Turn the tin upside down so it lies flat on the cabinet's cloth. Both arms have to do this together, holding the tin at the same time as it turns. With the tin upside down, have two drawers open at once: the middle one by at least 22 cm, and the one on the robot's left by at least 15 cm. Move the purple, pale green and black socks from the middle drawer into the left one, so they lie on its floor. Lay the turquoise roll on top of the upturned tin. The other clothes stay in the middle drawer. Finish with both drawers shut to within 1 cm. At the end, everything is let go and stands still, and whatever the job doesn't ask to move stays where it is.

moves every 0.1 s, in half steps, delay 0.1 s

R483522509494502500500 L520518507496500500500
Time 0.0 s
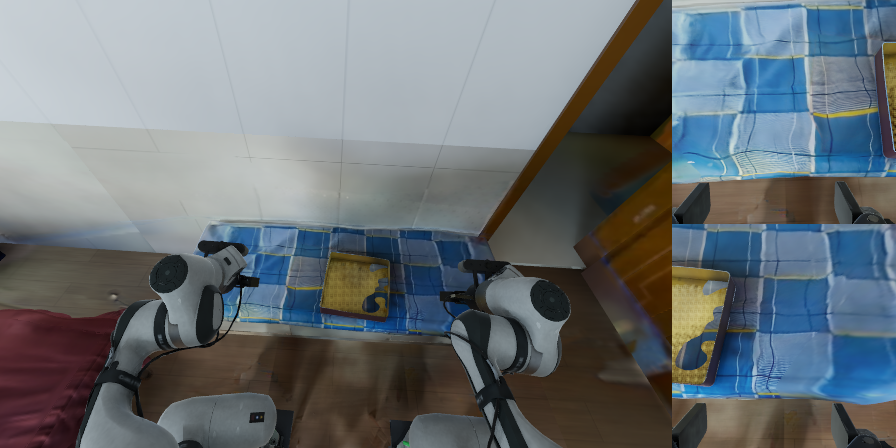C548 R600687345500589546600502495089e580636197 L434687355503588547600500493089e445636205

R469542516488502501500 L541536514490502501500
R455562526484504501488 L561552521486502501490
R446570533482504501488 L575558528484502501490
R444574537482504503490 L578560532484500499493
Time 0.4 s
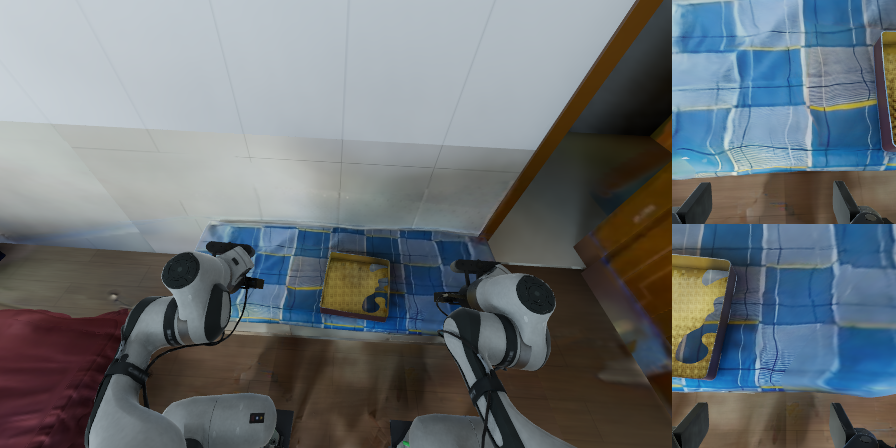C548 R596693346501591541600502495083e581633200 L438692356503590543600501491083e445634208

R444574539482504503500 L578560534484500499500
R446574539482506503492 L578558534484500499494
R446570541482506503492 L578556534484500499494
R446568543482506503493 L580552536484500499494
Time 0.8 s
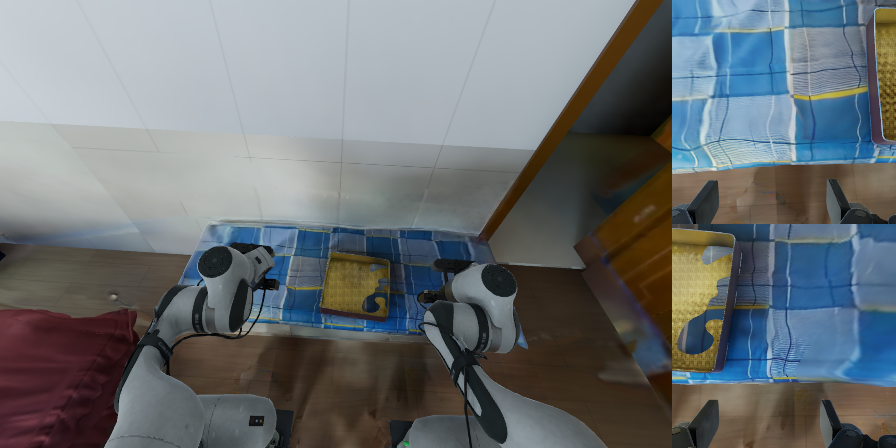C548 R588704349501595532600501493072e582624210 L448701359502594535599502490077e444626216

R444564545482506503500 L580552536484500499500
R444564545482506503492 L582552538484500499493
R443566547480506503492 L582552538484500499493
R441566547480506503492 L584552539484500499495
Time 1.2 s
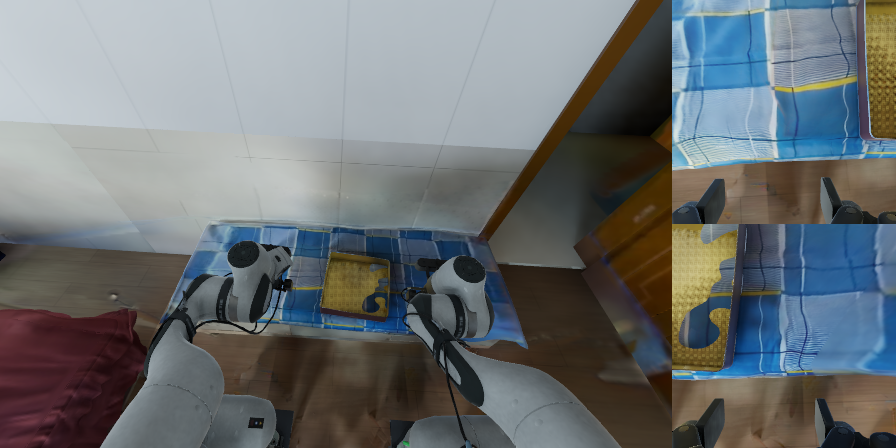C548 R581715353501597523600501491065e582616224 L458710362501596528599502489069e444619228

R441568549480506503500 L584554539482500497500
R441568549482506503491 L584554539482500497493
R439570549482506505491 L586554539482500497493
R441572547482506505493 L586556541484500499493
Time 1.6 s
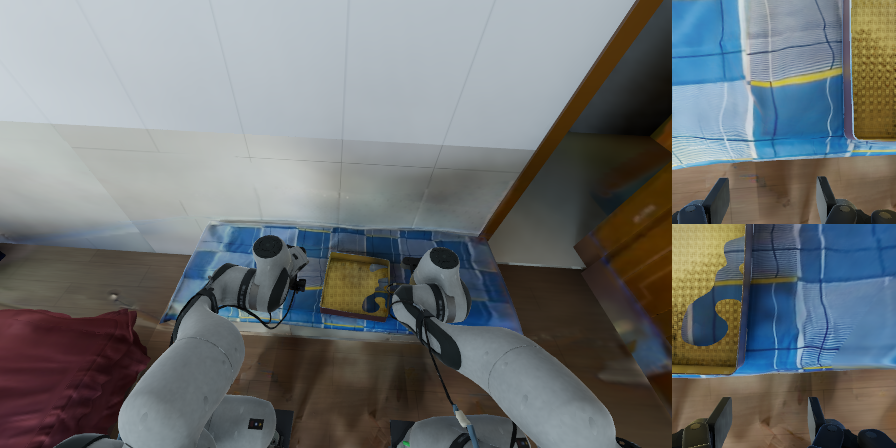C548 R573725357501599513599500489055e581611240 L468719365501598520599502487063e445613242

R442572545482506505500 L588556541484500499500
R450578543484506503493 L586556539484500499493
R454582540488506503493 L584556541484500499493
R464586534492504504486 L580558540484500501495
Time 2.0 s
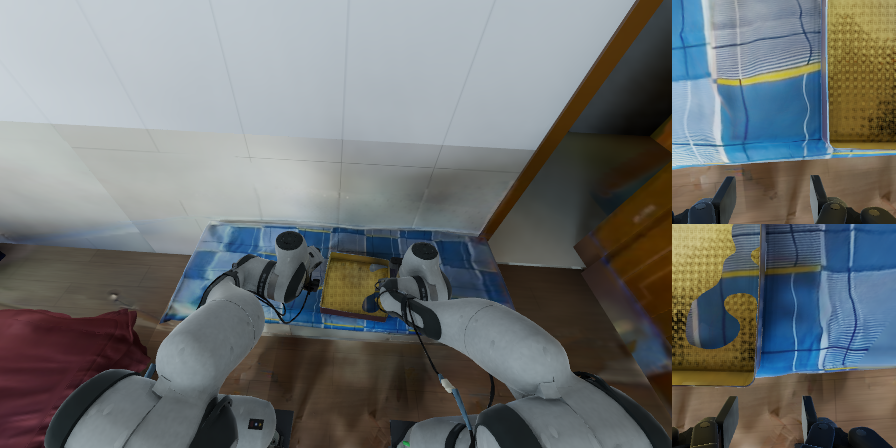C548 R565738361501600503599499488044e579609259 L480728369501599510599501486052e448609260

R472590529494504504492 L578560540484500501500
R481564521496504502493 L558544535490500501500
R487536517 L548546531492500502494
R489510515 L539544528494498500494
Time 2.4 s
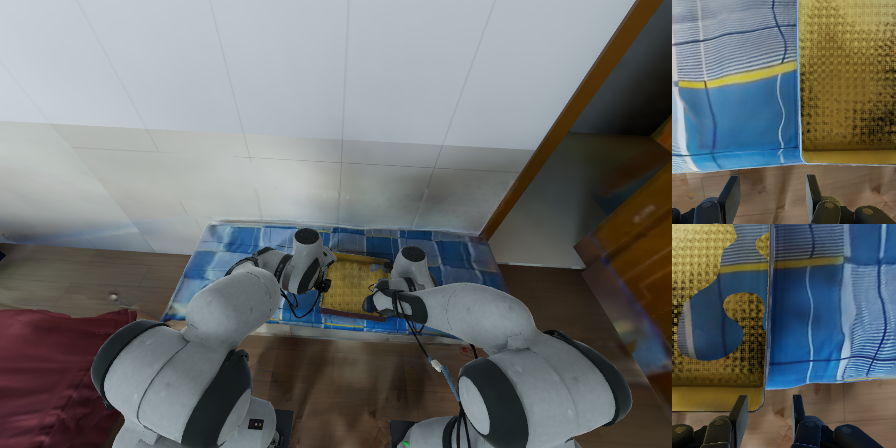C548 R563748363500600499599500487036e578609271 L488736372500600504599500485052e449609273

R491496516 L535542524496498500495
R493490514 L527530519
R495492510 L521526517498500502491
R498496504 L517522515500500502491
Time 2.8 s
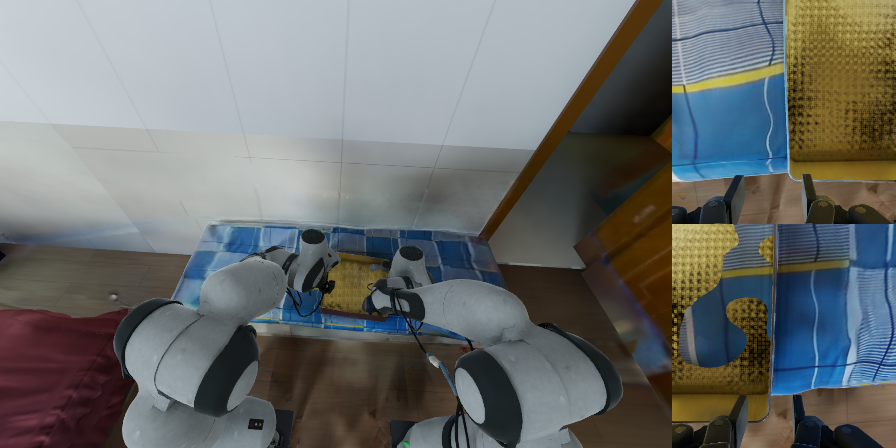C548 R562749364500600499599500486036e578610273 L491742373501600500599499485045e450610282

L515520515502500502493
L515518513
L515518511
L513516511
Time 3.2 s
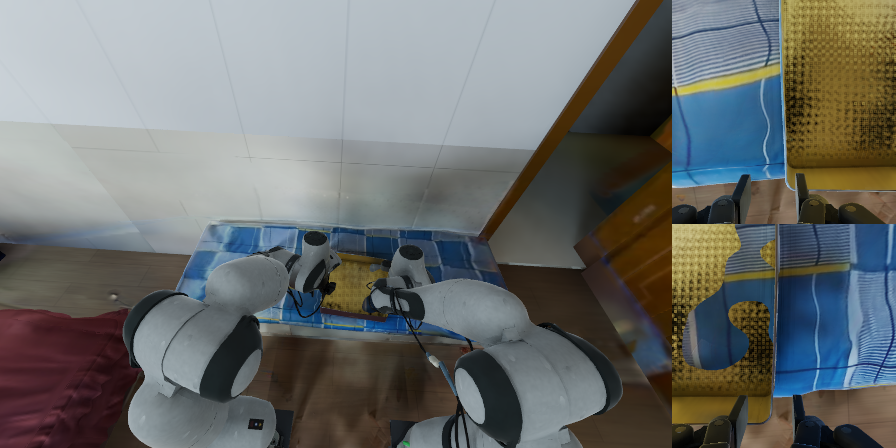C548 R562749365500600500599500486036e578610273 L492746374500600500599500485037e450611286

L513516511
L513514511
L511508511
L511502511
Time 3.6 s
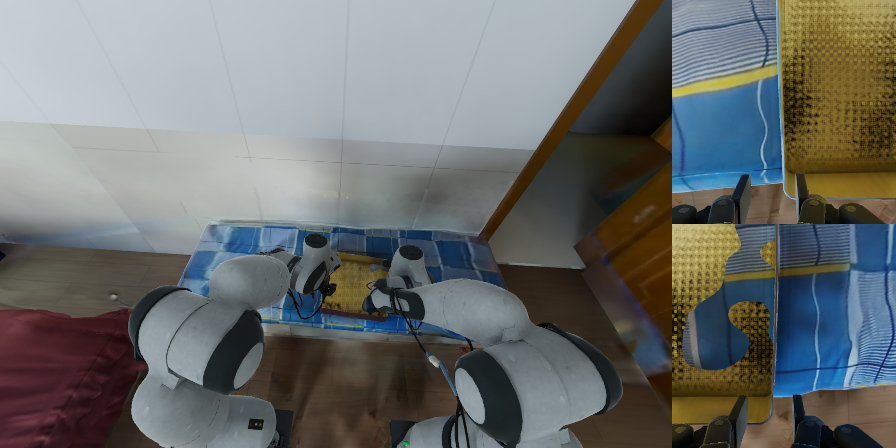C548 R562749365500600500599500486036e578610273 L492749374500600500599500485037e451612288

L511496511
L509494511
L510494509
L510494509
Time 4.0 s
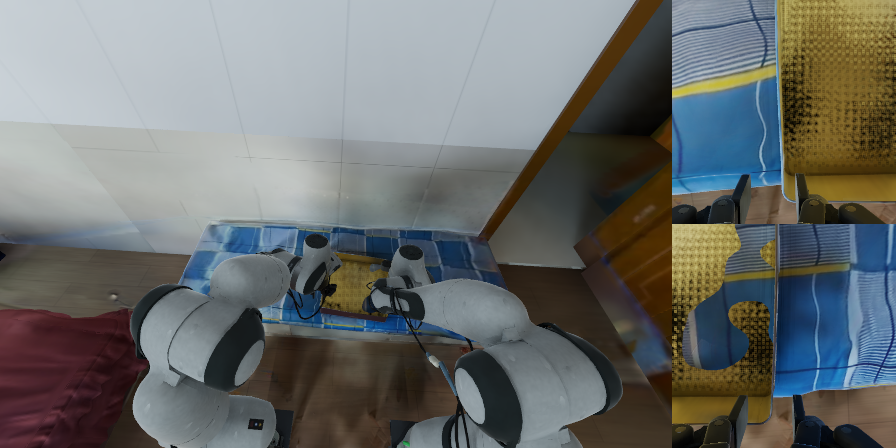C548 R562749365500600500599500486036e578610273 L492750374500600500599500485037e451612289

L510496507
L508498504
L504500502
hold
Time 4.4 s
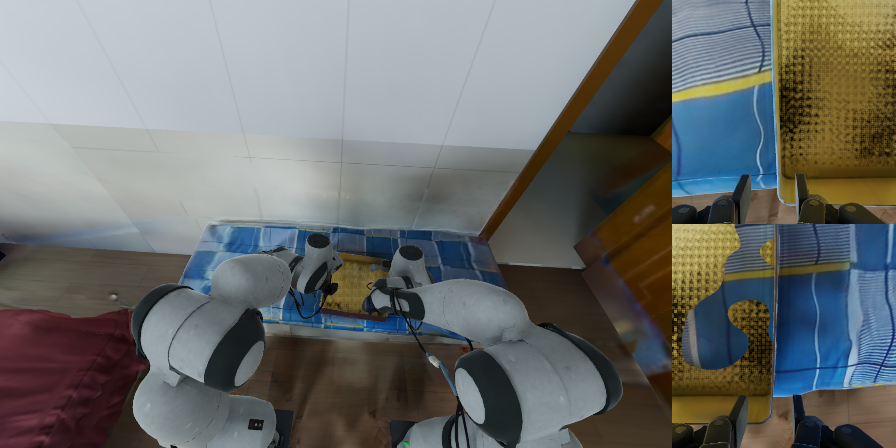C548 R562749365500600500599500486036e578610273 L494749375500600501599501485037e451612289

hold
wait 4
R500528498 L498528500498500500500
R500556498 L498556498
R500578498500500500492 L498578498498498500492
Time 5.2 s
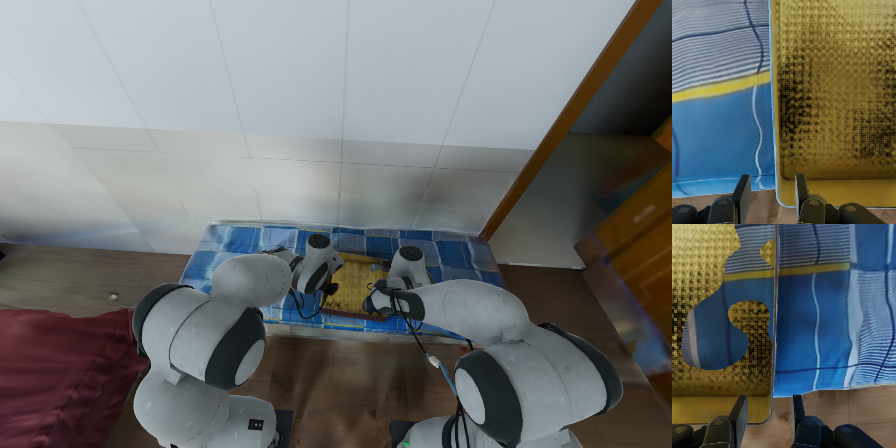C548 R562750365500600500599500486036e578610274 L494750375500600501599501485037e451613291

R500592500498500500492 L496590496498498498492
R500574504498500500466 L494570496498498498466
R502550508498498500472 L492542496498498500472
R501526510498498498474 L492516496500500500475
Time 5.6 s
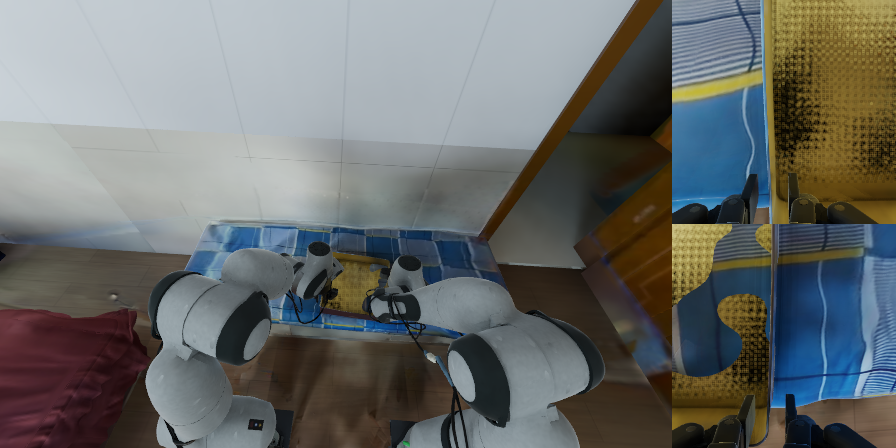C548 R562759363499600501599501486021e578612280 L494761375500600500599500486021e451615299

R503512510498498498484 L494500500502500502486
R503506510500498498493 L494494500
R503506510 L494494500
R503506510 L494494500
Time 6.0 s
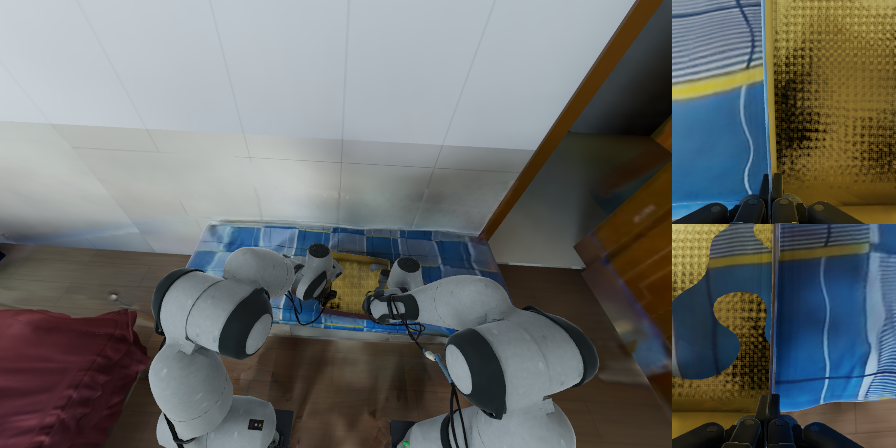C548 R562761363499600501599501486004e578612282 L494763375500600500599500486004e451616301

R503506510 L494494500
R502506508 L494494500
R502506504 L494494498
R502506502 L494494496
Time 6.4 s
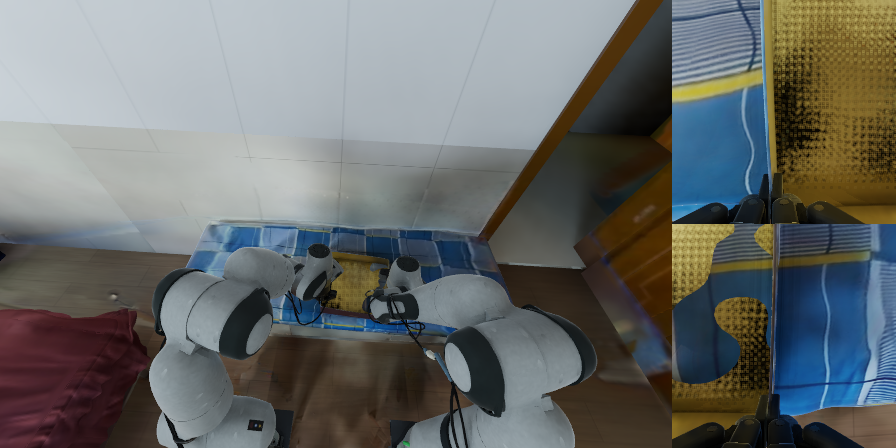C548 R562761364500600501599501487004e577612283 L494763375500600500599500486004e451616300

R502506500 L496496496
R503504490 L495494484
R503502480 L496494472498498500496
R502502460498498500496 L493494446498494500496
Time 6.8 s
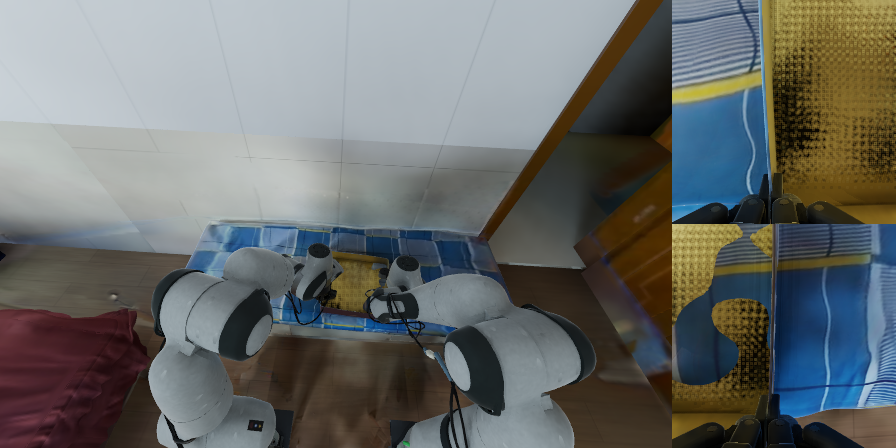C548 R562761365500600501599501487004e577612283 L494762375500600501599500486004e451616299

R501500440498494500496 L492494421498492500496
R500500418498492500496 L493496400498490498496
R501500402498488500496 L494498386498488498496
R500500500500500500496 L500500500500500500496
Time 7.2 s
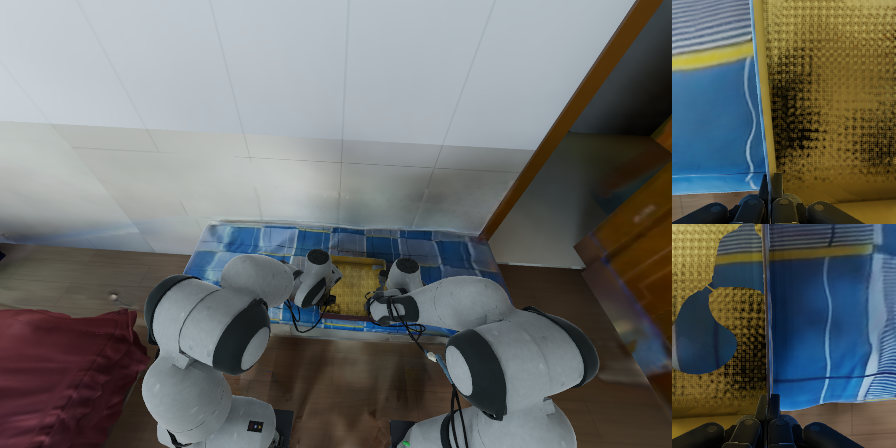C548 R561761363500600501599500489005e577612282 L493762367500600500599500490005e452614295

R500500500500500500496 L500500500500500500496
L503500514
L504504504
L504504504
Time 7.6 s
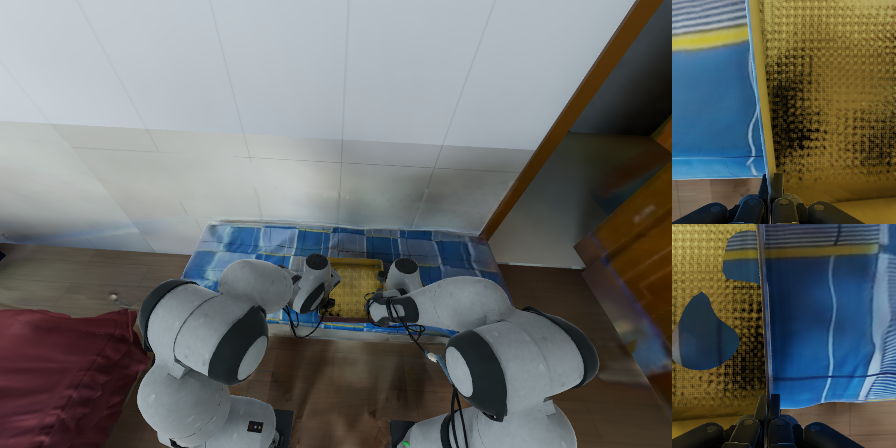C548 R561761362500600501600500490005e577612281 L492761365500600501600501491005e452613292

L504504504
R502500496 L504504500
R502500494 L504504498
R503500486 L503504488
R503500478500500500496 L503502480
R504500466 L504502470496498500496
R502500454500498502496 L504502458
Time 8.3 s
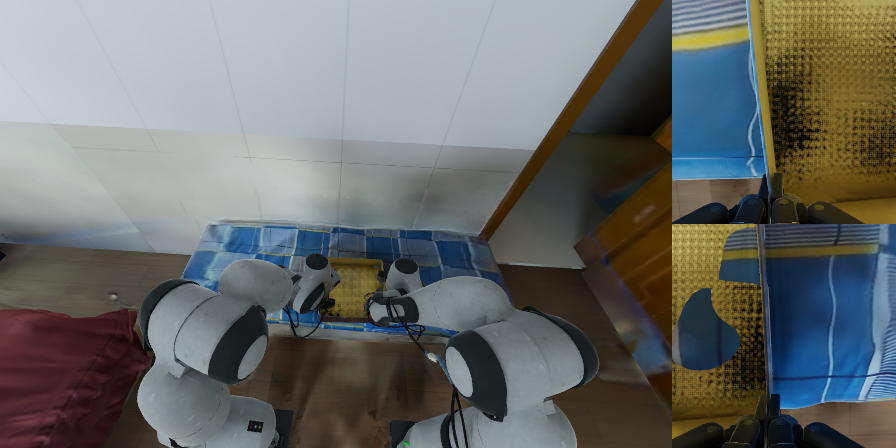C548 R561761362500600501600500490005e577612281 L492761365500600501600501491005e452613292

R503500444 L503502448
R501500438500496502496 L501498440498496498496
R498500432 L499494438
R496500430500494502496 L497494438500494498496
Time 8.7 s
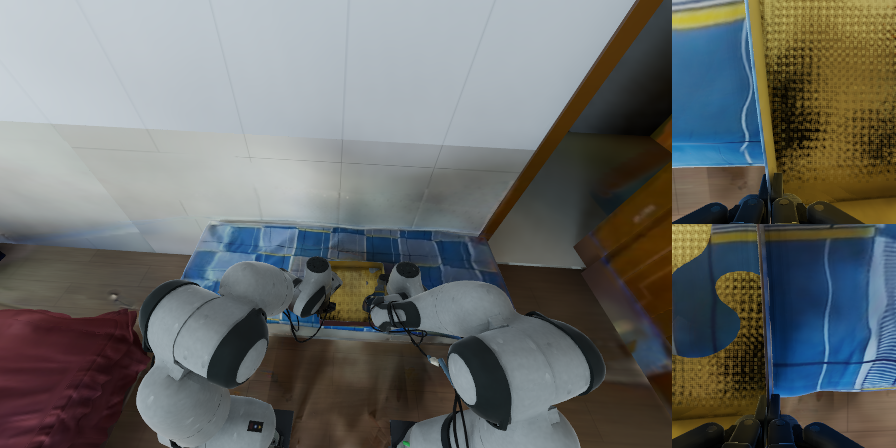C548 R562761358501600501600499491005e577611278 L493763361500600499600500492005e452613290

R496500430498494502496 L497492440
R496500430498494502496 L497492444
R496500434 L497490450500496500496
R495500438 L496490456
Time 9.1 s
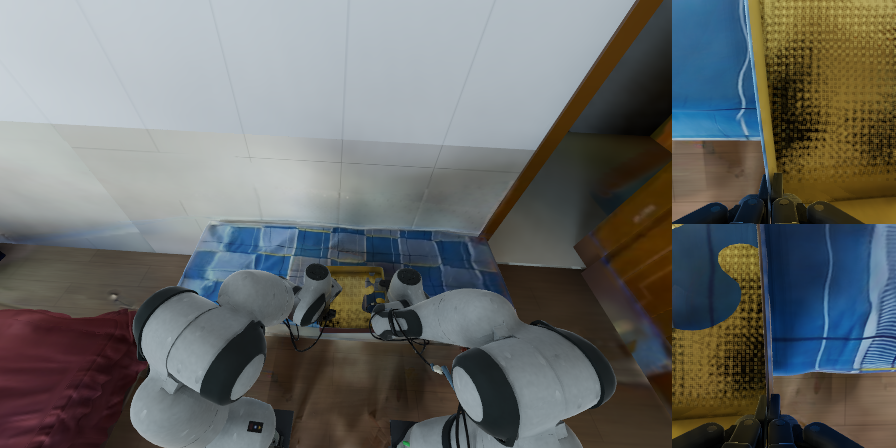C548 R562761352501600500600499493005e577610274 L493763354500600498600500494005e452611286

R495498446 L498490466
R496498454 L498492472
R496498462 L497492480
R496498468 L499492486
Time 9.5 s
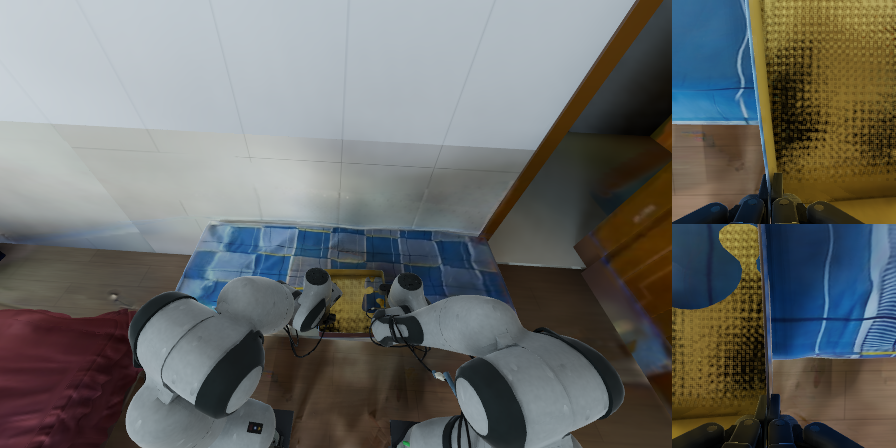C548 R561761348501600500600499493004e577610271 L493762350499600498600501494005e452611283

R498504472499496510533 L497498488502496492534
R500510472501496516533 L497504490501496486534
R499512476502496530540 L496506492502496470540
R499506486504496542531 L494506494500498458529
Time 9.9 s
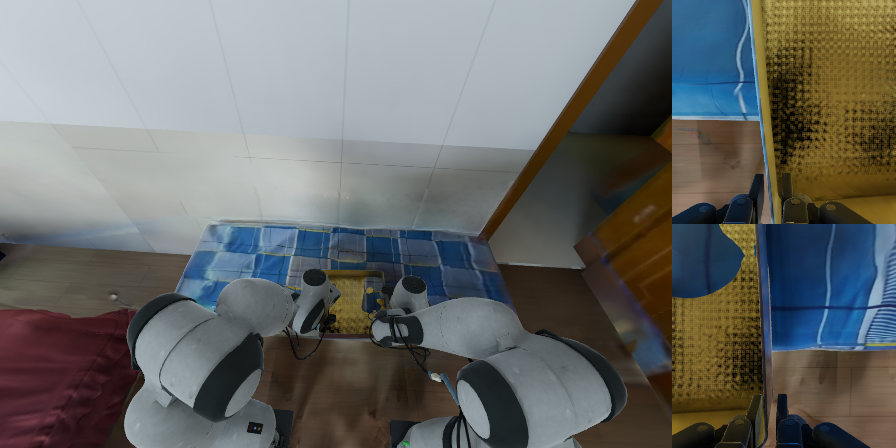C548 R562762345496600499600504493019e578609270 L493763349503600497600497495022e452611282

R496502496505494550531 L494508496501498450528
R496502502507494552522 L492508498503500446518
R490504501505494554521 L496508498503500446516
R482504503505492556512 L500508498503500446508
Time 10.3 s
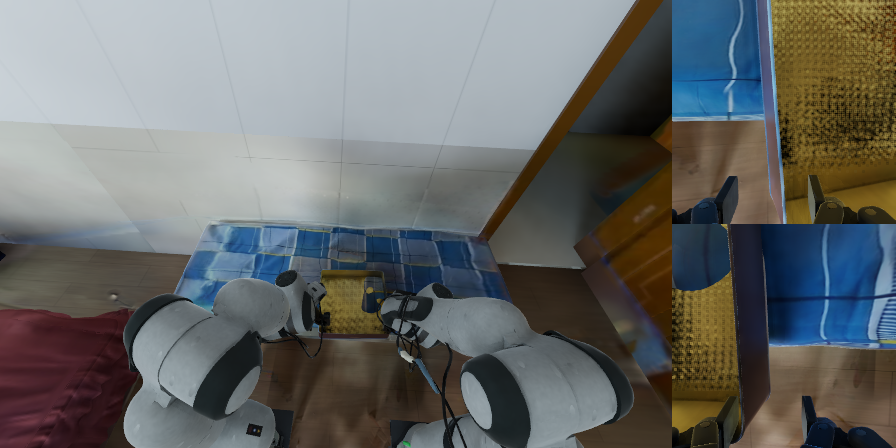C548 R563764344473596502596527492053e580610272 L493764349528596496596472497055e451610282

R475502511505492558514 L508510496499500444514
R473502515507494560507 L512514499497500444508
R475502519507494560514 L514516503497500442514
R477504519507496560508 L516516509497498442509
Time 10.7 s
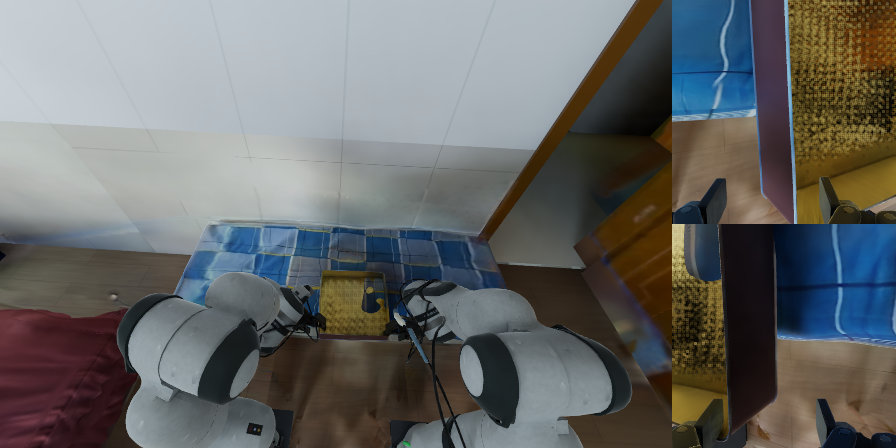C548 R562765342447585502585553493071e582611278 L493764347553585496585447496071e449611286

R477504521507496560507 L517516513497498440506
R477504523509498559500 L517518515497496442500
R477504523509498559500 L519518515497496442500
R475504523509498559500 L519520515497496442500
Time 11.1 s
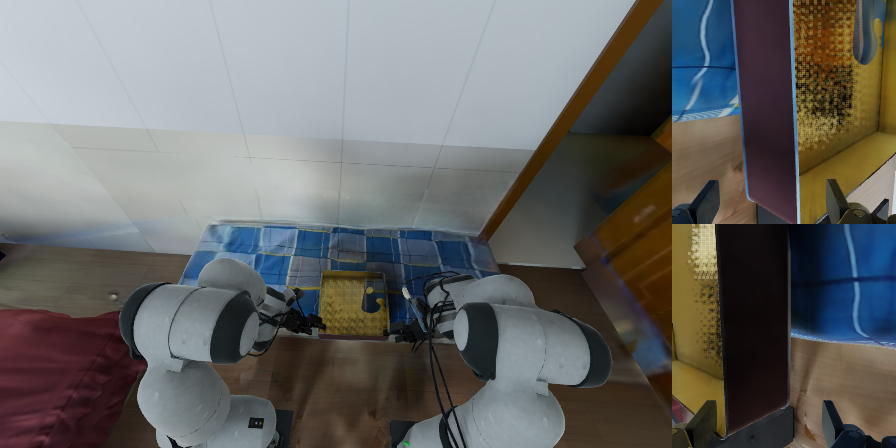C548 R559765342425566503566575494078e585615290 L495764346575566495566425497079e445614296

R481504523508498544500 L515520515496496458500
R489504523506498528500 L509520517497494474500
R491500524505498514500 L507518516499494488500
R489492521506498508500 L509510513498496492500
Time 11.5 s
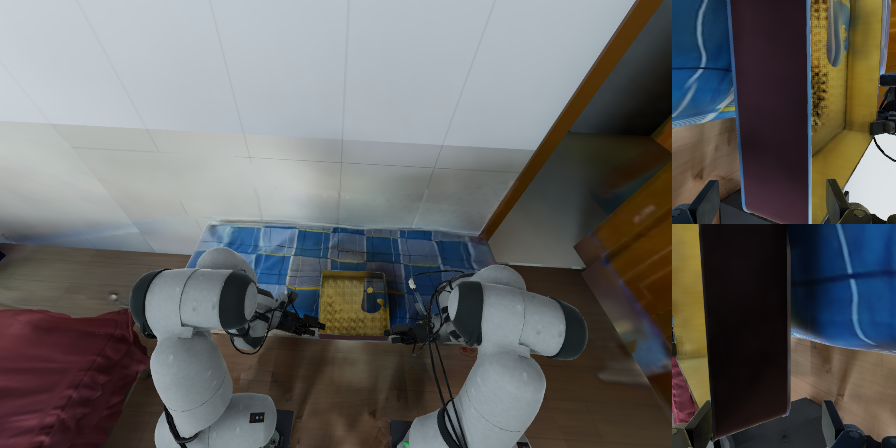C548 R558767342414551504551586495078e589622302 L496765346586551494550414498079e441619308

R487484521508498506500 L507506510500496496500
R487482519508498506500 L506506508
R489486513506500504500 L502508506
R492492508 L502506502
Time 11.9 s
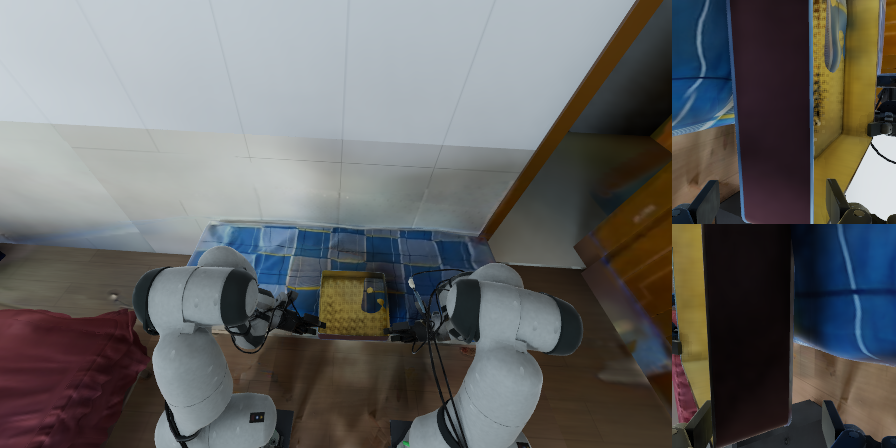C548 R557766344412548504548588497078e589623304 L497765348587549495549413498079e441621310

R494496502 L500506500
hold
hold
hold
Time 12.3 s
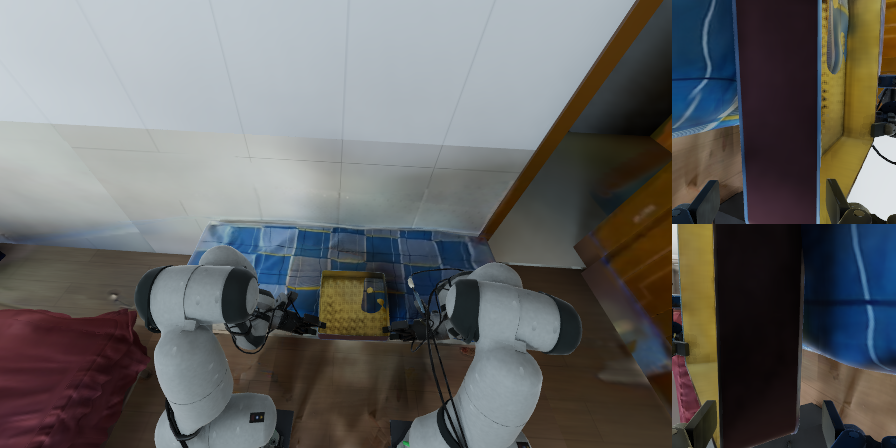C548 R557766345412548504548588498078e589623304 L497766348587548496548412499079e441621311

hold
hold
hold
hold
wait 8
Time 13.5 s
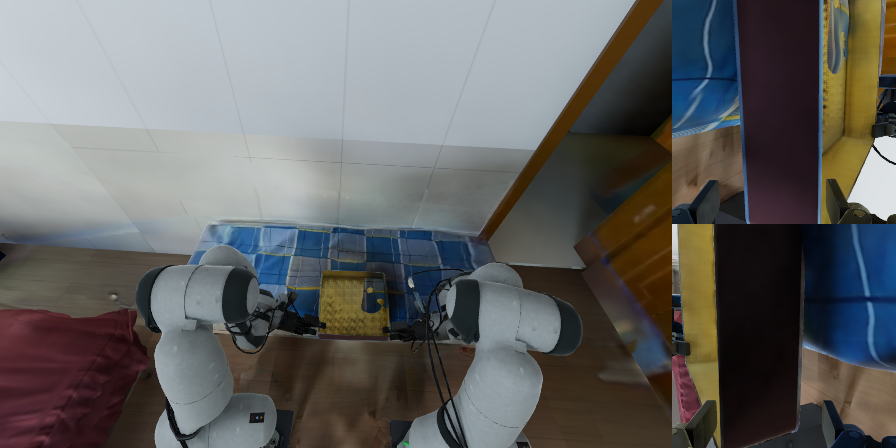C548 R557766344412548505548588497078e589623304 L497766348587548496548413499079e441621311

hold
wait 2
R496500506501500512500 L504494506499500488500
R491498514501500524500 L507492512499500476500
R489498513500500528500 L507494512500500472500
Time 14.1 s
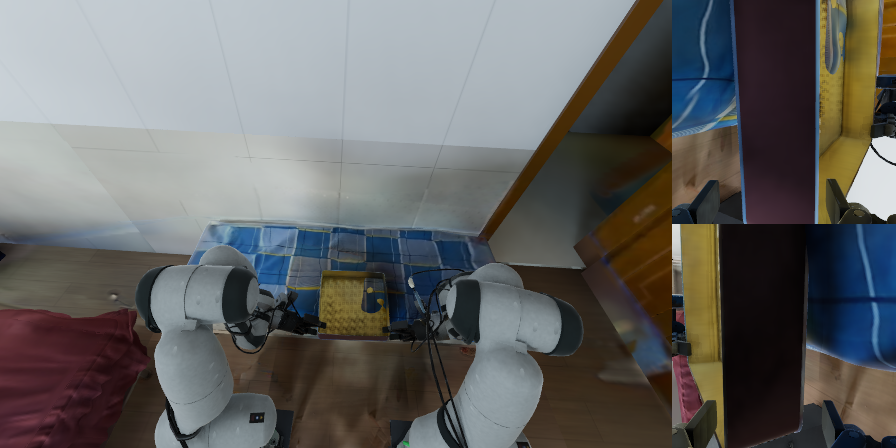C548 R556764345411546505546589498078e589623304 L498765348588546496546411499079e440622311

R497508514500500528500 L504506508498500472500
R501516510501498520500 L500514504497500480500
R501518510501498514500 L498518500497502488500
R499516510500498508460 L496516500498504492460
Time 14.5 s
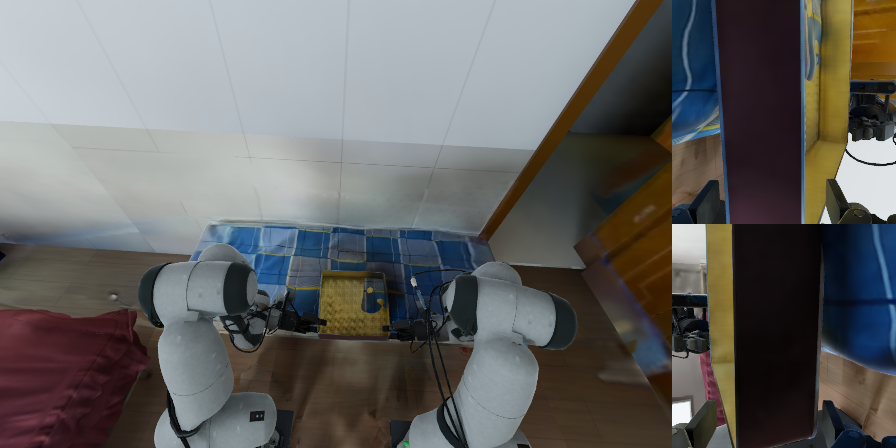C548 R555763345407536506536593498078e591626308 L499763350593536497536407499079e438625315

R499512510500498506460 L498510498498504496460
R497508510500498506460 L496508498500504496460
R500506508500498506460 L496506496500504496460
R500508506500498504460 L496506496498502496460
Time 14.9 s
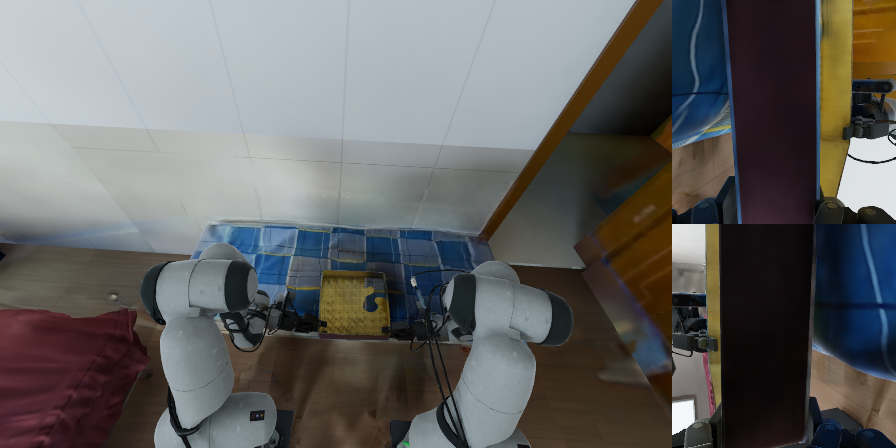C548 R555764346407535505535594498055e592628310 L499764350593535496535406499055e438626317

R500504504500500504460 L498504496498502496460
R500502502498500504460 L500502494498502498460
R502498500498502504460 L502500494
L502500492
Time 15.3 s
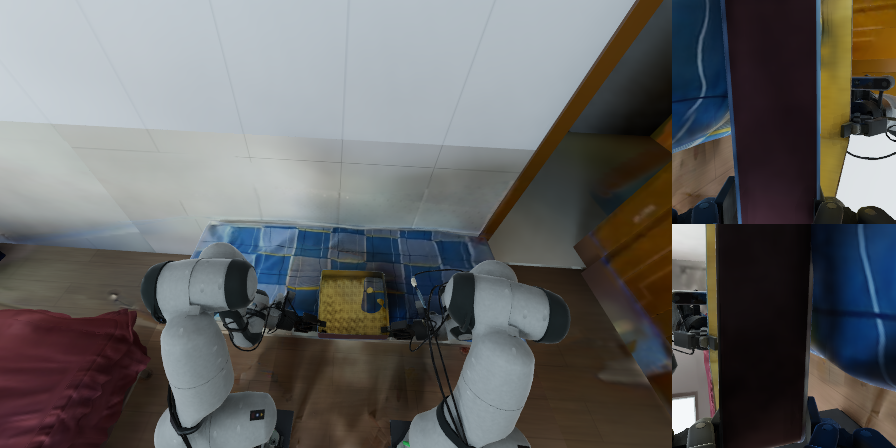C548 R555765346406534505534594499054e592629311 L498765350594535496535406498054e437627319

L502500492
L502500492
L502500492
R502472504490500503490 L502472496490500495490
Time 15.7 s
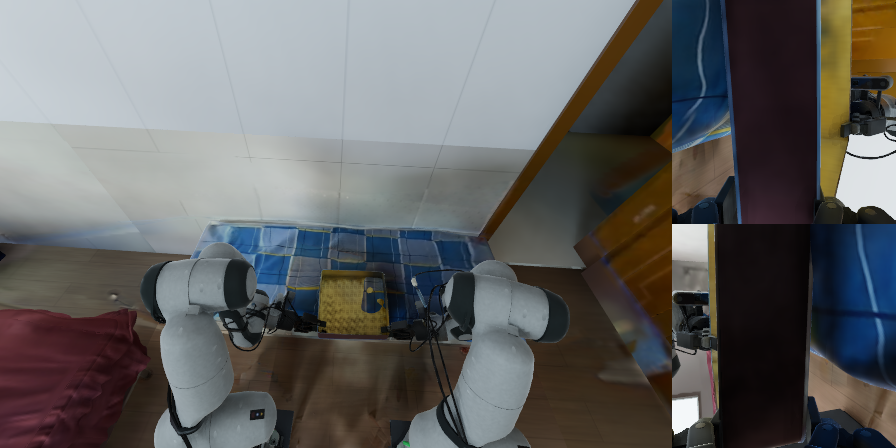C548 R555765346406533505533594499054e592630312 L498765350594534496534406498054e437627319

R502446506482500505490 L504446500482500495490
R501404514467502510490 L504406508466498490490
R499372520457502514490 L505372518456498490490
R497348528451504515490 L504348528451496487490
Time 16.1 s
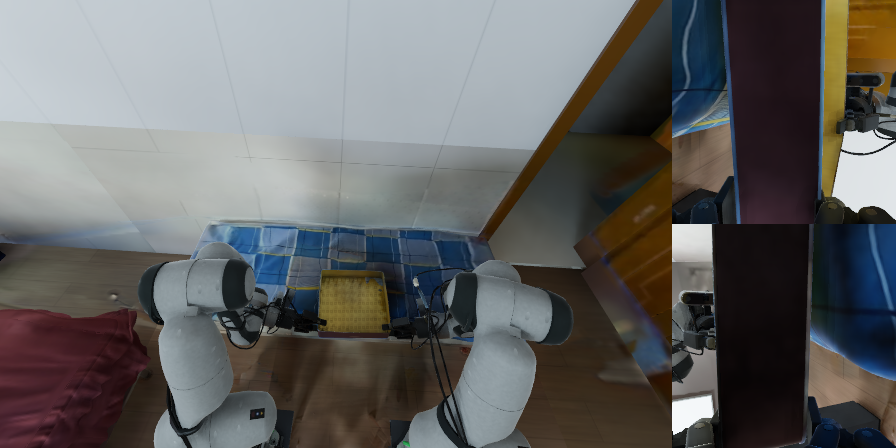C548 R555759347404529502529595490055e593628310 L499760350595530491531405508055e436626317

R494338532449504517490 L504336536451494487490
R494336534449506517490 L506334542451490487490
R492338534449508519490 L506334546453490487490
R492352536449508517490 L507342552453488487490
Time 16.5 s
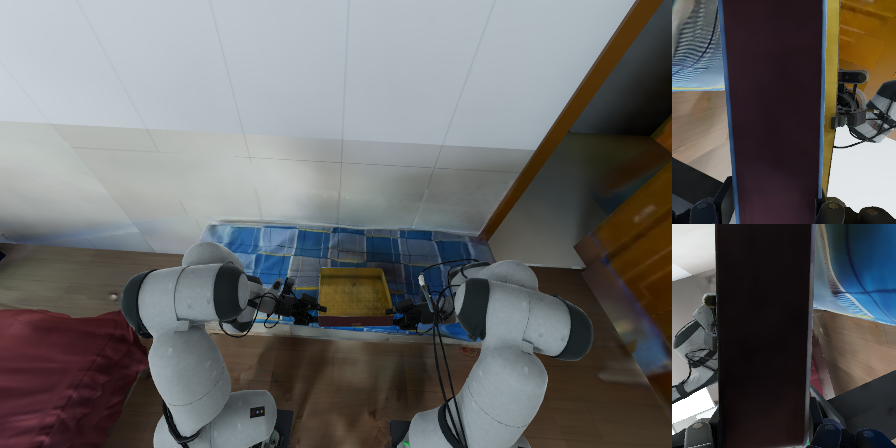C548 R555739352402520497520591464057e593623303 L500741354597521485525410536056e436621309

R492366538449510517490 L509352559453486487490
R492382542449510515490 L508364567453484487490
R490392546451512517490 L508372575453482485490
R487402551451514517490 L507380585453478485490
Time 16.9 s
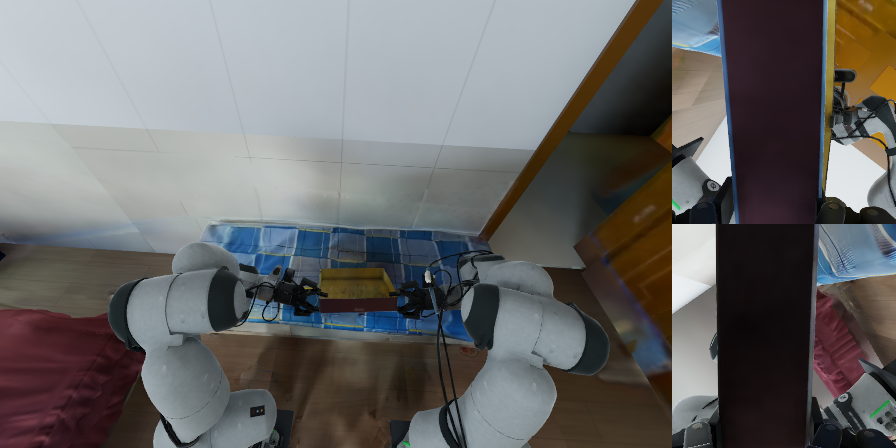C548 R556721359401511496511579440057e593620297 L501724358598512482520423560056e436617303

R487408555451516517490 L507386593453474485490
R489418559449516515490 L507394600453472487490
R487420563449518515490 L506402604452472489490
R488424569447514511490 L506412606452476495490
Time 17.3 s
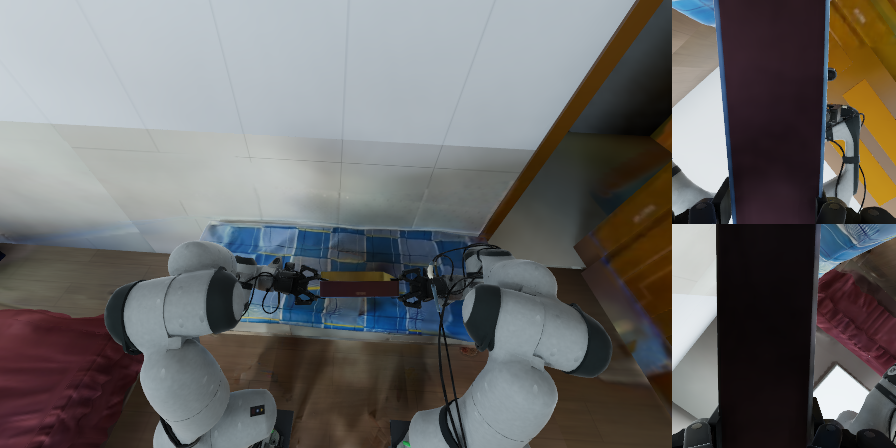C548 R556709368400502501501558419057e593619297 L502711367599502487512444582057e436617302

R488428573447512509490 L504420606450480499490
R490436580446508505490 L504432608448484503490
R492444584446506505490 L506442612448484505490
R493458586446506503490 L508458615448486505490
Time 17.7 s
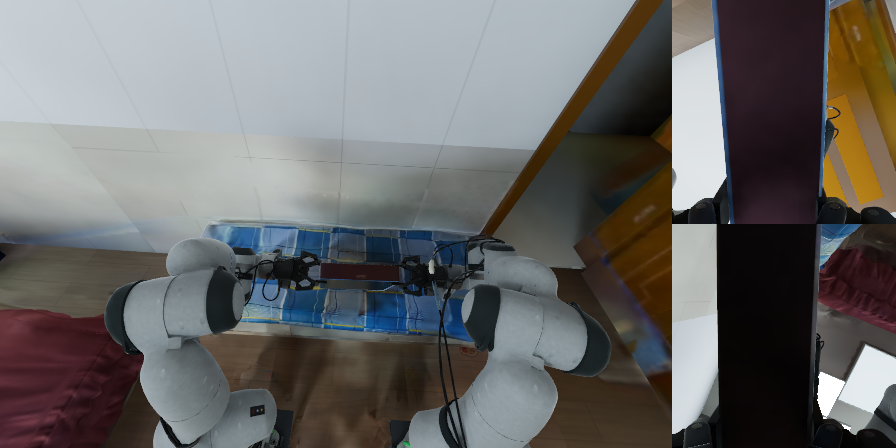C548 R556703376400500503497536407058e593619297 L502704376599500489510465593057e436617303

R495472590444506503490 L508472617448488505490
R495484592444504503490 L510484619446488505490
R495490596444504503490 L510492621446488505490
R497492598444504503490 L509496623446488505490
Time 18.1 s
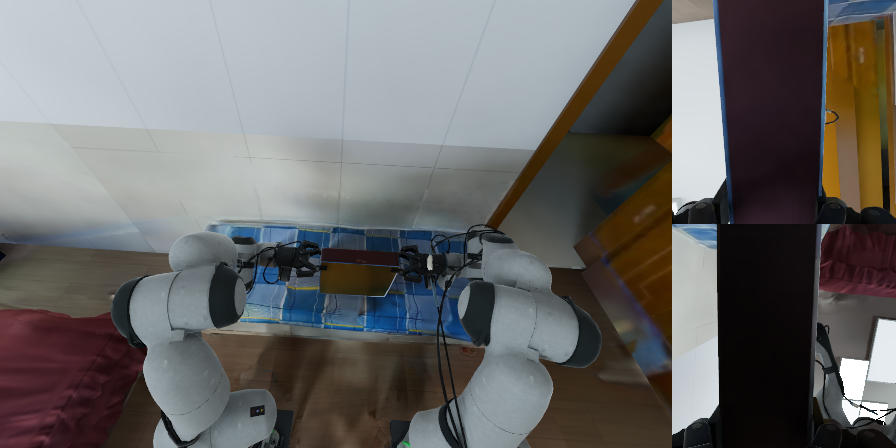C548 R556699386400500504496508400057e593622301 L502700386599499490510494599057e436619306

R497492598444504503490 L509496623446488505490
R497496598444504503490 L509502623446488507490
R497500598444504503490 L509508623446488507490
R495510596444504503490 L510518621446490507490
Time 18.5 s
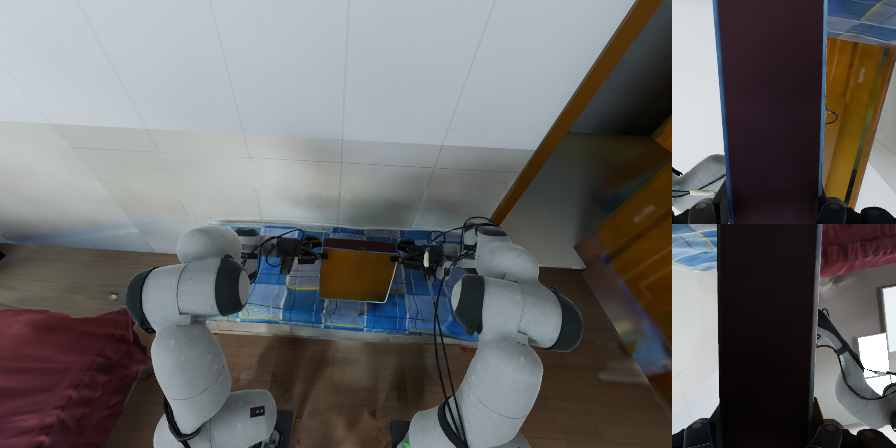C548 R556700397400500504497479402057e594627308 L503700397599498490510523597057e435624314

R497518596444504501490 L510528621445490509490
R497534594444504501490 L510546619445490509490
R497548594444502501490 L512558617445490511490
R497560590444502501490 L512572613447490511490
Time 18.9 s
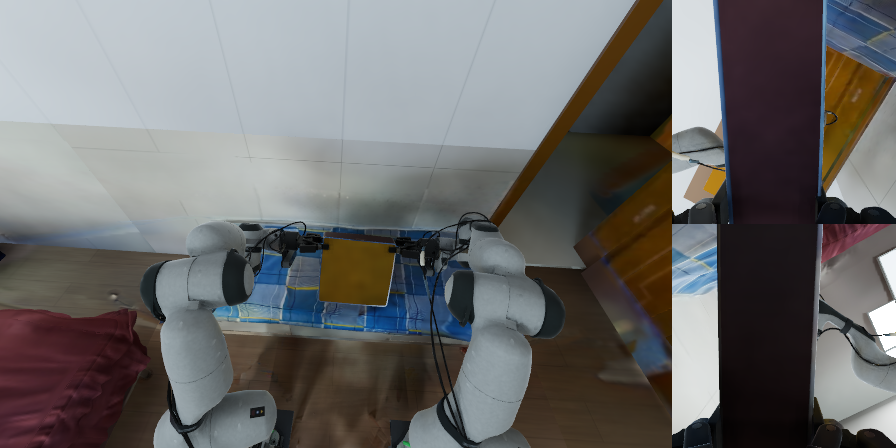C548 R557705408400499504497451413057e595635316 L503705408599497490510550586057e434631323

R497568588446502501490 L512578611449490511490
R496552572460504500490 L511562595463490510490
R496554568462504498490 L511566593465488512490
R494556568460506496490 L511568591463488514490
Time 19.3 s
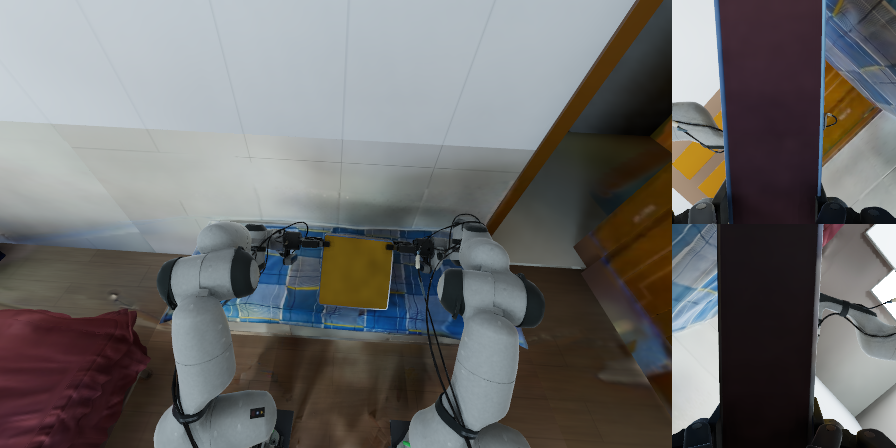C548 R557716416400499504498431428057e596645325 L503716416599496491509571570057e433641331

R493546564464506494490 L509560585467486514490
R493556564464508492490 L509572585467486516490
R491568564462508490490 L509584585467486518490
R491564560466508490490 L512580583471486520490
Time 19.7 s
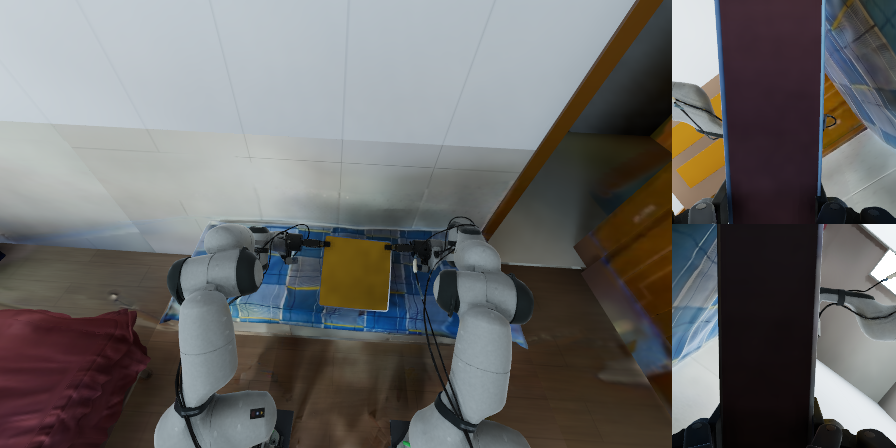C548 R558726421400499504498418443057e597653329 L504725421600496491508583555057e433649337

R491570556469508488490 L512584577473486521490
R491572552469508488490 L512584571473486521490
R489566548473508487490 L511576565477488521490
R490560546477508487490 L509568559481488521490
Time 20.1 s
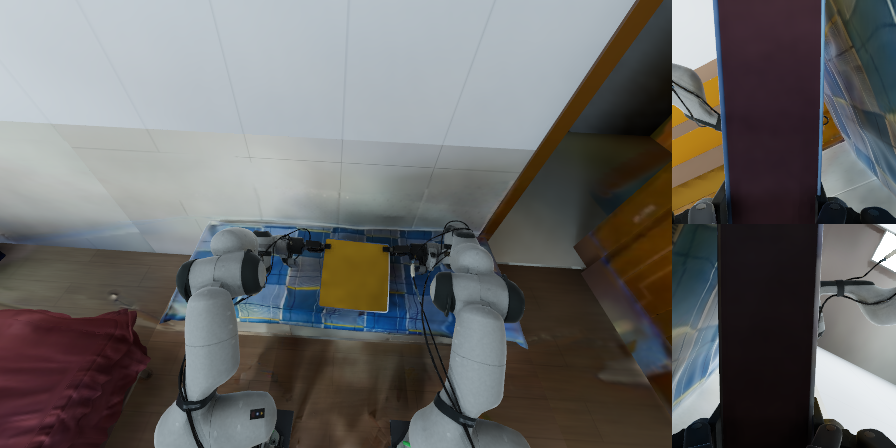C548 R558736424400501505497410457057e598661332 L504736425600498493505591541057e433657341

R484542541483510479532 L515550555486486529533
R478528539488514469532 L519536551492484538533
R470526538486518455532 L527532550491480552533
R456524530483518447526 L536522540491480558525
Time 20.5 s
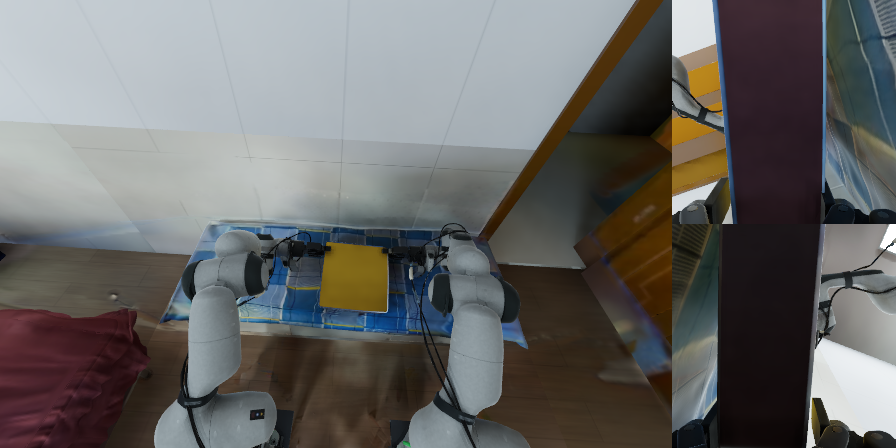C548 R559744427401506508491406466068e598664334 L504745428600505496497595532070e434660342

R451536515475514443517 L538526530487482559515
R452546503471512442508 L533536520483482561505
R466556496469512446500 L519544515479484557500
R478562493469510450500 L507550514477484553500
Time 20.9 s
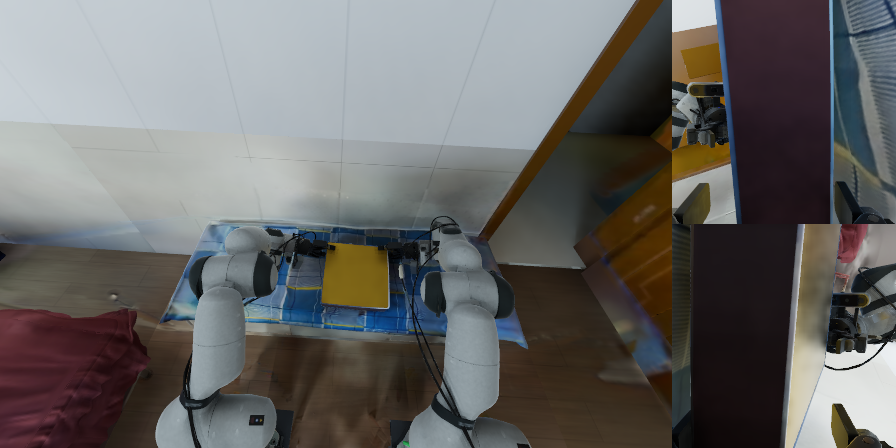C548 R555751432405530512468408479089e591658333 L508753431596529499472593523089e442655341

R490554491472508458500 L495540516480486545500
R498544492476506463500 L489530517484488539500
R508524494485504473500 L479516519490490530500
R516512497493502480500 L473512521497492522500
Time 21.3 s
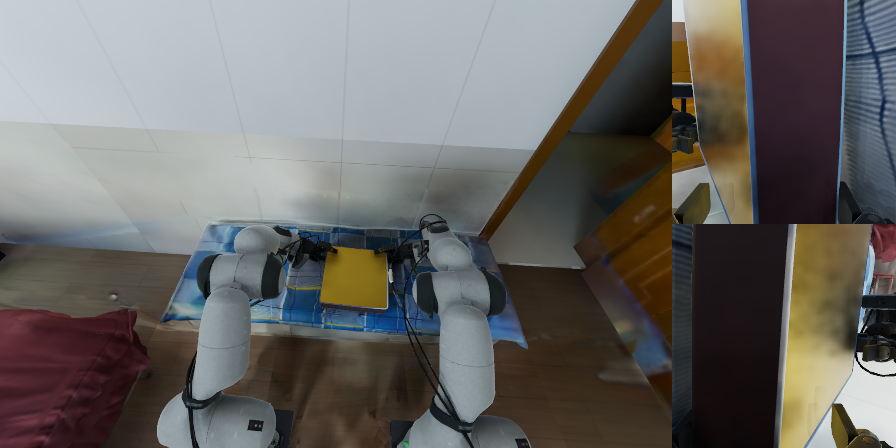C548 R556760431412547509452412495089e585657332 L508760431589546496454588510089e447653340

R524502499499500486500 L465508522503492516500
R530502500501500486500 L457508524505492514500
R536484500501500488500 L451490523505494514500
R540466498501498488500 L445472521505494512500
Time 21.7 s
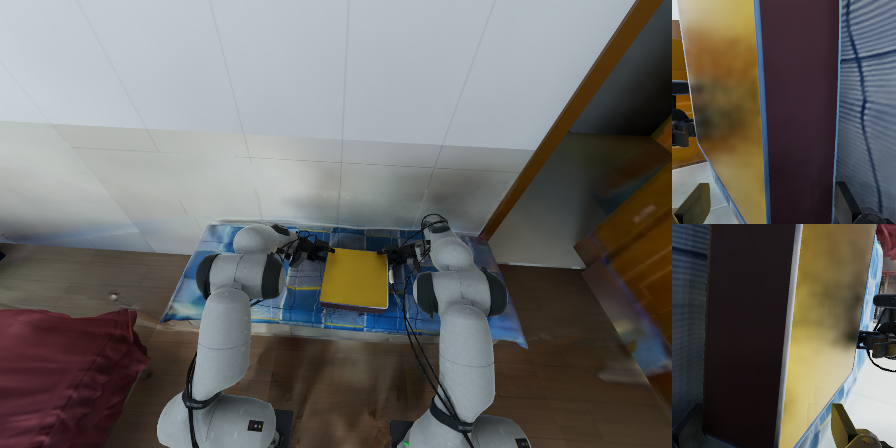C548 R560761431413549509451413497089e586656332 L504761431588548497452588508089e446653339

R538444498503498490500 L443452521505494512500
R534424498502496492500 L449430519506494508500
R514434499502496492500 L471430516506496506500
R498452498502496492500 L493436514506496504500
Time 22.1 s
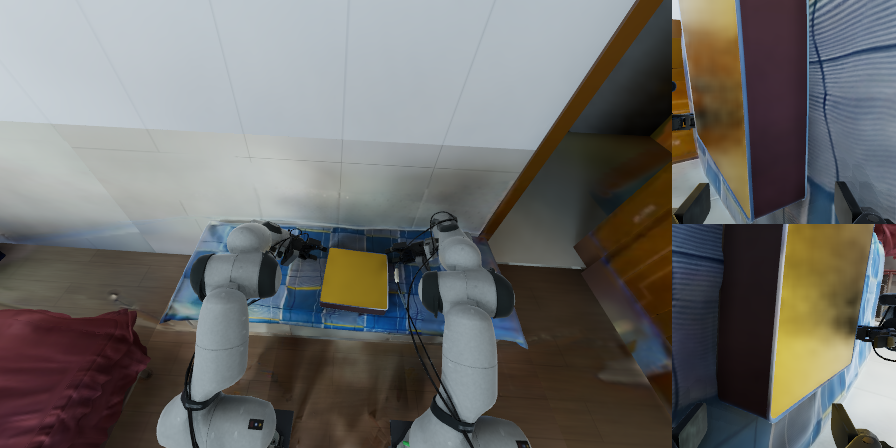C548 R569756431414550509449414497089e589655331 L494759432586551497449586508089e444651339

R484472497500498492500 L507450512506496504500
R476484497500496492500 L516462509504496502500
R476490497500496494500 L516468509504496502500
R476488497502496494500 L516468509504496504500
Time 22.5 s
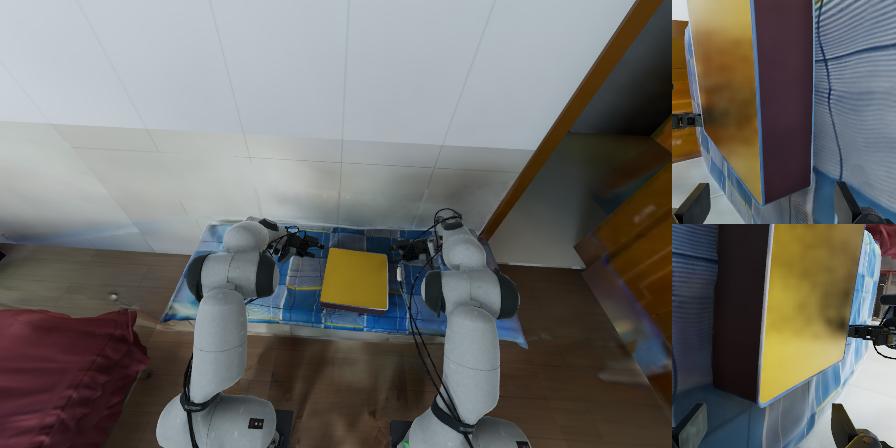C548 R571752431414551509449414497089e590653330 L492756433586551497449586508089e443649338

R478488499502498494500 L516470509504496504500
R486490499 L512476509504496504500
R496496500 L504490508504494504500
R504502498 L498500506504494502500
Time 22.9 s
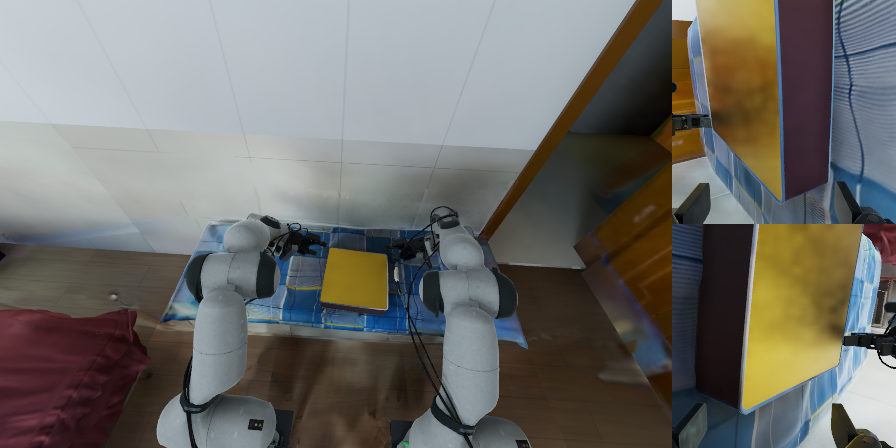C548 R567750431415552507448415495089e588652330 L495751433585552498448585509089e444647336

R508506498 L496508506
R506506498 L498508504
R502504500 L500506504
L502502504
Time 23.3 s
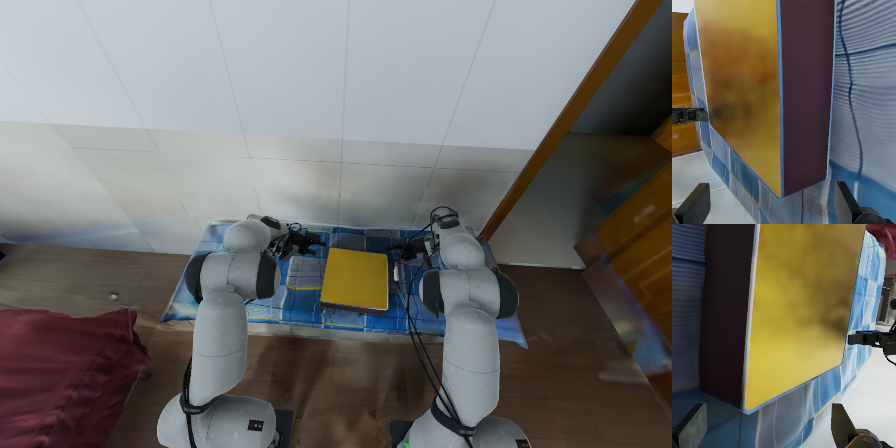C548 R568751430416553508447416496089e588651329 L494752433585553500447585508089e445646335

L502502504
R498498504 L502502504
L502502504
hold
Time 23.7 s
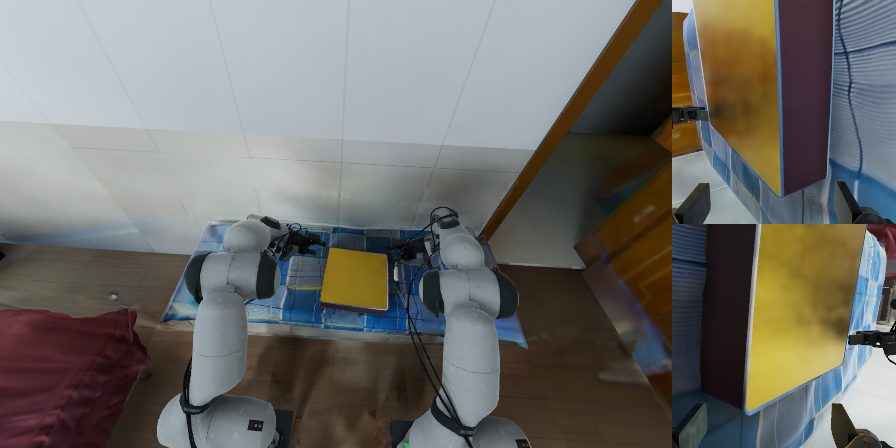C548 R568751430416553509446416496089e588651329 L494752433585553501447585509089e445646335

hold
hold
hold
hold
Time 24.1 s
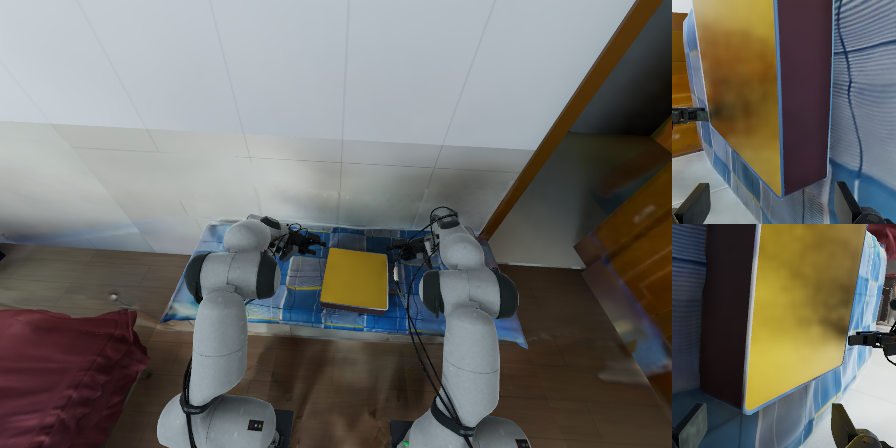C548 R568751430416553509446416496089e587650329 L494752434585553501447585509089e445646335

hold
R501500474510494499500 L479502483508506500500
R505502446520488497500 L458502464518510503500
R506502418526484493500 L437502443524514505500
R507500398530482494500 L422498426528514507500
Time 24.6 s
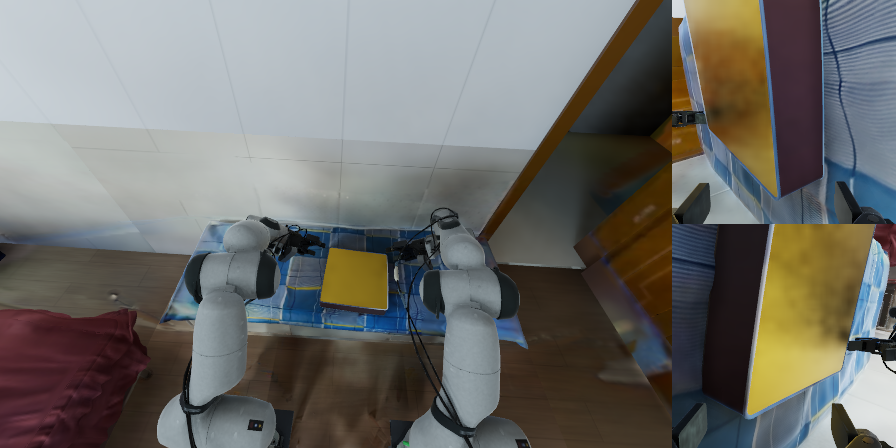C548 R568752428416553509446417488089e587649328 L492753433585553501447584515089e444645335

R508496386530480492500 L417490413528516507500
R508494382532478492500 L417484405530516508500
R508492382533478490500 L419480402530518510500
R508492382533478490500 L421482400530518510500
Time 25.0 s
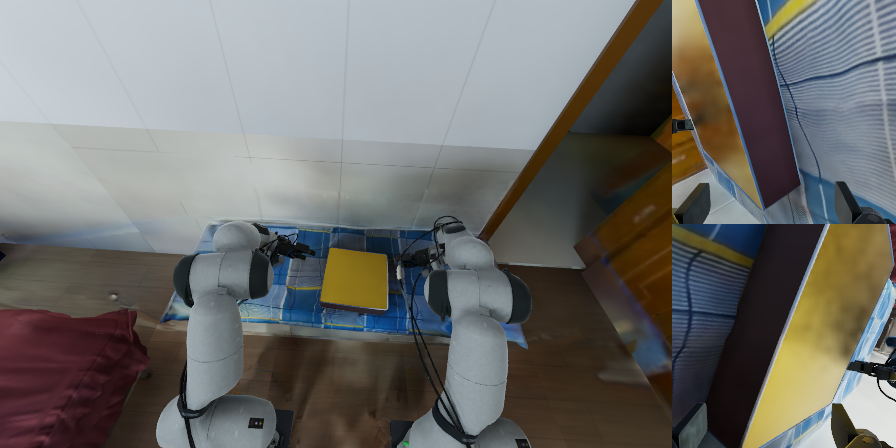C548 R569753415416554509446422469089e587640323 L481755425584555503447579531089e441641332

R508492382533480490500 L423482400530518510500
R508492382532480492500 L425484400530518510500
R508492384532480492500 L425484402530518510500
R508492386532478492500 L425484402530518510500
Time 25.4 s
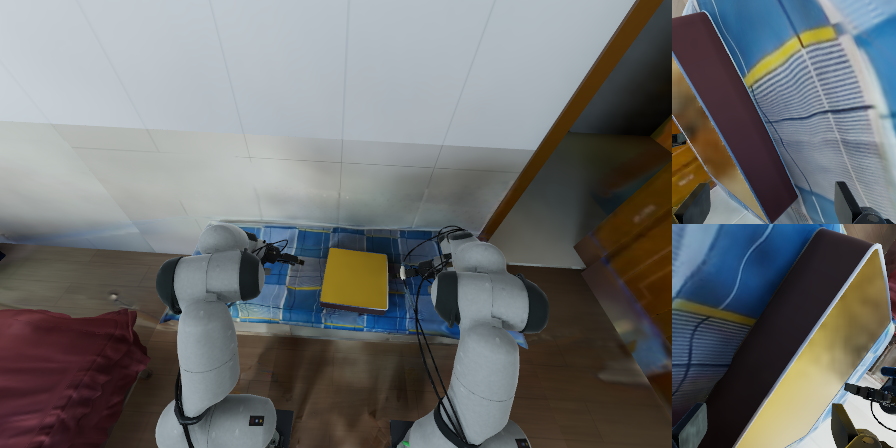C548 R571753400418556510447431451089e587632315 L469755415582557505447571547089e437634326

R510492388533478490500 L427484402530518510500
R510492390533478490500 L427484404530518510500
R510490390532480492500 L427484404532518508500
R512488390534480492500 L429482404532518508500
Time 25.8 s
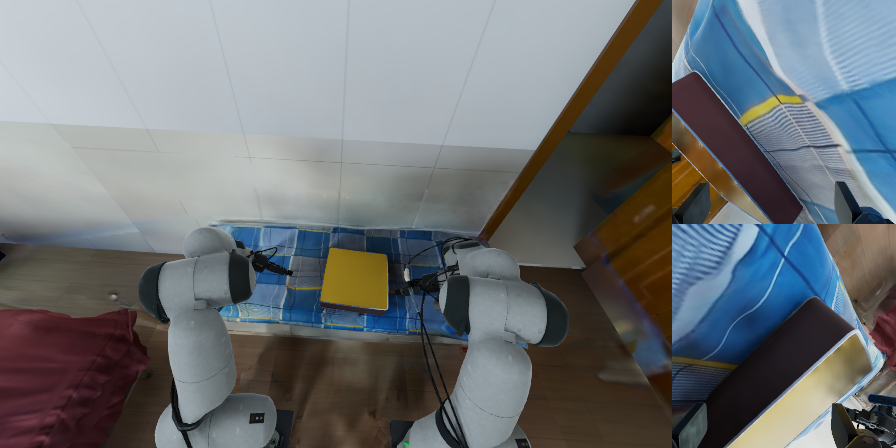C548 R571754385419557511451443434089e588625307 L458755404580559508449561561089e434629320

R512488392534480492500 L429482404532518508500
R514488395534480492500 L429482406530518510500
R514486395534480492500 L431482408530518510500
R516486397534480492500 L431482408532518510500
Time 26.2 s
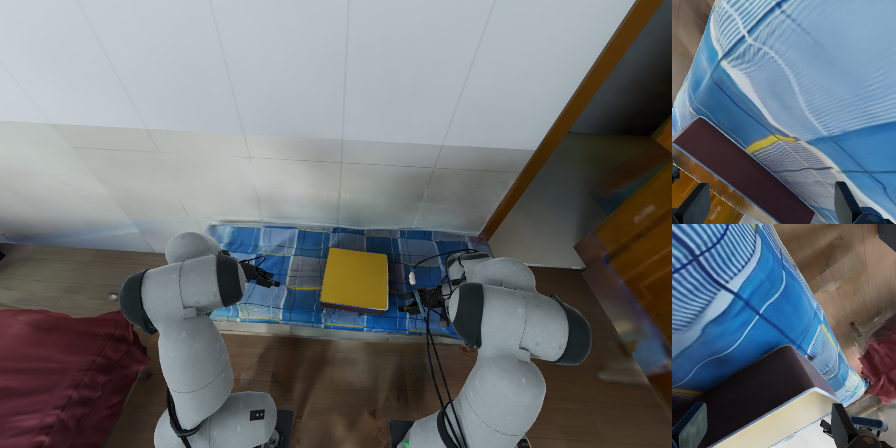C548 R572754370420559512457457420089e588620299 L447755394579561511453548574089e431625315

R515490399534480492500 L433482408532518508500
R513494401536480492500 L433484408532518508500
R509506404539480488500 L433482410532518508500
R507518408539480486500 L435482410532518508500
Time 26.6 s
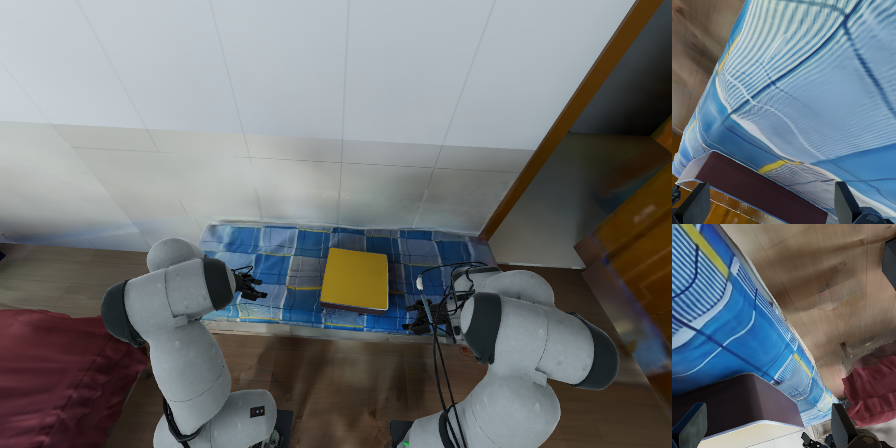C548 R573755355421560513465474410089e590616291 L436756383577562514457534584089e428622310

R502532418539482484500 L437480412532518506500
R498544430541484484500 L439478413532518506500
R495556448541490482500 L439478413532520504500
R492566458539492482500 L441476413532520504500
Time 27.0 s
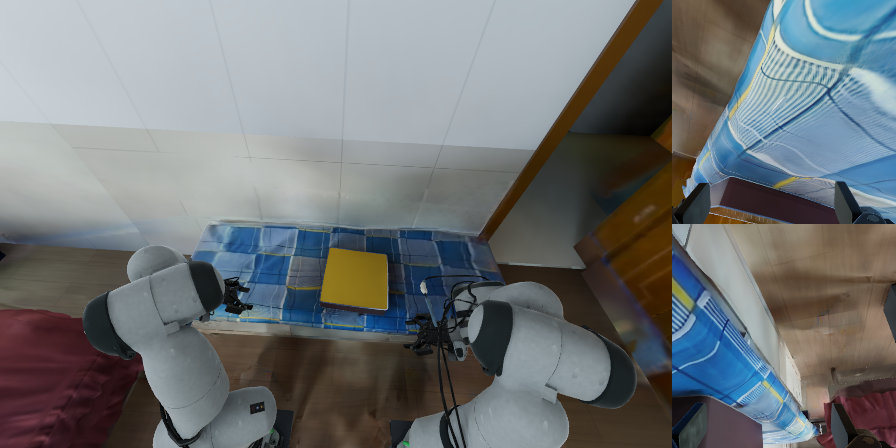C548 R573761342424563517474495403089e590614286 L424756373575563518463518591089e424620305

R488576469535492480500 L443480413532520504500
R487586477531492480500 L444482415534520504500
R487594483529492480500 L448492417536520506500
R487600485527492479500 L450500419538518508500
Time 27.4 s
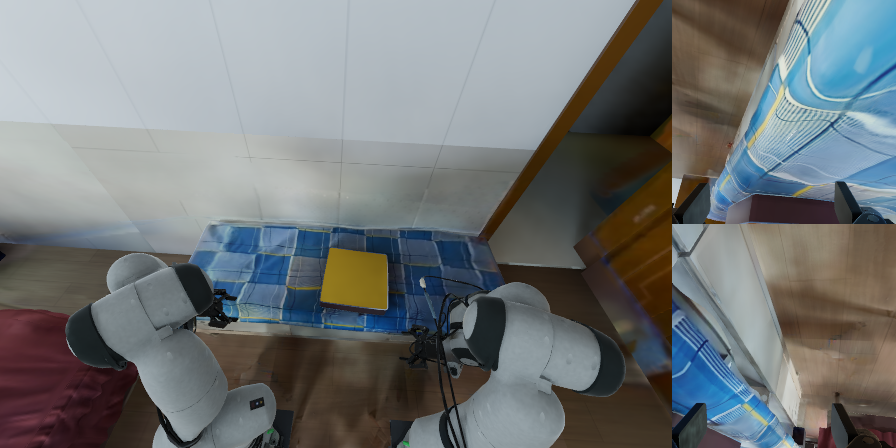C548 R570771336430566527479516404089e589616290 L413757363574564522470502595089e421619302

R487604487527492477500 L456516424540518510500
R489608487527494477500 L460532428541516514500
R489608489527494477500 L467554440541514518500
R486608491529492480500 L473572452541510520500
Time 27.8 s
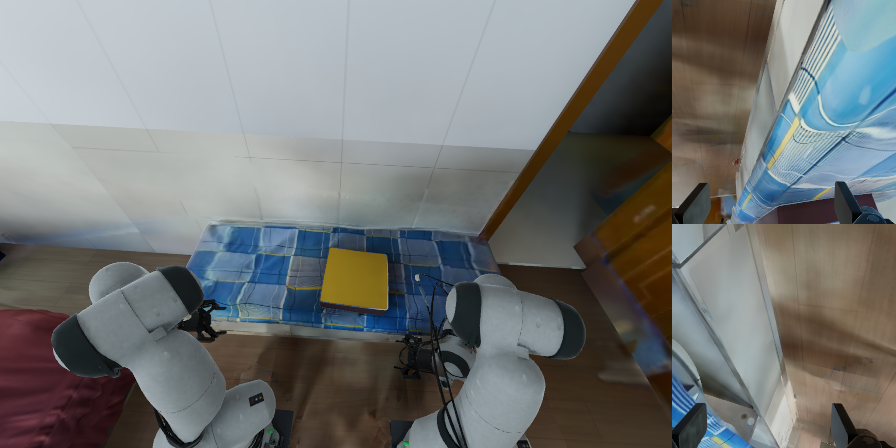C548 R567784332436569534485532407089e587623303 L405761353571564529479481596089e417620300

R484606503533494482500 L484584465539506522500
R485608515535496482500 L492592472539504522500
R486604541539500482500 L495596478537504524500
R487600561541502480500 L497596482537502524500
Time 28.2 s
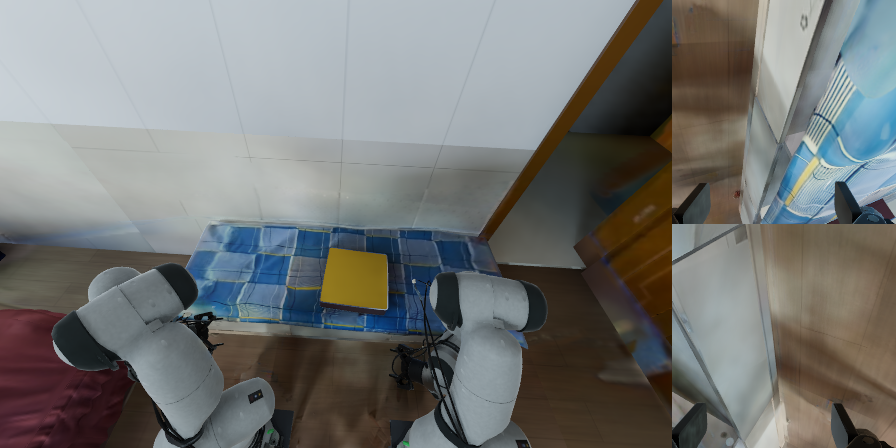C548 R563796329443569543492548413089e586634317 L401773348564565540485459590089e412624304

R490586584541506482500 L497596482537502524500
R491572598539508484500 L495596484537502522500
R492560608539510486500 L495596484537502522500
R492552612541510488500 L491598485537502522500
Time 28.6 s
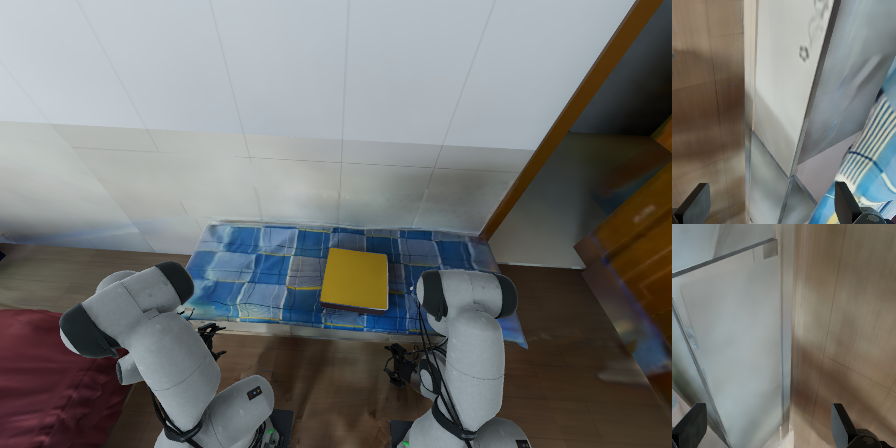C548 R561806338450565557496564423089e584647328 L400787345556565552492442581089e404632310

R492548612541510488500 L488598501537502522500
R494548610541512488500 L487596517537500520500
R498540580528510492500e522574531 L490586546533498516500
R501532552518506497500e531554522 L492576568531498512500
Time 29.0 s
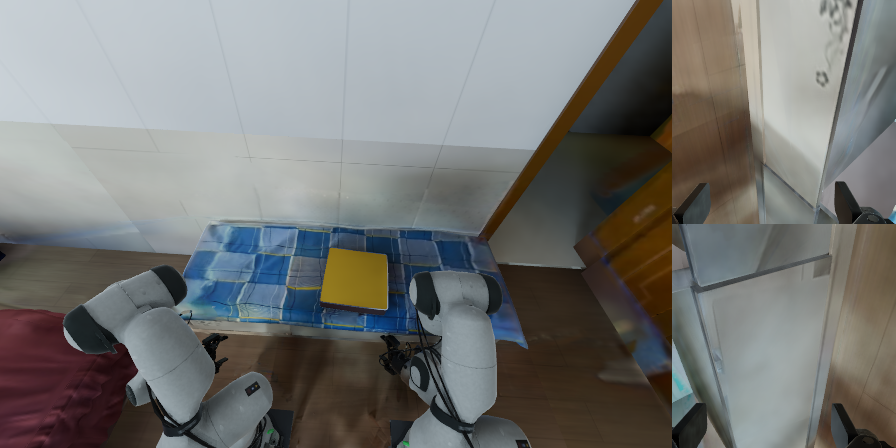C548 R559811351457556570498577437089e583656332 L398802343548563561500430572089e395644315

R506520532510506501500 L494560582524496507500
R514510529508506500500 L496544584520496503500
R515504525508506500500 L496530576516496501500
R509504523508504502500e538516502 L497514554512496499500
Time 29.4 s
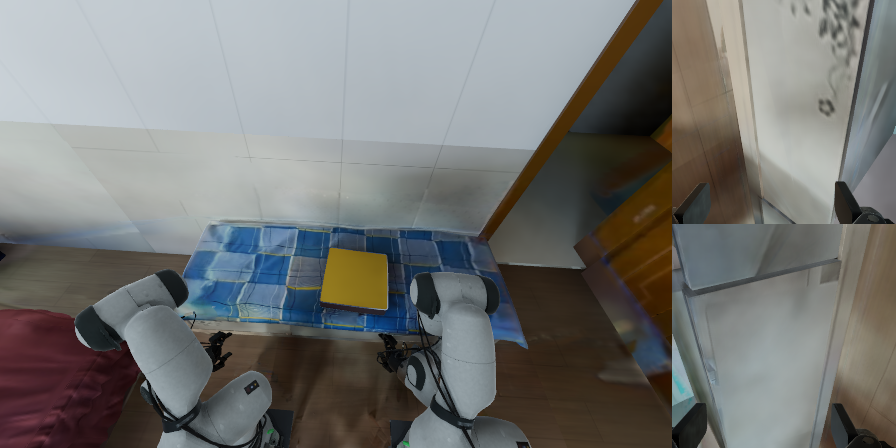C548 R558814354458555572499579439089e585661334 L397812352543560567504424565089e390655319

R505504518506504502500e538514502 L496508544510496499500
R503506510 L498504538510496499500
R502504504 L498504538510496499500
L500502536510498499500
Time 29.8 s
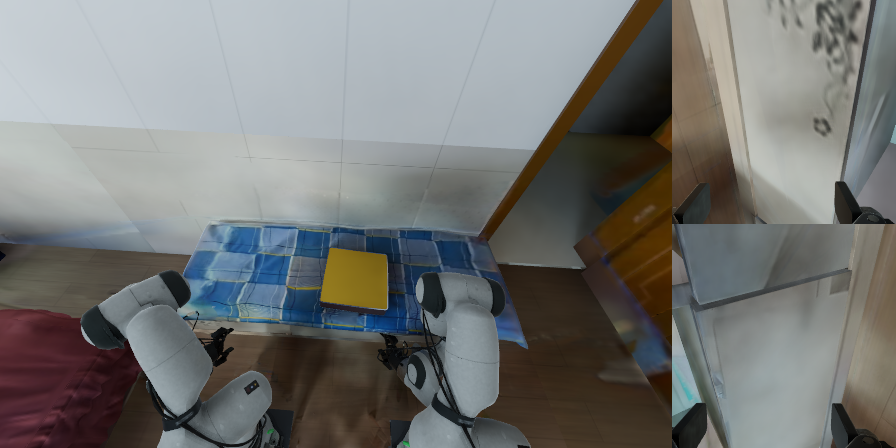C548 R560815357460552575497581442089e589662334 L397815357542559569504423563089e389658321

R494498498 L502502532508498498500
R494496498e518496497 L502502530508498498500
R496496498e522496495 L502502530508498498500
L502502530508498498500
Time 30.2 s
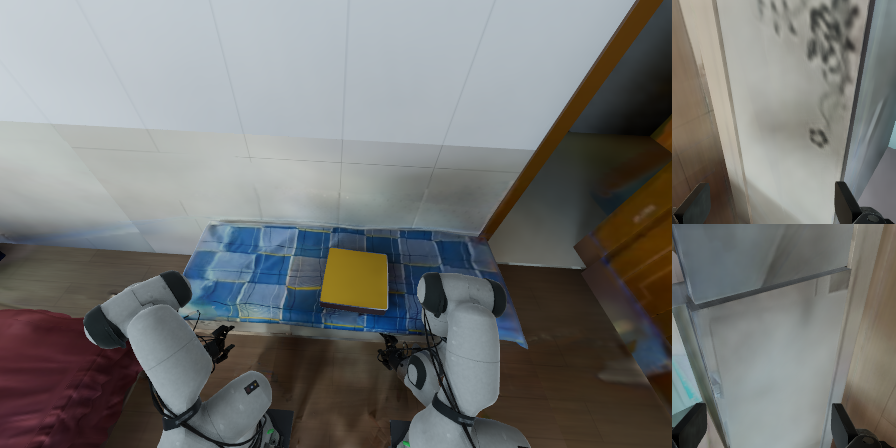C548 R559815357459552575497581442089e591663335 L396816361541558571504422562089e389660321

R506500498 L503500524506498498500
R504502496 L503498518506498496500
R500502496 L503494514504498496500
R498502498 L503494512
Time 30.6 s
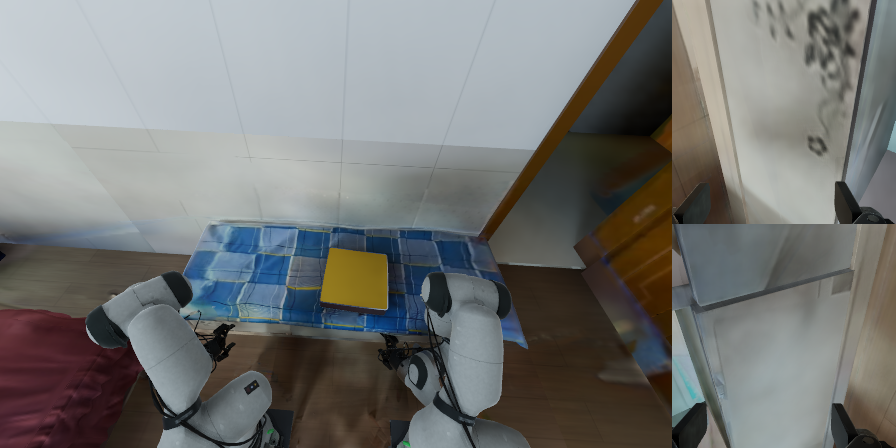C548 R559814357459551575496582442089e593663334 L396817363541557571504421561089e389661322

R498500500 L503492512
L503492512504498496500
L503492510
L502492508
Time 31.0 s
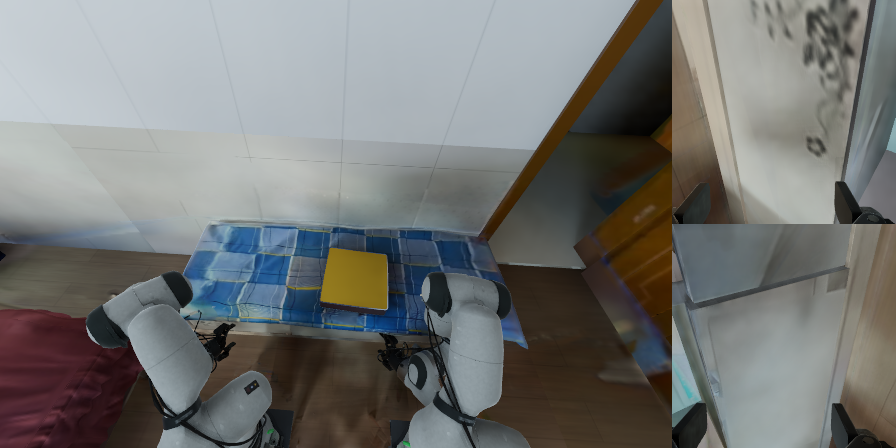C548 R559815356459552575497581442089e593663334 L396817363541557572504421561089e389661322

L500494504
L498496502
hold
hold
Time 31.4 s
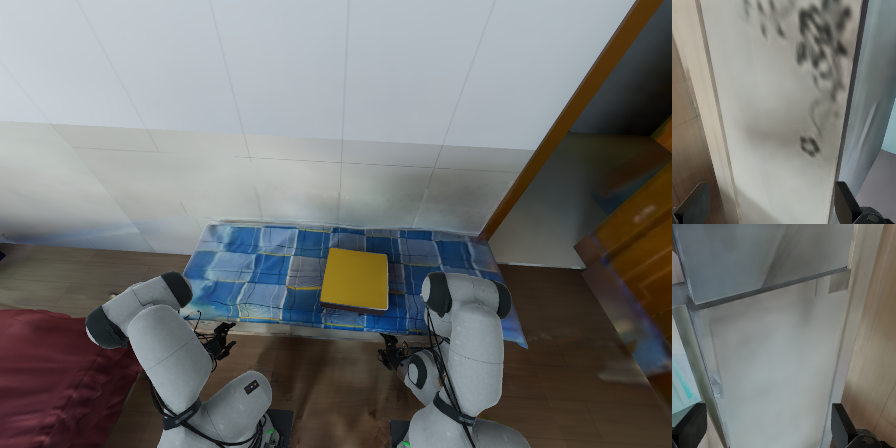C548 R559815357459552575497581442089e593663334 L396816364541555573502420560089e388661322

hold
hold
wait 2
R501500520 L503502522502502500495
R502502544504500500500 L504504546504502500495
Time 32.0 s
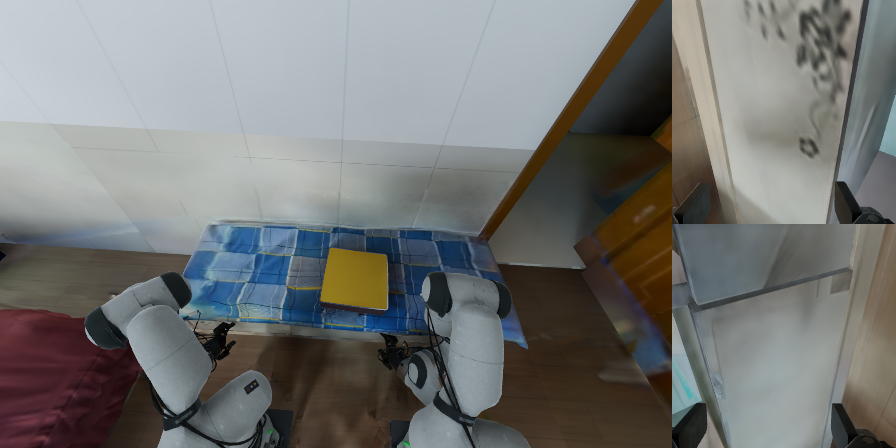C548 R559815357459552575497581442089e593663334 L396816364541555573502420560089e388662322

R503506564 L505508562506500500500
R502510574506500500500 L504514570506500500500
R499520558e510522507 L503526552
R498530540e514532509 L502536534
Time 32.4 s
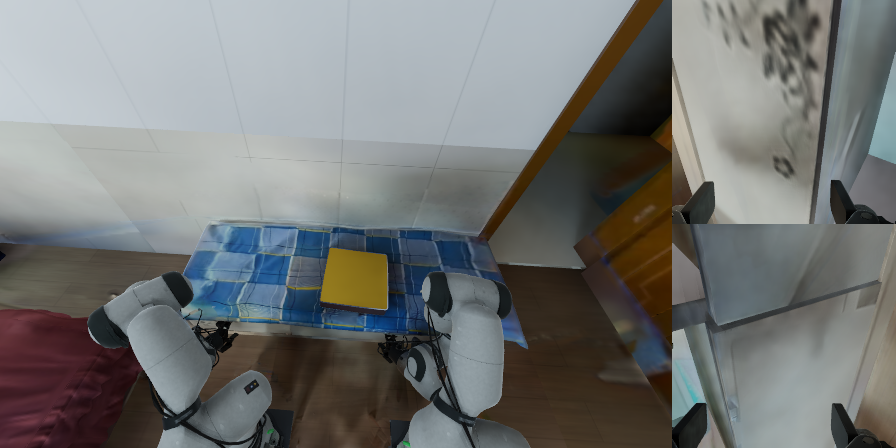C548 R560814366459550576499583445089e593663334 L397815374541551575501417556084e388664323

R497536516496502504500 L501540512494500504500
R498540500492502504500 L500540498492500504500
R497536484488502503500 L499530482486502503500
R495528476486502505500 L497522474482502505500
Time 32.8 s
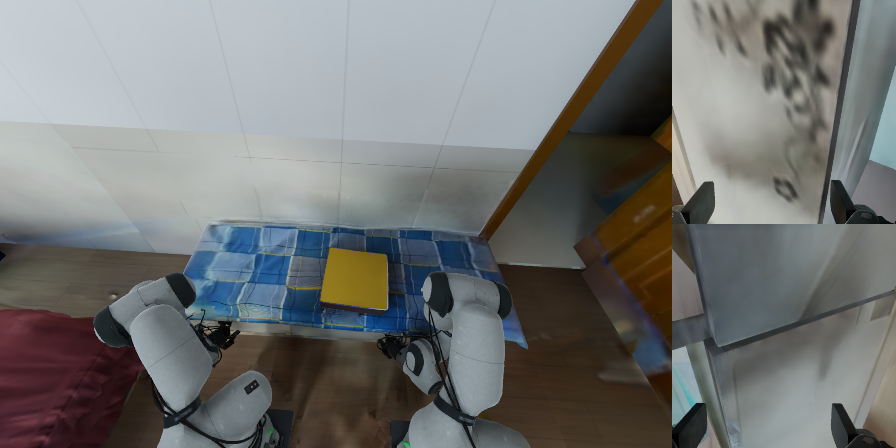C548 R560817368459552575499582443089e594664334 L397819376541551576500417556084e388667324

R496518470484502505500e514500499 L496514466478502505500
R496512466482502505500e514492495 L496512456474504505500
R496508458480502505500 L495510442470504506500
R495508444476502505500 L496510428468504506500
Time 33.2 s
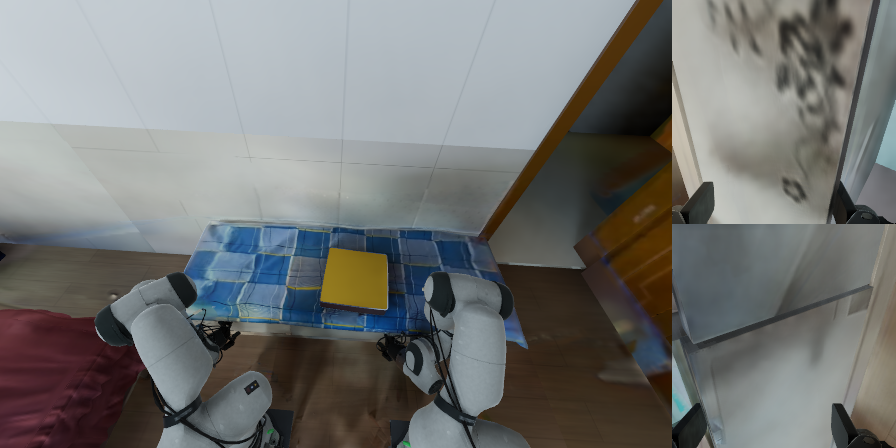C548 R560818366459556572498578438089e595663334 L397820375541554573499420560085e389665324

R494506430474502505500 L495508414464504508500
R494506422470502504500 L495508406462504508500
R495506412466502504500 L494508396458504508500
R495506408464502504500 L494508392456504508500
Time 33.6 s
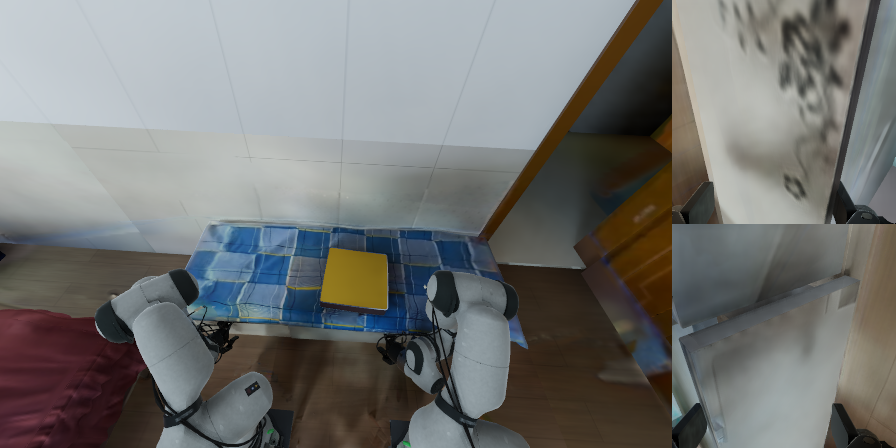C548 R559818360458562566498572431089e595659332 L397819370541561567500426567085e392662325

R493508403460502504500 L494506386454504508500
R493508401458502504500 L494506384452504507500
R493508400456502504500 L494506382450504507500
R493510398456502504500 L494506380450506507500
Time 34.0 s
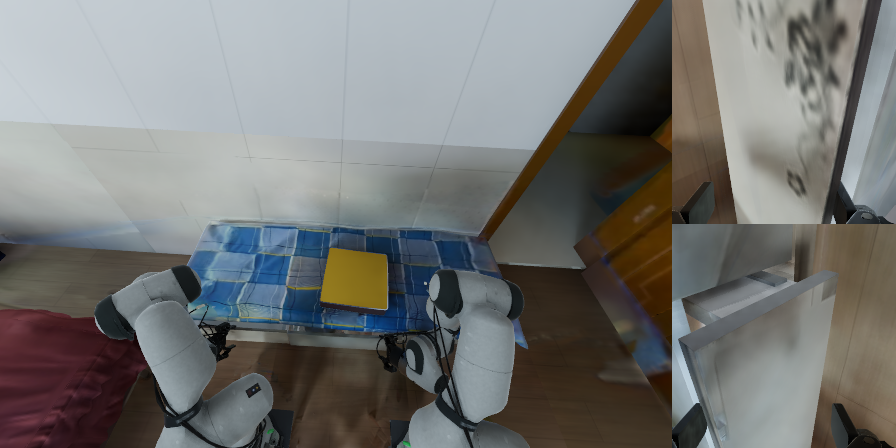C548 R559817350458572556497560420089e594653330 L396819360541571557500438578085e395656325

R496510396458498502500 L494506380449506509500
R496510396460496502500 L494506380449504511500
R498512396464488500500 L494504380449504511500
R500512396468482498500 L496500380451504513500
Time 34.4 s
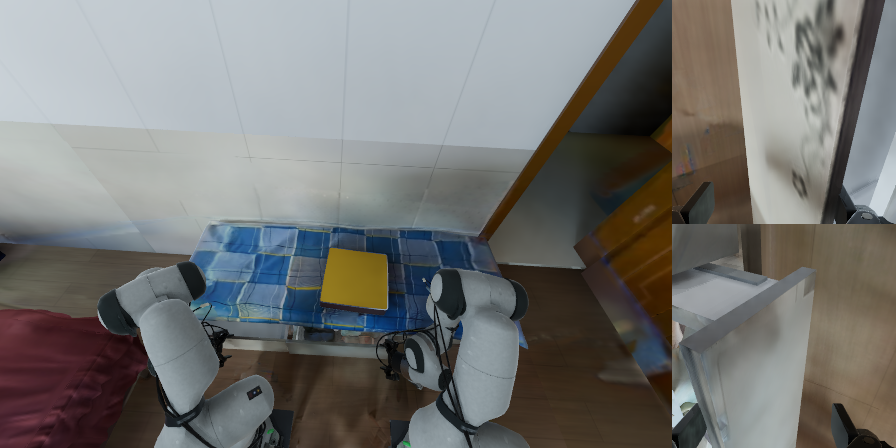C548 R559816338456581540500544410089e593649328 L395819347540583540501456590085e400652326

R502510396472476497500 L496496382453504514500
R504510396476470495500 L496490384457504516500
R503508398478468495500 L498484388457504516500
R505506400478466495500 L498480390459504516500
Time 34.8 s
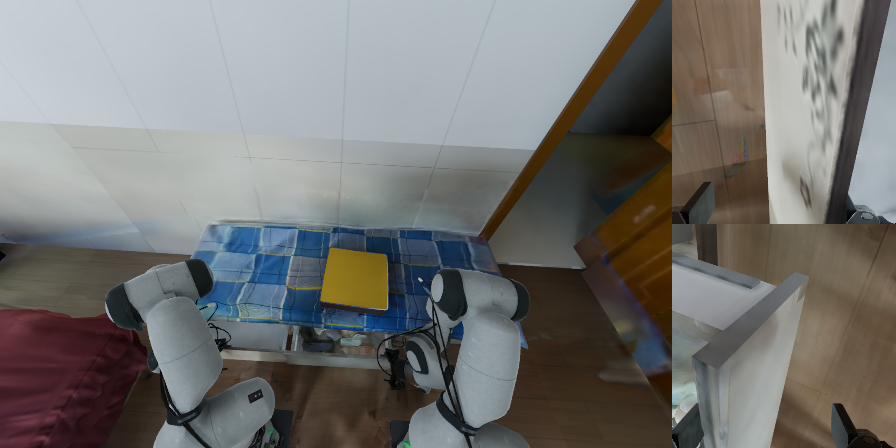C548 R560816327454585526513536407089e593648327 L395820336536590525502472596085e404650327

R505504400480464495500 L498476392459504516500
R505502402480464495500 L498474394461504516500
R505500404480464495500 L498472396461504516500
R505500404482464495500 L498472396461504516500
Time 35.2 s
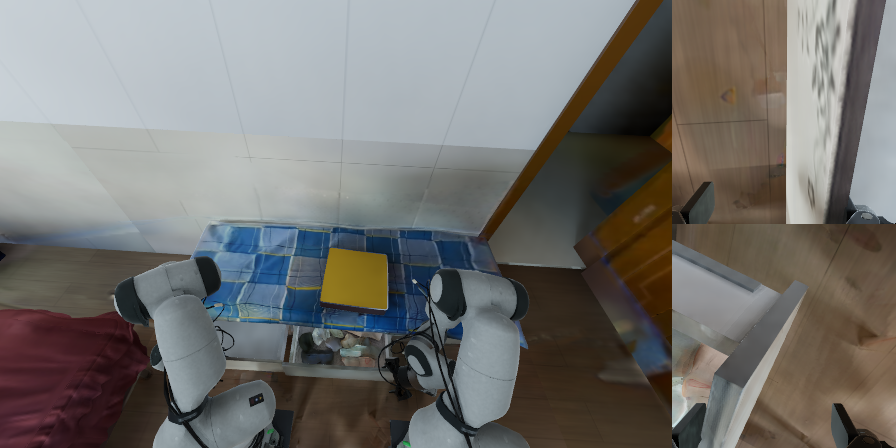C548 R562817316453588511531528409089e592647327 L394820324531595509503490599085e409649329

R505498404482464493500 L497470398463504516500
R505498402482464493500e454504508 L497470398463504516500
R505498406482466495500 L499470404465504514500
R505498408484468495500 L499470408467504512500
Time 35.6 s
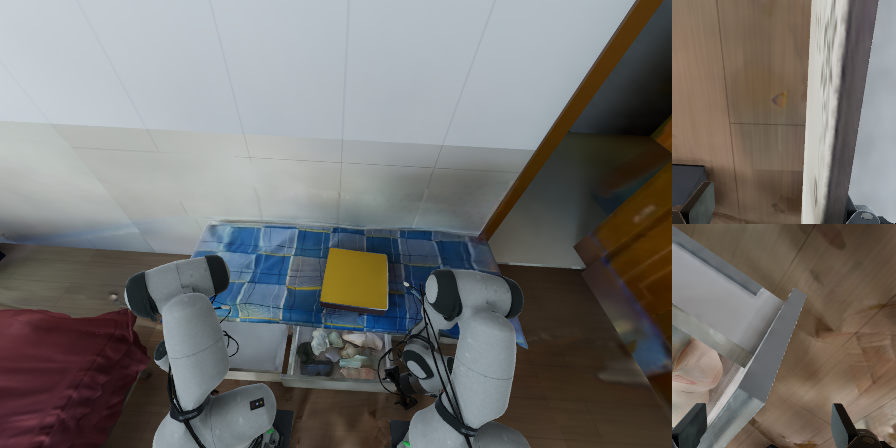C548 R563816305456590496548520415089e589647327 L393818312525597493503506600085e414648331

R502498422486474499500 L498474420473506511500
R502500432488480501500 L496476430477506509500
R500488472490488501500 L496466470484506507500
R500476506492496502500 L498456504488506505500
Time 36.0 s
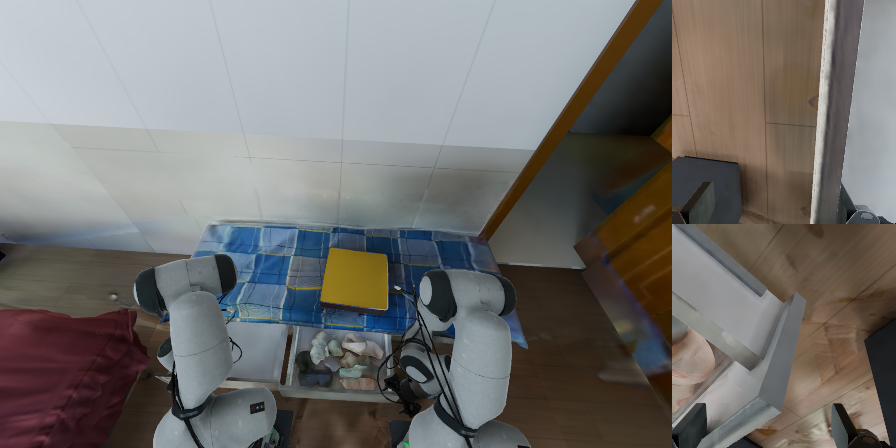C548 R564816296458590486560516422089e586647327 L394816304522596482503518598085e418648333

R489440527494504500500 L505422526494498506500
R476406543496512498500 L514390541498490506500
R451406545498524494492 L534398544502474504500
R434418543501532490492 L552418541506462504500
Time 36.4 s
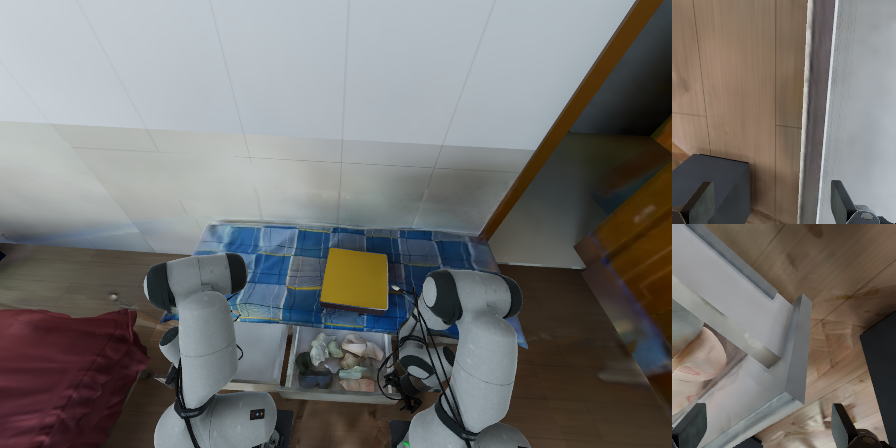C548 R564810300460590483561512422088e585641323 L392810307519595477500524597085e425644332

R420440536499536486487 L564444535506454504500
R412460531497538486494 L563462529504450506500
R408472531497540486489 L560470531504448506494
R406478535497540486494 L560476535504448508494
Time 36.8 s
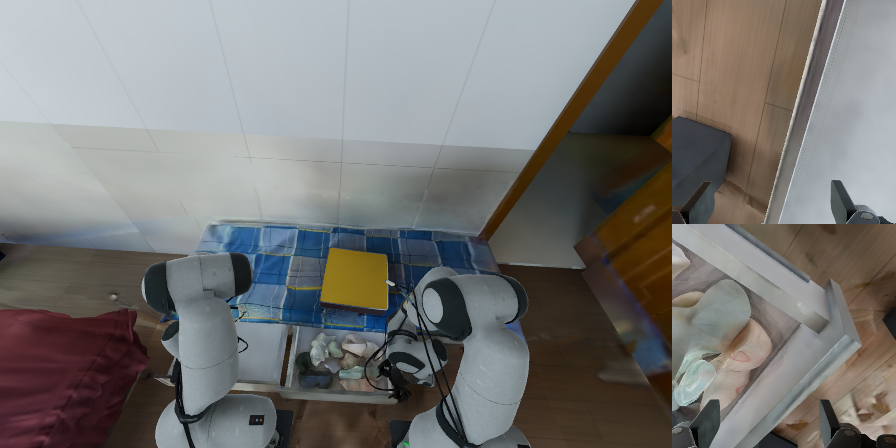C548 R555801307464593490549509413074e579631314 L399804312521596482477523595084e431635327

R406482541497542486488 L558476537504448508500
R403484545497542486492 L556476537503448510500
R401484545497544486488 L552474535503448510500
R401486545497544486494 L548474535503448512500
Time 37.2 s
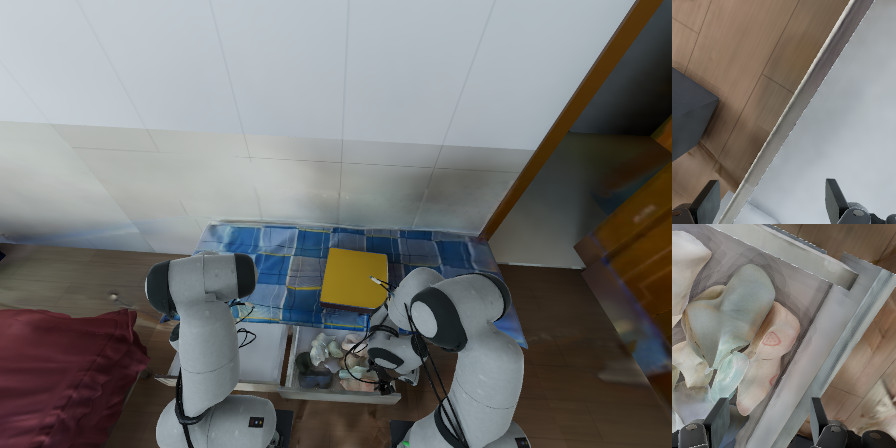C548 R544798313472596495533505406062e570629311 L407803317523597488452522585078e435633325

R399486545497544488489 L546474533503448514494
R400488543497542488494 L544474530501450514494
R422496528496532492495e444516497 L531474520501464512495
R427510524496530492494e438526503 L529474518501466512500
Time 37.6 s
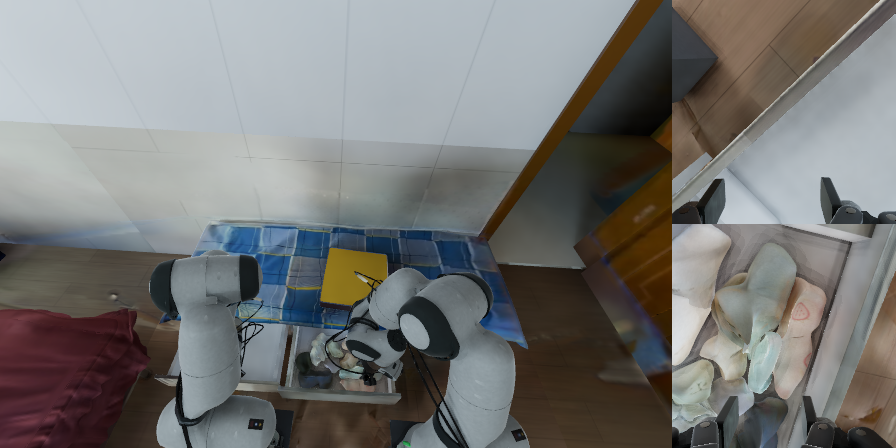C548 R533794320479598500515503401050e562629309 L414803322522597494430519569072e438632324

R435524519496528494494 L525474517501468512500
R441532517496528494495 L523476515501468510500
R453544512494522496500 L521476513501474510500
R468550504494516498500 L518476509501478510500
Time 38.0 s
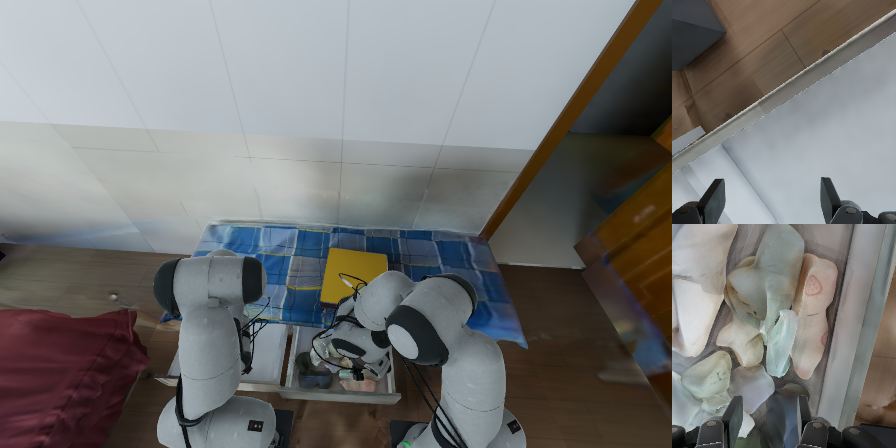C548 R525793324483598502505503400044e555631307 L419802325520598498419518556072e440631323

R478552501494512498500 L514478507499482510500
R484552497496510500500 L510478505500486508500
R482548497496510500500 L508478504500488508500
R478544495498508502500 L506478504502488508500
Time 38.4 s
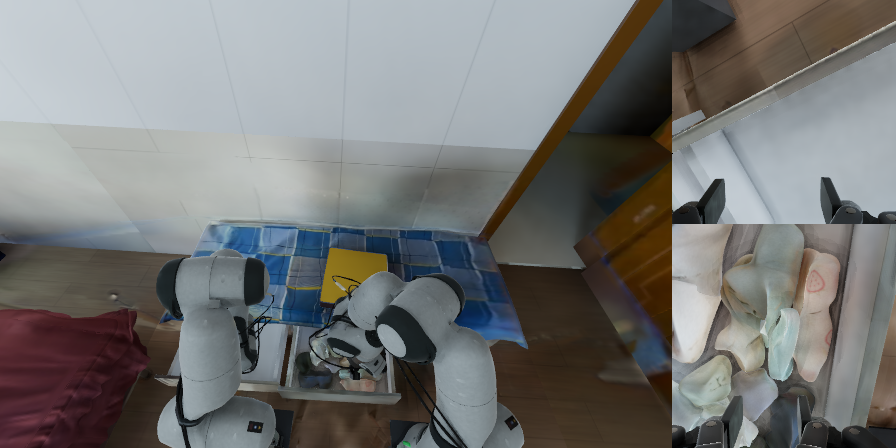C548 R524797325485599502502502400044e551634309 L421802326518598499414517548072e442630322

R474542497498508504500 L506478504502490508500
R474540497498508504500 L506478504502490508500
R474536497498508506500 L504480502502494508500
R476530497500508506500 L500480502502498508500
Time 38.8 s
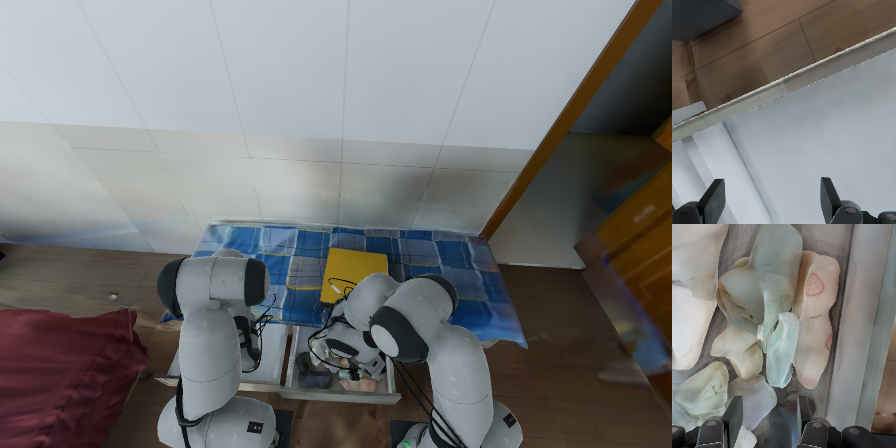C548 R524800325487599501501501400044e549636310 L422801327518598500411516543072e443630322

R476526497500506506500e478518503 L498480500502500508500
R476524497500506506500 L496480500500500508500
R474522497500506506500 L496480500500502506500
R476522497500506506500 L498480500502502506500
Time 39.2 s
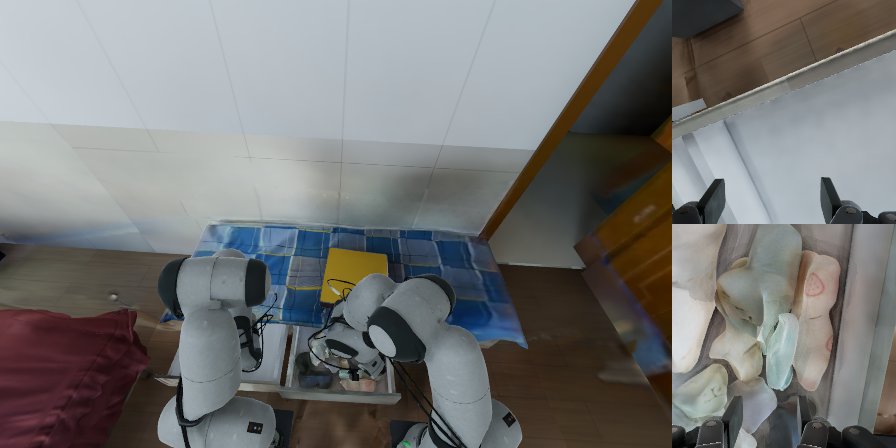C548 R524801325487599501501501400044e548637310 L423801327517599500410515541072e443630322

R482520497500504504500 L500482498
R488516497 L502486496
R494508498 L502492496
L500496496
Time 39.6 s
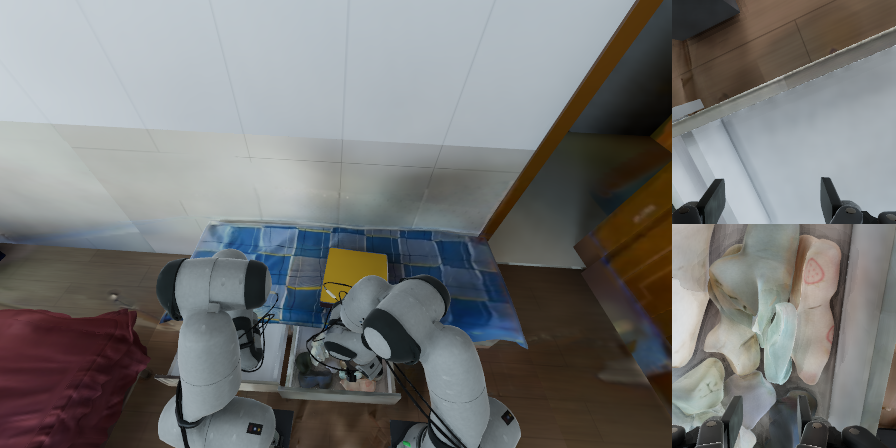C548 R521804324485599501499501400044e546639310 L422799328515599501410513542072e444628320

hold
R500496502
R500496502 L498504500
R500496500 L498504502
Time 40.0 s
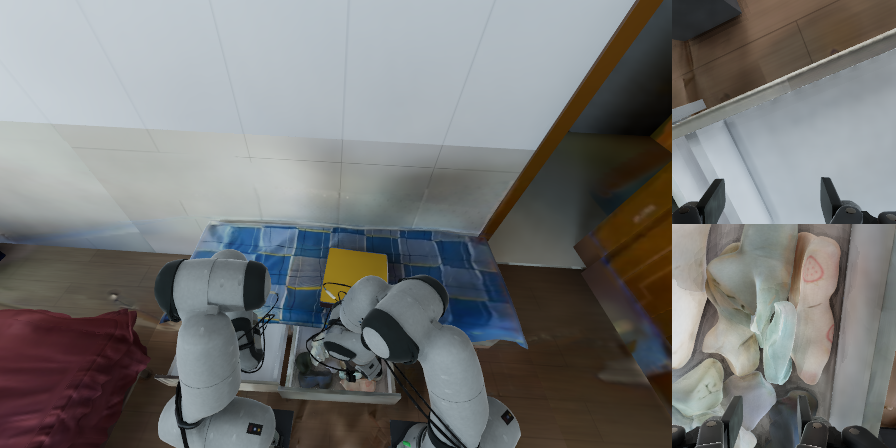C548 R521804324485599501498501400044e545639311 L423798327515599501410513542072e444627319

L498504502
L498504502
L498504502
L498504502
L498504502
R498520500500502500500 L511502511500484502500
R496542500498504498500 L525500521500468504500
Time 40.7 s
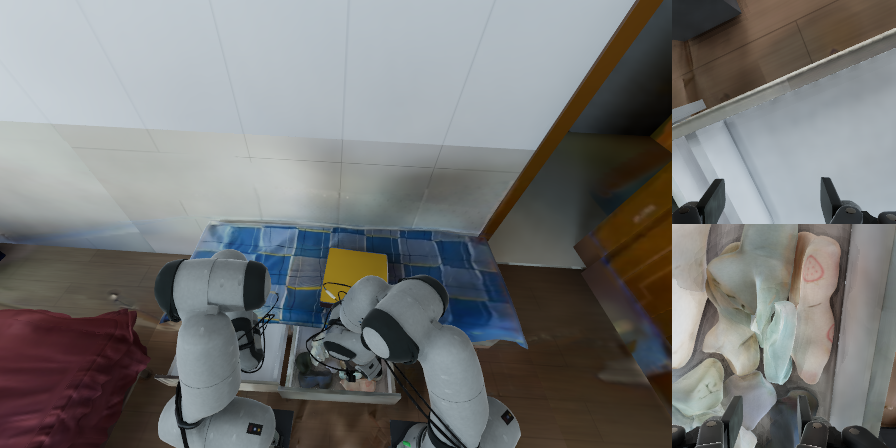C548 R521804325485599502498501400044e544640311 L423798327515599501410513541072e444627319

R494564498498506498500 L536500530498456508492
R492582496496506496500 L546498535498450508492
R492588496496506496500 L550498535497448510494
R494586496496504496500e441572511 L548496535497446510500
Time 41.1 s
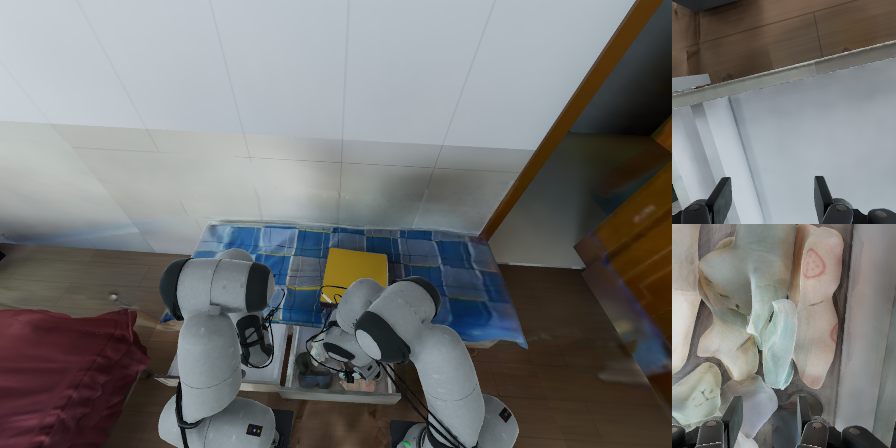C548 R520810325484599502495501400044e541643311 L427798331512599504403510523064e447627319

R494580500e446568507 L546496533497444510500
R494574500 L544498534498444508500
R494562500 L531500524498458506500
R496554500 L515502515498474504500
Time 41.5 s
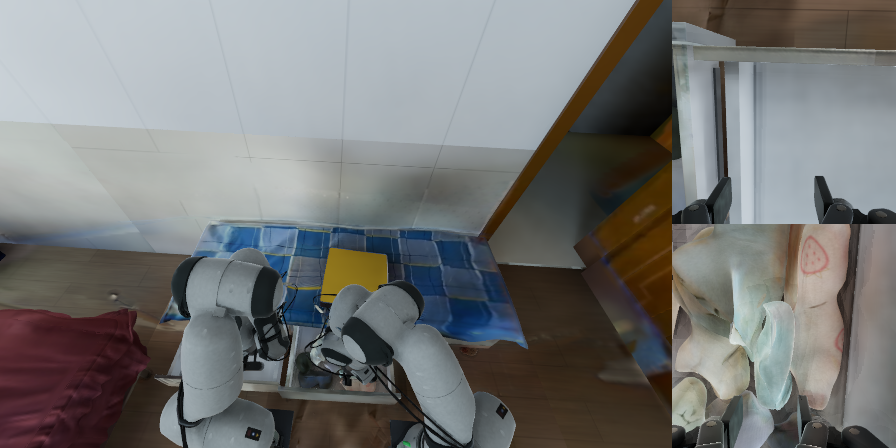C548 R519819324485599502494501400044e535651312 L435797335506600507400507498064e451627318

R500540502498500498460 L504506506498486504500
R504528502498500498460 L498506502496492504500
R504520502498500498460 L496506500496494502500
R504516502498500498469 L498506500
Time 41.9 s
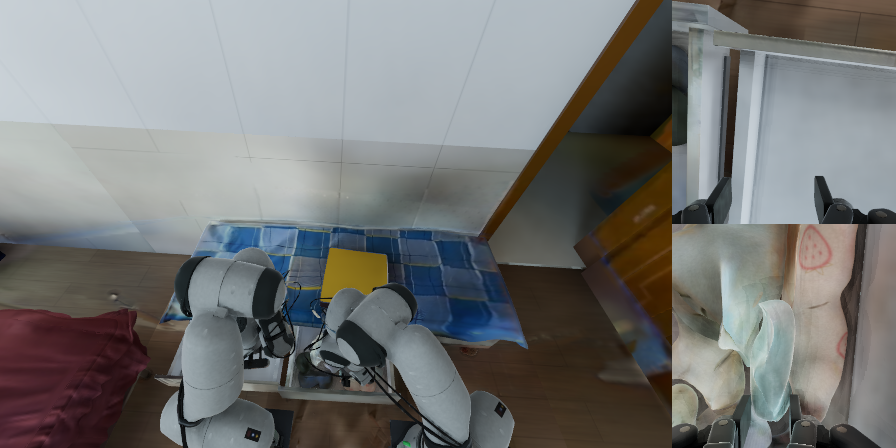C548 R518823324486599502494501400023e532655313 L436796337505600507401505490064e452628318

R504514500498500498478 L498508500
R504514498498500498481 L498506500
R504514498498500498481 L498504500
R504512496498500498481
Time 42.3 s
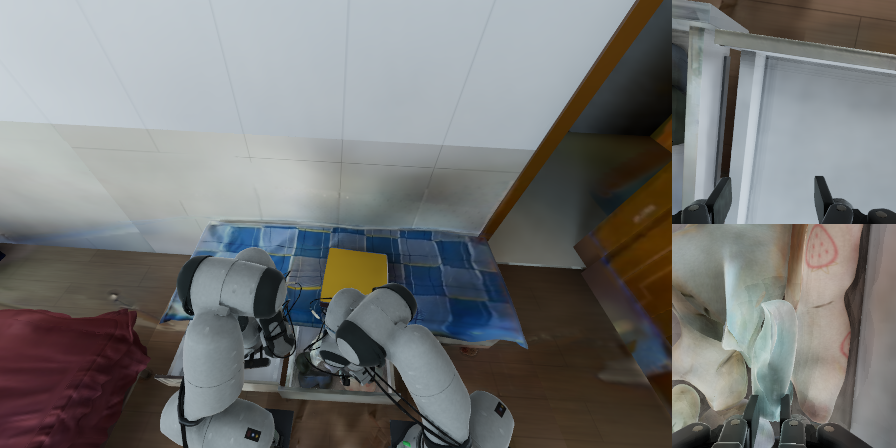C548 R518824325486599501494501400019e532655313 L436797337504600506401505489064e453628319

R504510496
R504508496
R504508496
R504508496
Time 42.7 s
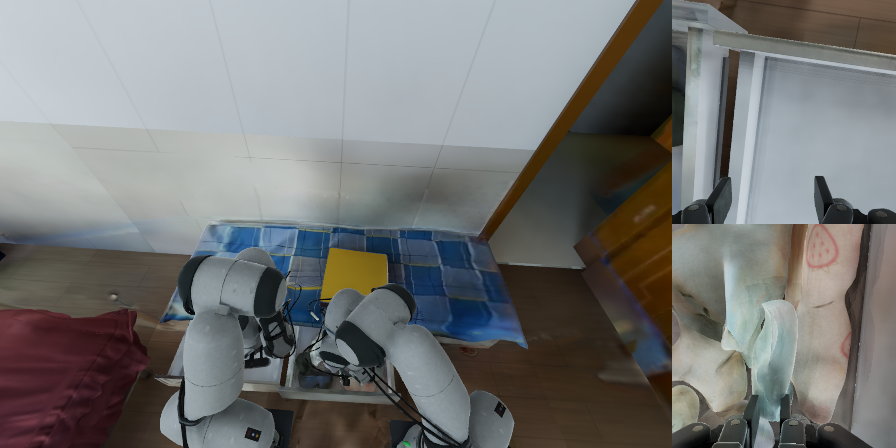C548 R518824325486599501494500400019e532655313 L436798337504600505401505489064e452629320

R508482496
R512454497
R518424495
R520398495
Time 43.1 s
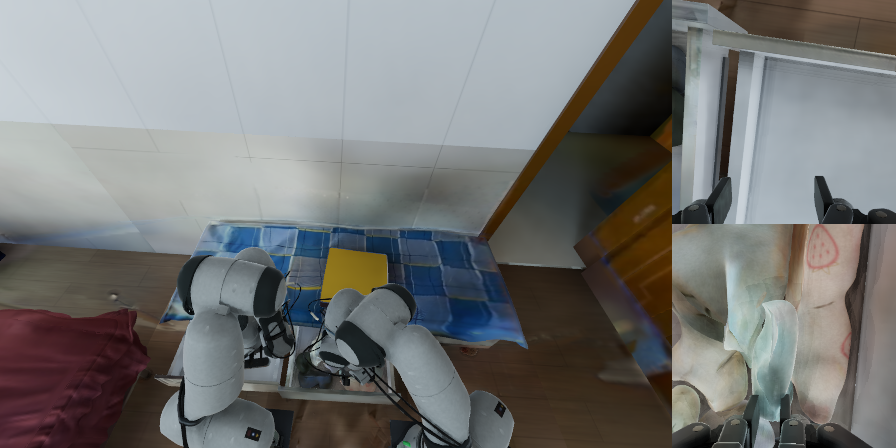C548 R519823325486599501494500400019e532654313 L436798337504600505401505489064e452629320

R518382495
R514398497
R516406497
R517416491
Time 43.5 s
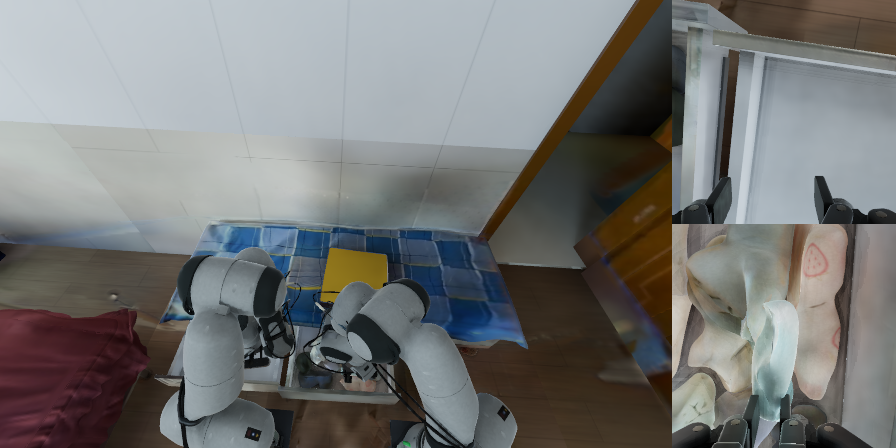C548 R520813325487599501493500400019e538647312 L436798337504600505401505489064e452629320

R517424487e549434477
R515430489
R515436491
R513442491
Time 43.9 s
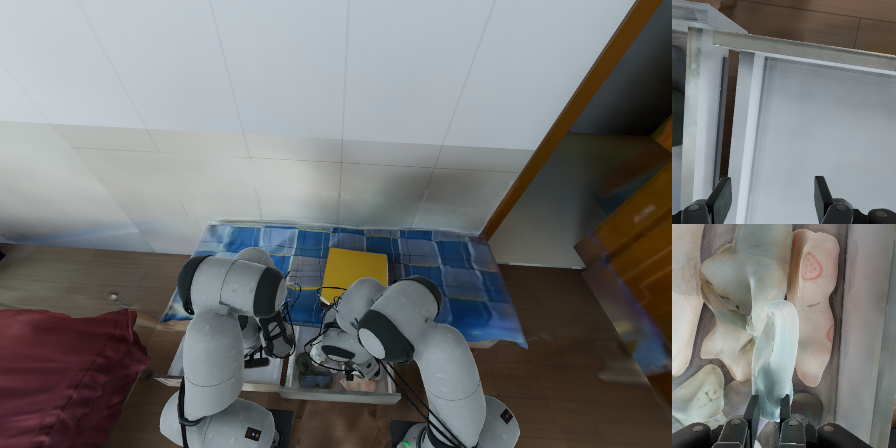C548 R521806325486599500494499400019e543641311 L436798337504600505401505489064e452629320

R514448493
R516452493
R516452495
R514454495
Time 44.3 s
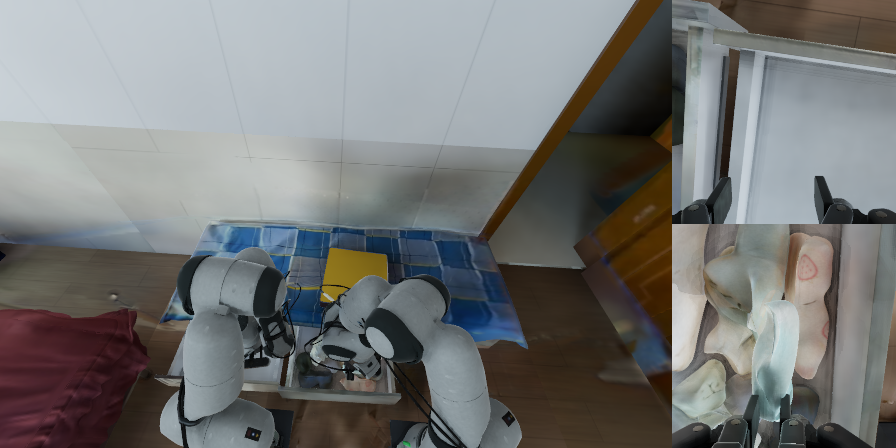C548 R521802325486599500493499400019e546638310 L436797337504600506401505489064e452629320

R512458495
R512464495
R512470495
R512474495
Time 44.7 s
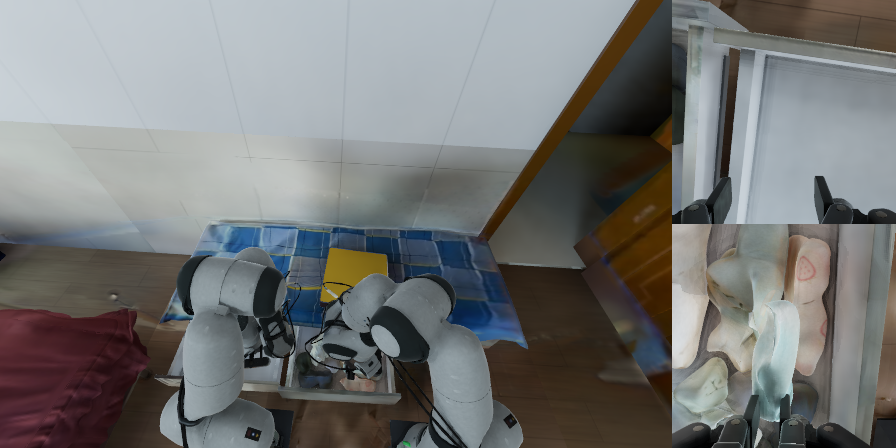C548 R521800325486599500493499400019e549636310 L436797337504600506401505489064e452629319

R512474495
R510476497
R506482500
R504490500
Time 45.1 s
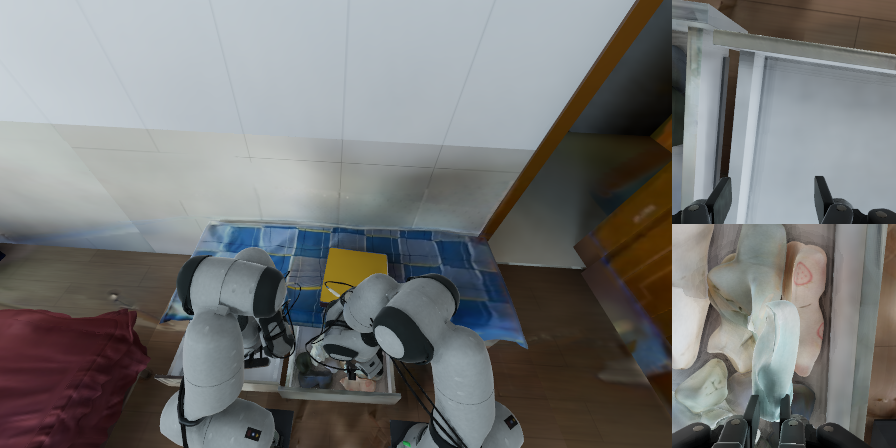C548 R522797324487599500494499400019e550635309 L436797337504600506401505489064e452628319

hold
hold
R498506498
R496506500
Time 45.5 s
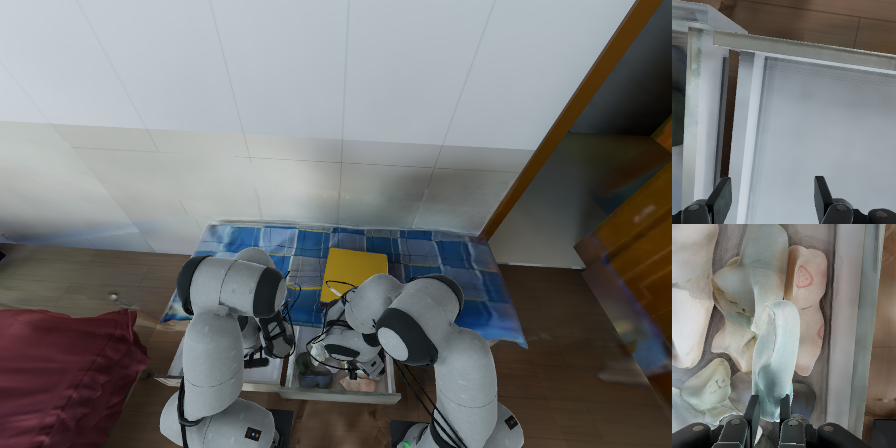C548 R523796324487599501494500400019e551633308 L436797337504600506401505489064e452628319

R496506500
R496506500
R496506500
R496506500
R496506500
R496506500
R496504502
R496504502
R496502504
R498502502
hold
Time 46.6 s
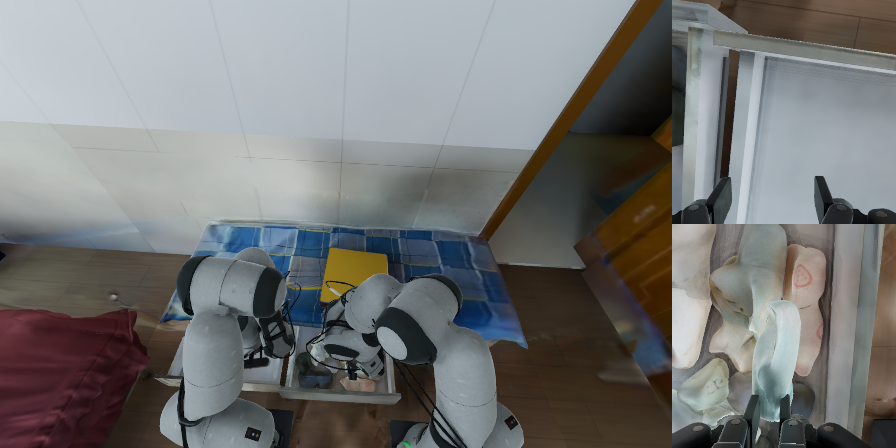C548 R523796324487599501494500400019e551634308 L436797337504600506401505489064e452628319

hold
hold
R488484505507498514490
R477468511512498531490
R471452514518496541490
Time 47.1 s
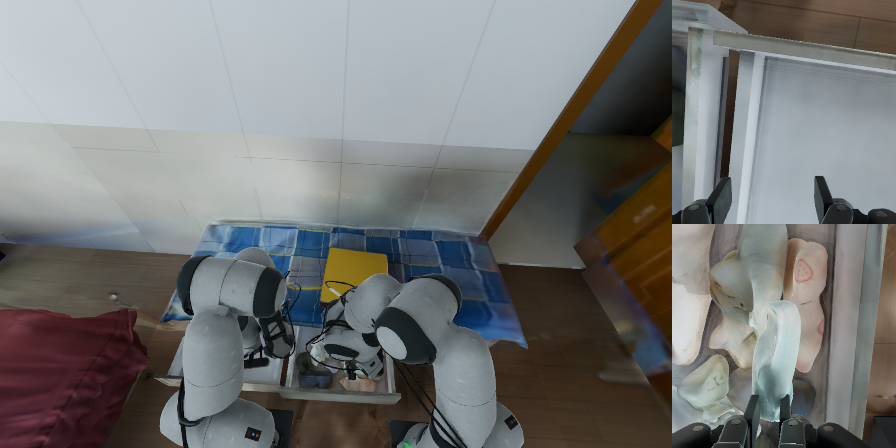C548 R521797324483599501494500400019e551633308 L436797337504600506401505489064e452628319

R477434517524496547490
R477422517525496549490
R479416515525498551490
R481406517525498551490
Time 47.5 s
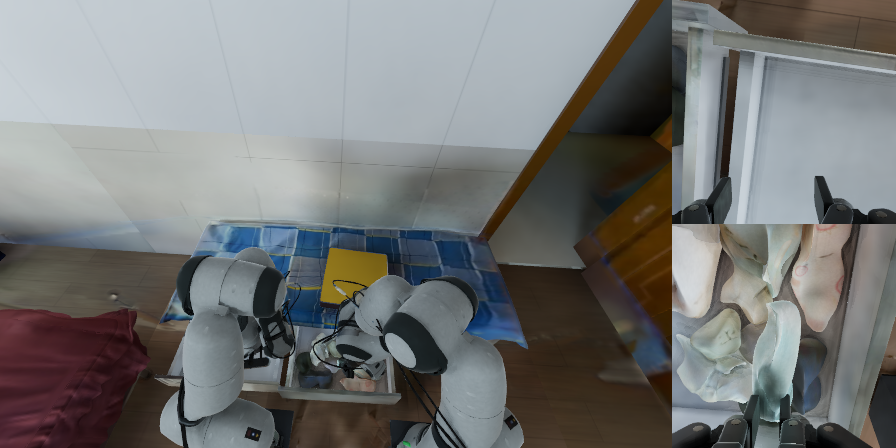C548 R514792327461592508496507400019e555627303 L436797337504600506401505489064e452628319

R485398521523500551490
R501390526516498541490
R512384529508498528490
R520380531503500522490
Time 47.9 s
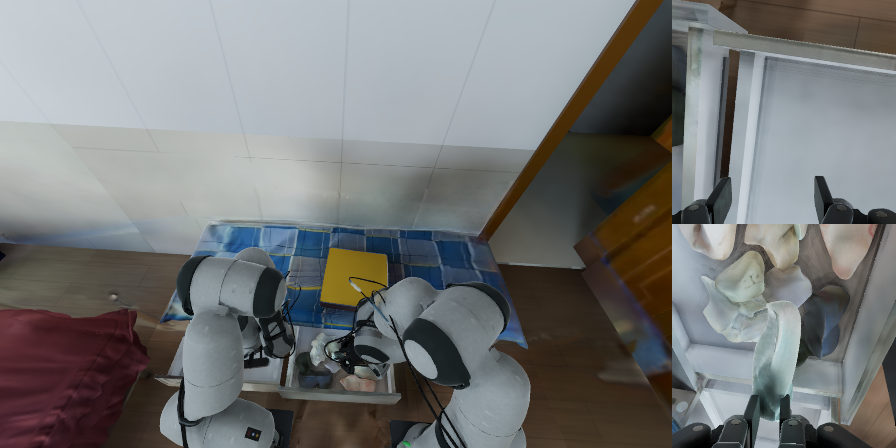C548 R511779332440579514496515401019e563619294 L436797337504600506401505489064e452628319

R515404519501502514490
R519406513497502512490 L518502499500498502500
R523406511494502508490 L536502496500498506500
R527398515490502507490 L554502495500498508500
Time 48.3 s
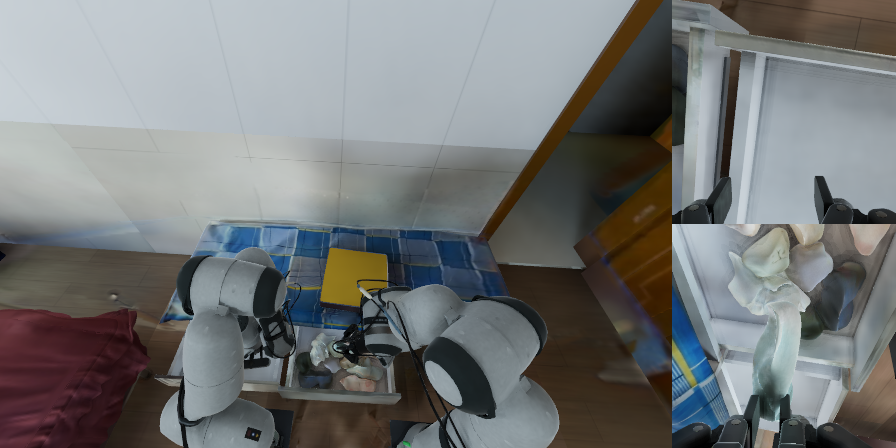C548 R512769336436575514497515401019e568614285 L437797336504600506401505488064e453628319

R525416513494504506490 L544502498498500508500
R525412513494504508490 L542502500497500510500
R527410511492504508490 L536504500495496512500
R531402518490502507490 L542506498495494512500
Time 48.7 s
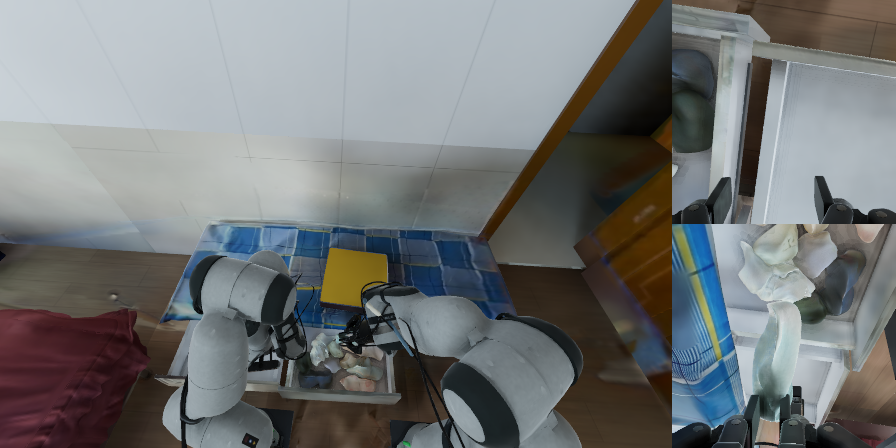C548 R514758340435575511498512401019e572611274 L445797335503600506401504488064e459628317

R527420513492504506490 L532506500495494512500
R527418515492504506490 L536510496495494512500
R527416513490504505490 L540512494493494514500
R529408520488502505490 L546514492493492514500
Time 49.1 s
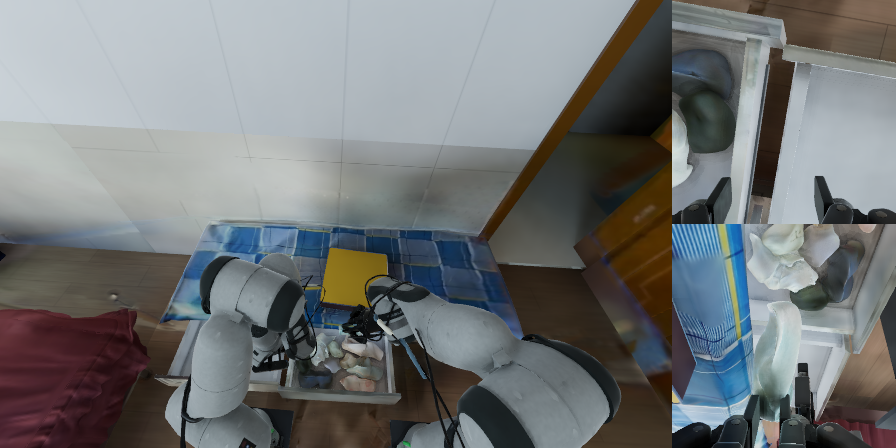C548 R517747344433574507498509400019e575609265 L452796335501600507401502487064e464629316

R523424517492504506490 L534514494493494514500
R524428533492504500490 L542516492493494514500
R528432544490504495490 L549516491493492516500
R526438545490504495490 L549516491493492516500
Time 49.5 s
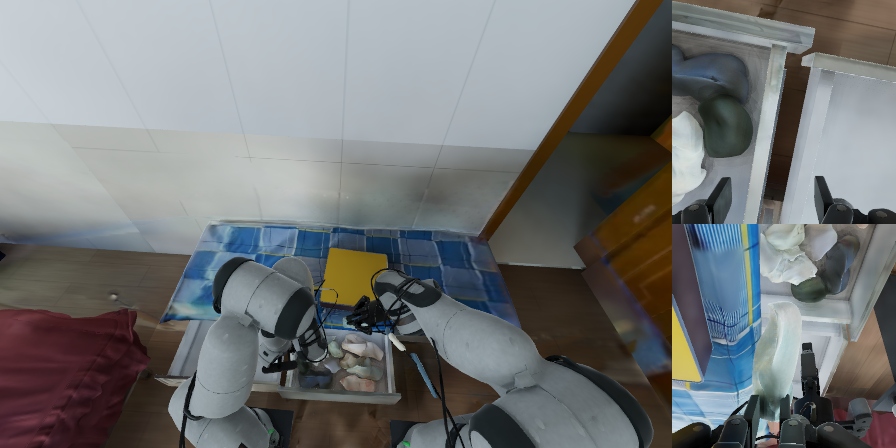C548 R521737348434575505499505400019e578609259 L459796334498600506401499485064e470630314

R529448562491504489490 L563516489491492516500
R530462570491504485490 L573518486491492518500
R532480578491506479490 L581522486491490520500e572548504
R529496586491506475490 L587526487493490520500
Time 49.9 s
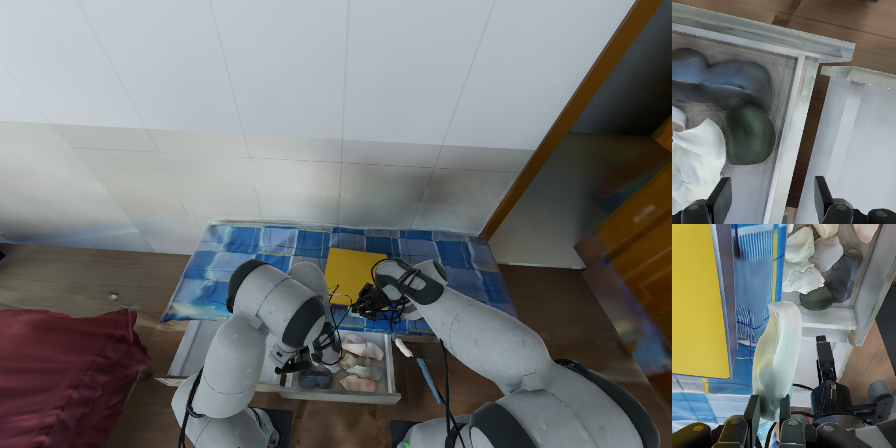C548 R526730358440580503499503400019e578609260 L470796333494600504402494482064e478633312

R529514590491506474490 L573550486493490520500
R529526596494508470490 L557572485493490518500
R529532602496508468490 L525596489493492516500
R527532602496508468490 L498610494493494514500
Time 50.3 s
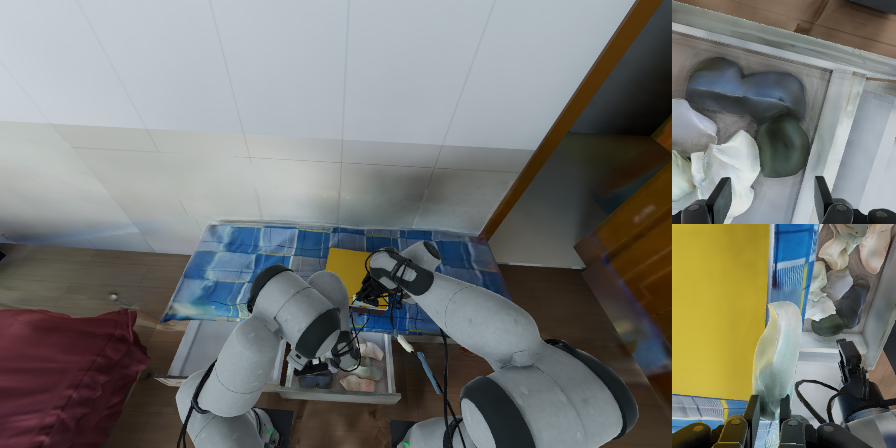C548 R530731368451587502498501400019e577609267 L481800331490599503402491480064e485638312

R516524577497508478490 L484590497495494514500
R514520573497508482490 L482566503497494510500
R516518567499508482490 L488542505500496508500
R519516565499508482490 L496526506500496506500
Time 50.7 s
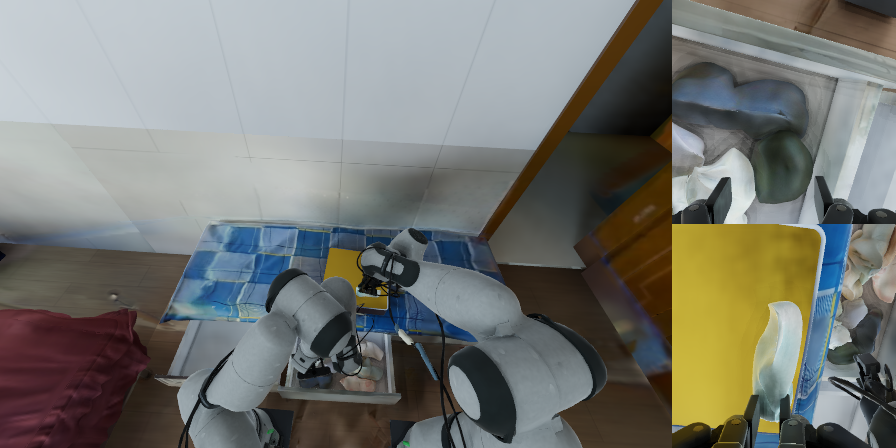C548 R533735378463593501497500400019e576611277 L480810330486599500403487480064e492647315

R511512553501506486490 L500518504
R510510547501506490490 L500514502
R510510541501506490490 L496514500
R510508539501506490490 L494512498
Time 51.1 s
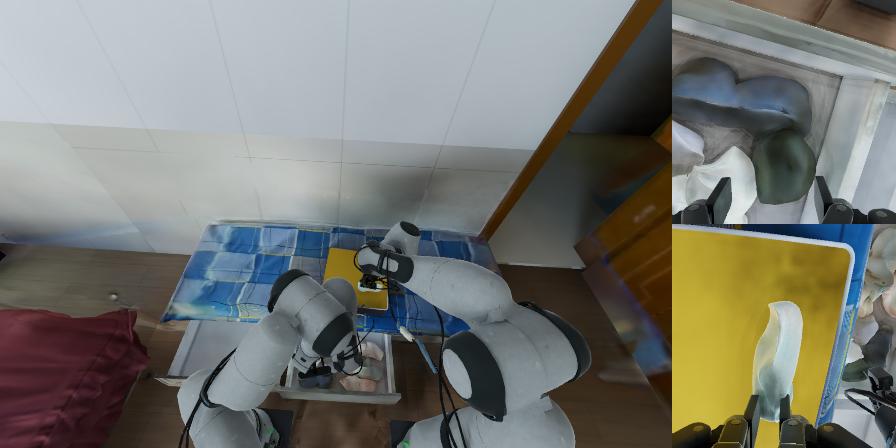C548 R535737384470595501496500400019e576612283 L481811331486599501403487478064e492649316

R510506537501506490490 L492508498
R508506534500506492490 L492502500
R506506530500506492490 L496498502
R506506528500506494490 L498494504
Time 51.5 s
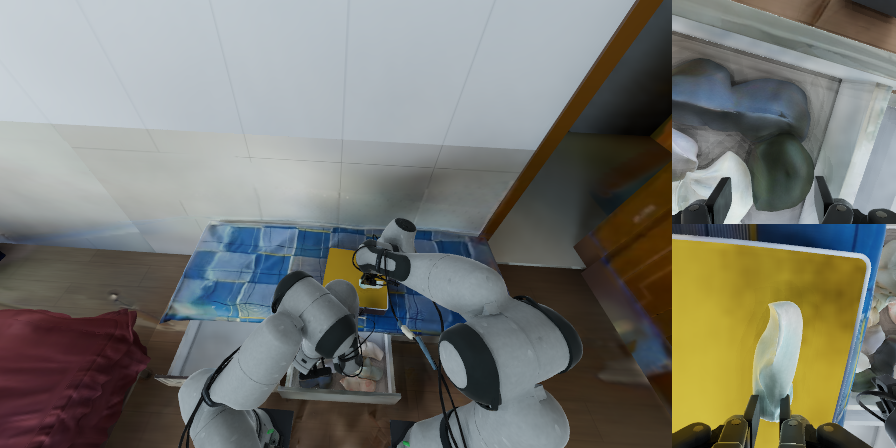C548 R536738388475597502496500400019e576614286 L480813330484599500404484478064e494651316

R506504528500506494490 L500494504
R505502522500504496490 L500496502
R503502516 L500496500
R503500512
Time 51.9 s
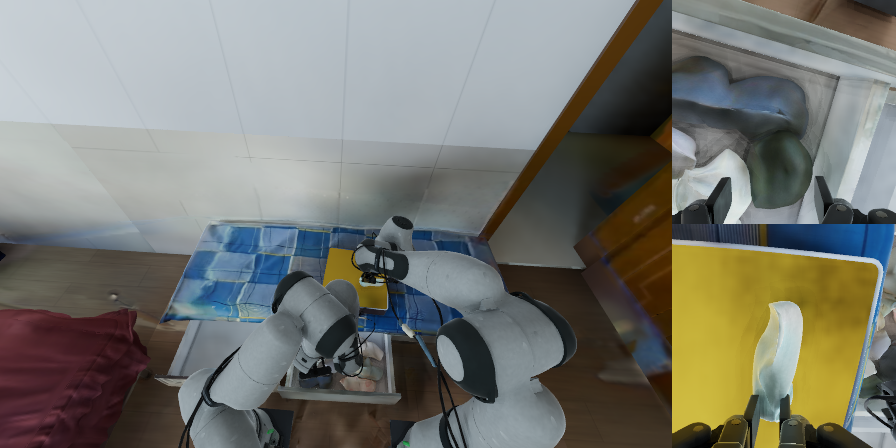C548 R537739391477597502496501400019e576614288 L480813331483599500404484478064e494651316

R504500508 L500496498
R504498508 L500496498
R504498508 L500496498
R502498506 L500496498
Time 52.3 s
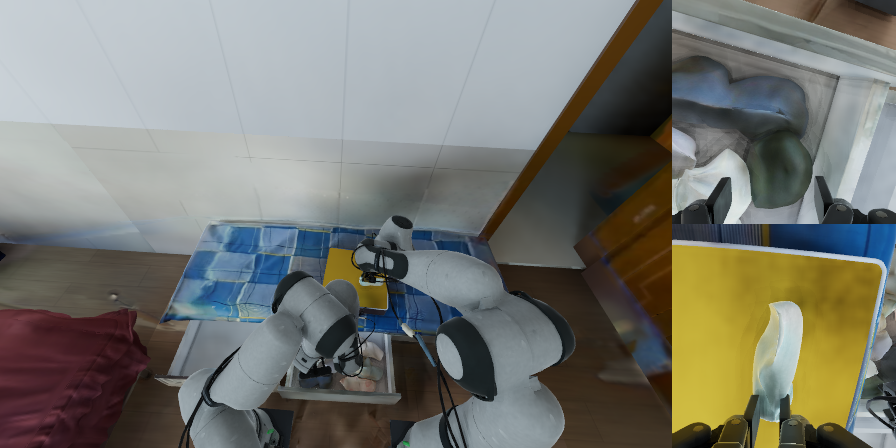C548 R537739391478597502495501400019e576615289 L480813331483599500404484478064e494651316

L500496498
L500496498
L500496498
hold
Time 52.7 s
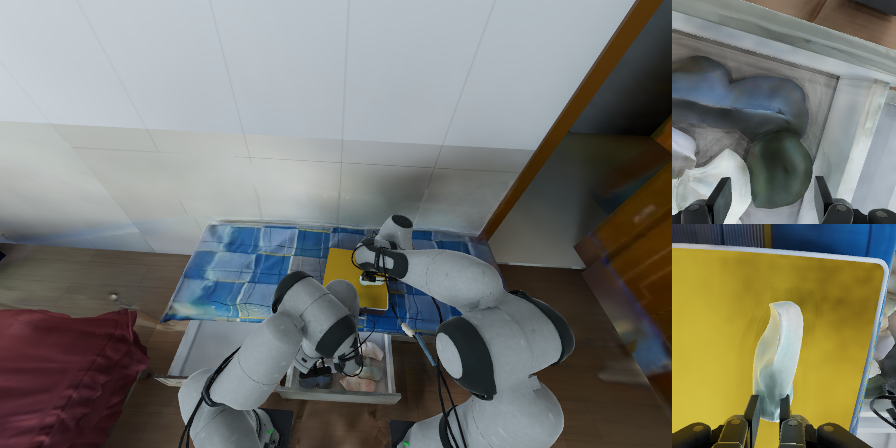C548 R537739392478597502494501400019e576615289 L480813331483599500404484478064e494651316

hold
hold
hold
hold
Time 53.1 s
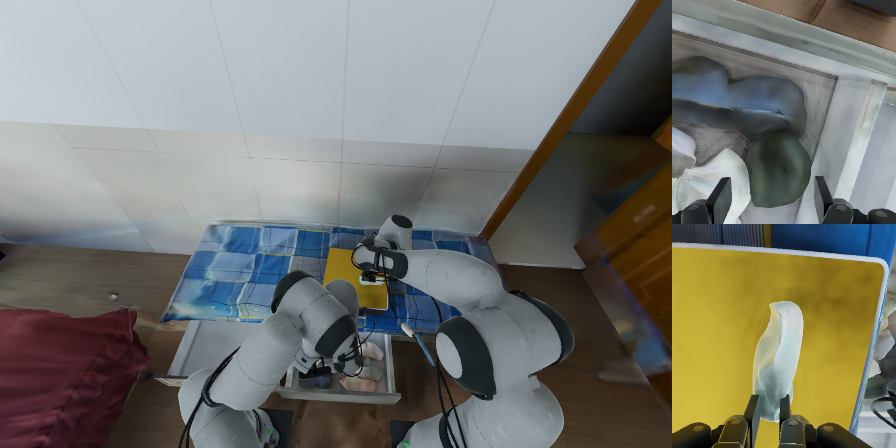C548 R537739392478597502494501400019e576615289 L480812331483599500404484478064e494651316

hold
L504502500
L504502500
R500514498498500496490 L498518498500502498500
R500526498498500492490 L492532498
R500538500499500488490 L488546495500504498500
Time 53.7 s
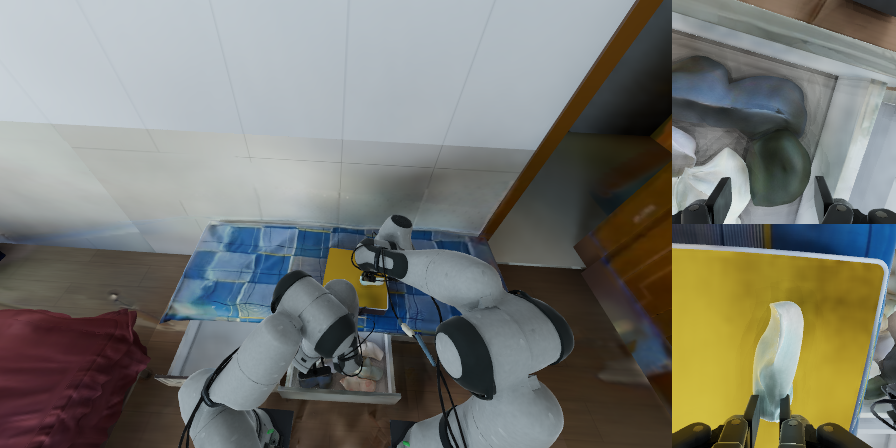C548 R537739392479598502494501400018e575615290 L480812331484599500404485478064e494651316

R498544502499502488490 L480558495500506500500
R498536506501502490490 L476566499
R498528508502502494490 L476572501
R497516510502500496537 L480572505
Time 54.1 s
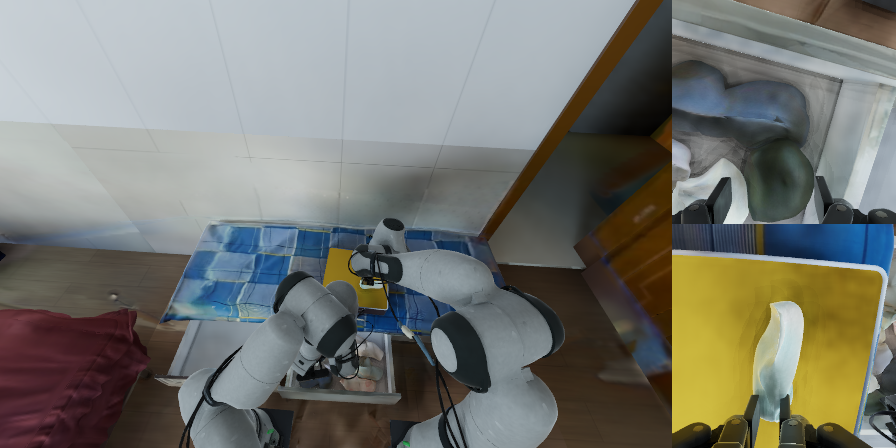C548 R537744390485599500494499400018e575616292 L478817329487599500403487479064e495654317

R500512508502500498537 L485574509
R500482508504500508537 L489568511502502504500e545566488
R500448508503502518528 L489560511502502504500e543560486
R498418506504502528519 L492546508502502506460
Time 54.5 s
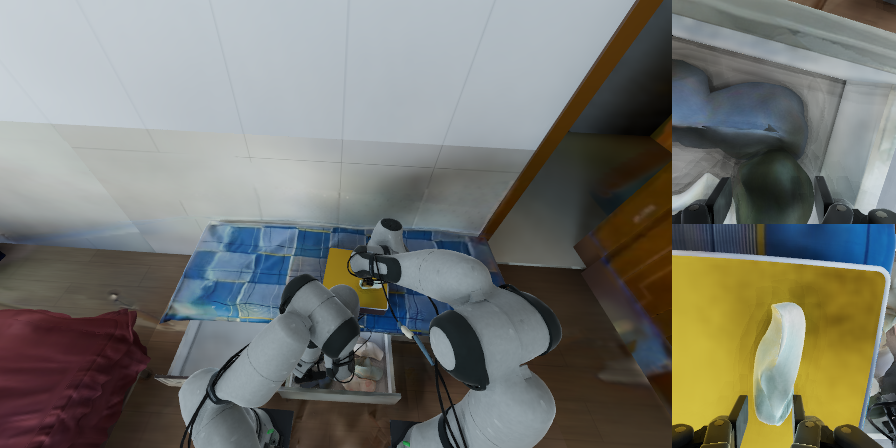C548 R537744391485599500494499400040e574616292 L477824330487599499403487480064e497659318

R502396500504500532510 L496534502502502506460
R502416492503498524500 L498496506504502504460
R501444486501496516500 L496466508504502504460
R497472484499496510500 L494436508504500504460
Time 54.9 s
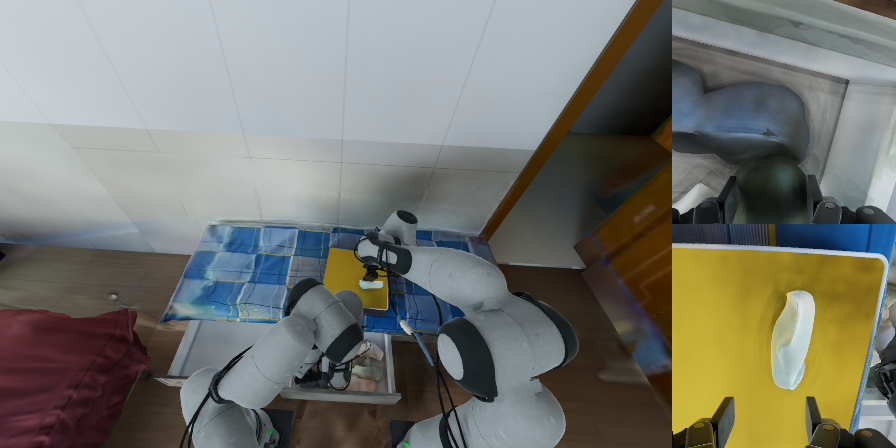C548 R538732394474596503492501400055e576614288 L477826329486599499403486480053e499660316

R495490484500496508500 L494410508502500504460
R497496486500496506500 L496398506
R497498486500496506500 L498418504
R499498486 L496428502
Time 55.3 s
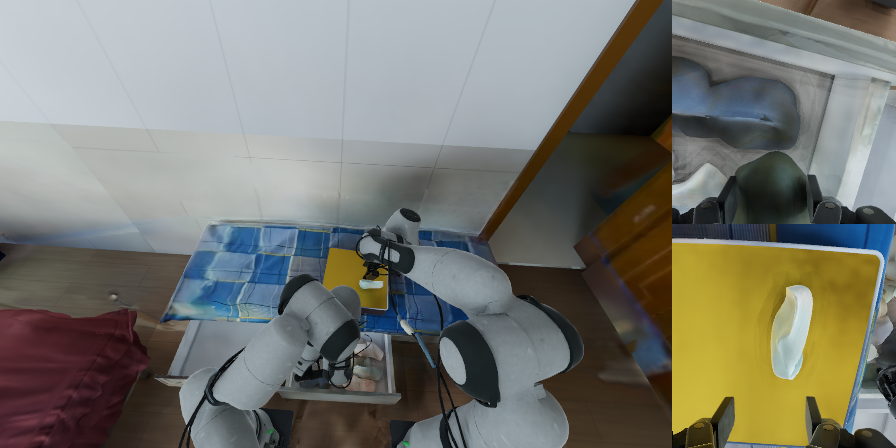C548 R537731393472596503493501400055e576614286 L477815330485599500403485480053e495653315

R501498488 L492440500
R501496490 L492448496
R500494494 L494454496
R500496496 L494458496
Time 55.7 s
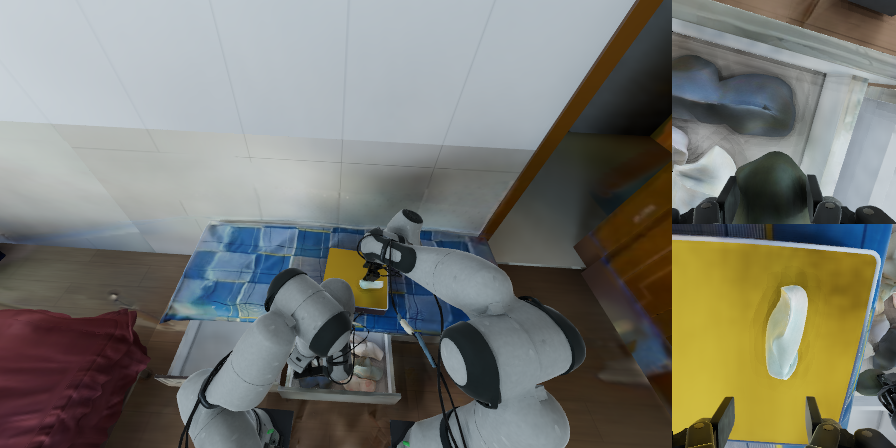C548 R537731392470595502494500400055e577613286 L476809331485599500403486479053e491646315

L494464498
L494468498
L496472500
L496472500
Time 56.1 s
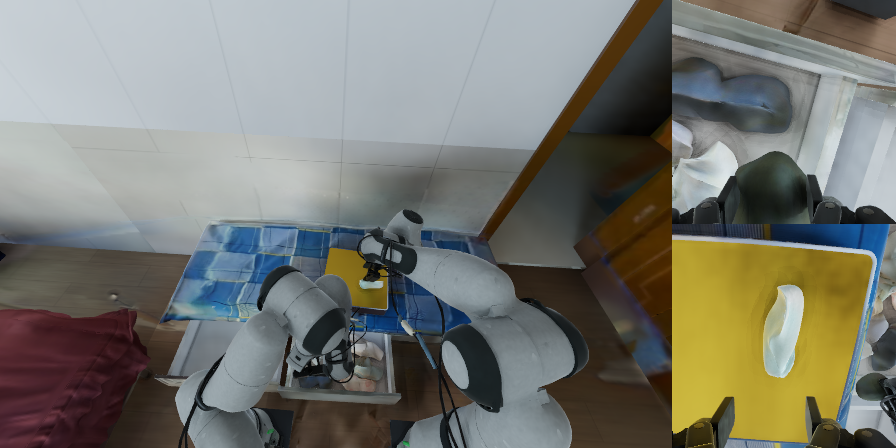C548 R537731391470595502494500400055e577613285 L476804330486599500403486479053e487642314

L496474500
L496480500
L496486500
L496490498
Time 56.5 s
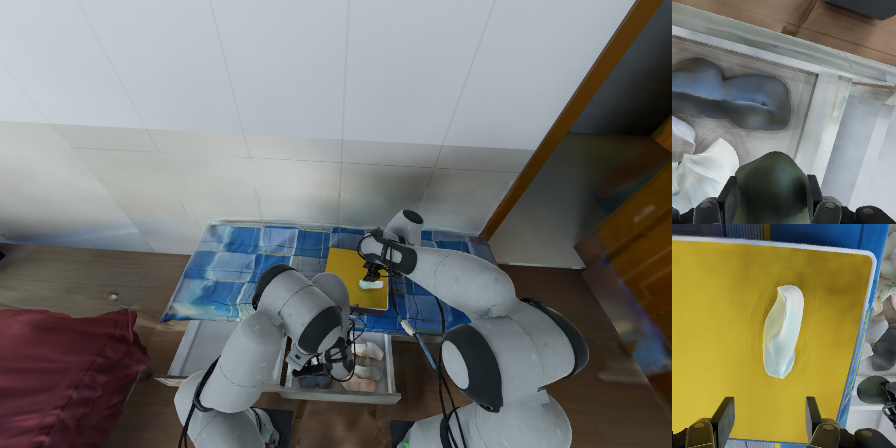C548 R537731391470595502494500400055e577613285 L476802331486599501403486479053e485640314

L496492498
L496494498
hold
hold
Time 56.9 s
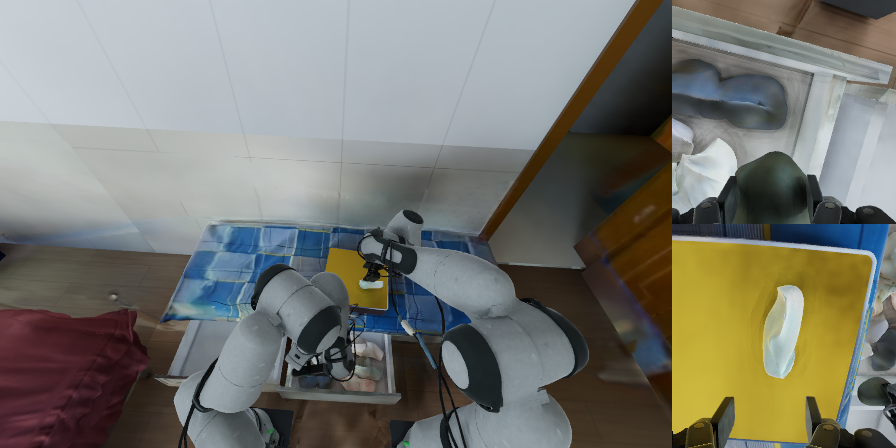C548 R537731391470595502494500400055e577613285 L476801330485599500403485480053e485639314

hold
hold
hold
hold
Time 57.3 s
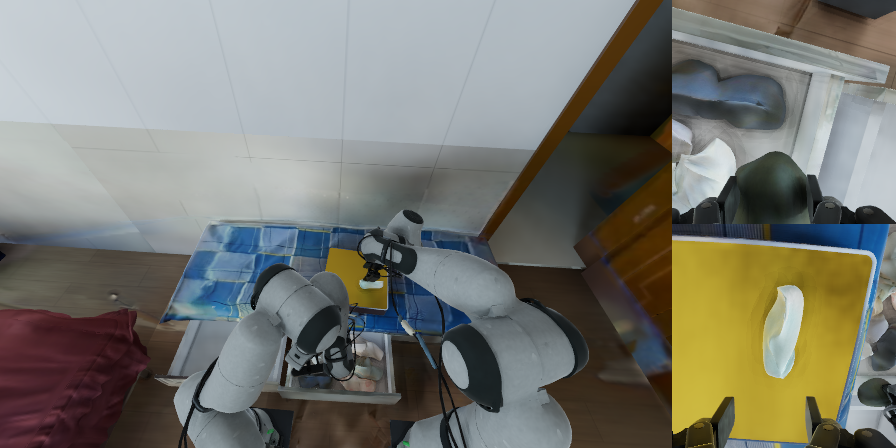C548 R537731391470595502494500400055e577613285 L475801330484599500403485481053e485639314

hold
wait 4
R498498504
R503498484500502504500 L472500502500502498490
R508498464499502510500 L442500501
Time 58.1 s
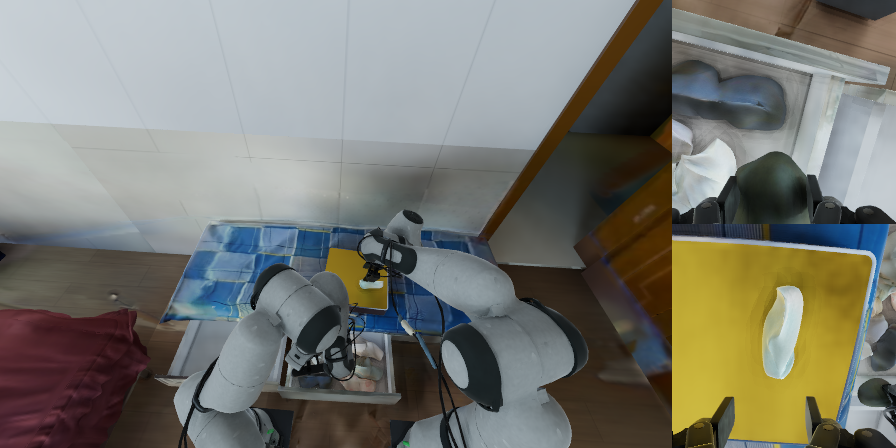C548 R537731391470595502494500400055e577613285 L475801330484599500403485480053e485639314

R513498449499502512500 L420500502500502496490
R524498431501502514500 L406502505502504492490
R528496421501502514500 L402502505503504490490
R530494420501500512500 L408500503503506490490
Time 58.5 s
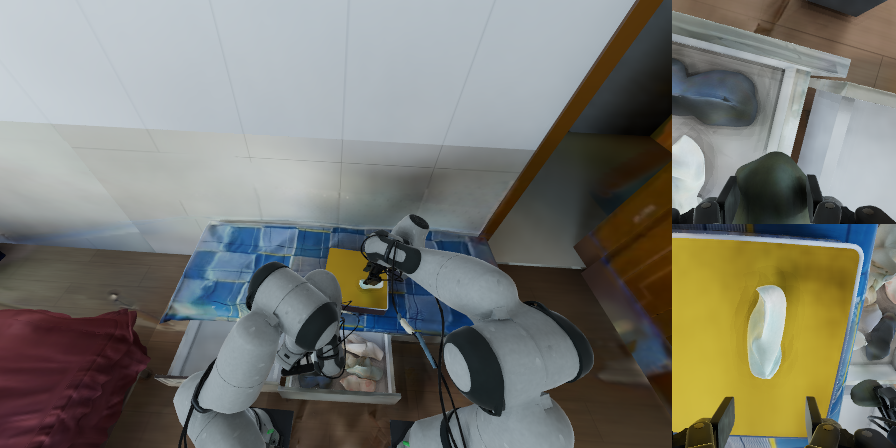C548 R537732387464593501492498400055e577612282 L464801330484599500403484480053e482638315

R534496418501500512489 L410498501501506490490
R536498418501500512490 L414496501501506490490
R536500420501500512492 L416496501501506490490
R538504418499500514500 L414498503501506490490
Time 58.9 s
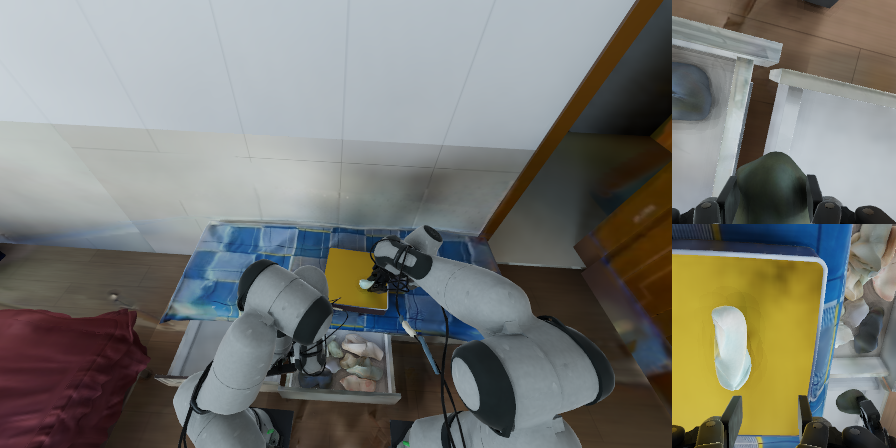C548 R542733378457590502491498400045e578610275 L448801330486599500403486482053e478636316

R540508418499500514500 L412498503503506490490
R538508426499500512500 L424498504503504490490
R544514424497498514494 L426508504503504490490
R550518421497498514494 L428518504501504490490
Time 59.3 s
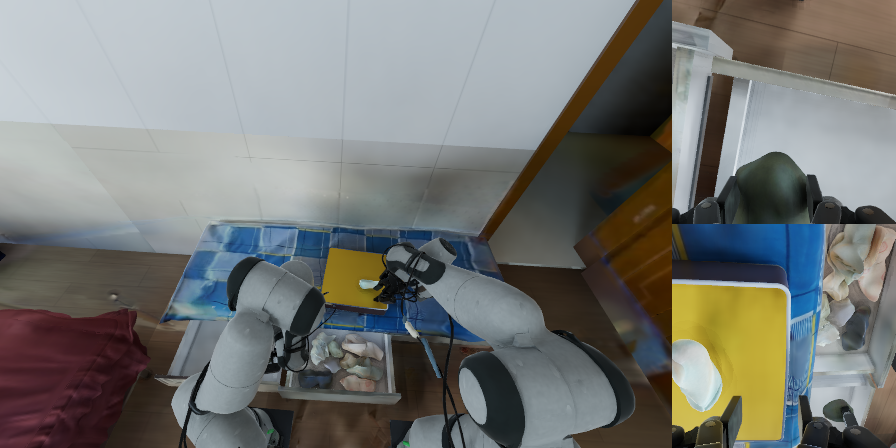C548 R547735370452588501490496401044e580609271 L436801330488599500402488483053e474636319

R558526421497498516488 L436542505500506492490
R562532421497498516492 L442566503500504494490
R562534423495498516486 L458590500
R562536427495498516492 L470606502
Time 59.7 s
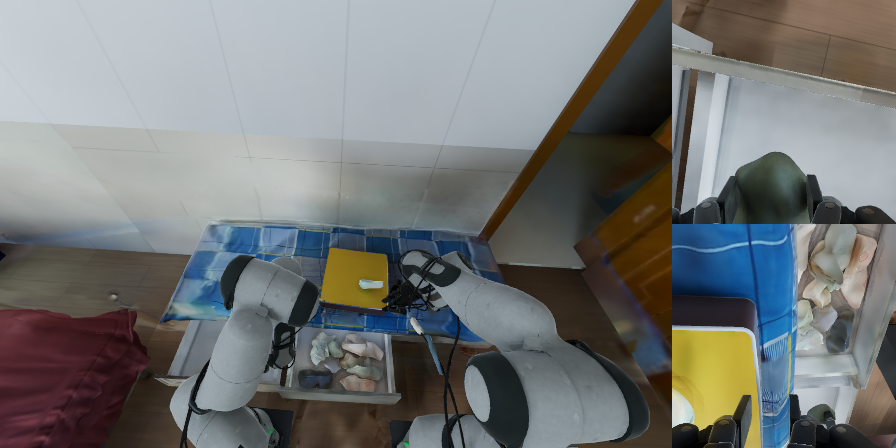C548 R555740361446584499491493401030e581609269 L428804330493600502402493484053e471638322

R560538431495498516486 L478616505
R560540433495498516493 L479620509498504504490
R560544435495498516487 L482612507498504506490
R560546435493496516493 L484602505498504506490
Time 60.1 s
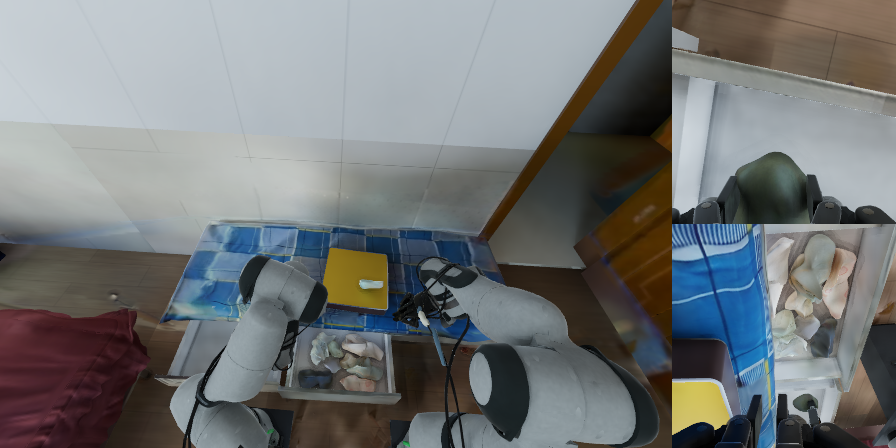C548 R565746352441581497492490401015e584609271 L427816330494600502402495483053e476650330

R559548437493496516485 L488580505498504504490e531594528
R559548437493496516489 L490562505498504504490e523572519
R543536450493496510492 L490542505500504502517
R526522465496496506500 L492528506500504502517
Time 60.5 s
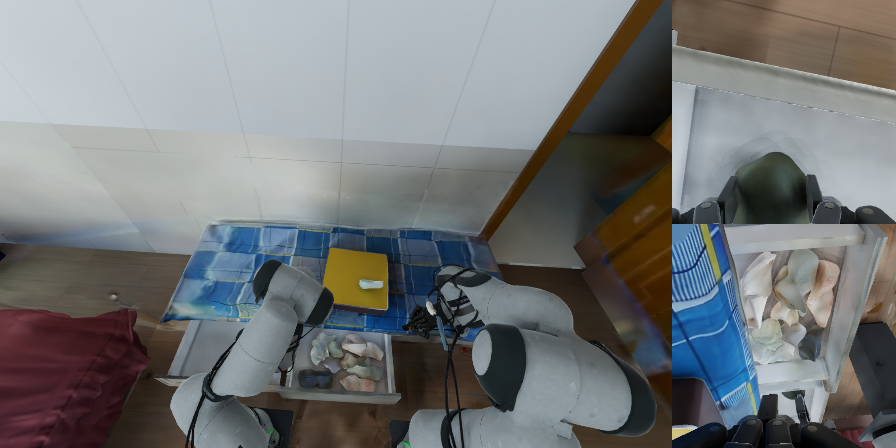C548 R574753345435576495492487401001e588611276 L426826330493600501402493484053e479661333

R509508478496494502500 L494520504500504500517
R501498486498494502500 L494518504500502500510
R501494488 L494516504
R501494490 L494516502
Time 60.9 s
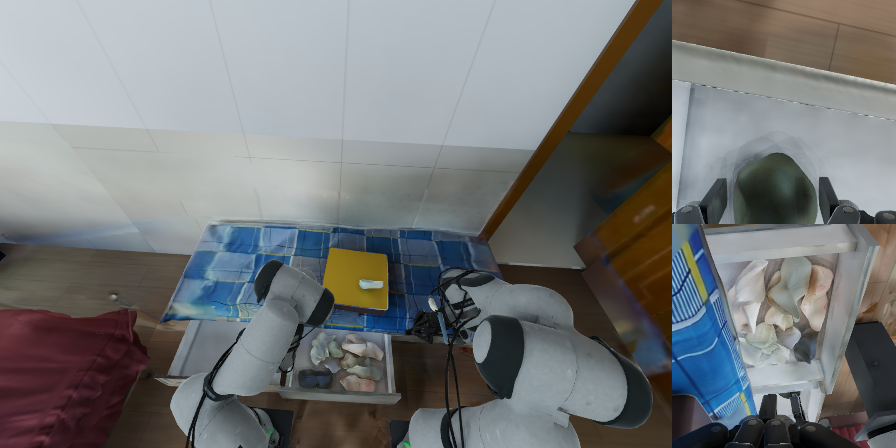C548 R576755343434575495493486401000e589611279 L426827331493600501401493484070e480663334

R503496490 L494514502
R502496494 L494512500
R502498496 L494508502
L496502502
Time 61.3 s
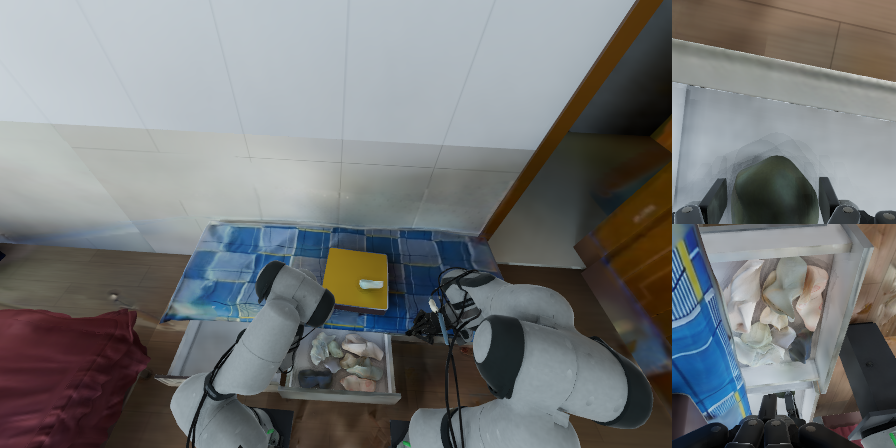C548 R576755342434574493495486401000e589611279 L425829330493600501401493485070e480665334

L498498504
L500466502
L500434502
L504406500
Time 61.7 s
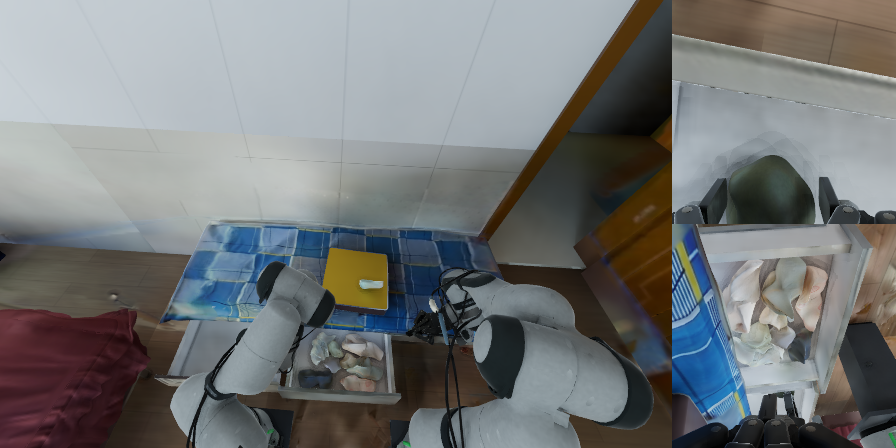C548 R576755342433574493495485401000e589611279 L424829331492600501401492485070e480664334

L508404496
L518392495
L525384491
L529376490
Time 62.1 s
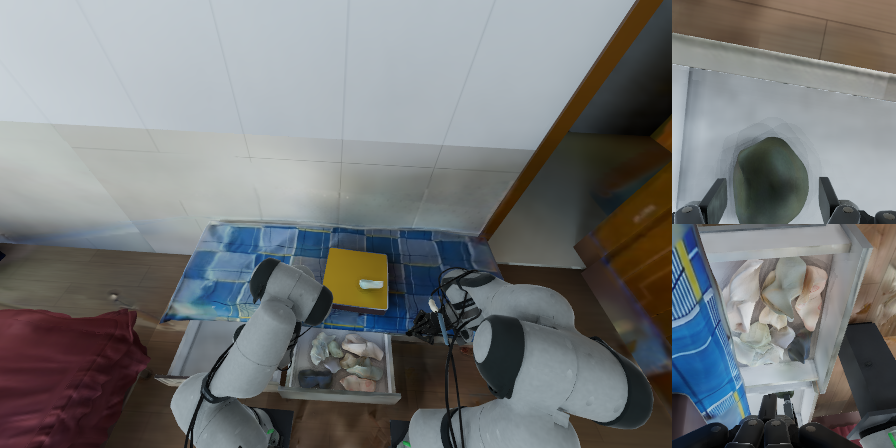C548 R576755342433574492495486401000e589611278 L424818332491600501401491486070e478654330

L526394491500496496500
L553410491500492494500
L575426490500488494500
L567446490498488496500
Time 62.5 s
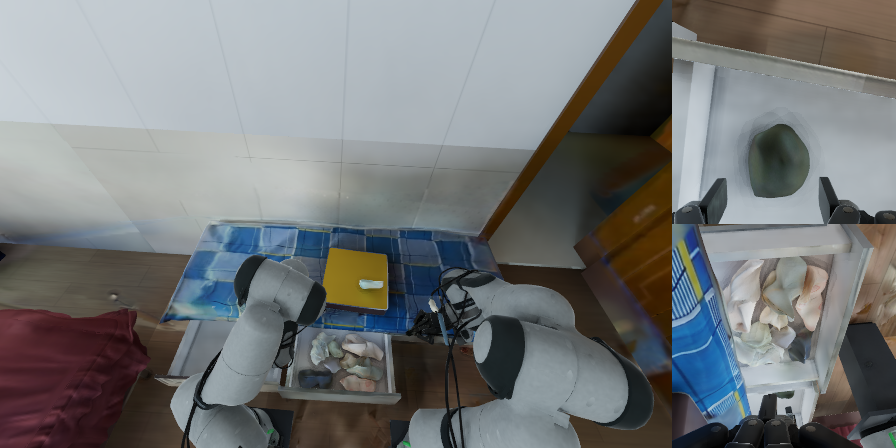C548 R576754342434574493495486401000e589611278 L428808332492600502402492485070e474643325

L577458492498488496500
L581466492498486498500
L588472495498484498500
L594474497500482498500
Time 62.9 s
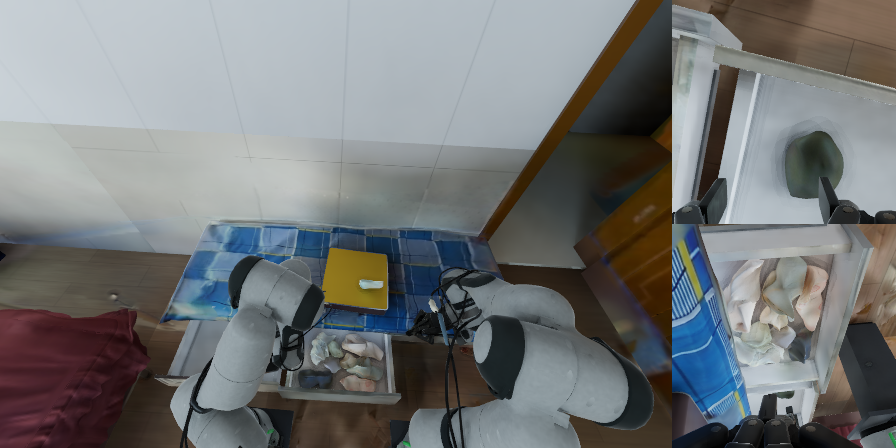C548 R576754342434574493495486401000e589611278 L441805331494600500402494479070e474638321

L598474503502482498500
L598474507502482498500
L598474509502482500493e493484488
L598476509502480500493
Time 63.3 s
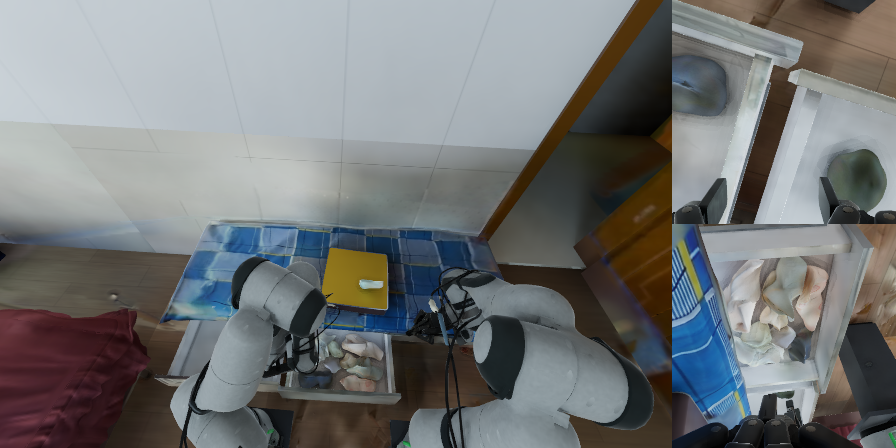C548 R576754342434574493495486401000e589611278 L456804330496600500404496472068e476637318

L596476509502480500495
L594478511500480500500
L592478509500480500500
L594480509500480500500
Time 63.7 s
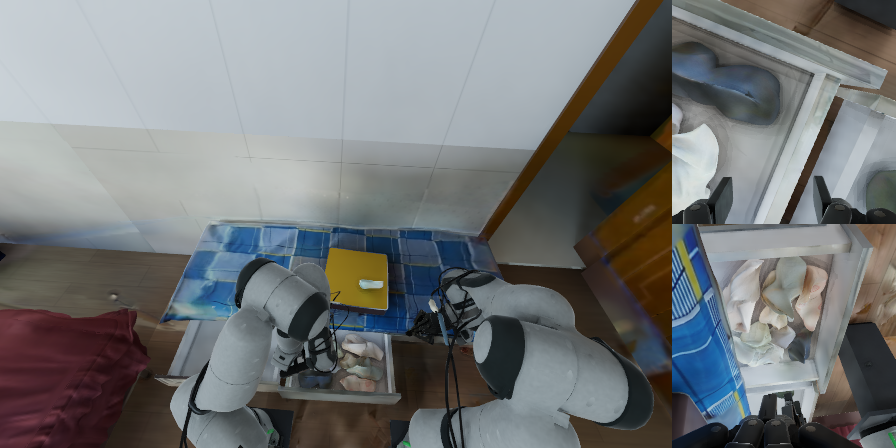C548 R576755342433574493495486401000e589611278 L469803331497600500406498466062e477637317

L592484509500480500500
L592486507498480500500
L592490503498480502500
L594492501498482502500
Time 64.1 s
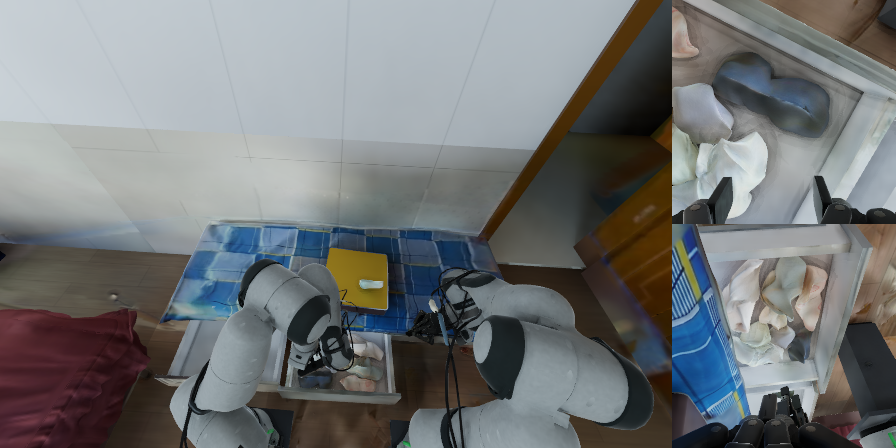C548 R576755341433574493495486401000e589611278 L486801332501600501410501457062e480637316

L594494501498482504500
L596494501498482504500
L594504499498482504500
L590516499498482504500
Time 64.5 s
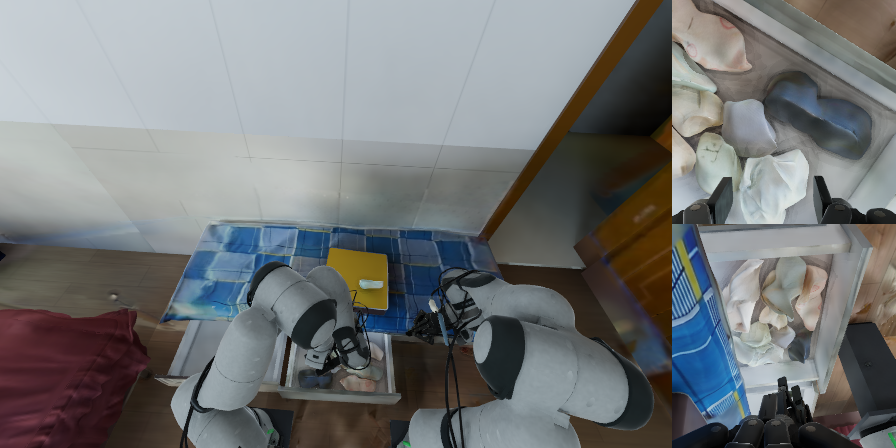C548 R576754341433574493495486401000e589611278 L500801333502600501413502451062e484641316

L564540499498486504500
L540554498496488506500e539560518
L518558499496492508500
L504544504498494508500
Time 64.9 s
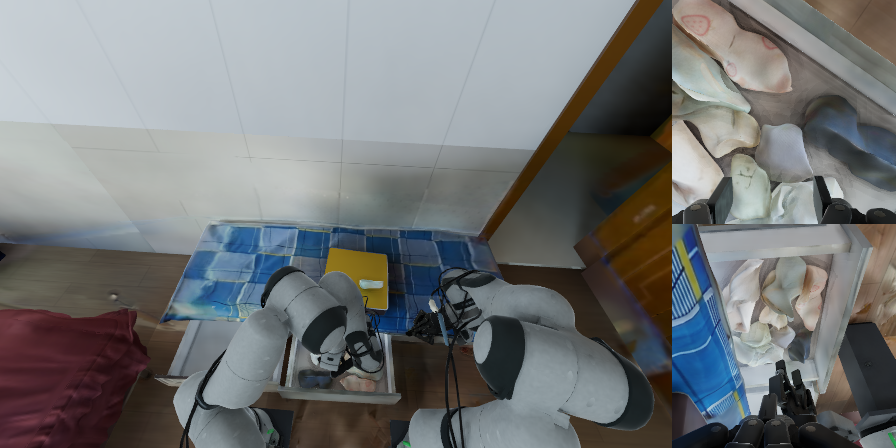C548 R576754341433574493495486401000e589611278 L509806332503600501415503447062e489645316

L500536508500496506500
L497528510
L499524510
L501520510
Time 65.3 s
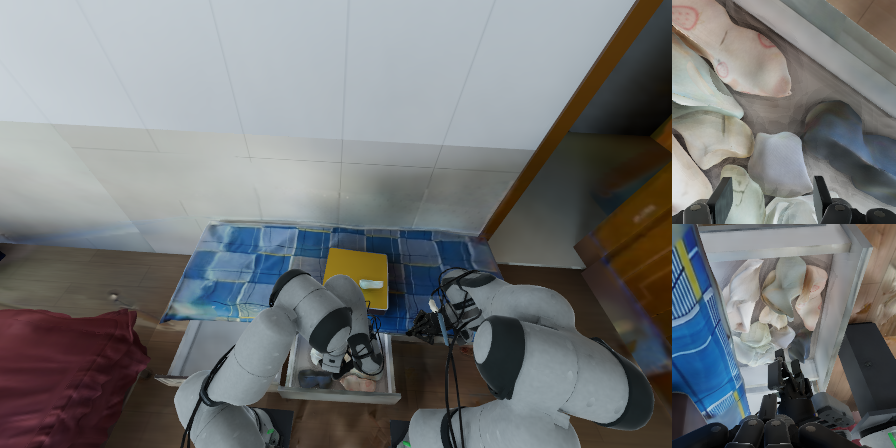C548 R576754341433574493495486401000e589611278 L509812332501600499416500445062e492652318

L504520508
L504518508
L504518508
L504518508
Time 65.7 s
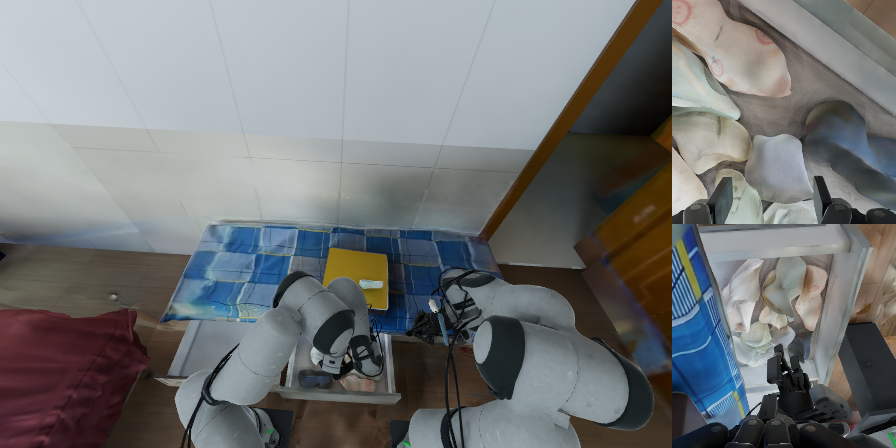C548 R576754341433574493495486401000e589611278 L509816332501600499416500445062e494654319

L504512508
L504506508
L504502508
L504498508
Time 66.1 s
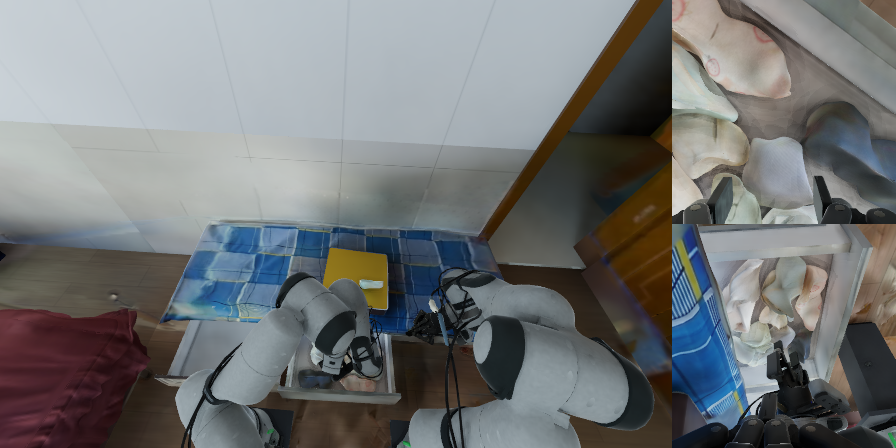C548 R576754341433574493495486401000e589611278 L509818332500600499416500445062e495656319

L502496506
L502496504
hold
hold
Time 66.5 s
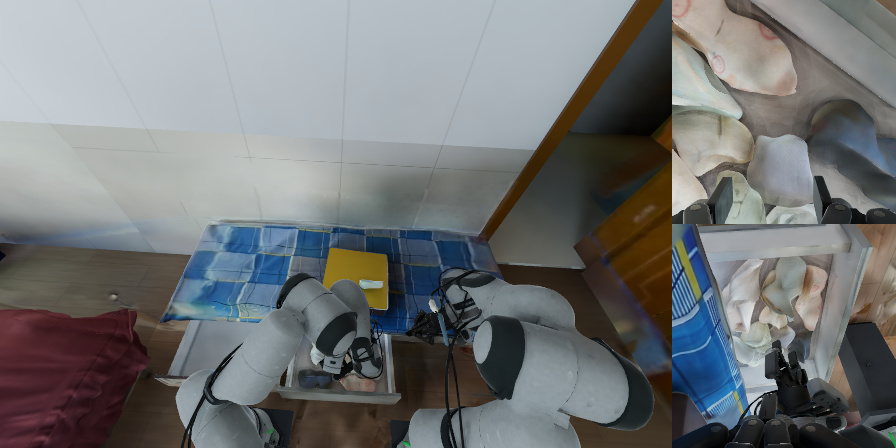C548 R576754341433574493495486401000e589611278 L510818333500600500417500445062e495656318

hold
L496498500
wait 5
L494512496
L490528493
L490542493
L494556492
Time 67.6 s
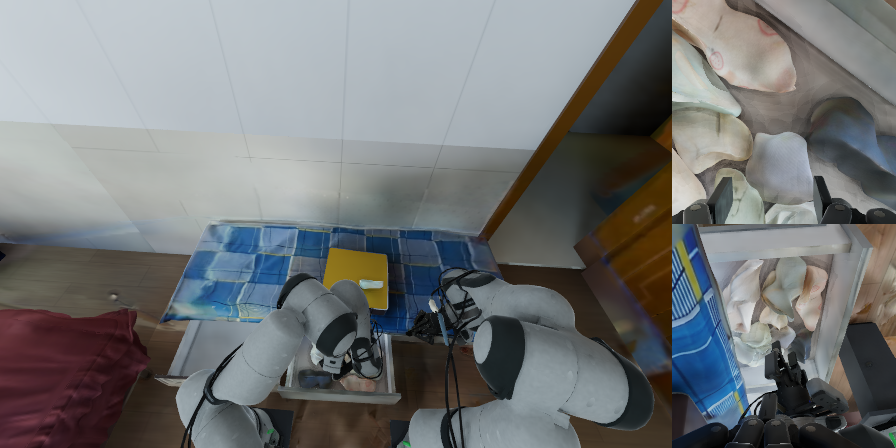C548 R576755342434574493495486401000e589611278 L509819333500600500417500445062e496657318

L498566494
L504570498
L506564502
L506556502
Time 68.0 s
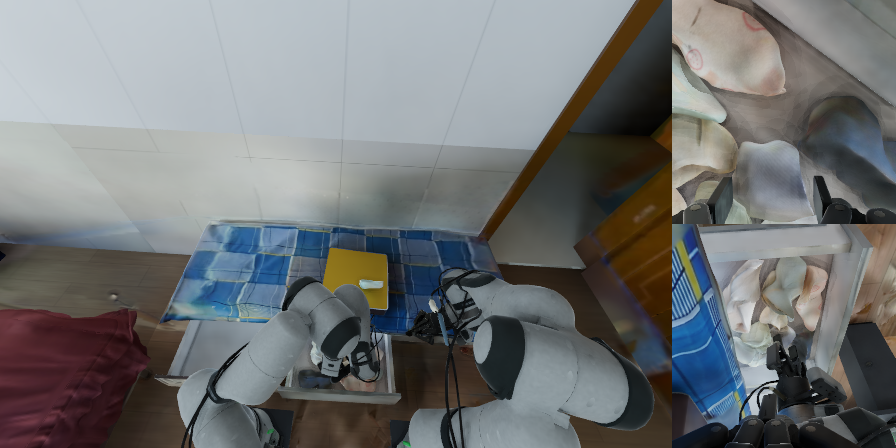C548 R576755342434574493495486401000e589611278 L508825332500600500416500445062e498661318

L506540502500500498460
L506528502500500498460
L506520502500500498460
L506518502500500498460
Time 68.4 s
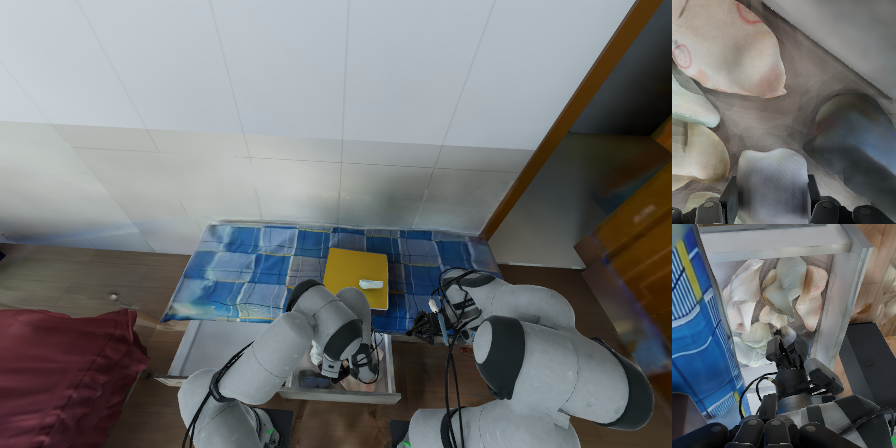C548 R576755342434574493495486401000e589611278 L508829332499600500416499445050e500665319

L506518502500500498460
L506518502500500498460
L506516502
L506516502
L506514502
L506514502
L506486502
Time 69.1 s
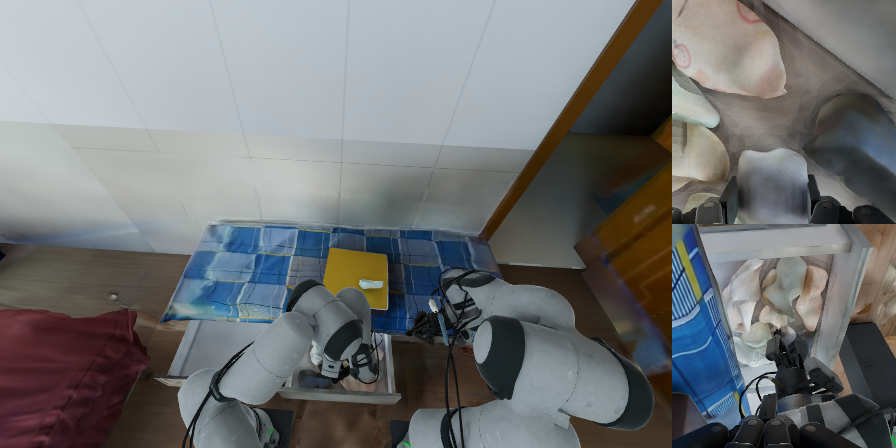C548 R576755342434574493495486401000e589611278 L508829332499600500416499445050e499665319

L506458502
L506416502
L504376500
L500338496
L496358492
L490348491
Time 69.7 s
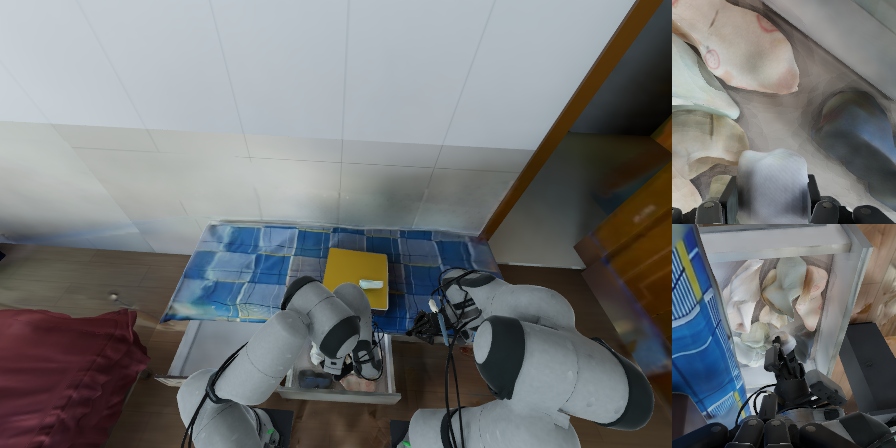C548 R576755342434574493495486401000e589611278 L510819333499600501417500445050e497658318

L483386487
L481420483
L481448483e460456500
L481466481e468470502
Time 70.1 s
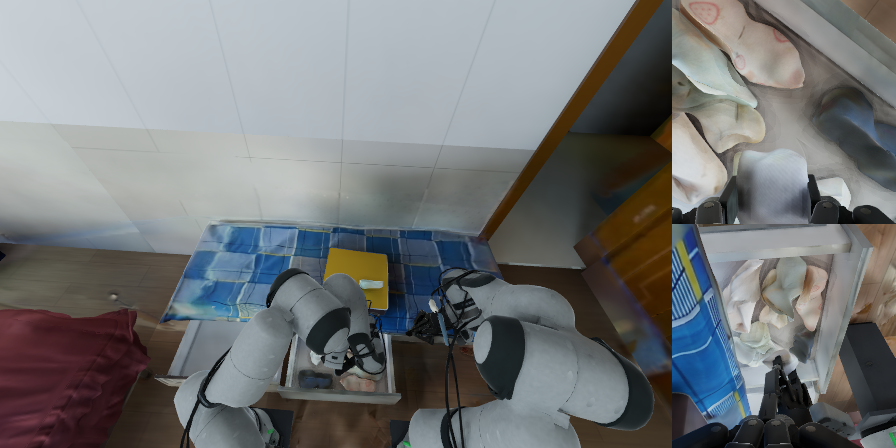C548 R576755342434574493495486401000e589611278 L511806334501600502417502444050e490648317

L481472483
L483472485
L488474491
L494478500
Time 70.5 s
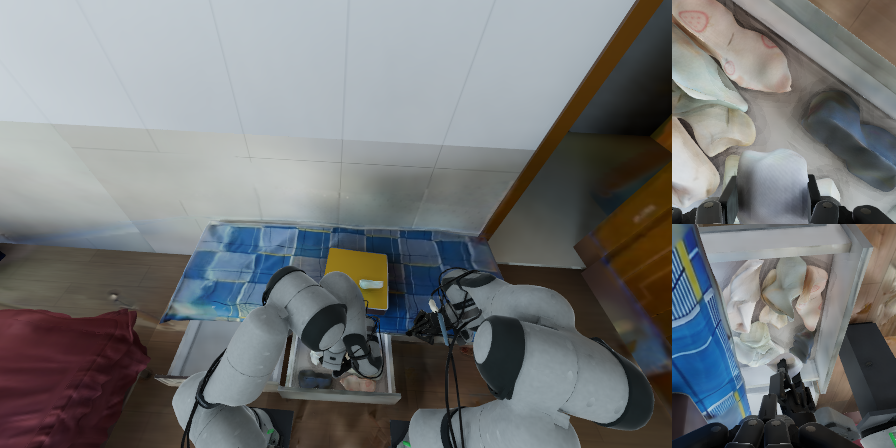C548 R576755342434574493495486401000e589611278 L509804332500600499416500445050e488646317

L498484502
L500494500
hold
L502506498
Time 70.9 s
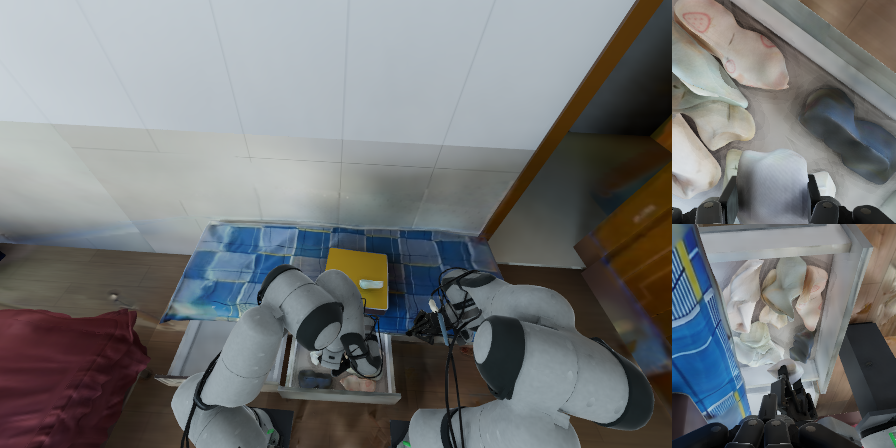C548 R576755342434574493495486401000e589611278 L508802332500600500416500445050e486643317

L502506500
L502506500
L502506500
L502506500
L502506500
L502506500
L502506500
L472506502500504500490
L444506505500508500490
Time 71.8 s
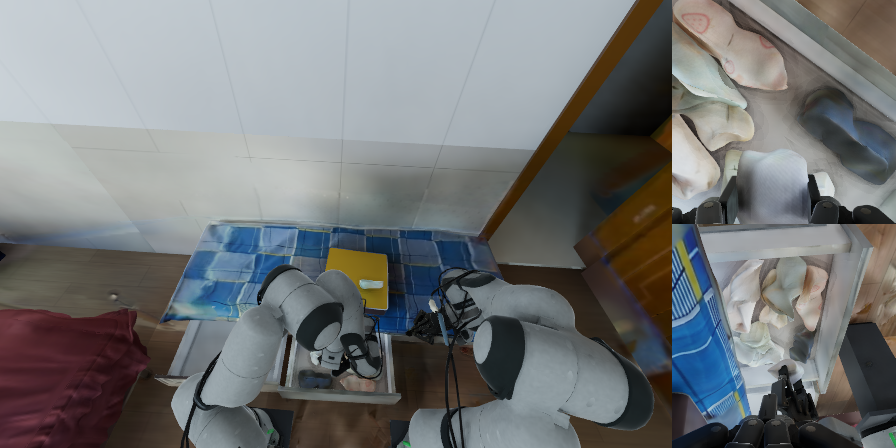C548 R576755342434574493495486401000e589611278 L508802332500600500416500445050e486643317

L420506506500510500490
L403504507500512498490
L397496509500514496490
L401488511500516494490
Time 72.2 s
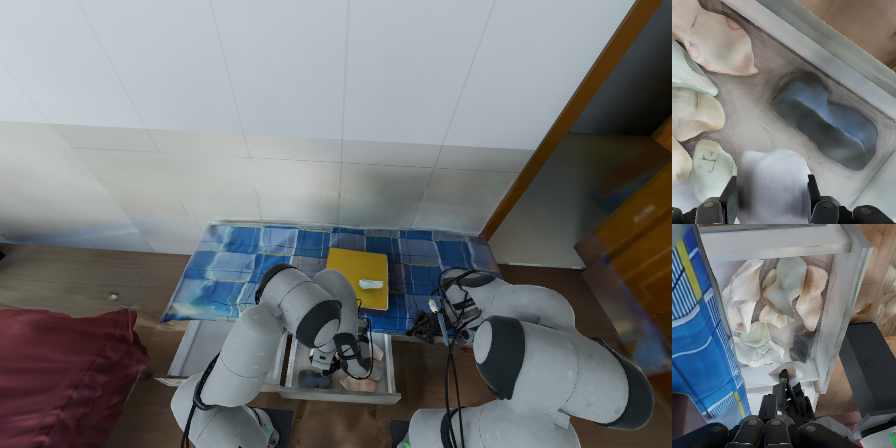C548 R576755342434574493495486401000e589611278 L497804332497600499414497448050e484643318

L403482511502516494490
L403480511502516492490
L407480509502516492490
L408482505502516492490
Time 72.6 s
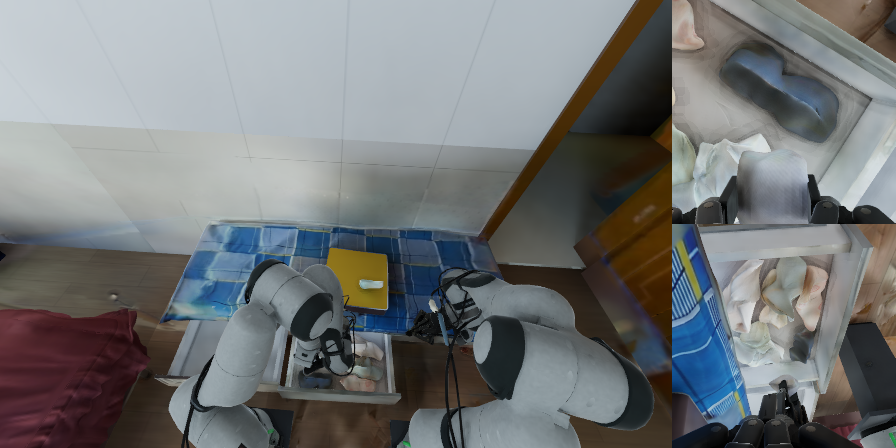C548 R576755342434574493495486401000e589611278 L482805333497600498411496454050e479641320

L405482507502516492490
L407482507504516492490
L407482507504516492490
L407482507504518492490
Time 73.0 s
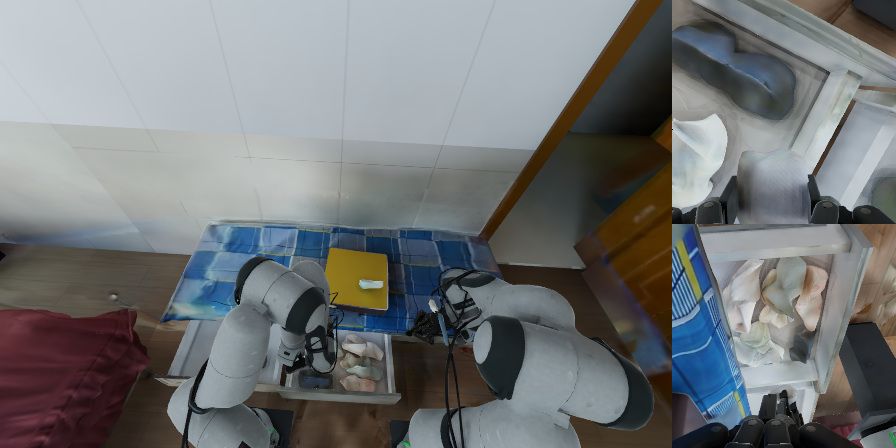C548 R576755342434574493495486401000e589611278 L466805334497600498408497460050e474638321

L412482505502518494490
L412482503502516494490
L410484503502516492490
L412484503504514492490
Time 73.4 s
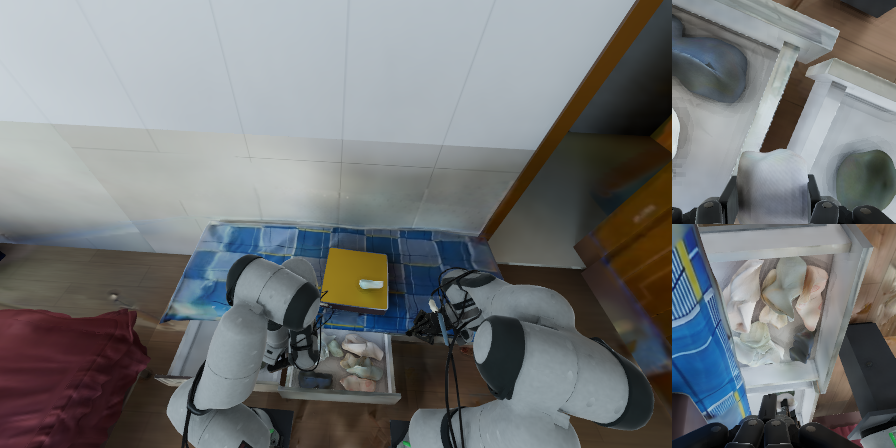C548 R576755342434574493495486401000e589611278 L452805335497600498406496467050e470637322

L410484501504514492490
L410482499504514492490
L414482497504514492490
L412482497504512492490
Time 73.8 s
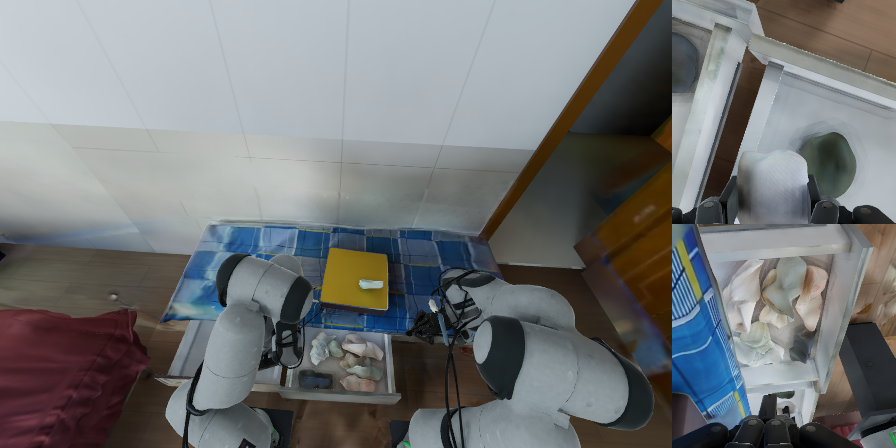C548 R576755342434574493495486401000e589611278 L439805334497600498404496471050e466637324

L410482495504512492490
L412484497504512492490
L412484495504512494490
L410486497506514494490
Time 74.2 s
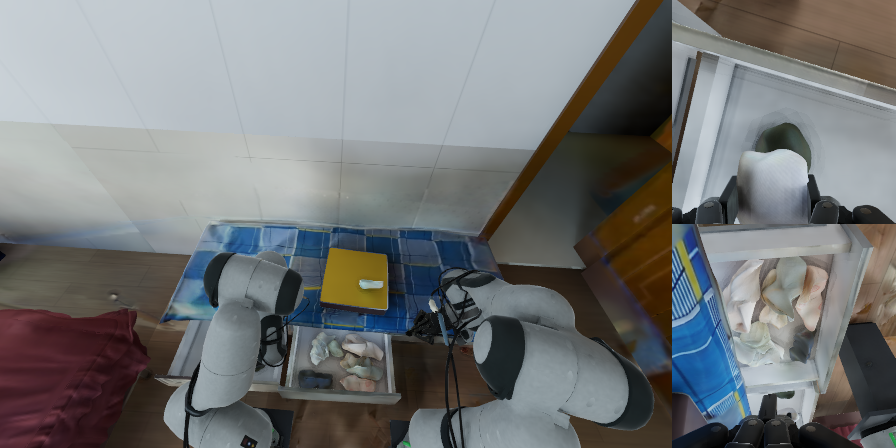C548 R576755342434574493495486401000e589611278 L423804333497600497403497477050e459637326

L418488496506512494490
L418498496504512494490
L418508496504512494490
L428534496502512494490
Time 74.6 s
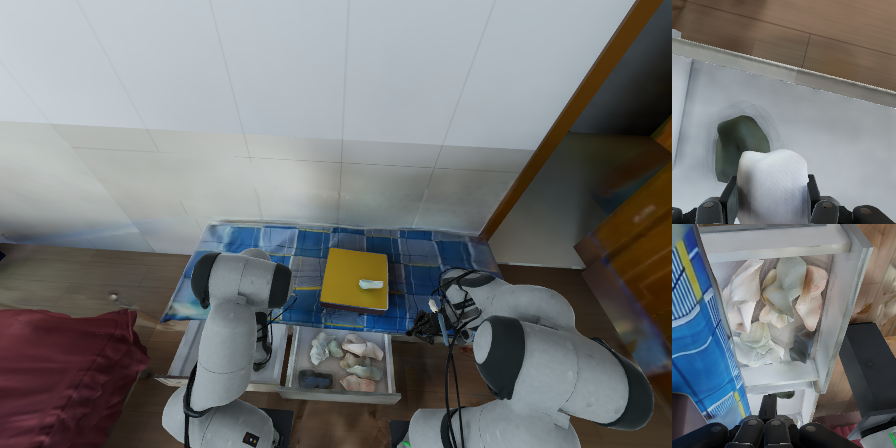C548 R576755342434574493495486401000e589611278 L411803332498600498402498481050e453638328

L434558498502510496490
L452582503502508498490
L466598506502506500490
L476608507
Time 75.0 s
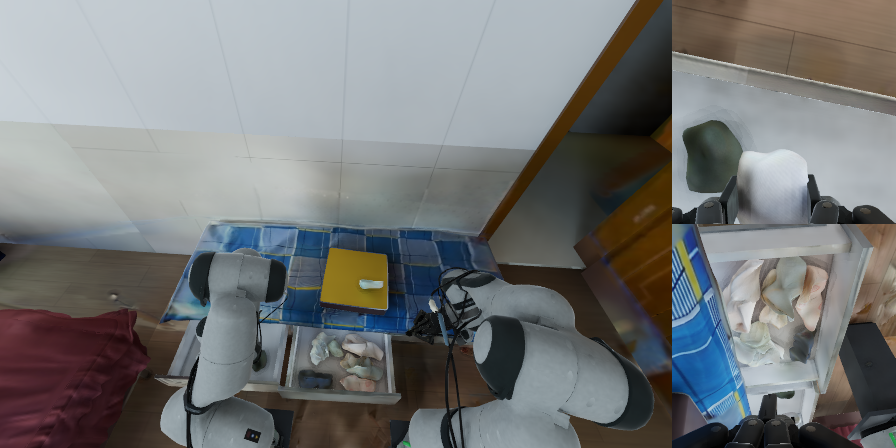C548 R576755342434574493495486401000e589611278 L405809331501600499401501483050e450643333

L479612509
L483604509502504504490
L485594509502504504490
L487570511504504502490e496574530
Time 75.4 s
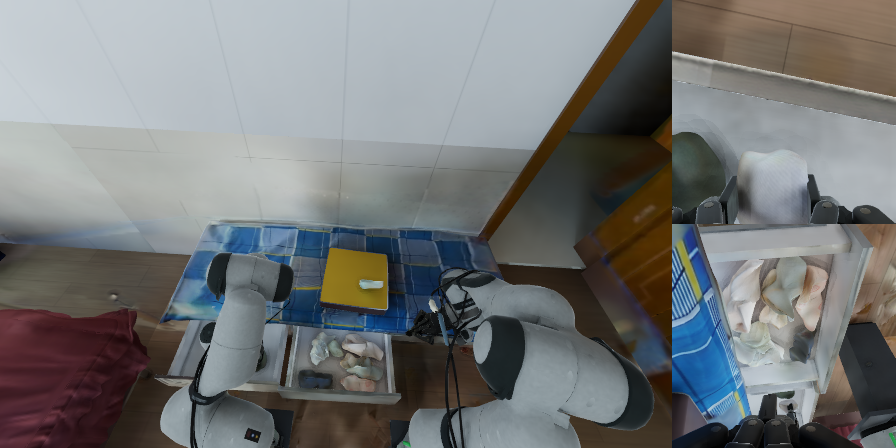C548 R576755342434574493495486401000e589611278 L404825330501600498401501483050e452658341

L489552511504504502490e493552520
L489530513506504502519
L491516516506504500519
L491512516506504500519
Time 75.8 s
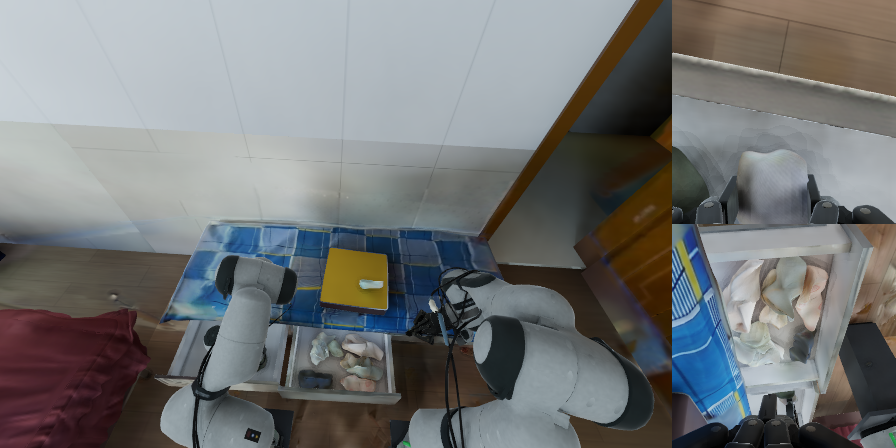C548 R576755342434574493495486401000e589611278 L403830330500600497401500484054e453665344

L493510514506502500512
L493508512
L493506510
L496504508
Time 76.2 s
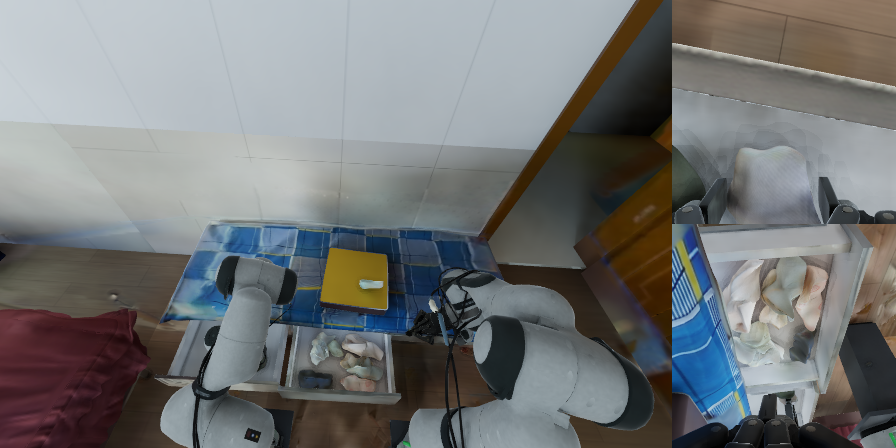C548 R576755342434574493495486401000e589611278 L403831331499600499401499485069e453666344

L496502506
hold
hold
hold
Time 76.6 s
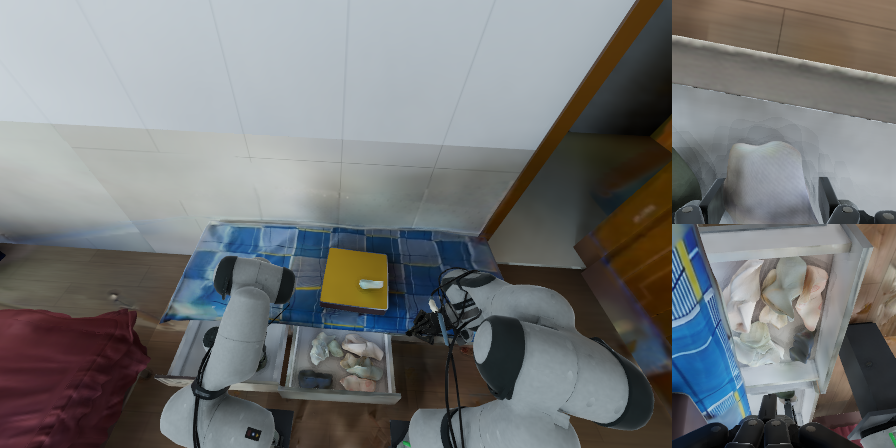C548 R576755342434574493495486401000e589611278 L402831332500600500401500485069e452666344

hold
L504452500
L502404500
L508360498
L516324499
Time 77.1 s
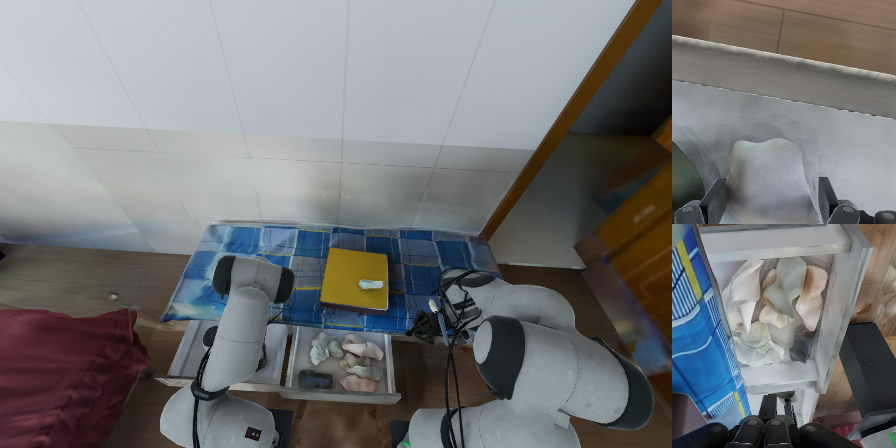C548 R576755342434574493495486401000e589611278 L402827332499600499401499487069e451660342

L520352499
L548378499502492500500
L570408494502490500500
L563436489500492502500
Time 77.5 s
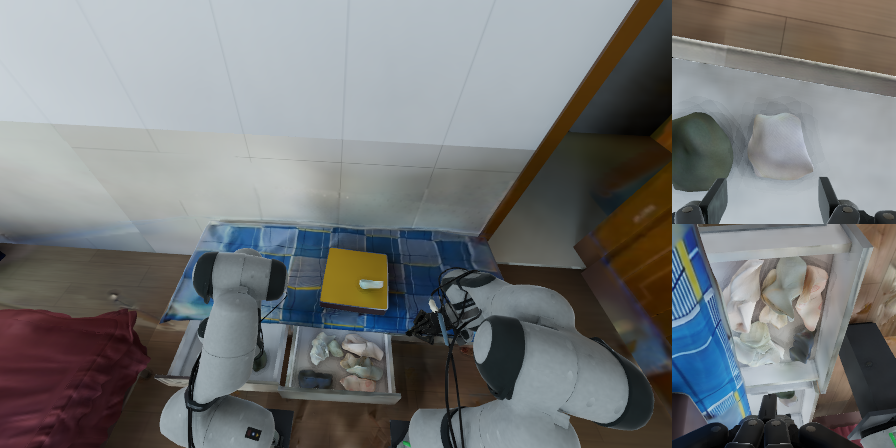C548 R576755342434574493495486401000e589611278 L404811334499600501401499485069e450645334

L577454488498492504494
L585466491498490508494
L589472493498490508495
L595474493499490510500
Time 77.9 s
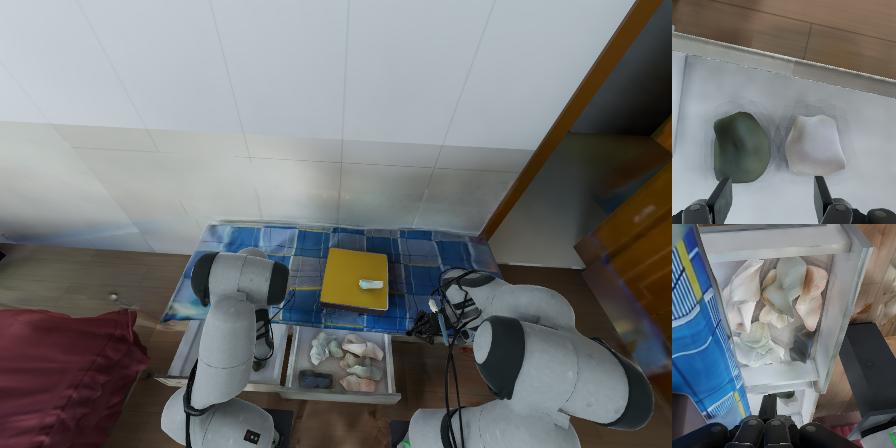C548 R576755342434574493495486401000e589611278 L415807334499600501402499482063e454639329

L594474495499488510500
L592474495499488510500e560480463
L594474497499488510500
L592474501501488510500
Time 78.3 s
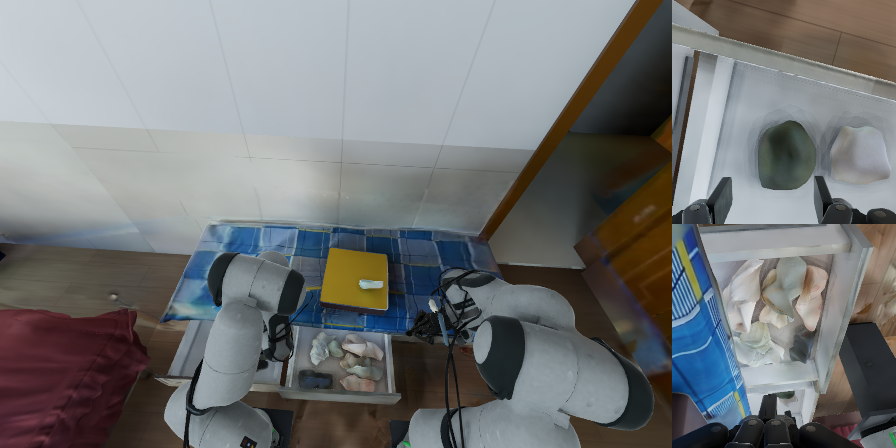C548 R576755342434574493495486401000e589611278 L430806333496600501402496478063e463638326

L588474505501488510500
L590474507501488510500
L592476507501486510500
L590476507503486510500
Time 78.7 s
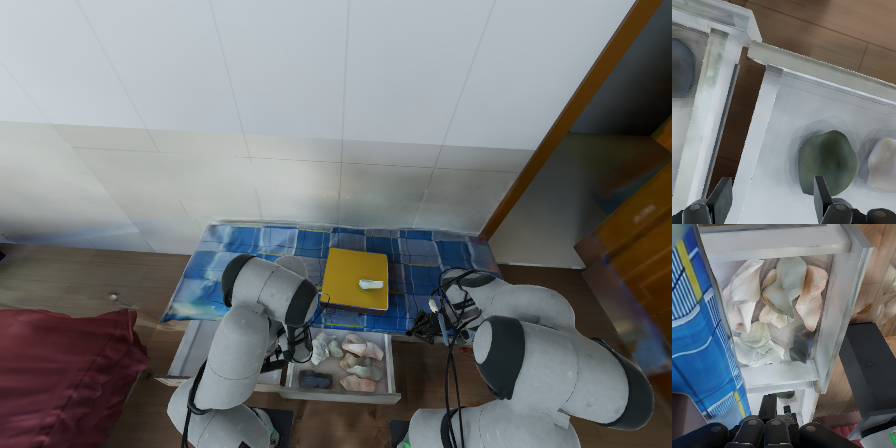C548 R576755342434574493495486401000e589611278 L446804334493600501404493473063e471637322

L592478507503486510494
L592478505503488510494
L590480505503488510495
L590482507507486510500
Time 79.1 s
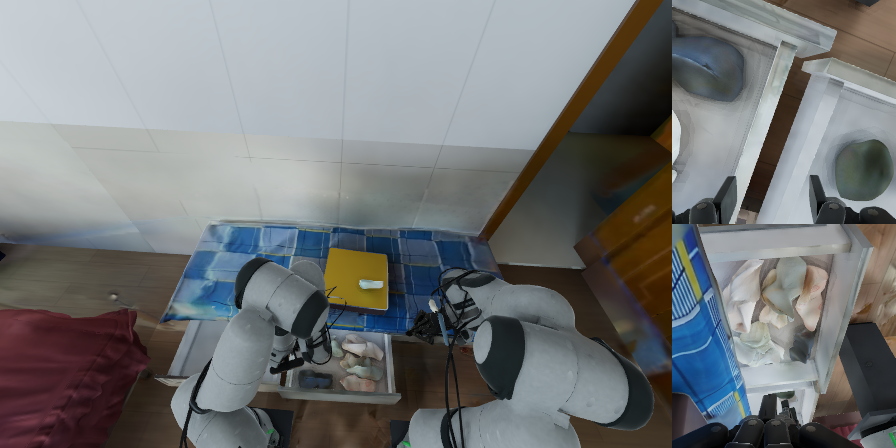C548 R576755342434574493495486401000e589611278 L459803334491600503405492469057e478637318

L590486507509484511500
L586490505511484511500
L584494504514484509500
L582496508516484509500
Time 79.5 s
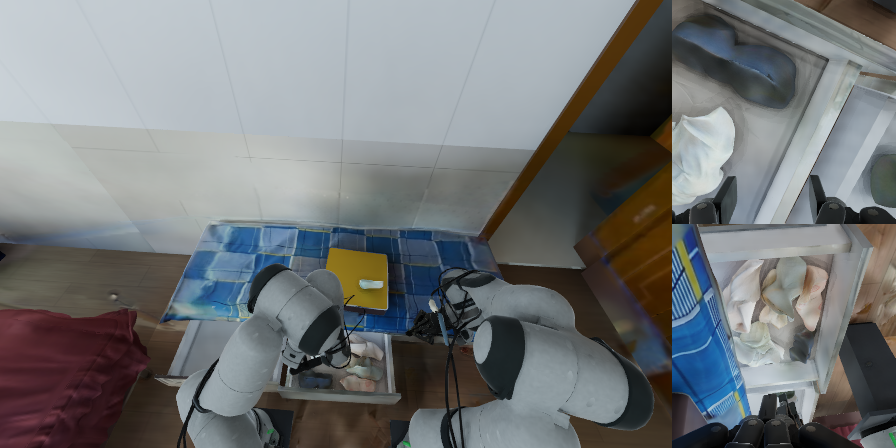C548 R576755342434574493495486401000e589611278 L474801335490599506407493463057e486638311

L578498510517484511500
L577498512517484511500
L581498512519484511500
L579498514520482509500
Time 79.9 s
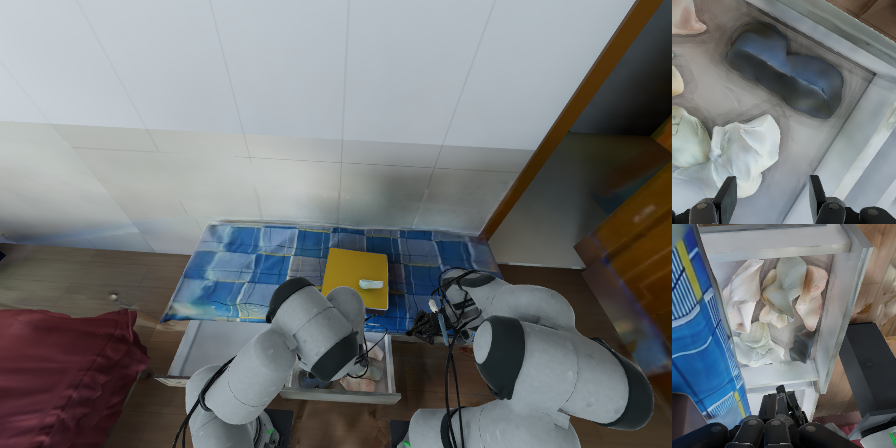C548 R576755342434574493495486401000e589611278 L488800336489599513410496457057e495640302

L581498516520482509500e561538439
L581498516520482509500e557542447
L579498518520484509500
L581506516520484509500
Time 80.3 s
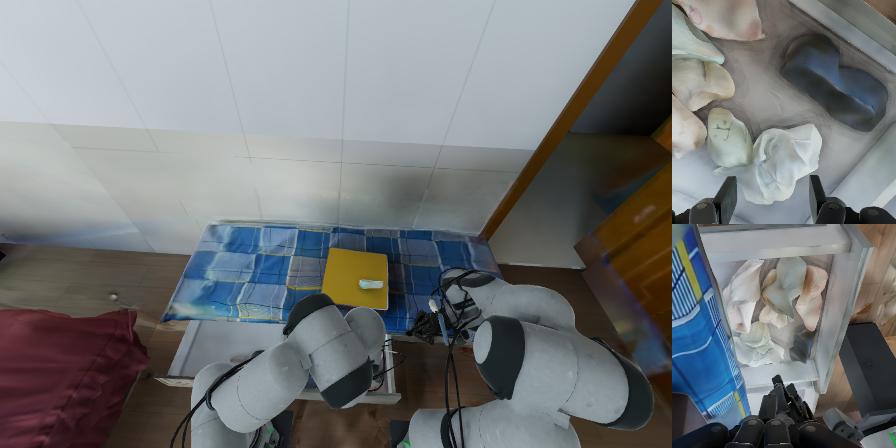C548 R576755342434574493495486401000e589611278 L502800337487597520413499450057e504644294

L583514520522484509500
L557514519518488509500
L533534526516490509500e539562490
L510544531512492509500e534564500
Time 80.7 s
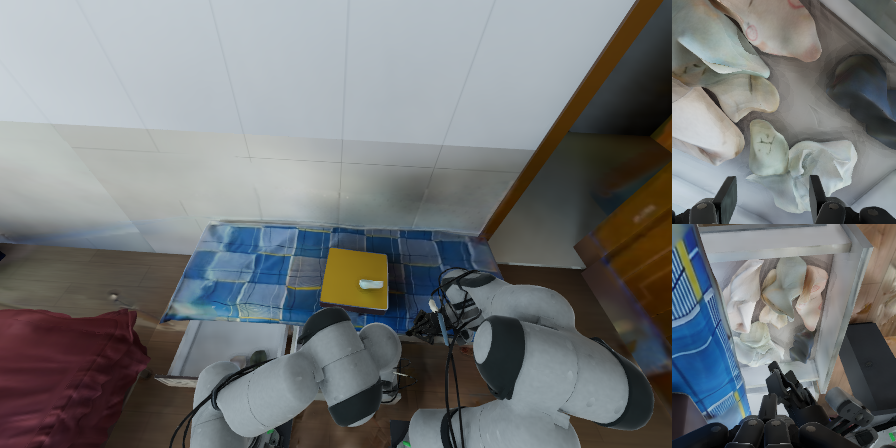C548 R576755342434574493495486401000e589611278 L515801337485596525416502445057e509651289

L500550532510494509500
L497538524508494506500
L495532524506496506500
L493526524506496504500
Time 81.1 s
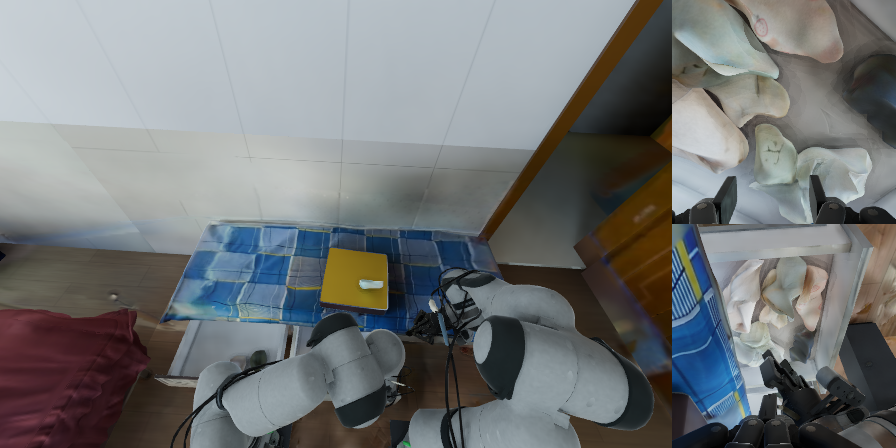C548 R576755342434574493495486401000e589611278 L515808340483595527418502443057e513658290

L493522524506498504500
L493520522506498502500
L495520522506498502500
L497520520
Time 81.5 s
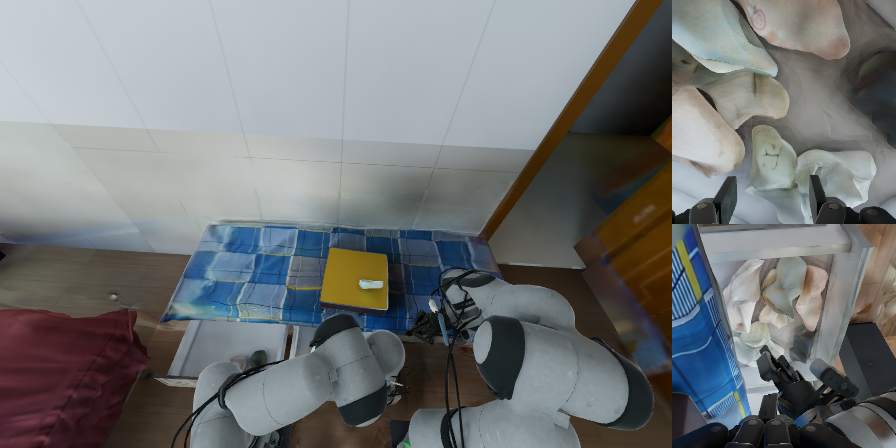C548 R576755342434574493495486401000e589611278 L514812341482594528418501443057e514661290

L499520520
L499520520
L499514518
L499508518
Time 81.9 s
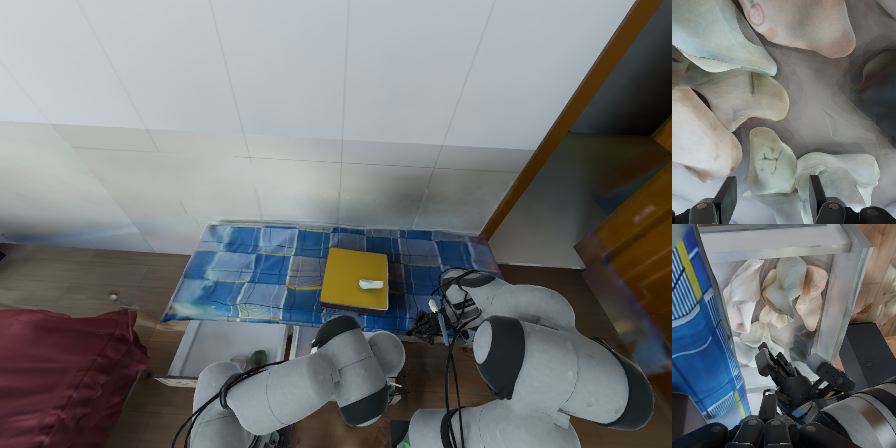C548 R576755342434574493495486401000e589611278 L514814342481594528418500442057e515664291

L501504516
L501500514
L501500514
L501500514
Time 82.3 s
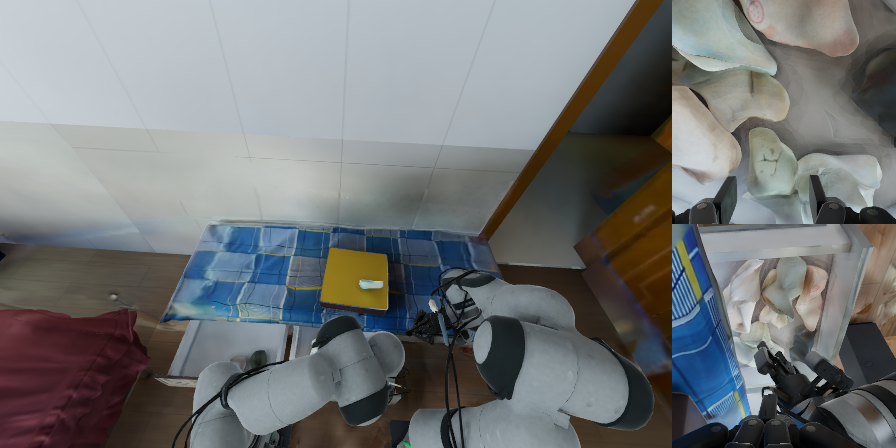C548 R576755342434574493495486401000e589611278 L514815342481594528418501442057e515665291

L501500510
L500500506
hold
hold
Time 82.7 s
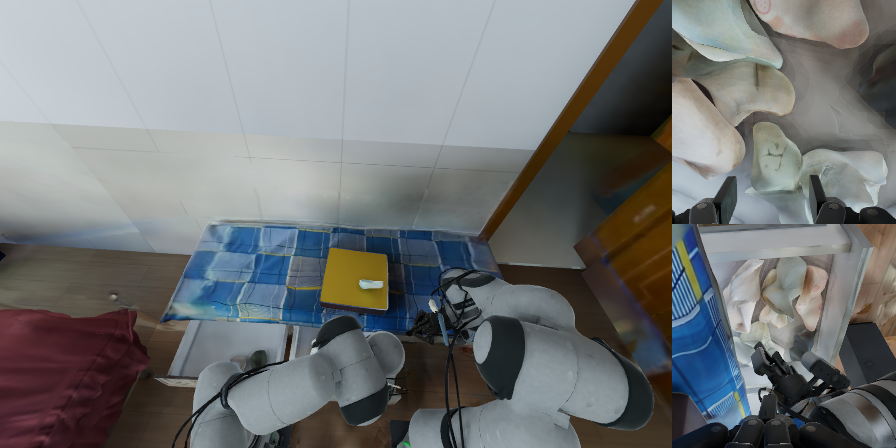C548 R576755342434574493495486401000e589611278 L514815344481594529419502442057e516665291

hold
hold
hold
hold
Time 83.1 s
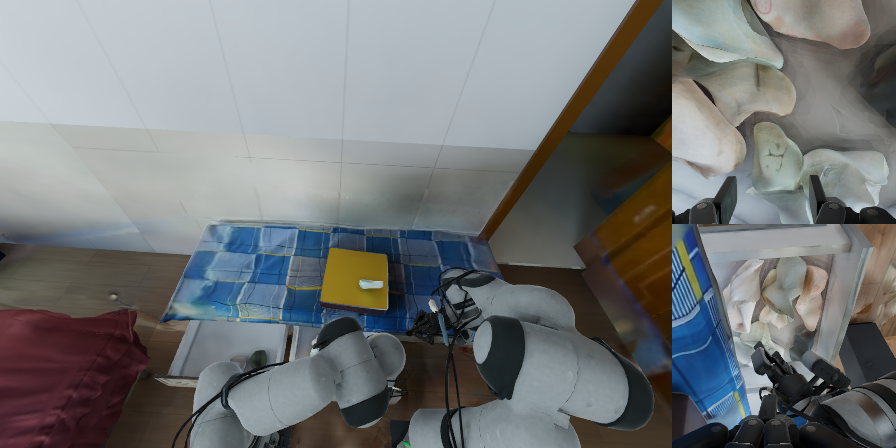C548 R576755342434574493495486401000e589611278 L514815344481594530418502442057e516665290

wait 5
L498514500
L498526504
L498538506
L497546512
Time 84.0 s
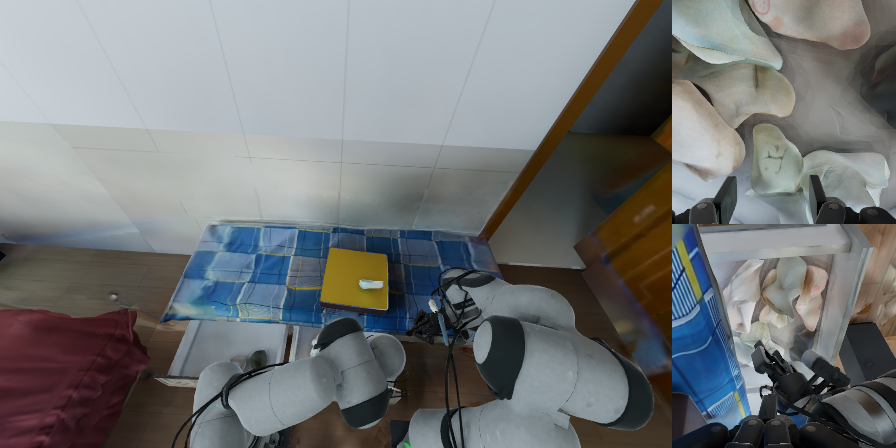C548 R576755342434574493495486401000e589611278 L514816344481594530418502443057e516666290

L497548516
L497550520
L495548520
L495548522
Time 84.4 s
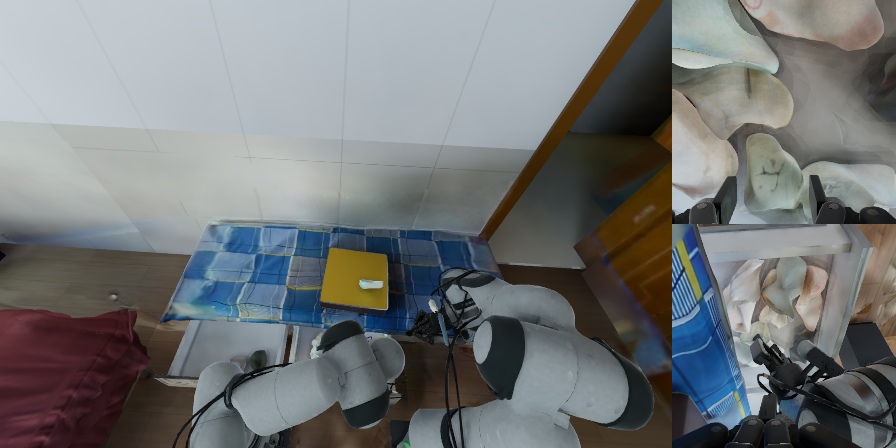C548 R576755342434574493495486401000e589611278 L513822345481594530418502443057e518672291

L497540518
L499534516
L501522512500498500460
L503512510500498498460
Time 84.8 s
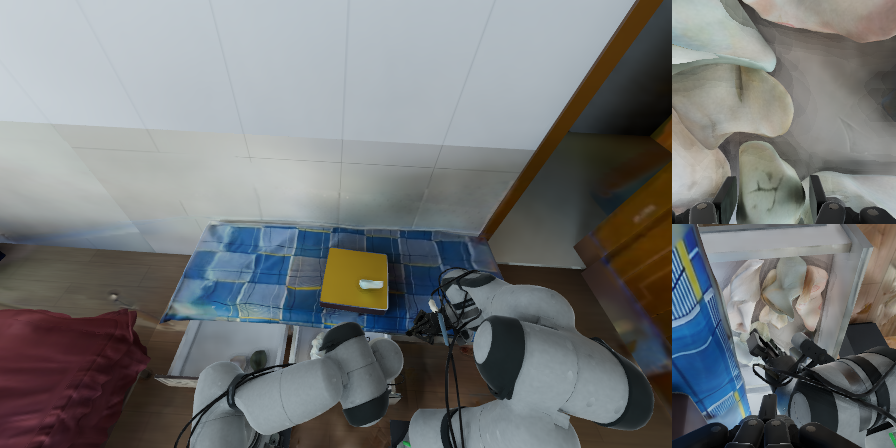C548 R576755342434574493495486401000e589611278 L511828346481593530418501443055e518677292

L506506508500498498460
L506504506500498498460
L506504504500498498465
L506504504500498498465
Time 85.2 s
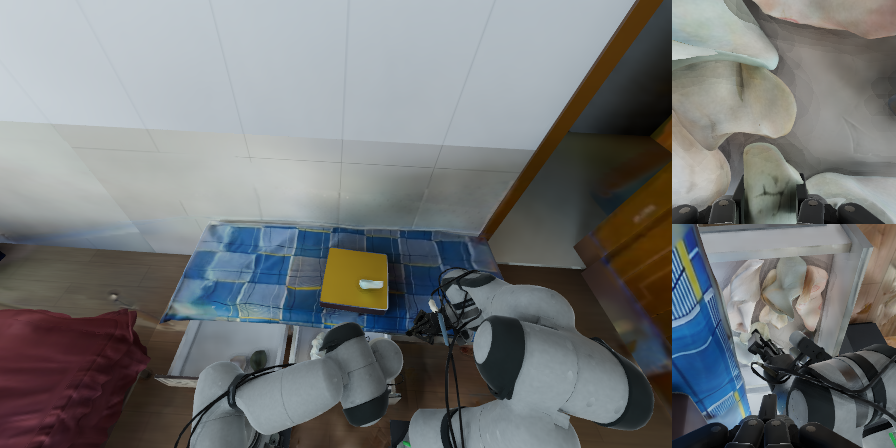C548 R576755342434574493495486401000e589611278 L511828347481593530418502442036e518678292

L504504504498498500465
L504504502
L502504500
L500504498
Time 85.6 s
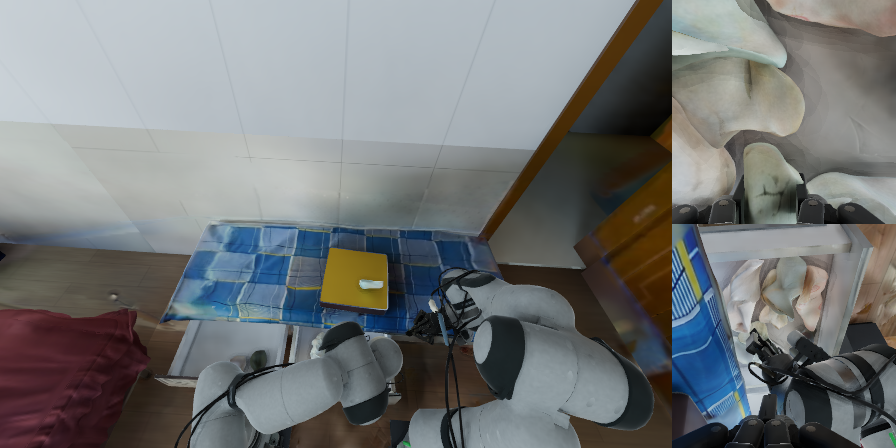C548 R576755342434574493495486401000e589611278 L512828348481593530419503442036e518678293

L498504494
L503476486
L509450476
L516412465
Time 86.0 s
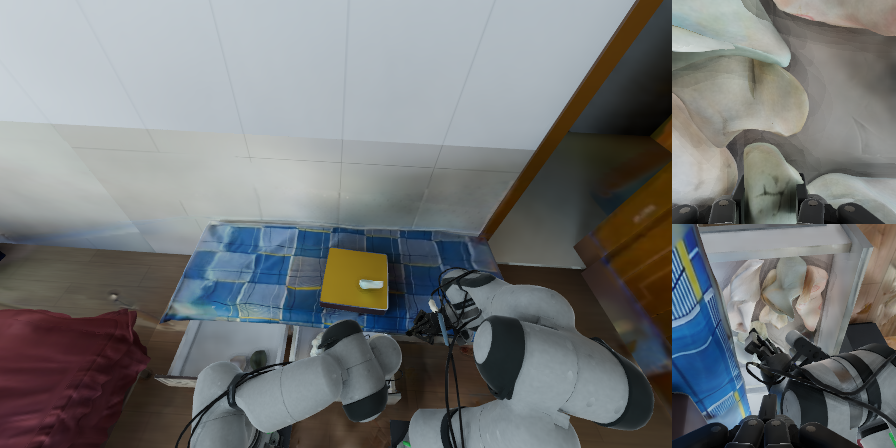C548 R576755342434574493495486401000e589611278 L512829348481594530419502441036e518677294

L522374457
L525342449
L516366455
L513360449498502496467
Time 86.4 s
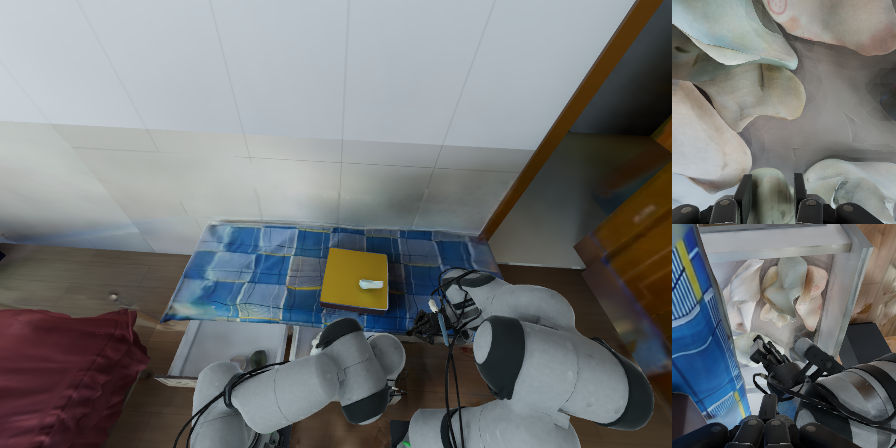C548 R576755342434574493495486401000e589611278 L517817345480593530419501441031e517670292

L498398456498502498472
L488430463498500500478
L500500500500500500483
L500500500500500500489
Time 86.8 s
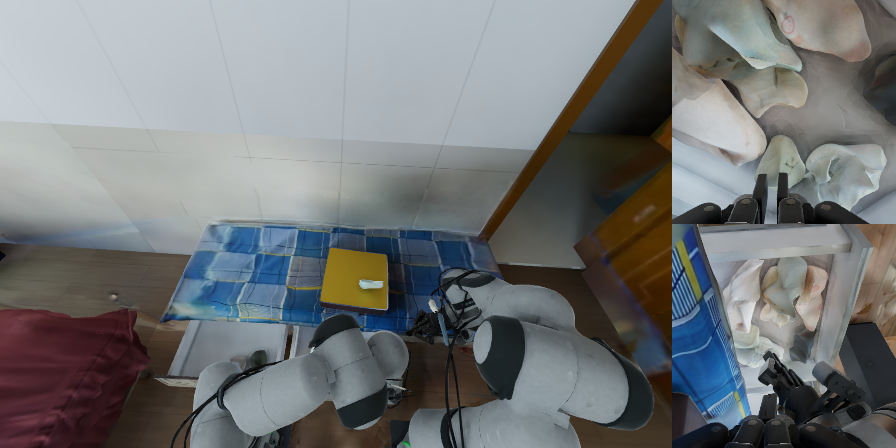C548 R576755342434574493495486401000e589611278 L520805342482593531418503442005e514659289

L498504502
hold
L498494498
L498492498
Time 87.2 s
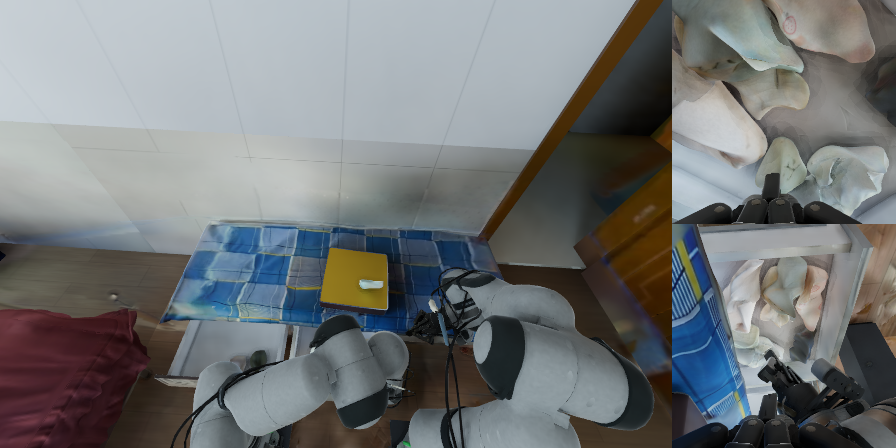C548 R576755342434574493495486401000e589611278 L520807342481593531418503442000e514660289

L498492498
L490494503500514500515
L481496509500528502515
L475500513500538500526
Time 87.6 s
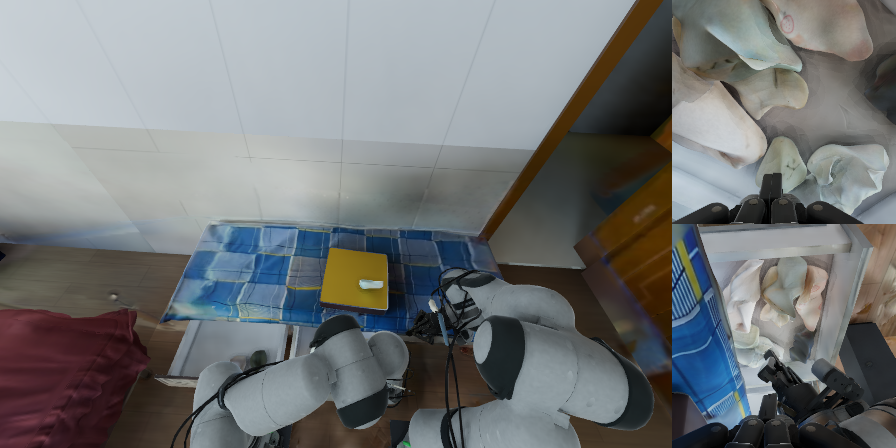C548 R576755342434574493495486401000e589611278 L520807343481593531417502445009e514660289

L469500510500546500516
L468498506500548502528
L468496500498550502520
L470498500498550502526
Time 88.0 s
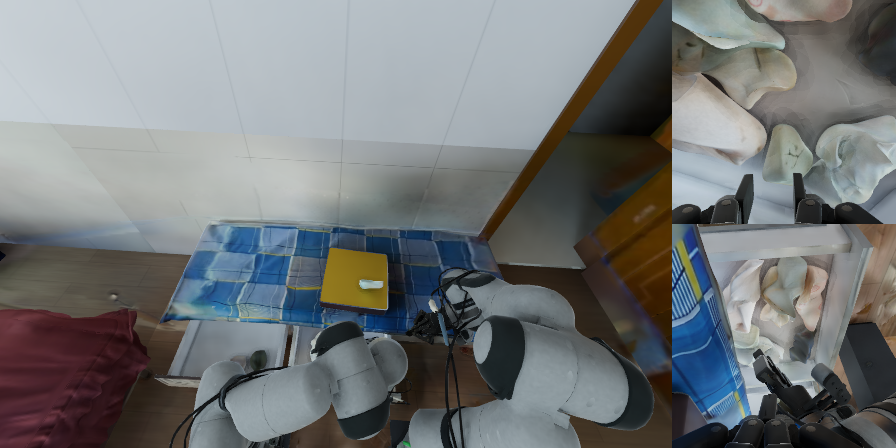C548 R576755342434574493495486401000e589611278 L516809347487593535407501462038e515660284

L470504502496548500516
L476500499496536500514
L480508499498522500506
L486514499498512502500
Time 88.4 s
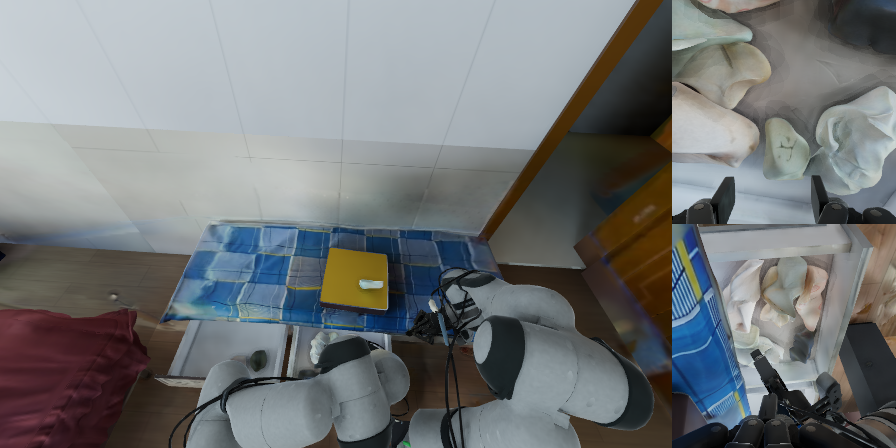C548 R576755342434574493495486401000e589611278 L513809349494593536402501482059e517659277

L492520502498508500500
L492522504498506502500
L494522508
L498522508
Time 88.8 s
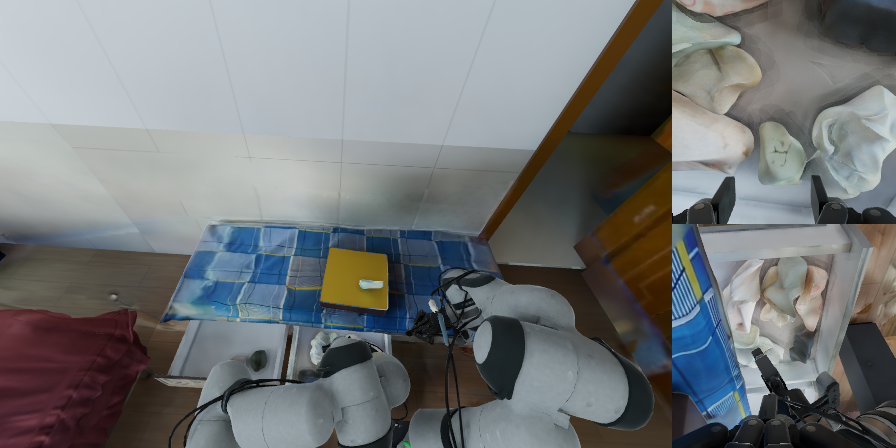C548 R576755342434574493495486401000e589611278 L512812349494593536401500485059e517661275

L499524510
L501520510
L500516508
L500510508
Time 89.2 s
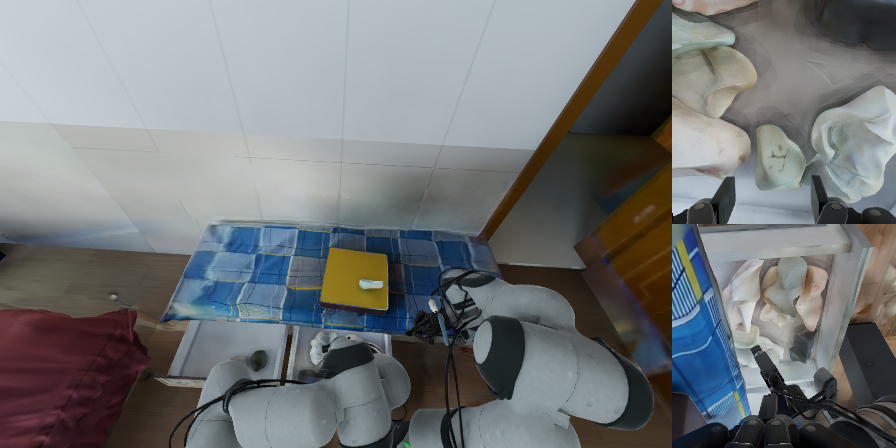C548 R576755342434574493495486401000e589611278 L512814349494593536401499486059e518663275

L500508506
L502506504
L502506504
L500504504
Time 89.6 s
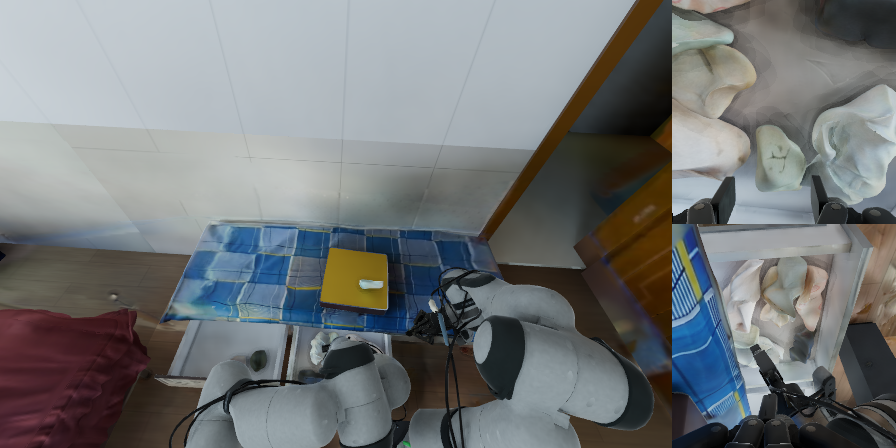C548 R576755342434574493495486401000e589611278 L512814350494593536401499486059e518664275

L498504502
hold
hold
hold
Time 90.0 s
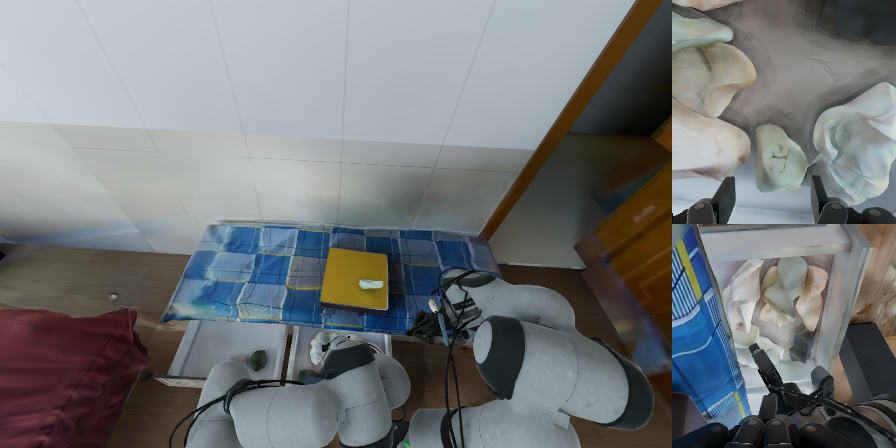C548 R576755342434574493495486401000e589611278 L512815350495593536401500487059e519664276

hold
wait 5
L498506506
L493514514
L489522521
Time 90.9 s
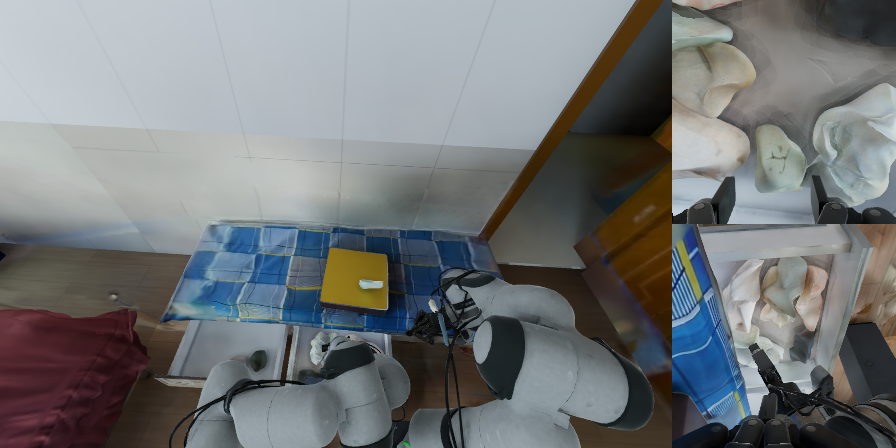C548 R576755342434574493495486401000e589611278 L512816350495593535401500486059e519665276

L486528529
L488534531
L492538532
L494542530
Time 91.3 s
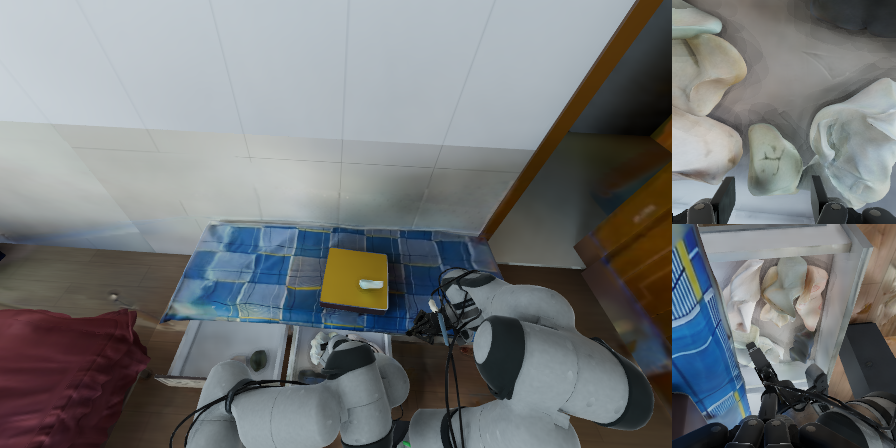C548 R576755342434574493495486401000e589611278 L510819353495593535401500487059e520668277

L497544528
L499544526
L499544526
L499540524
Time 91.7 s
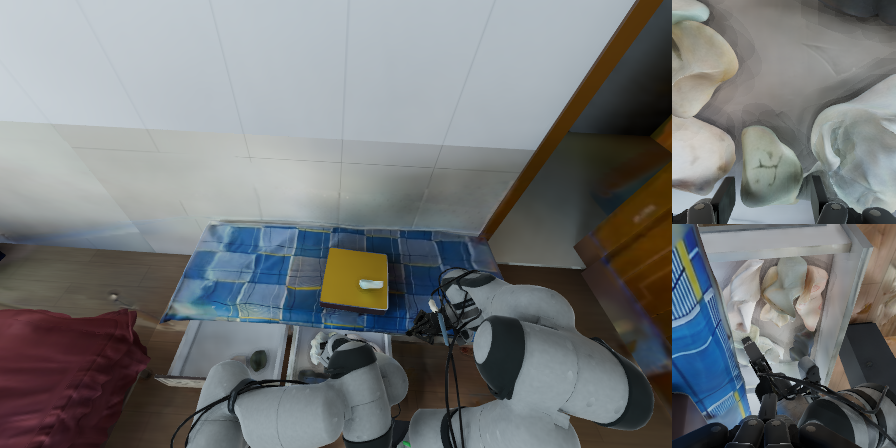C548 R576755342434574493495486401000e589611278 L509824355495593535401500487059e521673278

L499536522
L499526516502500498460
L501518512502500498460
L499510510502498498460
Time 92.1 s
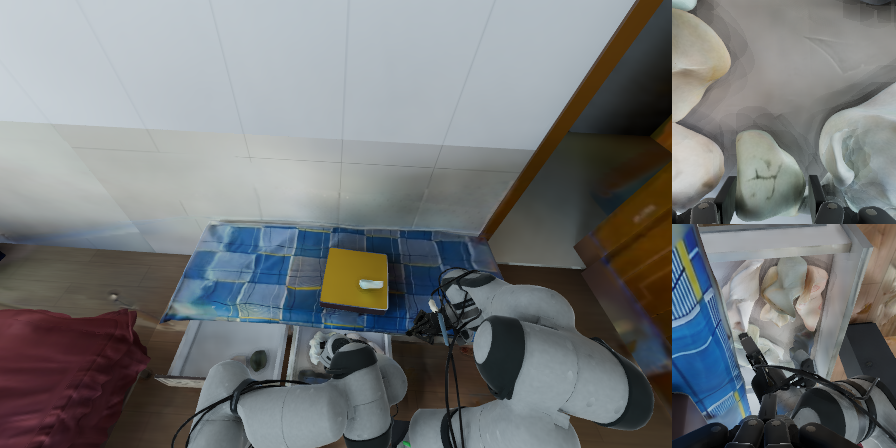C548 R576755342434574493495486401000e589611278 L509828357495593535401500487045e521677279

L502506508502498498460
L502506504502498498463
L502506504500498498463
L502506504500500500463
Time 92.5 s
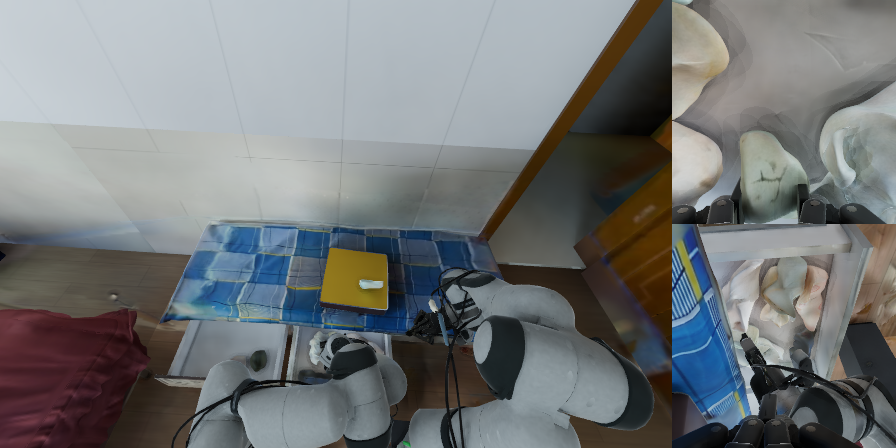C548 R576755342434574493495486401000e589611278 L509828357495593536401500487038e522678279

L502506504
L502504504
L502504502
L500504502
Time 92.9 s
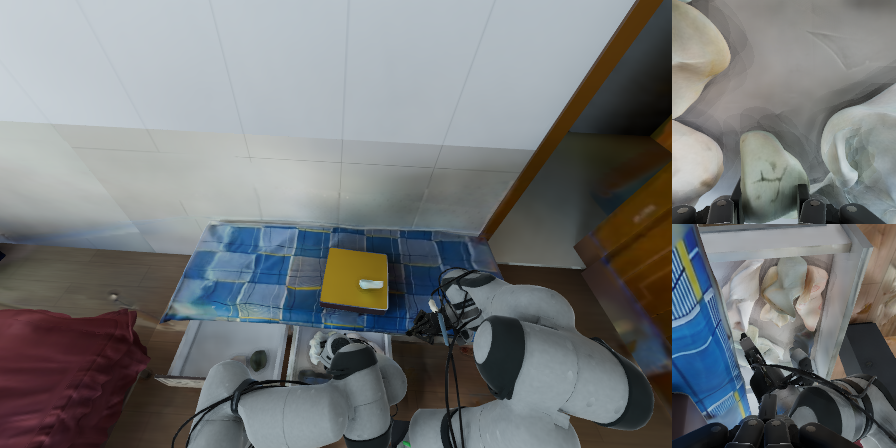C548 R576755342434574493495486401000e589611278 L509828358495593536401500487038e522678279

L500484494
L501464486
L503436474
L504412464
L501384452
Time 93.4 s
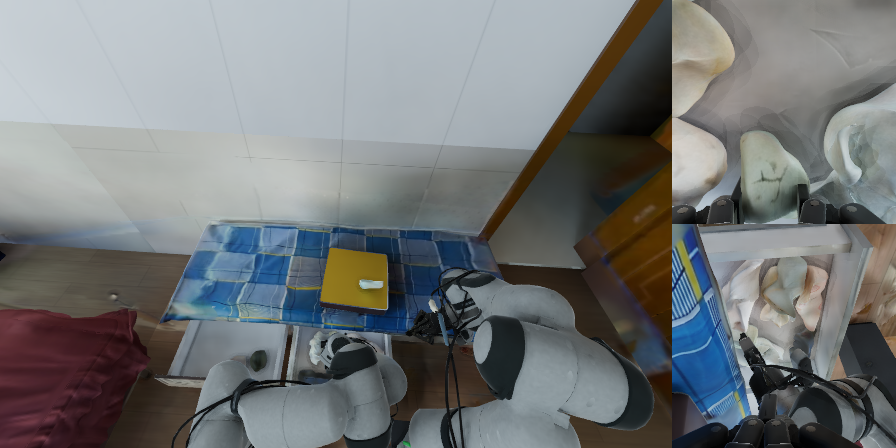C548 R576755342434574493495486401000e589611278 L510827358496593536401500487038e521676278

L499366442
L498358434
L496356432
L491388441
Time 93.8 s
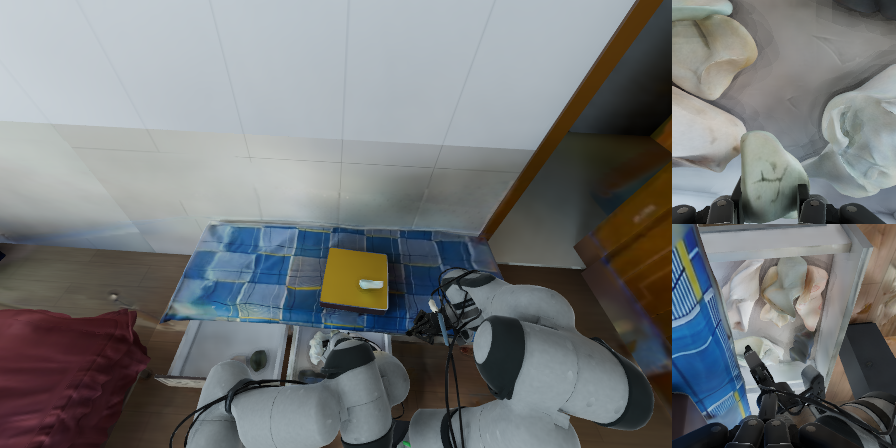C548 R576755342434574493495486401000e589611278 L512814354495593538401500486037e519665277

L487420451
L482450463
L480468471
L481476475
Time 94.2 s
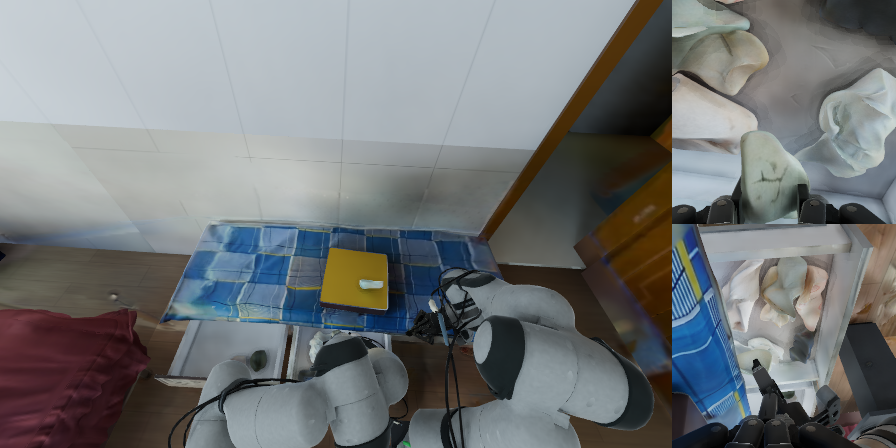C548 R576755342434574493495486401000e589611278 L512805350496593537401502486037e515654275

L485478477
L489476481
L497478486
L500484492
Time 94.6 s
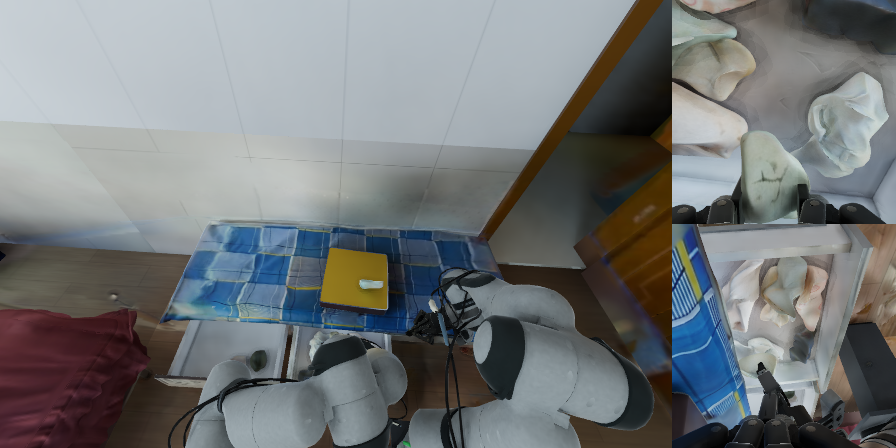C548 R576755342434574493495486401000e589611278 L510803348495593536401500487037e514653275

L502492496
hold
L500504502
L498508504
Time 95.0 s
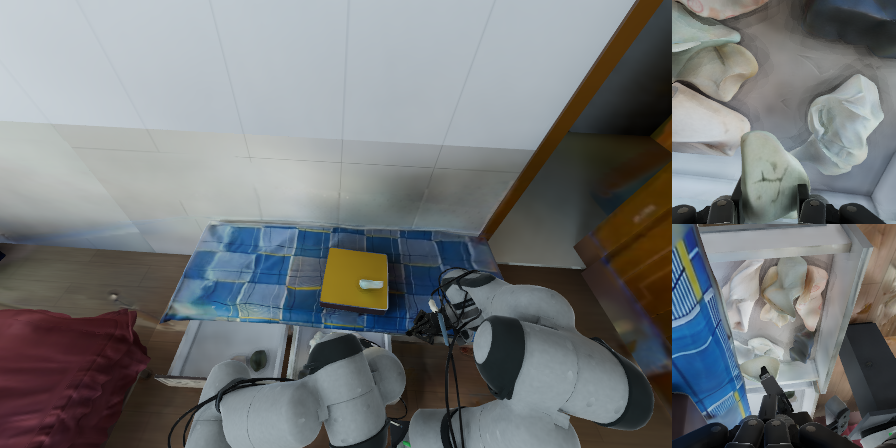C548 R576755342434574493495486401000e589611278 L511801347496593535401500487037e512650275

L498508504
L498508504
L498508504
L498508504
L500506504
L502506504
L504504504
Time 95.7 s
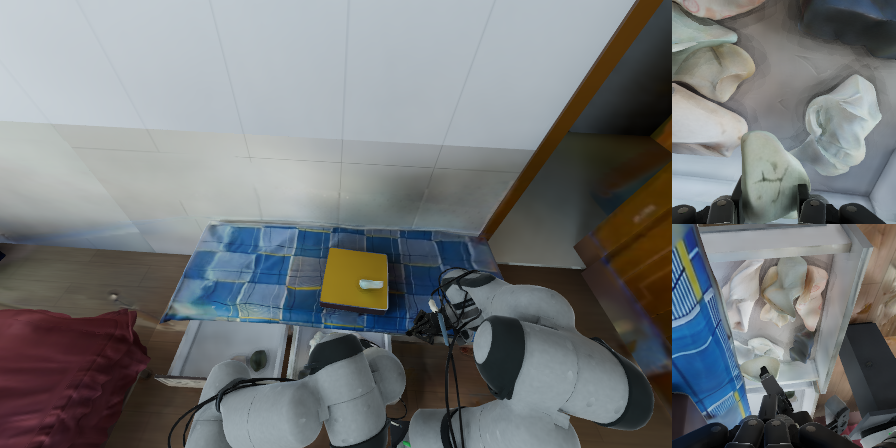C548 R576755342434574493495486401000e589611278 L510801347495593535401500487037e512650275

L506502504
L506502504
L504500504
hold
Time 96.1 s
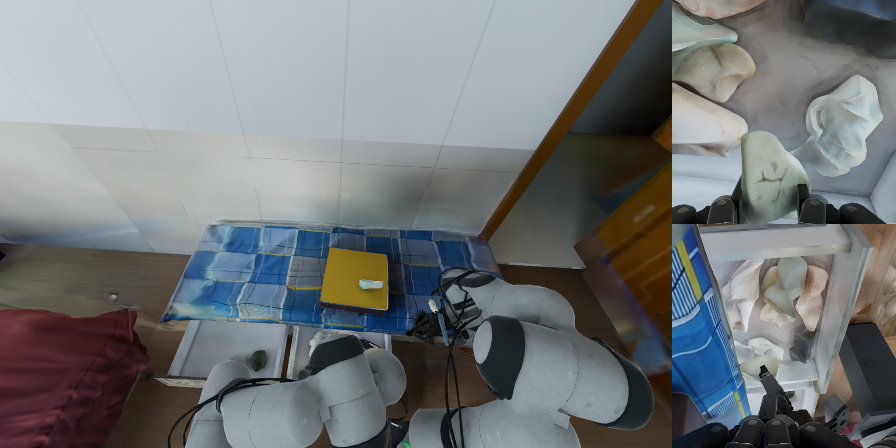C548 R576755342434574493495486401000e589611278 L510802347495593535401500487037e513651275

hold
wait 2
L470498496498496498490
L440498491494494498490
L417498484490494495490
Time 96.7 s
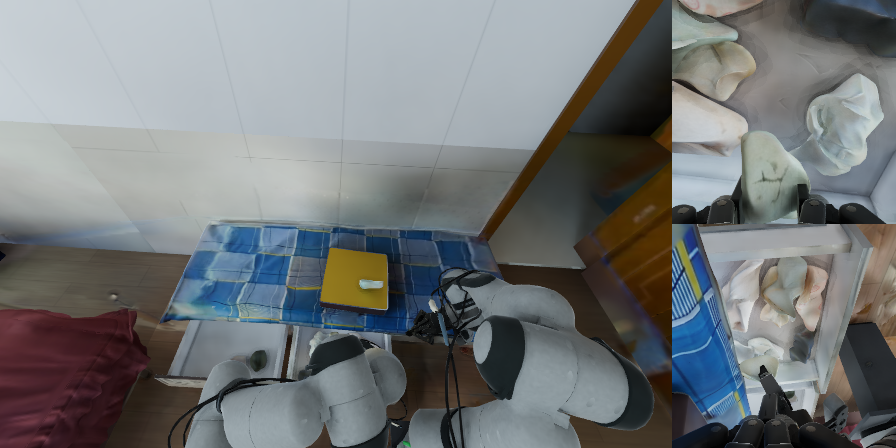C548 R576755342434574493495486401000e589611278 L509802348495593536401500486037e513651275

L403498475488492493490
L399494471486492491490
L406488467486494491490
L410484463485496489490
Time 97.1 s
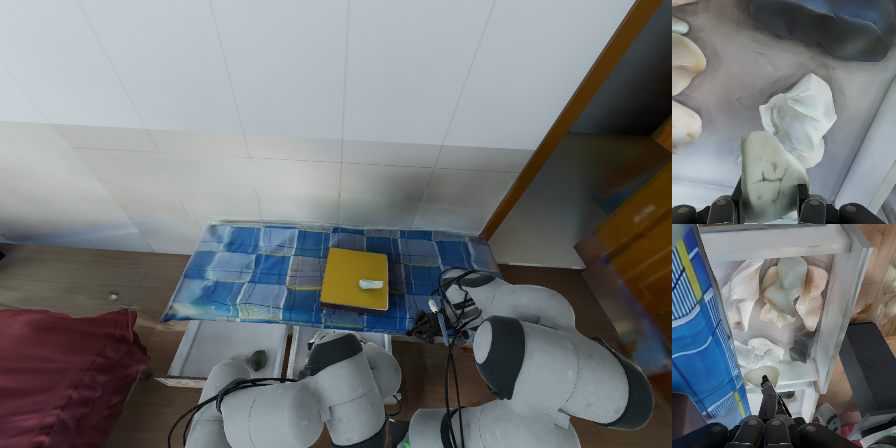C548 R576755342434574493495486401000e589611278 L495803347493595532402498481037e512650276

L412482461485496489490
L416480461485496487490
L416482463485494487490
L416482465485494485490
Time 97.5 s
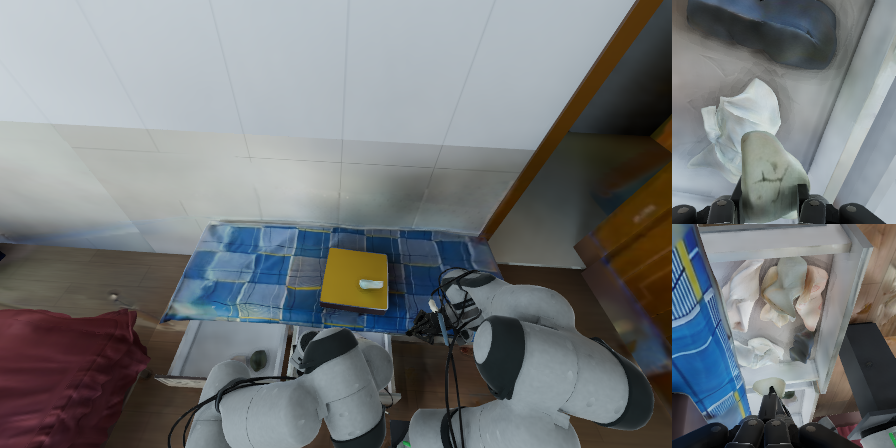C548 R576755342434574493495486401000e589611278 L480803344492596526403498478037e511648278

L418482468485496485490e447444563
R491514489498502498500 L416482469485496485490e442446567
R479528479496502496500 L416482469485496485490
R471540472496504494500 L420482470487496485490
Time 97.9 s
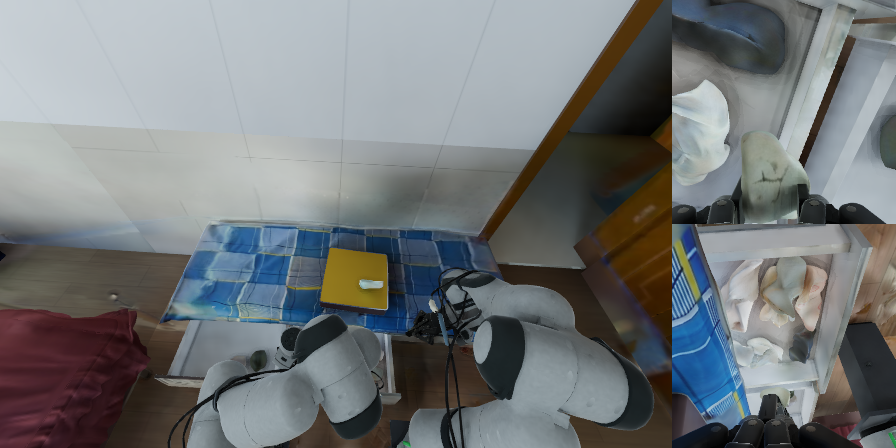C548 R576755341434574492495485401000e589611278 L465803341493598520404498474037e508645284

R465548472496506492500 L422484470489496485490
R463552472496506492500 L422484470489498487490e445462563
R463552474496506492500 L423486472491500487490e445466563
R465552472496506492500 L421488476495502488490
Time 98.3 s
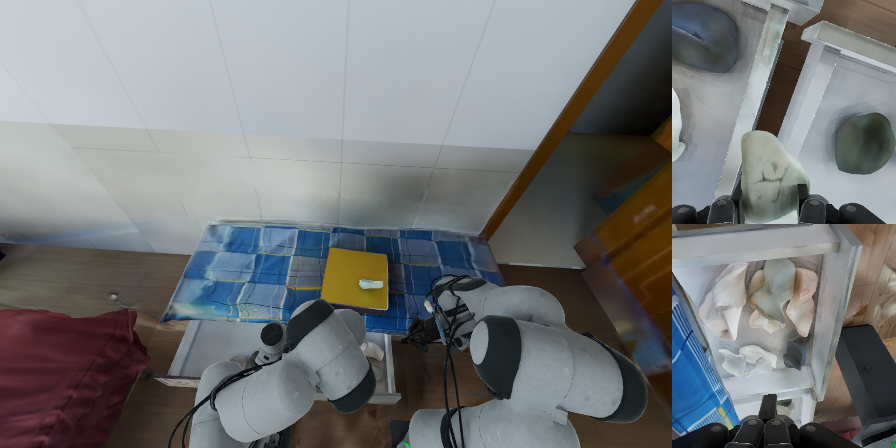C548 R571762335435576492492482402000e588612280 L449802338493599514405498470037e503643294

R465554472496506492500 L421488482499504488490
R467552472498506492500 L421488484499506490490
R467554472499504490500 L417492486500508492490e461496556
R467554472497504490500 L413496485502510494490e465504562
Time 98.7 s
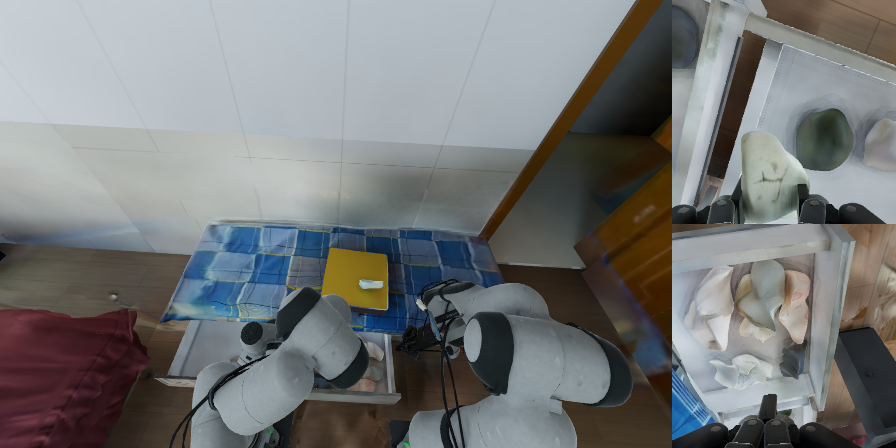C548 R566768331437577492489481403000e587613283 L438800337496599513404500471037e499643300

R467552472497504490500 L411500487502510496490
R468552470497504490500 L406500489504510496490
R468554468497504490500 L404500491504510496490
R470554468497504490500 L406500491504510498490e460524568
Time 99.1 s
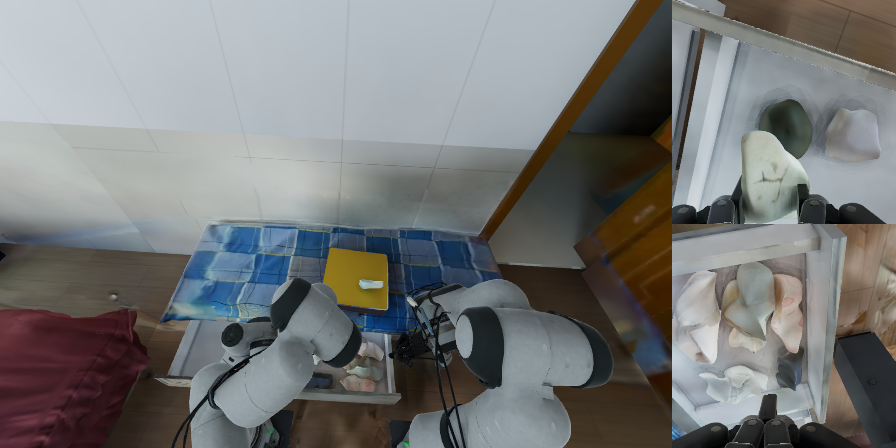C548 R560775326440579492486479403000e584614289 L422800335497599514403501474037e495646310

R472552466495504490500 L404502491504510498490e454524572
R472552464493504488500 L404502493504510498490
R474550463493502488500 L406502499504510498490
R474550459491502485500 L404502503506512498490
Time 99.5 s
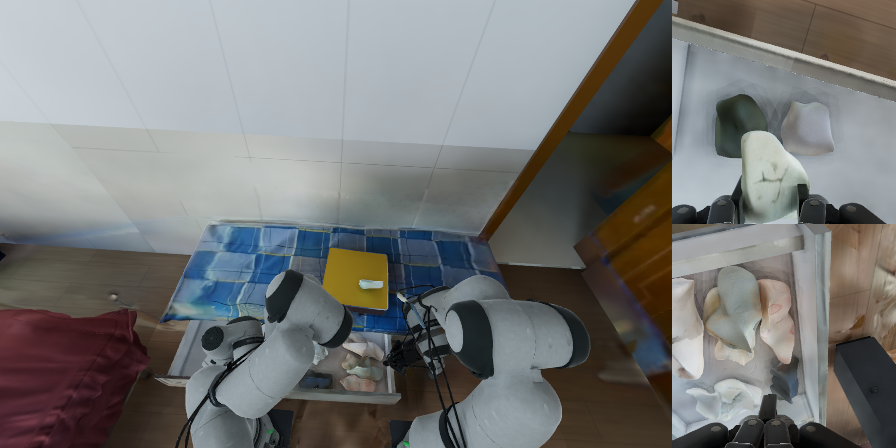C548 R556782321443581490482476405000e581617294 L408800333497599515403500477037e490650319

R474550455489502483500 L402502505506512498490e432528572
R476546455489502481500 L406504503506512498490e428526568
R475548445485500479500 L408510503506510498490
R474550432479500475500 L410518505506510498490
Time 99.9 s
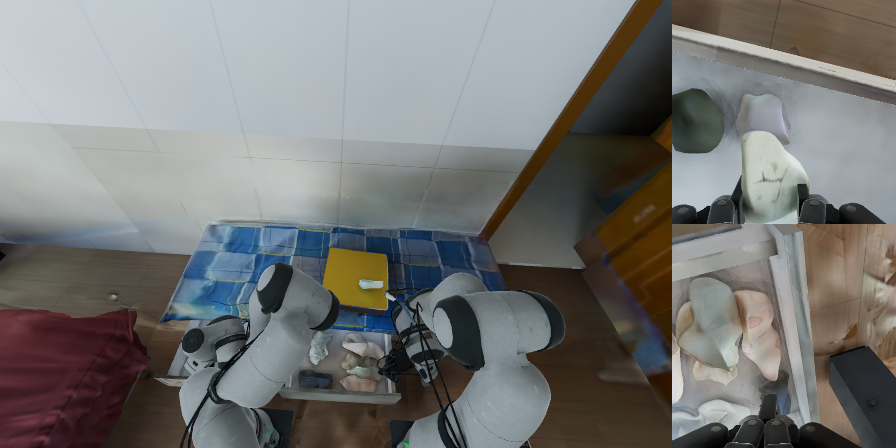C548 R552787315447584487480473406000e578620299 L396800332497599516402500480037e483654327

R474550423476500471500 L420540506506510498490
R472548416472502466500 L432560504506510500490
R472550416472502466500 L454582504504508500490e439582561
R472550418472502464500 L472600502502506500490e447586553
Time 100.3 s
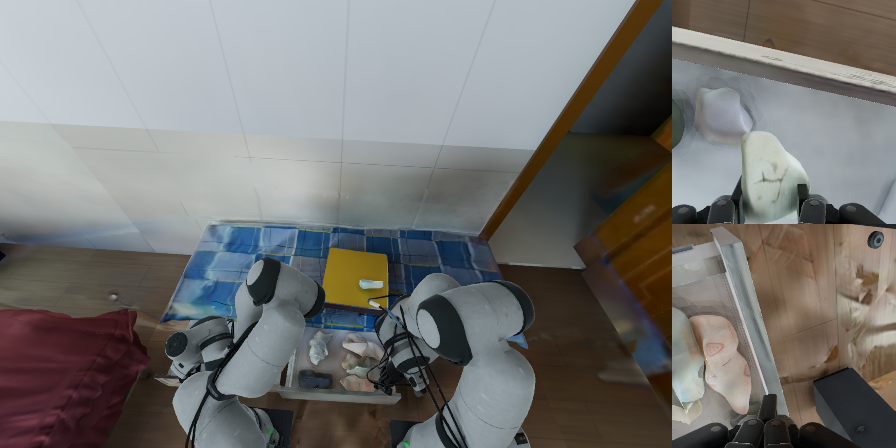C548 R547794302460588474477463410000e570624305 L384805332497598518402501482037e474663337

R477564435476502471500 L488610505502506500490
R482580453481504475500 L492610508504504500490
R491598477487504481500 L492598508504504500490
R496610494493504488500 L492588506504504500490
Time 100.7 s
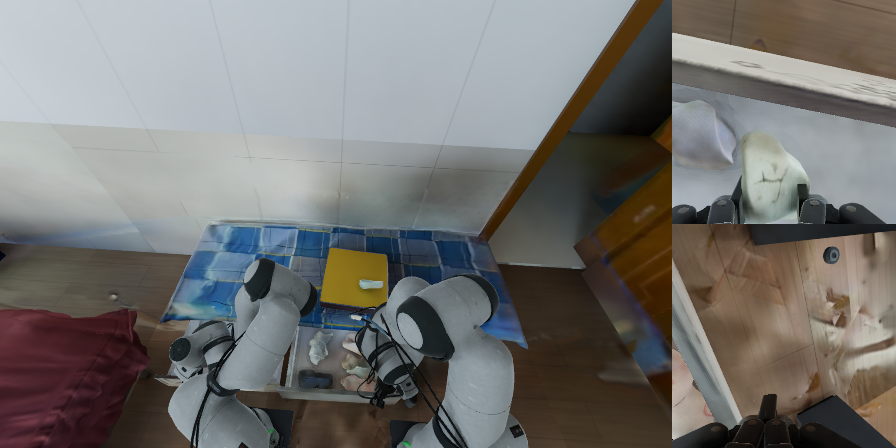C548 R544800293469589465473457414000e562630310 L383818332498599517401501483037e469673342

R502590502496502492500 L492566506504504500490
R506566506 L494550506506504500490e469534514
R508540508 L494530508506504500519e471514510
R505522510 L496518508506502500519
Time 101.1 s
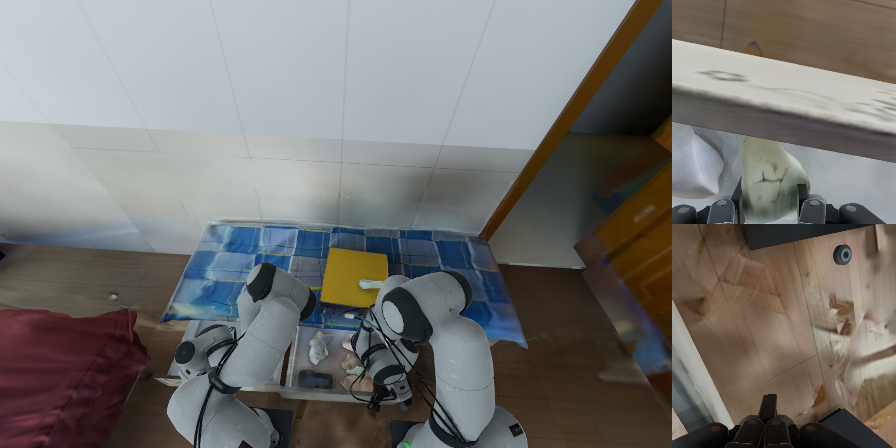C548 R543811291471588462471455416000e559641319 L383827332498599516401500484037e468681344

R505512512 L498516508506502500519
R505506512 L498514508506502500511
R506506508 L498510506506502500500
R504504504 L498506504
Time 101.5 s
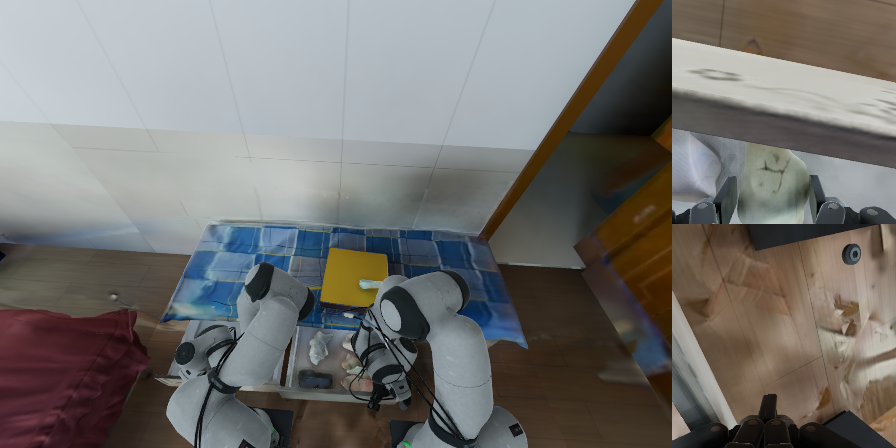C548 R544813293472589463470456415000e558643321 L383828333498599517401501484056e467682344

R502504500 L498504504
hold
hold
L504498504
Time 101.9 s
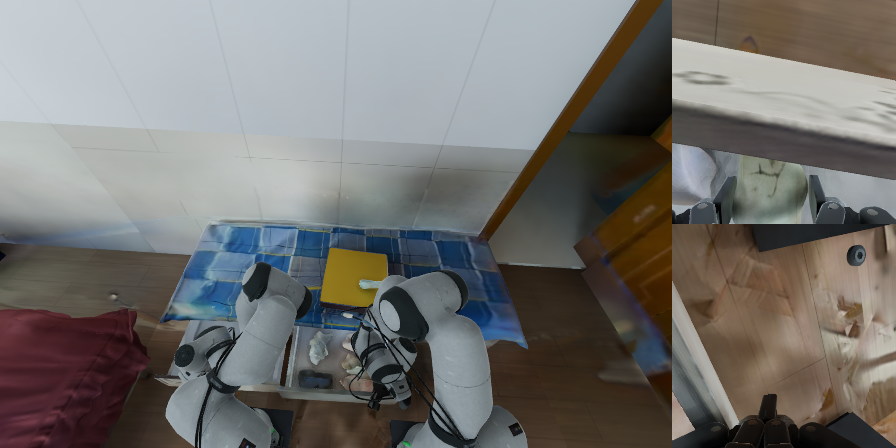C548 R544813293473589464470456415000e558643321 L382829333498598518401501485056e465682345

L506498502
L506496502
L504466502
L504436502
L504426500
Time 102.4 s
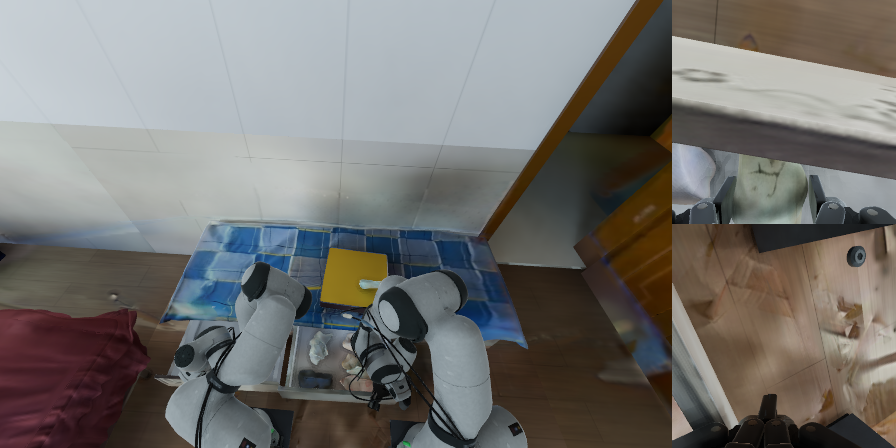C548 R544813293473589464470456415000e557644321 L382829333498598519401501485056e464681345

L506406496
L512402493e505396474
L515406491e505396472
L517426491
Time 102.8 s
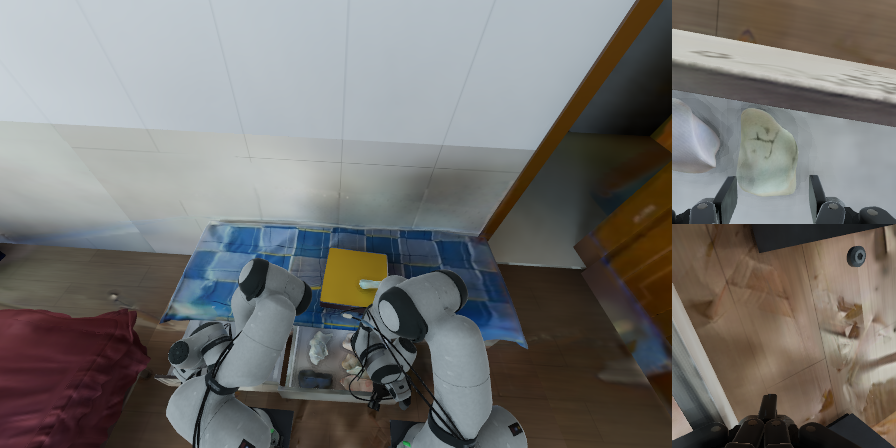C548 R544813293473589464470456415000e557644321 L380819334497598520401500486056e465673343

L514436493
L512442493
L511446491
L509450490
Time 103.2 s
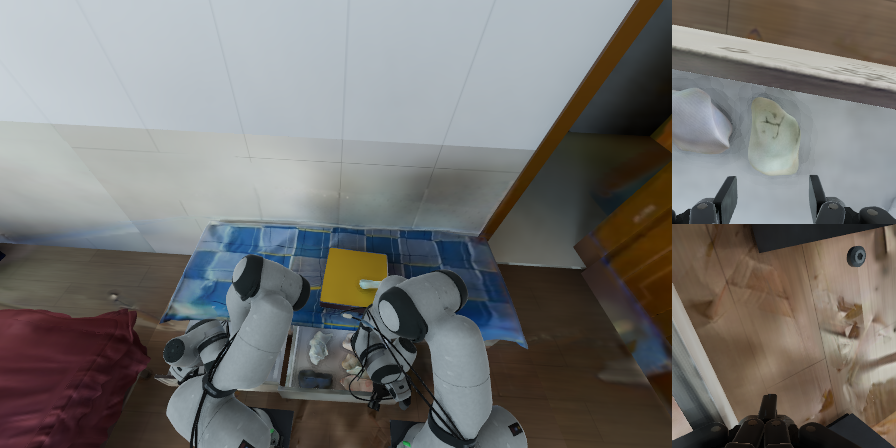C548 R544813293473589464470456415000e557644321 L381812334498598521401501486056e464665341

L509456490
L508460492
L508462492
L506462494
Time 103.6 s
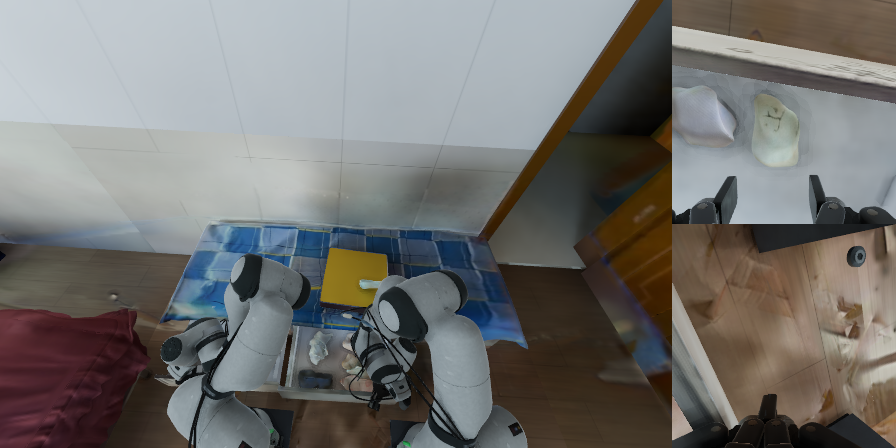C548 R544813293473589464470456415000e557644321 L381808334498598521401501486056e465661340

L506464494
L506470494496496500500
L506476494496496500500e505468484
L506480494496496500500e505472486
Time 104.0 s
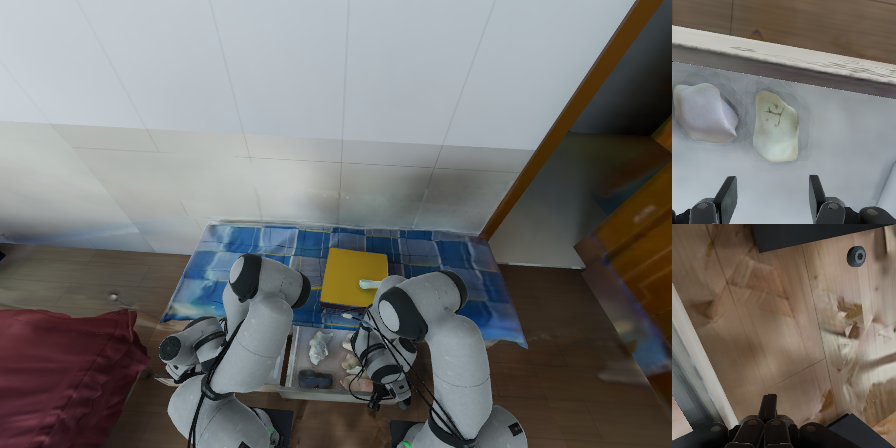C548 R544813293473589464470456415000e557644321 L381805334499598521401501487056e465658338

L506482494496496500500
L506484494
L504484494
L504486496
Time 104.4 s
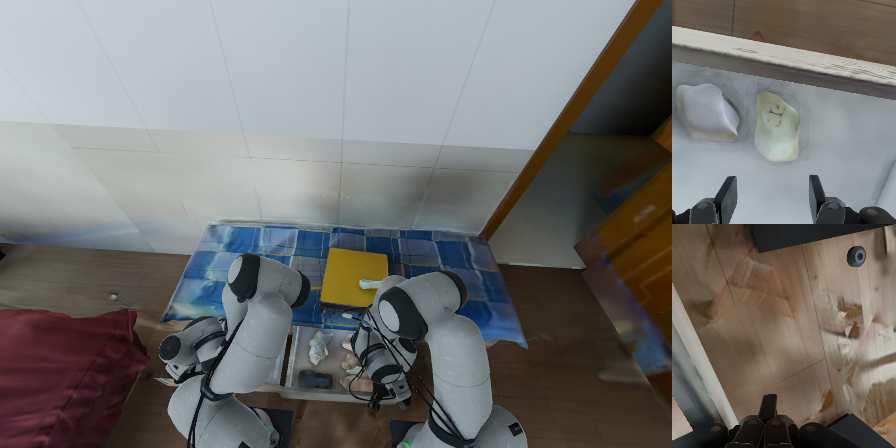C548 R544813293473589464470456415000e558644321 L382804333498598520401501486056e465656338

L504488498
L504494498
hold
hold
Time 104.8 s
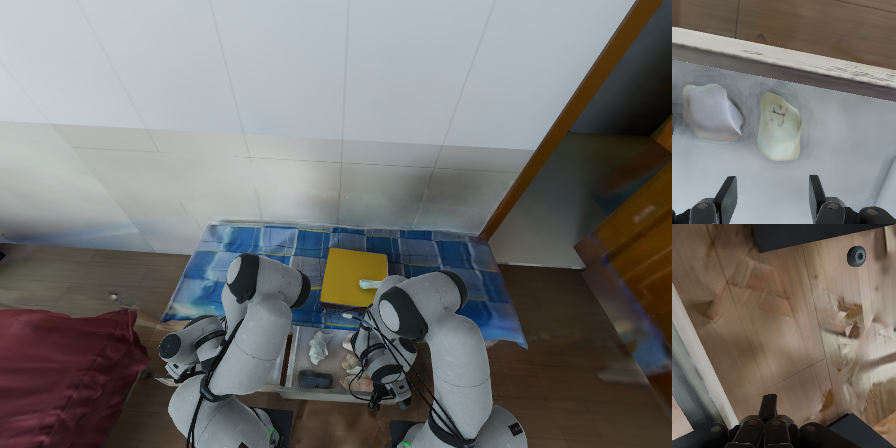C548 R544813293473589464470456415000e558644321 L382802333498598519401501485056e465655337

hold
L496502500
L496502502
L496502502
L496502500
L496502500
L496502500
L496502500
R499498514504506500500 L509502474488506497488
R500498528506510500500 L521500447480510493488
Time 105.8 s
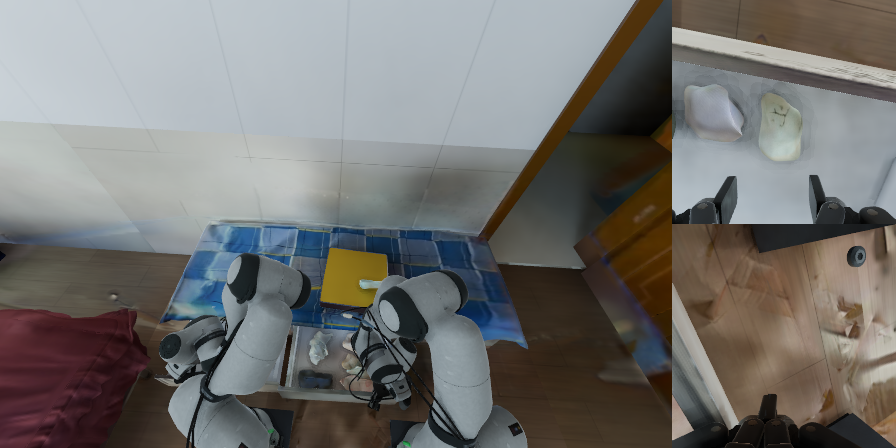C548 R544813293473589464470456415000e558644321 L383802333499598519401501485055e465654336

R502498542510514503500 L532498424473512489480
R503500552512514503500 L539494412469514486489
R505500558516514503500 L543492408469514486480e501480490
R506502566516514505500 L547490410469514486488e501480488
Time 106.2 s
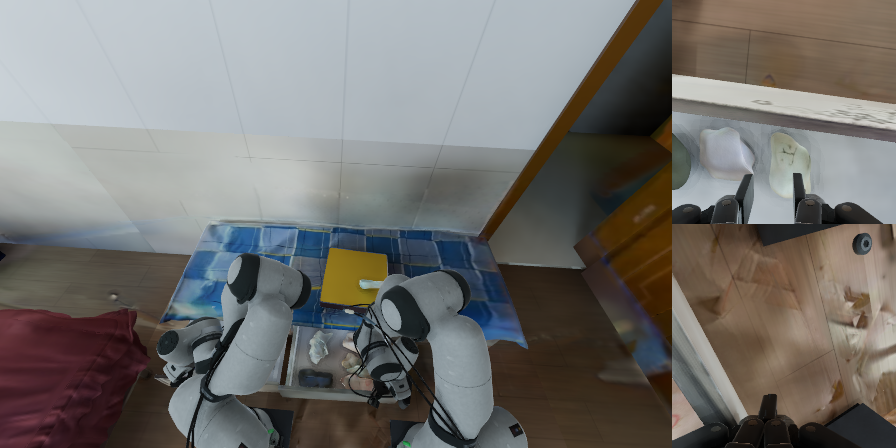C548 R544813297470590469464459416000e559643321 L387802320506600503400506492031e465654336

R506502572518516505500 L549490410469514484479
R506502574518516505500 L553488413471514484488
R506502576518518507500 L550508421473512485481
R506502576518516507500 L550526429475510487491
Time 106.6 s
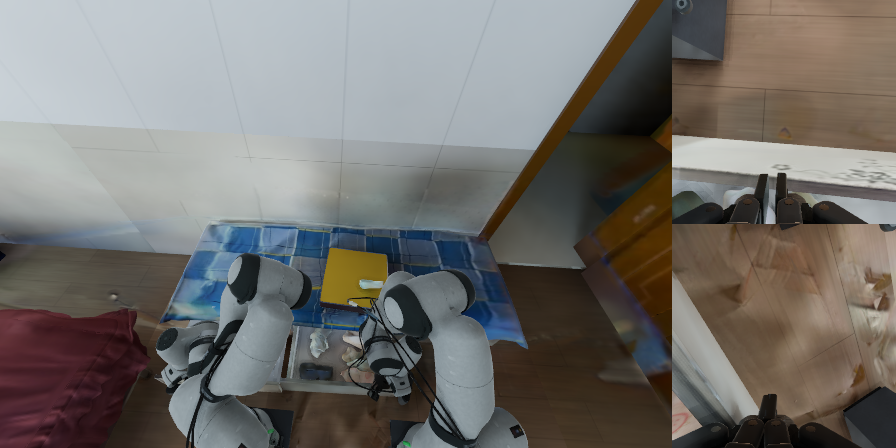C548 R544813305467592477458464417000e561642321 L391801307512598486401512499009e466654336

R506502576518518509500 L541556454483506489492
R506502576520518507500 L525578473490502493500e476566537
R506502576520518507500 L510574505500500496500e468558536
R506502574520516507500 L498564532510498497500
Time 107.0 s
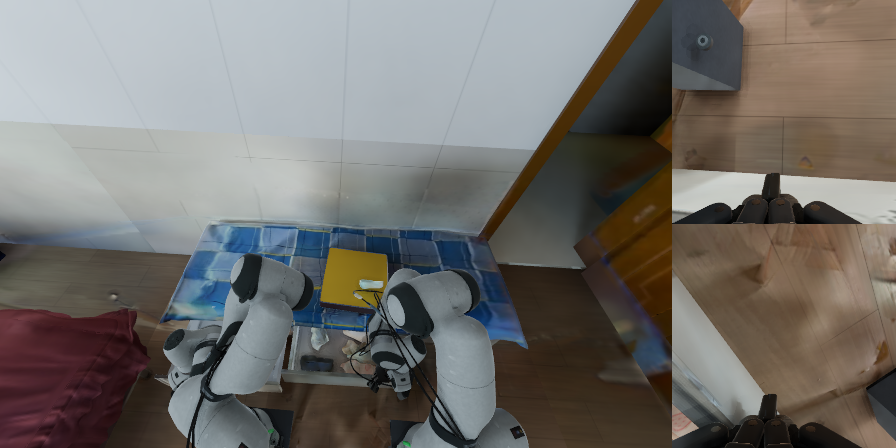C548 R545813312463592485452468418000e563642321 L397807303516597479401516501000e466657337

R506502574518516507500 L493544552516500497500
R508502575518516507500 L495528562522500497500
R508502577518516507500 L502520568526500495500
R508502577520518507500 L508518579530500494500
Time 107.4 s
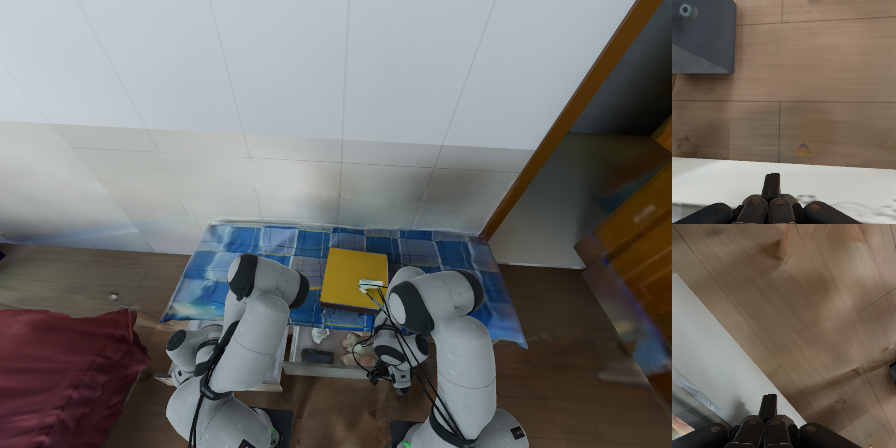C548 R545813320460591495446472420000e565642322 L396812308516597484401516502000e463660340

R510502577520518507500 L511516591532500492500
R510504577520518507500 L515514599537500490500e452476501
R510506575522518507500 L516512605539500490500e446472499
R510508577524518507500 L516508607541498490500
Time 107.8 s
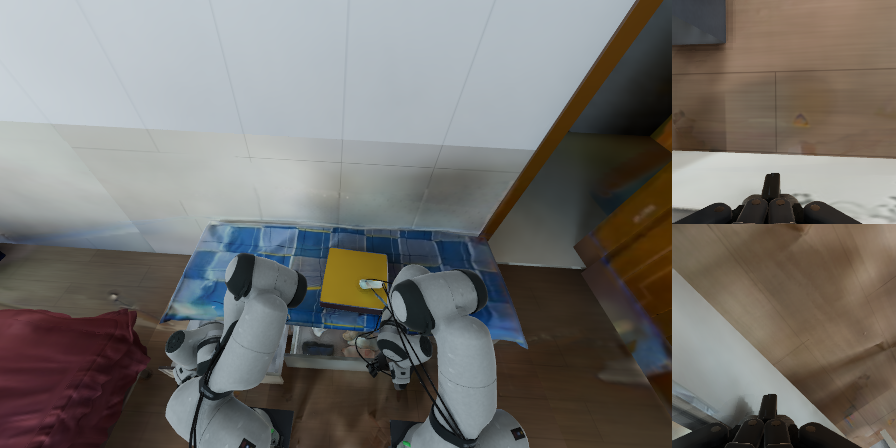C548 R545813330456590507439476424000e566642322 L395813318516599496402517505000e460660340

R510510575528518507500 L518506607541498488500
R510514575530516510500 L518504607541498488500
R510520573534516510500 L518504607541500490500
R512524571538518510500 L518506607541500490500
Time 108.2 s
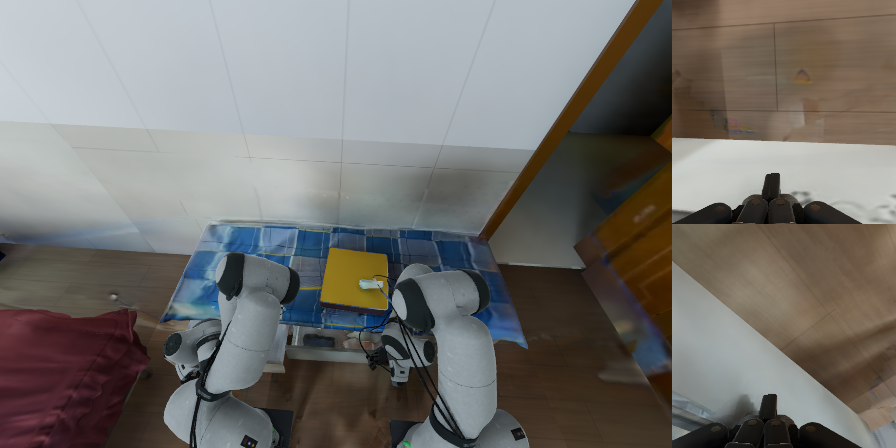C548 R545813338453586520434481427000e568643323 L396814328519598509402518507000e456658340

R512526569540518510500 L518506605541500490500
R515528565542518510500 L518508605541502490500
R517528561542518510500 L517510603543502490500e440498507
R519528559542518510500 L515512603545502490500e435504509
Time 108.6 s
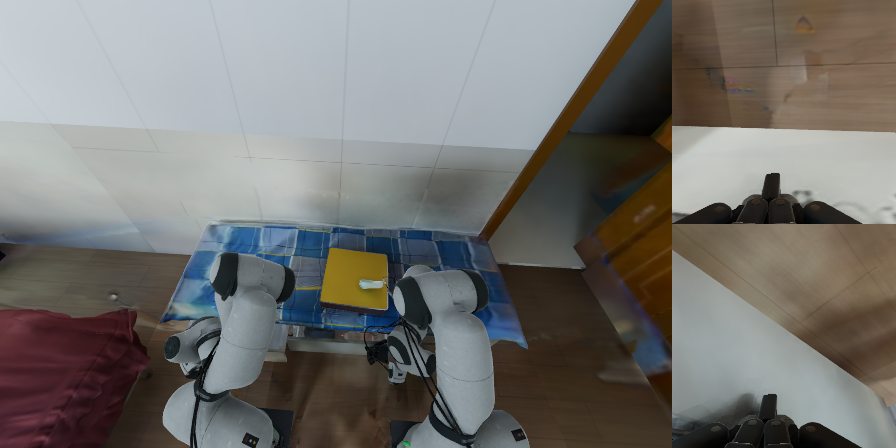C548 R545814348450577540428490431000e569647326 L397815340522595523403520510000e452658341

R519528557540520508500 L513516603547502490500
R519530557540520508500 L511516603549502491500
R519530557540520508500 L509518601548502493500
R519532559540520508500 L509522599546502492500
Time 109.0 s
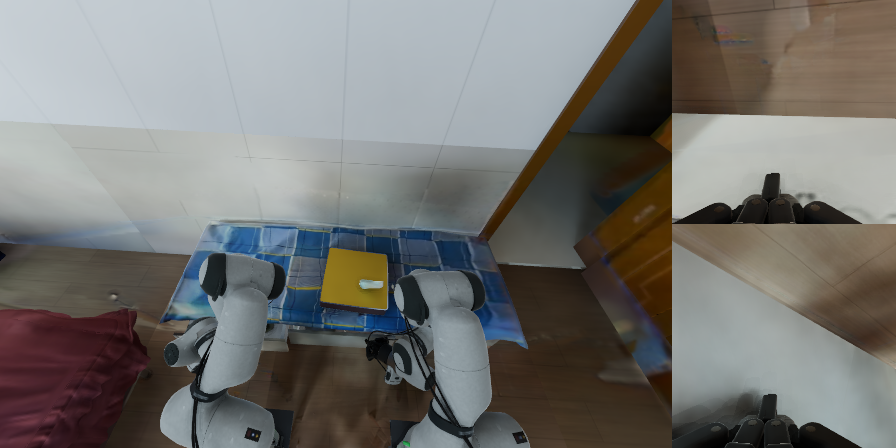C548 R545815356450563559422498437000e572655331 L398816352525588540403521515000e445659342

R519534555536516508500e554596539 L509524597546504494500
R517536553530514506500e562592533 L507528593544504494500
R516534547524512505500 L505528586540504496500e441552515
R514530543520508505500 L504528578536502496500e445550513
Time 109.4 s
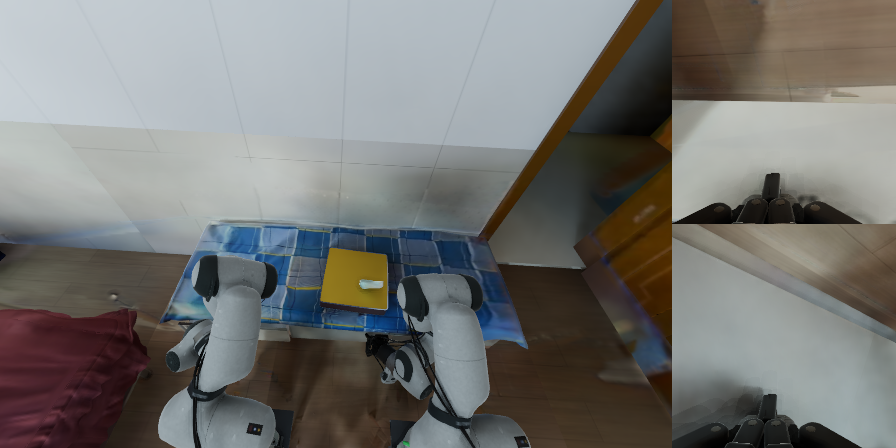C548 R547817364453548574417504444000e578666336 L399818365529577557404521521000e439663344

R509526526512504503500 L502524566530502498500
R503522516508500500500e542538508 L501520558524500497500
R501516516e536526506 L502516542518500499500
R501512516 L502514528514500501500
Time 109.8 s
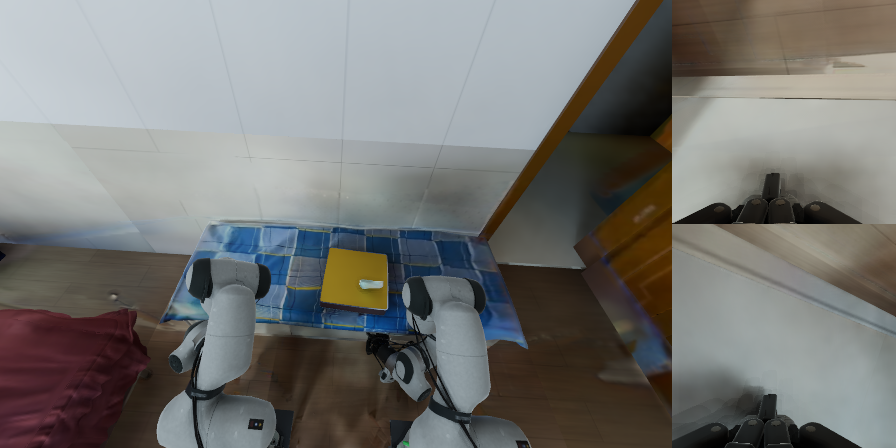C548 R548818366454545577416505446000e582671337 L399820371531571563405521523000e434667345

R501504486494496496500 L503512520512500501500
R500496458484494491500 L503508518510500501500
R500496458482494491500 L503508518510500501500
R497488438479492489500e517444483 L502502496506500500500
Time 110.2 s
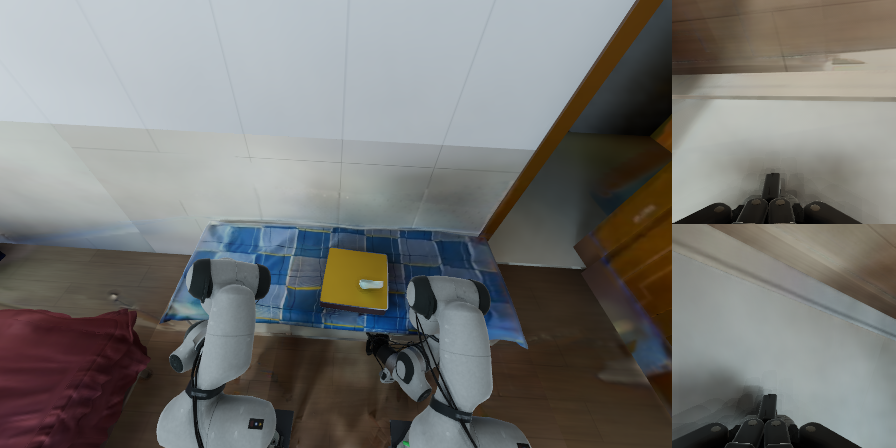C548 R548819365454546576416505446000e585671337 L399820372531570564405520523000e434668345

R496482428477492489500e519438479 L501496478500498502500
R498478422477492487500 L500490464496498502500
R502480434481494489500 L502490464494498502500
R503484450486496491500 L500486456492498502500
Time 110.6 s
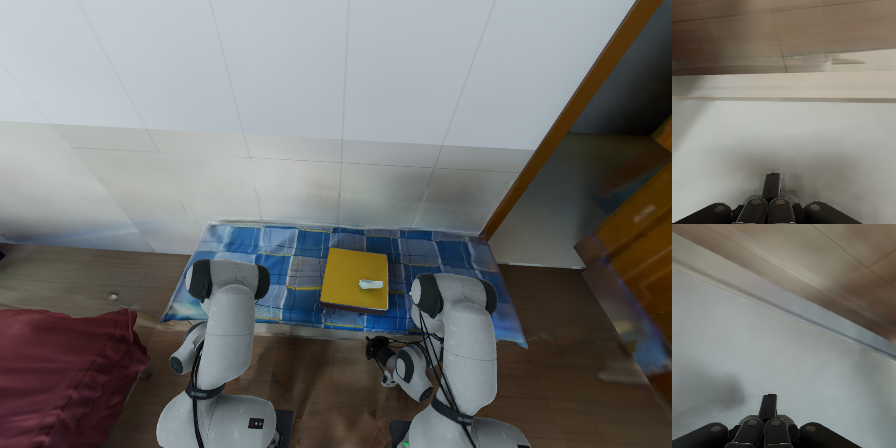C548 R547818358454555569418504443000e587665335 L399821371530570564405520523000e433668345

R502490464490496493500e517476489 L500482454492500502500e497468490
R501494472494498496500e522486493 L500480454490500503500e497464488
R503498474494498496500 L502478454490500503500
R505500474494498496500 L502476458490500503500
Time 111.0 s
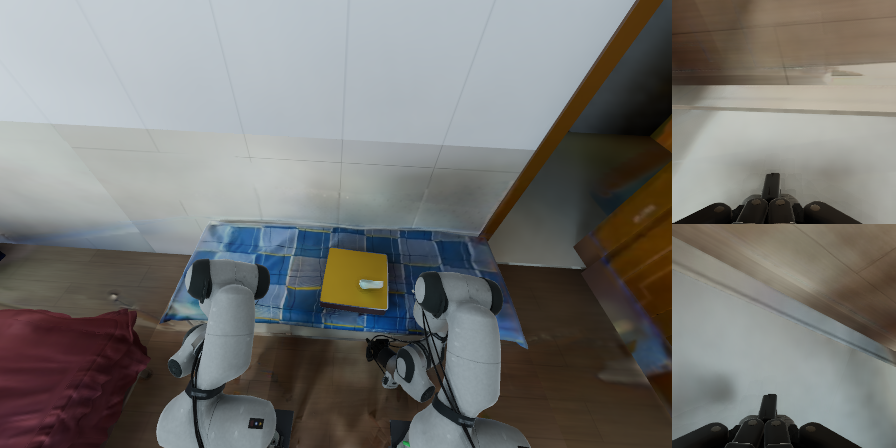C548 R547816357454557568419504442000e588662334 L399821367530572563405520522000e433668345

R501500478 L502476460492500502500
R497496486e518496495 L502476460492500502500
R496496494e520498497 L502478460490500501500
L502480464492502502500
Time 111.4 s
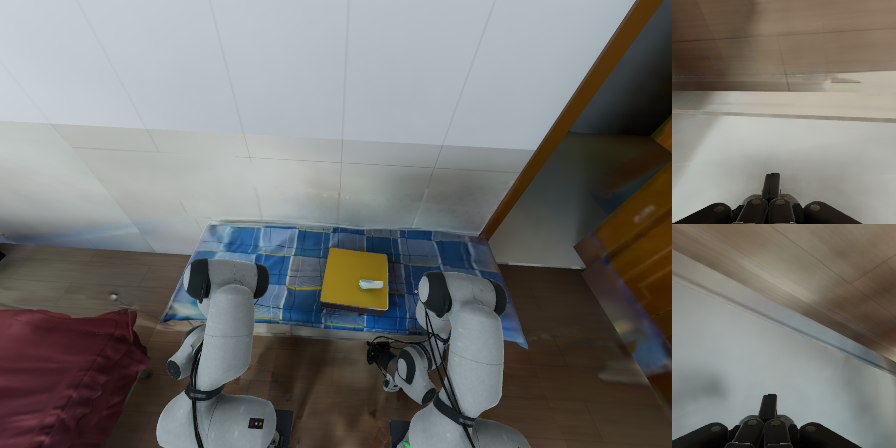C548 R547816353454559566419504441000e590661334 L399820364529573562404520521000e433666344

L504480470494502502500
L503482476494502502500
L503484478
R496502500 L503484478
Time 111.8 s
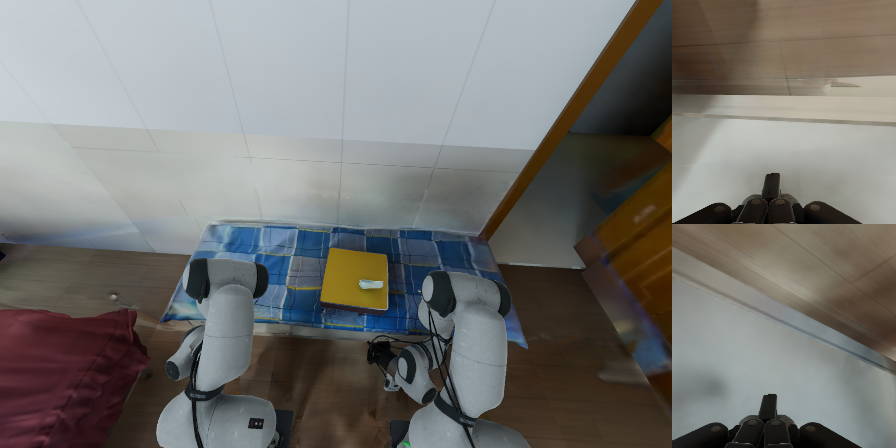C548 R548816354455559567419504441000e592661333 L399819363529574561404520521000e433664344

R496502500 L503484478
L503484482
L503488490
L504492496
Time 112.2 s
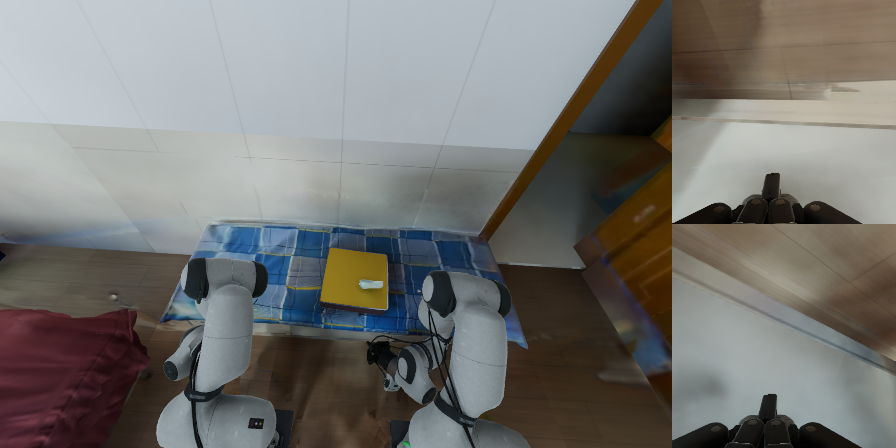C548 R547816353454559566419504441000e592661333 L399817360529575559404520521000e433663343

hold
hold
L500506500
L500506500
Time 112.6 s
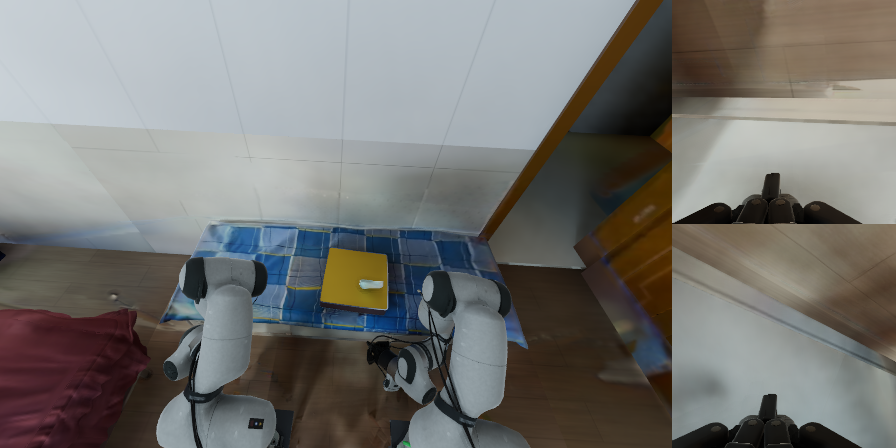C548 R547816353454559566419504441000e592661333 L399816360529575559404520521000e433661343

L498506500
L498506500
L496506500
L496506500
L496506500
L498506500
R500502500500502502540 L498506500500500500540
R500502500500502502540 L498506500500500500540
R500502500500502502540 L498504502500500500540
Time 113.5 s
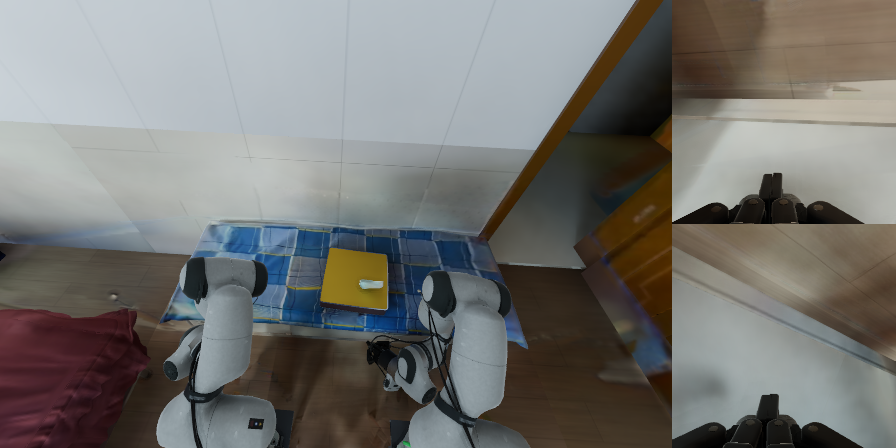C548 R547816354454559566419504441007e592661334 L399817360529575559404520521009e433661343

R500502500500500502540 L498502504500500500540
R500500502500500502540 L500502504500500500540
R500498502500500500540 L500500504500498500540
R500498502500502500540 L500500502500498500540
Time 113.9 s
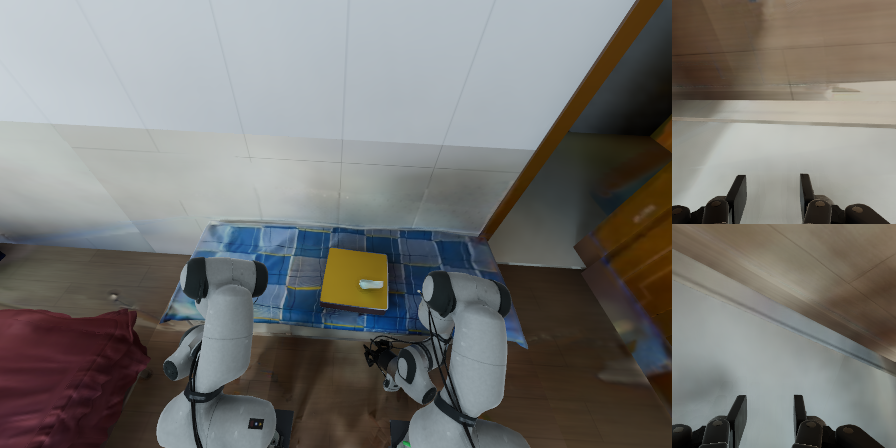C548 R547816354454559566419504441047e593661334 L399817360529576559404520522053e433662343

R500498500500502500540 L500500500500498500537
R500498500500502500534 L500500500500498500527
R500498500500502500525 L500500500500498500518
R500498500500500500516 L500500500500498500508
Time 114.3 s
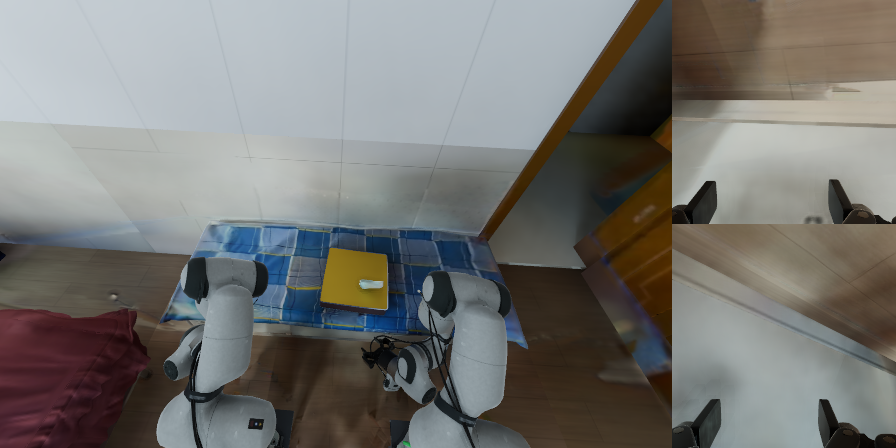C548 R547816354454559566419503441077e593661334 L399817360529576559404520522086e434662343

R500498500500500500507
hold
hold
hold
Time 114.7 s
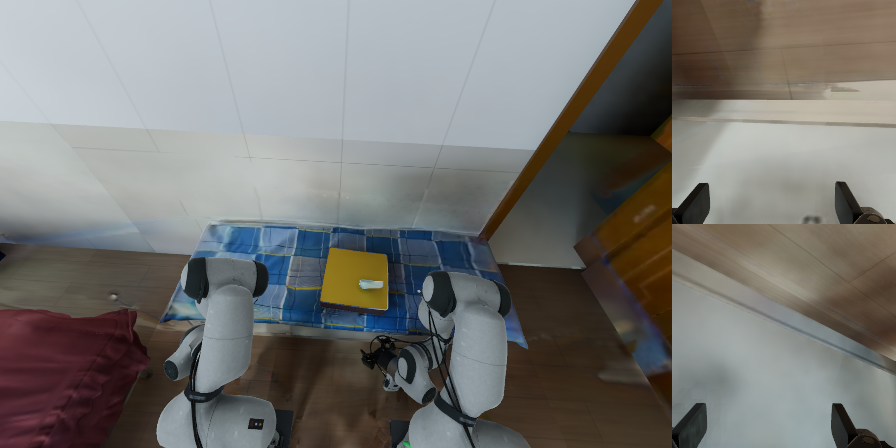C548 R547816354454559566419503441089e593661334 L399817360529576559404520521090e434662343

hold
hold
hold
hold
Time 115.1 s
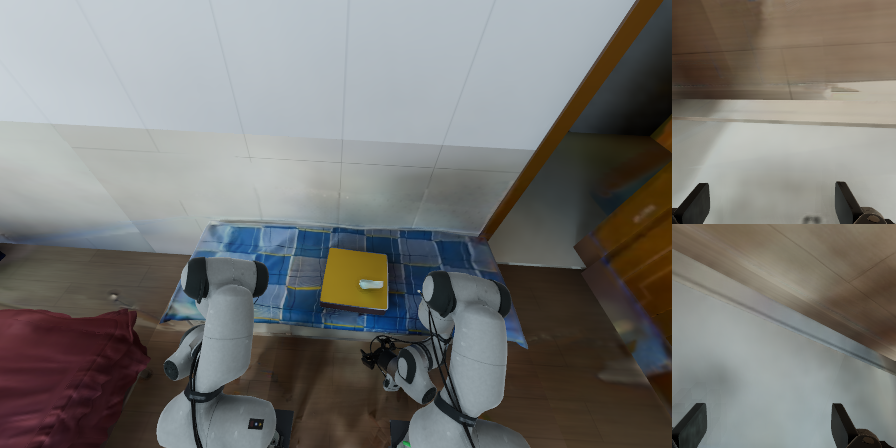C548 R547816354454559566419503441089e593661334 L399817360529576559404520521090e434662343

hold
hold
hold
hold
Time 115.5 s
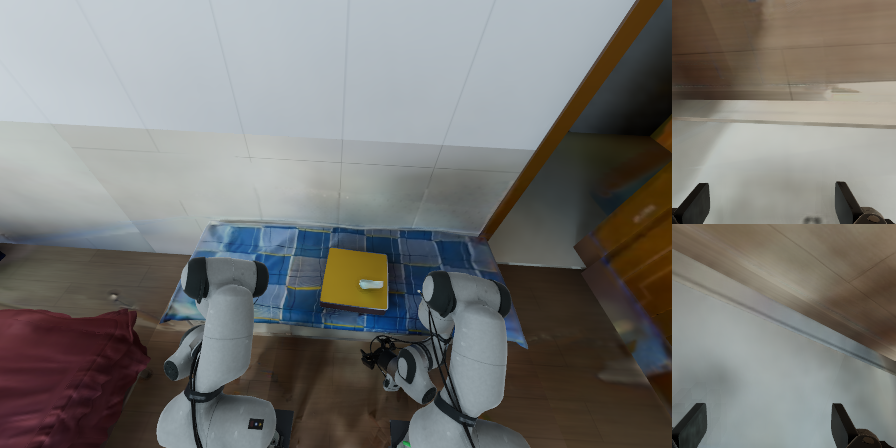C548 R547816354454559566419503441089e593661334 L399817360529576559404520521090e434662343

hold
hold
hold
hold
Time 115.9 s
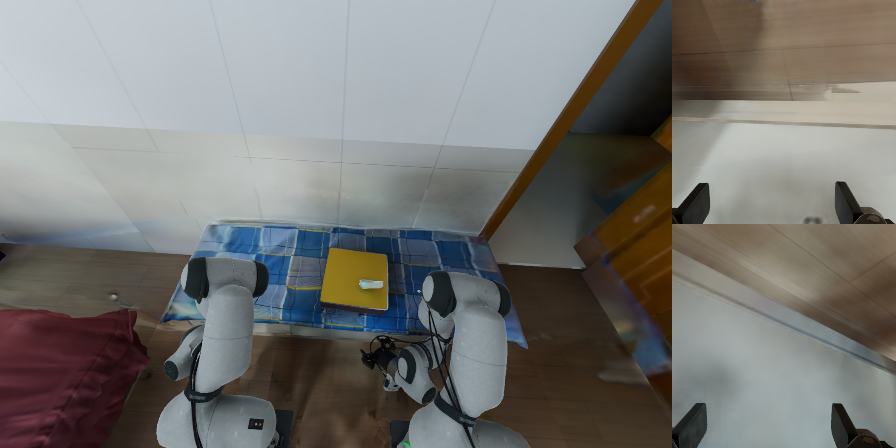C548 R547816354454559566419503441089e593661334 L399817360529576559404520521090e434662343

done
